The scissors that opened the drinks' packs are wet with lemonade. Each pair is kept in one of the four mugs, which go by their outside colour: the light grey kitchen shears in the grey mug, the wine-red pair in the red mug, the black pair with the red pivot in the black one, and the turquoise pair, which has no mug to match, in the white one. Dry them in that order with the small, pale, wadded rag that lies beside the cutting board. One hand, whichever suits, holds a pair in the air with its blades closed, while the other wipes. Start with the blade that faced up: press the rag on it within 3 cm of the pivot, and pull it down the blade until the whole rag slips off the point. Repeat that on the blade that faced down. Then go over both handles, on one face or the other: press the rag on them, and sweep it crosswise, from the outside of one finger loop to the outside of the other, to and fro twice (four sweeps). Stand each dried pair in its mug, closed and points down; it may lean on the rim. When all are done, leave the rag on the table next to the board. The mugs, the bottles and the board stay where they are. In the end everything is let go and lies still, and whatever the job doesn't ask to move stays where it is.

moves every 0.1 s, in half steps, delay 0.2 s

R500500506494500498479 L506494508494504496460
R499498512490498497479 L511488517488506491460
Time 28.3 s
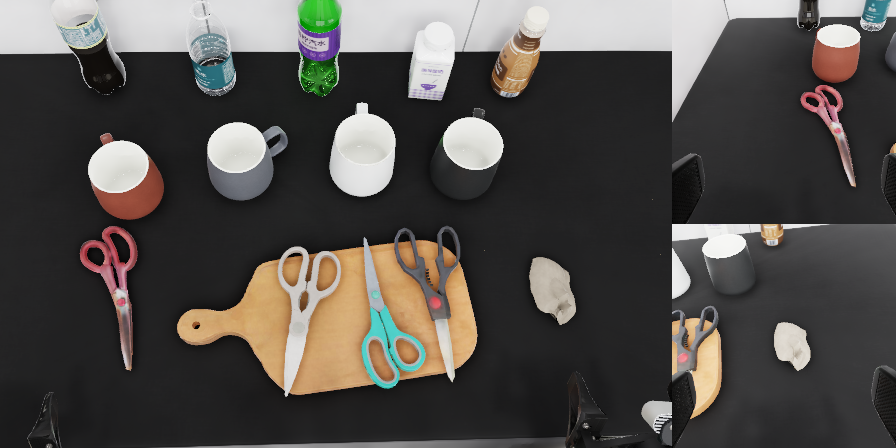C566 R570671279503550587600505494101 L413669275489551585599503511101

R501496520482498495490 L520476535479510485467
R502492526478496493500 L529466548473514480486
R502494542471494490500 L554464573463518476495
R503496554463492490500 L571468594455520475500
R502504570457490489500 L594484606451522481500
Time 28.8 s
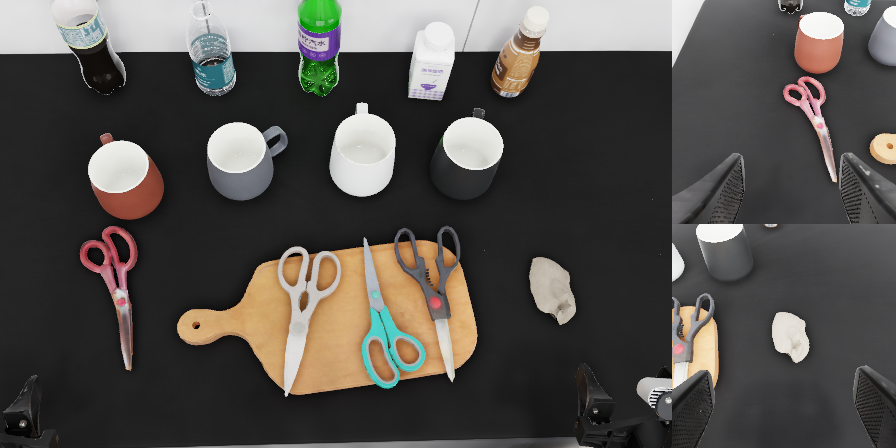C566 R570671282503561579600502495080 L418666283501565576600495504053

R503510578455490487500 L612498609449518485500
R507522585455488487500 L618520599452512495500
R507532589455486487500 L625534587456510499500
R507546589452484491500 L632550570460510504500
R505556588452484493500 L633560560462508506500
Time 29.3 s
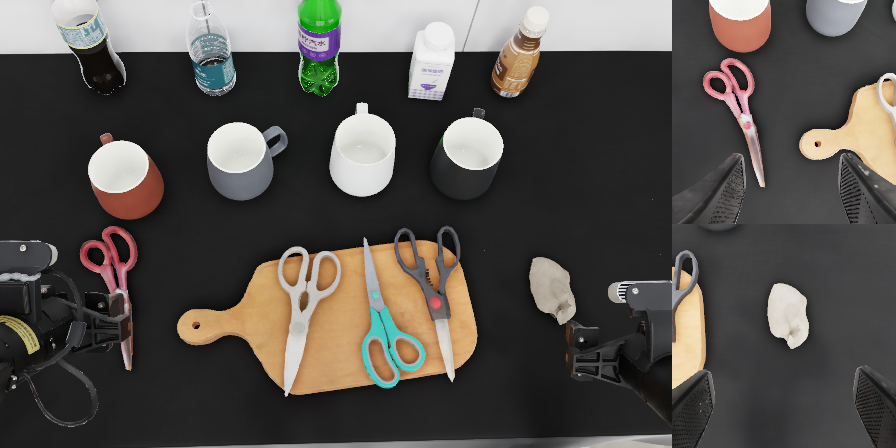C566 R571675297504585552600494503080 L441667304517587546599485492053

R507570583454486495500 L632574542465508510500
R507580579456486497500 L633578528469508512500
R506582566460488500500 L628586511473508514500
R507580556464488500500 L622590503475506517500
R506562540474490500500 L599578494481504515500
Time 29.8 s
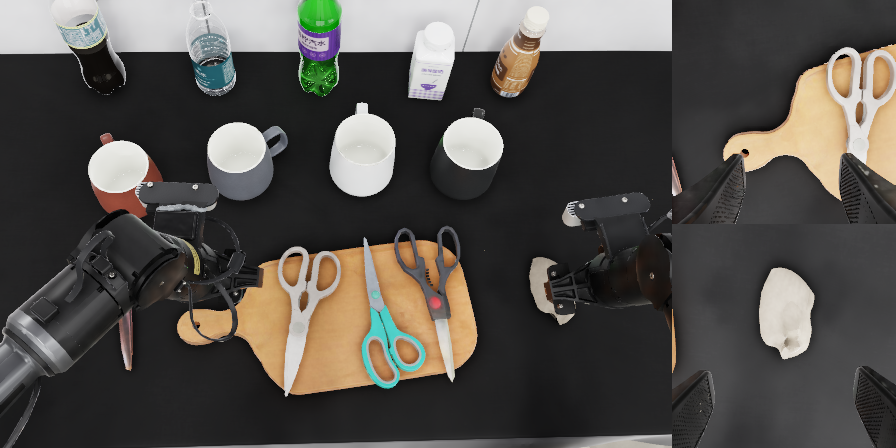C566 R572691312503598518599494516080 L469684312512597521599490488053

R504546530482494501500 L579566491485504511500
R505536522488496501500 L561552489489502509500
R503532520490496501500 L553546491491502510500
R503522516494498502500 L534528494496502506500
R503510512 L516512497
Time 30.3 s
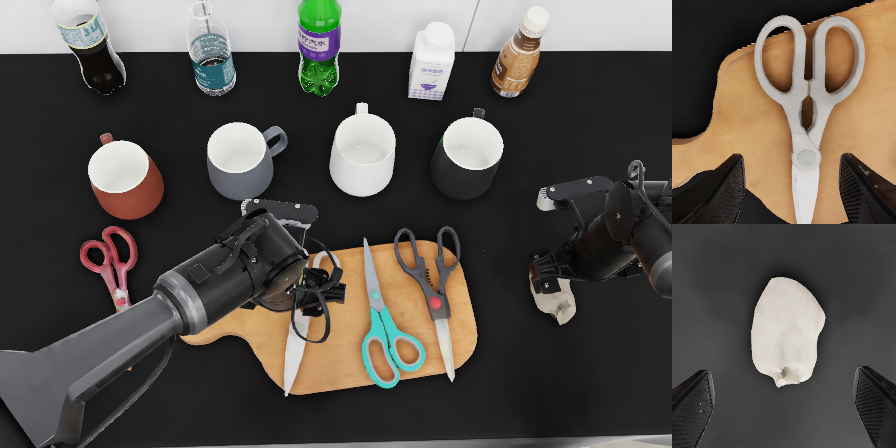C566 R572702317502600502598497522080 L486699310504599510599497485053

R504504508 L506500500
R504500508 L504498502
R504500506 L504498502
R502502506 L504498502
R502502504
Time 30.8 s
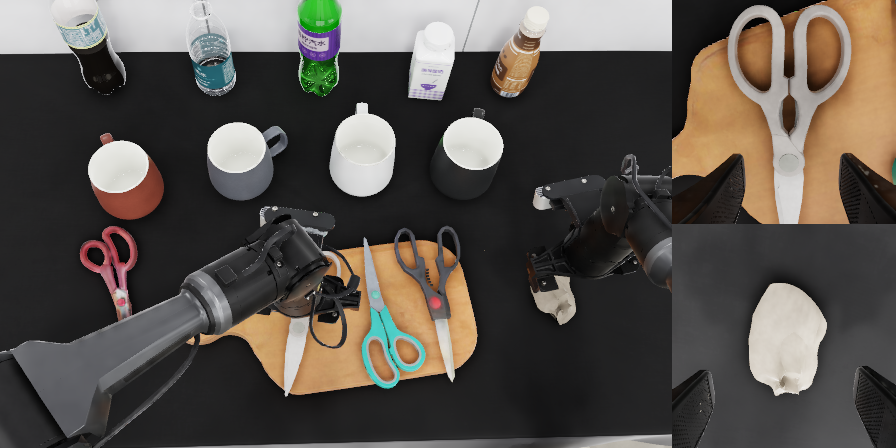C566 R572703318502600501598498522080 L488701310503600509599498485053

R502500504
hold
hold
hold
hold
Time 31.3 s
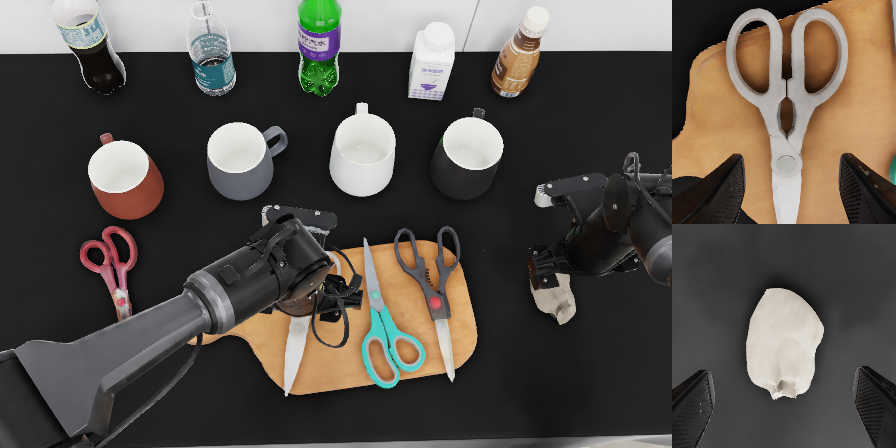C566 R573703319501600501598498522080 L488701310503600509599498485053

R500506498 L498506500
R500512498 L498512500
R498516496 L496518500
R498514494 L494518498
R498516492 L496520500
R498518492 L496522502
R499522490 L494524502
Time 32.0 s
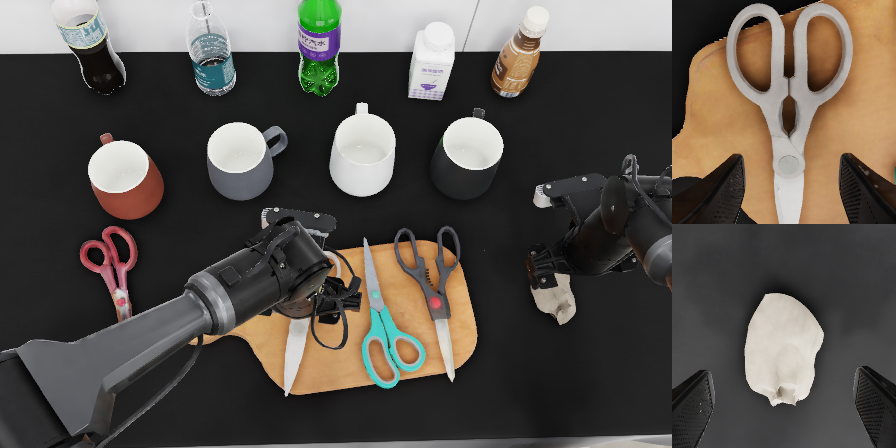C566 R573704320501600502598498522080 L487702309502600509599499485053

R498518492 L494520502
R498518492 L494516502
R499518490496502500500 L494516502
R499522490 L494516502
R499518490 L494514504
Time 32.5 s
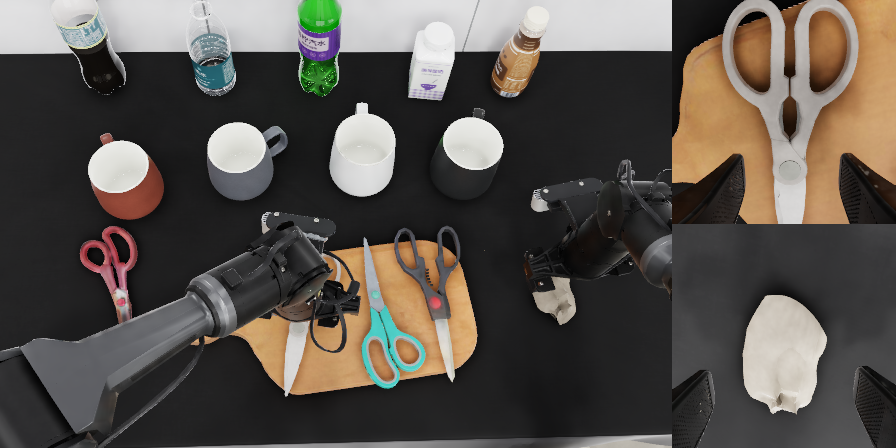C566 R573707319501600502598498522080 L487704309502600509599499484053

R498518492 L494516504500496500500
R498518492 L494518504
R498520492 L494520502
R498520492 L494522502
R500520492 L494524502
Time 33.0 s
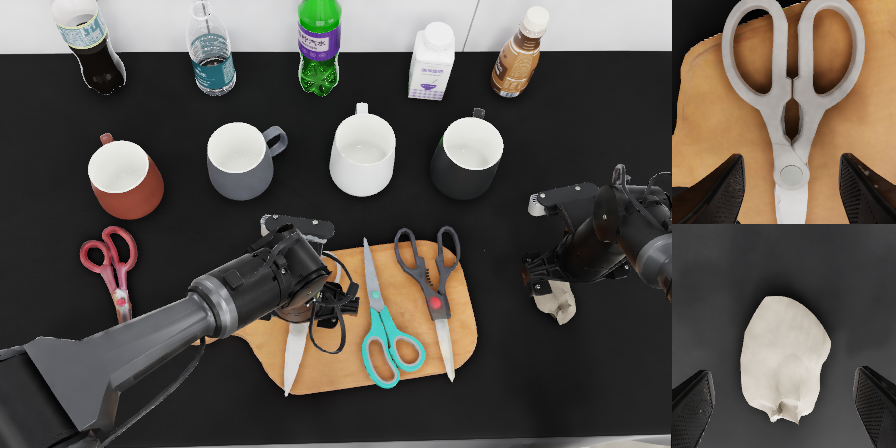C566 R573710319501600501598498522080 L487706309502600509599499485053

R500520492 L494522502
R498520492 L496522504
R498522492 L496524504
R500522492 L496524504
R498522492 L494524502
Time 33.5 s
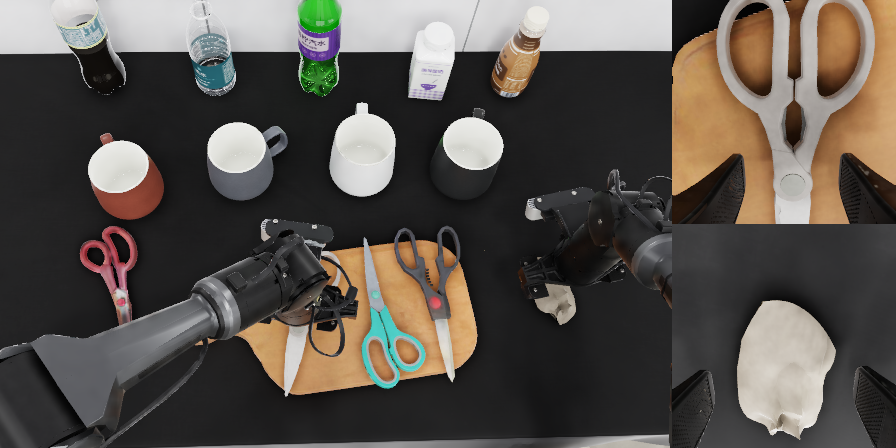C566 R572713319501600501598498522080 L487710309502600509599499485053

R498522492 L494522502
R500520492 L496522502
R501520490 L496522502
R499522490 L496524502
R498522492 L494522502
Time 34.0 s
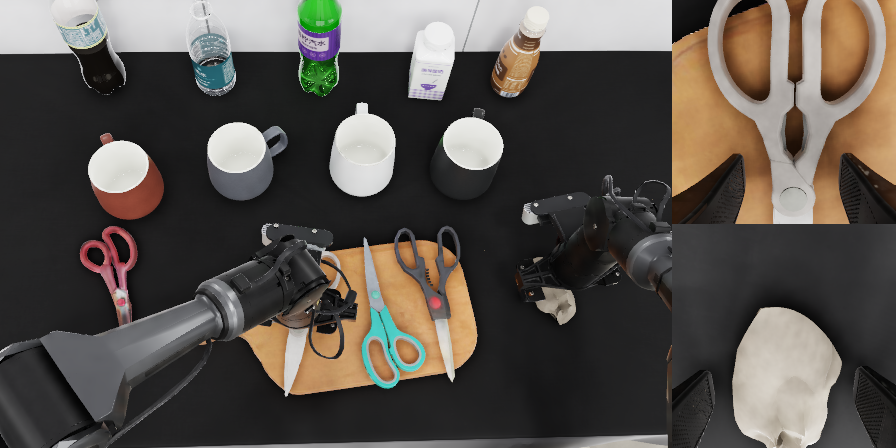C566 R572716319501600501598498522080 L487713309502600509599499485053

R500500500500500500500 L500500500
hold
hold
hold
R500508498500500500460 L500502500500500500460
R500514498500500500460 L500504500500500500460
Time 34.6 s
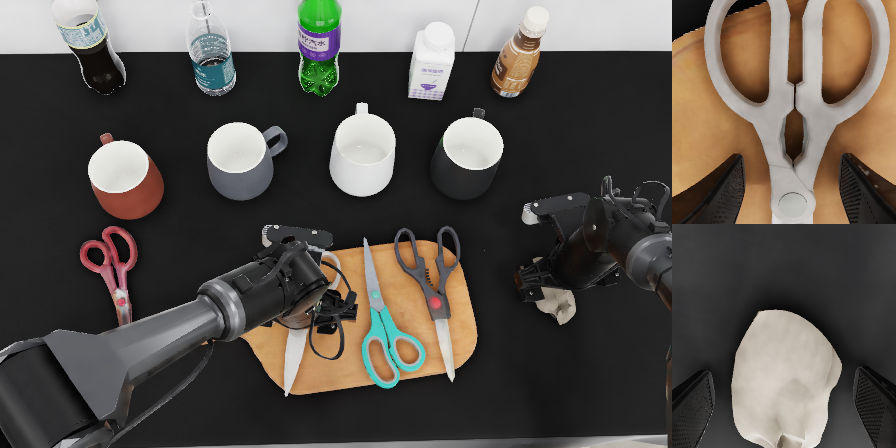C566 R572716319501600502598498521080 L487713309502600509599499486053

R500514498498500500460 L500504500500500500462
R498512494498500500460 L500504500500500500472
R498512494498500500460 L500504500500500500472
R498512494498500500460 L500504500500500500472
R498512494
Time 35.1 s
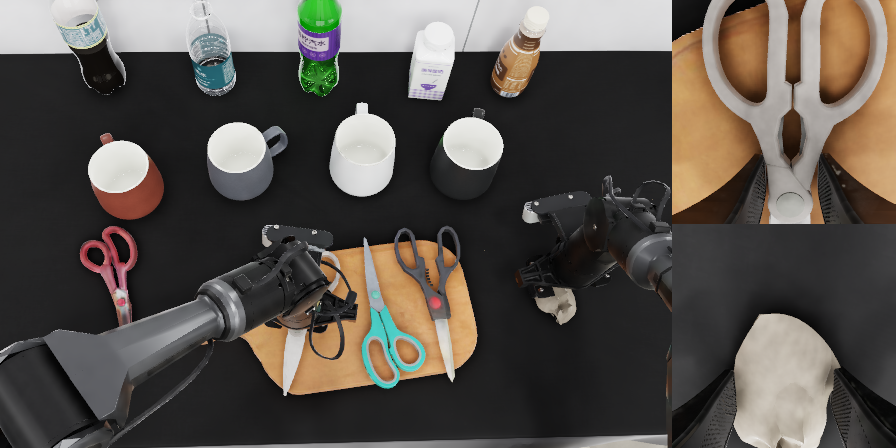C566 R573716320501600503598498521053 L487713309502600509599499486029

R498512494
R498512494
R498512494
R498512494
R498512494
R498498496 L500496500
R498484496 L500488500
R496462498 L500470500
R494440502 L500454500
R473434512508490502490 L494442504500496498490
R453438523518482503490 L488434505500492494490
R416444539530468506490 L473428510499480490490
R387446552540458508490 L461428516497470486490
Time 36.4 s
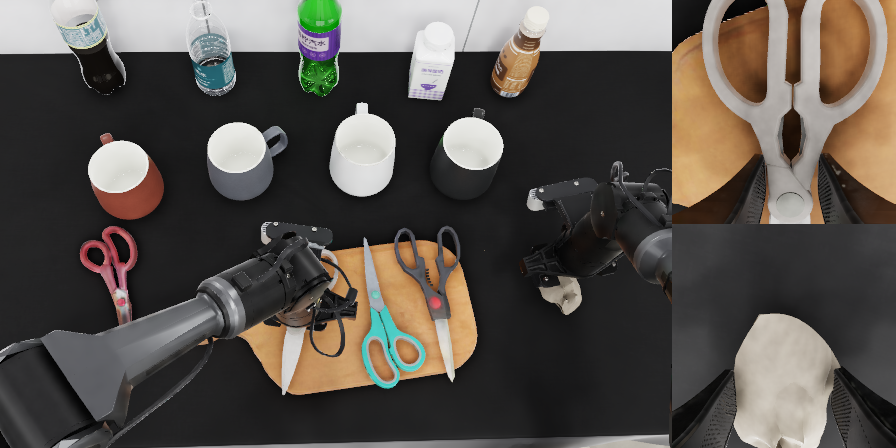C566 R570708322501600506597498524053 L486710309500600508599501487029

R363442556549452513490 L445428517495458482490
R348438557553450515490 L435430516495450478490
R341434543555450517490 L425436510493444476490
R338430531553452519490 L420442503491440475490
R337426513553454523490 L420446499491438475490
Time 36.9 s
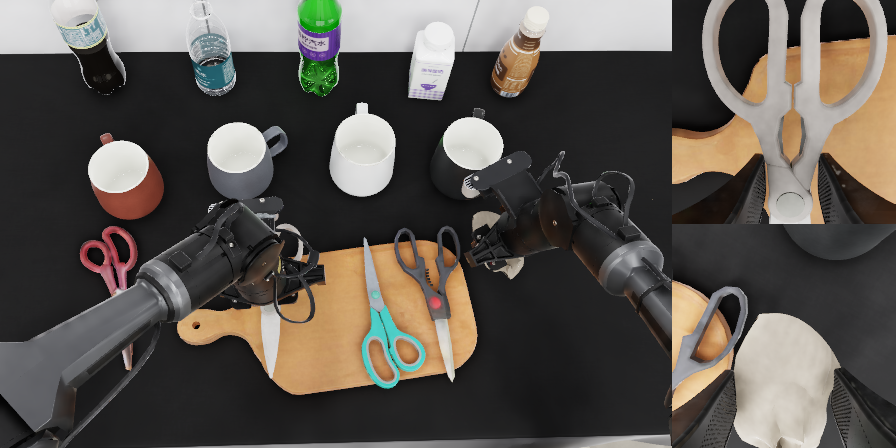C566 R544699332487594533584493553053 L474699314509599507598490515029

R340424499551454525490 L422448496494438474490
R343420483549456527490 L428452492494438474490
R346418469546458529490 L430454490496438472490
R353414451544460531490 L435456486496438472490
R357410440544460533490 L439456486498438472490
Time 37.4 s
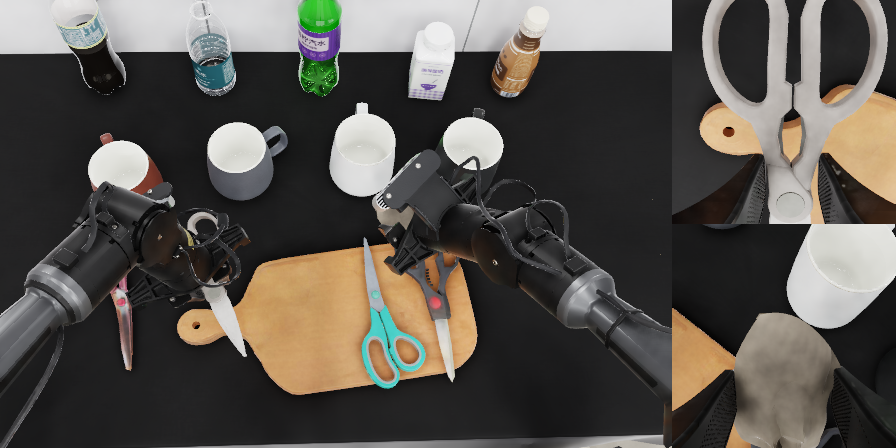C566 R511686333458574552565484575053 L457693314520598508579479557029

R368406426542462534490 L447458489502442472490
R377402417540464536490 L455460489503448474490
R389398405538466538490 L467464490503458478490
R398396396536466538490 L474468493505466480490
R412396391532468540490 L484472495505476484490
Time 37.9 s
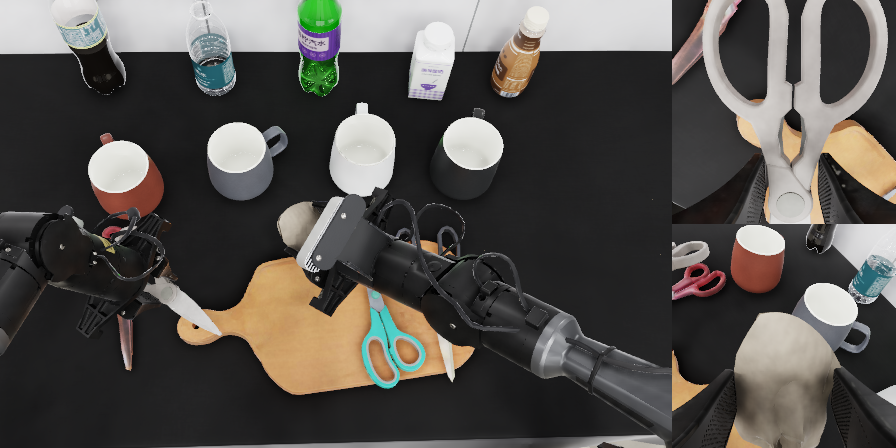C566 R483670318430547554547474584053 L444688311530594516547471583029

R424398389530470540490 L490476495505482488490
R435418410524476535490 L496478500506488492490
R438438428518482529490 L500480500506494494490
R426478464513488521490 L504480502506496494490
R408512491507494514490 L504480502506498494490
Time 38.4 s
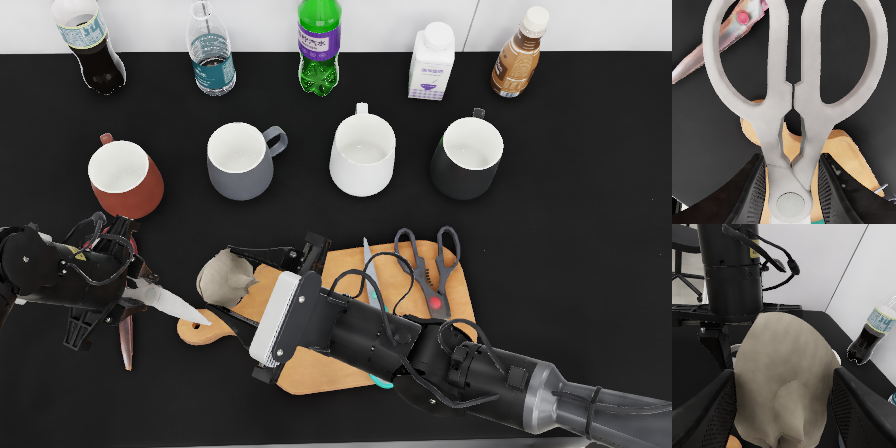C566 R466655299412519543536467587053 L441687310532593519535469588029

R403536508503496510490 L504480502506498494490
R405546511504496508490 L504480500506500496490
R428534506502496506490 L504484500
R448518499502496506490 L502490500
R470498494502498508490 L502494502
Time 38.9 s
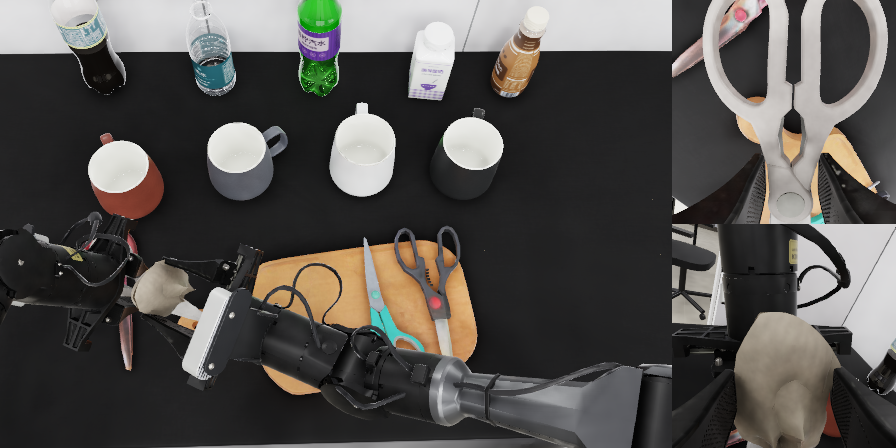C566 R448665302411516543536466587053 L442685310534592521534467588029

R484488491502498508490 L502494502
R493486490502498506490 L502496502
R495484490502498506490 L500496502
R495484490
R495484490
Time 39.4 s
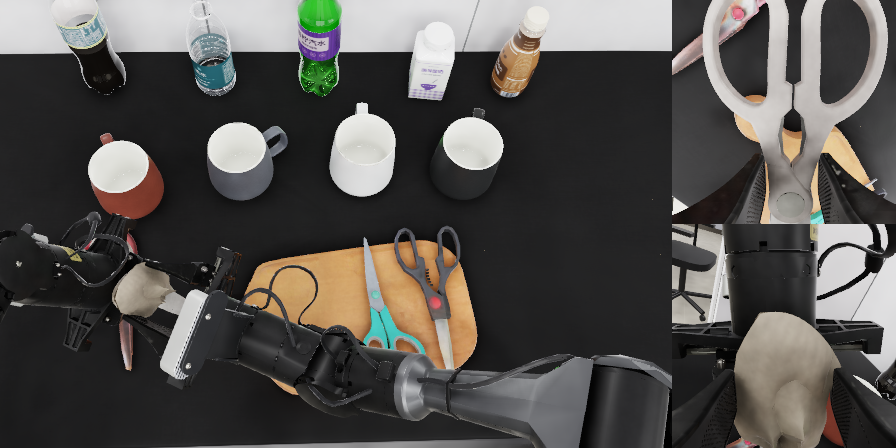C566 R445667302411515543536466587053 L442685310534591522534466588029

R496486492
R498490496
R500492498
R500494500
R500496500
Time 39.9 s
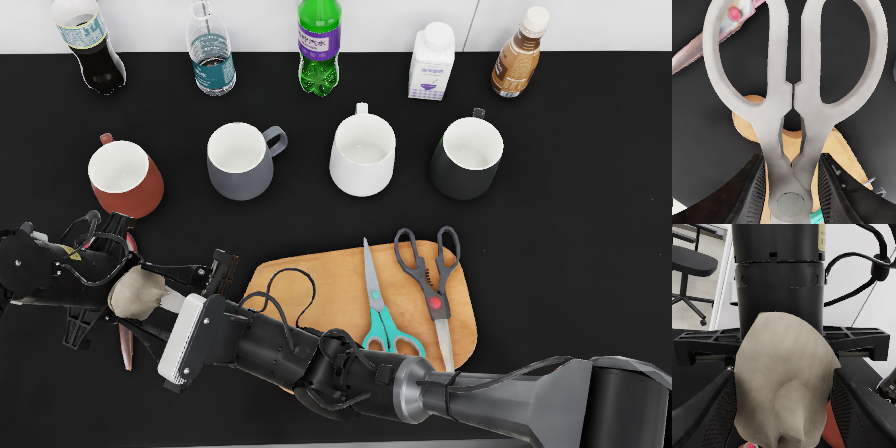C566 R445666301410513542536466587053 L442685310534591522534466588029

hold
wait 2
R504502496
R506506492500500498490
R512518495
R516532501
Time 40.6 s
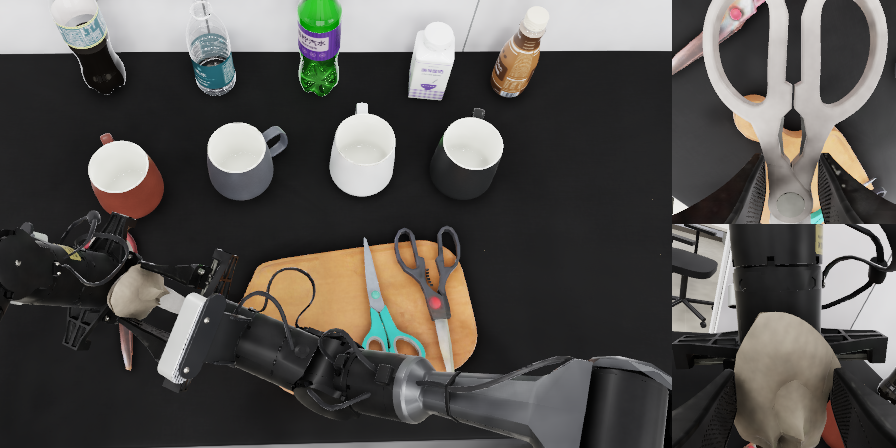C566 R444665301410512542536467587053 L442685310534591522534466588029

R516532503
R514528503
R510524505
R508524504
R518522501498500494490
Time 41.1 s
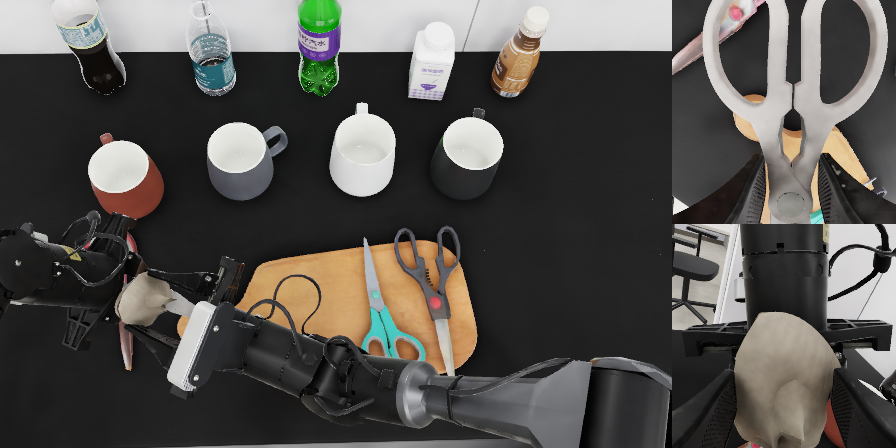C566 R446667299410511541536467587053 L442685310534591522534466588029

R528522496498500494490
R543524490498500492490
R551526487498502492490
R555530485496502492490
R557536483497502490490
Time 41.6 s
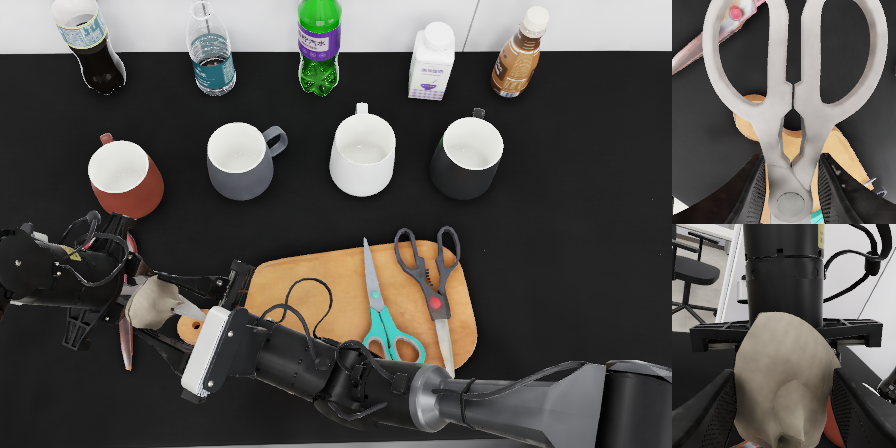C566 R451666298409508541536467587053 L442685310534591522534466588029

R557542481497500488490
R557546481495500486490
R563546480495502486490
R569544478495502486490
R565556490495500488490 L502500500500498500490
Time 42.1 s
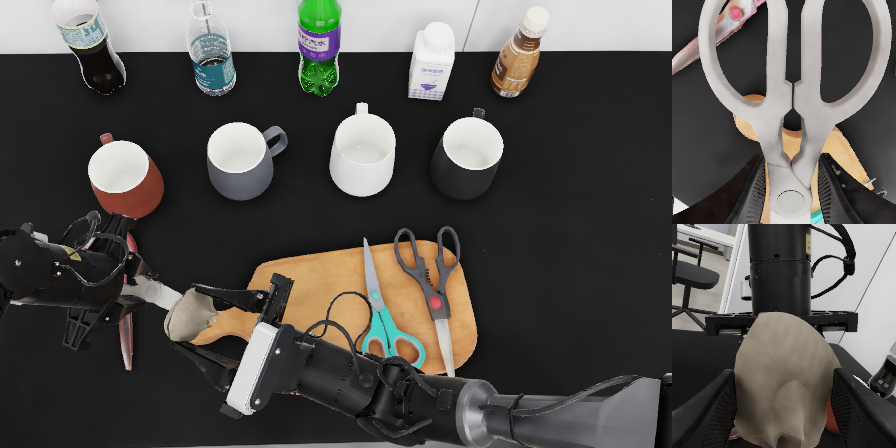C566 R461665293409508541536466587053 L442685310534591522534466588029

R556558503496500492490 L504498502
R554572529498494494490 L510494509498494498490
R557582549500490496490 L515490513500490498490
R552586565500486494490 L523488517498486498490
R546584567498482492490 L527488522498484498490
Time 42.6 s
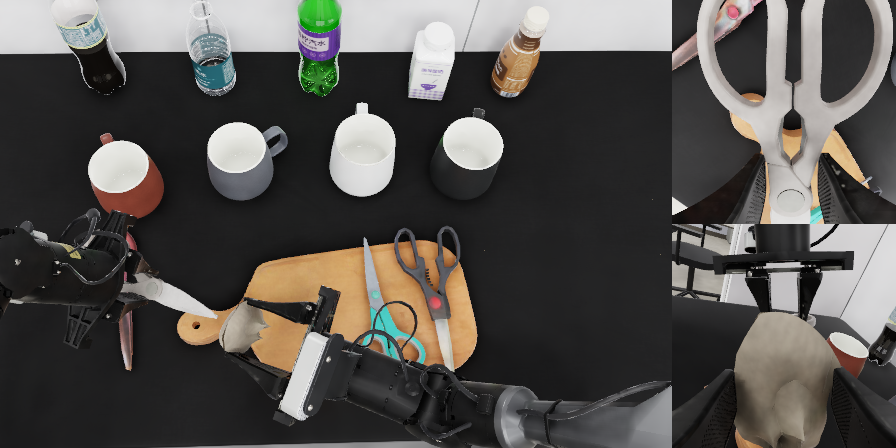C566 R473677297409512540534466588053 L443683311535591523531465588029

R514558571499480490490 L531488526498480496490
R484534571499478490490 L532486528498480496490
R446512563499482490490 L529488526498482496490
R425508556497486488490 L525490521500486498490
R434518540497494488490 L515498515500490500490
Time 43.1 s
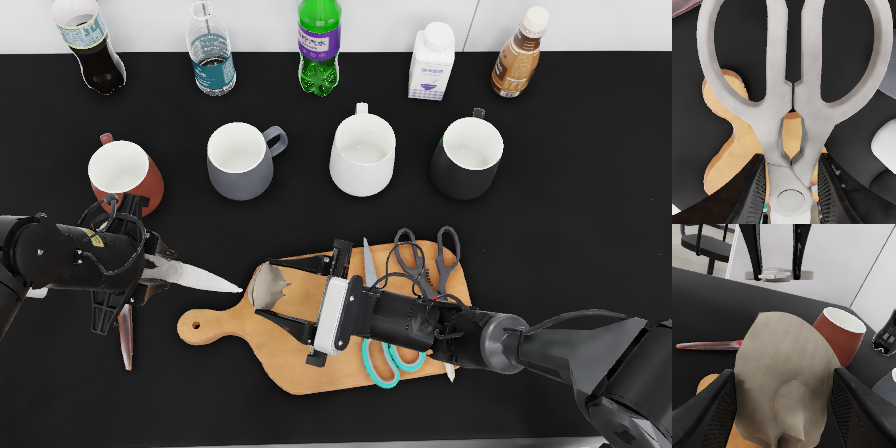C566 R474684311405515527521465591053 L449679314535590526519466592029

R450524525495498488490 L507502510
R475526509497500490490 L504506508
R490524503496502492490 L502506508
R500522504496502494490 L502506506
R502520504498502494490 L500506506
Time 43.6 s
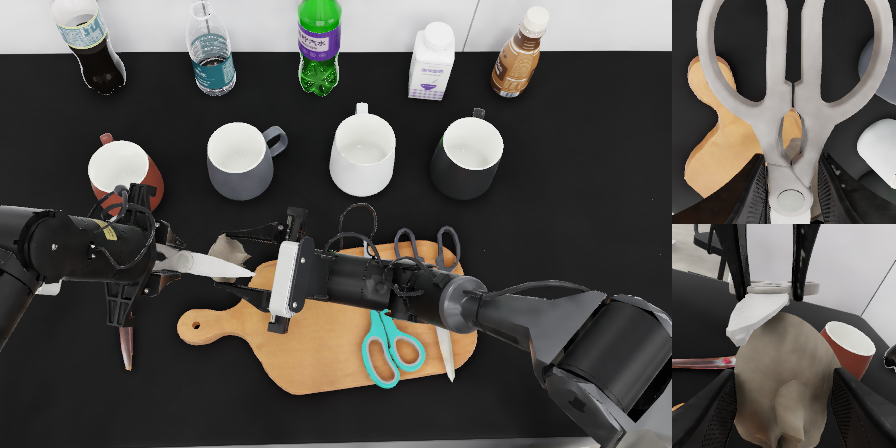C566 R464685317405518524517465592053 L451678316534590527515466593029

R502518506498502494490 L500504506
R502516506498502494490 L500504504
R502514504
R502510502
R502506500
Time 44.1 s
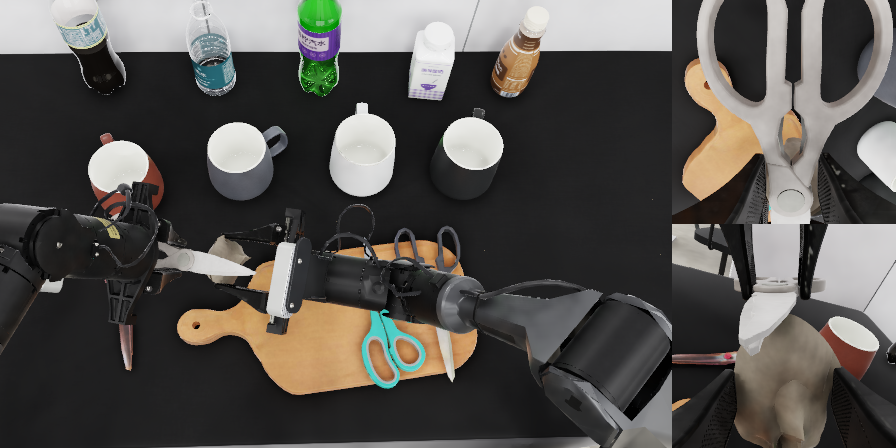C566 R464686317405520525517465592053 L451679316534590528515466593029

hold
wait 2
R498490496498502496490
R496480494497504490490
R492468492498504492490
R489456489
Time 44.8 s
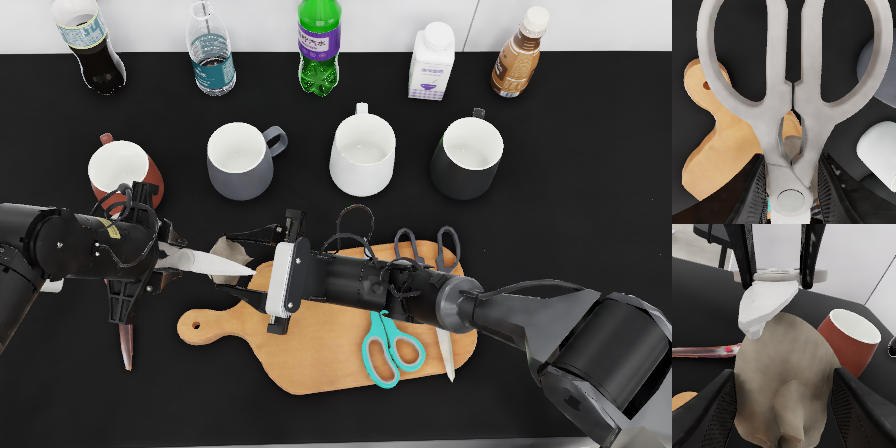C566 R464688317407524526517466593053 L451679317534590528515466593029

R491462489
R492468492
R492468494
R492470494504498506490
R503466490504498504490
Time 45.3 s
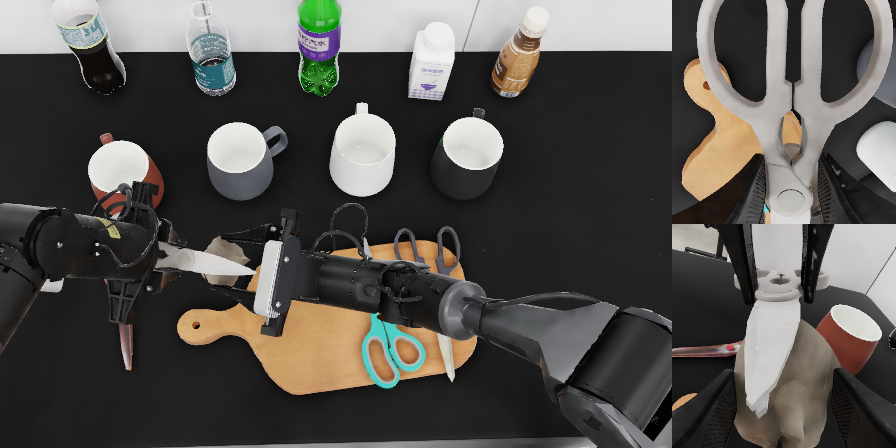C566 R463685316408529527517466593053 L451679317534590528515466593029

R513462487
R525456481502500500490
R533452478502500500490
R537448478500500500490
R537444476502500500490
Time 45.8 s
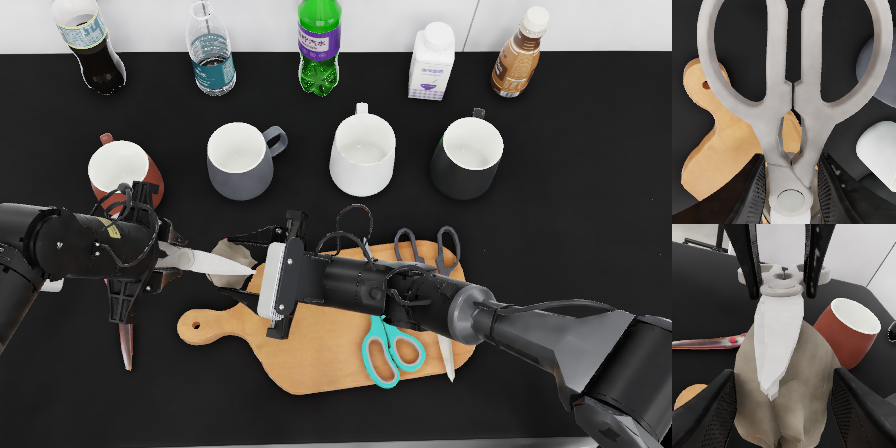C566 R467684315410533528516466593053 L451679317534590528515466593029

R539442476502500500490
R539442476502500500490
R537444476502500502490
R537446476502500502490
R541450476 L502500498
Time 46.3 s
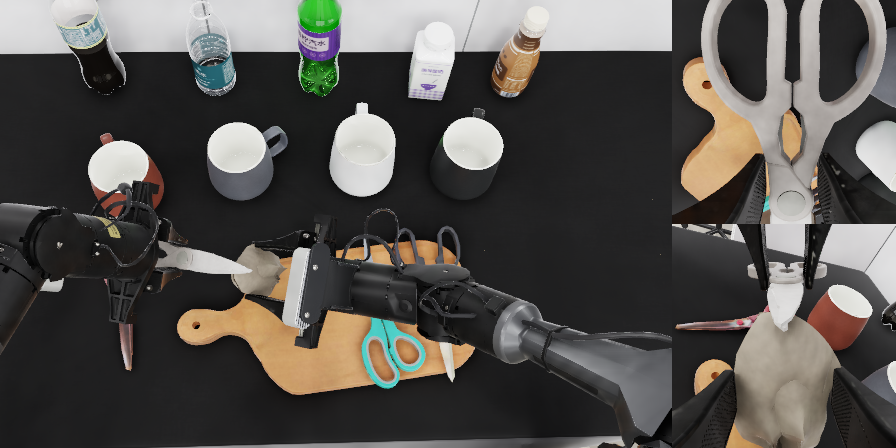C566 R476678311413539530516466592053 L451679317534590528515466593029

R545452477 L504498496500502498490
R543474484503498510490 L506496496500504496490
R539502490503496514490 L508494494502504496490
R530516496509492525490 L519484491503506490490
R524514499514492535490 L527478486505510486490
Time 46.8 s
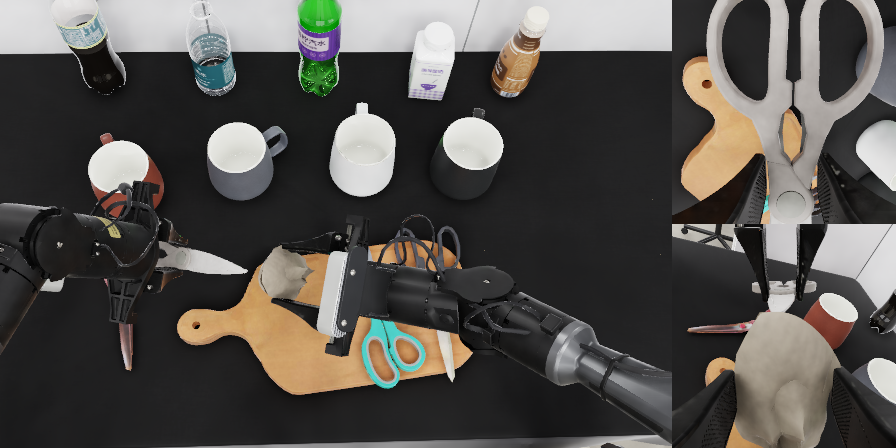C566 R484673307411536529517465592053 L452678317534590528516465592028

R514488497520494539490 L543460476507518478490
R510464495524498537490 L556446469511522475490
R515430485530502530490 L573424456516530465490
R523410479535506522490 L585406447521536457490
R530390470541508512490 L590386435527542451490
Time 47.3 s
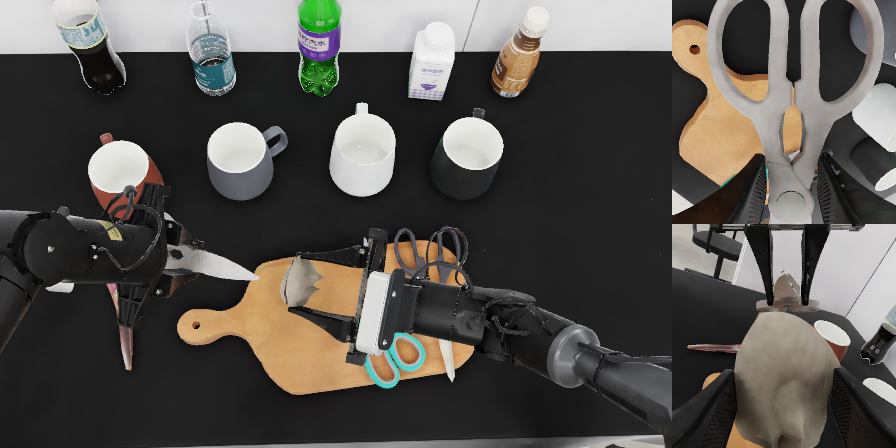C566 R487671306405513528520458588053 L460672313549583528520458589028

R534378464544508505490 L590376427529546448490
R532378466546508495490 L583366419533546448490
R528376470549506489490 L575360414535544446490
R517380481547500487490 L559358413537540448490
R513386491545496487490 L549360415537536450490
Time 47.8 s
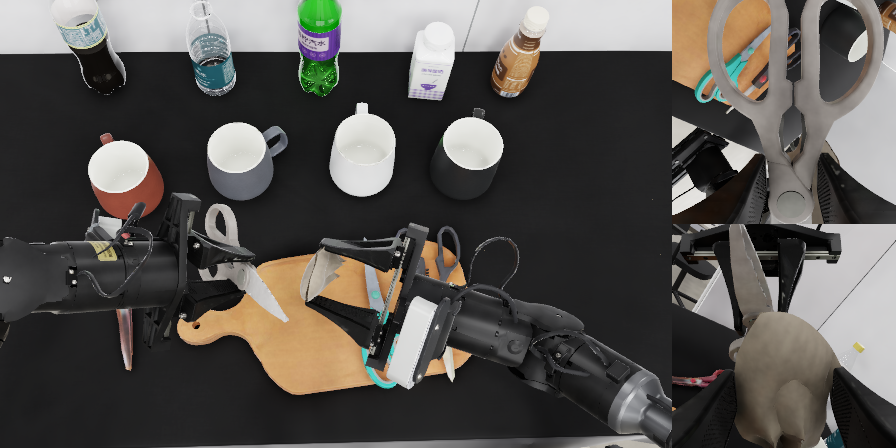C566 R492647301406500534526433570053 L477649301580555524524435572028

R502408508539488490490 L534378424533530456490
R496426528532484494490 L524392431530526462490
R487454543524476501490 L515416447524520471490
R481476553518470505490 L509436456517516477490
R485490545514474507490 L506454466513512485490
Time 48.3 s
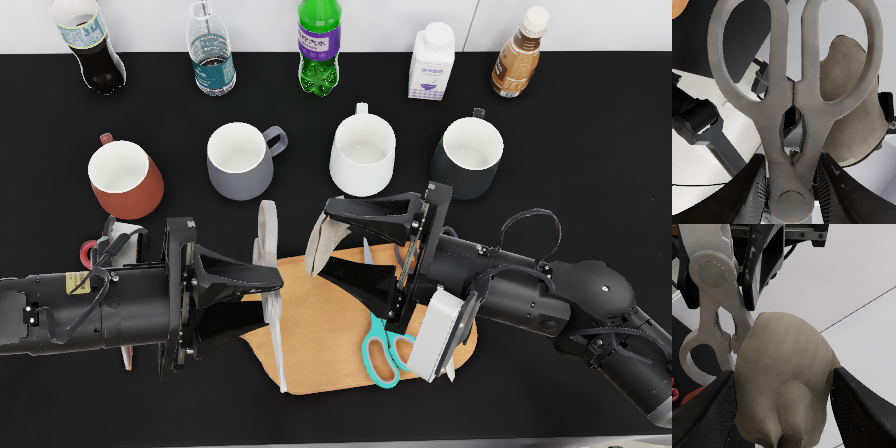C566 R492628304403497526516415550053 L485629289595527516515417554028

R490494531510480507490 L504464472509508488490
R497494516506488506490 L501474478506506492490
R500492506504494504490 L501476482506506494490
R502492502 L501478484504506494490
R504492502 L501478484504506494490
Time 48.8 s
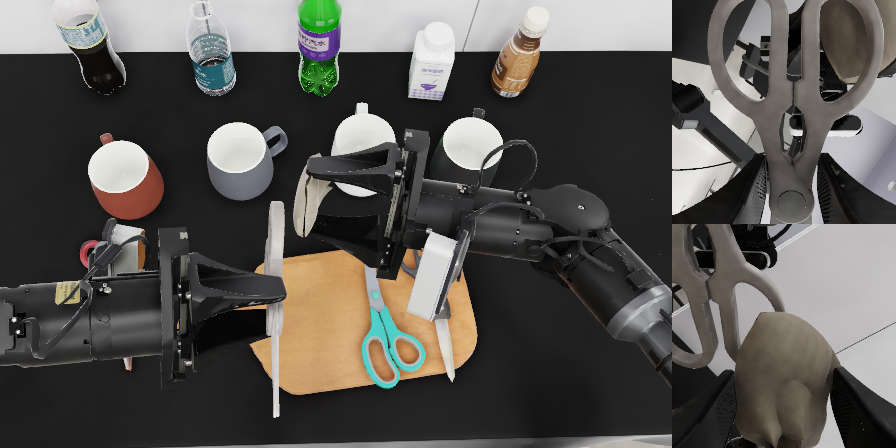C566 R489628311401494512511413548053 L486625287596523514513415550028

R504492502 L501480484504504494490
R504492502 L501482488504504494490
R502494502 L500488492
R502496502 L500494496
hold
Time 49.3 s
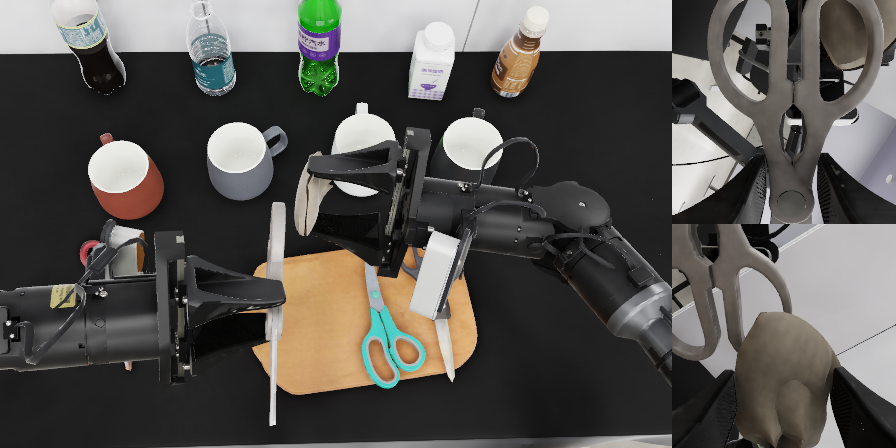C566 R490627311401493512512412547053 L486623285597520513511413549028

hold
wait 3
R492498500
R486496499
R480496499
R476498501
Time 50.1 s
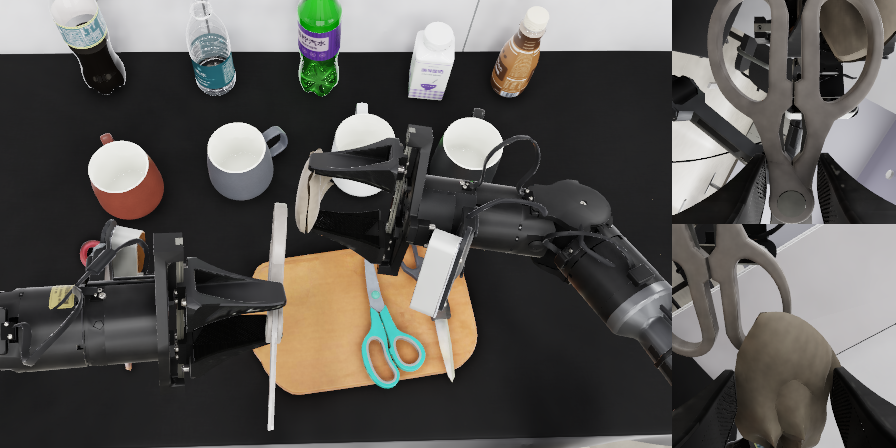C566 R490626311401492512513412547053 L486622285597519512511413548028

R478500503
R482500503
R488502503
R492502502
R490520493
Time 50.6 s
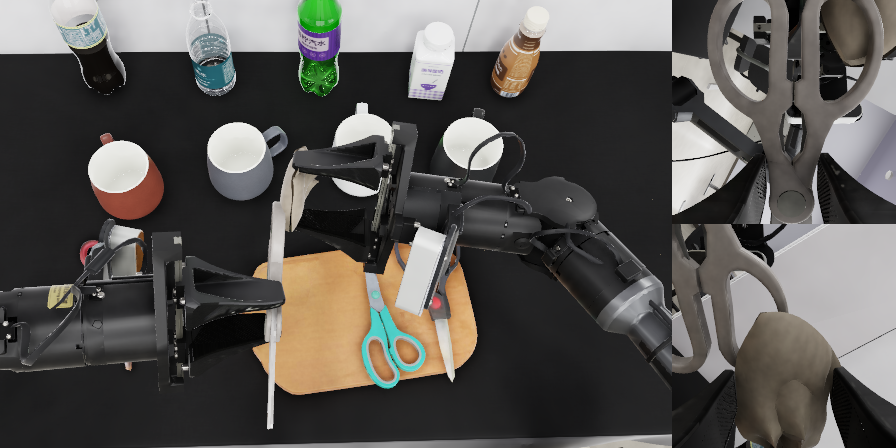C566 R486626311401492512513412547053 L486622285597519513511413548028

R487536483500500500490
R482568467
R477594451500498498490
R477602447500498498490
R477600443502496498490
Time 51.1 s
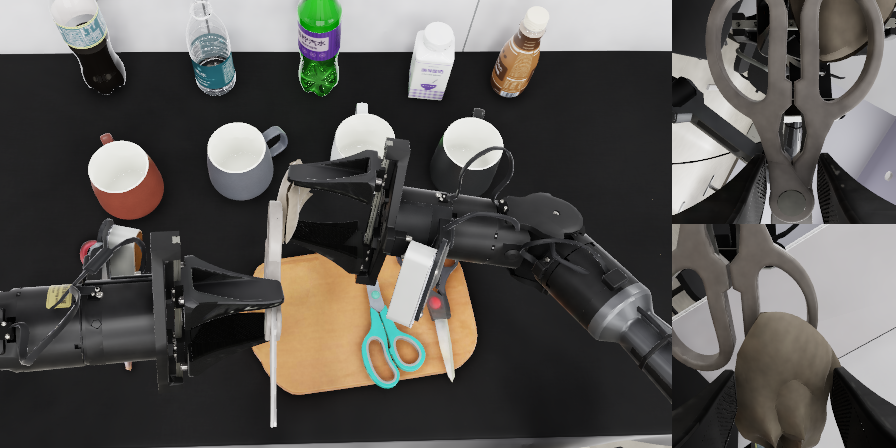C566 R485633308401490512515413548053 L485622285597519513511413548028

R483574455
R488552465
R491528477
R497510486
R500484498
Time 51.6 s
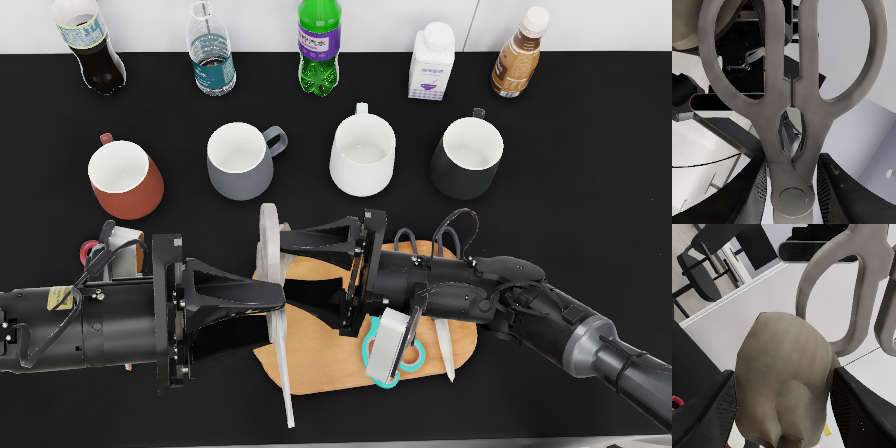C566 R482647301401491512514412546053 L486622285597519512511413548028

R502466508498494502490
R505436522500492502490
R508410535500494502490
R508398537500492504490 L500506498
R508408533498492502490 L500506496
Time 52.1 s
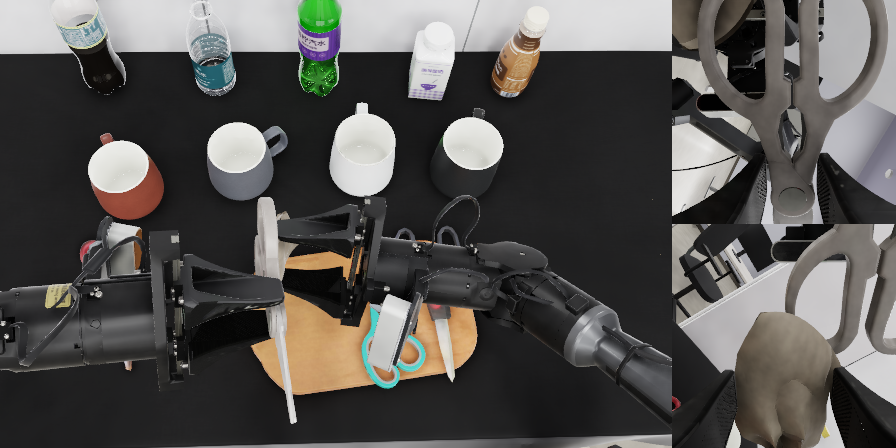C566 R482639306401490510514412546053 L486622285597519513510412547028

R505438522498492498490 L500504498
R501462514496494498490 L500504498
R500492502496496496490
R498502496
R493524484
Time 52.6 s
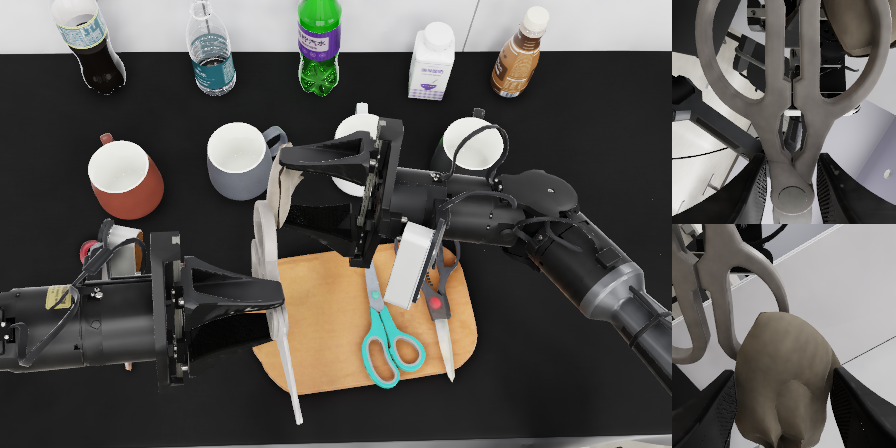C566 R484625312401488508514412546053 L486622285597519513511413548028

R490542473
R486572459500496500490
R483588447
R483588443502496502490
R481586441504494502490 L500496502
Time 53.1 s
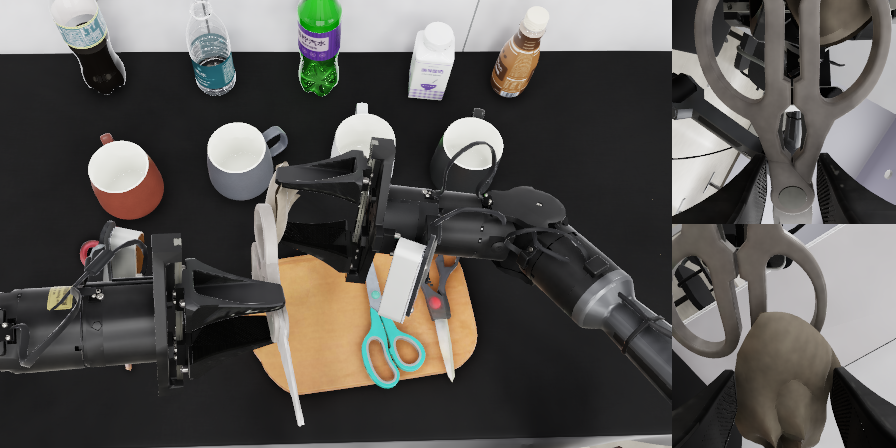C566 R482635308401489508514413548053 L486623285597520512511414549028

R485564453502494502490 L500498502
R490546465
R493524476 L500496502
R497508486 L500496502
R500484500 L500496502
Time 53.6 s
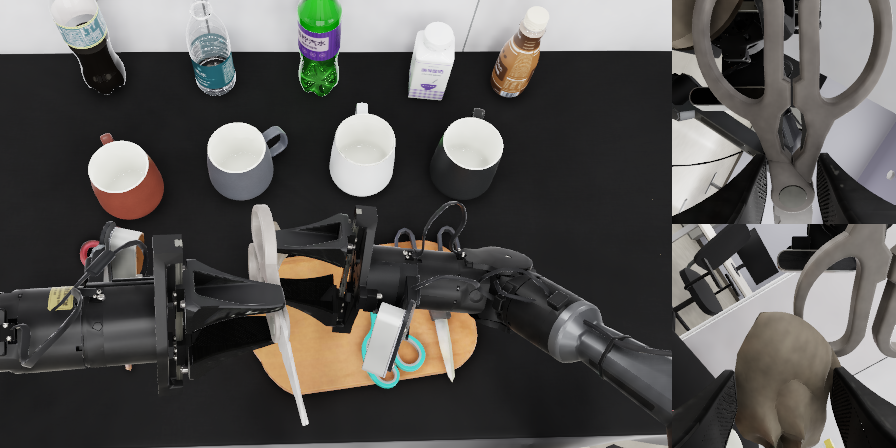C566 R480647301401488506514413547053 L486623285597520512512413548028

R502464508 L500498502
R505434522500494500490
R508408535502492502490
R508402535500492502490 L500500496
R508416531498494500490
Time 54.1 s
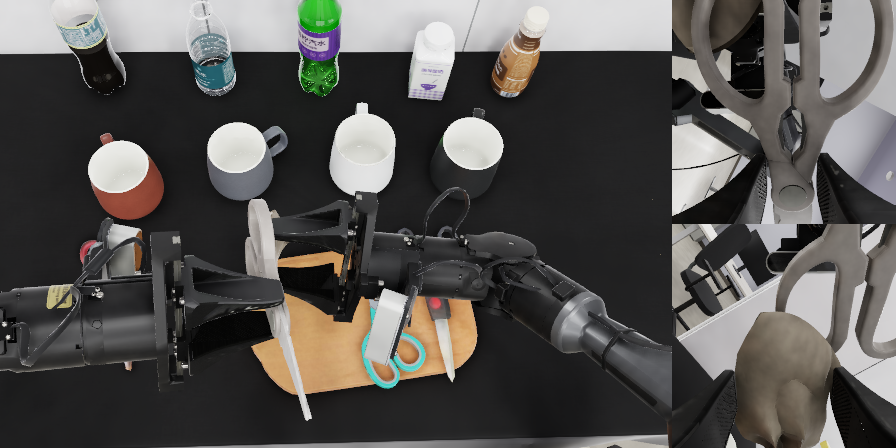C566 R481638306401487505514412546053 L485622286597519514511412547028

R505444518496494498490
R501464512498494498490
R500488504
R498496498
R498500494
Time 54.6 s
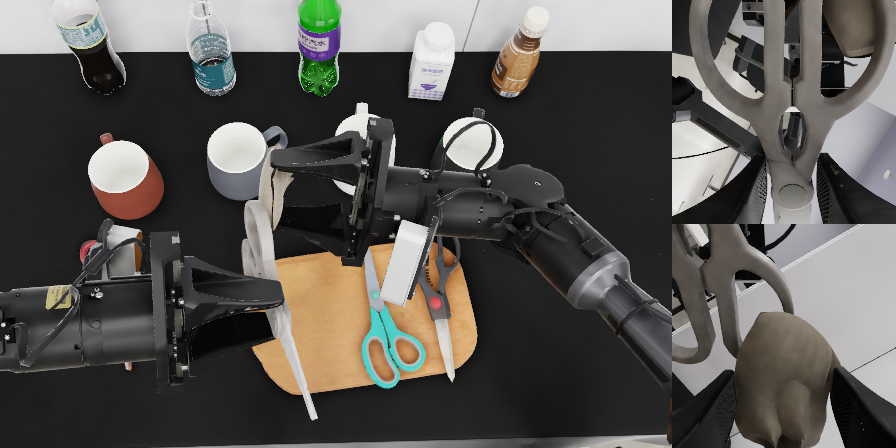C566 R482625312401486503514412546053 L485622285597519513510413548028

R498500494
R496502494
R498502494
R498502494
R498500496
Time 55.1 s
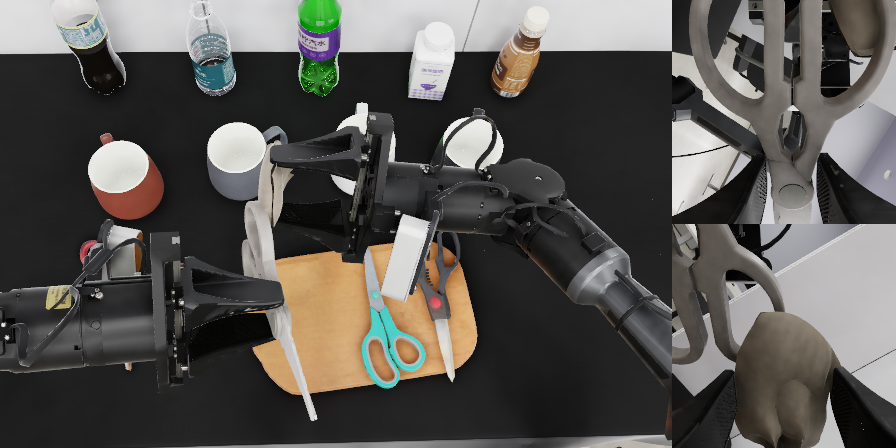C566 R482625312401486502513413547053 L486622285597519513511413548028

R498500496
hold
R506502500
R512504503
R520506505 L499508512504496504490
R527510510498502500490 L499514526508492506490
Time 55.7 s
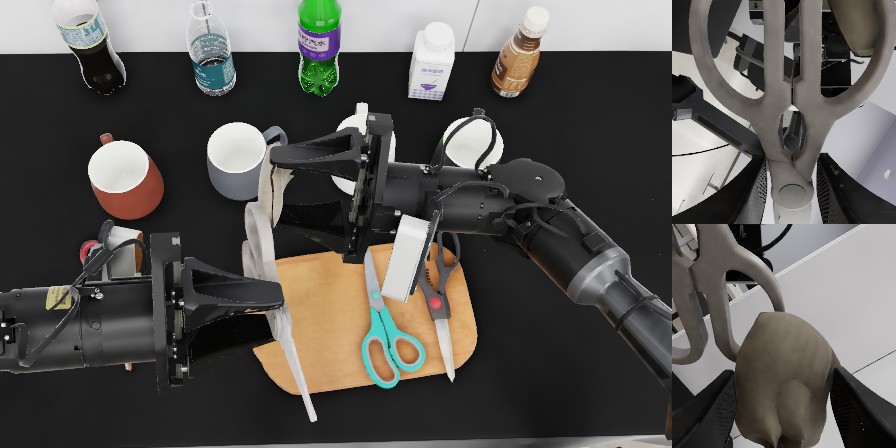C566 R482625311401486501513413547053 L486622285597519512511413548028

R527506516496508504490 L495524546513486513490
R523498519495512510490 L494530564519480517490
R519484525493520518490 L487544593529472526490
R516472535491526525490 L479554615538468532490
R517472547486536529490 L468558634548466541490
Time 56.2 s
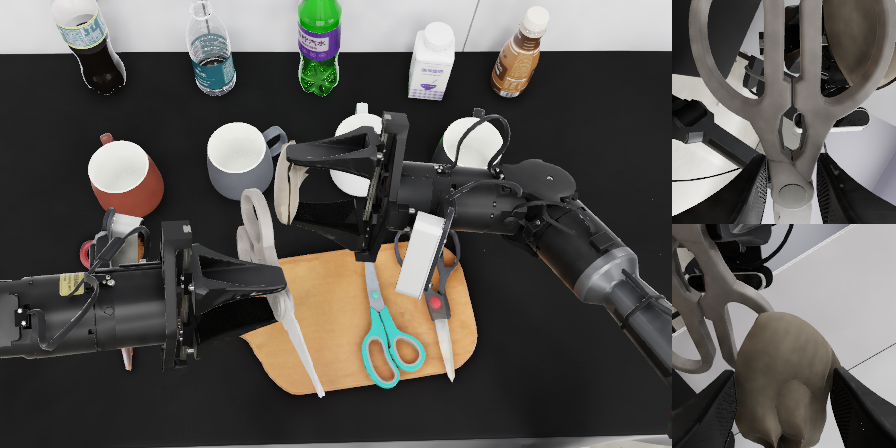C566 R486626313402483504517414549053 L485629293594528521516412544028

R519476557480542531490 L460560644553466547490
R522490561474546529490 L449554647559468553490
R526502566471546524490 L443548647565470558490
R530522566465546518490 L440536643569474562490
R530536562463546514490 L438526637571478562490
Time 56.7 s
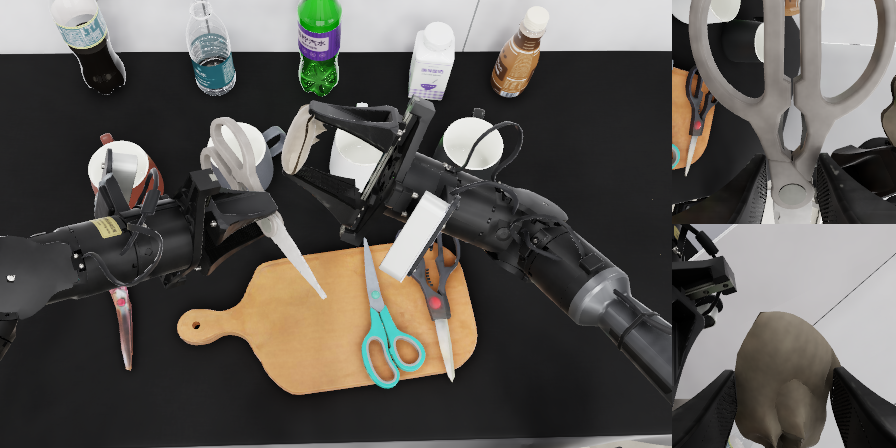C566 R488622323412466532546428551053 L478644320575545549541411520027

R531556554459544508490 L440512629570484564490
R531568548456540503490 L445502623570488564490
R532586538452536497490 L453494614570494566490
R530598530450532495490 L460486608570498566490
R527604516450528493490 L472480597570504564490
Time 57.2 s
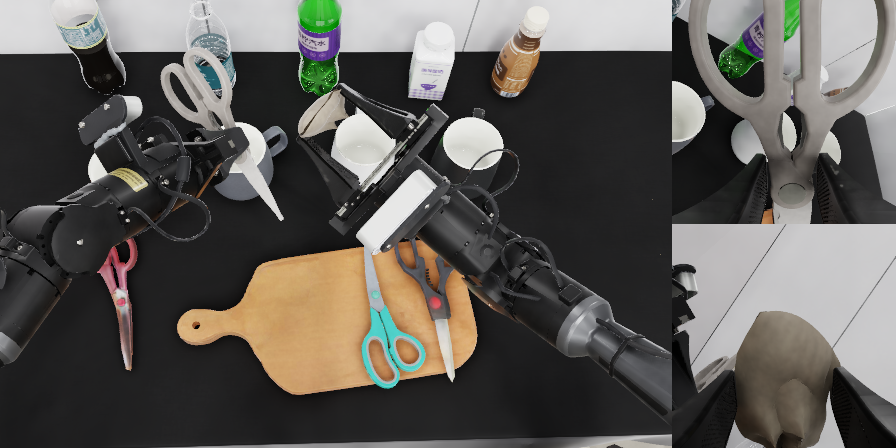C566 R493632334428475564566446553053 L468653345549548573576436491027

R526606505451524489490 L481476589569506562490
R522596495457518489490 L492478576561508556490
R519588489463512490490 L498478564553510549490
R513570487470508492490 L505486552544510541490
R511554485478506493490 L509492545538510534490
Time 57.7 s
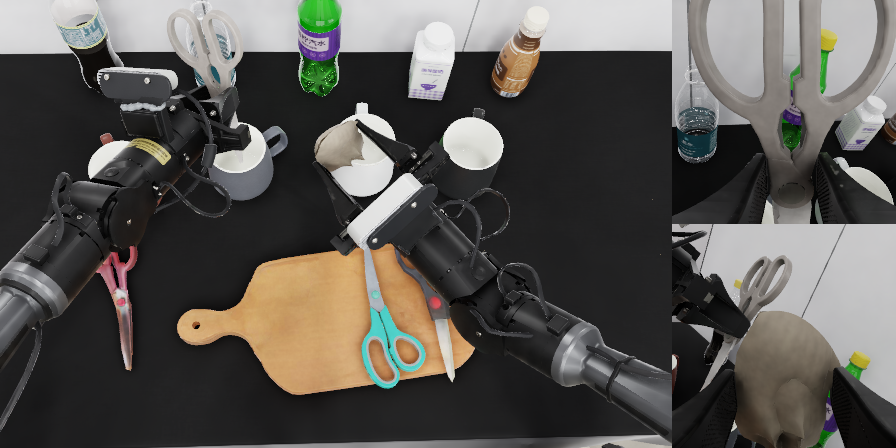C566 R497652335439502579573462557053 L466657361537537585593480469027

R509540486484504493490 L510510537523508521490
R509532486486502493490 L508524529511506513490
R507522490492500496490 L505518520506502504490
R505514490496500496490 L503508516506500500490
R502508492 L501488512508500498490
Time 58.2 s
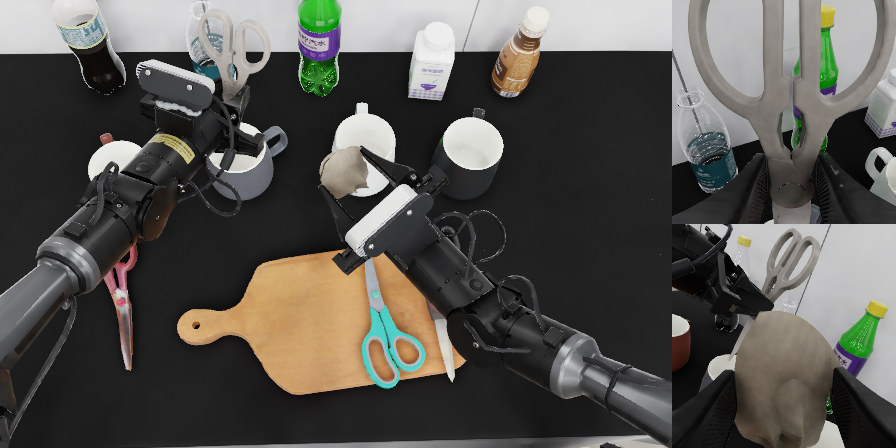C566 R498660333441513580574467559053 L468668367536538585592499461027

R502506494 L499474510510500497490
R504504494 L498468508512498495490
R504504496 L500464508512500495490
R502502496 L500464508512500497490
R502502496 L500466508512500495490
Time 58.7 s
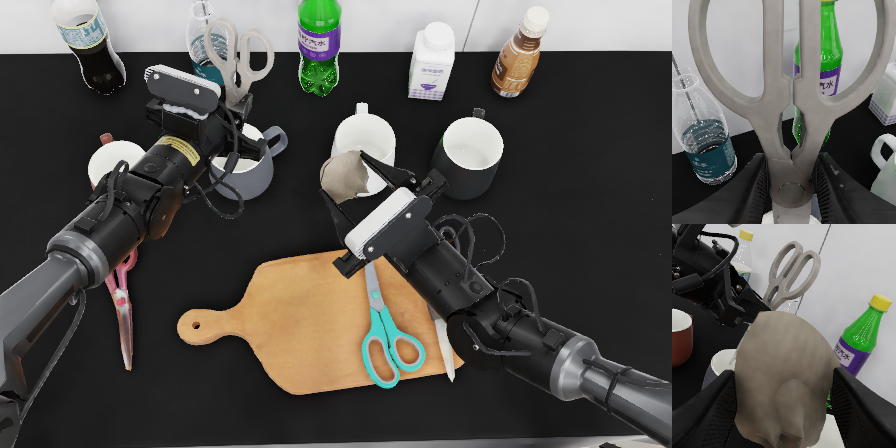C566 R499660332441514580573467559053 L468670368535540585592500462027

L500470506510500497490
L500476504508500496490
L500484500
L498488500
L498492498
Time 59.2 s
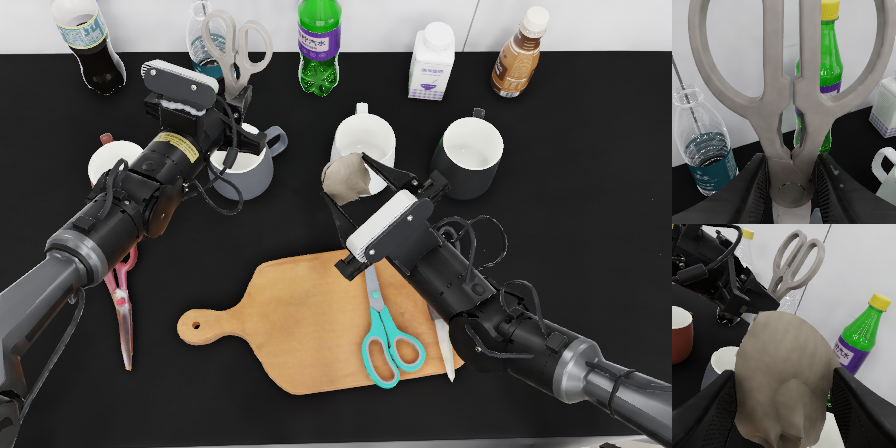C566 R499661332442514580573466559053 L468667369536535586592500462027

L500496498
hold
hold
hold
L502512502498500502490
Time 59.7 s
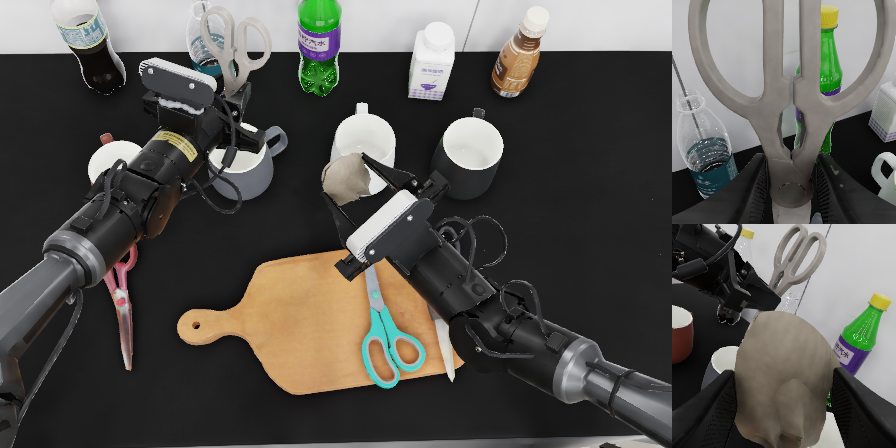C566 R499661332441514580573466559053 L468666369536534587592500462027

L502522504496500502490
L504548506492500504490
L505572510486500505490
L505594510484500507490
L504606506482498507490
L502600502484498505490
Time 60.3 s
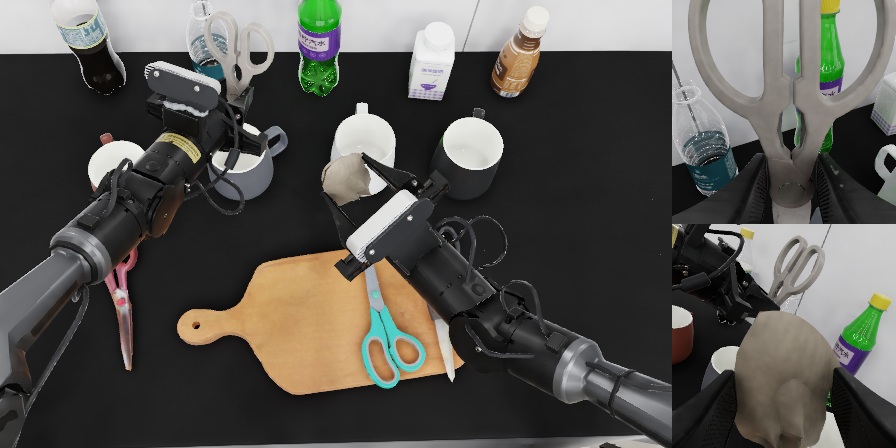C566 R499661332441514580573466559053 L469673370535538585592500461027

L500596498484500505490
L502578496488500503490
L502560496492500502490
L500542496
L500530496
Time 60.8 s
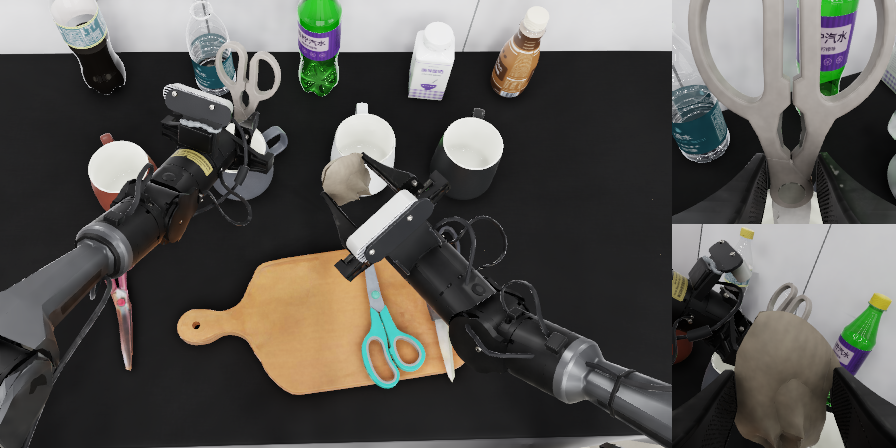C566 R499661332441514580573466559053 L469687371534545583593500462027

L498524496
L498524496
L498524494496500504490
L498524494
L498522496
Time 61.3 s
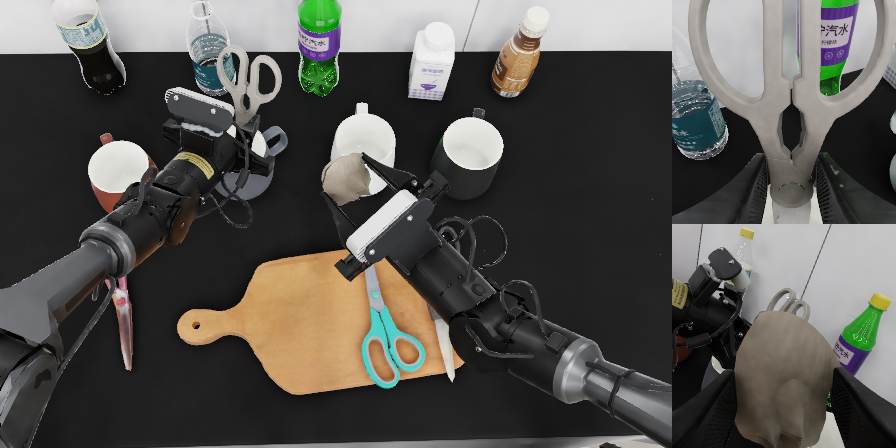C566 R499661332441514580573466559053 L469688371534545583593500462027

L500514496
L502506498
hold
hold
hold
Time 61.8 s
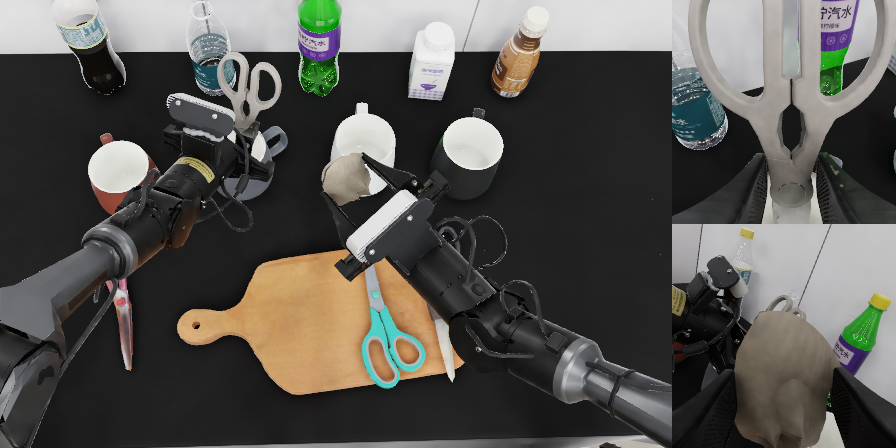C566 R499661332441514580573466559053 L468690370533546582593500462027

hold
hold
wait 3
L500500500500500500526
L500500500500500500526
L500500500500500500520
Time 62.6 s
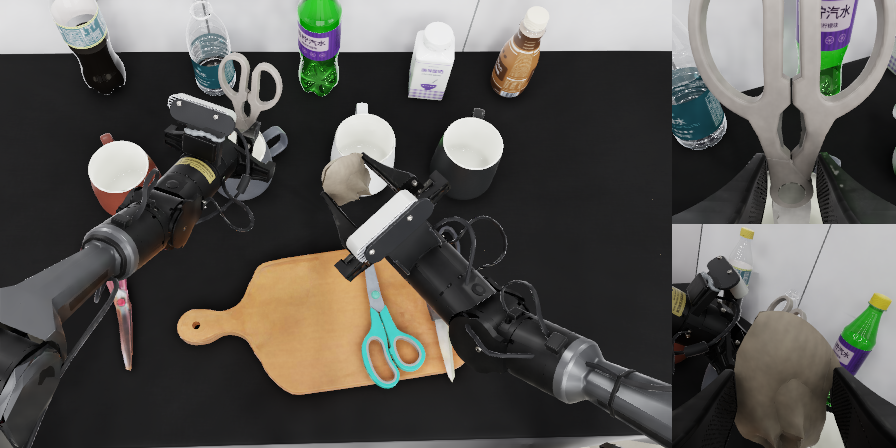C566 R499661332441514580573466559053 L469690370533546582593500462032

hold
L498504498
L498504498
L498504498
L498504498
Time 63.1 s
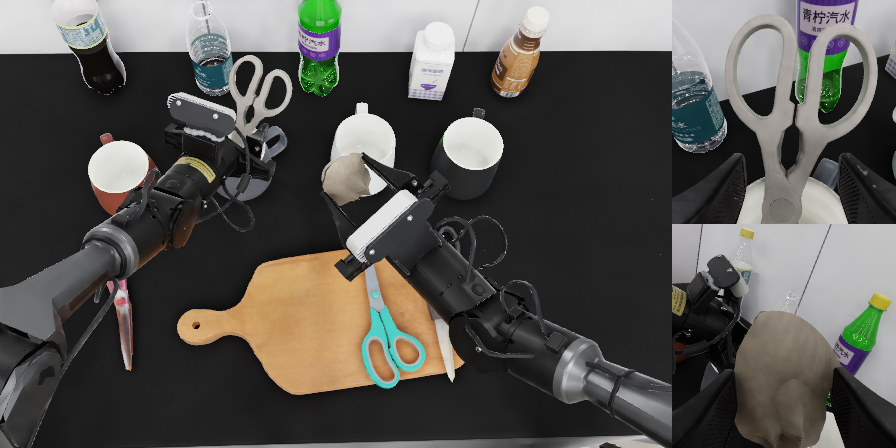C566 R499661332441514580573466559053 L469690371534545583593501462052

L498504498
L495498490
L491492479
L481482455498500500500
L474476436
L466488422484498499500
L461504418472494498500
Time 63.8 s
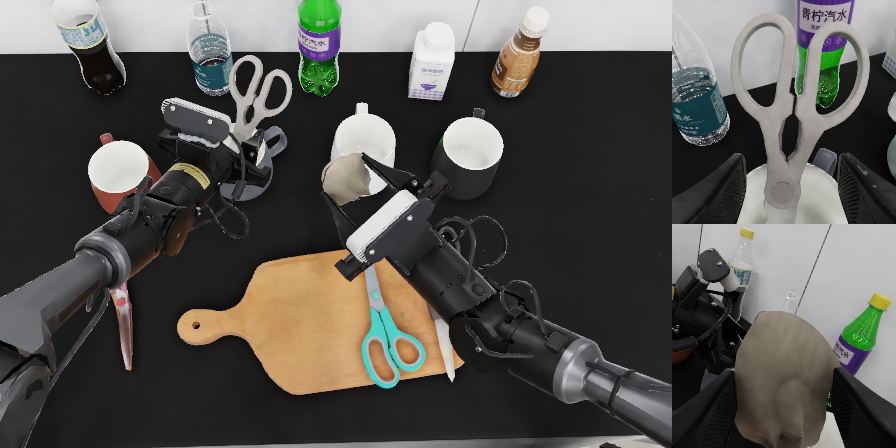C566 R499661332441514580573466559053 L466687365533546582593500462052

L451528407452486499500
L442546398436478500500
L430554392426468502500
L420556387422462505500
L406554390423456508500
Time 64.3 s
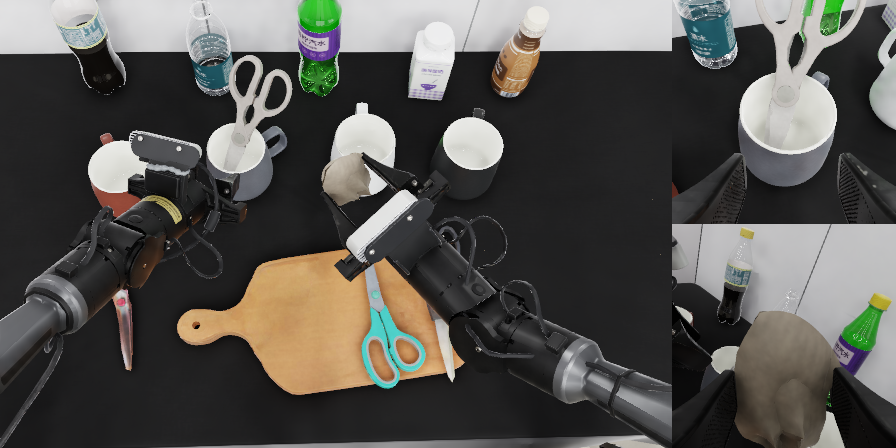C566 R499661332441514580573466559053 L458691346527570566596488473052

L398550398427452510500
L392544420435450510500
L392544436441448511500
L407538453451454509500
L422538463459462508500
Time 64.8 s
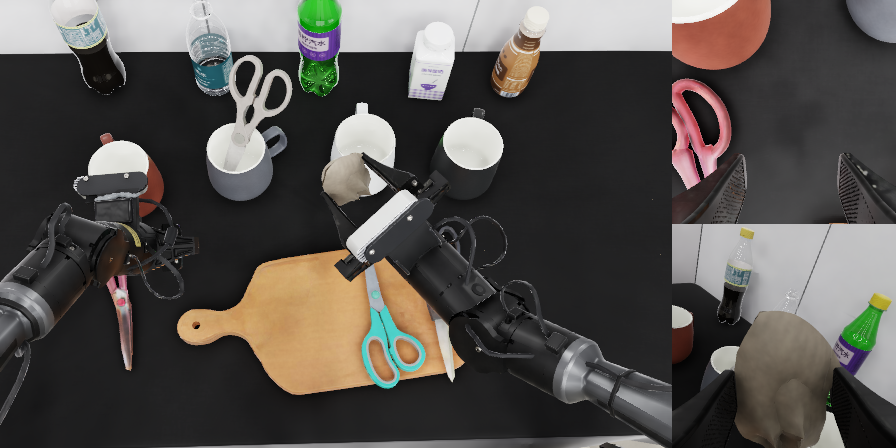C566 R499661332441514580573466559053 L437701326505596529599491511052

L445528475472474504500
L463520482480482503500
L478512491488490501500
L490506495492494502500
L494504498
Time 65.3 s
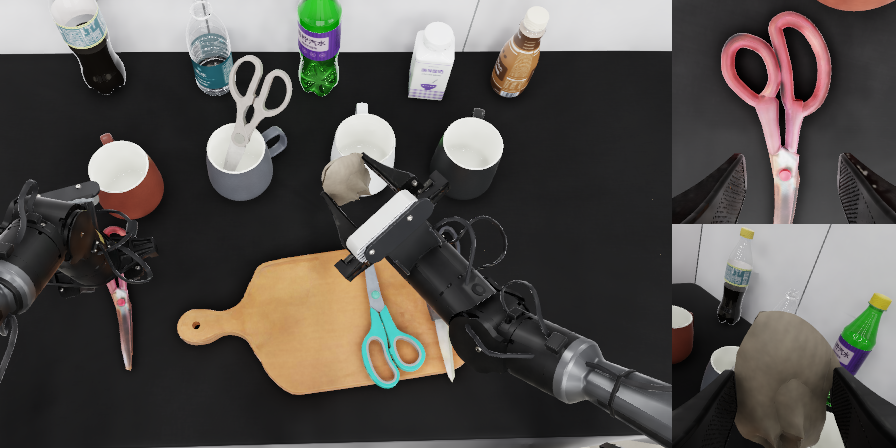C566 R499661332441514580573466559053 L425707321498599511595499530052

L496504500
L496504500
L496504500
hold
hold
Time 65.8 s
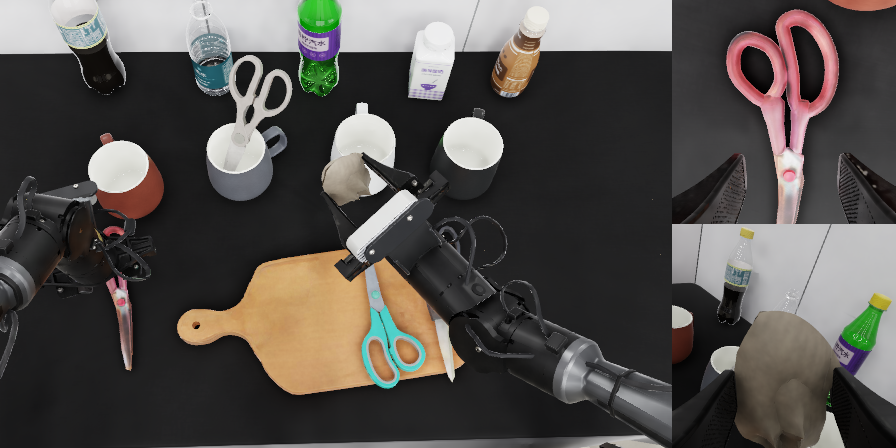C566 R499661332441514580573466559053 L425707321498600509595499531052

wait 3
L498514498
L498526496
L496546492
L496562492
L498556494502498500500
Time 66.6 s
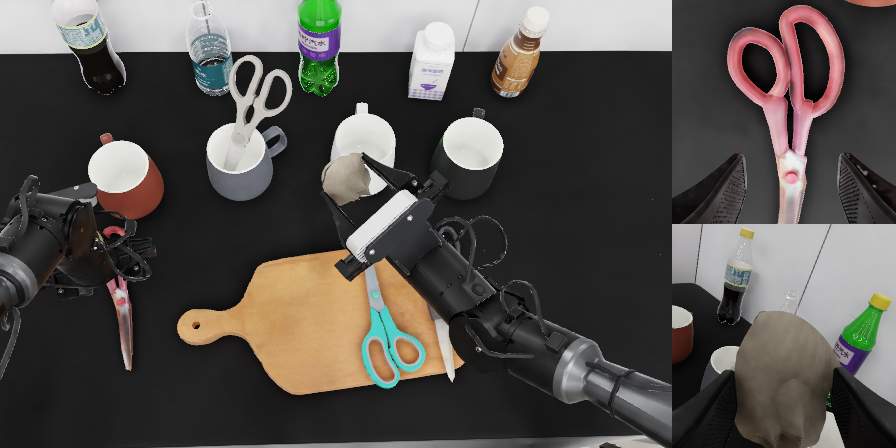C566 R499661332441514580573466559053 L425710320498600508595500532052

L498546498
L498528500
L500516500
L500508498
L498506496
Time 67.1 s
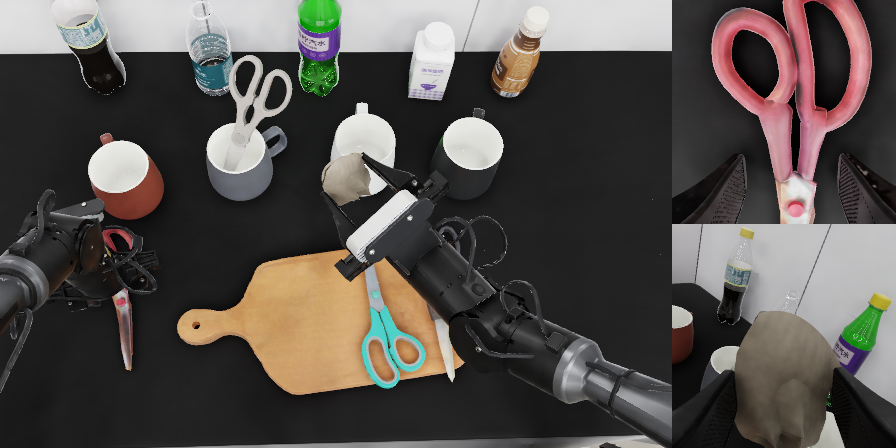C566 R499661332441514580573466559053 L424718320498600508594499533052

L498506496
L498506496
L500506496
L498506496
L498506496
L498506496500502500460
L500506496498502500460
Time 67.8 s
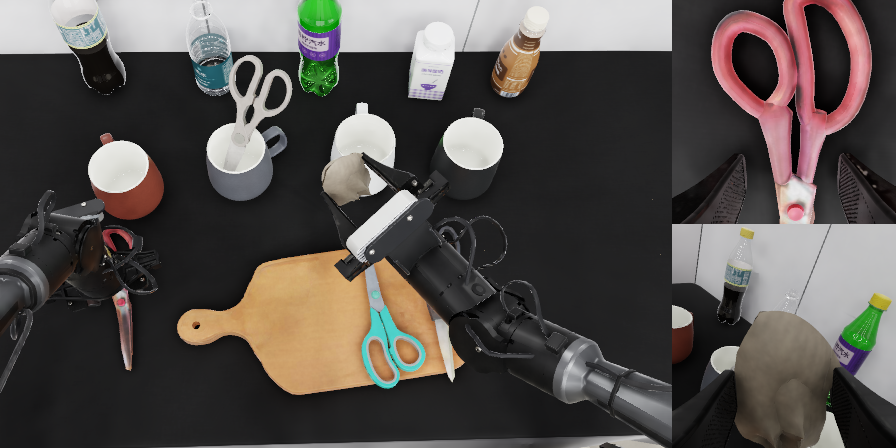C566 R499661332441514580573466559053 L424718320498600509594499533052

L502504496498502500463
L502504494498500500474
L502504494498500500474
L502504496498500500474
L502504496
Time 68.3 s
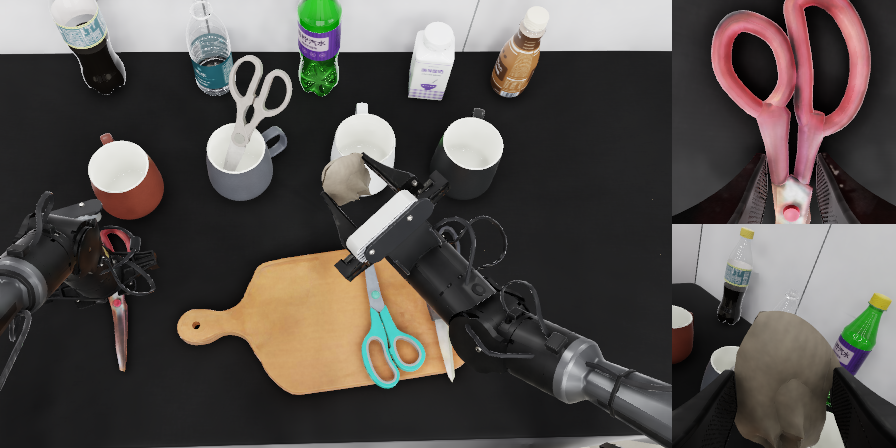C566 R499661332441514580573466559053 L424718320497599510594500533027

L502504496
L502504496
L504504496
L502504496
L502504496
L504504496
L502504496
L502492496
L502480496
L502456494
L504430492498498498490
R490498493500496500490 L510416473501484490490
R483496487500492500490 L515412457501472484490
R462488470500484500490 L522424429500454474490
R443480453500478500490 L529436408496442468490
R422466429500468502490 L541442422496436464490
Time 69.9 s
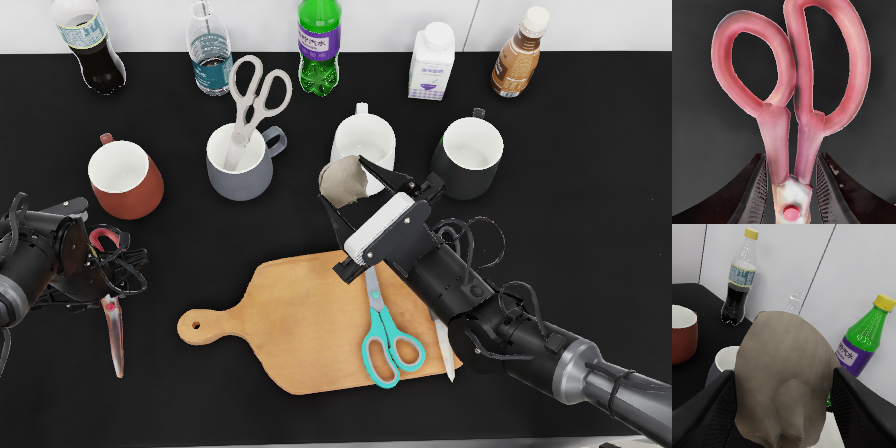C566 R497661330439515578571466562053 L425706313502600508590495544027

R409456413502462502490 L549440449498434462490
R406452396502458502490 L558428493504436460490
R408452387502458502490 L565420526508436458490
R420456389502460502490 L560418540508446462490
R428460396502464502490 L554418543510456467490
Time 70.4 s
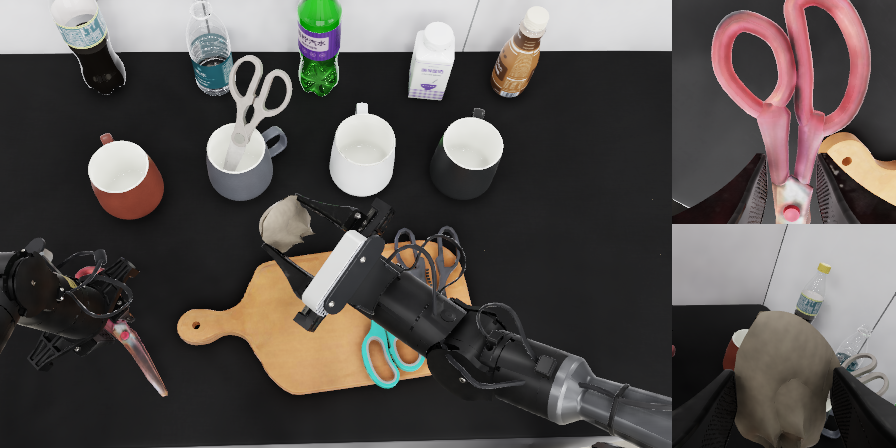C566 R479654311421515559552467579053 L434696303522597511557477579027

R428478426502472502490 L540432532507470474490
R423494451502480502490 L531446522507480482490
R409526485502488500490 L519460513505490488490
R397548506 L514468507504496492490
R401554516 L510472505506500496490
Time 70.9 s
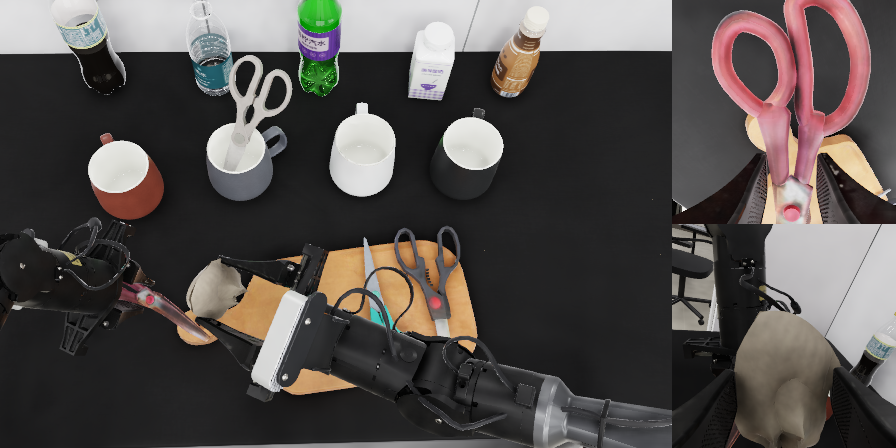C566 R464652296411515542536467587053 L441688309532593520534469589027

R407554515 L508474504504502496490
R431538512502500506490 L508474504504502496490
R452524507502500506490 L506474504506502496490
R474506504502500506490 L504480502
R486496503504500506490 L502488500
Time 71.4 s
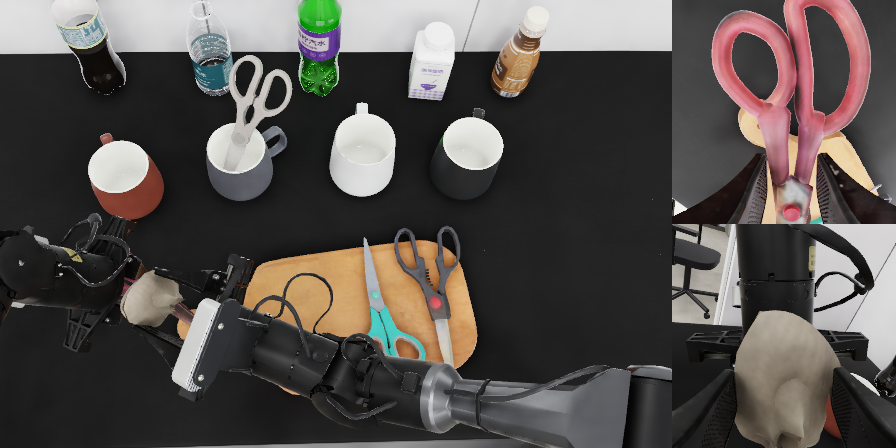C566 R448665299411516542535467588053 L441686310534592521533468589027

R492492502504500506490 L502494500
R492490502
R492494502
R492496502
R494496502
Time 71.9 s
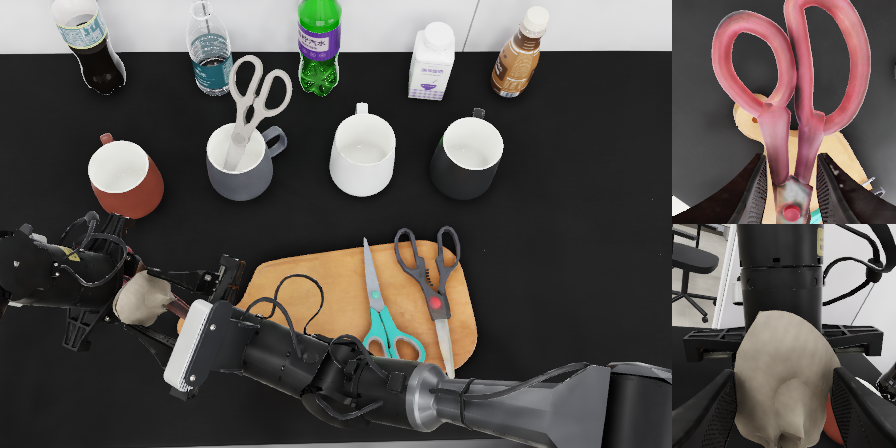C566 R446665299410514542536466587053 L442685310534591522533466588027

R496494500
R498496500
hold
hold
hold
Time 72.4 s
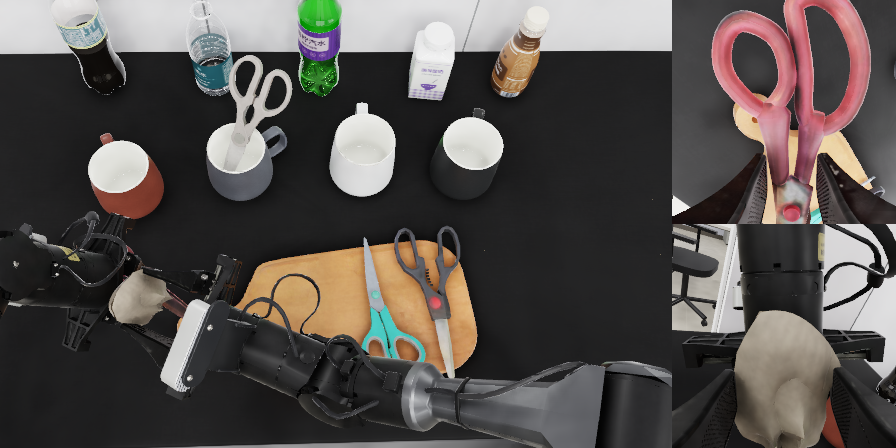C566 R446664299410513542536466587053 L442685310535591522533466588027

R504508502
R506516504
R512528507
R516540507
R518538509
R515532511
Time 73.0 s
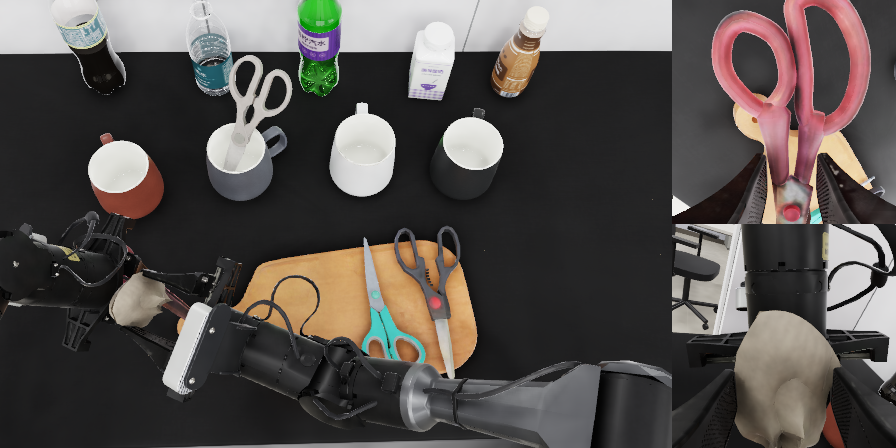C566 R446666298409512541535466587053 L442685310535591522533466588027

R513526511498502494490
R511526511496502494490
R520526505496502492490
R530526500496502492490
R543528490496504492490
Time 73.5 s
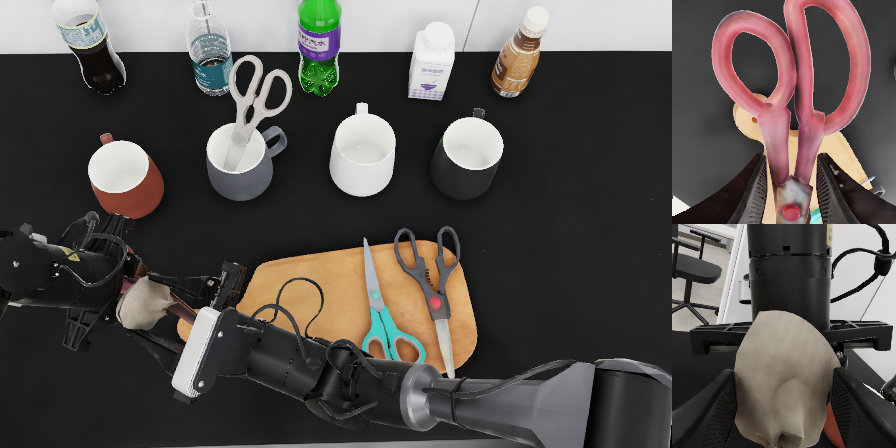C566 R447667298409510540535466587053 L442685310535591522533466588027

R551530483494504492490
R555534479495502490490
R555536479495502488490
R555538479495502488490
R555540479495504488490
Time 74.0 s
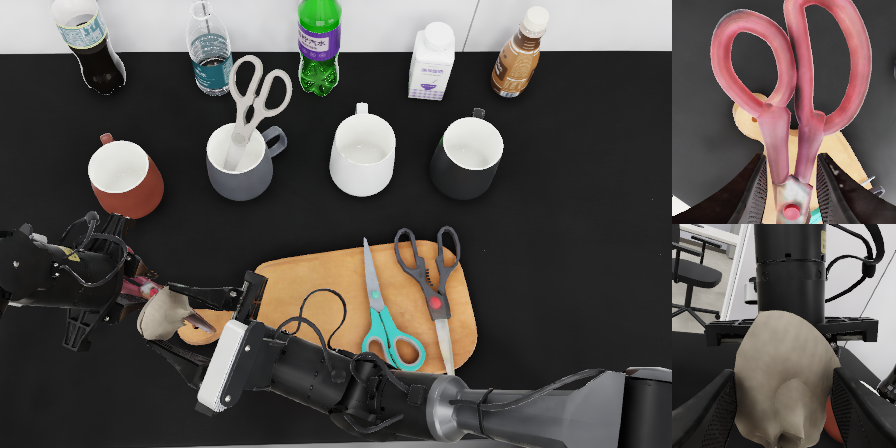C566 R454666294409508540535466587053 L442685310535591522533466588027

R557540479493504488490
R559538479495504490490
R565538482495502490490 L500500502
R571536486495502490490
R564548506496502494490 L502498504500498500490
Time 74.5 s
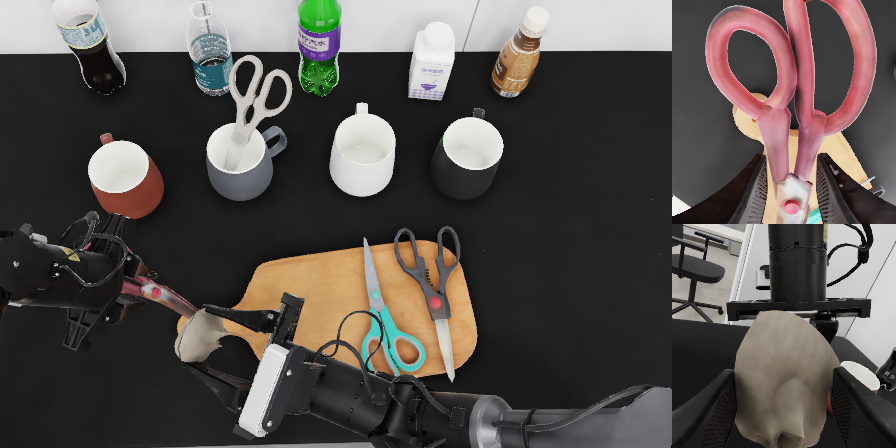C566 R464669289409511540535466588053 L442685310535591522533466588027

R555558523498500496490 L504496506500496500490
R555570545500496498490 L511492511498492500490
R559580557500490496490 L517488517498488498490
R550574567498486496490 L523486521498486498490
R538564570498482494490 L525488523498484498490
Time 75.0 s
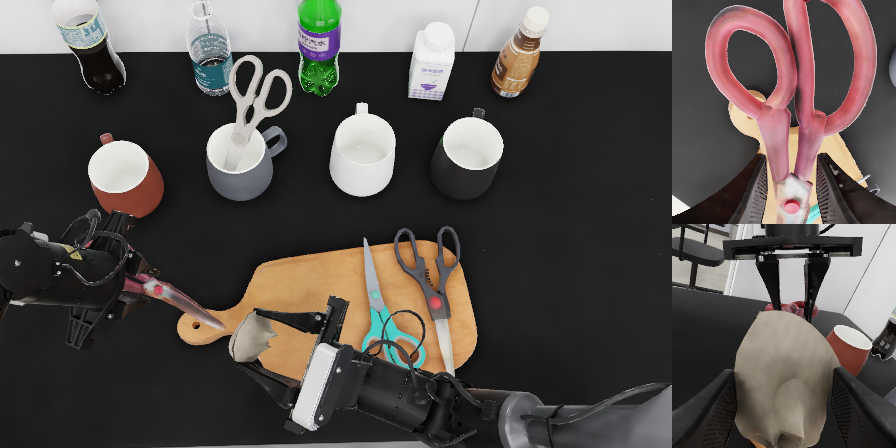C566 R476680295409514539533465588053 L444683311535591524530465589027

R502536574498482492490 L531486526498482498490
R471512580499482490490 L532484528498480496490
R442496573499486490490 L529488526498482496490
R430502566497492488490 L523492521500486498490
R443510547497498488490 L513498515500492500490
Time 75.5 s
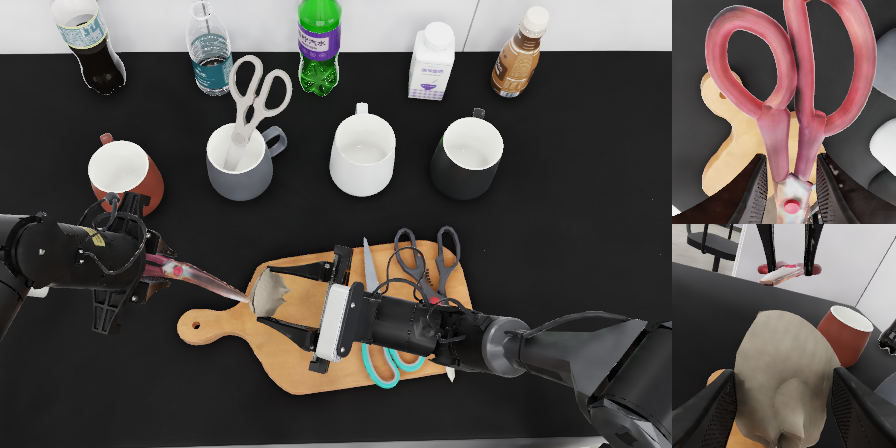C566 R474685310405516526519464591053 L450679315535590527518466592027

R460514532497500490490 L507502510
R481514515496502492490 L504504508
R494514506496502494490 L502504506
R500512504 L502504506
R502510504 L502504506
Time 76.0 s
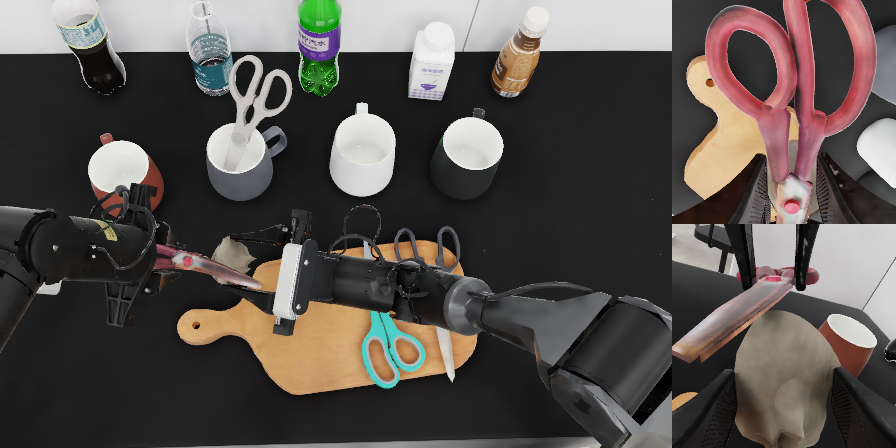C566 R466686317405520525516465592053 L451678316534590528515465593027

R504510504 L500504506
R504510504
R504508502
R502506502
hold
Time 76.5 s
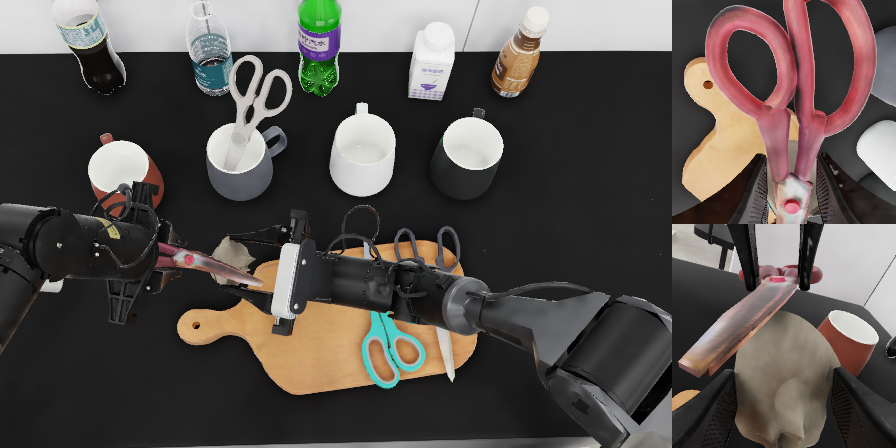C566 R466687317406522525516465592053 L451679316534590528516466593027

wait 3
R496494498500500502490
R492488498500498504490
R490476493
R490468493
R490468493
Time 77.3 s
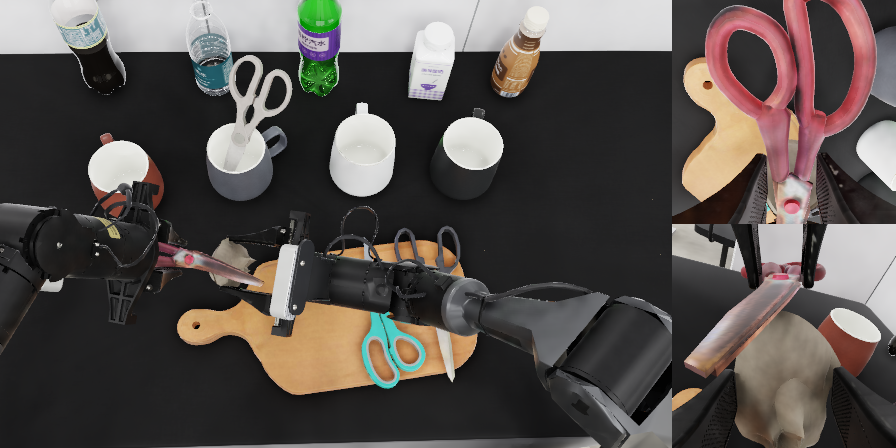C566 R465687317406522525516466593053 L451679316534590528516465593027

R492466494
R496472496
R496476496504500504490
R506472492504500502490
R515470487
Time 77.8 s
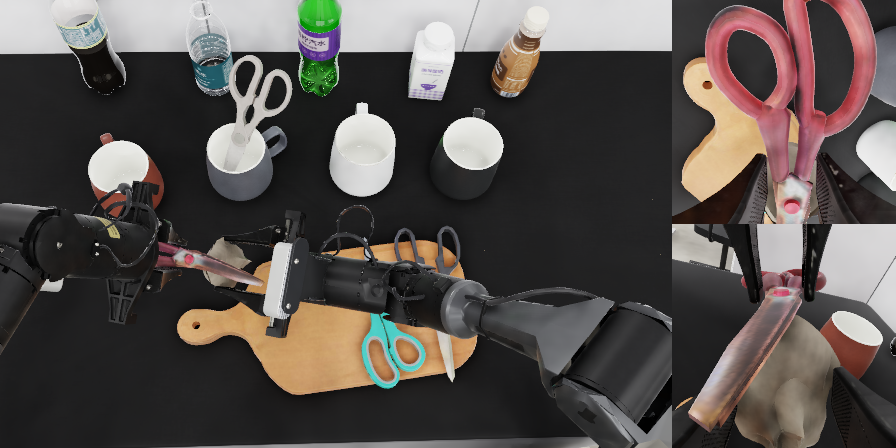C566 R464685316406524525517467593053 L451679317534590528516465593027

R527466482504500498490
R536462474502500496490
R540458472502500496490
R542454472504500498490
R540450470504500500490
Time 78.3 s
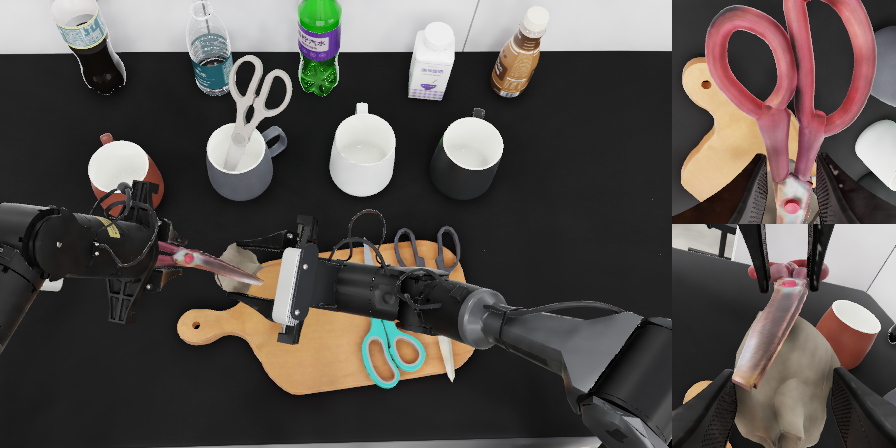C566 R470684313409531527516467593053 L451678317534590528515465592027

R540448472504500500490
R538448472502500500490
R538450472502500498490
R542452474 L502500498
R545452477504500500490 L504498496500500498490
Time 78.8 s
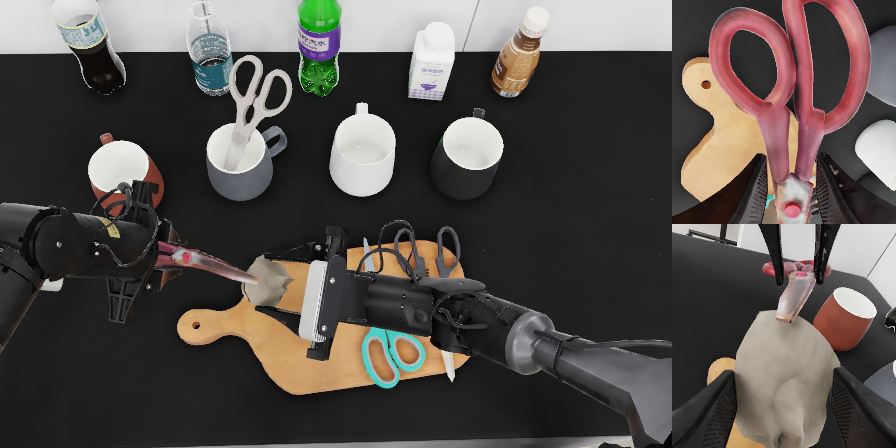C566 R478679307411536528516467593053 L451678317534590528515465592027

R543466484506498508490 L506498496
R545490493505498510490 L508496494500502496490
R536512500511496521490 L517488491502506492490
R528516504514492533490 L527480486503510488490
R518488505522494537490 L543464478507518480490
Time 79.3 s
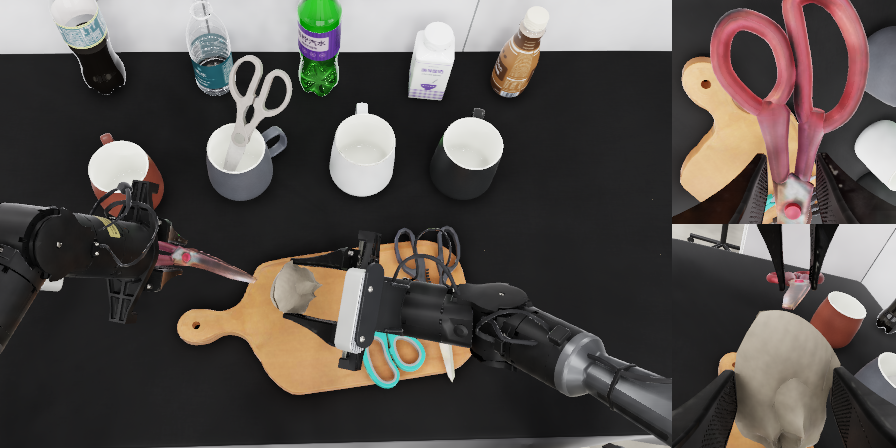C566 R487675304409532528516466592053 L452678317534590528515465593027

R512464505526496538490 L556448469509522475490
R514428495532502528490 L575426456516530465490
R521408485535506522490 L585408447520536459490
R529386476539510510490 L592388435525542451490
R532374468544510503490 L592376425529546448490
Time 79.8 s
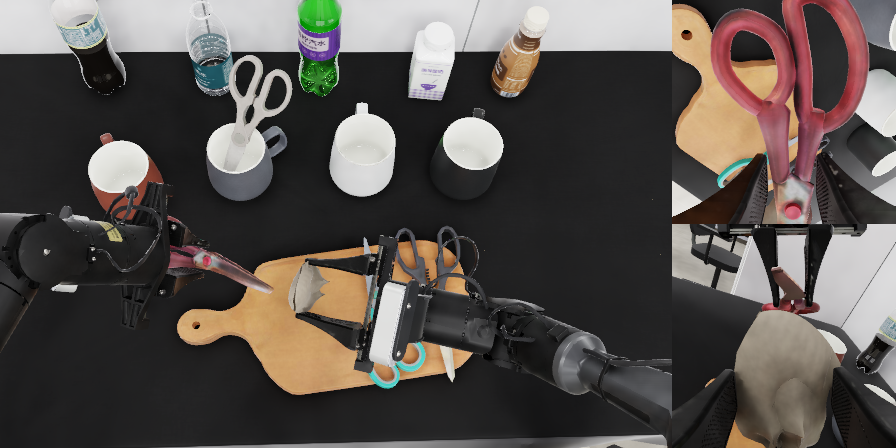C566 R489669304405508529523455586053 L463669312553580529521455587027

R530370470546510493490 L587364417533546446490
R526368471549508487490 L579358412535546446490
R515376481547502485490 L563360411537542448490
R509384488545498485490 L551360411537540448490
R498408508541490488490 L537376420535532454490
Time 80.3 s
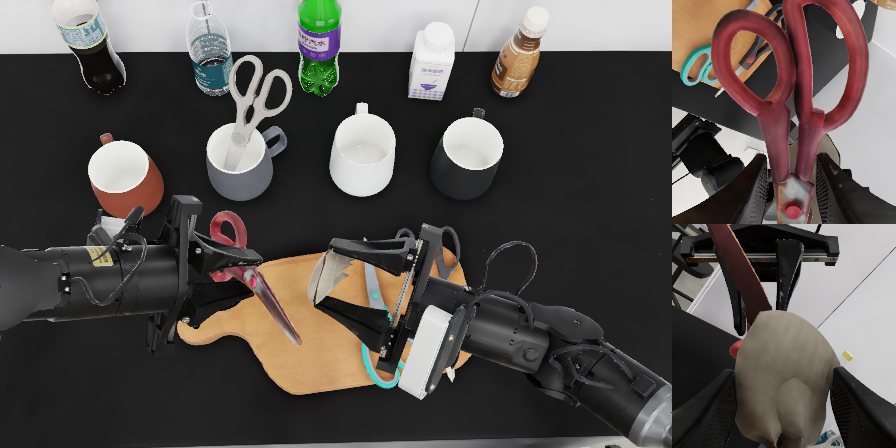C566 R494642299406500534524429566053 L479645299584549523522430568027

R493426524537484492490 L528390428530528462490
R485454543528476500490 L517416441522520471490
R477478553522470505490 L511436453517516477490
R481492545516474507490 L506454464513512485490
R488496533512480507490 L504464472509510488490
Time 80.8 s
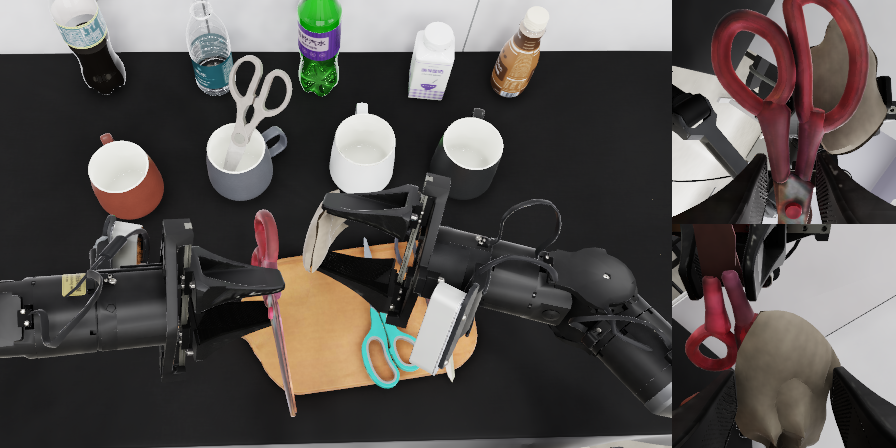C566 R491628305402497521514415550053 L485627289595525516513416552027

R497492518508490506490 L503474476506508492490
R502490508504496506490 L501478478506508494490
R504488504 L501478480506506494490
R504488504 L501480480504506494490
R504490506 L501480480504506494490
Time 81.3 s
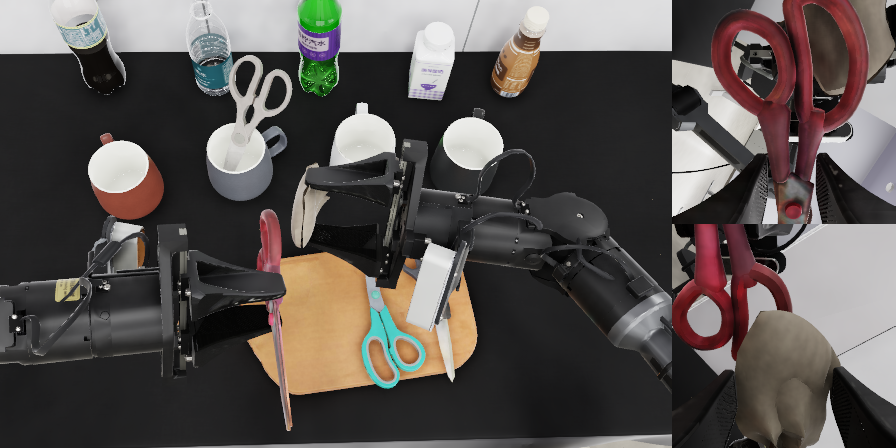C566 R489629309401494513511413548053 L486625288596522515512414550027

R504490506 L501482484504506496490
R504494504 L501488490
R502496502 L500494494
hold
hold
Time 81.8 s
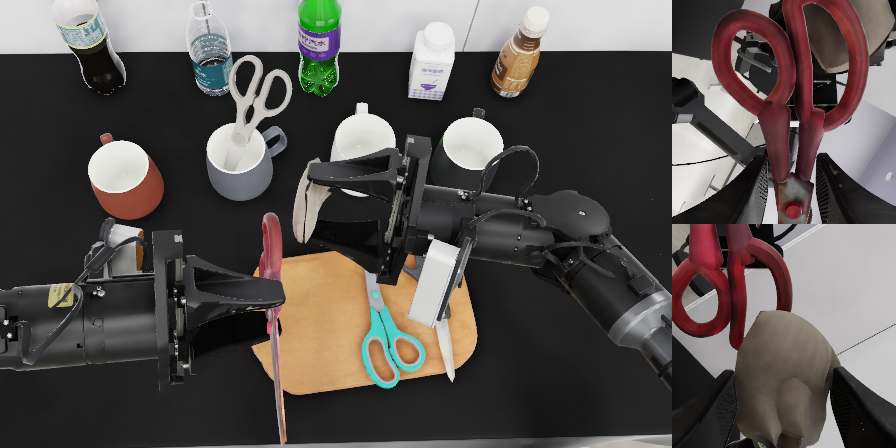C566 R490628309401493513513413547053 L486622285597520513511413548027

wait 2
R492500500
R484500499
R478498499
R474498499
R478498501
R482500501
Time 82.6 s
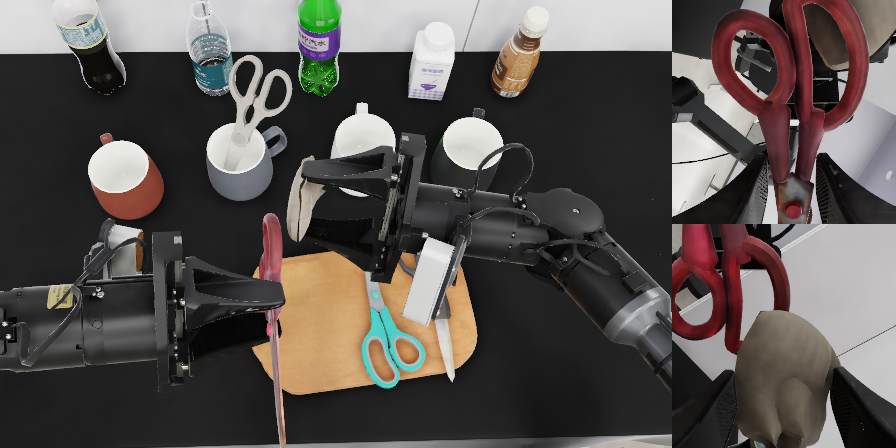C566 R487627309401492512513413547053 L486622285597520513511413548027

R488502503
R492502502
R490518493
R489532483500500500490
R482560467
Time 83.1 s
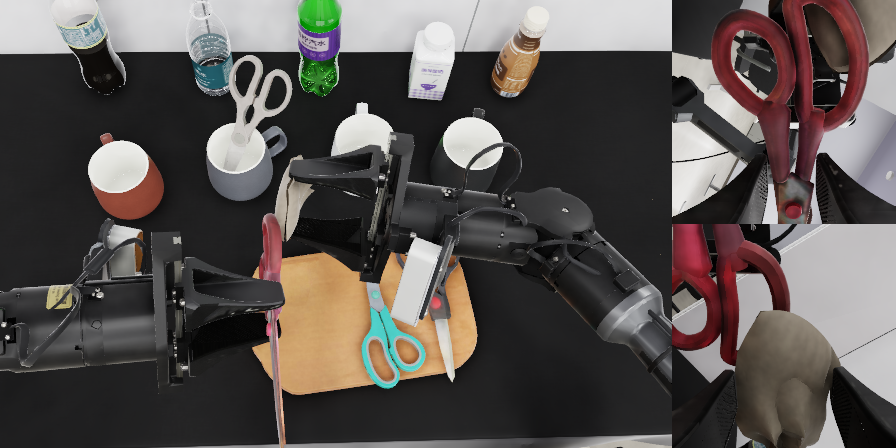C566 R486626309401491512514413547053 L486622285597520513511413548027

R479584451500496498490
R477590445
R477588441502494498490
R483566453502494498490
R488546465 L500500504
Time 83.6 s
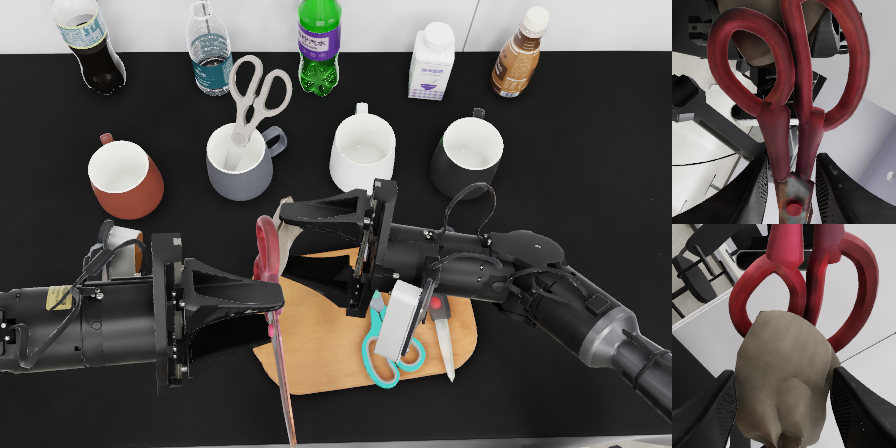C566 R483640302401490512514413547053 L486622285597520512512413548027

R490526473 L500498504
R495510484 L500500504
R500488498 L500502504
R502472508 L500502504
R505448522500494500490 L500502504
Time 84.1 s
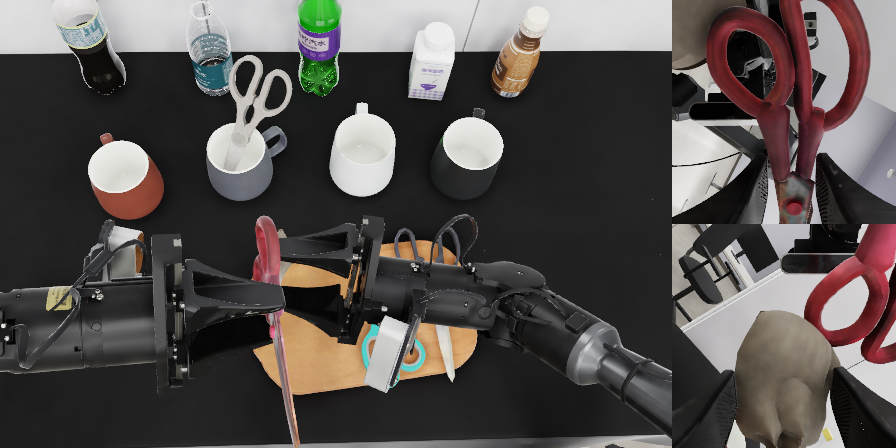C566 R481644299401490511514413547053 L486622285597520512512413548027

R506426536 L500504502
R508412541500494504490 L500510496
R510404537500494506490 L500516492492504504490
R507434522498492504490 L502512494496504504490
R501464512498494500490 L502510496
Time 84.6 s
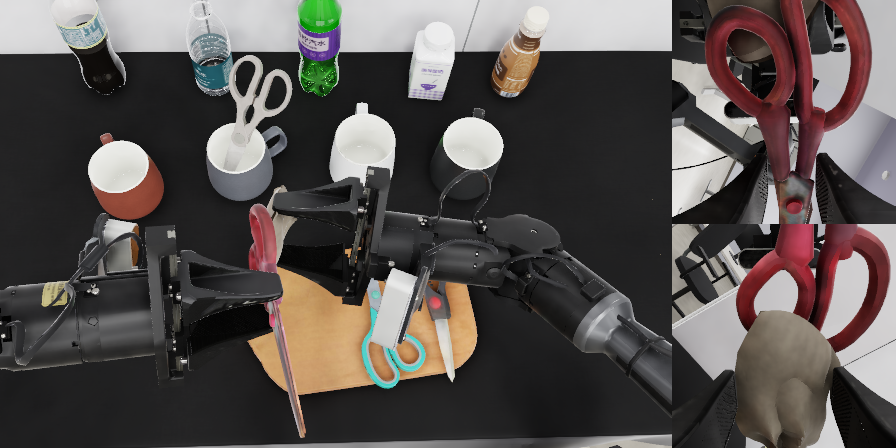C566 R483631308401489510514412546053 L485621286597518515509412547026

R498488500 L500504500
R498496492
R495514480
R492530471
R488554457498496500490
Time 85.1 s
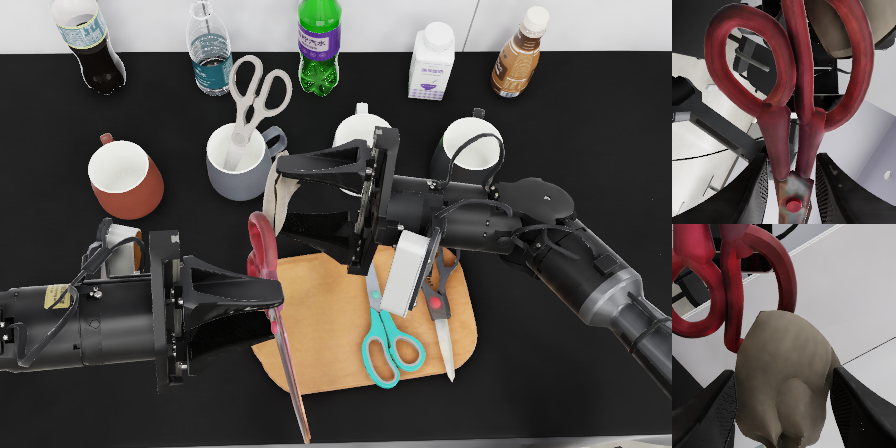C566 R483627310401489508513412546053 L485622285597520513511413548026

R483570443500494502490 L500496502
R483574439502494502490 L500496504
R480578433504492500490 L500490506504496496490
R481560441504490500490 L500488506504496496490
R488540459502494502490 L500490504
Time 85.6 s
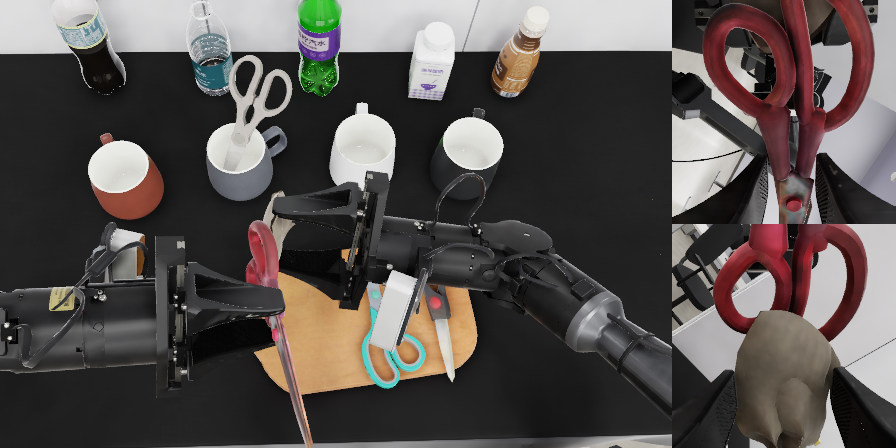C566 R481641303401488508514413547053 L486623284597521511513414549026

R492522473 L500492502
R497508484 L500492500
R500486498 L500496498
R502470508
R505444522500494500490
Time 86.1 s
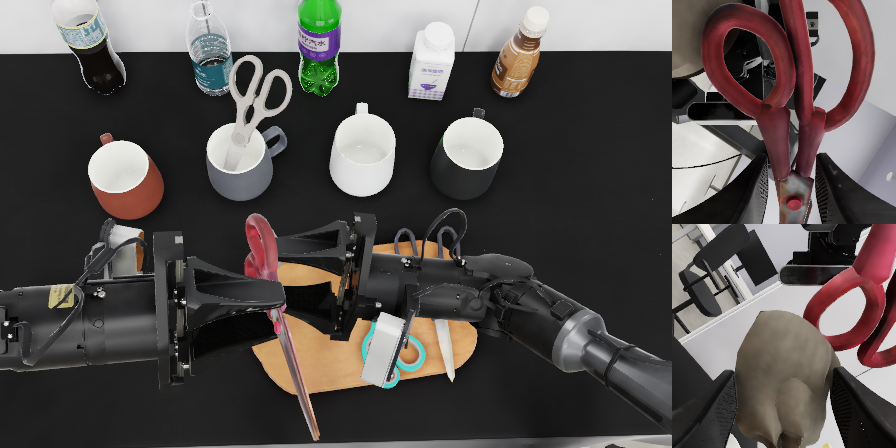C566 R480644299401487506514413547053 L486623285597520513511413548026

R508424537500494500490 L500502496
R508416541500494502490 L500510494494504502490
R506418534498492502490 L502512492494504502490
R503448520498494500490 L500510496
R501466510498494498490 L500508498
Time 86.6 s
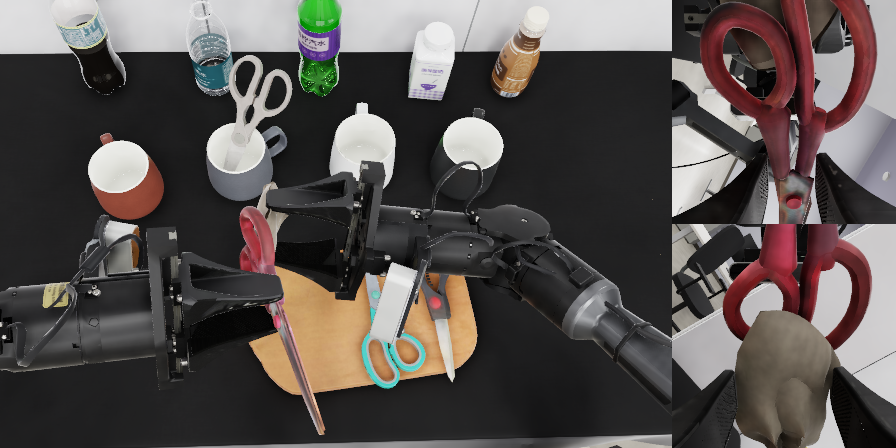C566 R481630308401486504514412546053 L485621286597518515510412547026

R500486500 L500504500
R498490496 L500504500
R498494492 L500504500
R499494490 L500504502
R499494490
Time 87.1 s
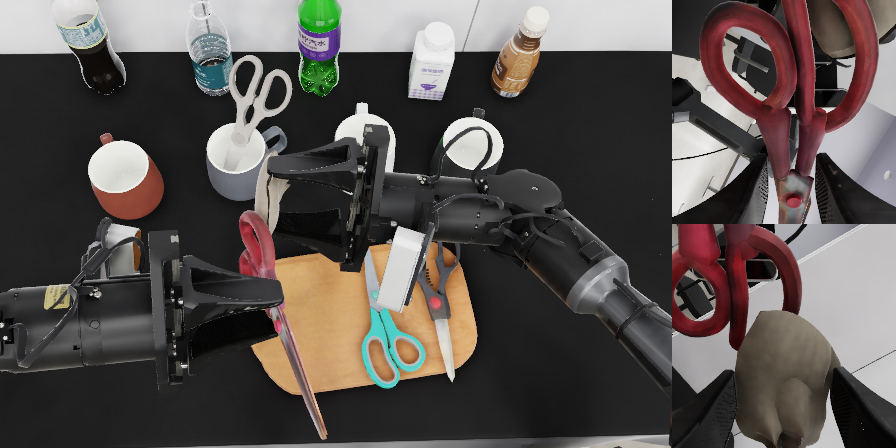C566 R481627310401487503513412546053 L486621285597519513510413548026

R499494490
R499494490
R498496492
R500496494
R500496494
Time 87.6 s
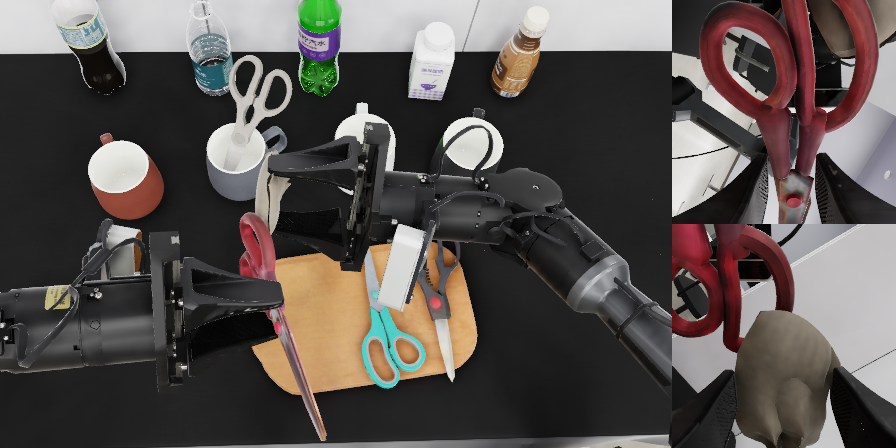C566 R481627310401487503513413547053 L486622285597519513511413548026

R500496494
R500496494
R500498496
R510502499
R522506501
R534504506498506504490 L497508514504494504490
R541504510496512504490 L494514528508490506490
R555500523485532509490 L487524551515482513490
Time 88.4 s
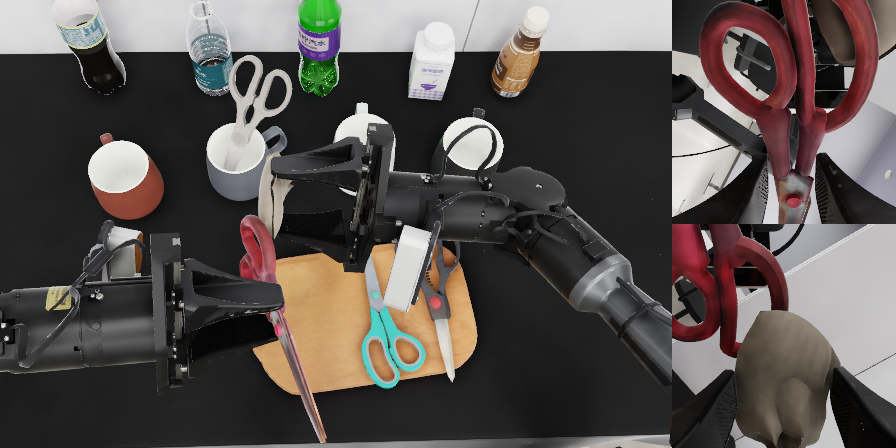C566 R483625308401485500513412547053 L486623285597520512512414549026

R566492530477548515490 L480532571521474519490
R588500535467564520490 L464546602530464530490
R608512542457574522490 L451558623538458536490
R624550537445576519490 L432564638545456547490
R631578530437572518490 L420564642549456551490
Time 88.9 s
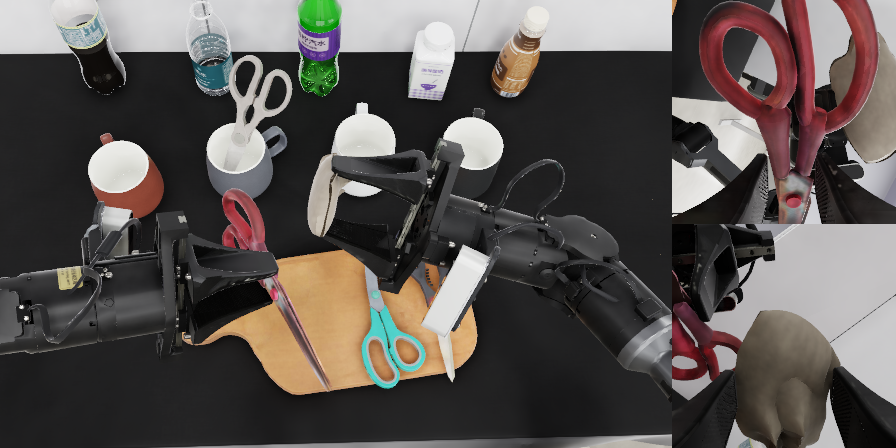C566 R497622309408475530538423551053 L481632299590532531518411541026

R625614523429564514490 L404556639553458557490
R615640519425556510490 L394548636554458563490
R595658516418546505490 L382534629558462569490
R577668512412538503490 L377524625560466574490
R550664505408528499490 L375512615560472578490
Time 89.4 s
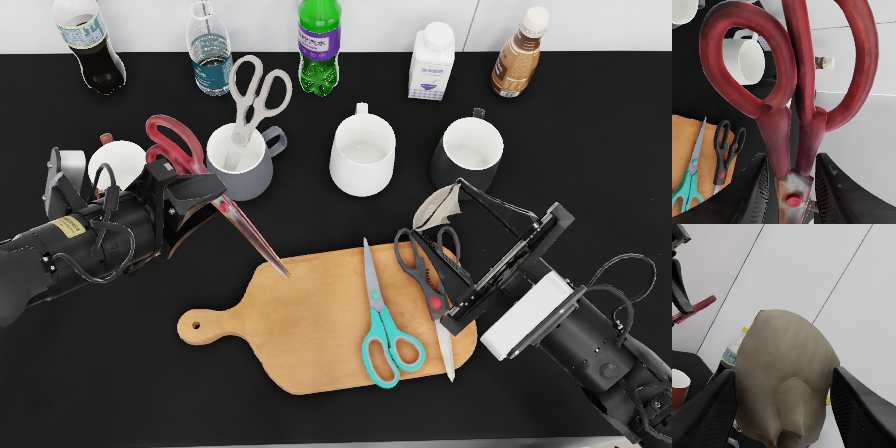C566 R521638310433487573570456557053 L463647326560548564545414522026

R530658498406522499490 L376502607560476580490
R507642490404516496490 L382490595557484583490
R491630487402514494490 L391482588557488585490
R469606486402514490490 L407480577551494583490
R451596485403512484490 L420478569547498581490
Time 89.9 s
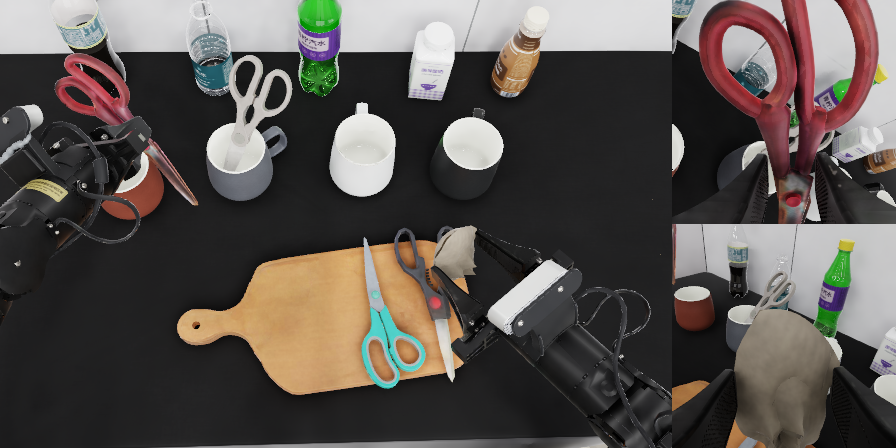C566 R526662309443533576579496561053 L439653347524544586583445505026

R431584488405514478490 L443486559536502568490
R416578489408516471490 L461494550529506556490
R405582486412520465490 L480514541514506535490
R401590482416522457490 L492532536503504520490
R409598473427524452490 L499530526499502510490
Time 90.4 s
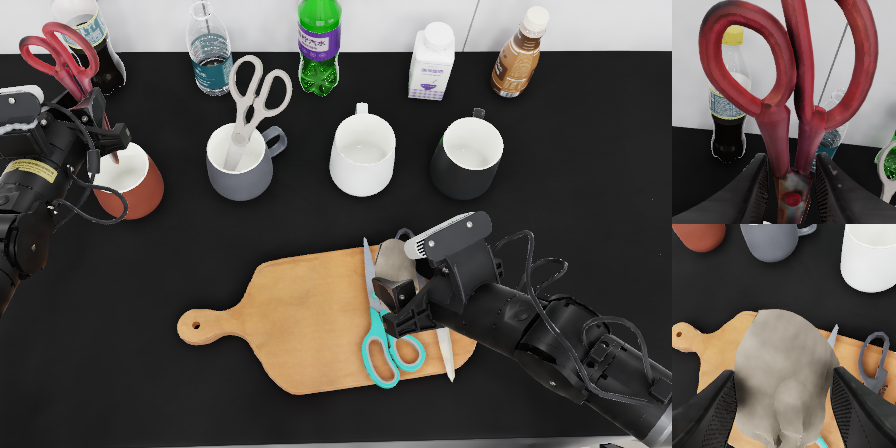C566 R508675308455578544586523546053 L427657358508536593599485497026

R418602465433524448490 L501520520500502504490
R436604458445524449490 L501496514506500502490
R451604455453522449490 L499480510510500503490
R474594460466516458490 L500470508512500503490
R490586465476512467490 L498470508512500501490
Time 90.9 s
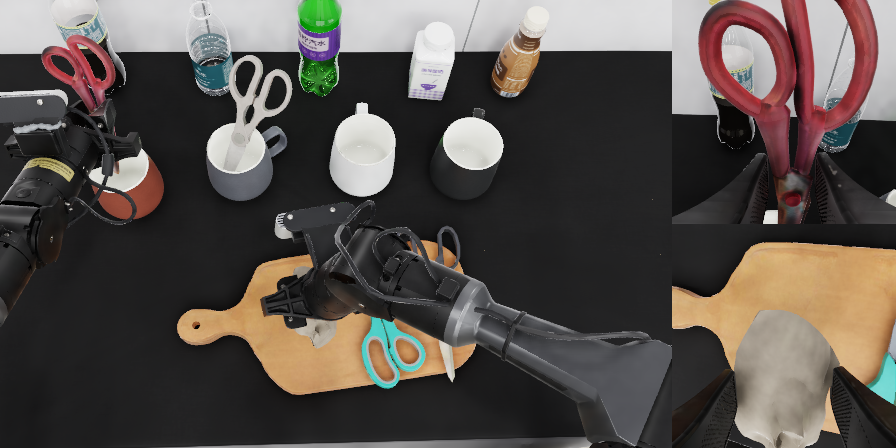C566 R487692304485598512597512523053 L427667361508542590599489497026

R505578478483506477490 L498470508512500501490
R515576487489504483490 L500470508512500501490
R519562491493500488490 L500474506510500501490
R518554493495500490490 L500480504506500500490
R520538493495500490490 L500484502
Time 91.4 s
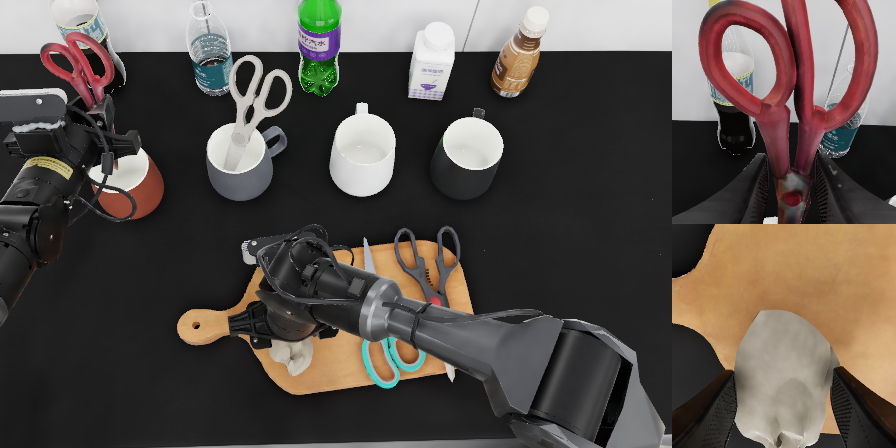C566 R483705300496600504598504517053 L427665362508540591599489496026

R520528493495500490490 L500486502
R522522493495500490490 L500488502
R522522493495500490490 L500490500
R523522491495500488490 L500494500
R523522491495498488490
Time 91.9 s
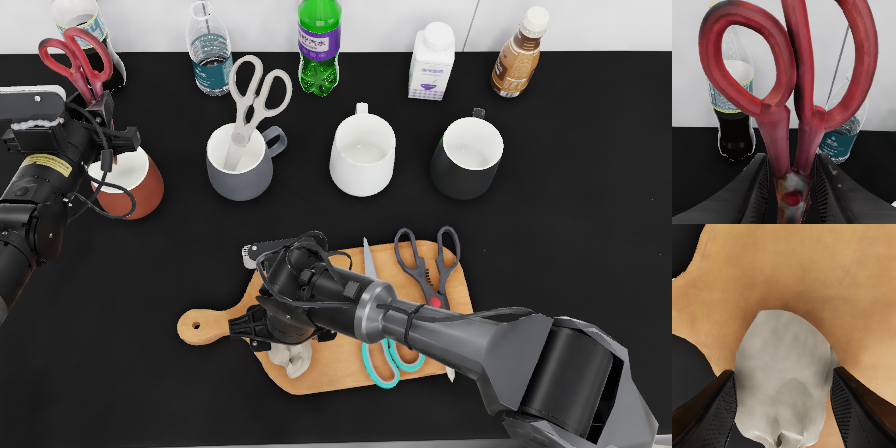C566 R482707301495600504598504517053 L427664362508538592599490496026

R520518493495498490490
R516510495496498494490
R510504497
R506502496
hold
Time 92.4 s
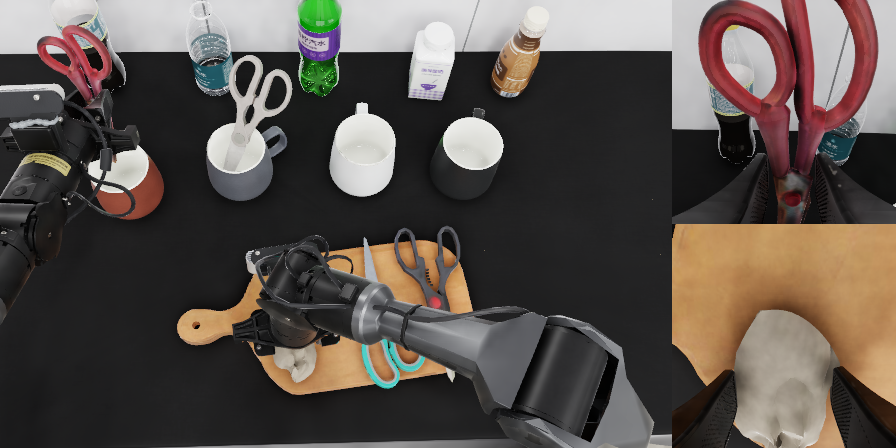C566 R484710299499600502599501517053 L427663362508538592599490496026

hold
hold
hold
R500498500500500500520 L500512502
R500498500500502500520 L500524504496500500490
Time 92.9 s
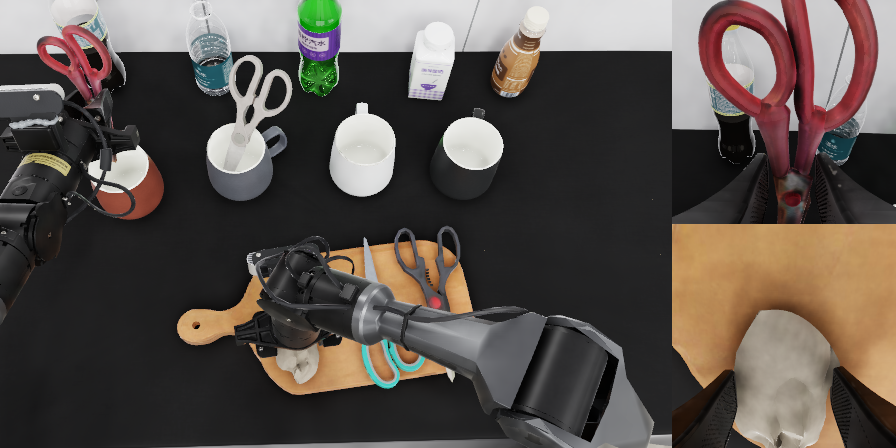C566 R485710299499600502598500517053 L427663362508538592599490496026

R500498500500500500516 L502550508490500501490
L503578512486500501490
R498486502 L501600512482500501490
R498474502 L502612506482500501490
R498450504502502504500 L500608502484500501490
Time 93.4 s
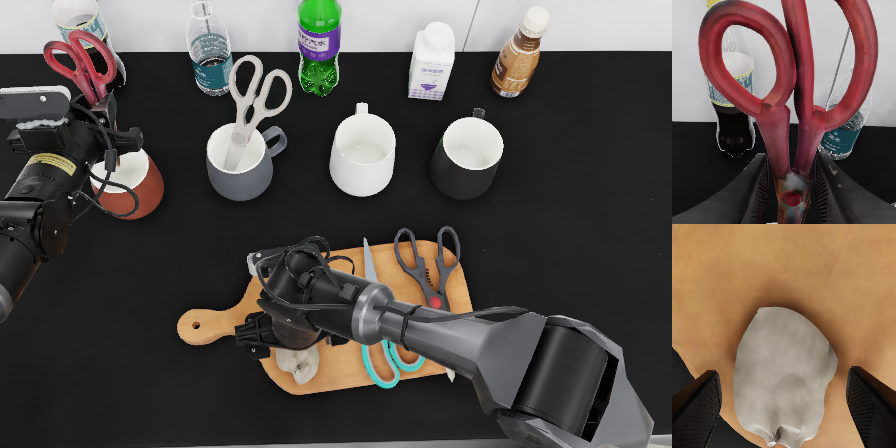C566 R485710299500600501598500517071 L427671364507542590599490497026

R498428506504502506500 L500600498486502501490
R519430517502506506500 L500576498492502502490
R541442526496510504500 L502558498
R576474542488516499500 L502538498
R601498550482520499500 L500526498
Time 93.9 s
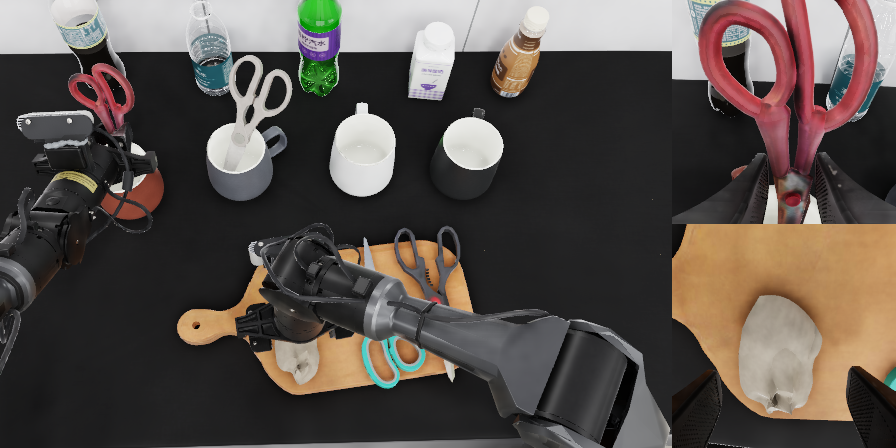C566 R488700301499600501599501515071 L427686364508549587599490497026

R623516551484520499500 L500522496
R634522546486518499500 L500520496
R626516543502506502500 L500522494
R614508543516496505500 L500522494
R592500541530484506500 L500518496
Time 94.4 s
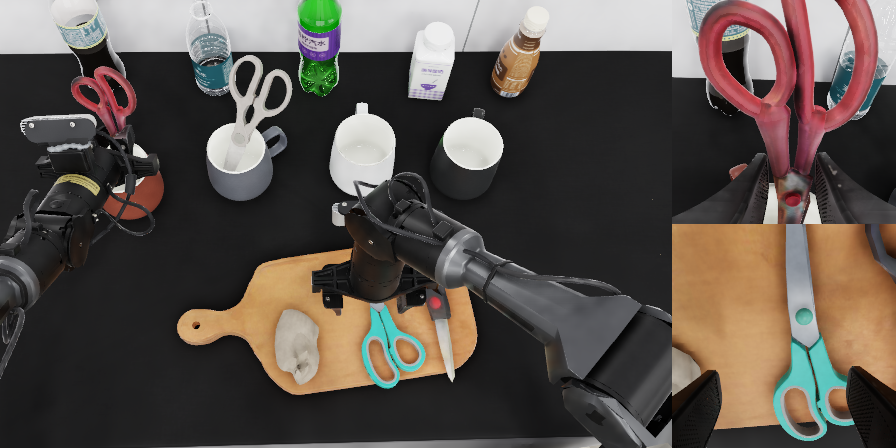C566 R513702309501599489600499502071 L428687365508548587599490497026

R578494541536478502500 L500510498
R556492533532478500500
R538494528526484500500
R521496521516490501500
R511496517510496501500
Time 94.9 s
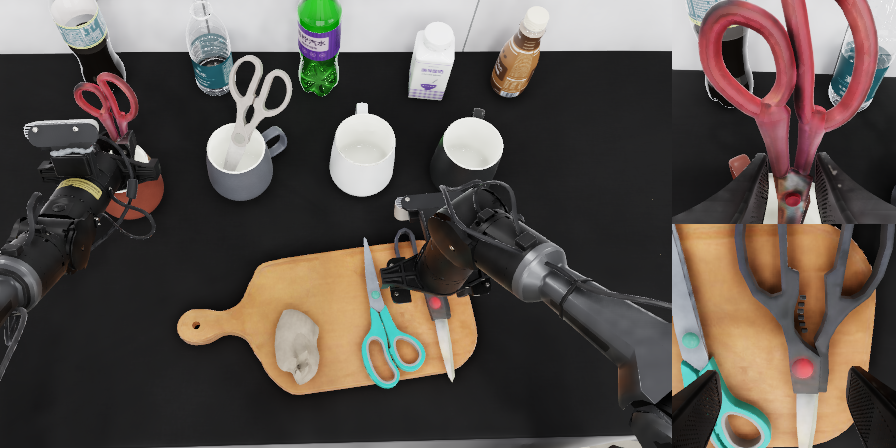C566 R528702314500600504599500513071 L428689364508549587599490497026

R505496514508498500500
R503496512508498500500
R501496512508500500500
R501494512506500500500
R501496510
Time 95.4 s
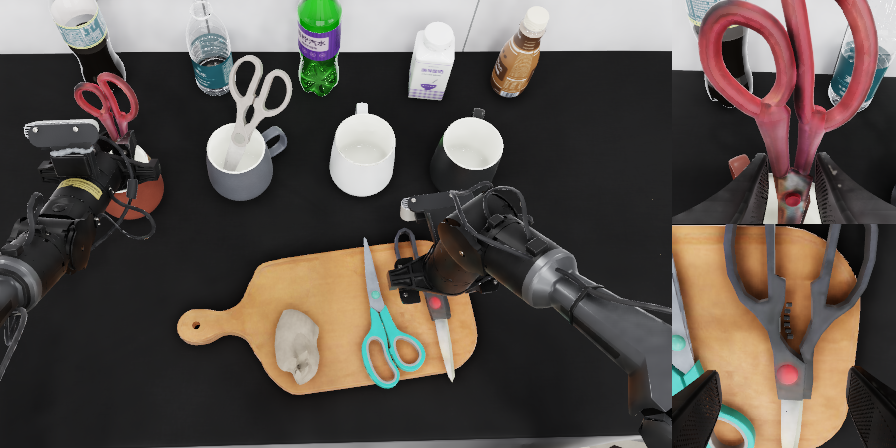C566 R530702314500600507599499515071 L428689364508549587599490497026

R500496506
R500496506
R500498504
hold
hold
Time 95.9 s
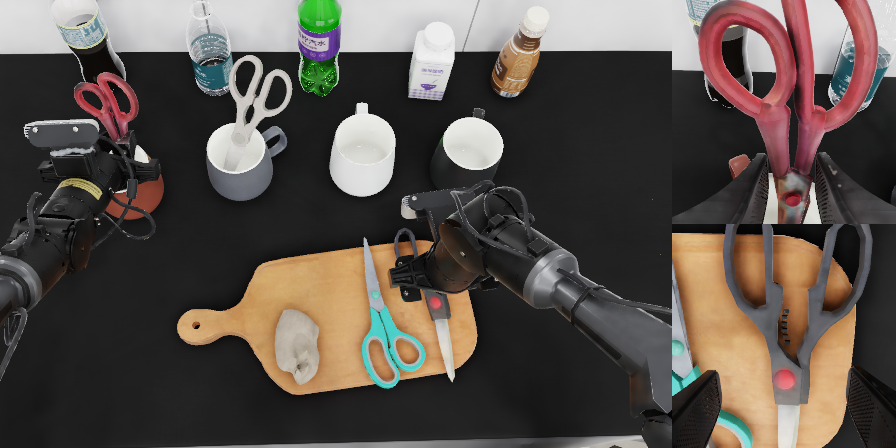C566 R530702315500600508599499516071 L428689364508549587599490497026

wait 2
R500512498500500500480 L500502500498500500540
R502526496500500500480 L500500500498500500540
R504546492500500500491 L500502500498500500540
R507562488 L500502500498500500527
R507560490 L499496488498500500512
R504554492 L499490478
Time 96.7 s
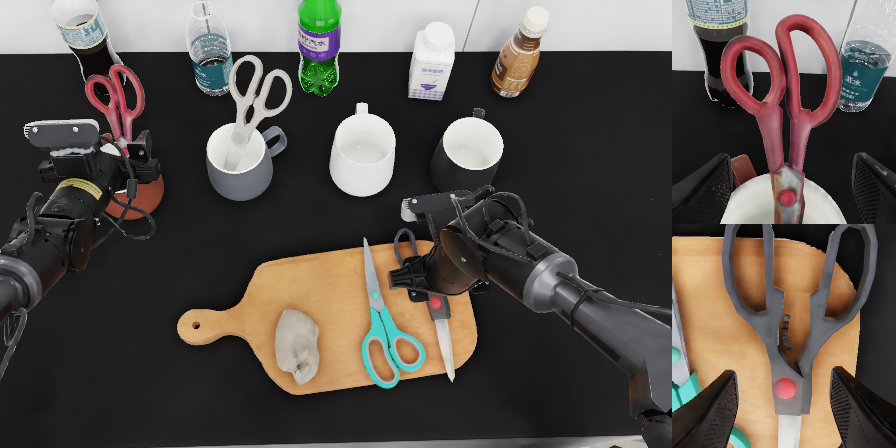C566 R530706315498599511599500516052 L428689364508549587599490497076

R504536494 L499480454
R504524494 L498468434
R504516492 L516476427492502496500
R505514490 L536488426482506491500
R505514490 L573508422465510486500
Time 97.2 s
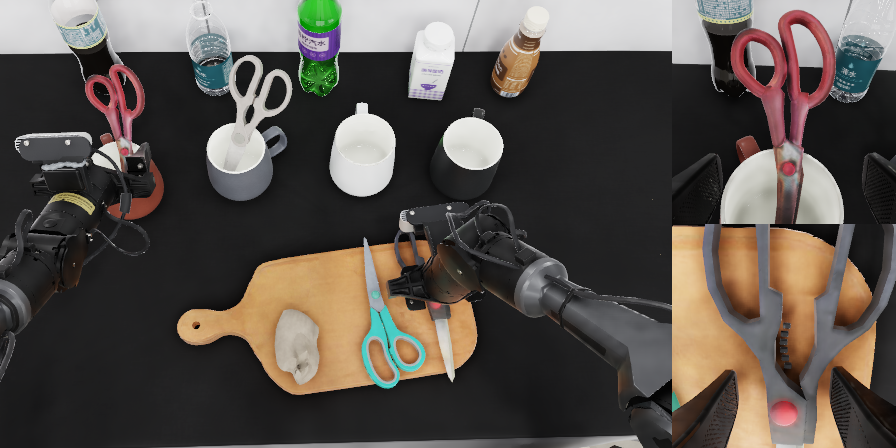C566 R530711315498599511599500516052 L427686355508551586599490497080

R505514490 L597520415453512483500
R504512492 L612526402441512487500
R504510494 L616520399435510488500
R502510494 L614516392432504494500
R502510492 L615514388430500500500
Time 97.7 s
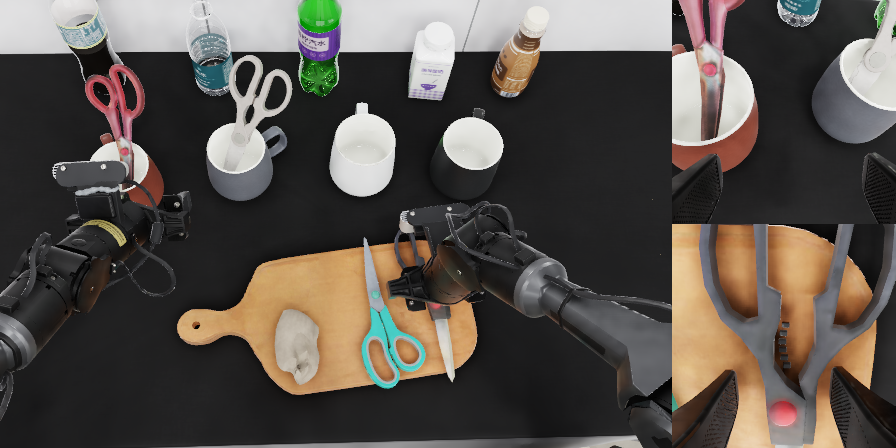C566 R530712315498599511599500516052 L446691338519575563598479495080

R504510494 L615520388432494504500
R502510494 L614526392433492510500
R502510494 L612532396441488517500
R502508494 L612532398447488519500
R502508494 L595528407457488520500
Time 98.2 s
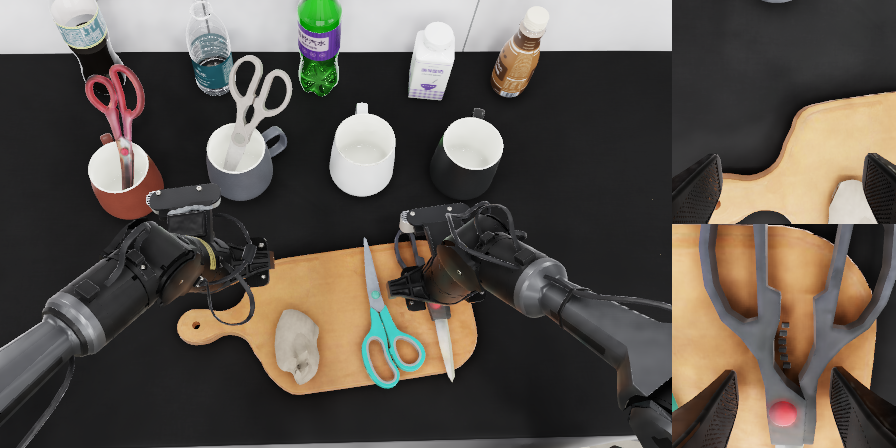C566 R530712315498599511599500516052 L471696316515596523598483506080

R502508494 L579524416467488518500
R502508494 L552516437477492515500
R502508494 L535508454483494511500
R502508494 L518502473490496507500
R502508494 L509498482494498504500
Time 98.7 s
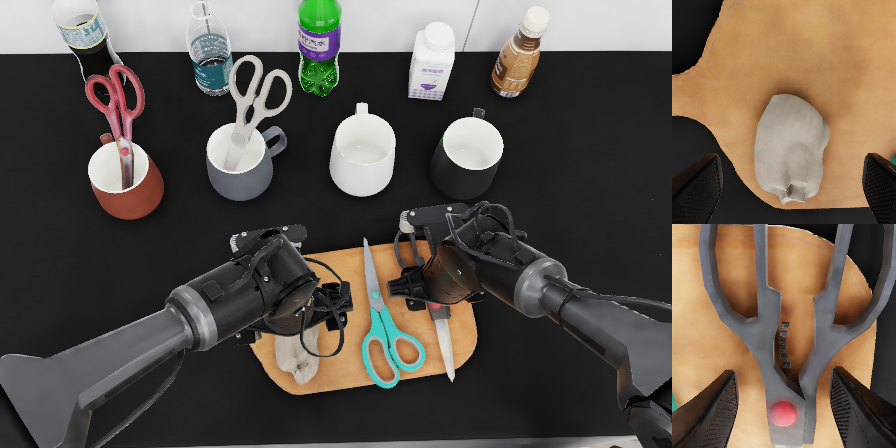C566 R530712315498599511599500516052 L486701302502600503599497514080

R502508494 L505498488
R502508494 L505498490
R502508494 L504496492
R502508494 L504496492
R502508494 L502498492
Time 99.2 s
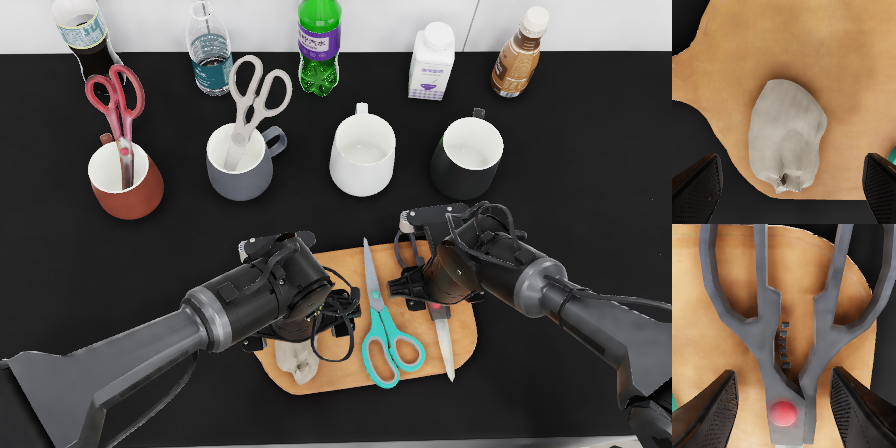C566 R530712315498599511599500516052 L486701301501600501599499515080

R502508494 L502498494
R502508494
R502508494
R502508494
R502508494
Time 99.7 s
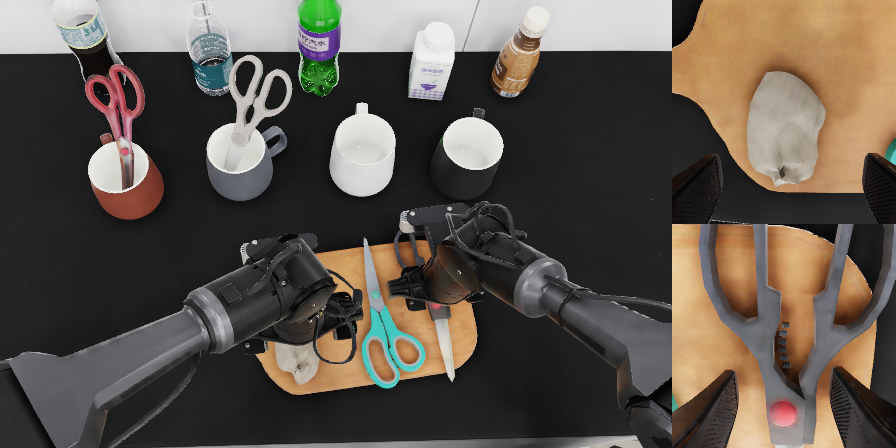C566 R530712315498599511599500516052 L487701300501600500599499515080

R502508494496500498460 L498512502
R502508494496500498460 L496522502
R502508492496500500463 L494540504500498498500
R500506492496500500465 L490556503
R500506492496500500465 L492558506
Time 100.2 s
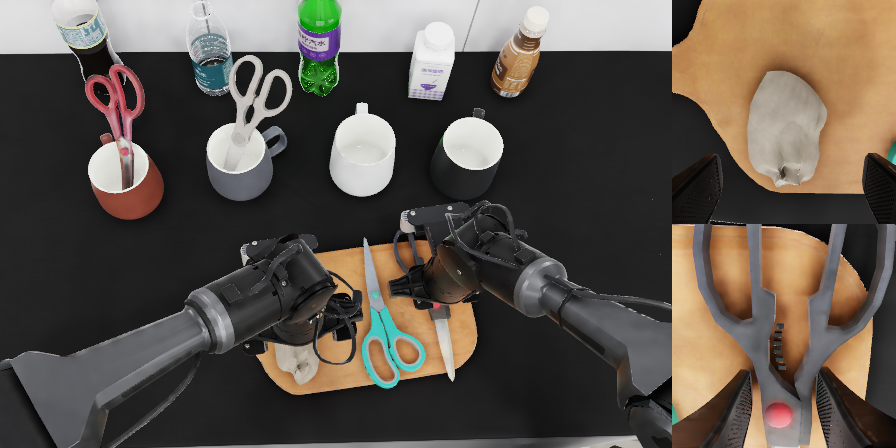C566 R530712315499599511599499516036 L487703299501600500599499515080

R500506492496502500465 L496552506
R500506492 L498542504502498500500
R500506492 L498536504
R500506492 L496524504
R500506492 L496516504
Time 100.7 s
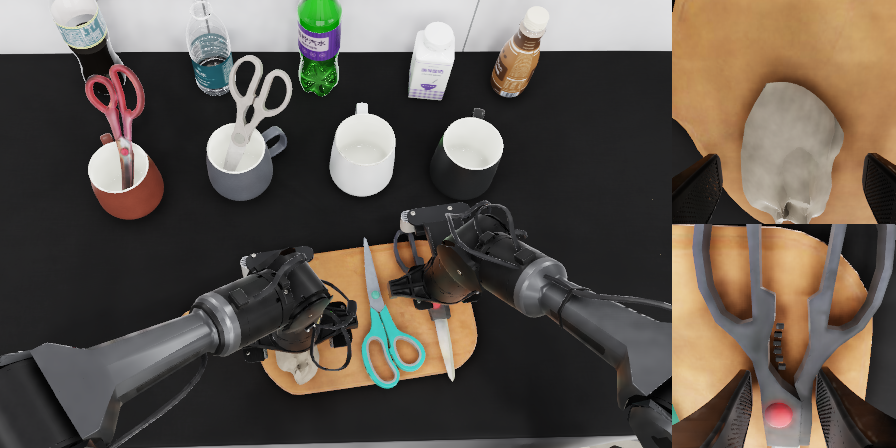C566 R530712315499599511599499516036 L486712300501600500599499517080

R500506492 L496510502
R500506492 L494508502
R500506492 L494508502
R500506492 L494508502
R500506494 L496506502
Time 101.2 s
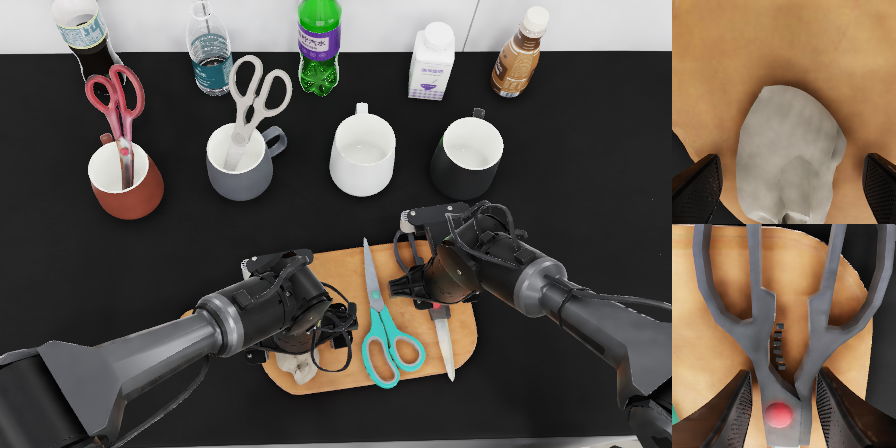C566 R530712315499599511599499516036 L486713300501600500599499517080

R500506492 L496504502
R500506492 L496504502
R500506494 L498504502
R500506492 L498504502
R500506492 L498504502
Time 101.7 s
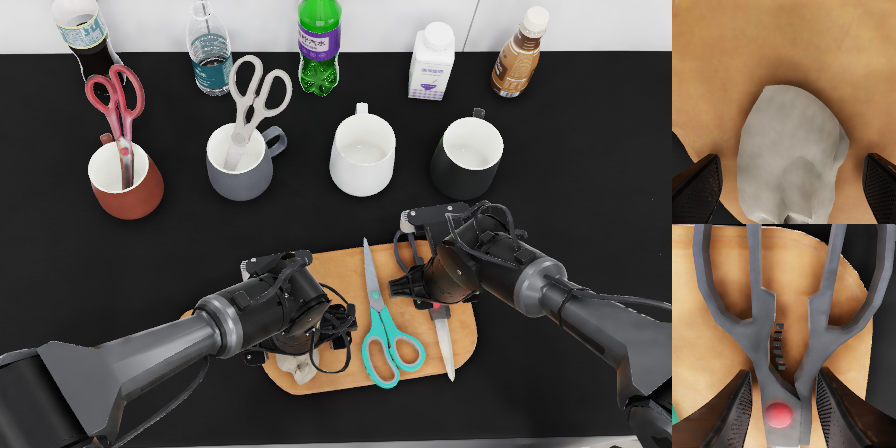C566 R530712315499599511599499516036 L486713300501600500598499517080

R500506492 L498504502500500500460
R500506492 L498504502500500500460
R500506492 L500504502500500500460
R500506492 L502502500500502500460
R500506494 L502502500498500500460
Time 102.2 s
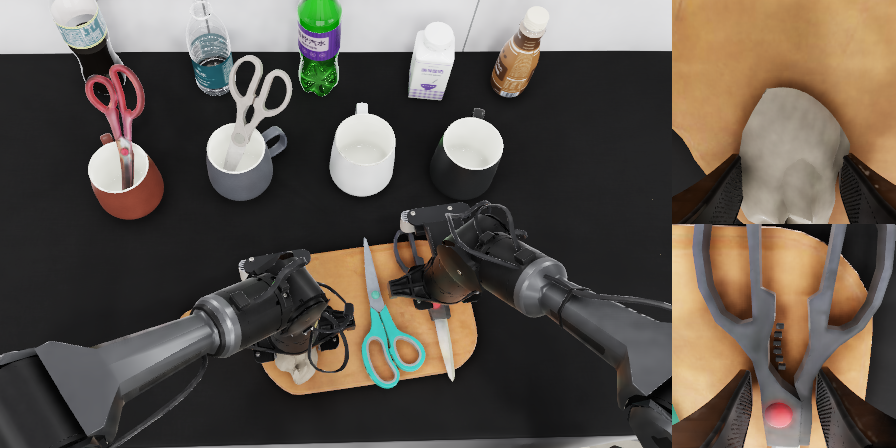C566 R530712315499599511599499516036 L485713300501600500598499517053

R500506492 L502502500498500500460
R500506492
R500506492
R500506492
R500506492
R500506494
R500506492
R500506492
R500506492
R500494494 L502488500500500500490
R500484494 L502474502500500498490
R500464494 L502452504504502496490
R500444496498504502490 L504430508506502494490
R504430496501518510490 L508418527521510491490
R508420500505532520490 L511416545533518488490
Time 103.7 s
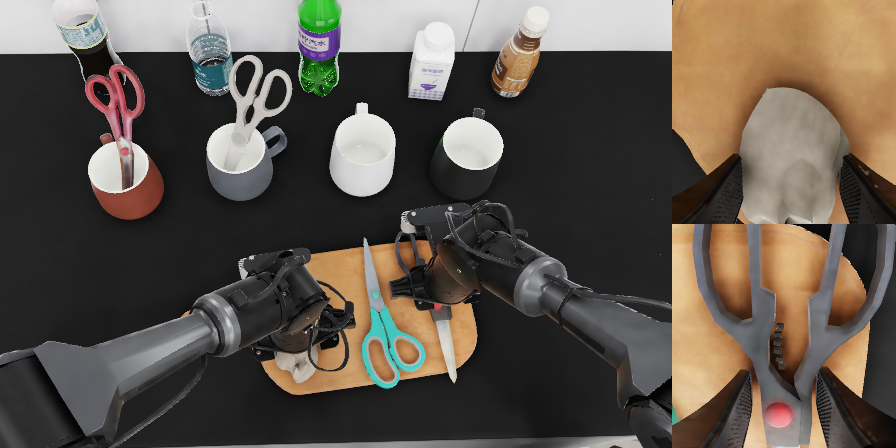C566 R531710314501600508599498516036 L486711301502600501598498517053

R514420501506552530490 L520412569551532485490
R518420499506564536490 L531404586563542482490
R520426497506570540490 L543392591573550480490
R523432491506572542490 L547386587577554480490
R521438491505574544490 L552380569577556484490
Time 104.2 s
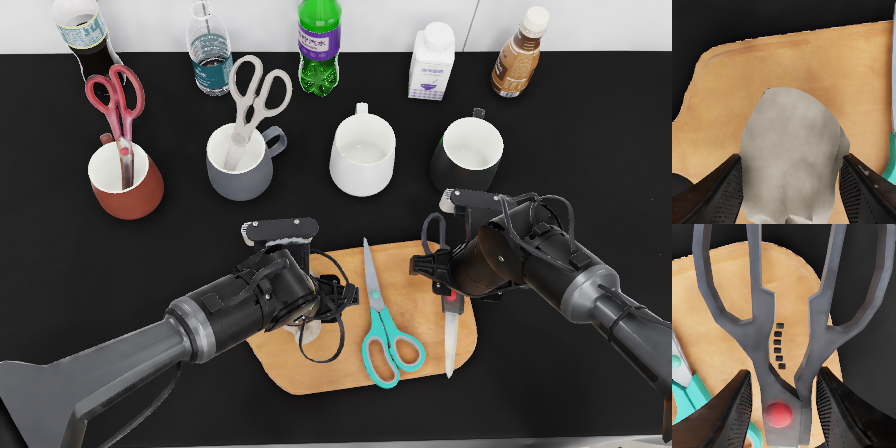C566 R535698315488598513597515481036 L490697314514594530599487494053

R520440493505574544490 L555378553577558486490
R518440499507574546490 L558372531575562488490
R518438503511574547490 L561370518575564488490
R518438505511572549490 L564370496575564490490
R518436505513570549490 L563370480573566492490
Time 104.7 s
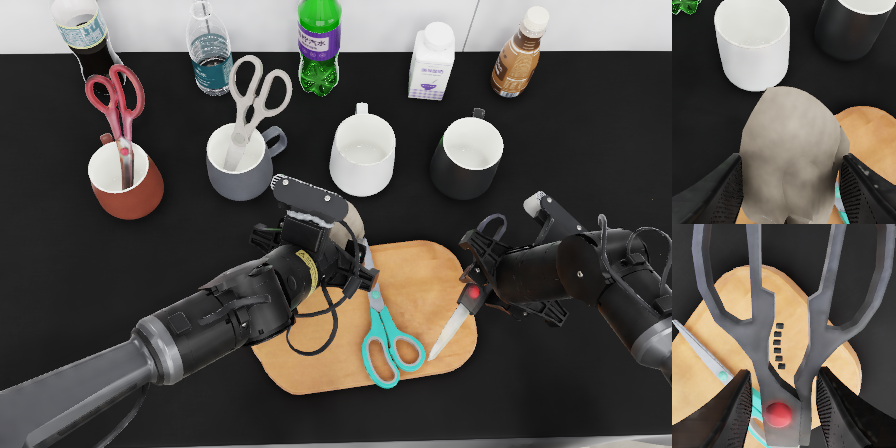C566 R541689312471593524567538436036 L502677326542568560585493448053

R516442507512562543490 L561374455570566494490
R514446507512554539490 L558378439572568494490
R510454507512538529490 L553388421570568496490
R506460506511526521490 L549396407568570496490
R500468506511514513490 L542412396564566498490
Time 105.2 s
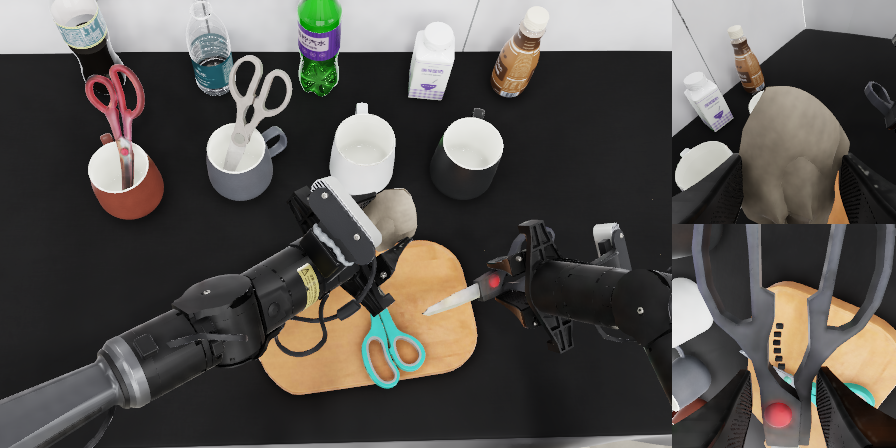C566 R546682312463583542523552417036 L515657318573537557552523418053

R498472506510508509490 L536426394558564497490
R498474506510504505490 L543454414544550497490
R498474506510502505490 L554476435532540494490
R498474506510502505490 L576508466518522493490
R498476506510502503490 L593530493508510492490
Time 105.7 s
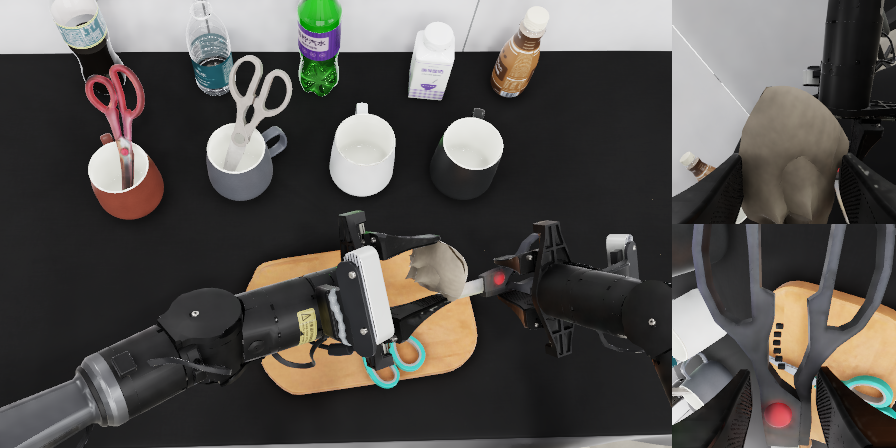C566 R546681312462581544516553417036 L525648299593522531515554417053

R498480506508500502490 L595540512506500492490
R498484506506500502490 L589542519504496492490
R498488504 L565524518504494492490
R500492504 L543506513502494492490
R500496502 L524482505503496490490
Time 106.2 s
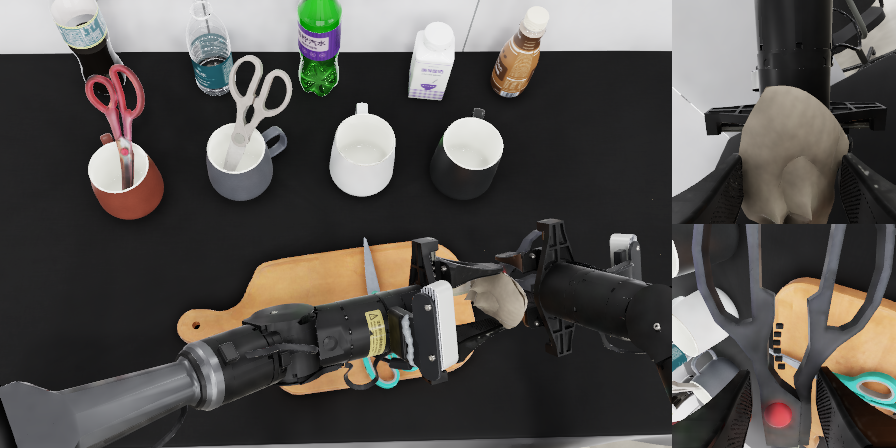C566 R546679313461579547514556418036 L543664300593523528511557418053

L512472505503496490490
L506468502502498492490
L504468500500498492490
L504468500500500494490
L504468500500500494490
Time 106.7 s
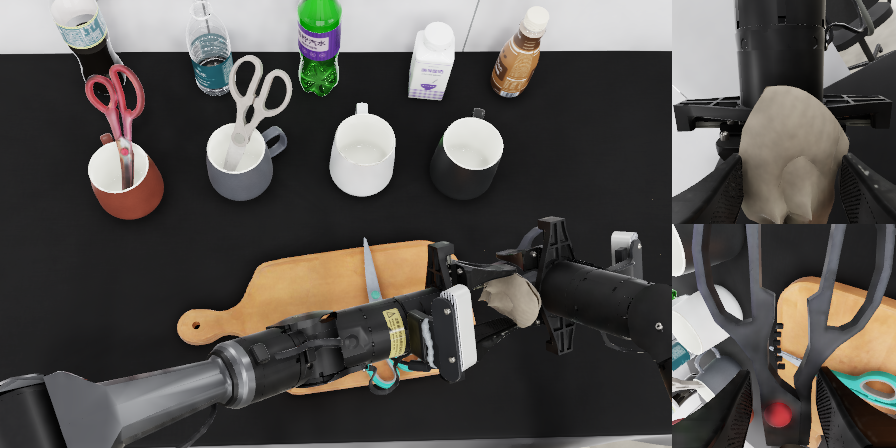C566 R546678313461579548514556419036 L545666301593521530513557419053

L502474500
L500484498
L498488498
L498490498
L498492500
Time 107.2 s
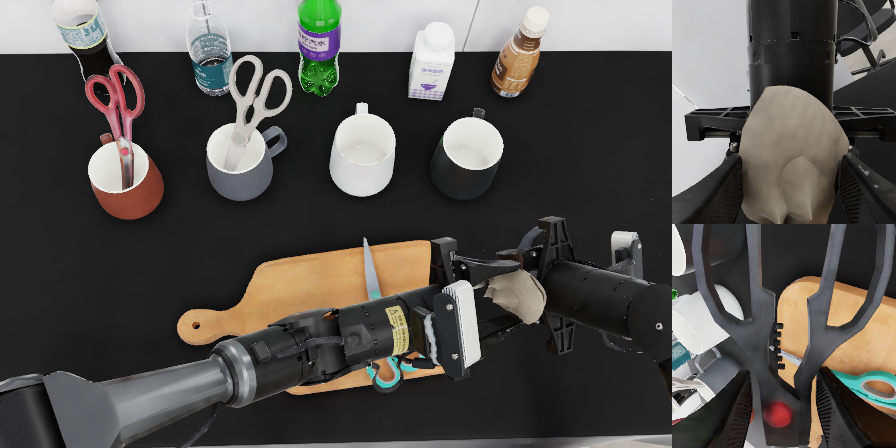C566 R546678313461579548514556419036 L546663301594519530514557419053

L500496500
hold
hold
hold
L498512506
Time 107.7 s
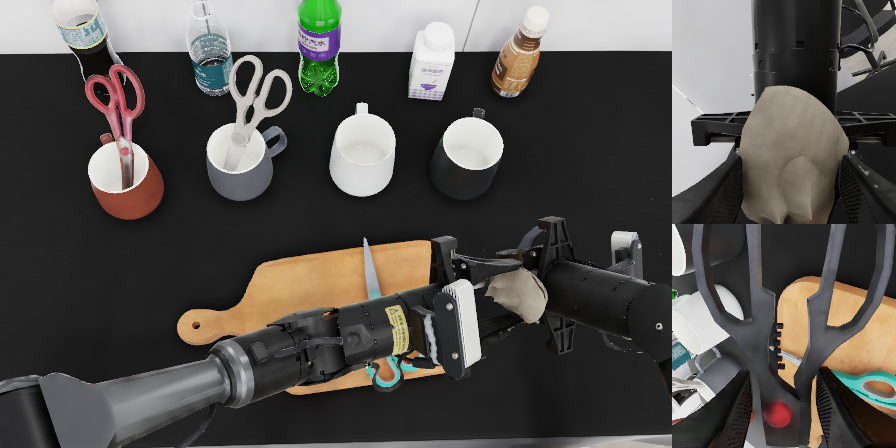C566 R546678313461579548514556419036 L546662301594519530515557419053

L497524510
L491532516
L485542519
L485546517
L489540513
L491534510
L494534506
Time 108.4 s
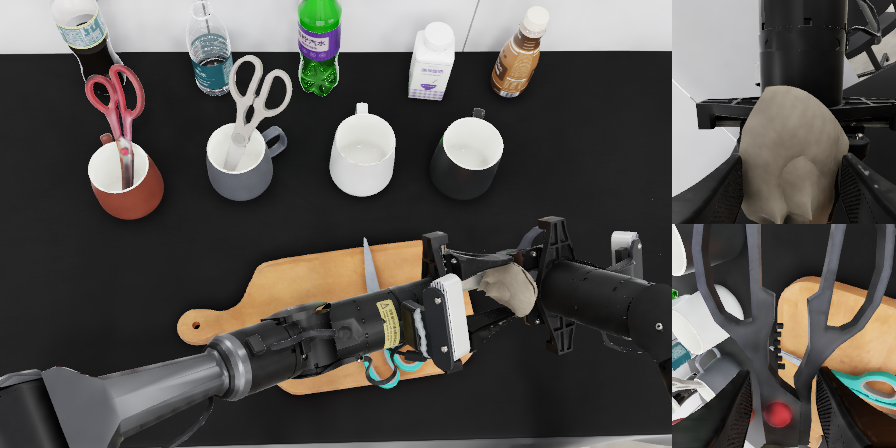C566 R546678313461579548514556419036 L544664303594516530516557419053

L484532505498498506490
L472532502498498506490
L458530502498498508490
L446528501498496508490
L440530503498496508490
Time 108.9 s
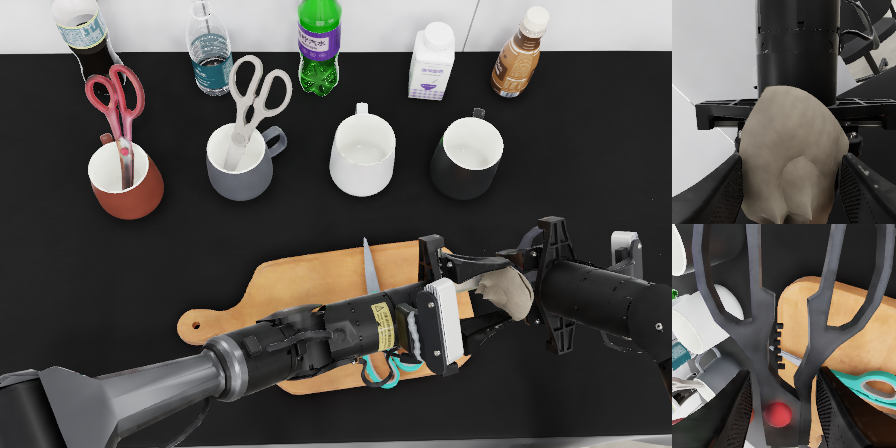C566 R546678313461579548514557419036 L542664301595514528515558420053

L438530504496496508490
L438532504495496510490
L438532504495496510490
L438530502495496510490
L438528500496496508490
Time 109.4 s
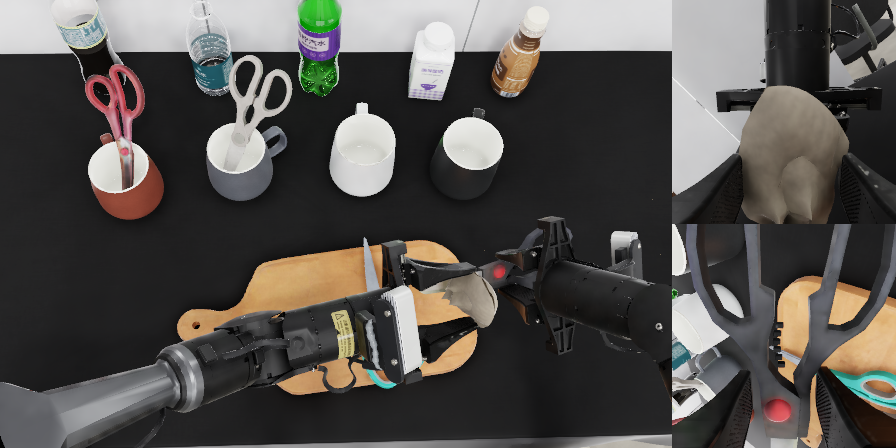C566 R546678313461579548514557419036 L532662300595515528515558420053

L434526498496496508490
L428524496496496506490
R500498502 L435538508496496504490
R498498502502498498490 L447546519
R494490508504496494490 L450568539502498496490
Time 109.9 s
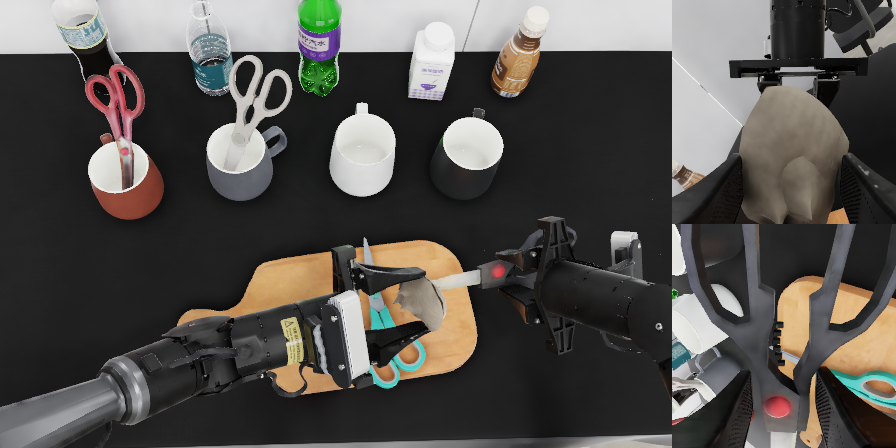C566 R546678313461579548514557419035 L519665300593518531515558420053

R487482511508494492490 L445588555506496494490
R483472517511494491490 L458590562510492495490
R481468519513492489490 L472576563512490493490
R475462521515492489490 L513536561514486493490
R469460522517490489490 L540508562516482493490
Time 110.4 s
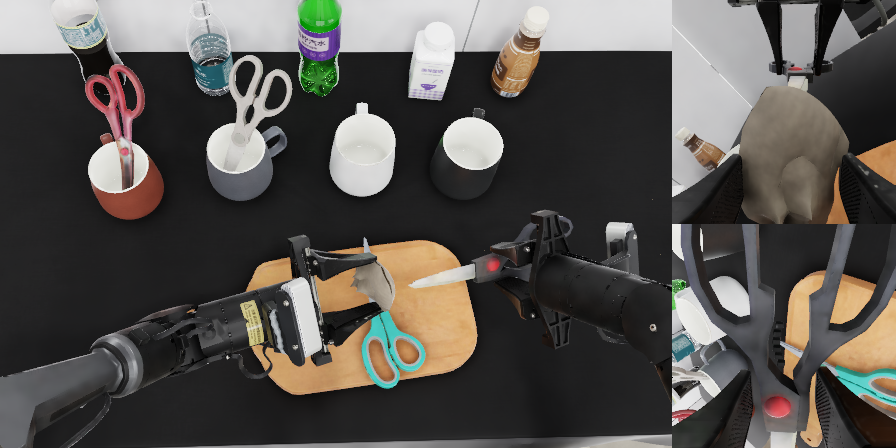C566 R543674315461577551520561423035 L510678310593514535520561424053

R473468520515492491490 L569488560514484495490
R479474519512496493490 L583484557510486497490
R489486513508498496490 L570498542504488500490
R495494510 L550508531500492504490
R498500508 L523516519498494504490
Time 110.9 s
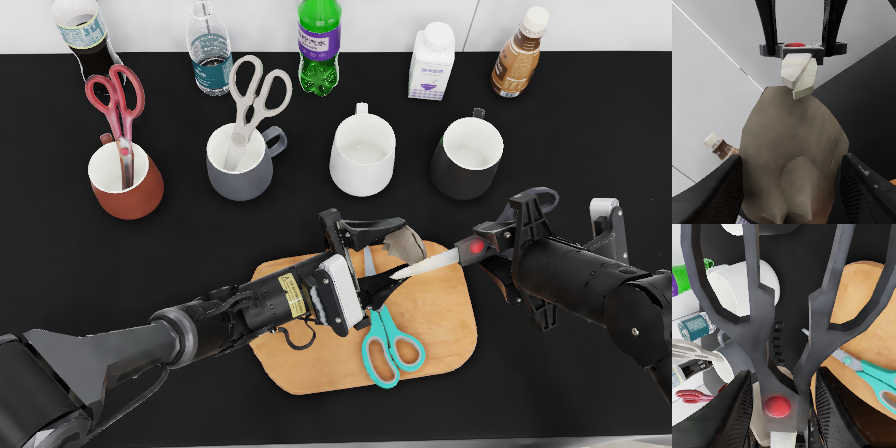C566 R537667317462574556527567431035 L523676321590506543528568432053

R500500506 L509518511496496504490
R500500506 L502516506
R500502506 L500516504
R500502506 L500514504
L500514504
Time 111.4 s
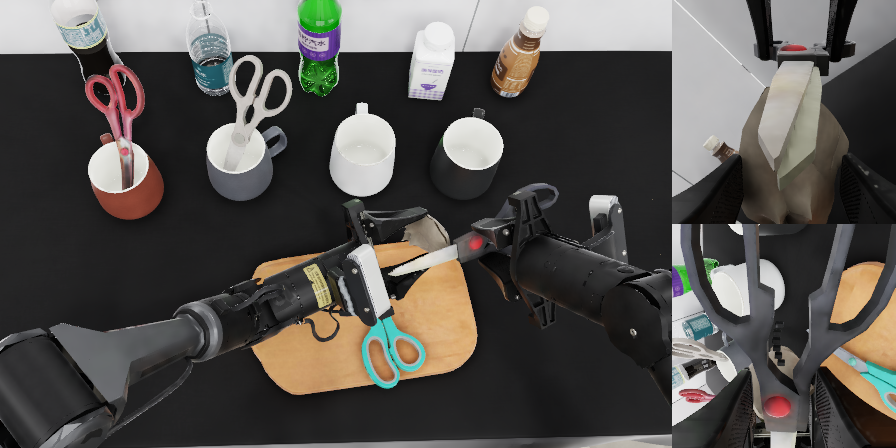C566 R537667318462573556527567431035 L526676323589507545529568432053

L500512504
L500508502
hold
hold
hold
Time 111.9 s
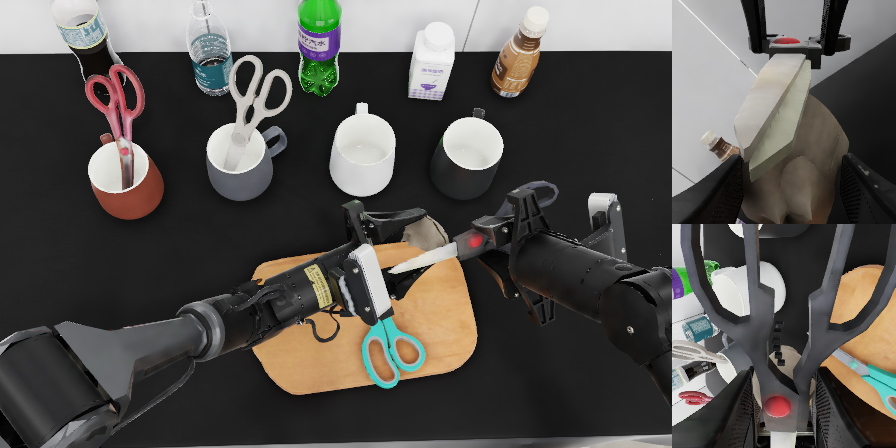C566 R537667318462573557527567431035 L526678324589508545529567432053

L506496498504506494490
L514492499507512488490
L514480493505510488490
L513472485502508492490
L509472484502504494490
L507472484
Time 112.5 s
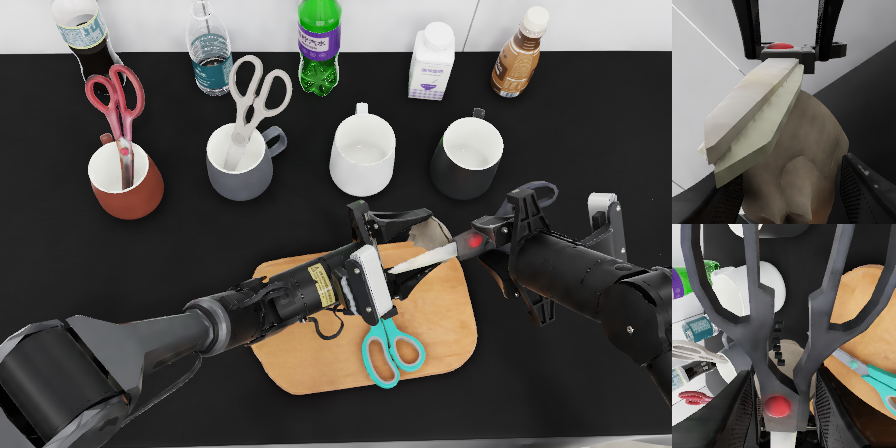C566 R537667318462573557527567431035 L528678323591505542529567432053

L503476490
L500478492
L493476488502500498490
L485472481500498500490
L474470472500496502490
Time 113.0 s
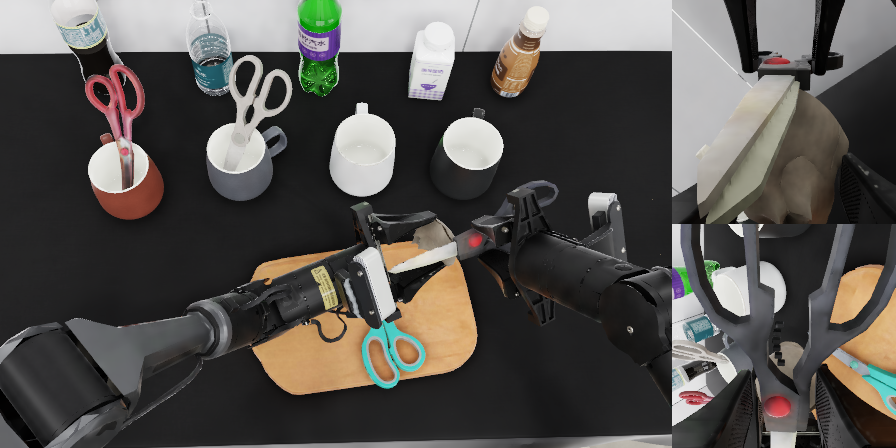C566 R537667318462573557527567431035 L529677322591505542528567431053

L466470466500494504490
L462468464500494504490
L460464462502496502490
L462460460502496500490
L462460458502496500490
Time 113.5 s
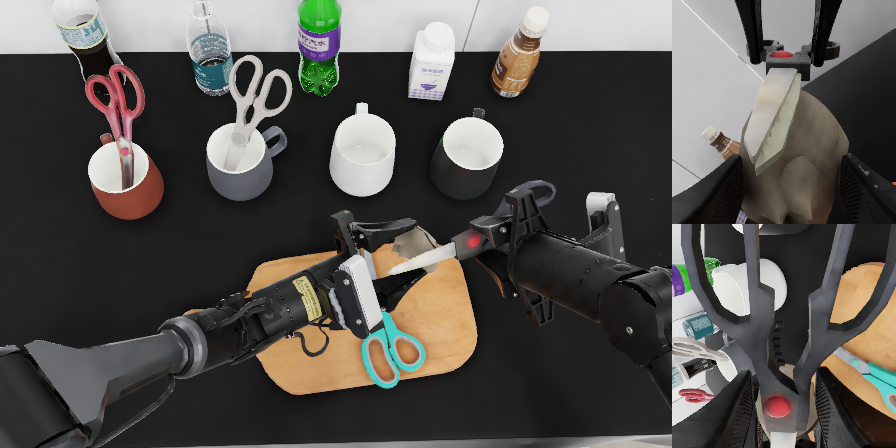C566 R537667318462573557528567432035 L521676318587513547528566431053

L464460460502496502490
L462462460502496502490
R502502498 L462462462502496502490
L460464462502496502490
R500500498 L456466461
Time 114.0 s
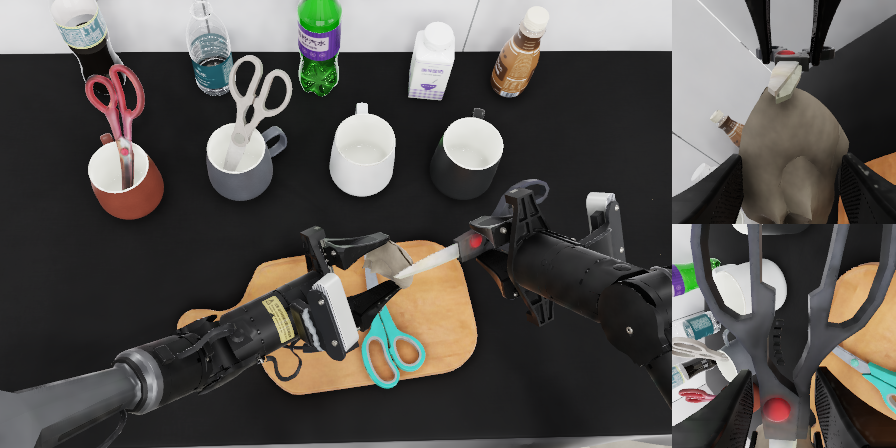C566 R537667318462573557528567432035 L513672312584518552528567431053

R498500496498500502490 L452470459502502498490
R494498494498498504490 L459490480505512490490
R490496491496496504490 L464518502505518486490
R479490483493492510490 L477518513509526478490
R467486474491488514490 L491510514509534475490
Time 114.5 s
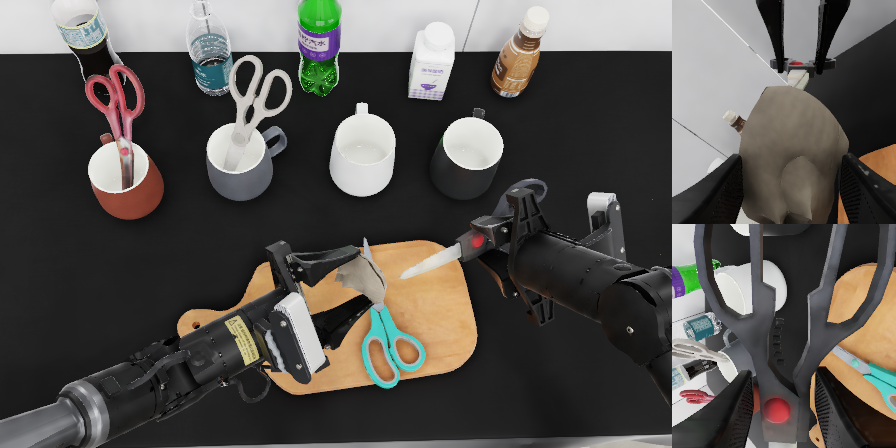C566 R537667318462573556527567431034 L504668308585514550529568432053

R448470461491480523490 L496480500507532478490
R435458452490476531490 L497452488505530482490
R416434435490466541490 L488418473507522490490
R406412420491460550490 L476398465506514498490
R403390410497452556490 L470384460508506506490
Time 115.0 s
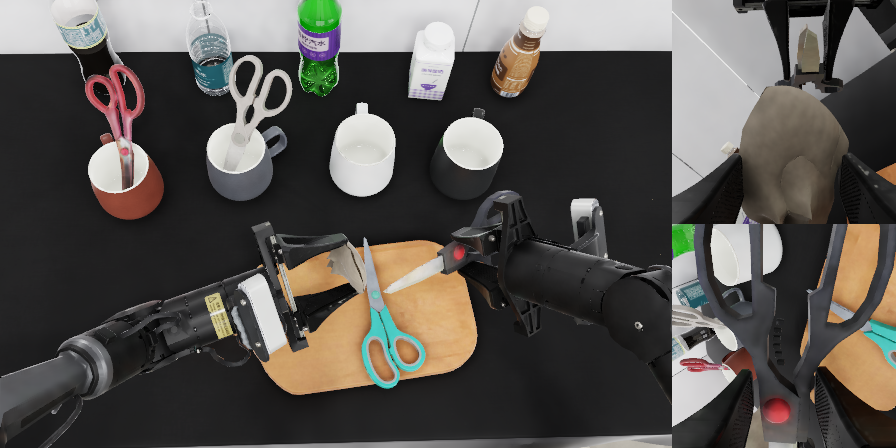C566 R527663312445570546524566429034 L502664310594500534525567430053

R405376402499450560490 L468384462509500513490
R419370405505450558490 L473394474511498517490
R433370408507454554490 L479404487513500517490
R451384417511460547490 L492428508513504513490
R464396426512466541490 L501448524512510507490
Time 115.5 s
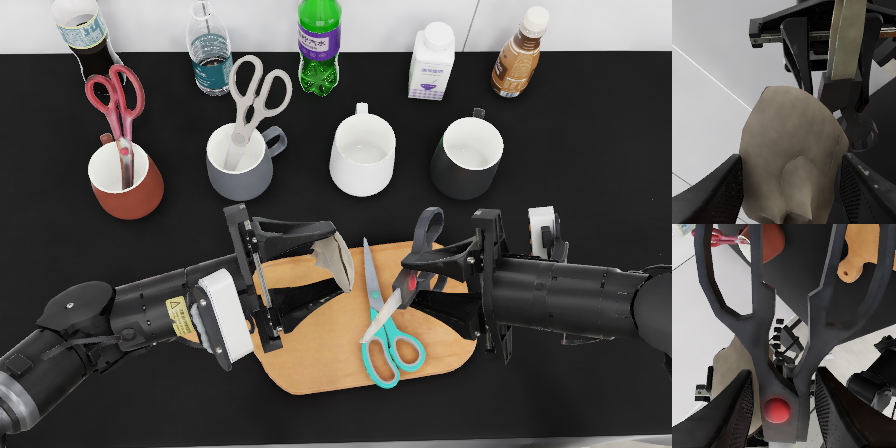C566 R511642296413543523518572433034 L498639302595503530518575436053

R475420440510472531490 L509476545510516499490
R483436449509478525490 L519500555509524490490
R490456461507484516490 L517512547507522490490
R494466468505488512490 L512508537507518490490
R496474472504488508490 L503500520502510492490
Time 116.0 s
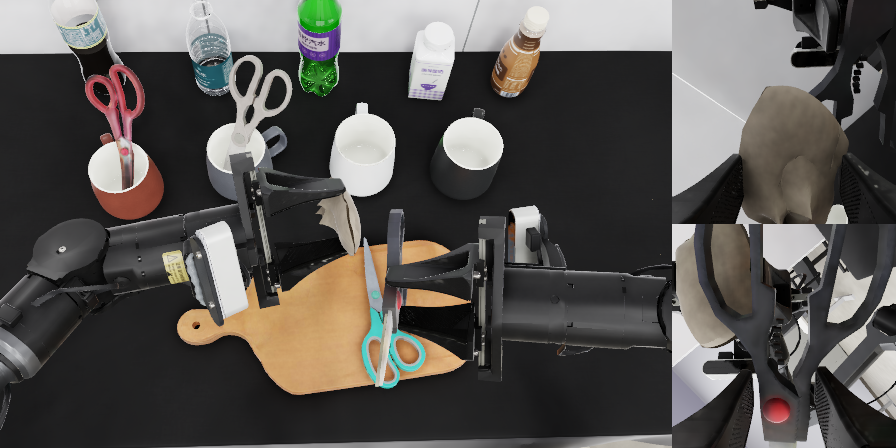C566 R507629289404525513512578438034 L500634311598500519512579440053

R496478474504490506490 L500496508502504494490
R495480476504490506490 L498496502
R495480476504490506490 L498496502
R497480476504492506490 L498498502
R495482478504492504490
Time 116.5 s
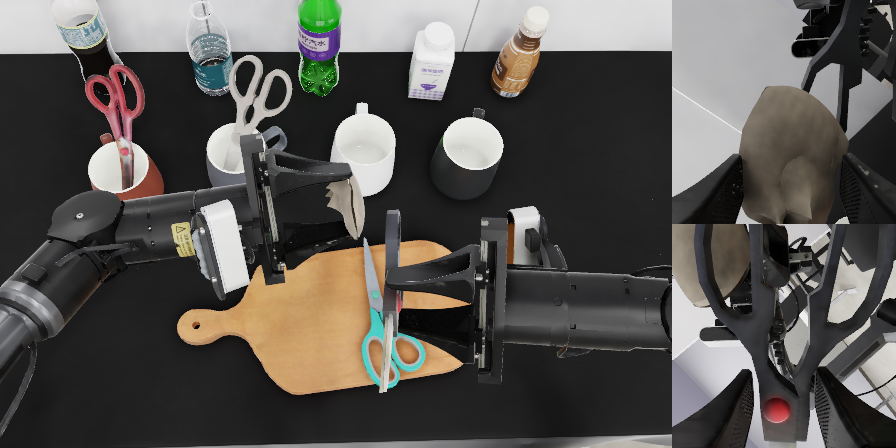C566 R506628289404524513511578438034 L501634313599497515512580442053

R497484482504494504490
R499490488504496502490
R500496494
hold
hold
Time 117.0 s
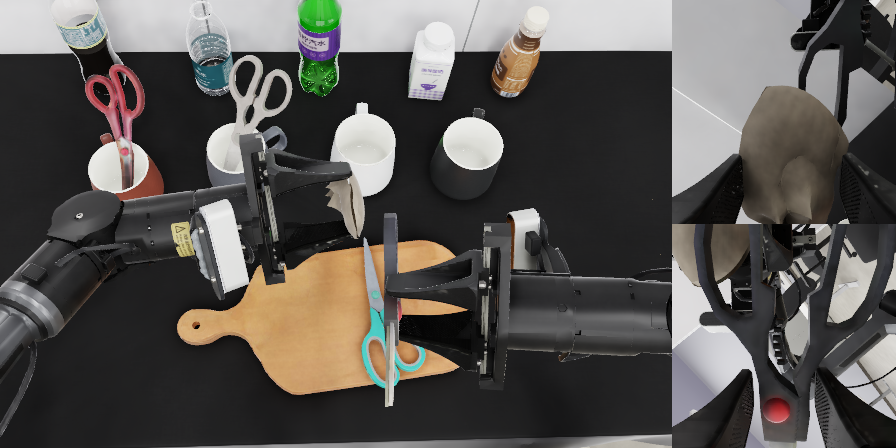C566 R506626286403522510512579440034 L501634313599496515512580441053

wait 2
L508500502
L518500503
L522498503
L526494501
L522494503
L518494503
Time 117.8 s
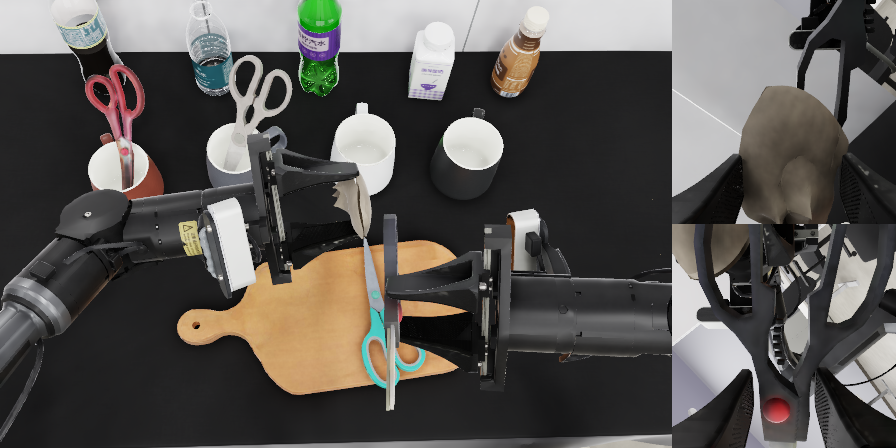C566 R506626286403522510512579440034 L504634313599496514512579440053

L512496505
L508498504
L509514490
L509528478
L515560455500500500490
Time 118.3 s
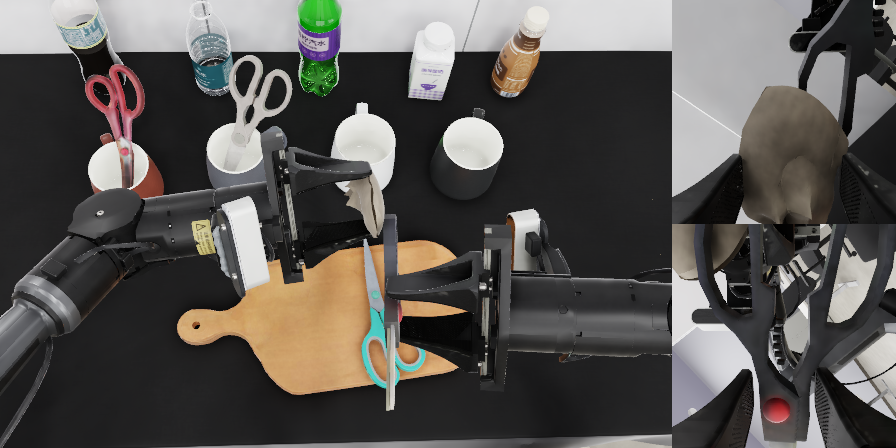C566 R506626286403522510512579440034 L506634313599496514512580441053

L516580437500502500490
L518584429
L518580427504504498490
L511554443504504496490
L509534454504504496490
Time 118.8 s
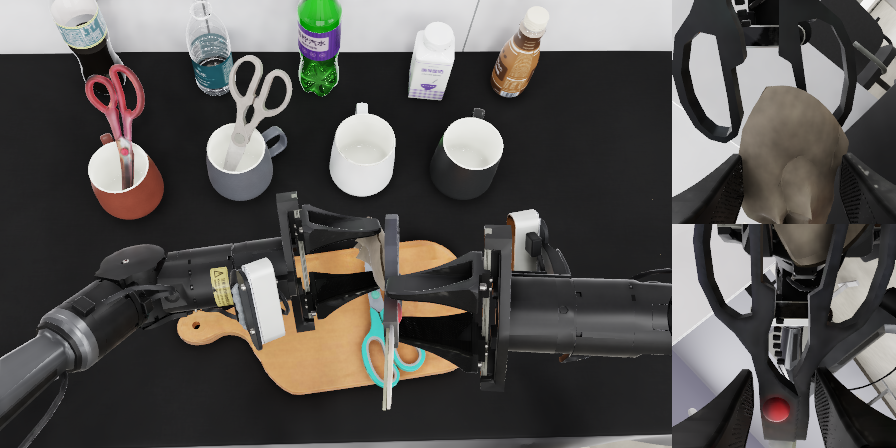C566 R506626286403522510512579440034 L509650302599496514512579439053

L505514476
L503502490
L500482508
L499464520
L498436540502504498490
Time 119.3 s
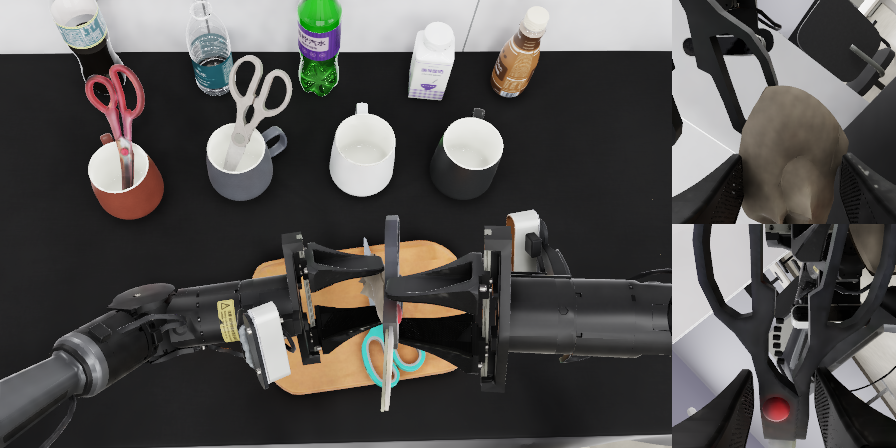C566 R506626286403522510512580441034 L509653298599495513512579440053

L495416558
L492414562502506500490
L494418562
L495442544
L498460528
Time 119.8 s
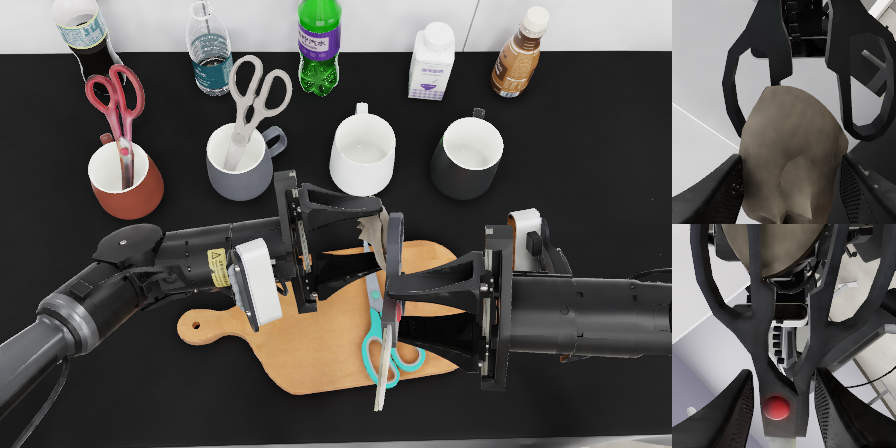C566 R506625286403522510512580441034 L508637310599492512514580442053

L502484508
L502500498
L505522480
L508538466500504500490
L513564445
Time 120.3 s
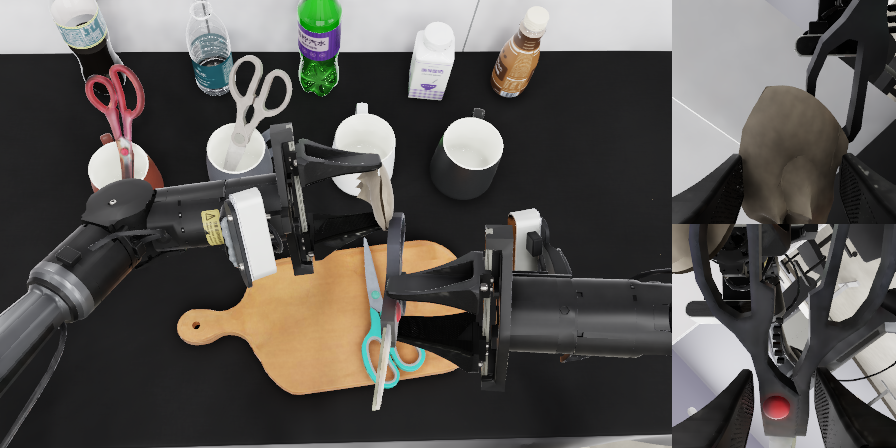C566 R506625286403522510512580441034 L508633314599492511513579441053

L518576427502506498490
L518578423504506496490
L518574423506506496490
L513552441504504496490
L511538455
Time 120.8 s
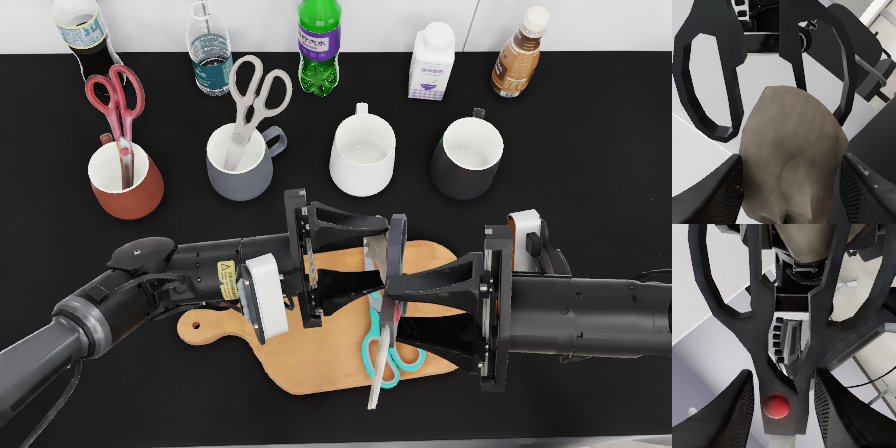C566 R506626286403522509512579440034 L510649302599492509512579440053

L505518476
L505504486
L502482504
L499464518
L496434542502504498490
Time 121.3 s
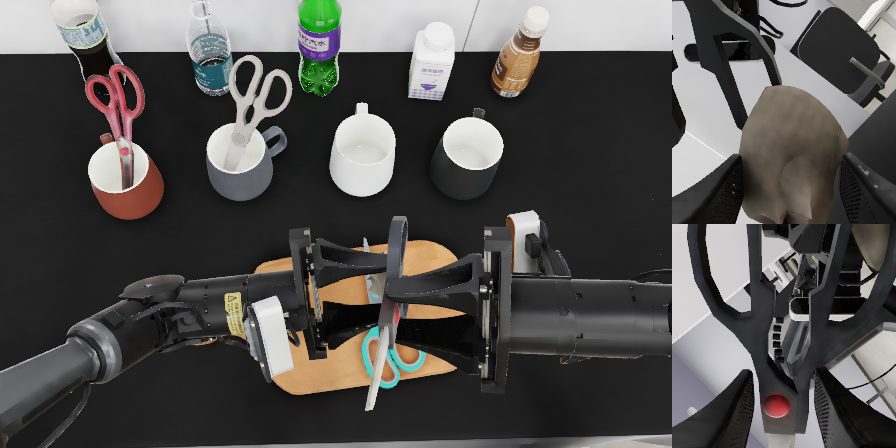C566 R506626286403522509512579440034 L511653298599491509513579440053

L495414558502506498490
L495412560
L495420556
L498446538
L499464524500504502490
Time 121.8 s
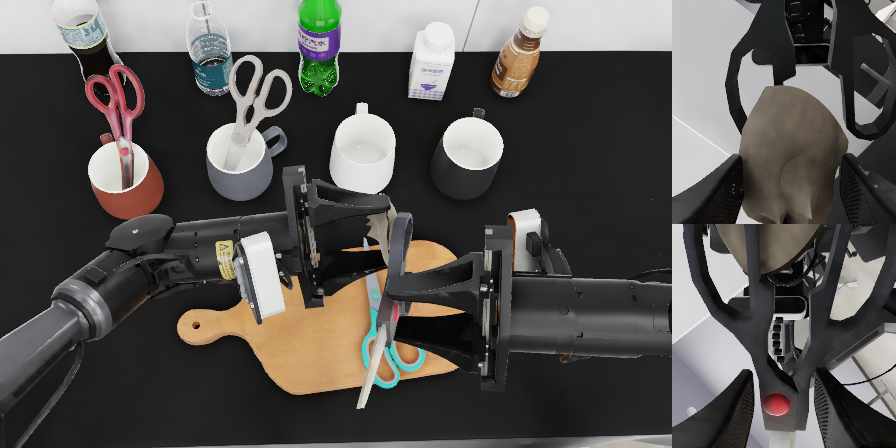C566 R506625286403522510512580441034 L510637310599488506513580441053

L501482512
L502492504
hold
hold
L502500496
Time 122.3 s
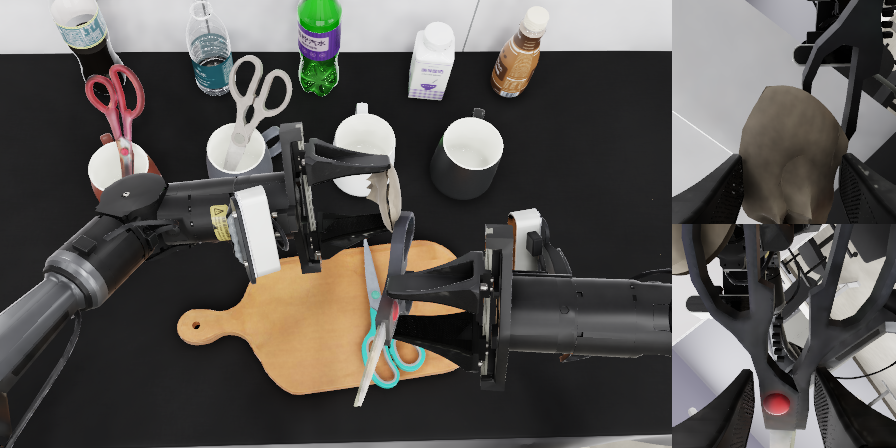C566 R506625286403521510511580441034 L510633314599488506513579440053

L502498496
hold
hold
hold
hold
hold
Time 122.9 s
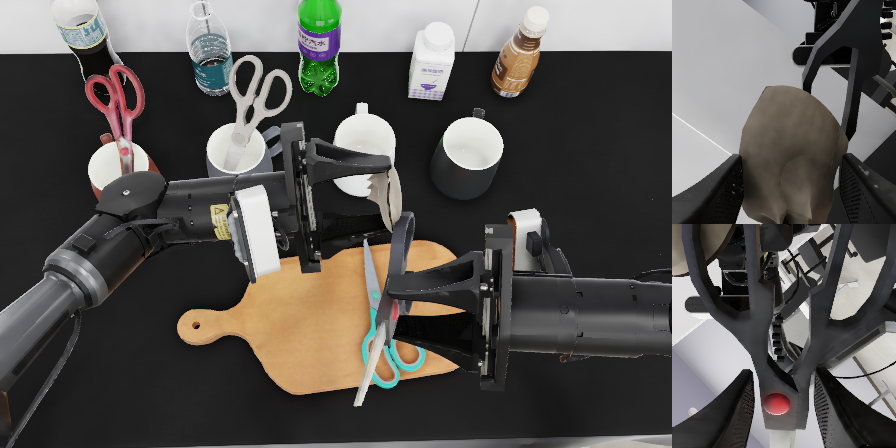C566 R506625286403521510511580441034 L510633314599489505512580441053

L490504501
L478510507500498502490
R501506512502502496490 L465504510498492500490
R503512524506508494490 L457502512496484498490
R507524545515514487490 L441484511492470492490
R511534561521518481490 L429466512489456485490
R523550595532528472490 L403462514481438481490
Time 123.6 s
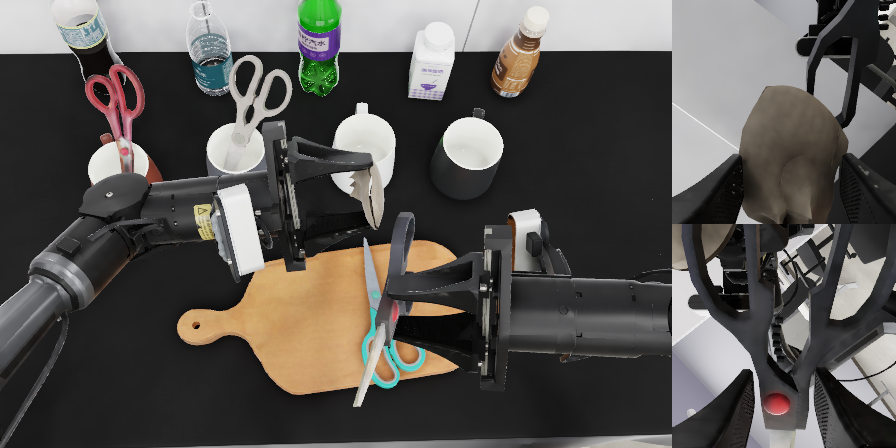C566 R506627287403523512513581442034 L504633315599489511516579440053

R533560622540536464490 L381468515473426478490
R550566641549540455490 L361500506463422480490
R563568652555542447490 L352528497457422479490
R577562651560538439490 L354566488449430481490
R586554649562536435490 L361592484443438481490
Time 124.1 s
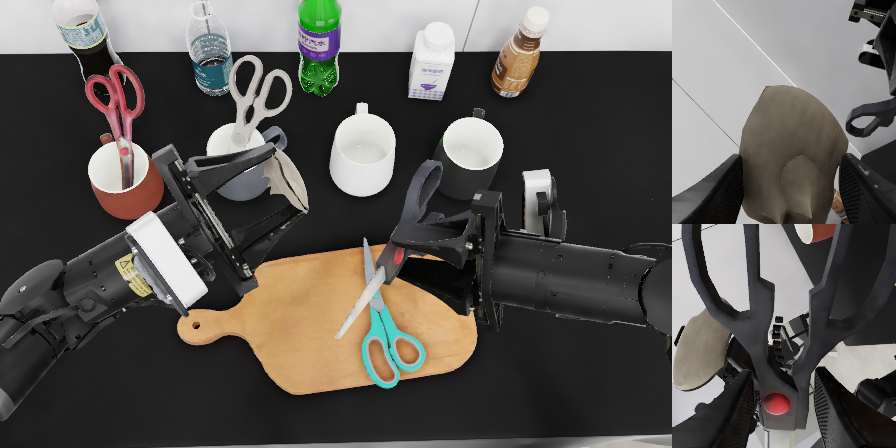C566 R511640308416541537524588459034 L481627315581482557553563444053

R592540640564530434490 L381620479435448482490
R594528634566526432490 L397636476429456484490
R595514626566522428490 L423644476421466483490
R593506618564518426490 L443644477417472483490
R588494609563512423490 L473632476413478483490
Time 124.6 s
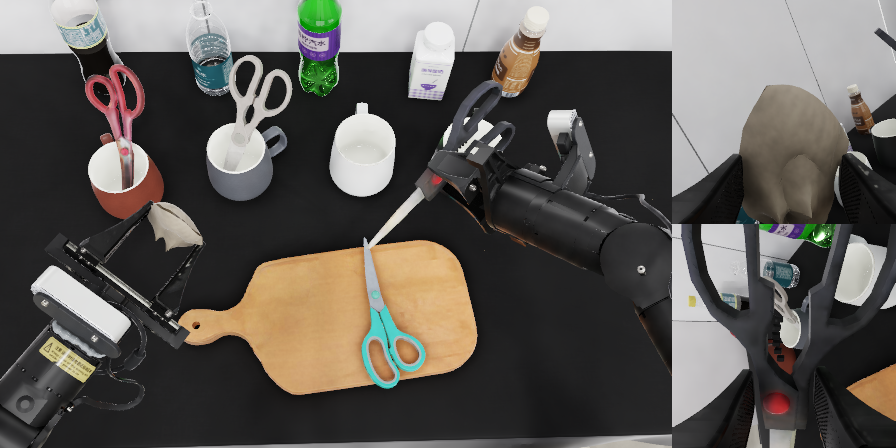C566 R526651334446550568558580486033 L457648311553507585580531448053

R582486603563508423490 L491622477411480483490
R571478594563504421490 L515600481411482487490
R563470590563500421490 L535580486410484489490
R549472583559496421490 L558568495410482495490
R540476576557492423490 L574560502410482499490
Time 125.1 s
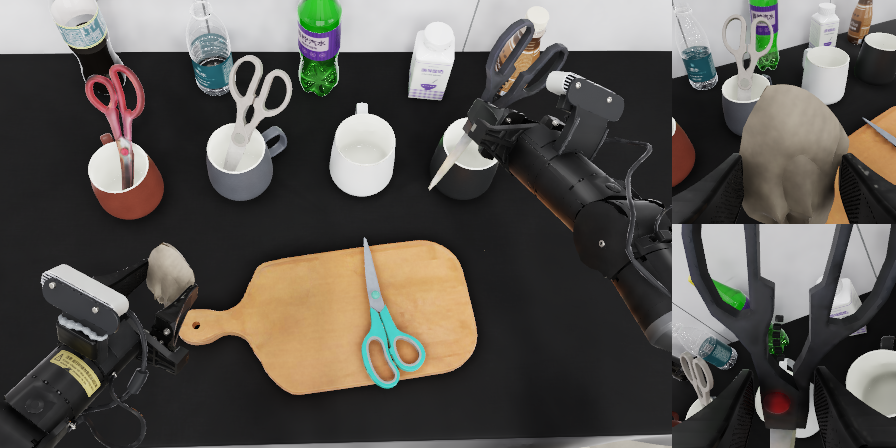C566 R540653353473542587590542508033 L456671308544552574588490454053

R524488564544490436490 L590562507411476507490
R515496553533490448490 L602566508413472513490
R508518543516494465490 L602578500421470521490
R504534534505496478490 L599582492428468526490
R504530526503498488490 L583588481438470530490
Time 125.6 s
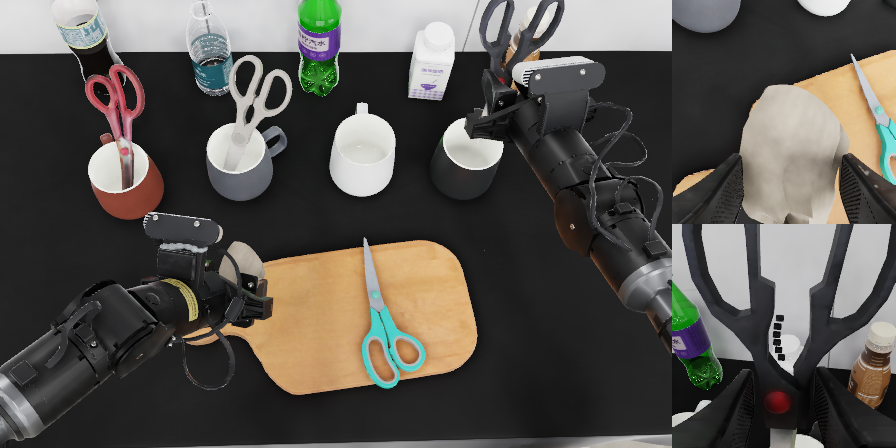C566 R544658365480532593598500521033 L476684311531588536595474482053

R505520522502500494490 L570588474446472533490
R507500516506500496490 L548582473458480532490
R507488510508500498490 L532574474468484528490
R508478508510502499490 L511568481479492521490
R508476508510502499490 L501564486485496515490
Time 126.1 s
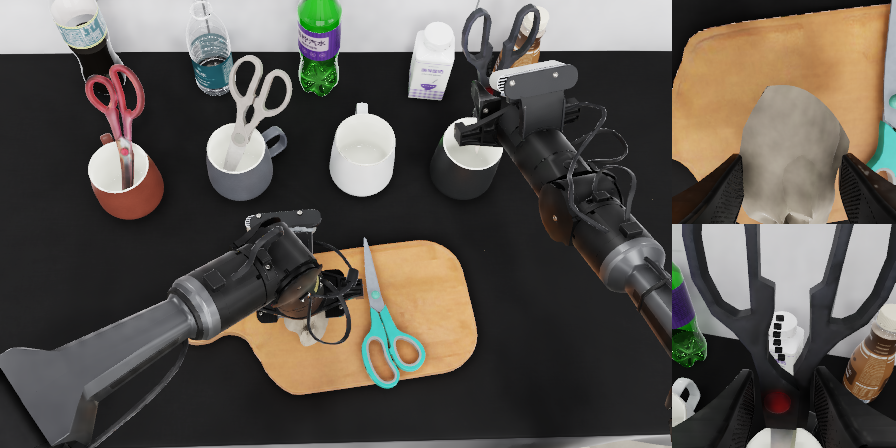C566 R544666367481538590597497522033 L491702308508599507600492506053

R508476508510500499490 L494550492489500509490
R506476508510500501490 L494536494494500506490
R506478506510500501490 L494520494
R504482506508500500490 L494512496
R502488504 L492510494
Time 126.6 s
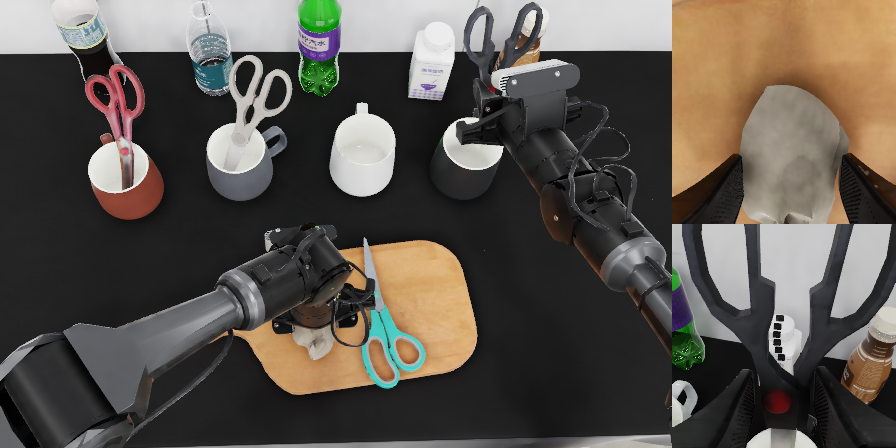C566 R544665368481536591598497522033 L492711307502600501600498508053

R500492502 L490510493
R500494500 L490510493
L490508493
L492508494
L494504496
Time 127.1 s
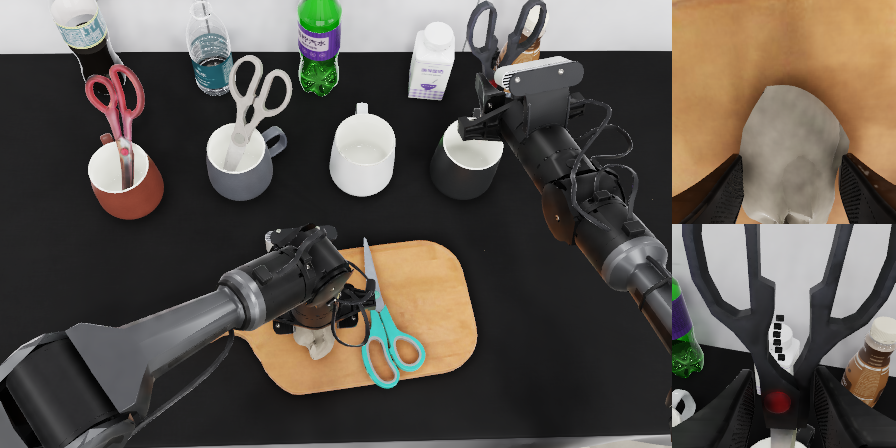C566 R544664369481534592598496522033 L491712307501600501600499508053

L496502498
hold
hold
hold
R500510502498500498490 L500500500500500500520
R500520504496500498490 L500500500500500500520
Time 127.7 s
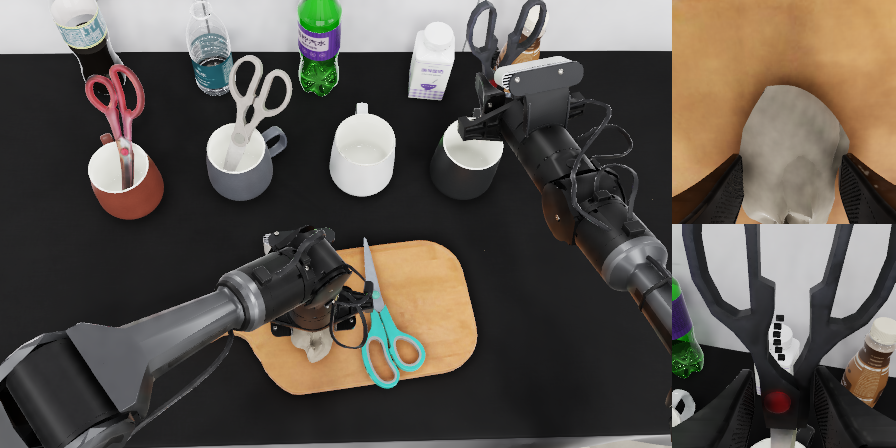C566 R544664369481534592598496522033 L491712306501600500600499509053

R497546510490500497490 L500500500500500500516
R497572514486500499490
R497592512482502499490 L500488500502500498500
R498602508482502499490 L500474500
R500600502482500497490 L498448504504500494500
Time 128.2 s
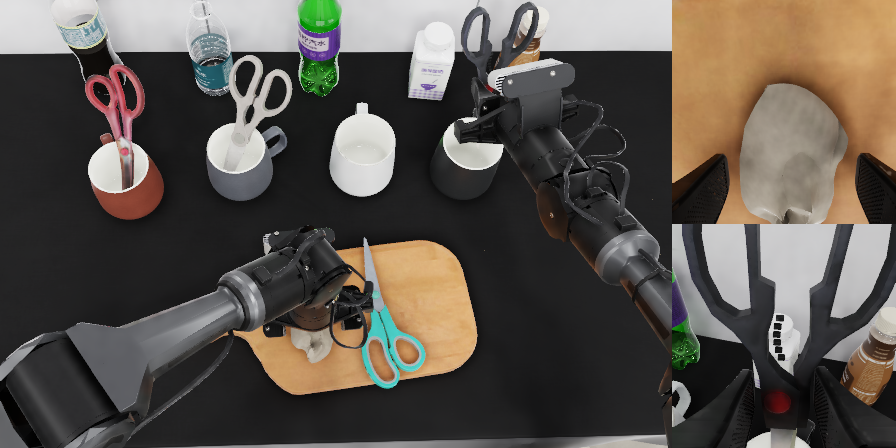C566 R544671370481538590597495522033 L491712306501600500600499509072

R498596498484500497490 L498424508509498490500
R498574498488500499490 L480412535511488489500
R500556498494500500490 L463412558513480489500
R500536496 L431422586513468489500
R500526496 L410428603515460489500
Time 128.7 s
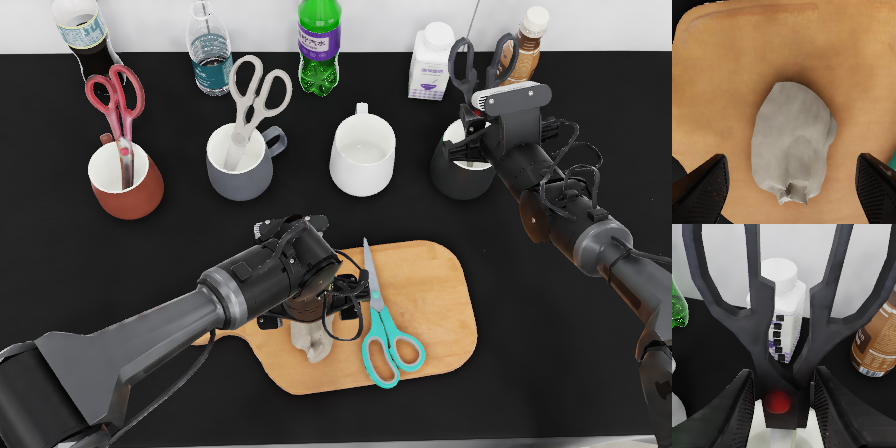C566 R544685371482545587597495523033 L488701310505600504599494513072

R500520496 L394434606515456491500
R500520496 L386438604515456491500
R500522494494502500490 L376440593516456493500
R500522494494502500490 L373442585516458493500
R500518496 L384446567516462495500
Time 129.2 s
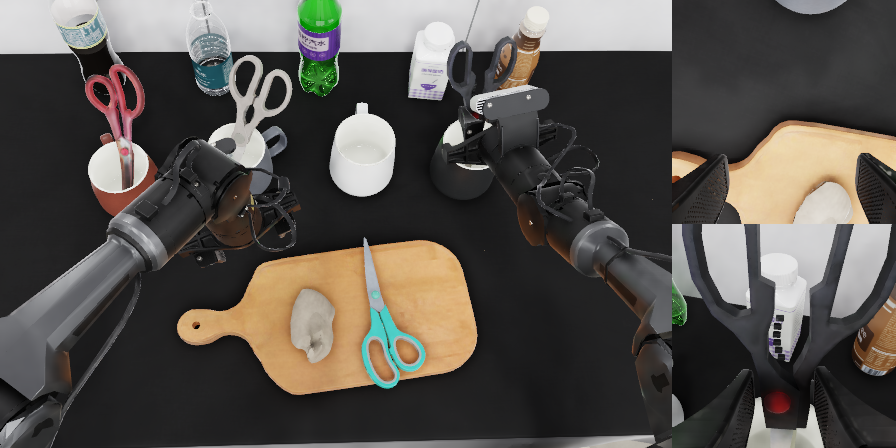C566 R544686371482544588597495523033 L466691332508599515589486543072

R498512496 L397450556514468497500
R496506498 L428458536510478497500
R496502498 L451466523508484498500
L475474513506492498500
L492478506506498498500
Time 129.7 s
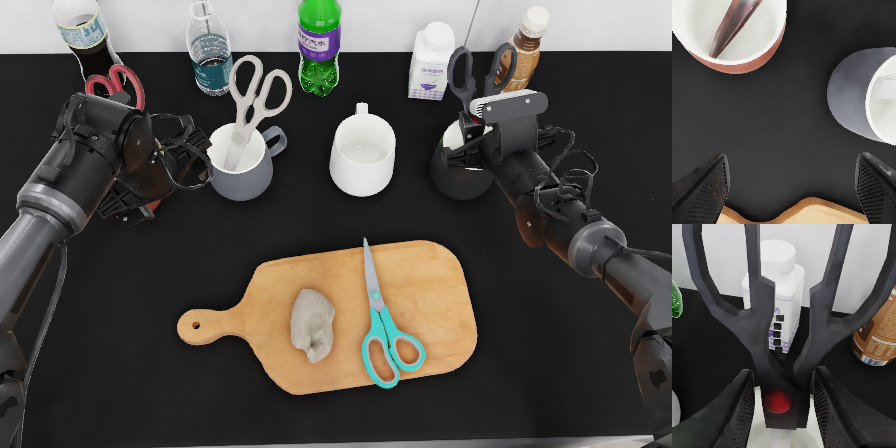C566 R545688371483546587598496521033 L445685342506597522577482561072

L498480504
L500480502
L500482502
L502484502
L502486502
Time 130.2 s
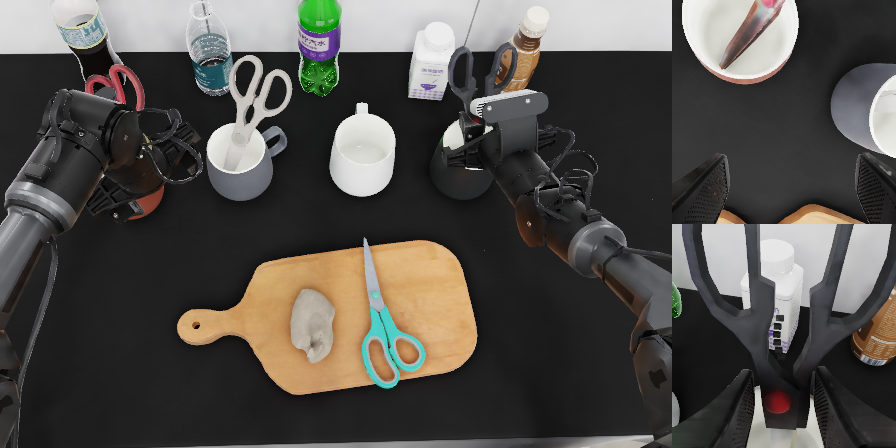C566 R545688371483546587598496521033 L444684342506597523577481561072

L500490504
L500494502
hold
hold
hold
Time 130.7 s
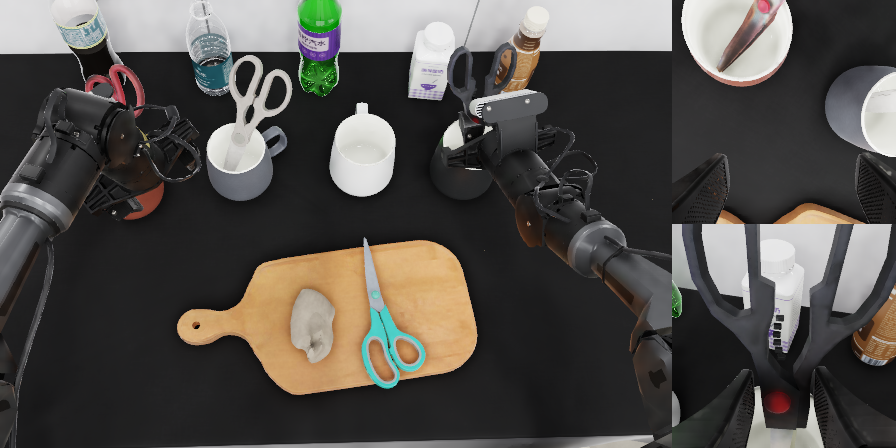C566 R545688371483546587598496521033 L444682343506597525577479561072

hold
R500500500500500500540
R500500500500498500540
R500500500500498500539
R500500500500500500519
hold
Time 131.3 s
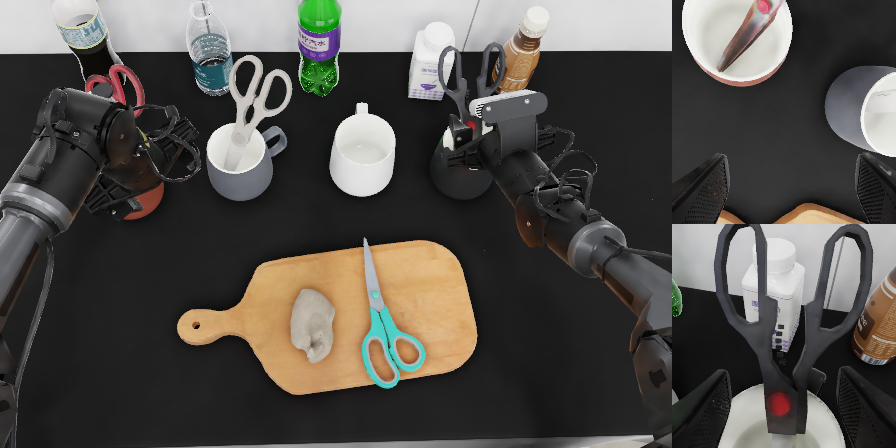C566 R544688371482547587597496522075 L444682343506597525577479561072

hold
hold
hold
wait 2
R503494490
R505488478
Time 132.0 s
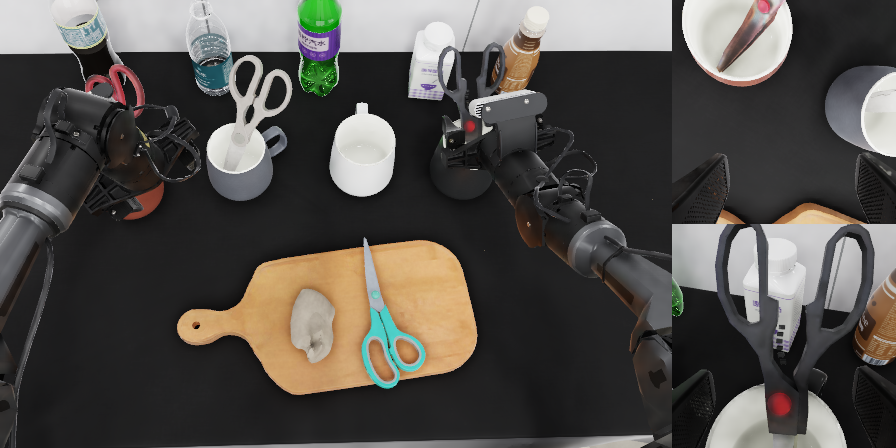C566 R544688371483547587597496522079 L444682343506597525577479561072

R509480454
R512476435
R494490428486496501500
R472504428476492501500
R438526424458486502500
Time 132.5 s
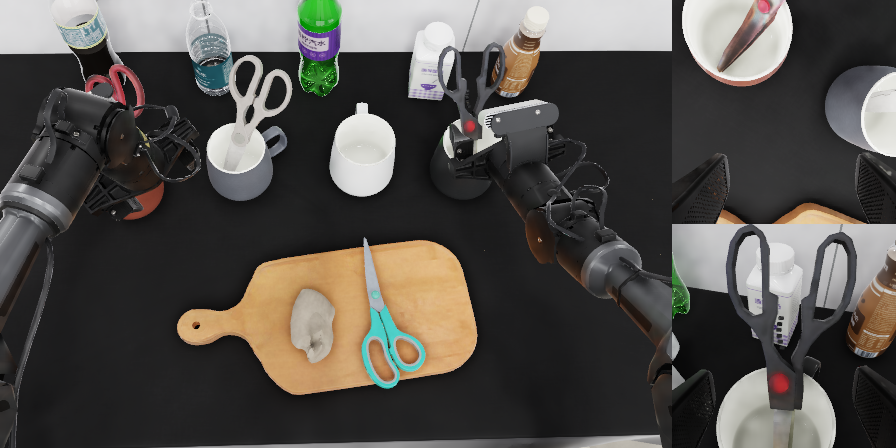C566 R546684362482546587597496522079 L444682343506597525577480561072

R417542417446482501500
R399546404434480498500
R392542396428482494500
R395534384424486490500
R401534376425488486500
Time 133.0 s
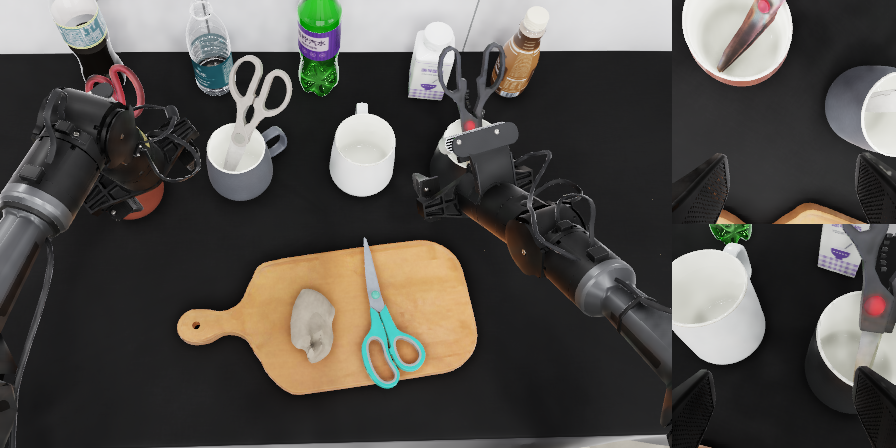C566 R528689345472574561593506535079 L444682343506597525577480561072

R405536372425498480500
R403532372427508476500
R401534384437526474500
R402536396447538473500
R419534415462540472500
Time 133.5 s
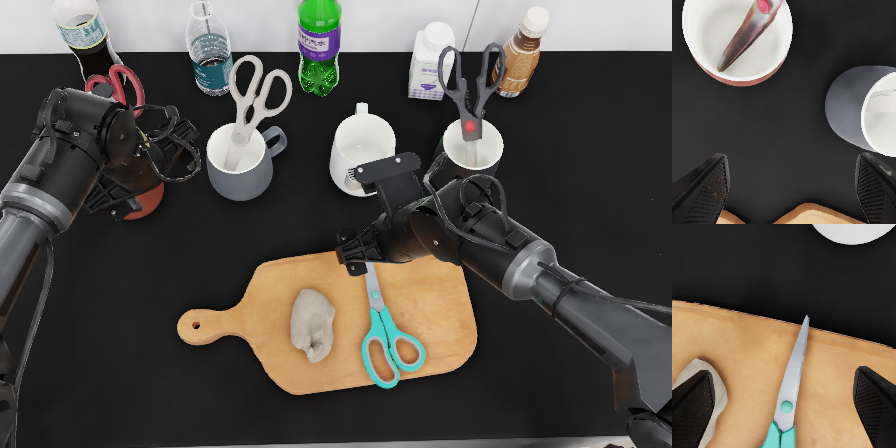C566 R504694320481597517594513532079 L444682343506597525577480561072

R436532430474538472500
R463524452483528477500
R480518469491520481500
R497510486495512488500
R504506494499506490500
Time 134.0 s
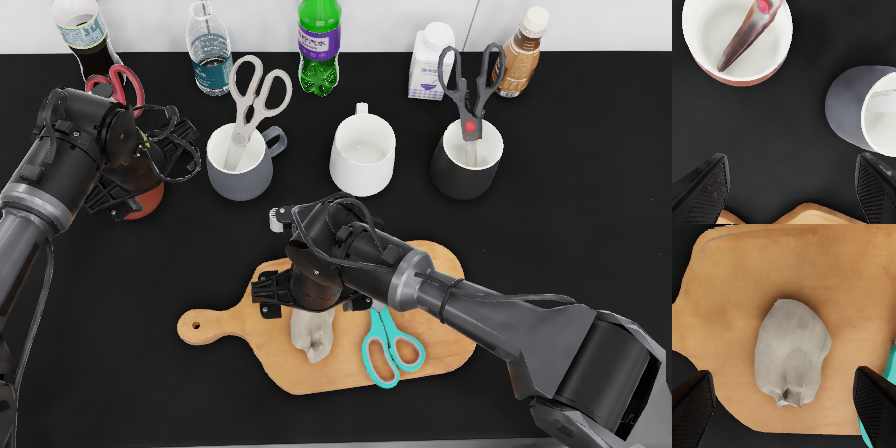C566 R488699306496600501599504509079 L444682343506597525577480561072

R508504500500504492500
R510504503500502494500
R510506501500502494500
R510506501500502494500
R508504500
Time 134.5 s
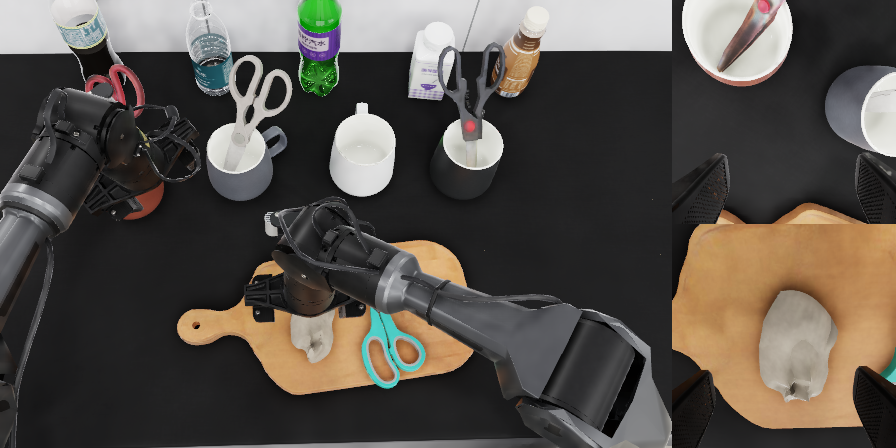C566 R488699306497600501600503507079 L444682343506597525577480561072

R506504500
R504502500
hold
hold
hold
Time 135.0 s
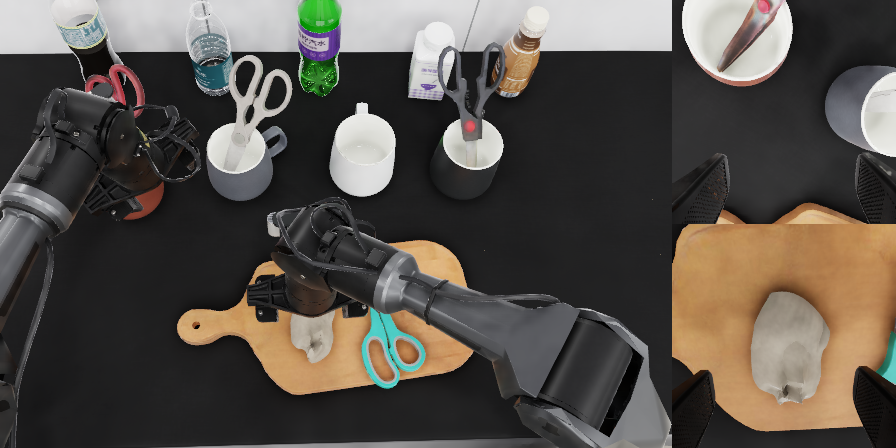C566 R489700306500600501600500506079 L444682343506597525577479561072

R502512498
R504522496
R504540494
R502554494500498502500
R498554498
R496548502
R494538502
R494532502
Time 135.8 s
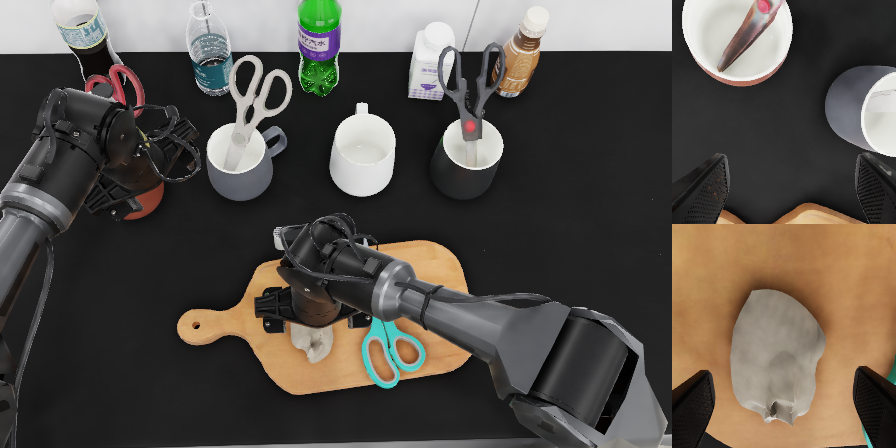C566 R491709305502600500600498506079 L444682343506597525577479561072

R496522502
R496512502
R496506502
R496506502
R496506502
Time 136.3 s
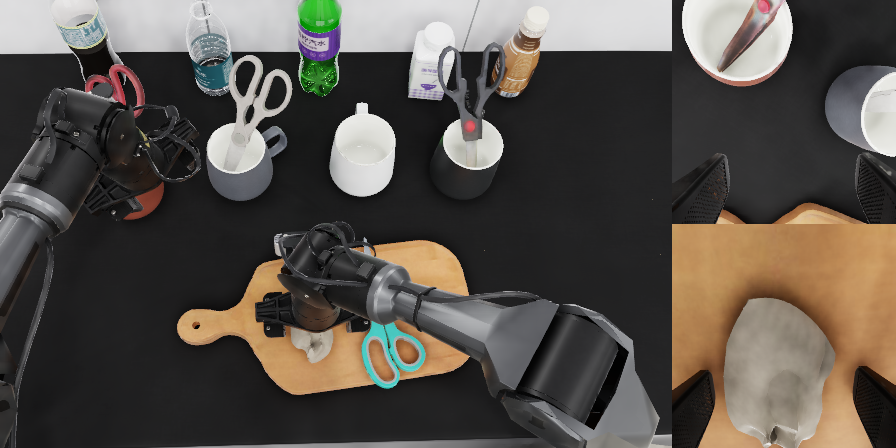C566 R491712305501600500600499506079 L444682343506597525577479561072

R498506502
R498506502
R496506502
R496506500502498502460
R496506500502498502460
R498506502500498502460
R498506500500500502460
R498506500500498500460
R498506500500498500460
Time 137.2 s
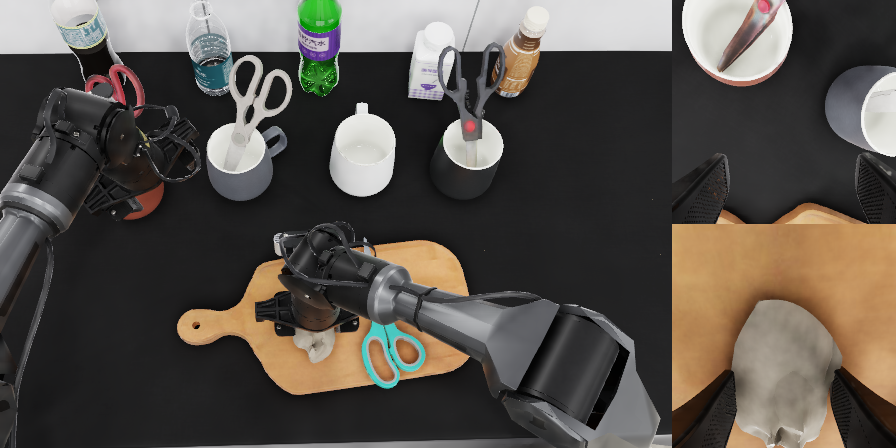C566 R491712305501600500600499506053 L444682343506597525577479561072

R498506500
R498506500
R498506500
R498506500
R498506500
R498506500
R498506500
R498506500
R498492500 L500500500500500500481
R498478500 L500500500500500500481
R498456502500498502490 L510502501500512504490
R496434504502498504490 L520504499502526506500
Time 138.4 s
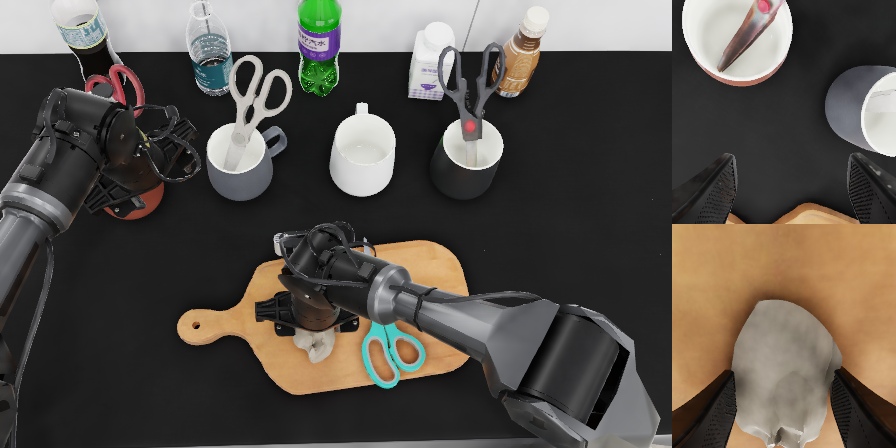C566 R491712305501600500600499506053 L444682343506597525577479561054

R495428520507490516490 L530506500502538508500
R492428536512482527490 L534510500501542510500
R490432566528474542490 L546514499501556514500
R491436588539470550490 L556520497501570516500
R502432608555468551490 L564522494503582518500
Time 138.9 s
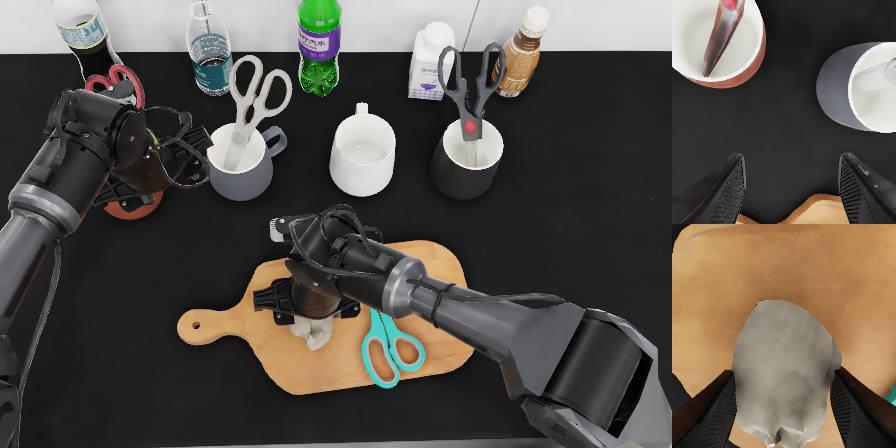C566 R489702310489599506598510516053 L449682342507597525590483541053

R511424619567470550490 L567524492503588520500
R531414620580476541490 L569522490505590518500
R547406621586482533490 L571522490505590518500
R572398614591492519490 L571522488507590518500
R590394609594498509490 L571522486507590516500
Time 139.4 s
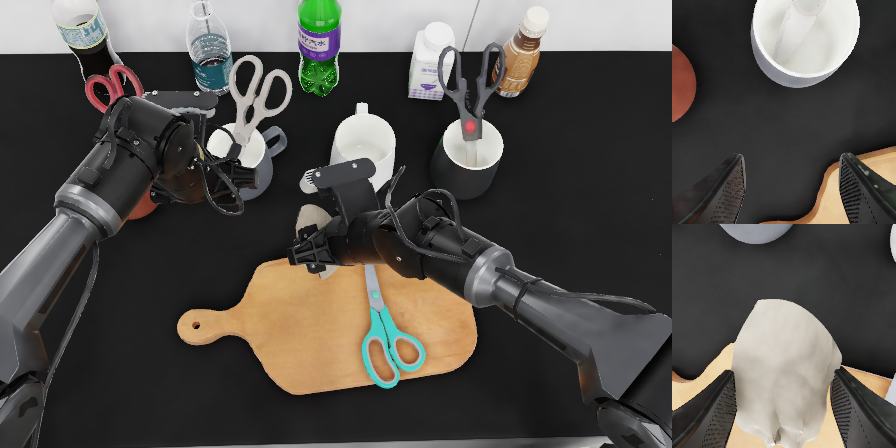C566 R494692332456580541586524545053 L462685340509597521598495481053

R611392593592508499490 L571522484507590516500
R624390581593512489490 L571522484509590517500
R629394562585520481490 L573522480509590515500
R630398546577526476490 L573524478509590515500
R613412529561526479490 L571522478509590515500
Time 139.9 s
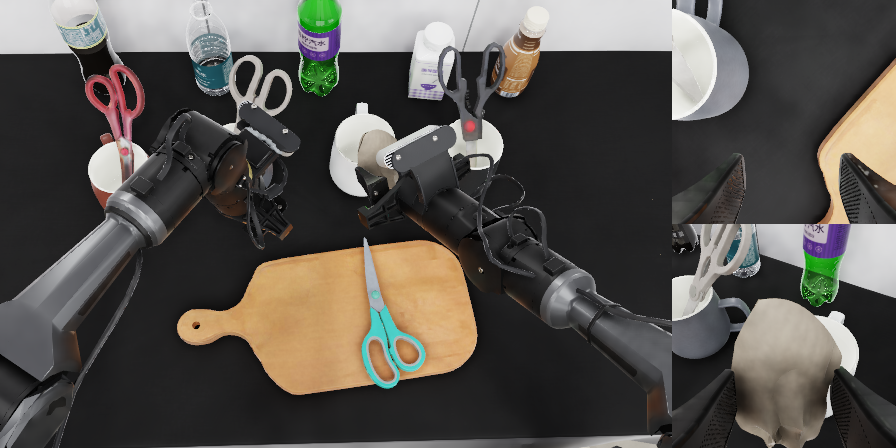C566 R515676350458544580587493549053 L476689335511598518567507426053

R595426518549524483490 L571522476509590513500
R570440510537518486490 L570524472511590513500
R556452505529514490490 L568524470511590513500
R536462502518510495490 L570524466511590513500
R522470501510506501490 L568524466509590513500
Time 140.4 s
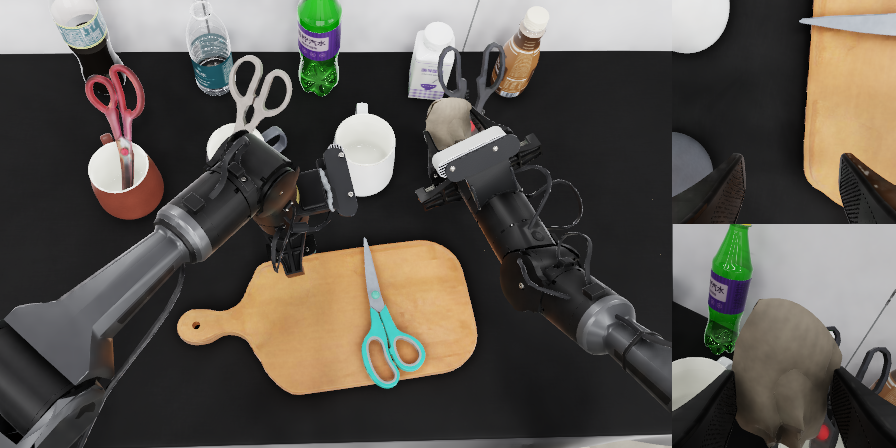C566 R532667354474521594589467531053 L489693329513598516508515402053

R512474501508504502490 L566524464511590511500
R510476501506504502490 L564524462511592511500
R510478501506504504490 L565526458511592511500
R508478500506502504490 L565526456509590511500
R506480500 L561526455509588511500
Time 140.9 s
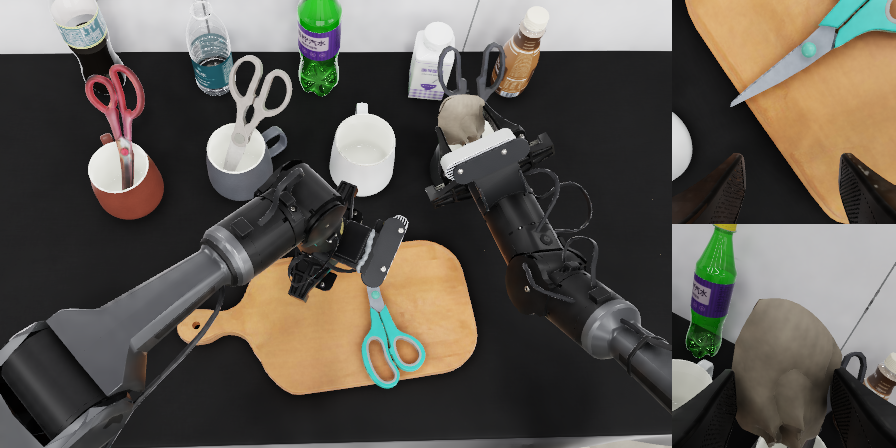C566 R534665354476518595589465529053 L501696321514598514446520418053

R504486502 L559524455510584509500
R500492502 L548522461508570506500
R498494502 L540518466508556504500
R498494502 L534516472506546504500
R498496502 L532516474506544504500
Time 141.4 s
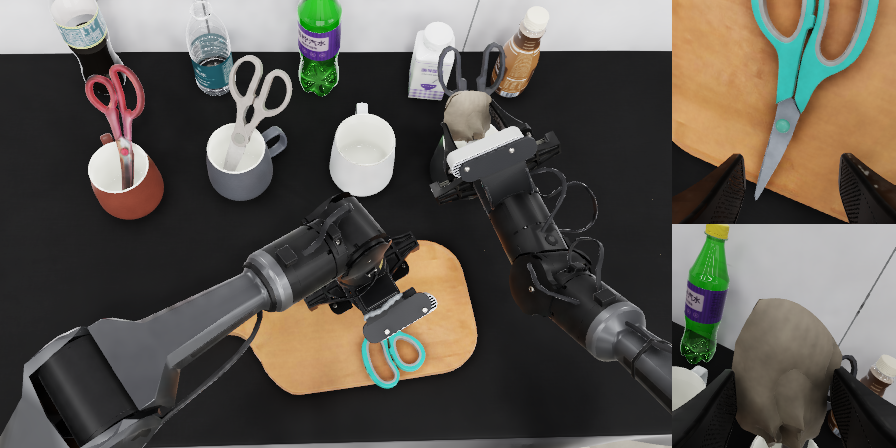C566 R535664354477517596590466528053 L510700312515598511410519460053

R500496502 L523516481504530502500
L515512489502516502500
L510510497
L508510496
L506510496
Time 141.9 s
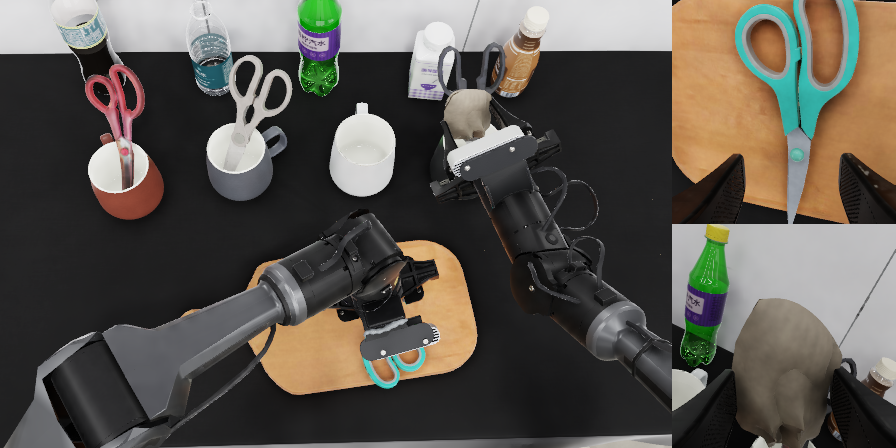C566 R535663354477516596590466528053 L513701309516598511404518478053

L506510496
L506508496
L504504498
hold
hold
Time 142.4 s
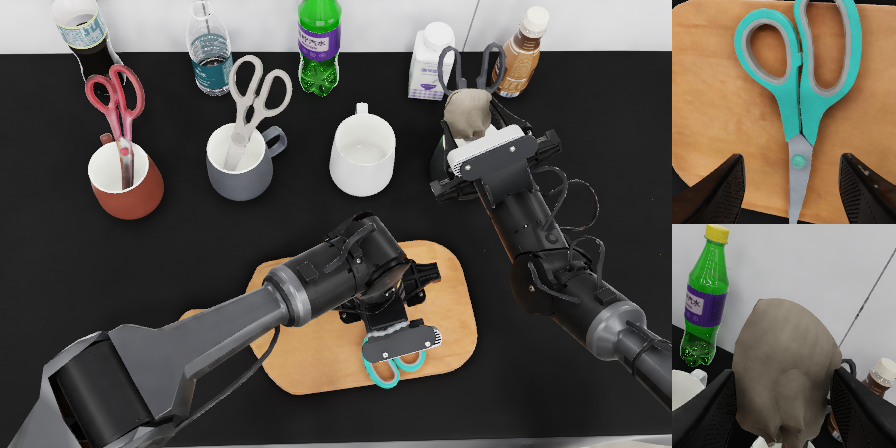C566 R535663354477516596590466528053 L513702308515598510404517479053

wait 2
L500512502498500502500
L500526502494500506500
L498544502491500512500
L496558500489500515500
L492554500489498513500
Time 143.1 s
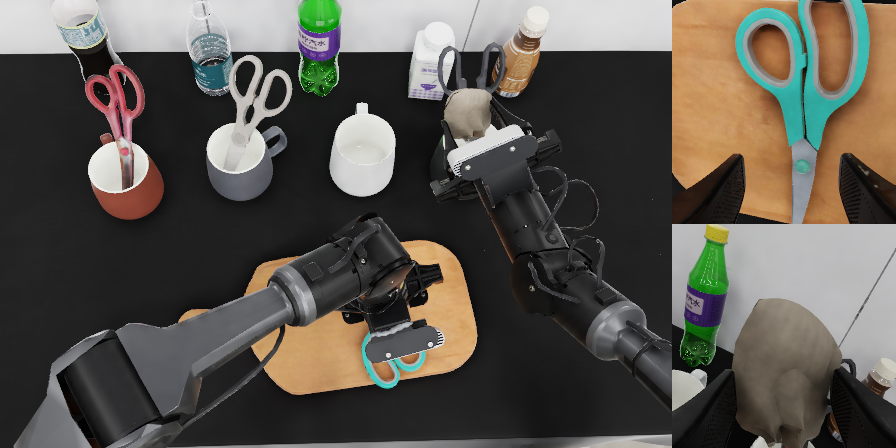C566 R535663354477516596590466528053 L515705309514599509404516479053

L490544497491498510500
L490524497496498506500
L492508500
L492504500
L490504499
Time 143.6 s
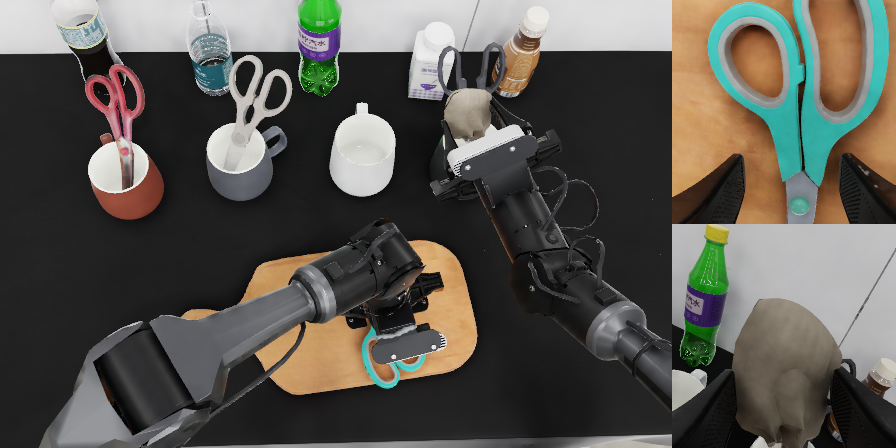C566 R535663354477516596590466528053 L515712309509599506403510478053

L492504500
L492504500
L492504500
L494504500
L494504498
L496504496
L496504496
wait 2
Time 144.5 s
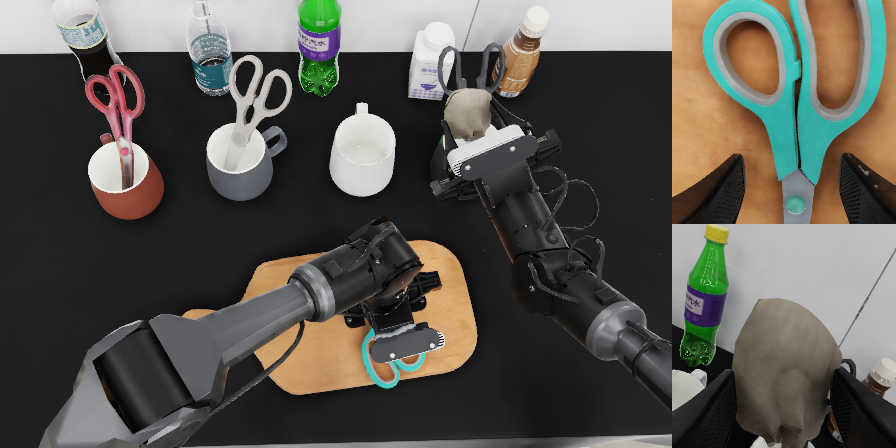C566 R535663354477516596590466528053 L514713309509599506403510478053

L498500498498500500460
L498500498498500500460
L500500498500500500463
L500500500500502500474
L500500500500502500474
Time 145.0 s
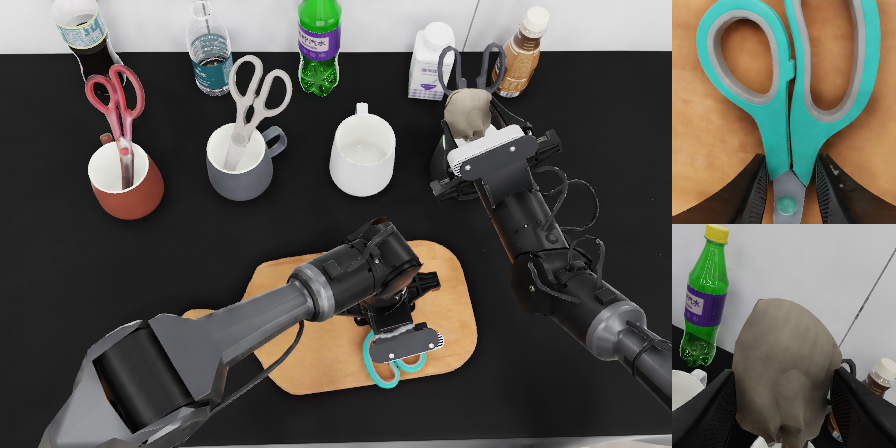C566 R535663354477516596590466528053 L514713309508600505403509477027

L500500500500502500474
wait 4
L502488500502500498490
L502476500502500496490
L500458500504496492490
L498442502507494488490
L487436509505478486490
L479440517501462484490
L464446526495438484490
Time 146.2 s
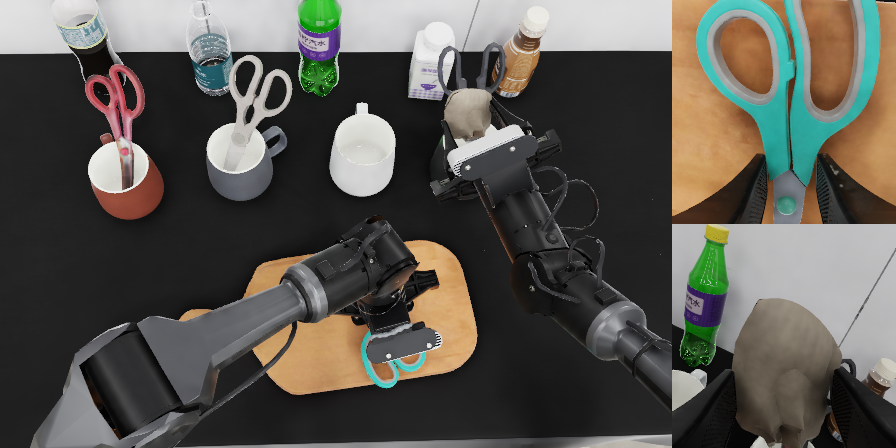C566 R535663354477516596590466528053 L512708309511599507404512475027

L454448531491422481490
L446450531489414481490
L444452529489410481490
L446454525489410481490
L448456525489410481490
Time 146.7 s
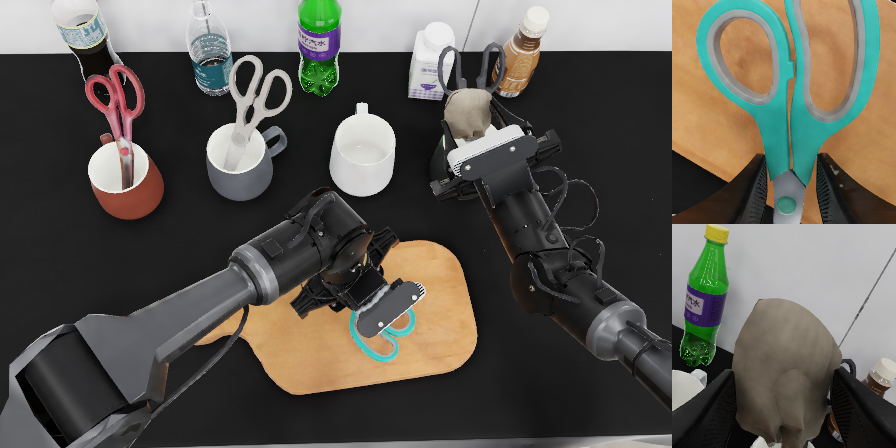C566 R535663354477516596590466528053 L501700313515599506429515431027

L451460523487410481490
L449462523487408481490
L449464519487408481490
L449464519487408481490
L449466517487410481490
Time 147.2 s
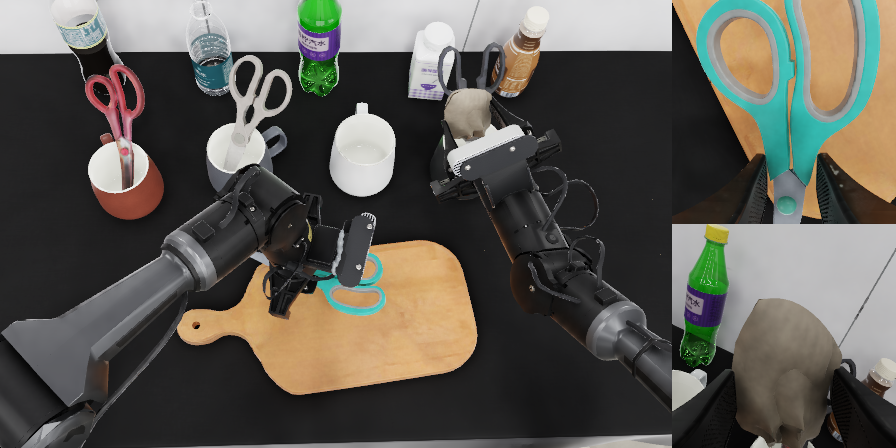C566 R535663354477516596590466528053 L489695317518598505486508401027

L449466515487410481490
L451468513487410481490
L451468511487410481490
R484500493500496500490 L451470509487410481490
R469498488500492500490 L452472507487410481490
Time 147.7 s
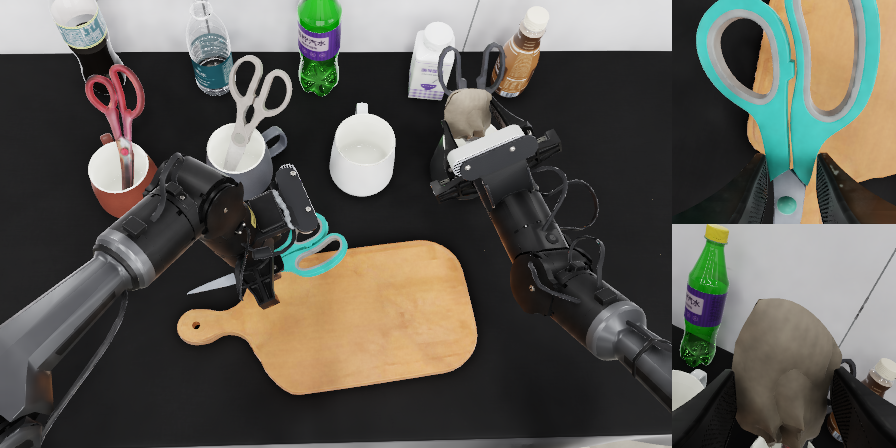C566 R535663354477516596590466528053 L476691319522597506548494412027

R443496479500484500490 L454474507487410479490
R426494472500480500490 L454474505487408479490
R400492456500472500490 L454474503487410479490
R381492443498466500490 L454474503487410481490
R370492428498460500490 L456476501487410481490
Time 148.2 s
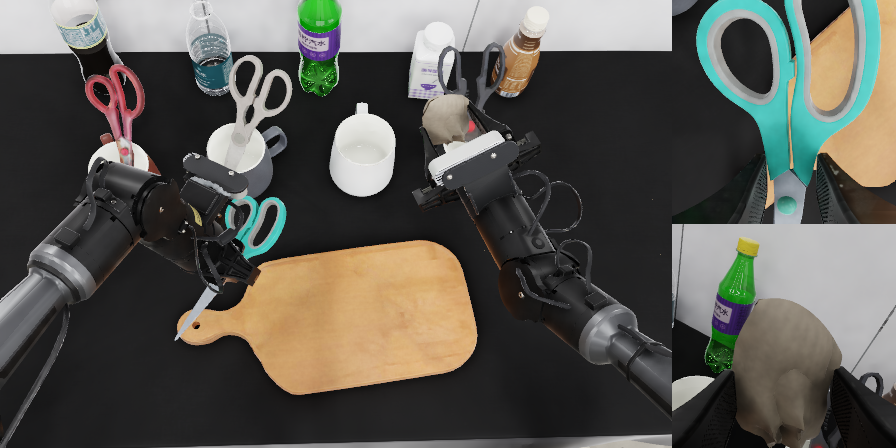C566 R524662350466515593586465537053 L464688318526596507589479460027

R366492418498458500490 L456478499487410479490
R371490406498458500490 L458480498485410479490
R374490399500456500490 L458482498485412479490
R382490389500458500490 L460482496485412479490
R388490385500458500490 L460482496487412479490
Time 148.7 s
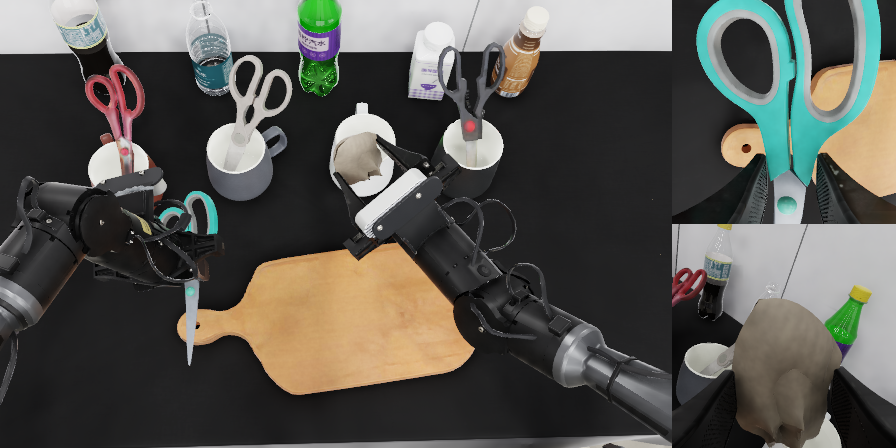C566 R497660334441515579572466561053 L454687314530595511592468523027

R397490376500456500490 L462484494487412477490
R403488372498458500490 L462484494485412477490
R415490371498458500490 L470486496489424479490
R423488371500460500490 L476486499491434483490
R428496398500468500490 L482488501495450488490
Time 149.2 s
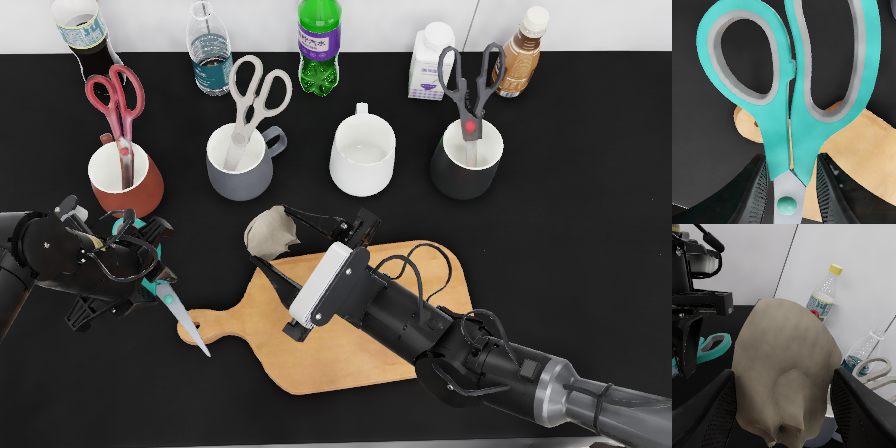C566 R476658309419515557550466580053 L445686310533593516557467575027

R426502422500474500490 L484488503499458490490
R412522465500484498490 L490488507502474494490
R400540498500490498490 L495488510504486496490
R401550518 L499488512506494498490
R407552523 L499488512508496498490
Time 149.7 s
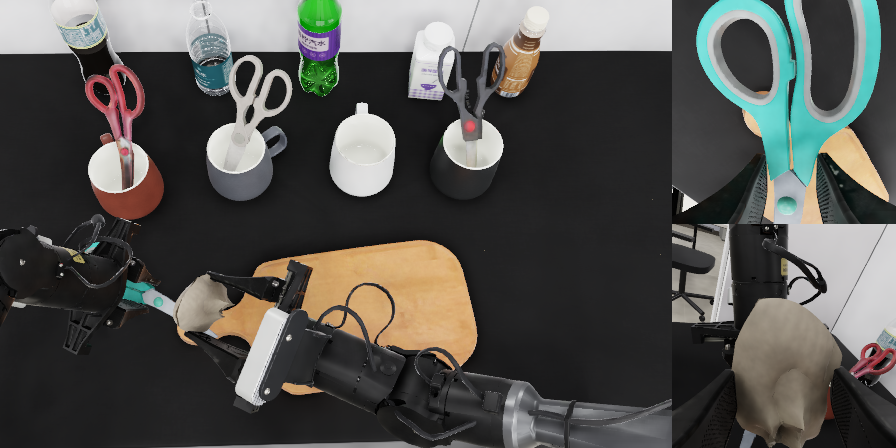C566 R459659296411515543536466587053 L442686308534592518535470589027

R431540518 L499488512508498498490
R451530515 L499488512508498498490
R475514509 L499490510506498500490
R490504503 L500492508
R496500502 L500494506
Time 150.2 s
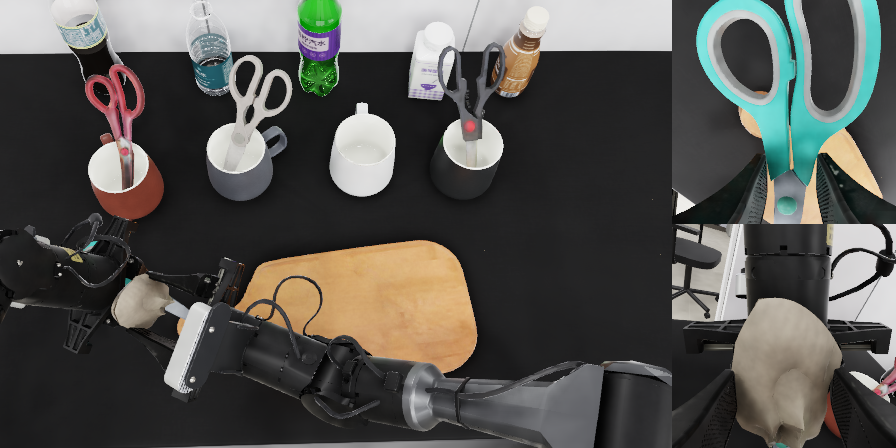C566 R446668299410516541534466588053 L442685309534592520534468588027

L498494506
L498494504
L498496504
hold
hold
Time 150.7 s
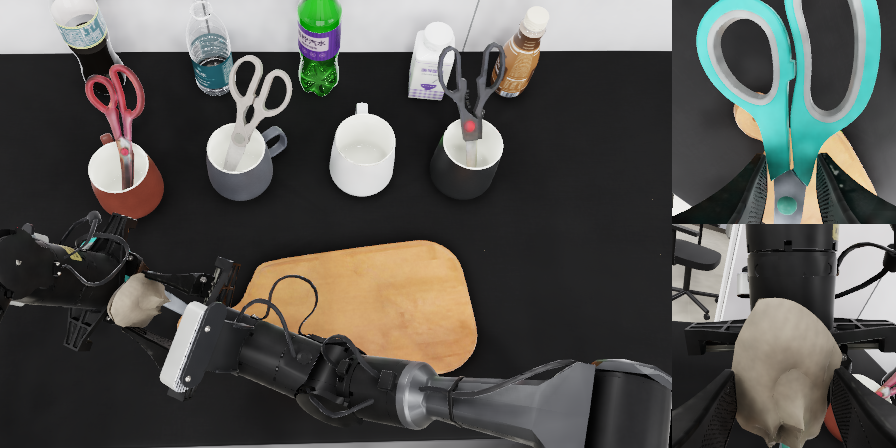C566 R445668299410515542535466587053 L442684310534591522533467588027

hold
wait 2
R508508504
R514516509
R517528511
R517538511
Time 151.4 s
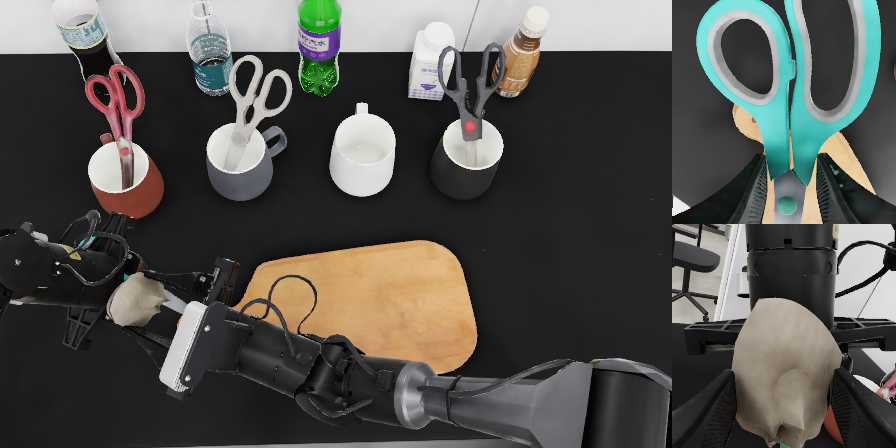C566 R445668300410514542535466587053 L442684310534591522534466588027

R516536509
R512530507
R510526505
R510524505496500494490
R520526499496500494490
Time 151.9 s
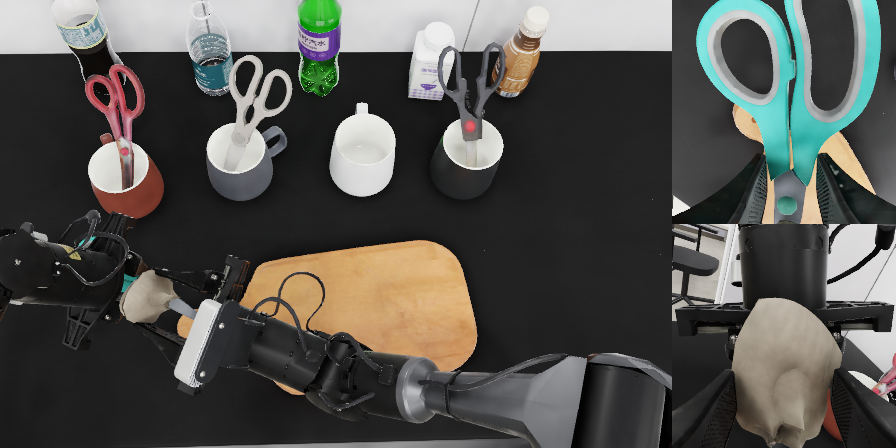C566 R447670301410512541535466587053 L442684310534591522534466588027

R530528494
R543532486498500496490
R553536481
R557540477496500494490
R560546475494500492490
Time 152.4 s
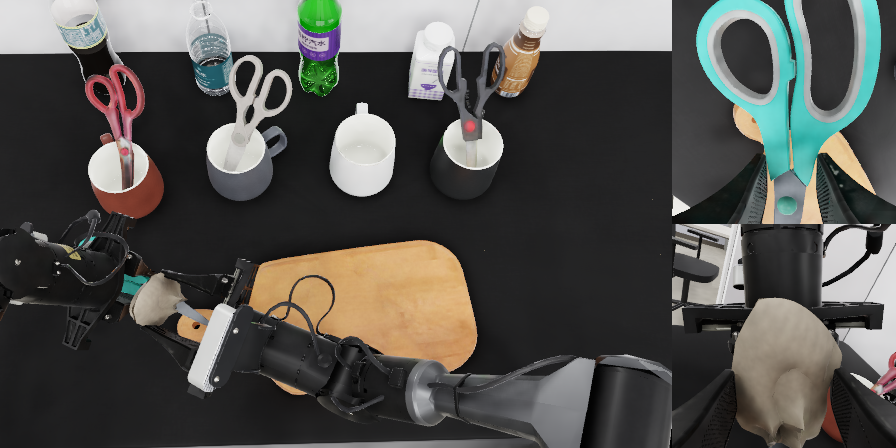C566 R451669299409507541536466587053 L442684310534591522534467588027

R558550475494500492490
R558552473495498490490
R566552472495498490490
R572548470495498488490
R569558486495498488490 L502498500
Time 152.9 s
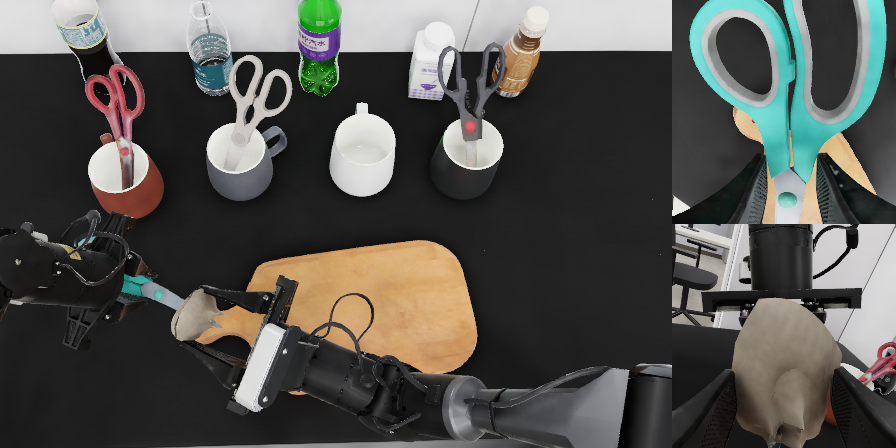C566 R462671295409505541537466587053 L442684310534592522534467588027

R560564499495498488490 L504498502500498498490
R558570529496496492490 L512494509500494498490
R561580552499492490490 L517490513500490498490
R552584565497488490490 L525486519500486496490
R542578567497484490490 L527486524500484496490
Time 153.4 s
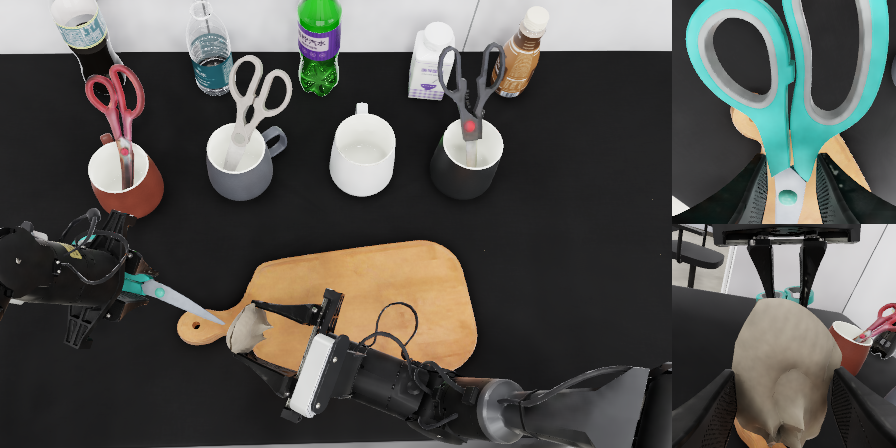C566 R475684299409513540534466588053 L443683311534591523531466589027

R504542566498478494490 L531484526500482496490
R472508570502476500490 L534482528500482496490
R436486562504478506490 L531486524500484496490
R419486553502480506490 L525490519500486496490
R430496534500488502490 L515496513500492498490
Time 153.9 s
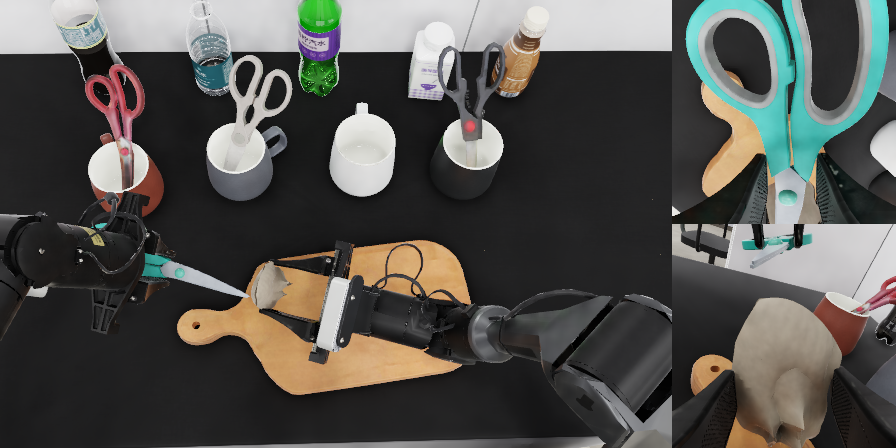C566 R474691314405513527521465591053 L449679315534590527519466592027

R447504521498494500490 L510500509
R472510506 L506502506
R486512499 L504504506
R496512498 L502504504
R498512498 L502504504
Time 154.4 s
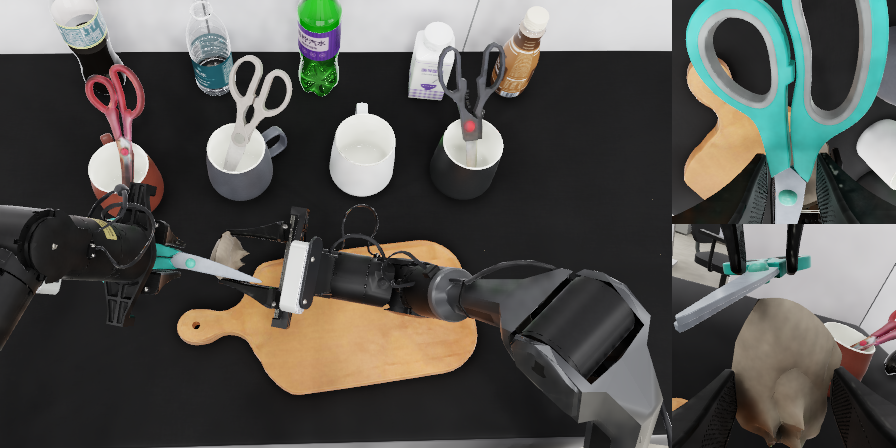C566 R464689320403509522517465592053 L451678316534590528515466593027

R498510498 L502504504
R498510498
R500508498
R500506498
hold
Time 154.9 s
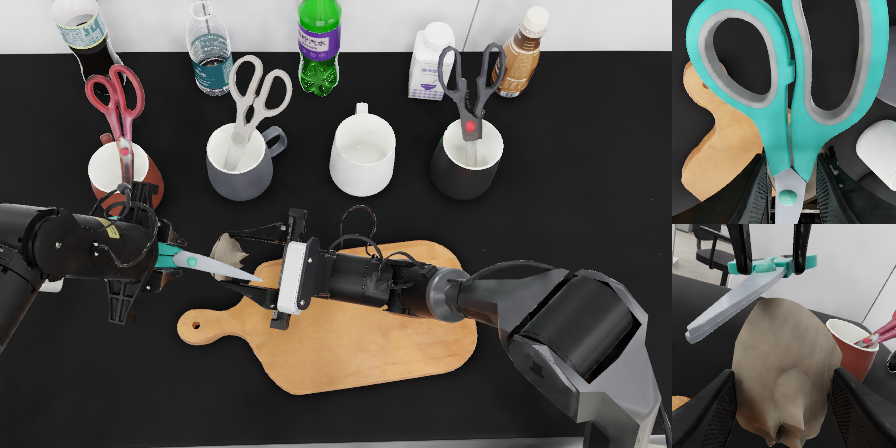C566 R464690319403511522517465592053 L451679317534590528515465593027

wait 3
R500494498
R496488498500498502490
R494478494
R495466490
R495464490
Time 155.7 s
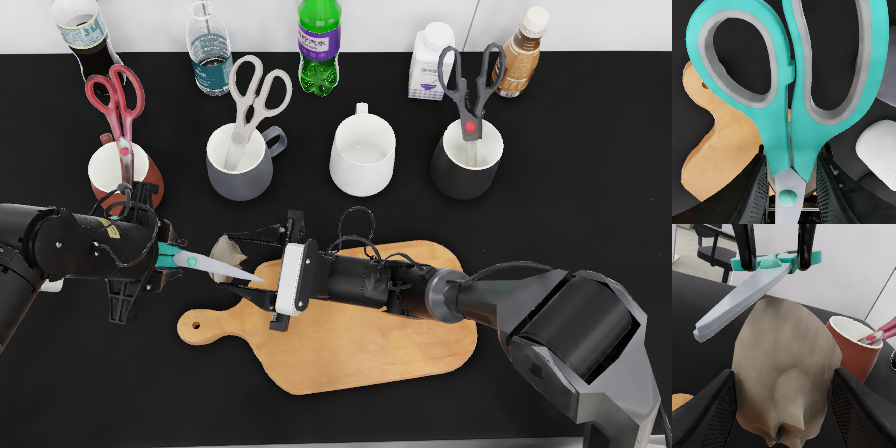C566 R464691319403512522517466593053 L451679317534590528515465593027

R495464490
R496472494
R496474494504498506490
R507472490504500504490
R515470485504500500490
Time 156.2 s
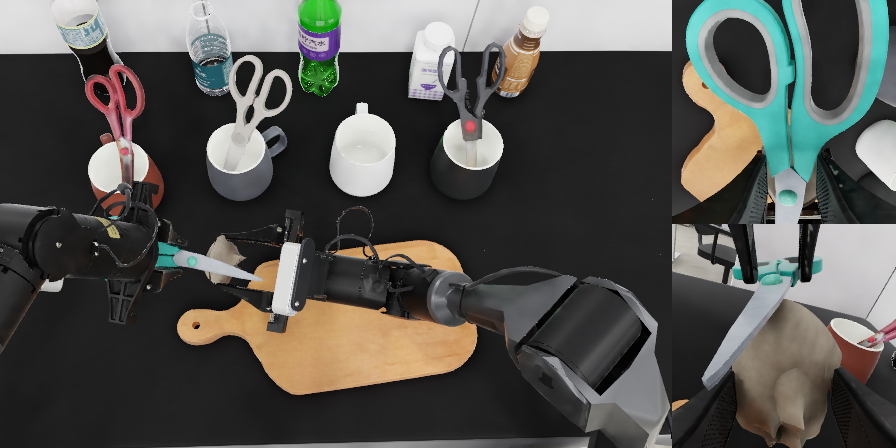C566 R463689318403513522517467593053 L451679317534590528515465593027

R527466480502502496490
R535460476502502494490
R540456472502502494490
R540452472502500494490
R538448470502500496490
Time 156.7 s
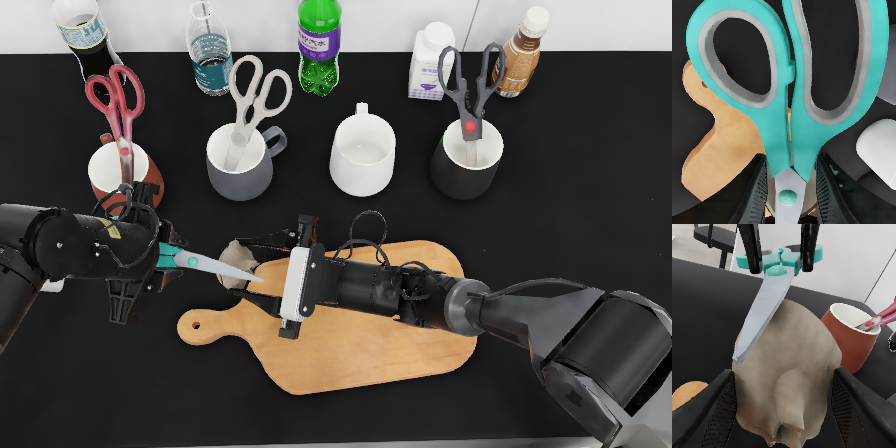C566 R469689316406523526518467593053 L452678316534590528515465593027

R538446470504500496490
R538446472504500496490
R538446472504500496490
R544444472504500498490 L502498498
R550444473504500500490 L504496498500500498490
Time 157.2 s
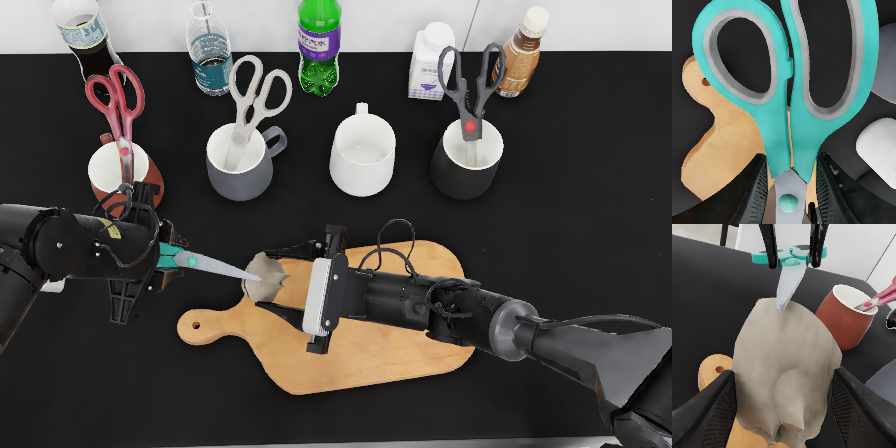C566 R478684310409532528516467593053 L452678316535590528515465593027

R545458481506498508490 L504494498500502498490
R543482490505498510490 L508492496502504496490
R534504502509496519490 L519484491503506490490
R526508505516492529490 L529476488505510486490
R516482505522494533490 L545458477507518478490
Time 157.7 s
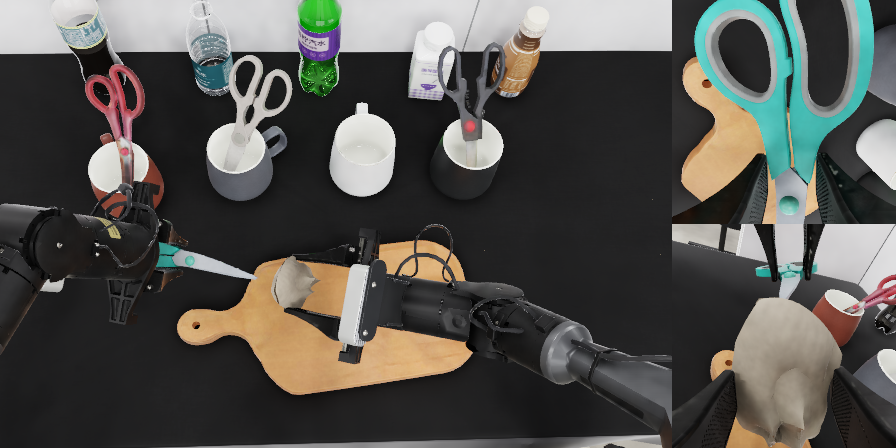C566 R487679307408528528517466592053 L452678316535590528516465592027

R514458503526498534490 L560444469512522473490
R518422493531502524490 L577422456516532463490
R525400483535506516490 L587404447521536457490
R530376474540510506490 L592386433525542451490
R534366470542512498490 L594372425529544448490
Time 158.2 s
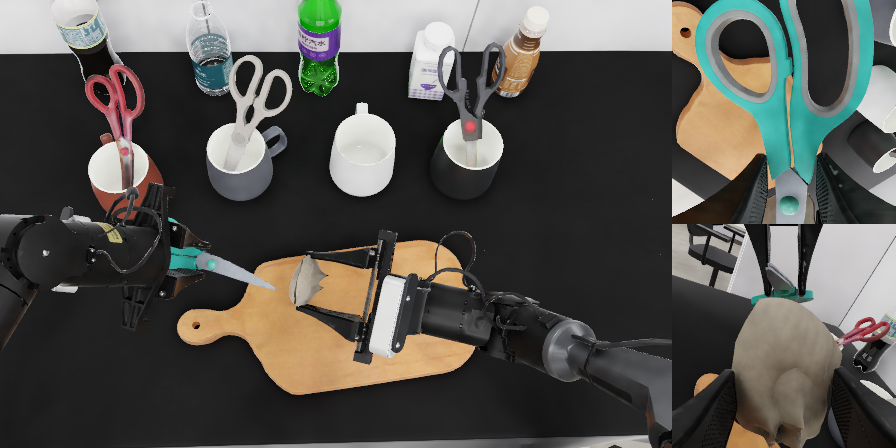C566 R489670306404507528522454586053 L463669312554579528522455586027

R530364470545512491490 L587360417533546444490
R522362471547508487490 L579354414535546444490
R511370479547502485490 L563356413537542446490
R503380488545498483490 L551358413537538448490
R492404506539490488490 L537374420533532454490
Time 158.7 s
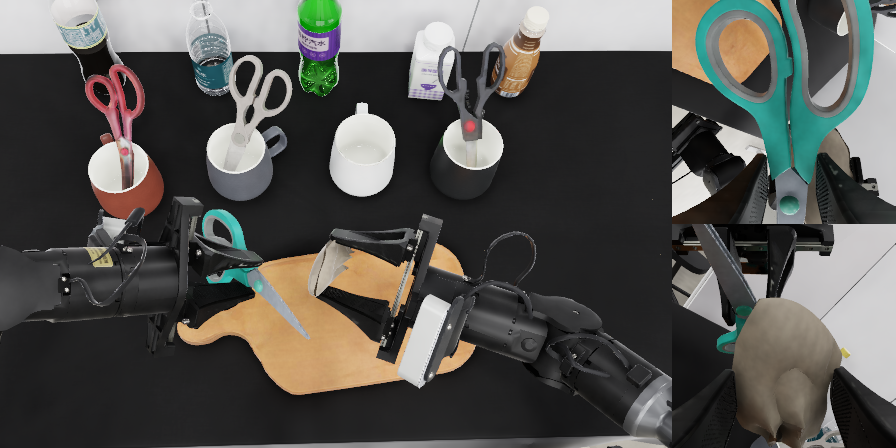C566 R494642302406500535524428565053 L480645299584549522523430568027

R483424521535484492490 L526390427530526460490
R476454539526476500490 L517414443524520469490
R471476550520470505490 L511432455517516477490
R477490545516474507490 L506452466511512485490
R484494533512480507490 L504462472509510488490
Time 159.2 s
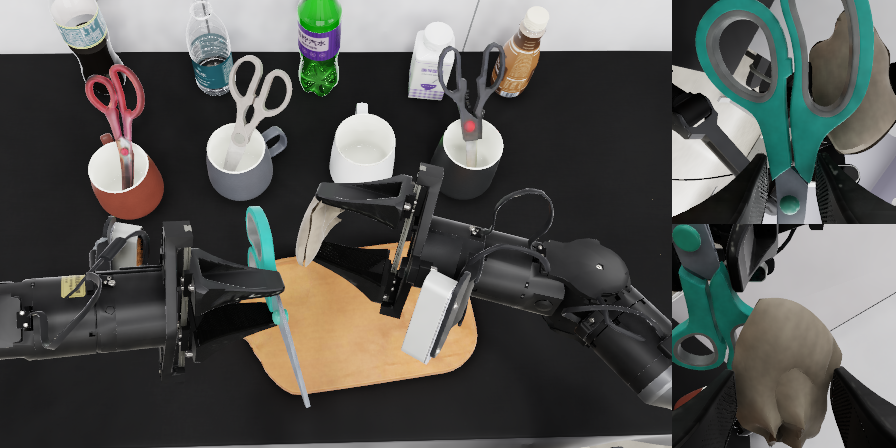C566 R490628307403497522514415551053 L485627289595525516514416552027

R493490518508490506490 L503470476507508490490
R500490508504496504490 L501472478506506492490
R504490504 L501474478506506492490
R504490504 L501476480504506492490
R504490504 L501476480504506494490
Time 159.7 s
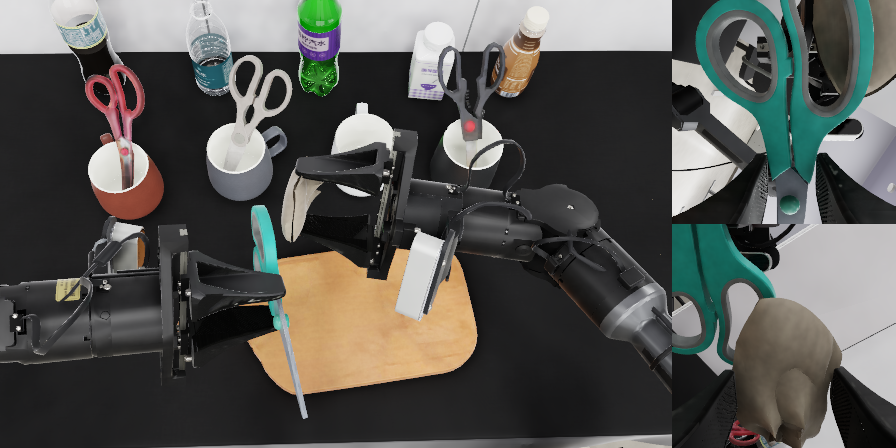C566 R487628311401495514511413548053 L485625288596523515512415550027

R504490504 L503482484504504494490
R504494502 L501488490
R502496502 L500494496
hold
hold
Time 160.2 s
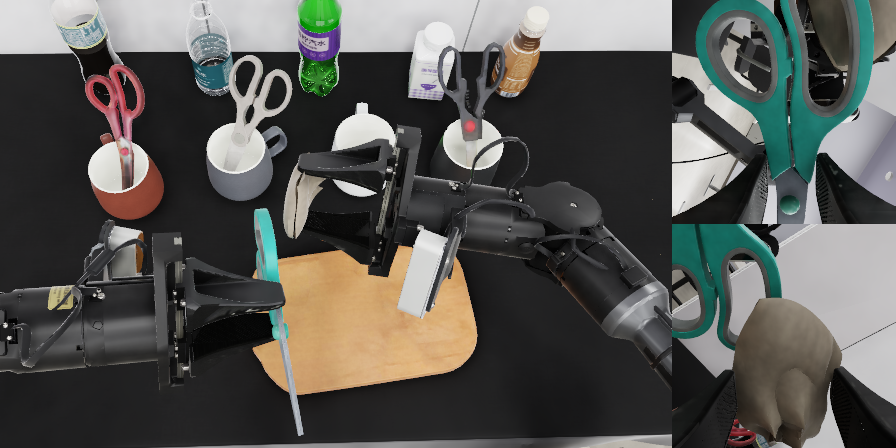C566 R488627311401494514512413547053 L486622285597519513511413548027

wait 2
R490500499
R482500499
R476500499
R472500498
R478500499
R482500501
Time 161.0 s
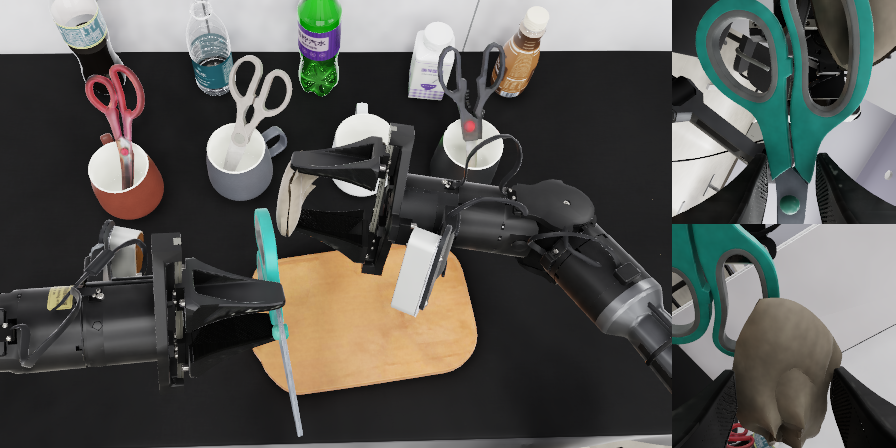C566 R485627311401493513512413547053 L486622285597519513511413548027

R488500501
R490502499
R491520489
R487536479500500500490 L502502498
R484564461500498500490 L502502496
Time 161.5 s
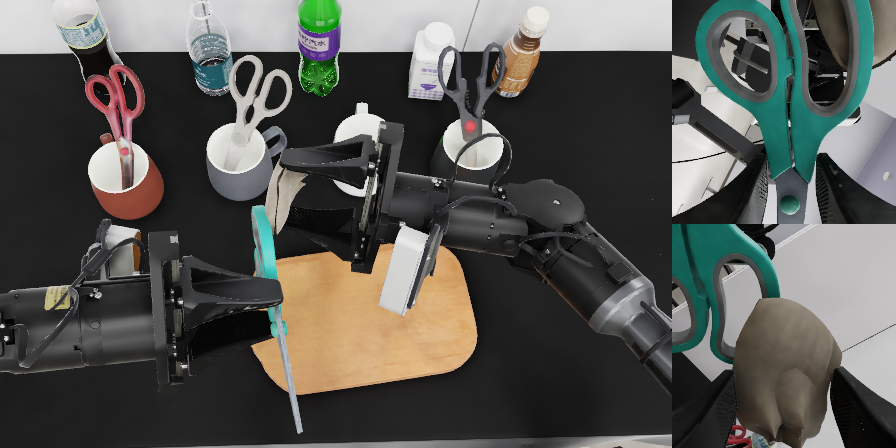C566 R484626311401493514513413547053 L485622286597519514510413548027

R481588445 L502502496
R482594437504494498490 L502502496
R482596433504492496490 L500494504
R482586437506490494490 L499486510506498498490
R481566441506488494490 L499488510504496498490
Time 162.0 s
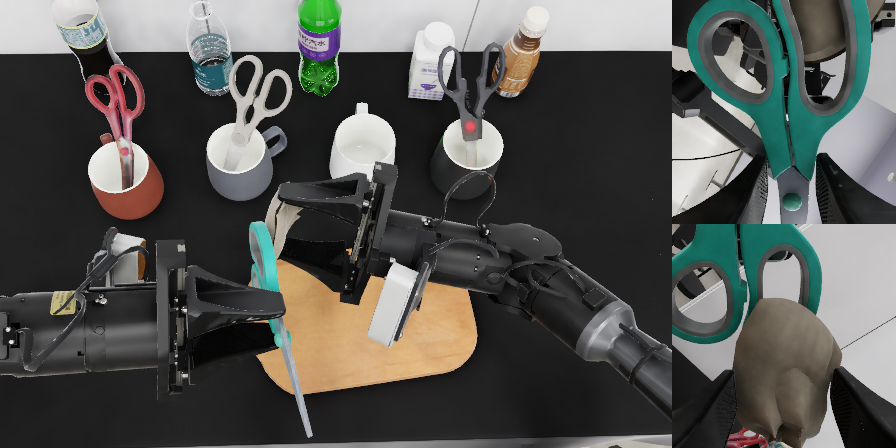C566 R483638306402489517518415549053 L486624284597521511513414550027

R492528469502494498490 L500496506
R495510482 L500504506
R498486498 L500506502
R500470508 L500506498
R499442524500494500490 L500506498
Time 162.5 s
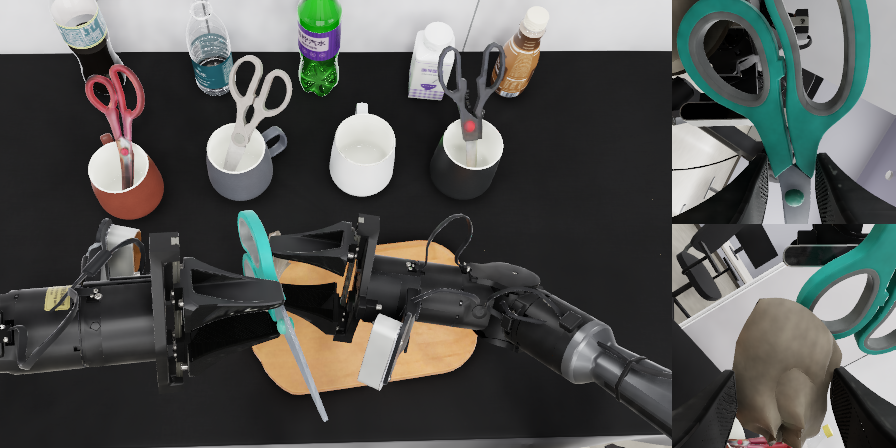C566 R481645300401491513514413547053 L486621285597519514510412547026

R500420538500494500490 L502510496
R502406542500494502490 L502514494496504502490
R502406538500494504490 L502516492496506502490
R501440524498494500490 L502514492498504502490
R499460512498494500490 L500508496
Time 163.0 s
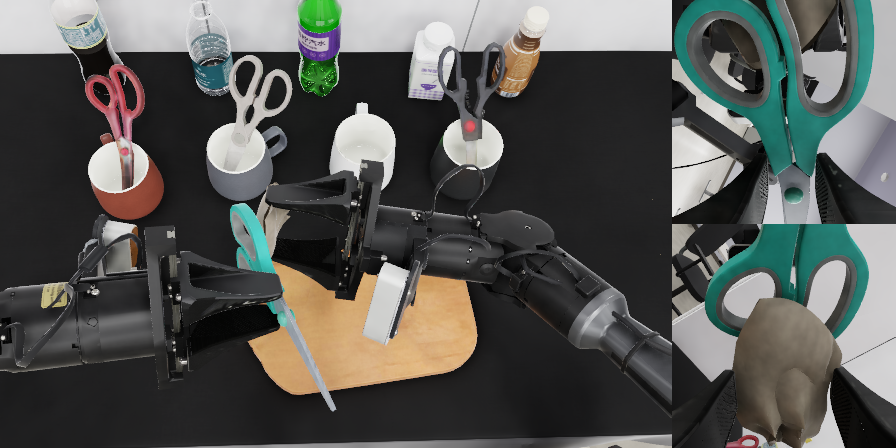C566 R481630309401490511514412545053 L485621286597518515509412547026

R498486500496494498490 L500504498
R496498492
R495518478
R492534469
R491560453500494502490
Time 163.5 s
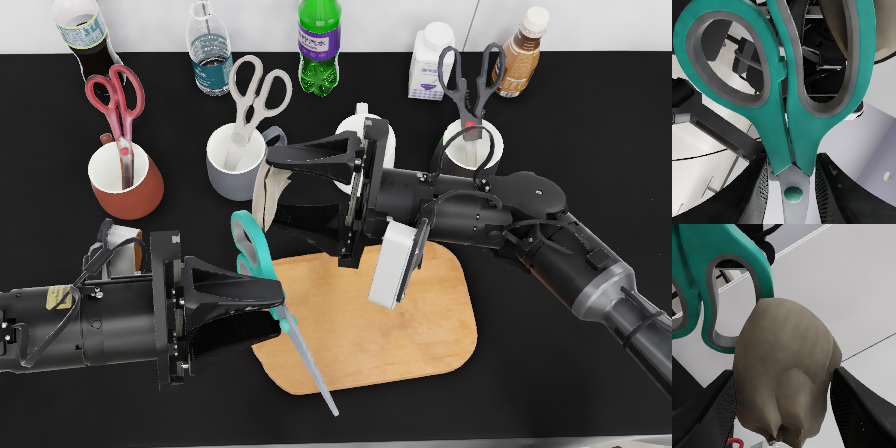C566 R481627312401490510513413547053 L486622285597519514510413548026

R487576439502494502490 L500494500
R488578433504494502490 L500494502
R488578431506492502490 L500492504
R489560441506492502490 L500492506
R494538458504494502490 L500492504
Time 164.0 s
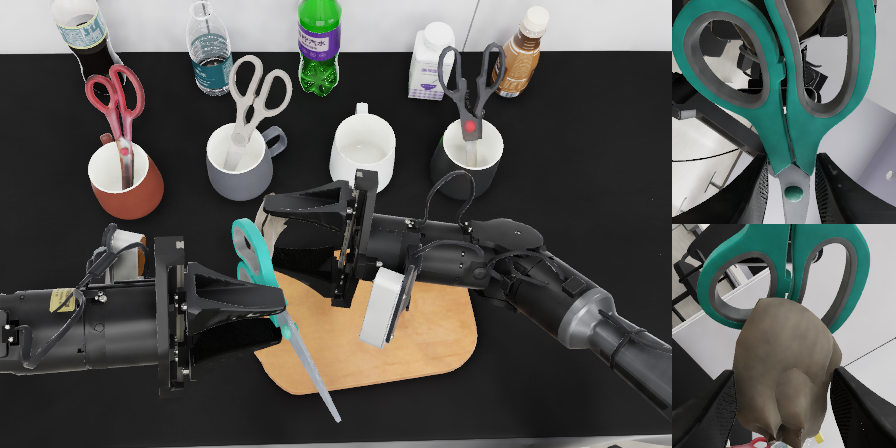C566 R479642304401490509513413548053 L486623284597520512512414549026

R492522469502494500490 L498492506
R492512473502492498490 L498492506
R495488488502492498490 L500494504
R496470500502492498490 L500496502
R497442516500490500490
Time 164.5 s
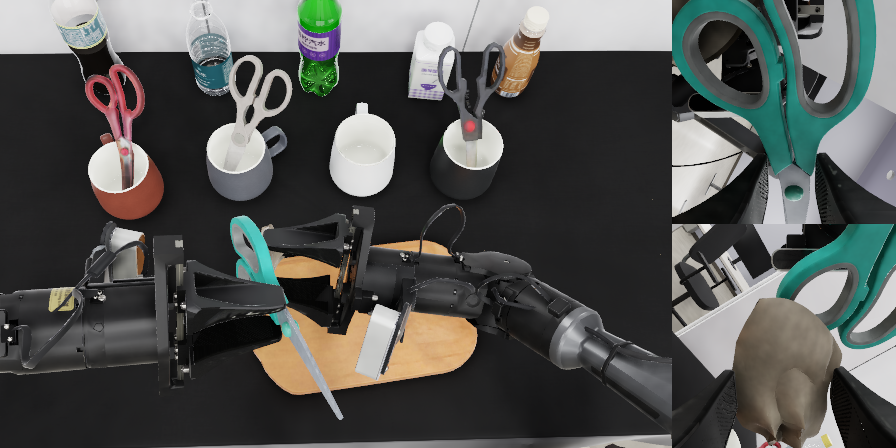C566 R479645302401488509515413547053 L486622285597519513511413548026

R498420530500490500490 L500506498
R498410532500492502490 L500510496494504504490
R500418530500492500490 L502512494494504504490
R499442520498494500490 L502512494494504504490
R499460510498494500490 L500510494
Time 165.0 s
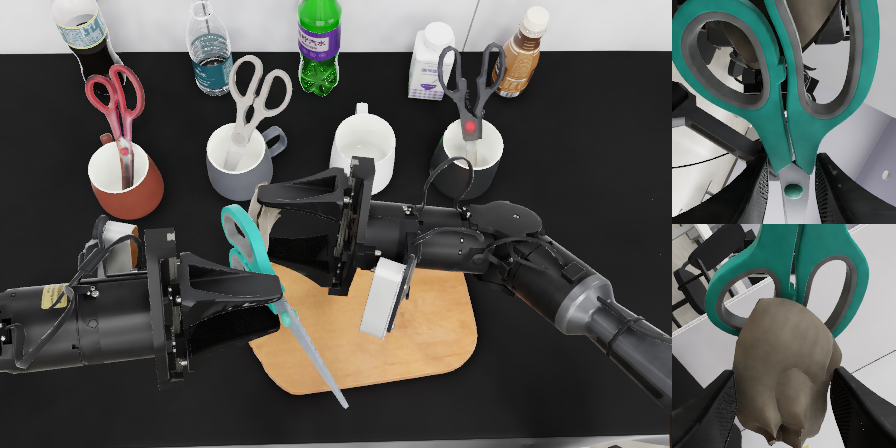C566 R479631309401487505514412546053 L485621286597518515509412546026

R498486502 L500508498
R498490496 L500508500
R498496492 L500506500
R499498490
R499498490
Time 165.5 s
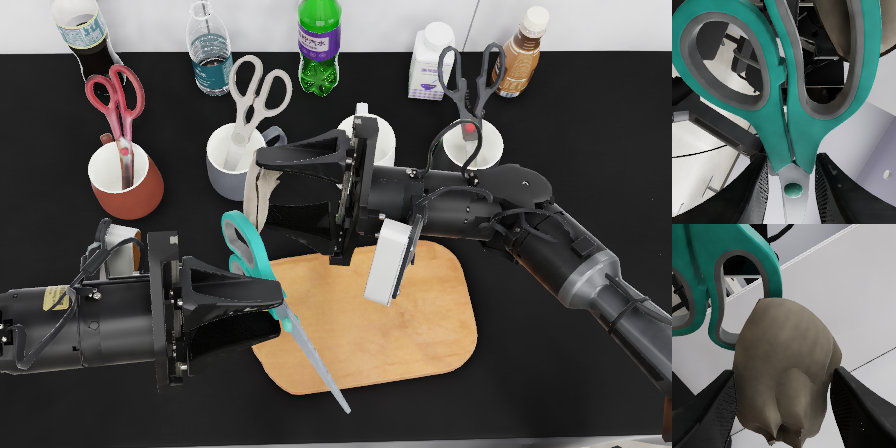C566 R479626312401487504514412546053 L485621285597519513510413547026

R496498492
R498498492
R498498494
R498498494
R500498496
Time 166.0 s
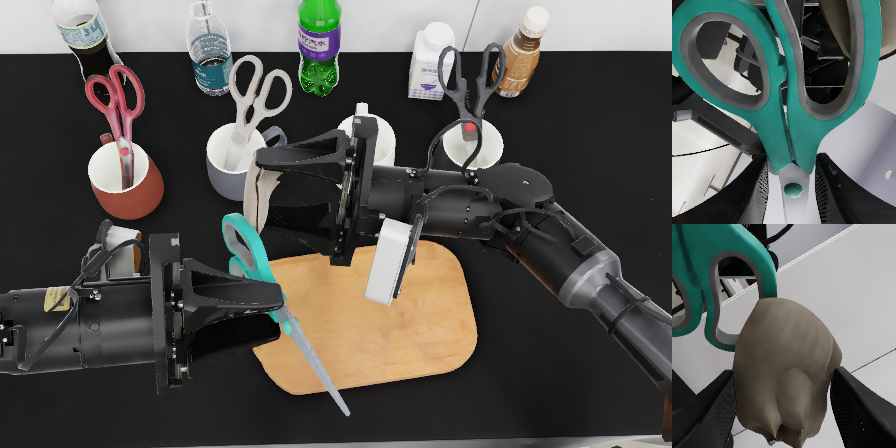C566 R479626311401487504513413547053 L485622285597519513511413548026

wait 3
R510502503
R520508507
R523512515496504500490
R524518527490512499490
R521528545476528499490 L500496500
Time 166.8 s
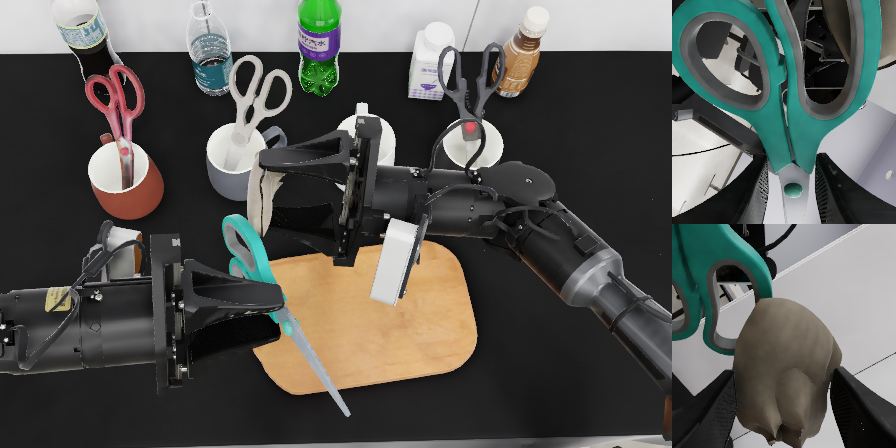C566 R480625311401486502513413547053 L486623285597520513512413549026

R517532561466540498490 L500494500
R518548575450554497490 L500494500
R521564583440562495490 L500494500
R528588572432564492490 L500494500
R536604562428562490490 L500496500
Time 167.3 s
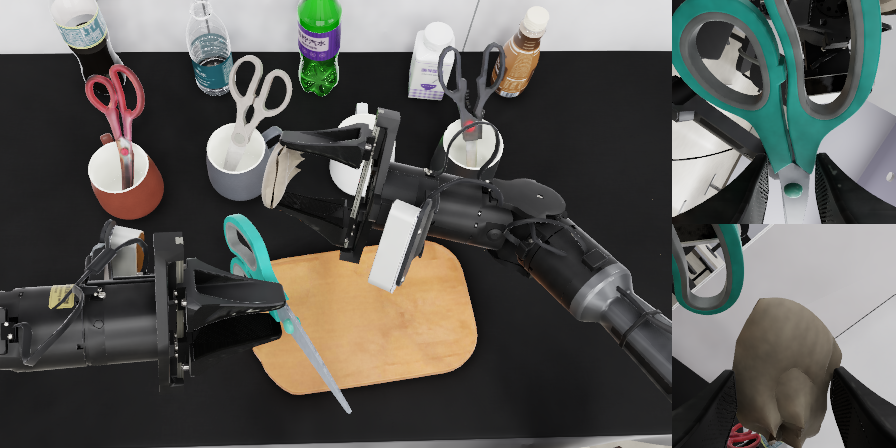C566 R484632320405491528525425561053 L486623285597520513512413549026

R549622547427560484490 L501500510506498502490
R560634534427558480490 L503504522510496507490
R573644520427558476490 L507514550521494515490
R585652513427558474490 L510522573531492524490
R600652504430558470490 L516532605546490535490
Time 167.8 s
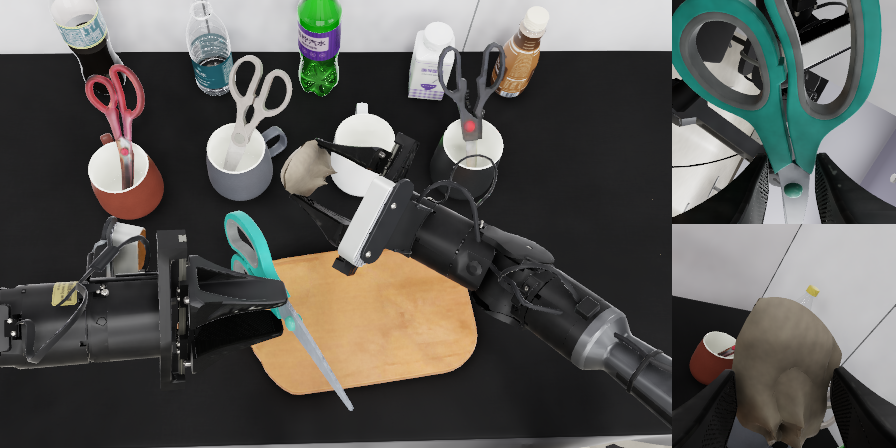C566 R492653328424521561548455576053 L486624288596523514514412546026

R610650496432558466490 L519540629556490543490
R621644487434556464490 L519546649567490550490
R627638479434552462490 L519548659573492556490
R636628472432552462490 L521544659577496559490
R646618470432552462490 L523540658579500559490
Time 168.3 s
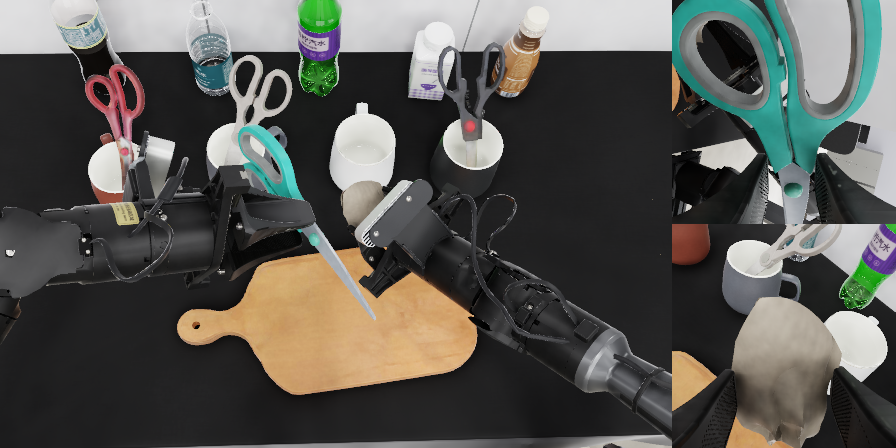C566 R511679327458563565571479567053 L491633313585543530541410514026

R654608471430554464490 L527534652581504559490
R656596475428554466490 L532530646581506559490
R646576468427552474490 L536528638581510559490
R637562460427548482490 L542526635581512559490
R609546452434538492490 L547526623577516557490
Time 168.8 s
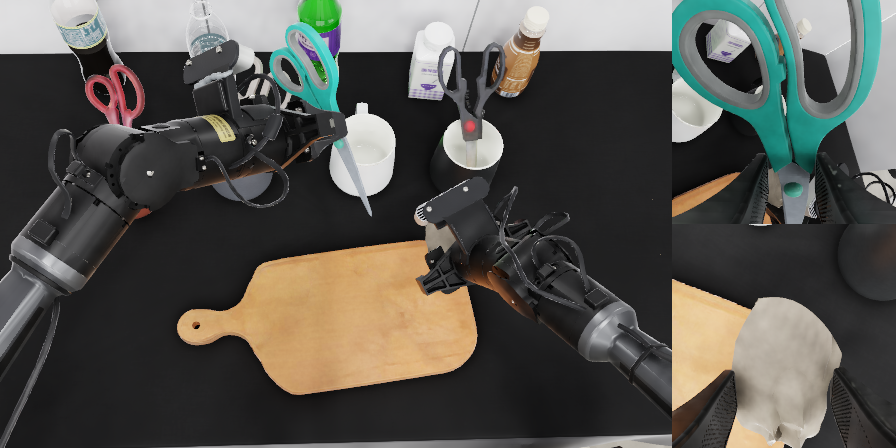C566 R540697324495592538590488541053 L498644344566554552573439470026

R585536449442530499490 L554528613575518554490
R555524453456520501490 L549530589561516548490
R538518460466512502490 L544530571550514539490
R522512471476504501490 L531538548529510526490
R513510477484500499490 L522544533515506517490
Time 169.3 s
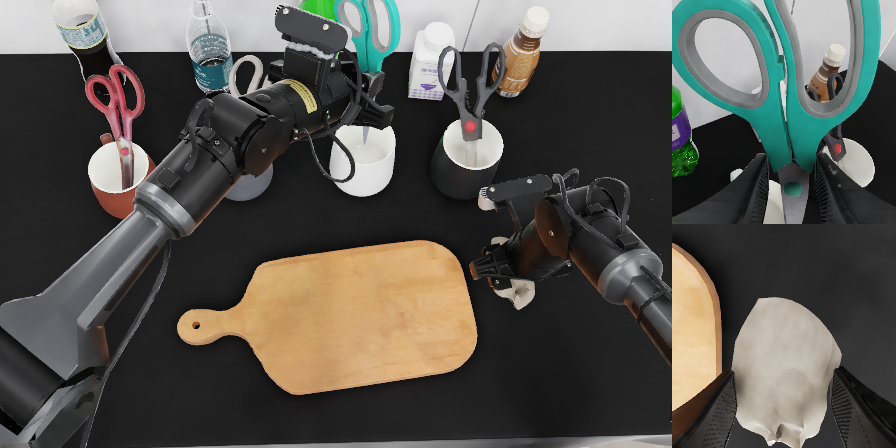C566 R556702319501600508598497521053 L509655365555551566581488442026

R507508480488498497490 L513536521506502508490
R507508480488498497490 L509526515504502504490
R507508480488498497490 L505502510
R507508480488498497490 L502486508506500498490
R507506484492498498490 L500478506506500496490
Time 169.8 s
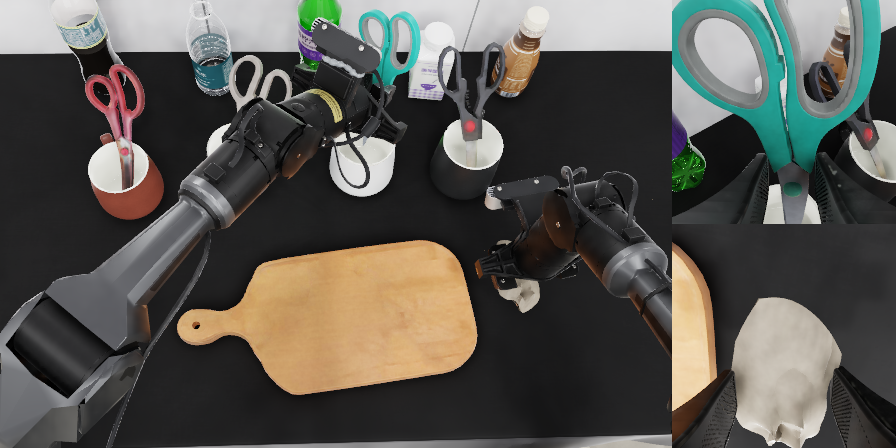C566 R556702318501600505598498520053 L512667369552556565579497439026

R505504490 L500474506506500496490
R502504494 L500476506506500496490
R502504496 L500478506506498496490
R502504496 L500484504504498496490
R502502496 L498486504
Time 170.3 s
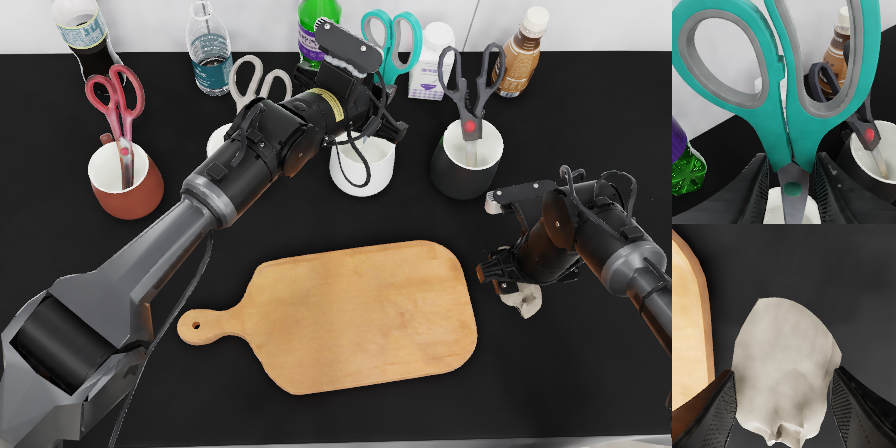C566 R557703317502600502598498521053 L513666369552555565579498439026

L498488502
L498490502
L498492502
L498492500
L498496500
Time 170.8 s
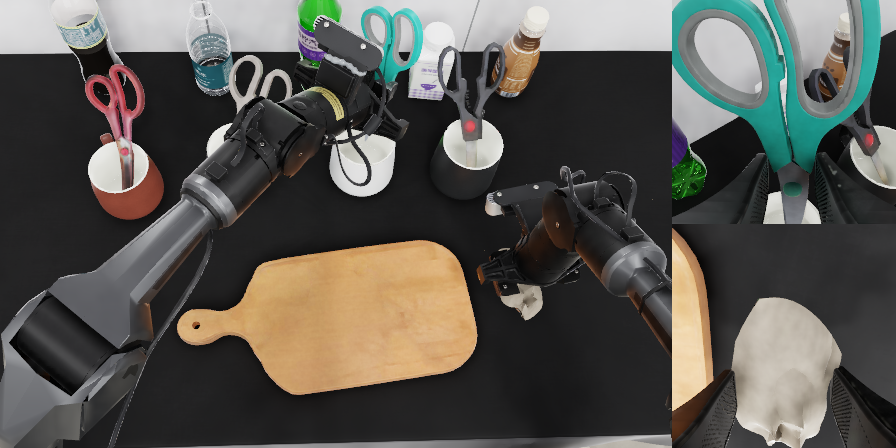C566 R557703316502600501598498521053 L513665369553553566579497439026

hold
hold
hold
hold
hold
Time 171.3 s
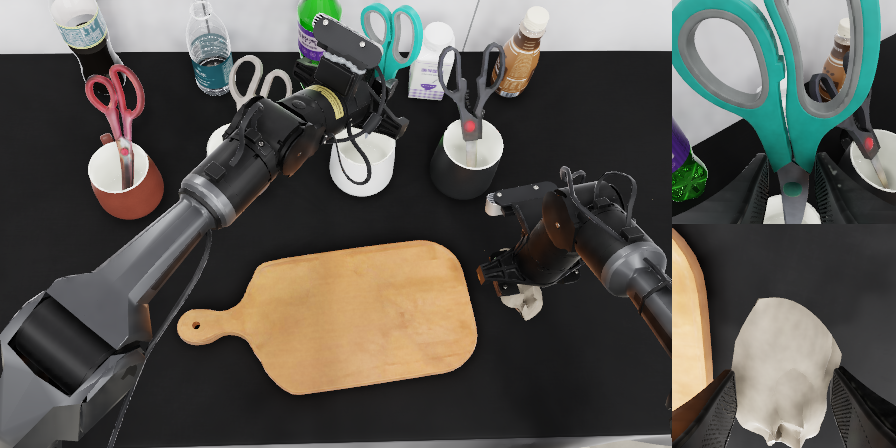C566 R557703316502600501598498521053 L513664370553553567579497439026

L502512502498500502490
L502524502496500504490
L506548506492502508490
L509572511487502511490
L508598508485502513490
L504610504483502515490
L502604500485500513490
L500598500487500511490
L500578500490500507490
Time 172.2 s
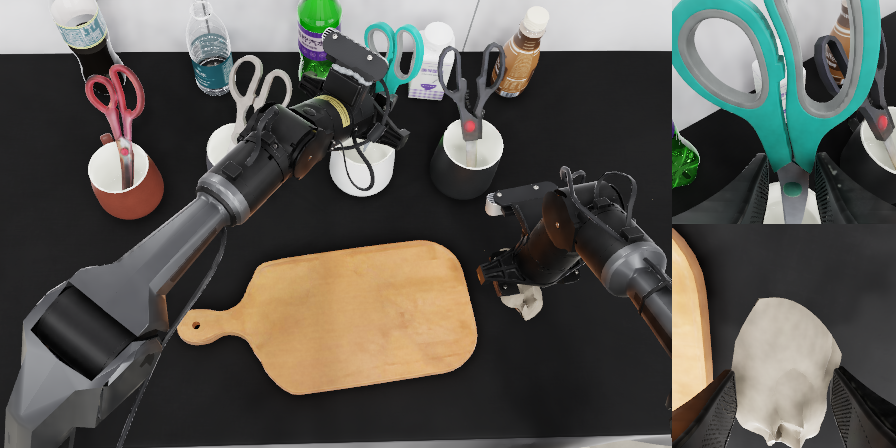C566 R557703316502600501598498521053 L514678371550560563579498439026

L502562500494500506490
L500542500
L500530500
L500524500
L500522498
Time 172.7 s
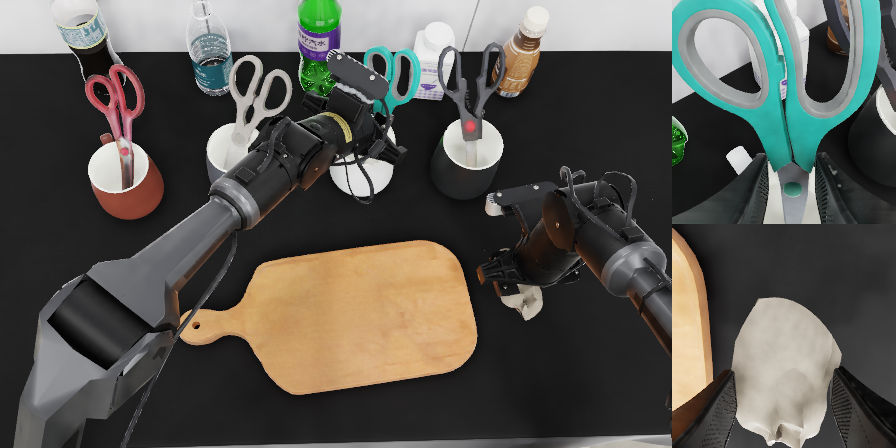C566 R557703316502600501598498521053 L514686371548563561579498439026

L498522498
L500522498
L500520498
L498516498
L498508498
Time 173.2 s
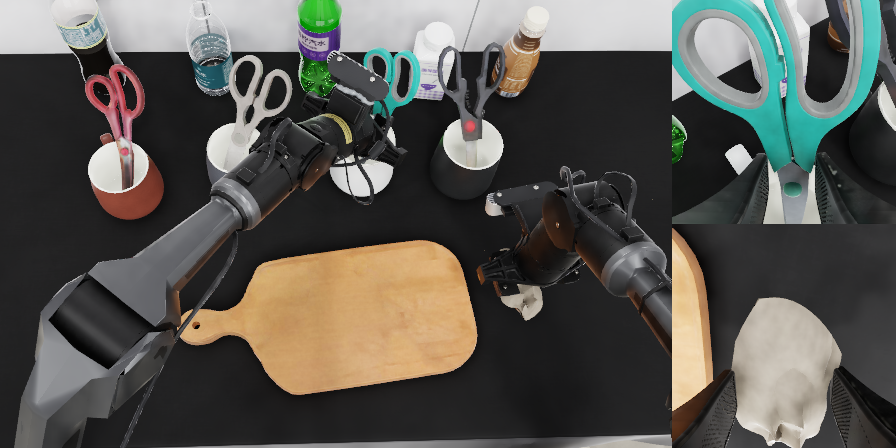C566 R557703316502600501598498521053 L514688371548564561579498439026

hold
hold
hold
R498516502 L500498500500500498514
R498530502 L500498502500500498514
R500554504 L500498502500500500511
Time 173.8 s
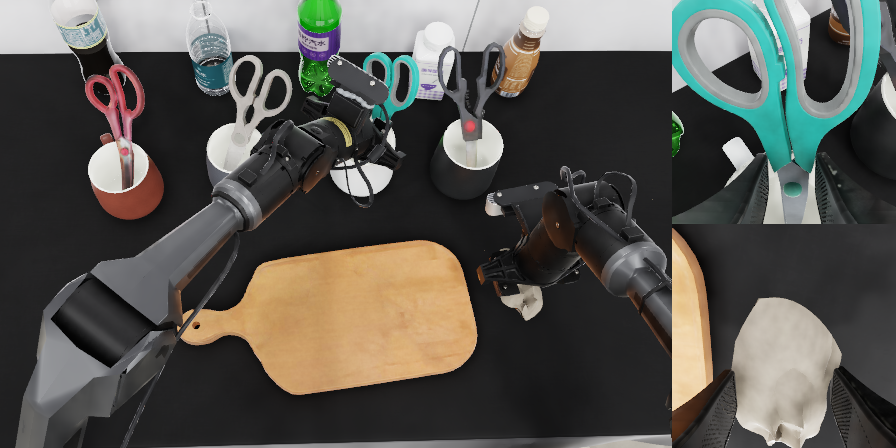C566 R557703316502600501598498521053 L514689371547564560579498439027

R498570508
R497562510 L491496487
R497546510 L483488477
R497524510 L465478454
R500512508 L450466435
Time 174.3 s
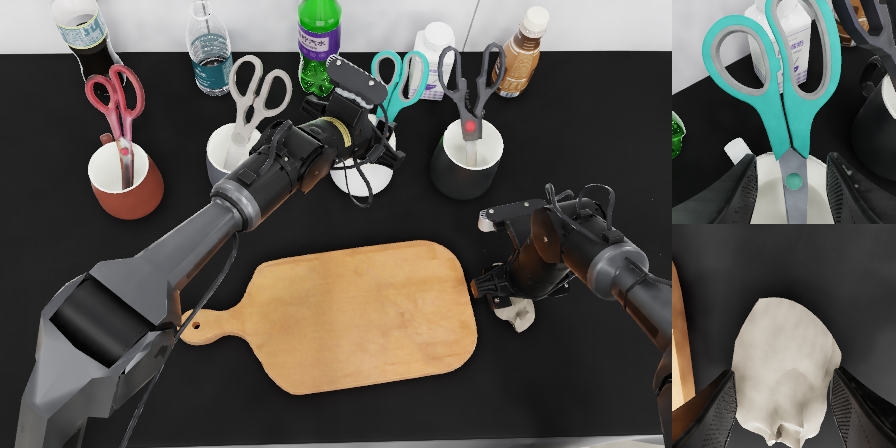C566 R557714315502600499598498521053 L513689370547565560579499439038

R500506508 L453468441
R500504506 L463474454
R500504506 L479488475
R498504506 L491496489
R500504506 L498500496
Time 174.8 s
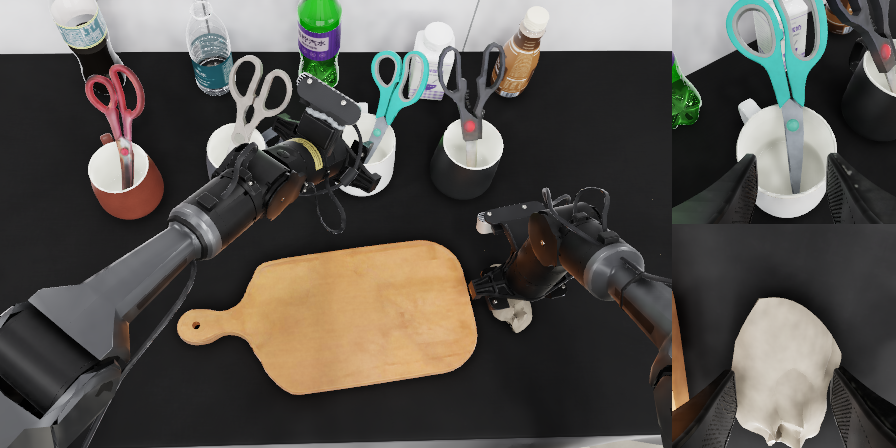C566 R557715315502600500598498521053 L504683359547564560579499439038

R500502504
hold
hold
R500500500500500500520
R500500500500500500520
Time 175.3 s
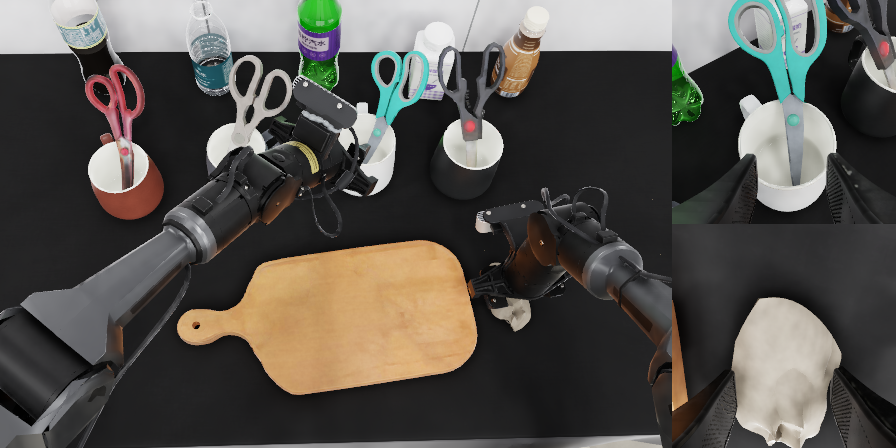C566 R557716316502600500598498521053 L504683359547564560579499439038

R500500500500500500516
hold
hold
hold
hold
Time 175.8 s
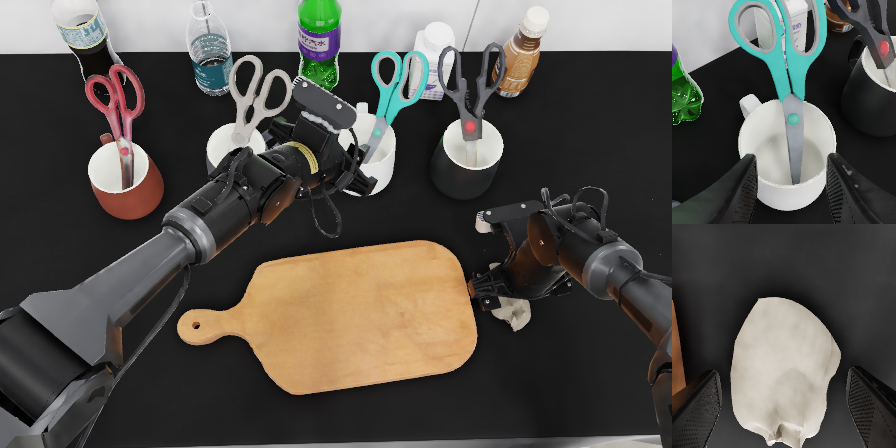C566 R557716316502600500598498521072 L504683359547564560579498439038

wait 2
R500486502
R500474502
R500442502
R500412500
R500414496
R500432492
R500460492
R500476494
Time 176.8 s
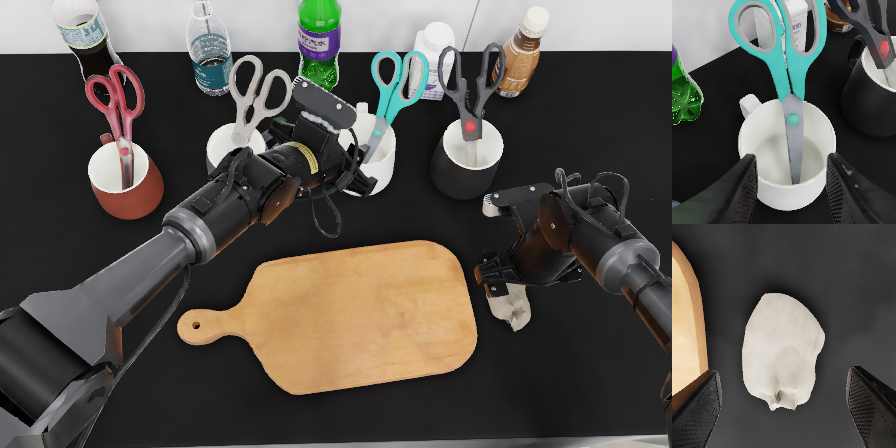C566 R557704317502600501598498521072 L504683359547564560579498439038

R500484496
R498486498
R498488498
R498488498
R498490498
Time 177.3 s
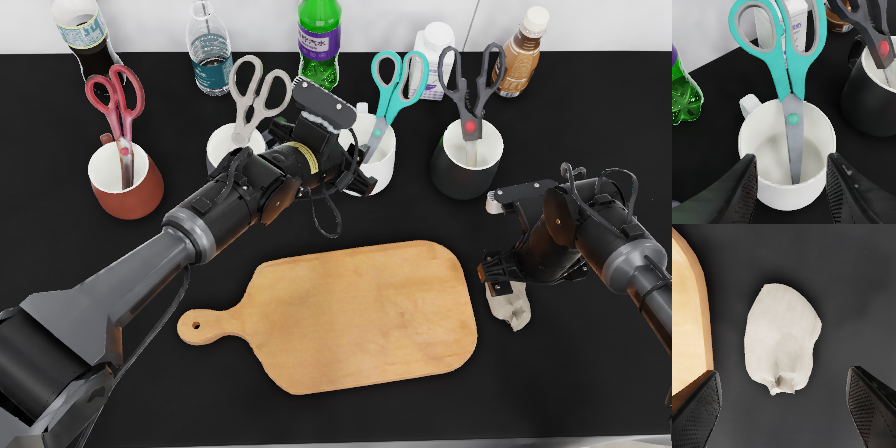C566 R557702316502600501598498521072 L504683359547564560579498439038

R498494500
hold
hold
hold
hold
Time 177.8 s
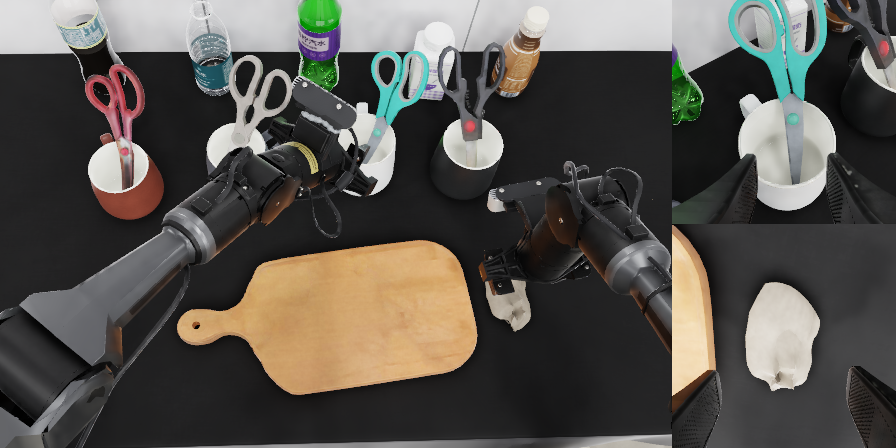C566 R557701316502600501598498521072 L504683359547564560579498439038

hold
hold
hold
hold
hold
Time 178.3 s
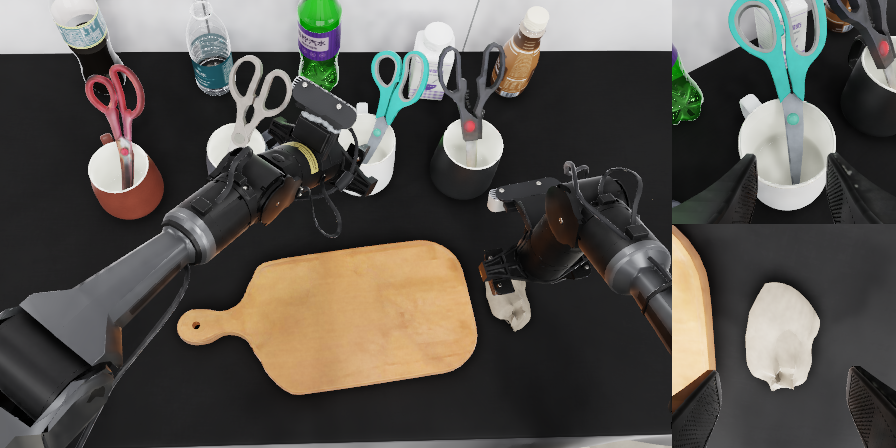C566 R557701316502600501598498521072 L504683359547564560579498439038

hold
hold
hold
hold
hold
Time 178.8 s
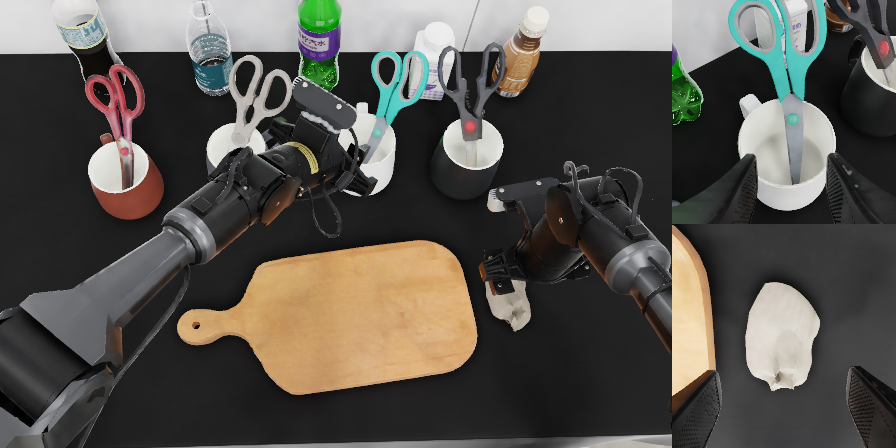C566 R557701316502600501598498521072 L504683359547564560579498439038

done
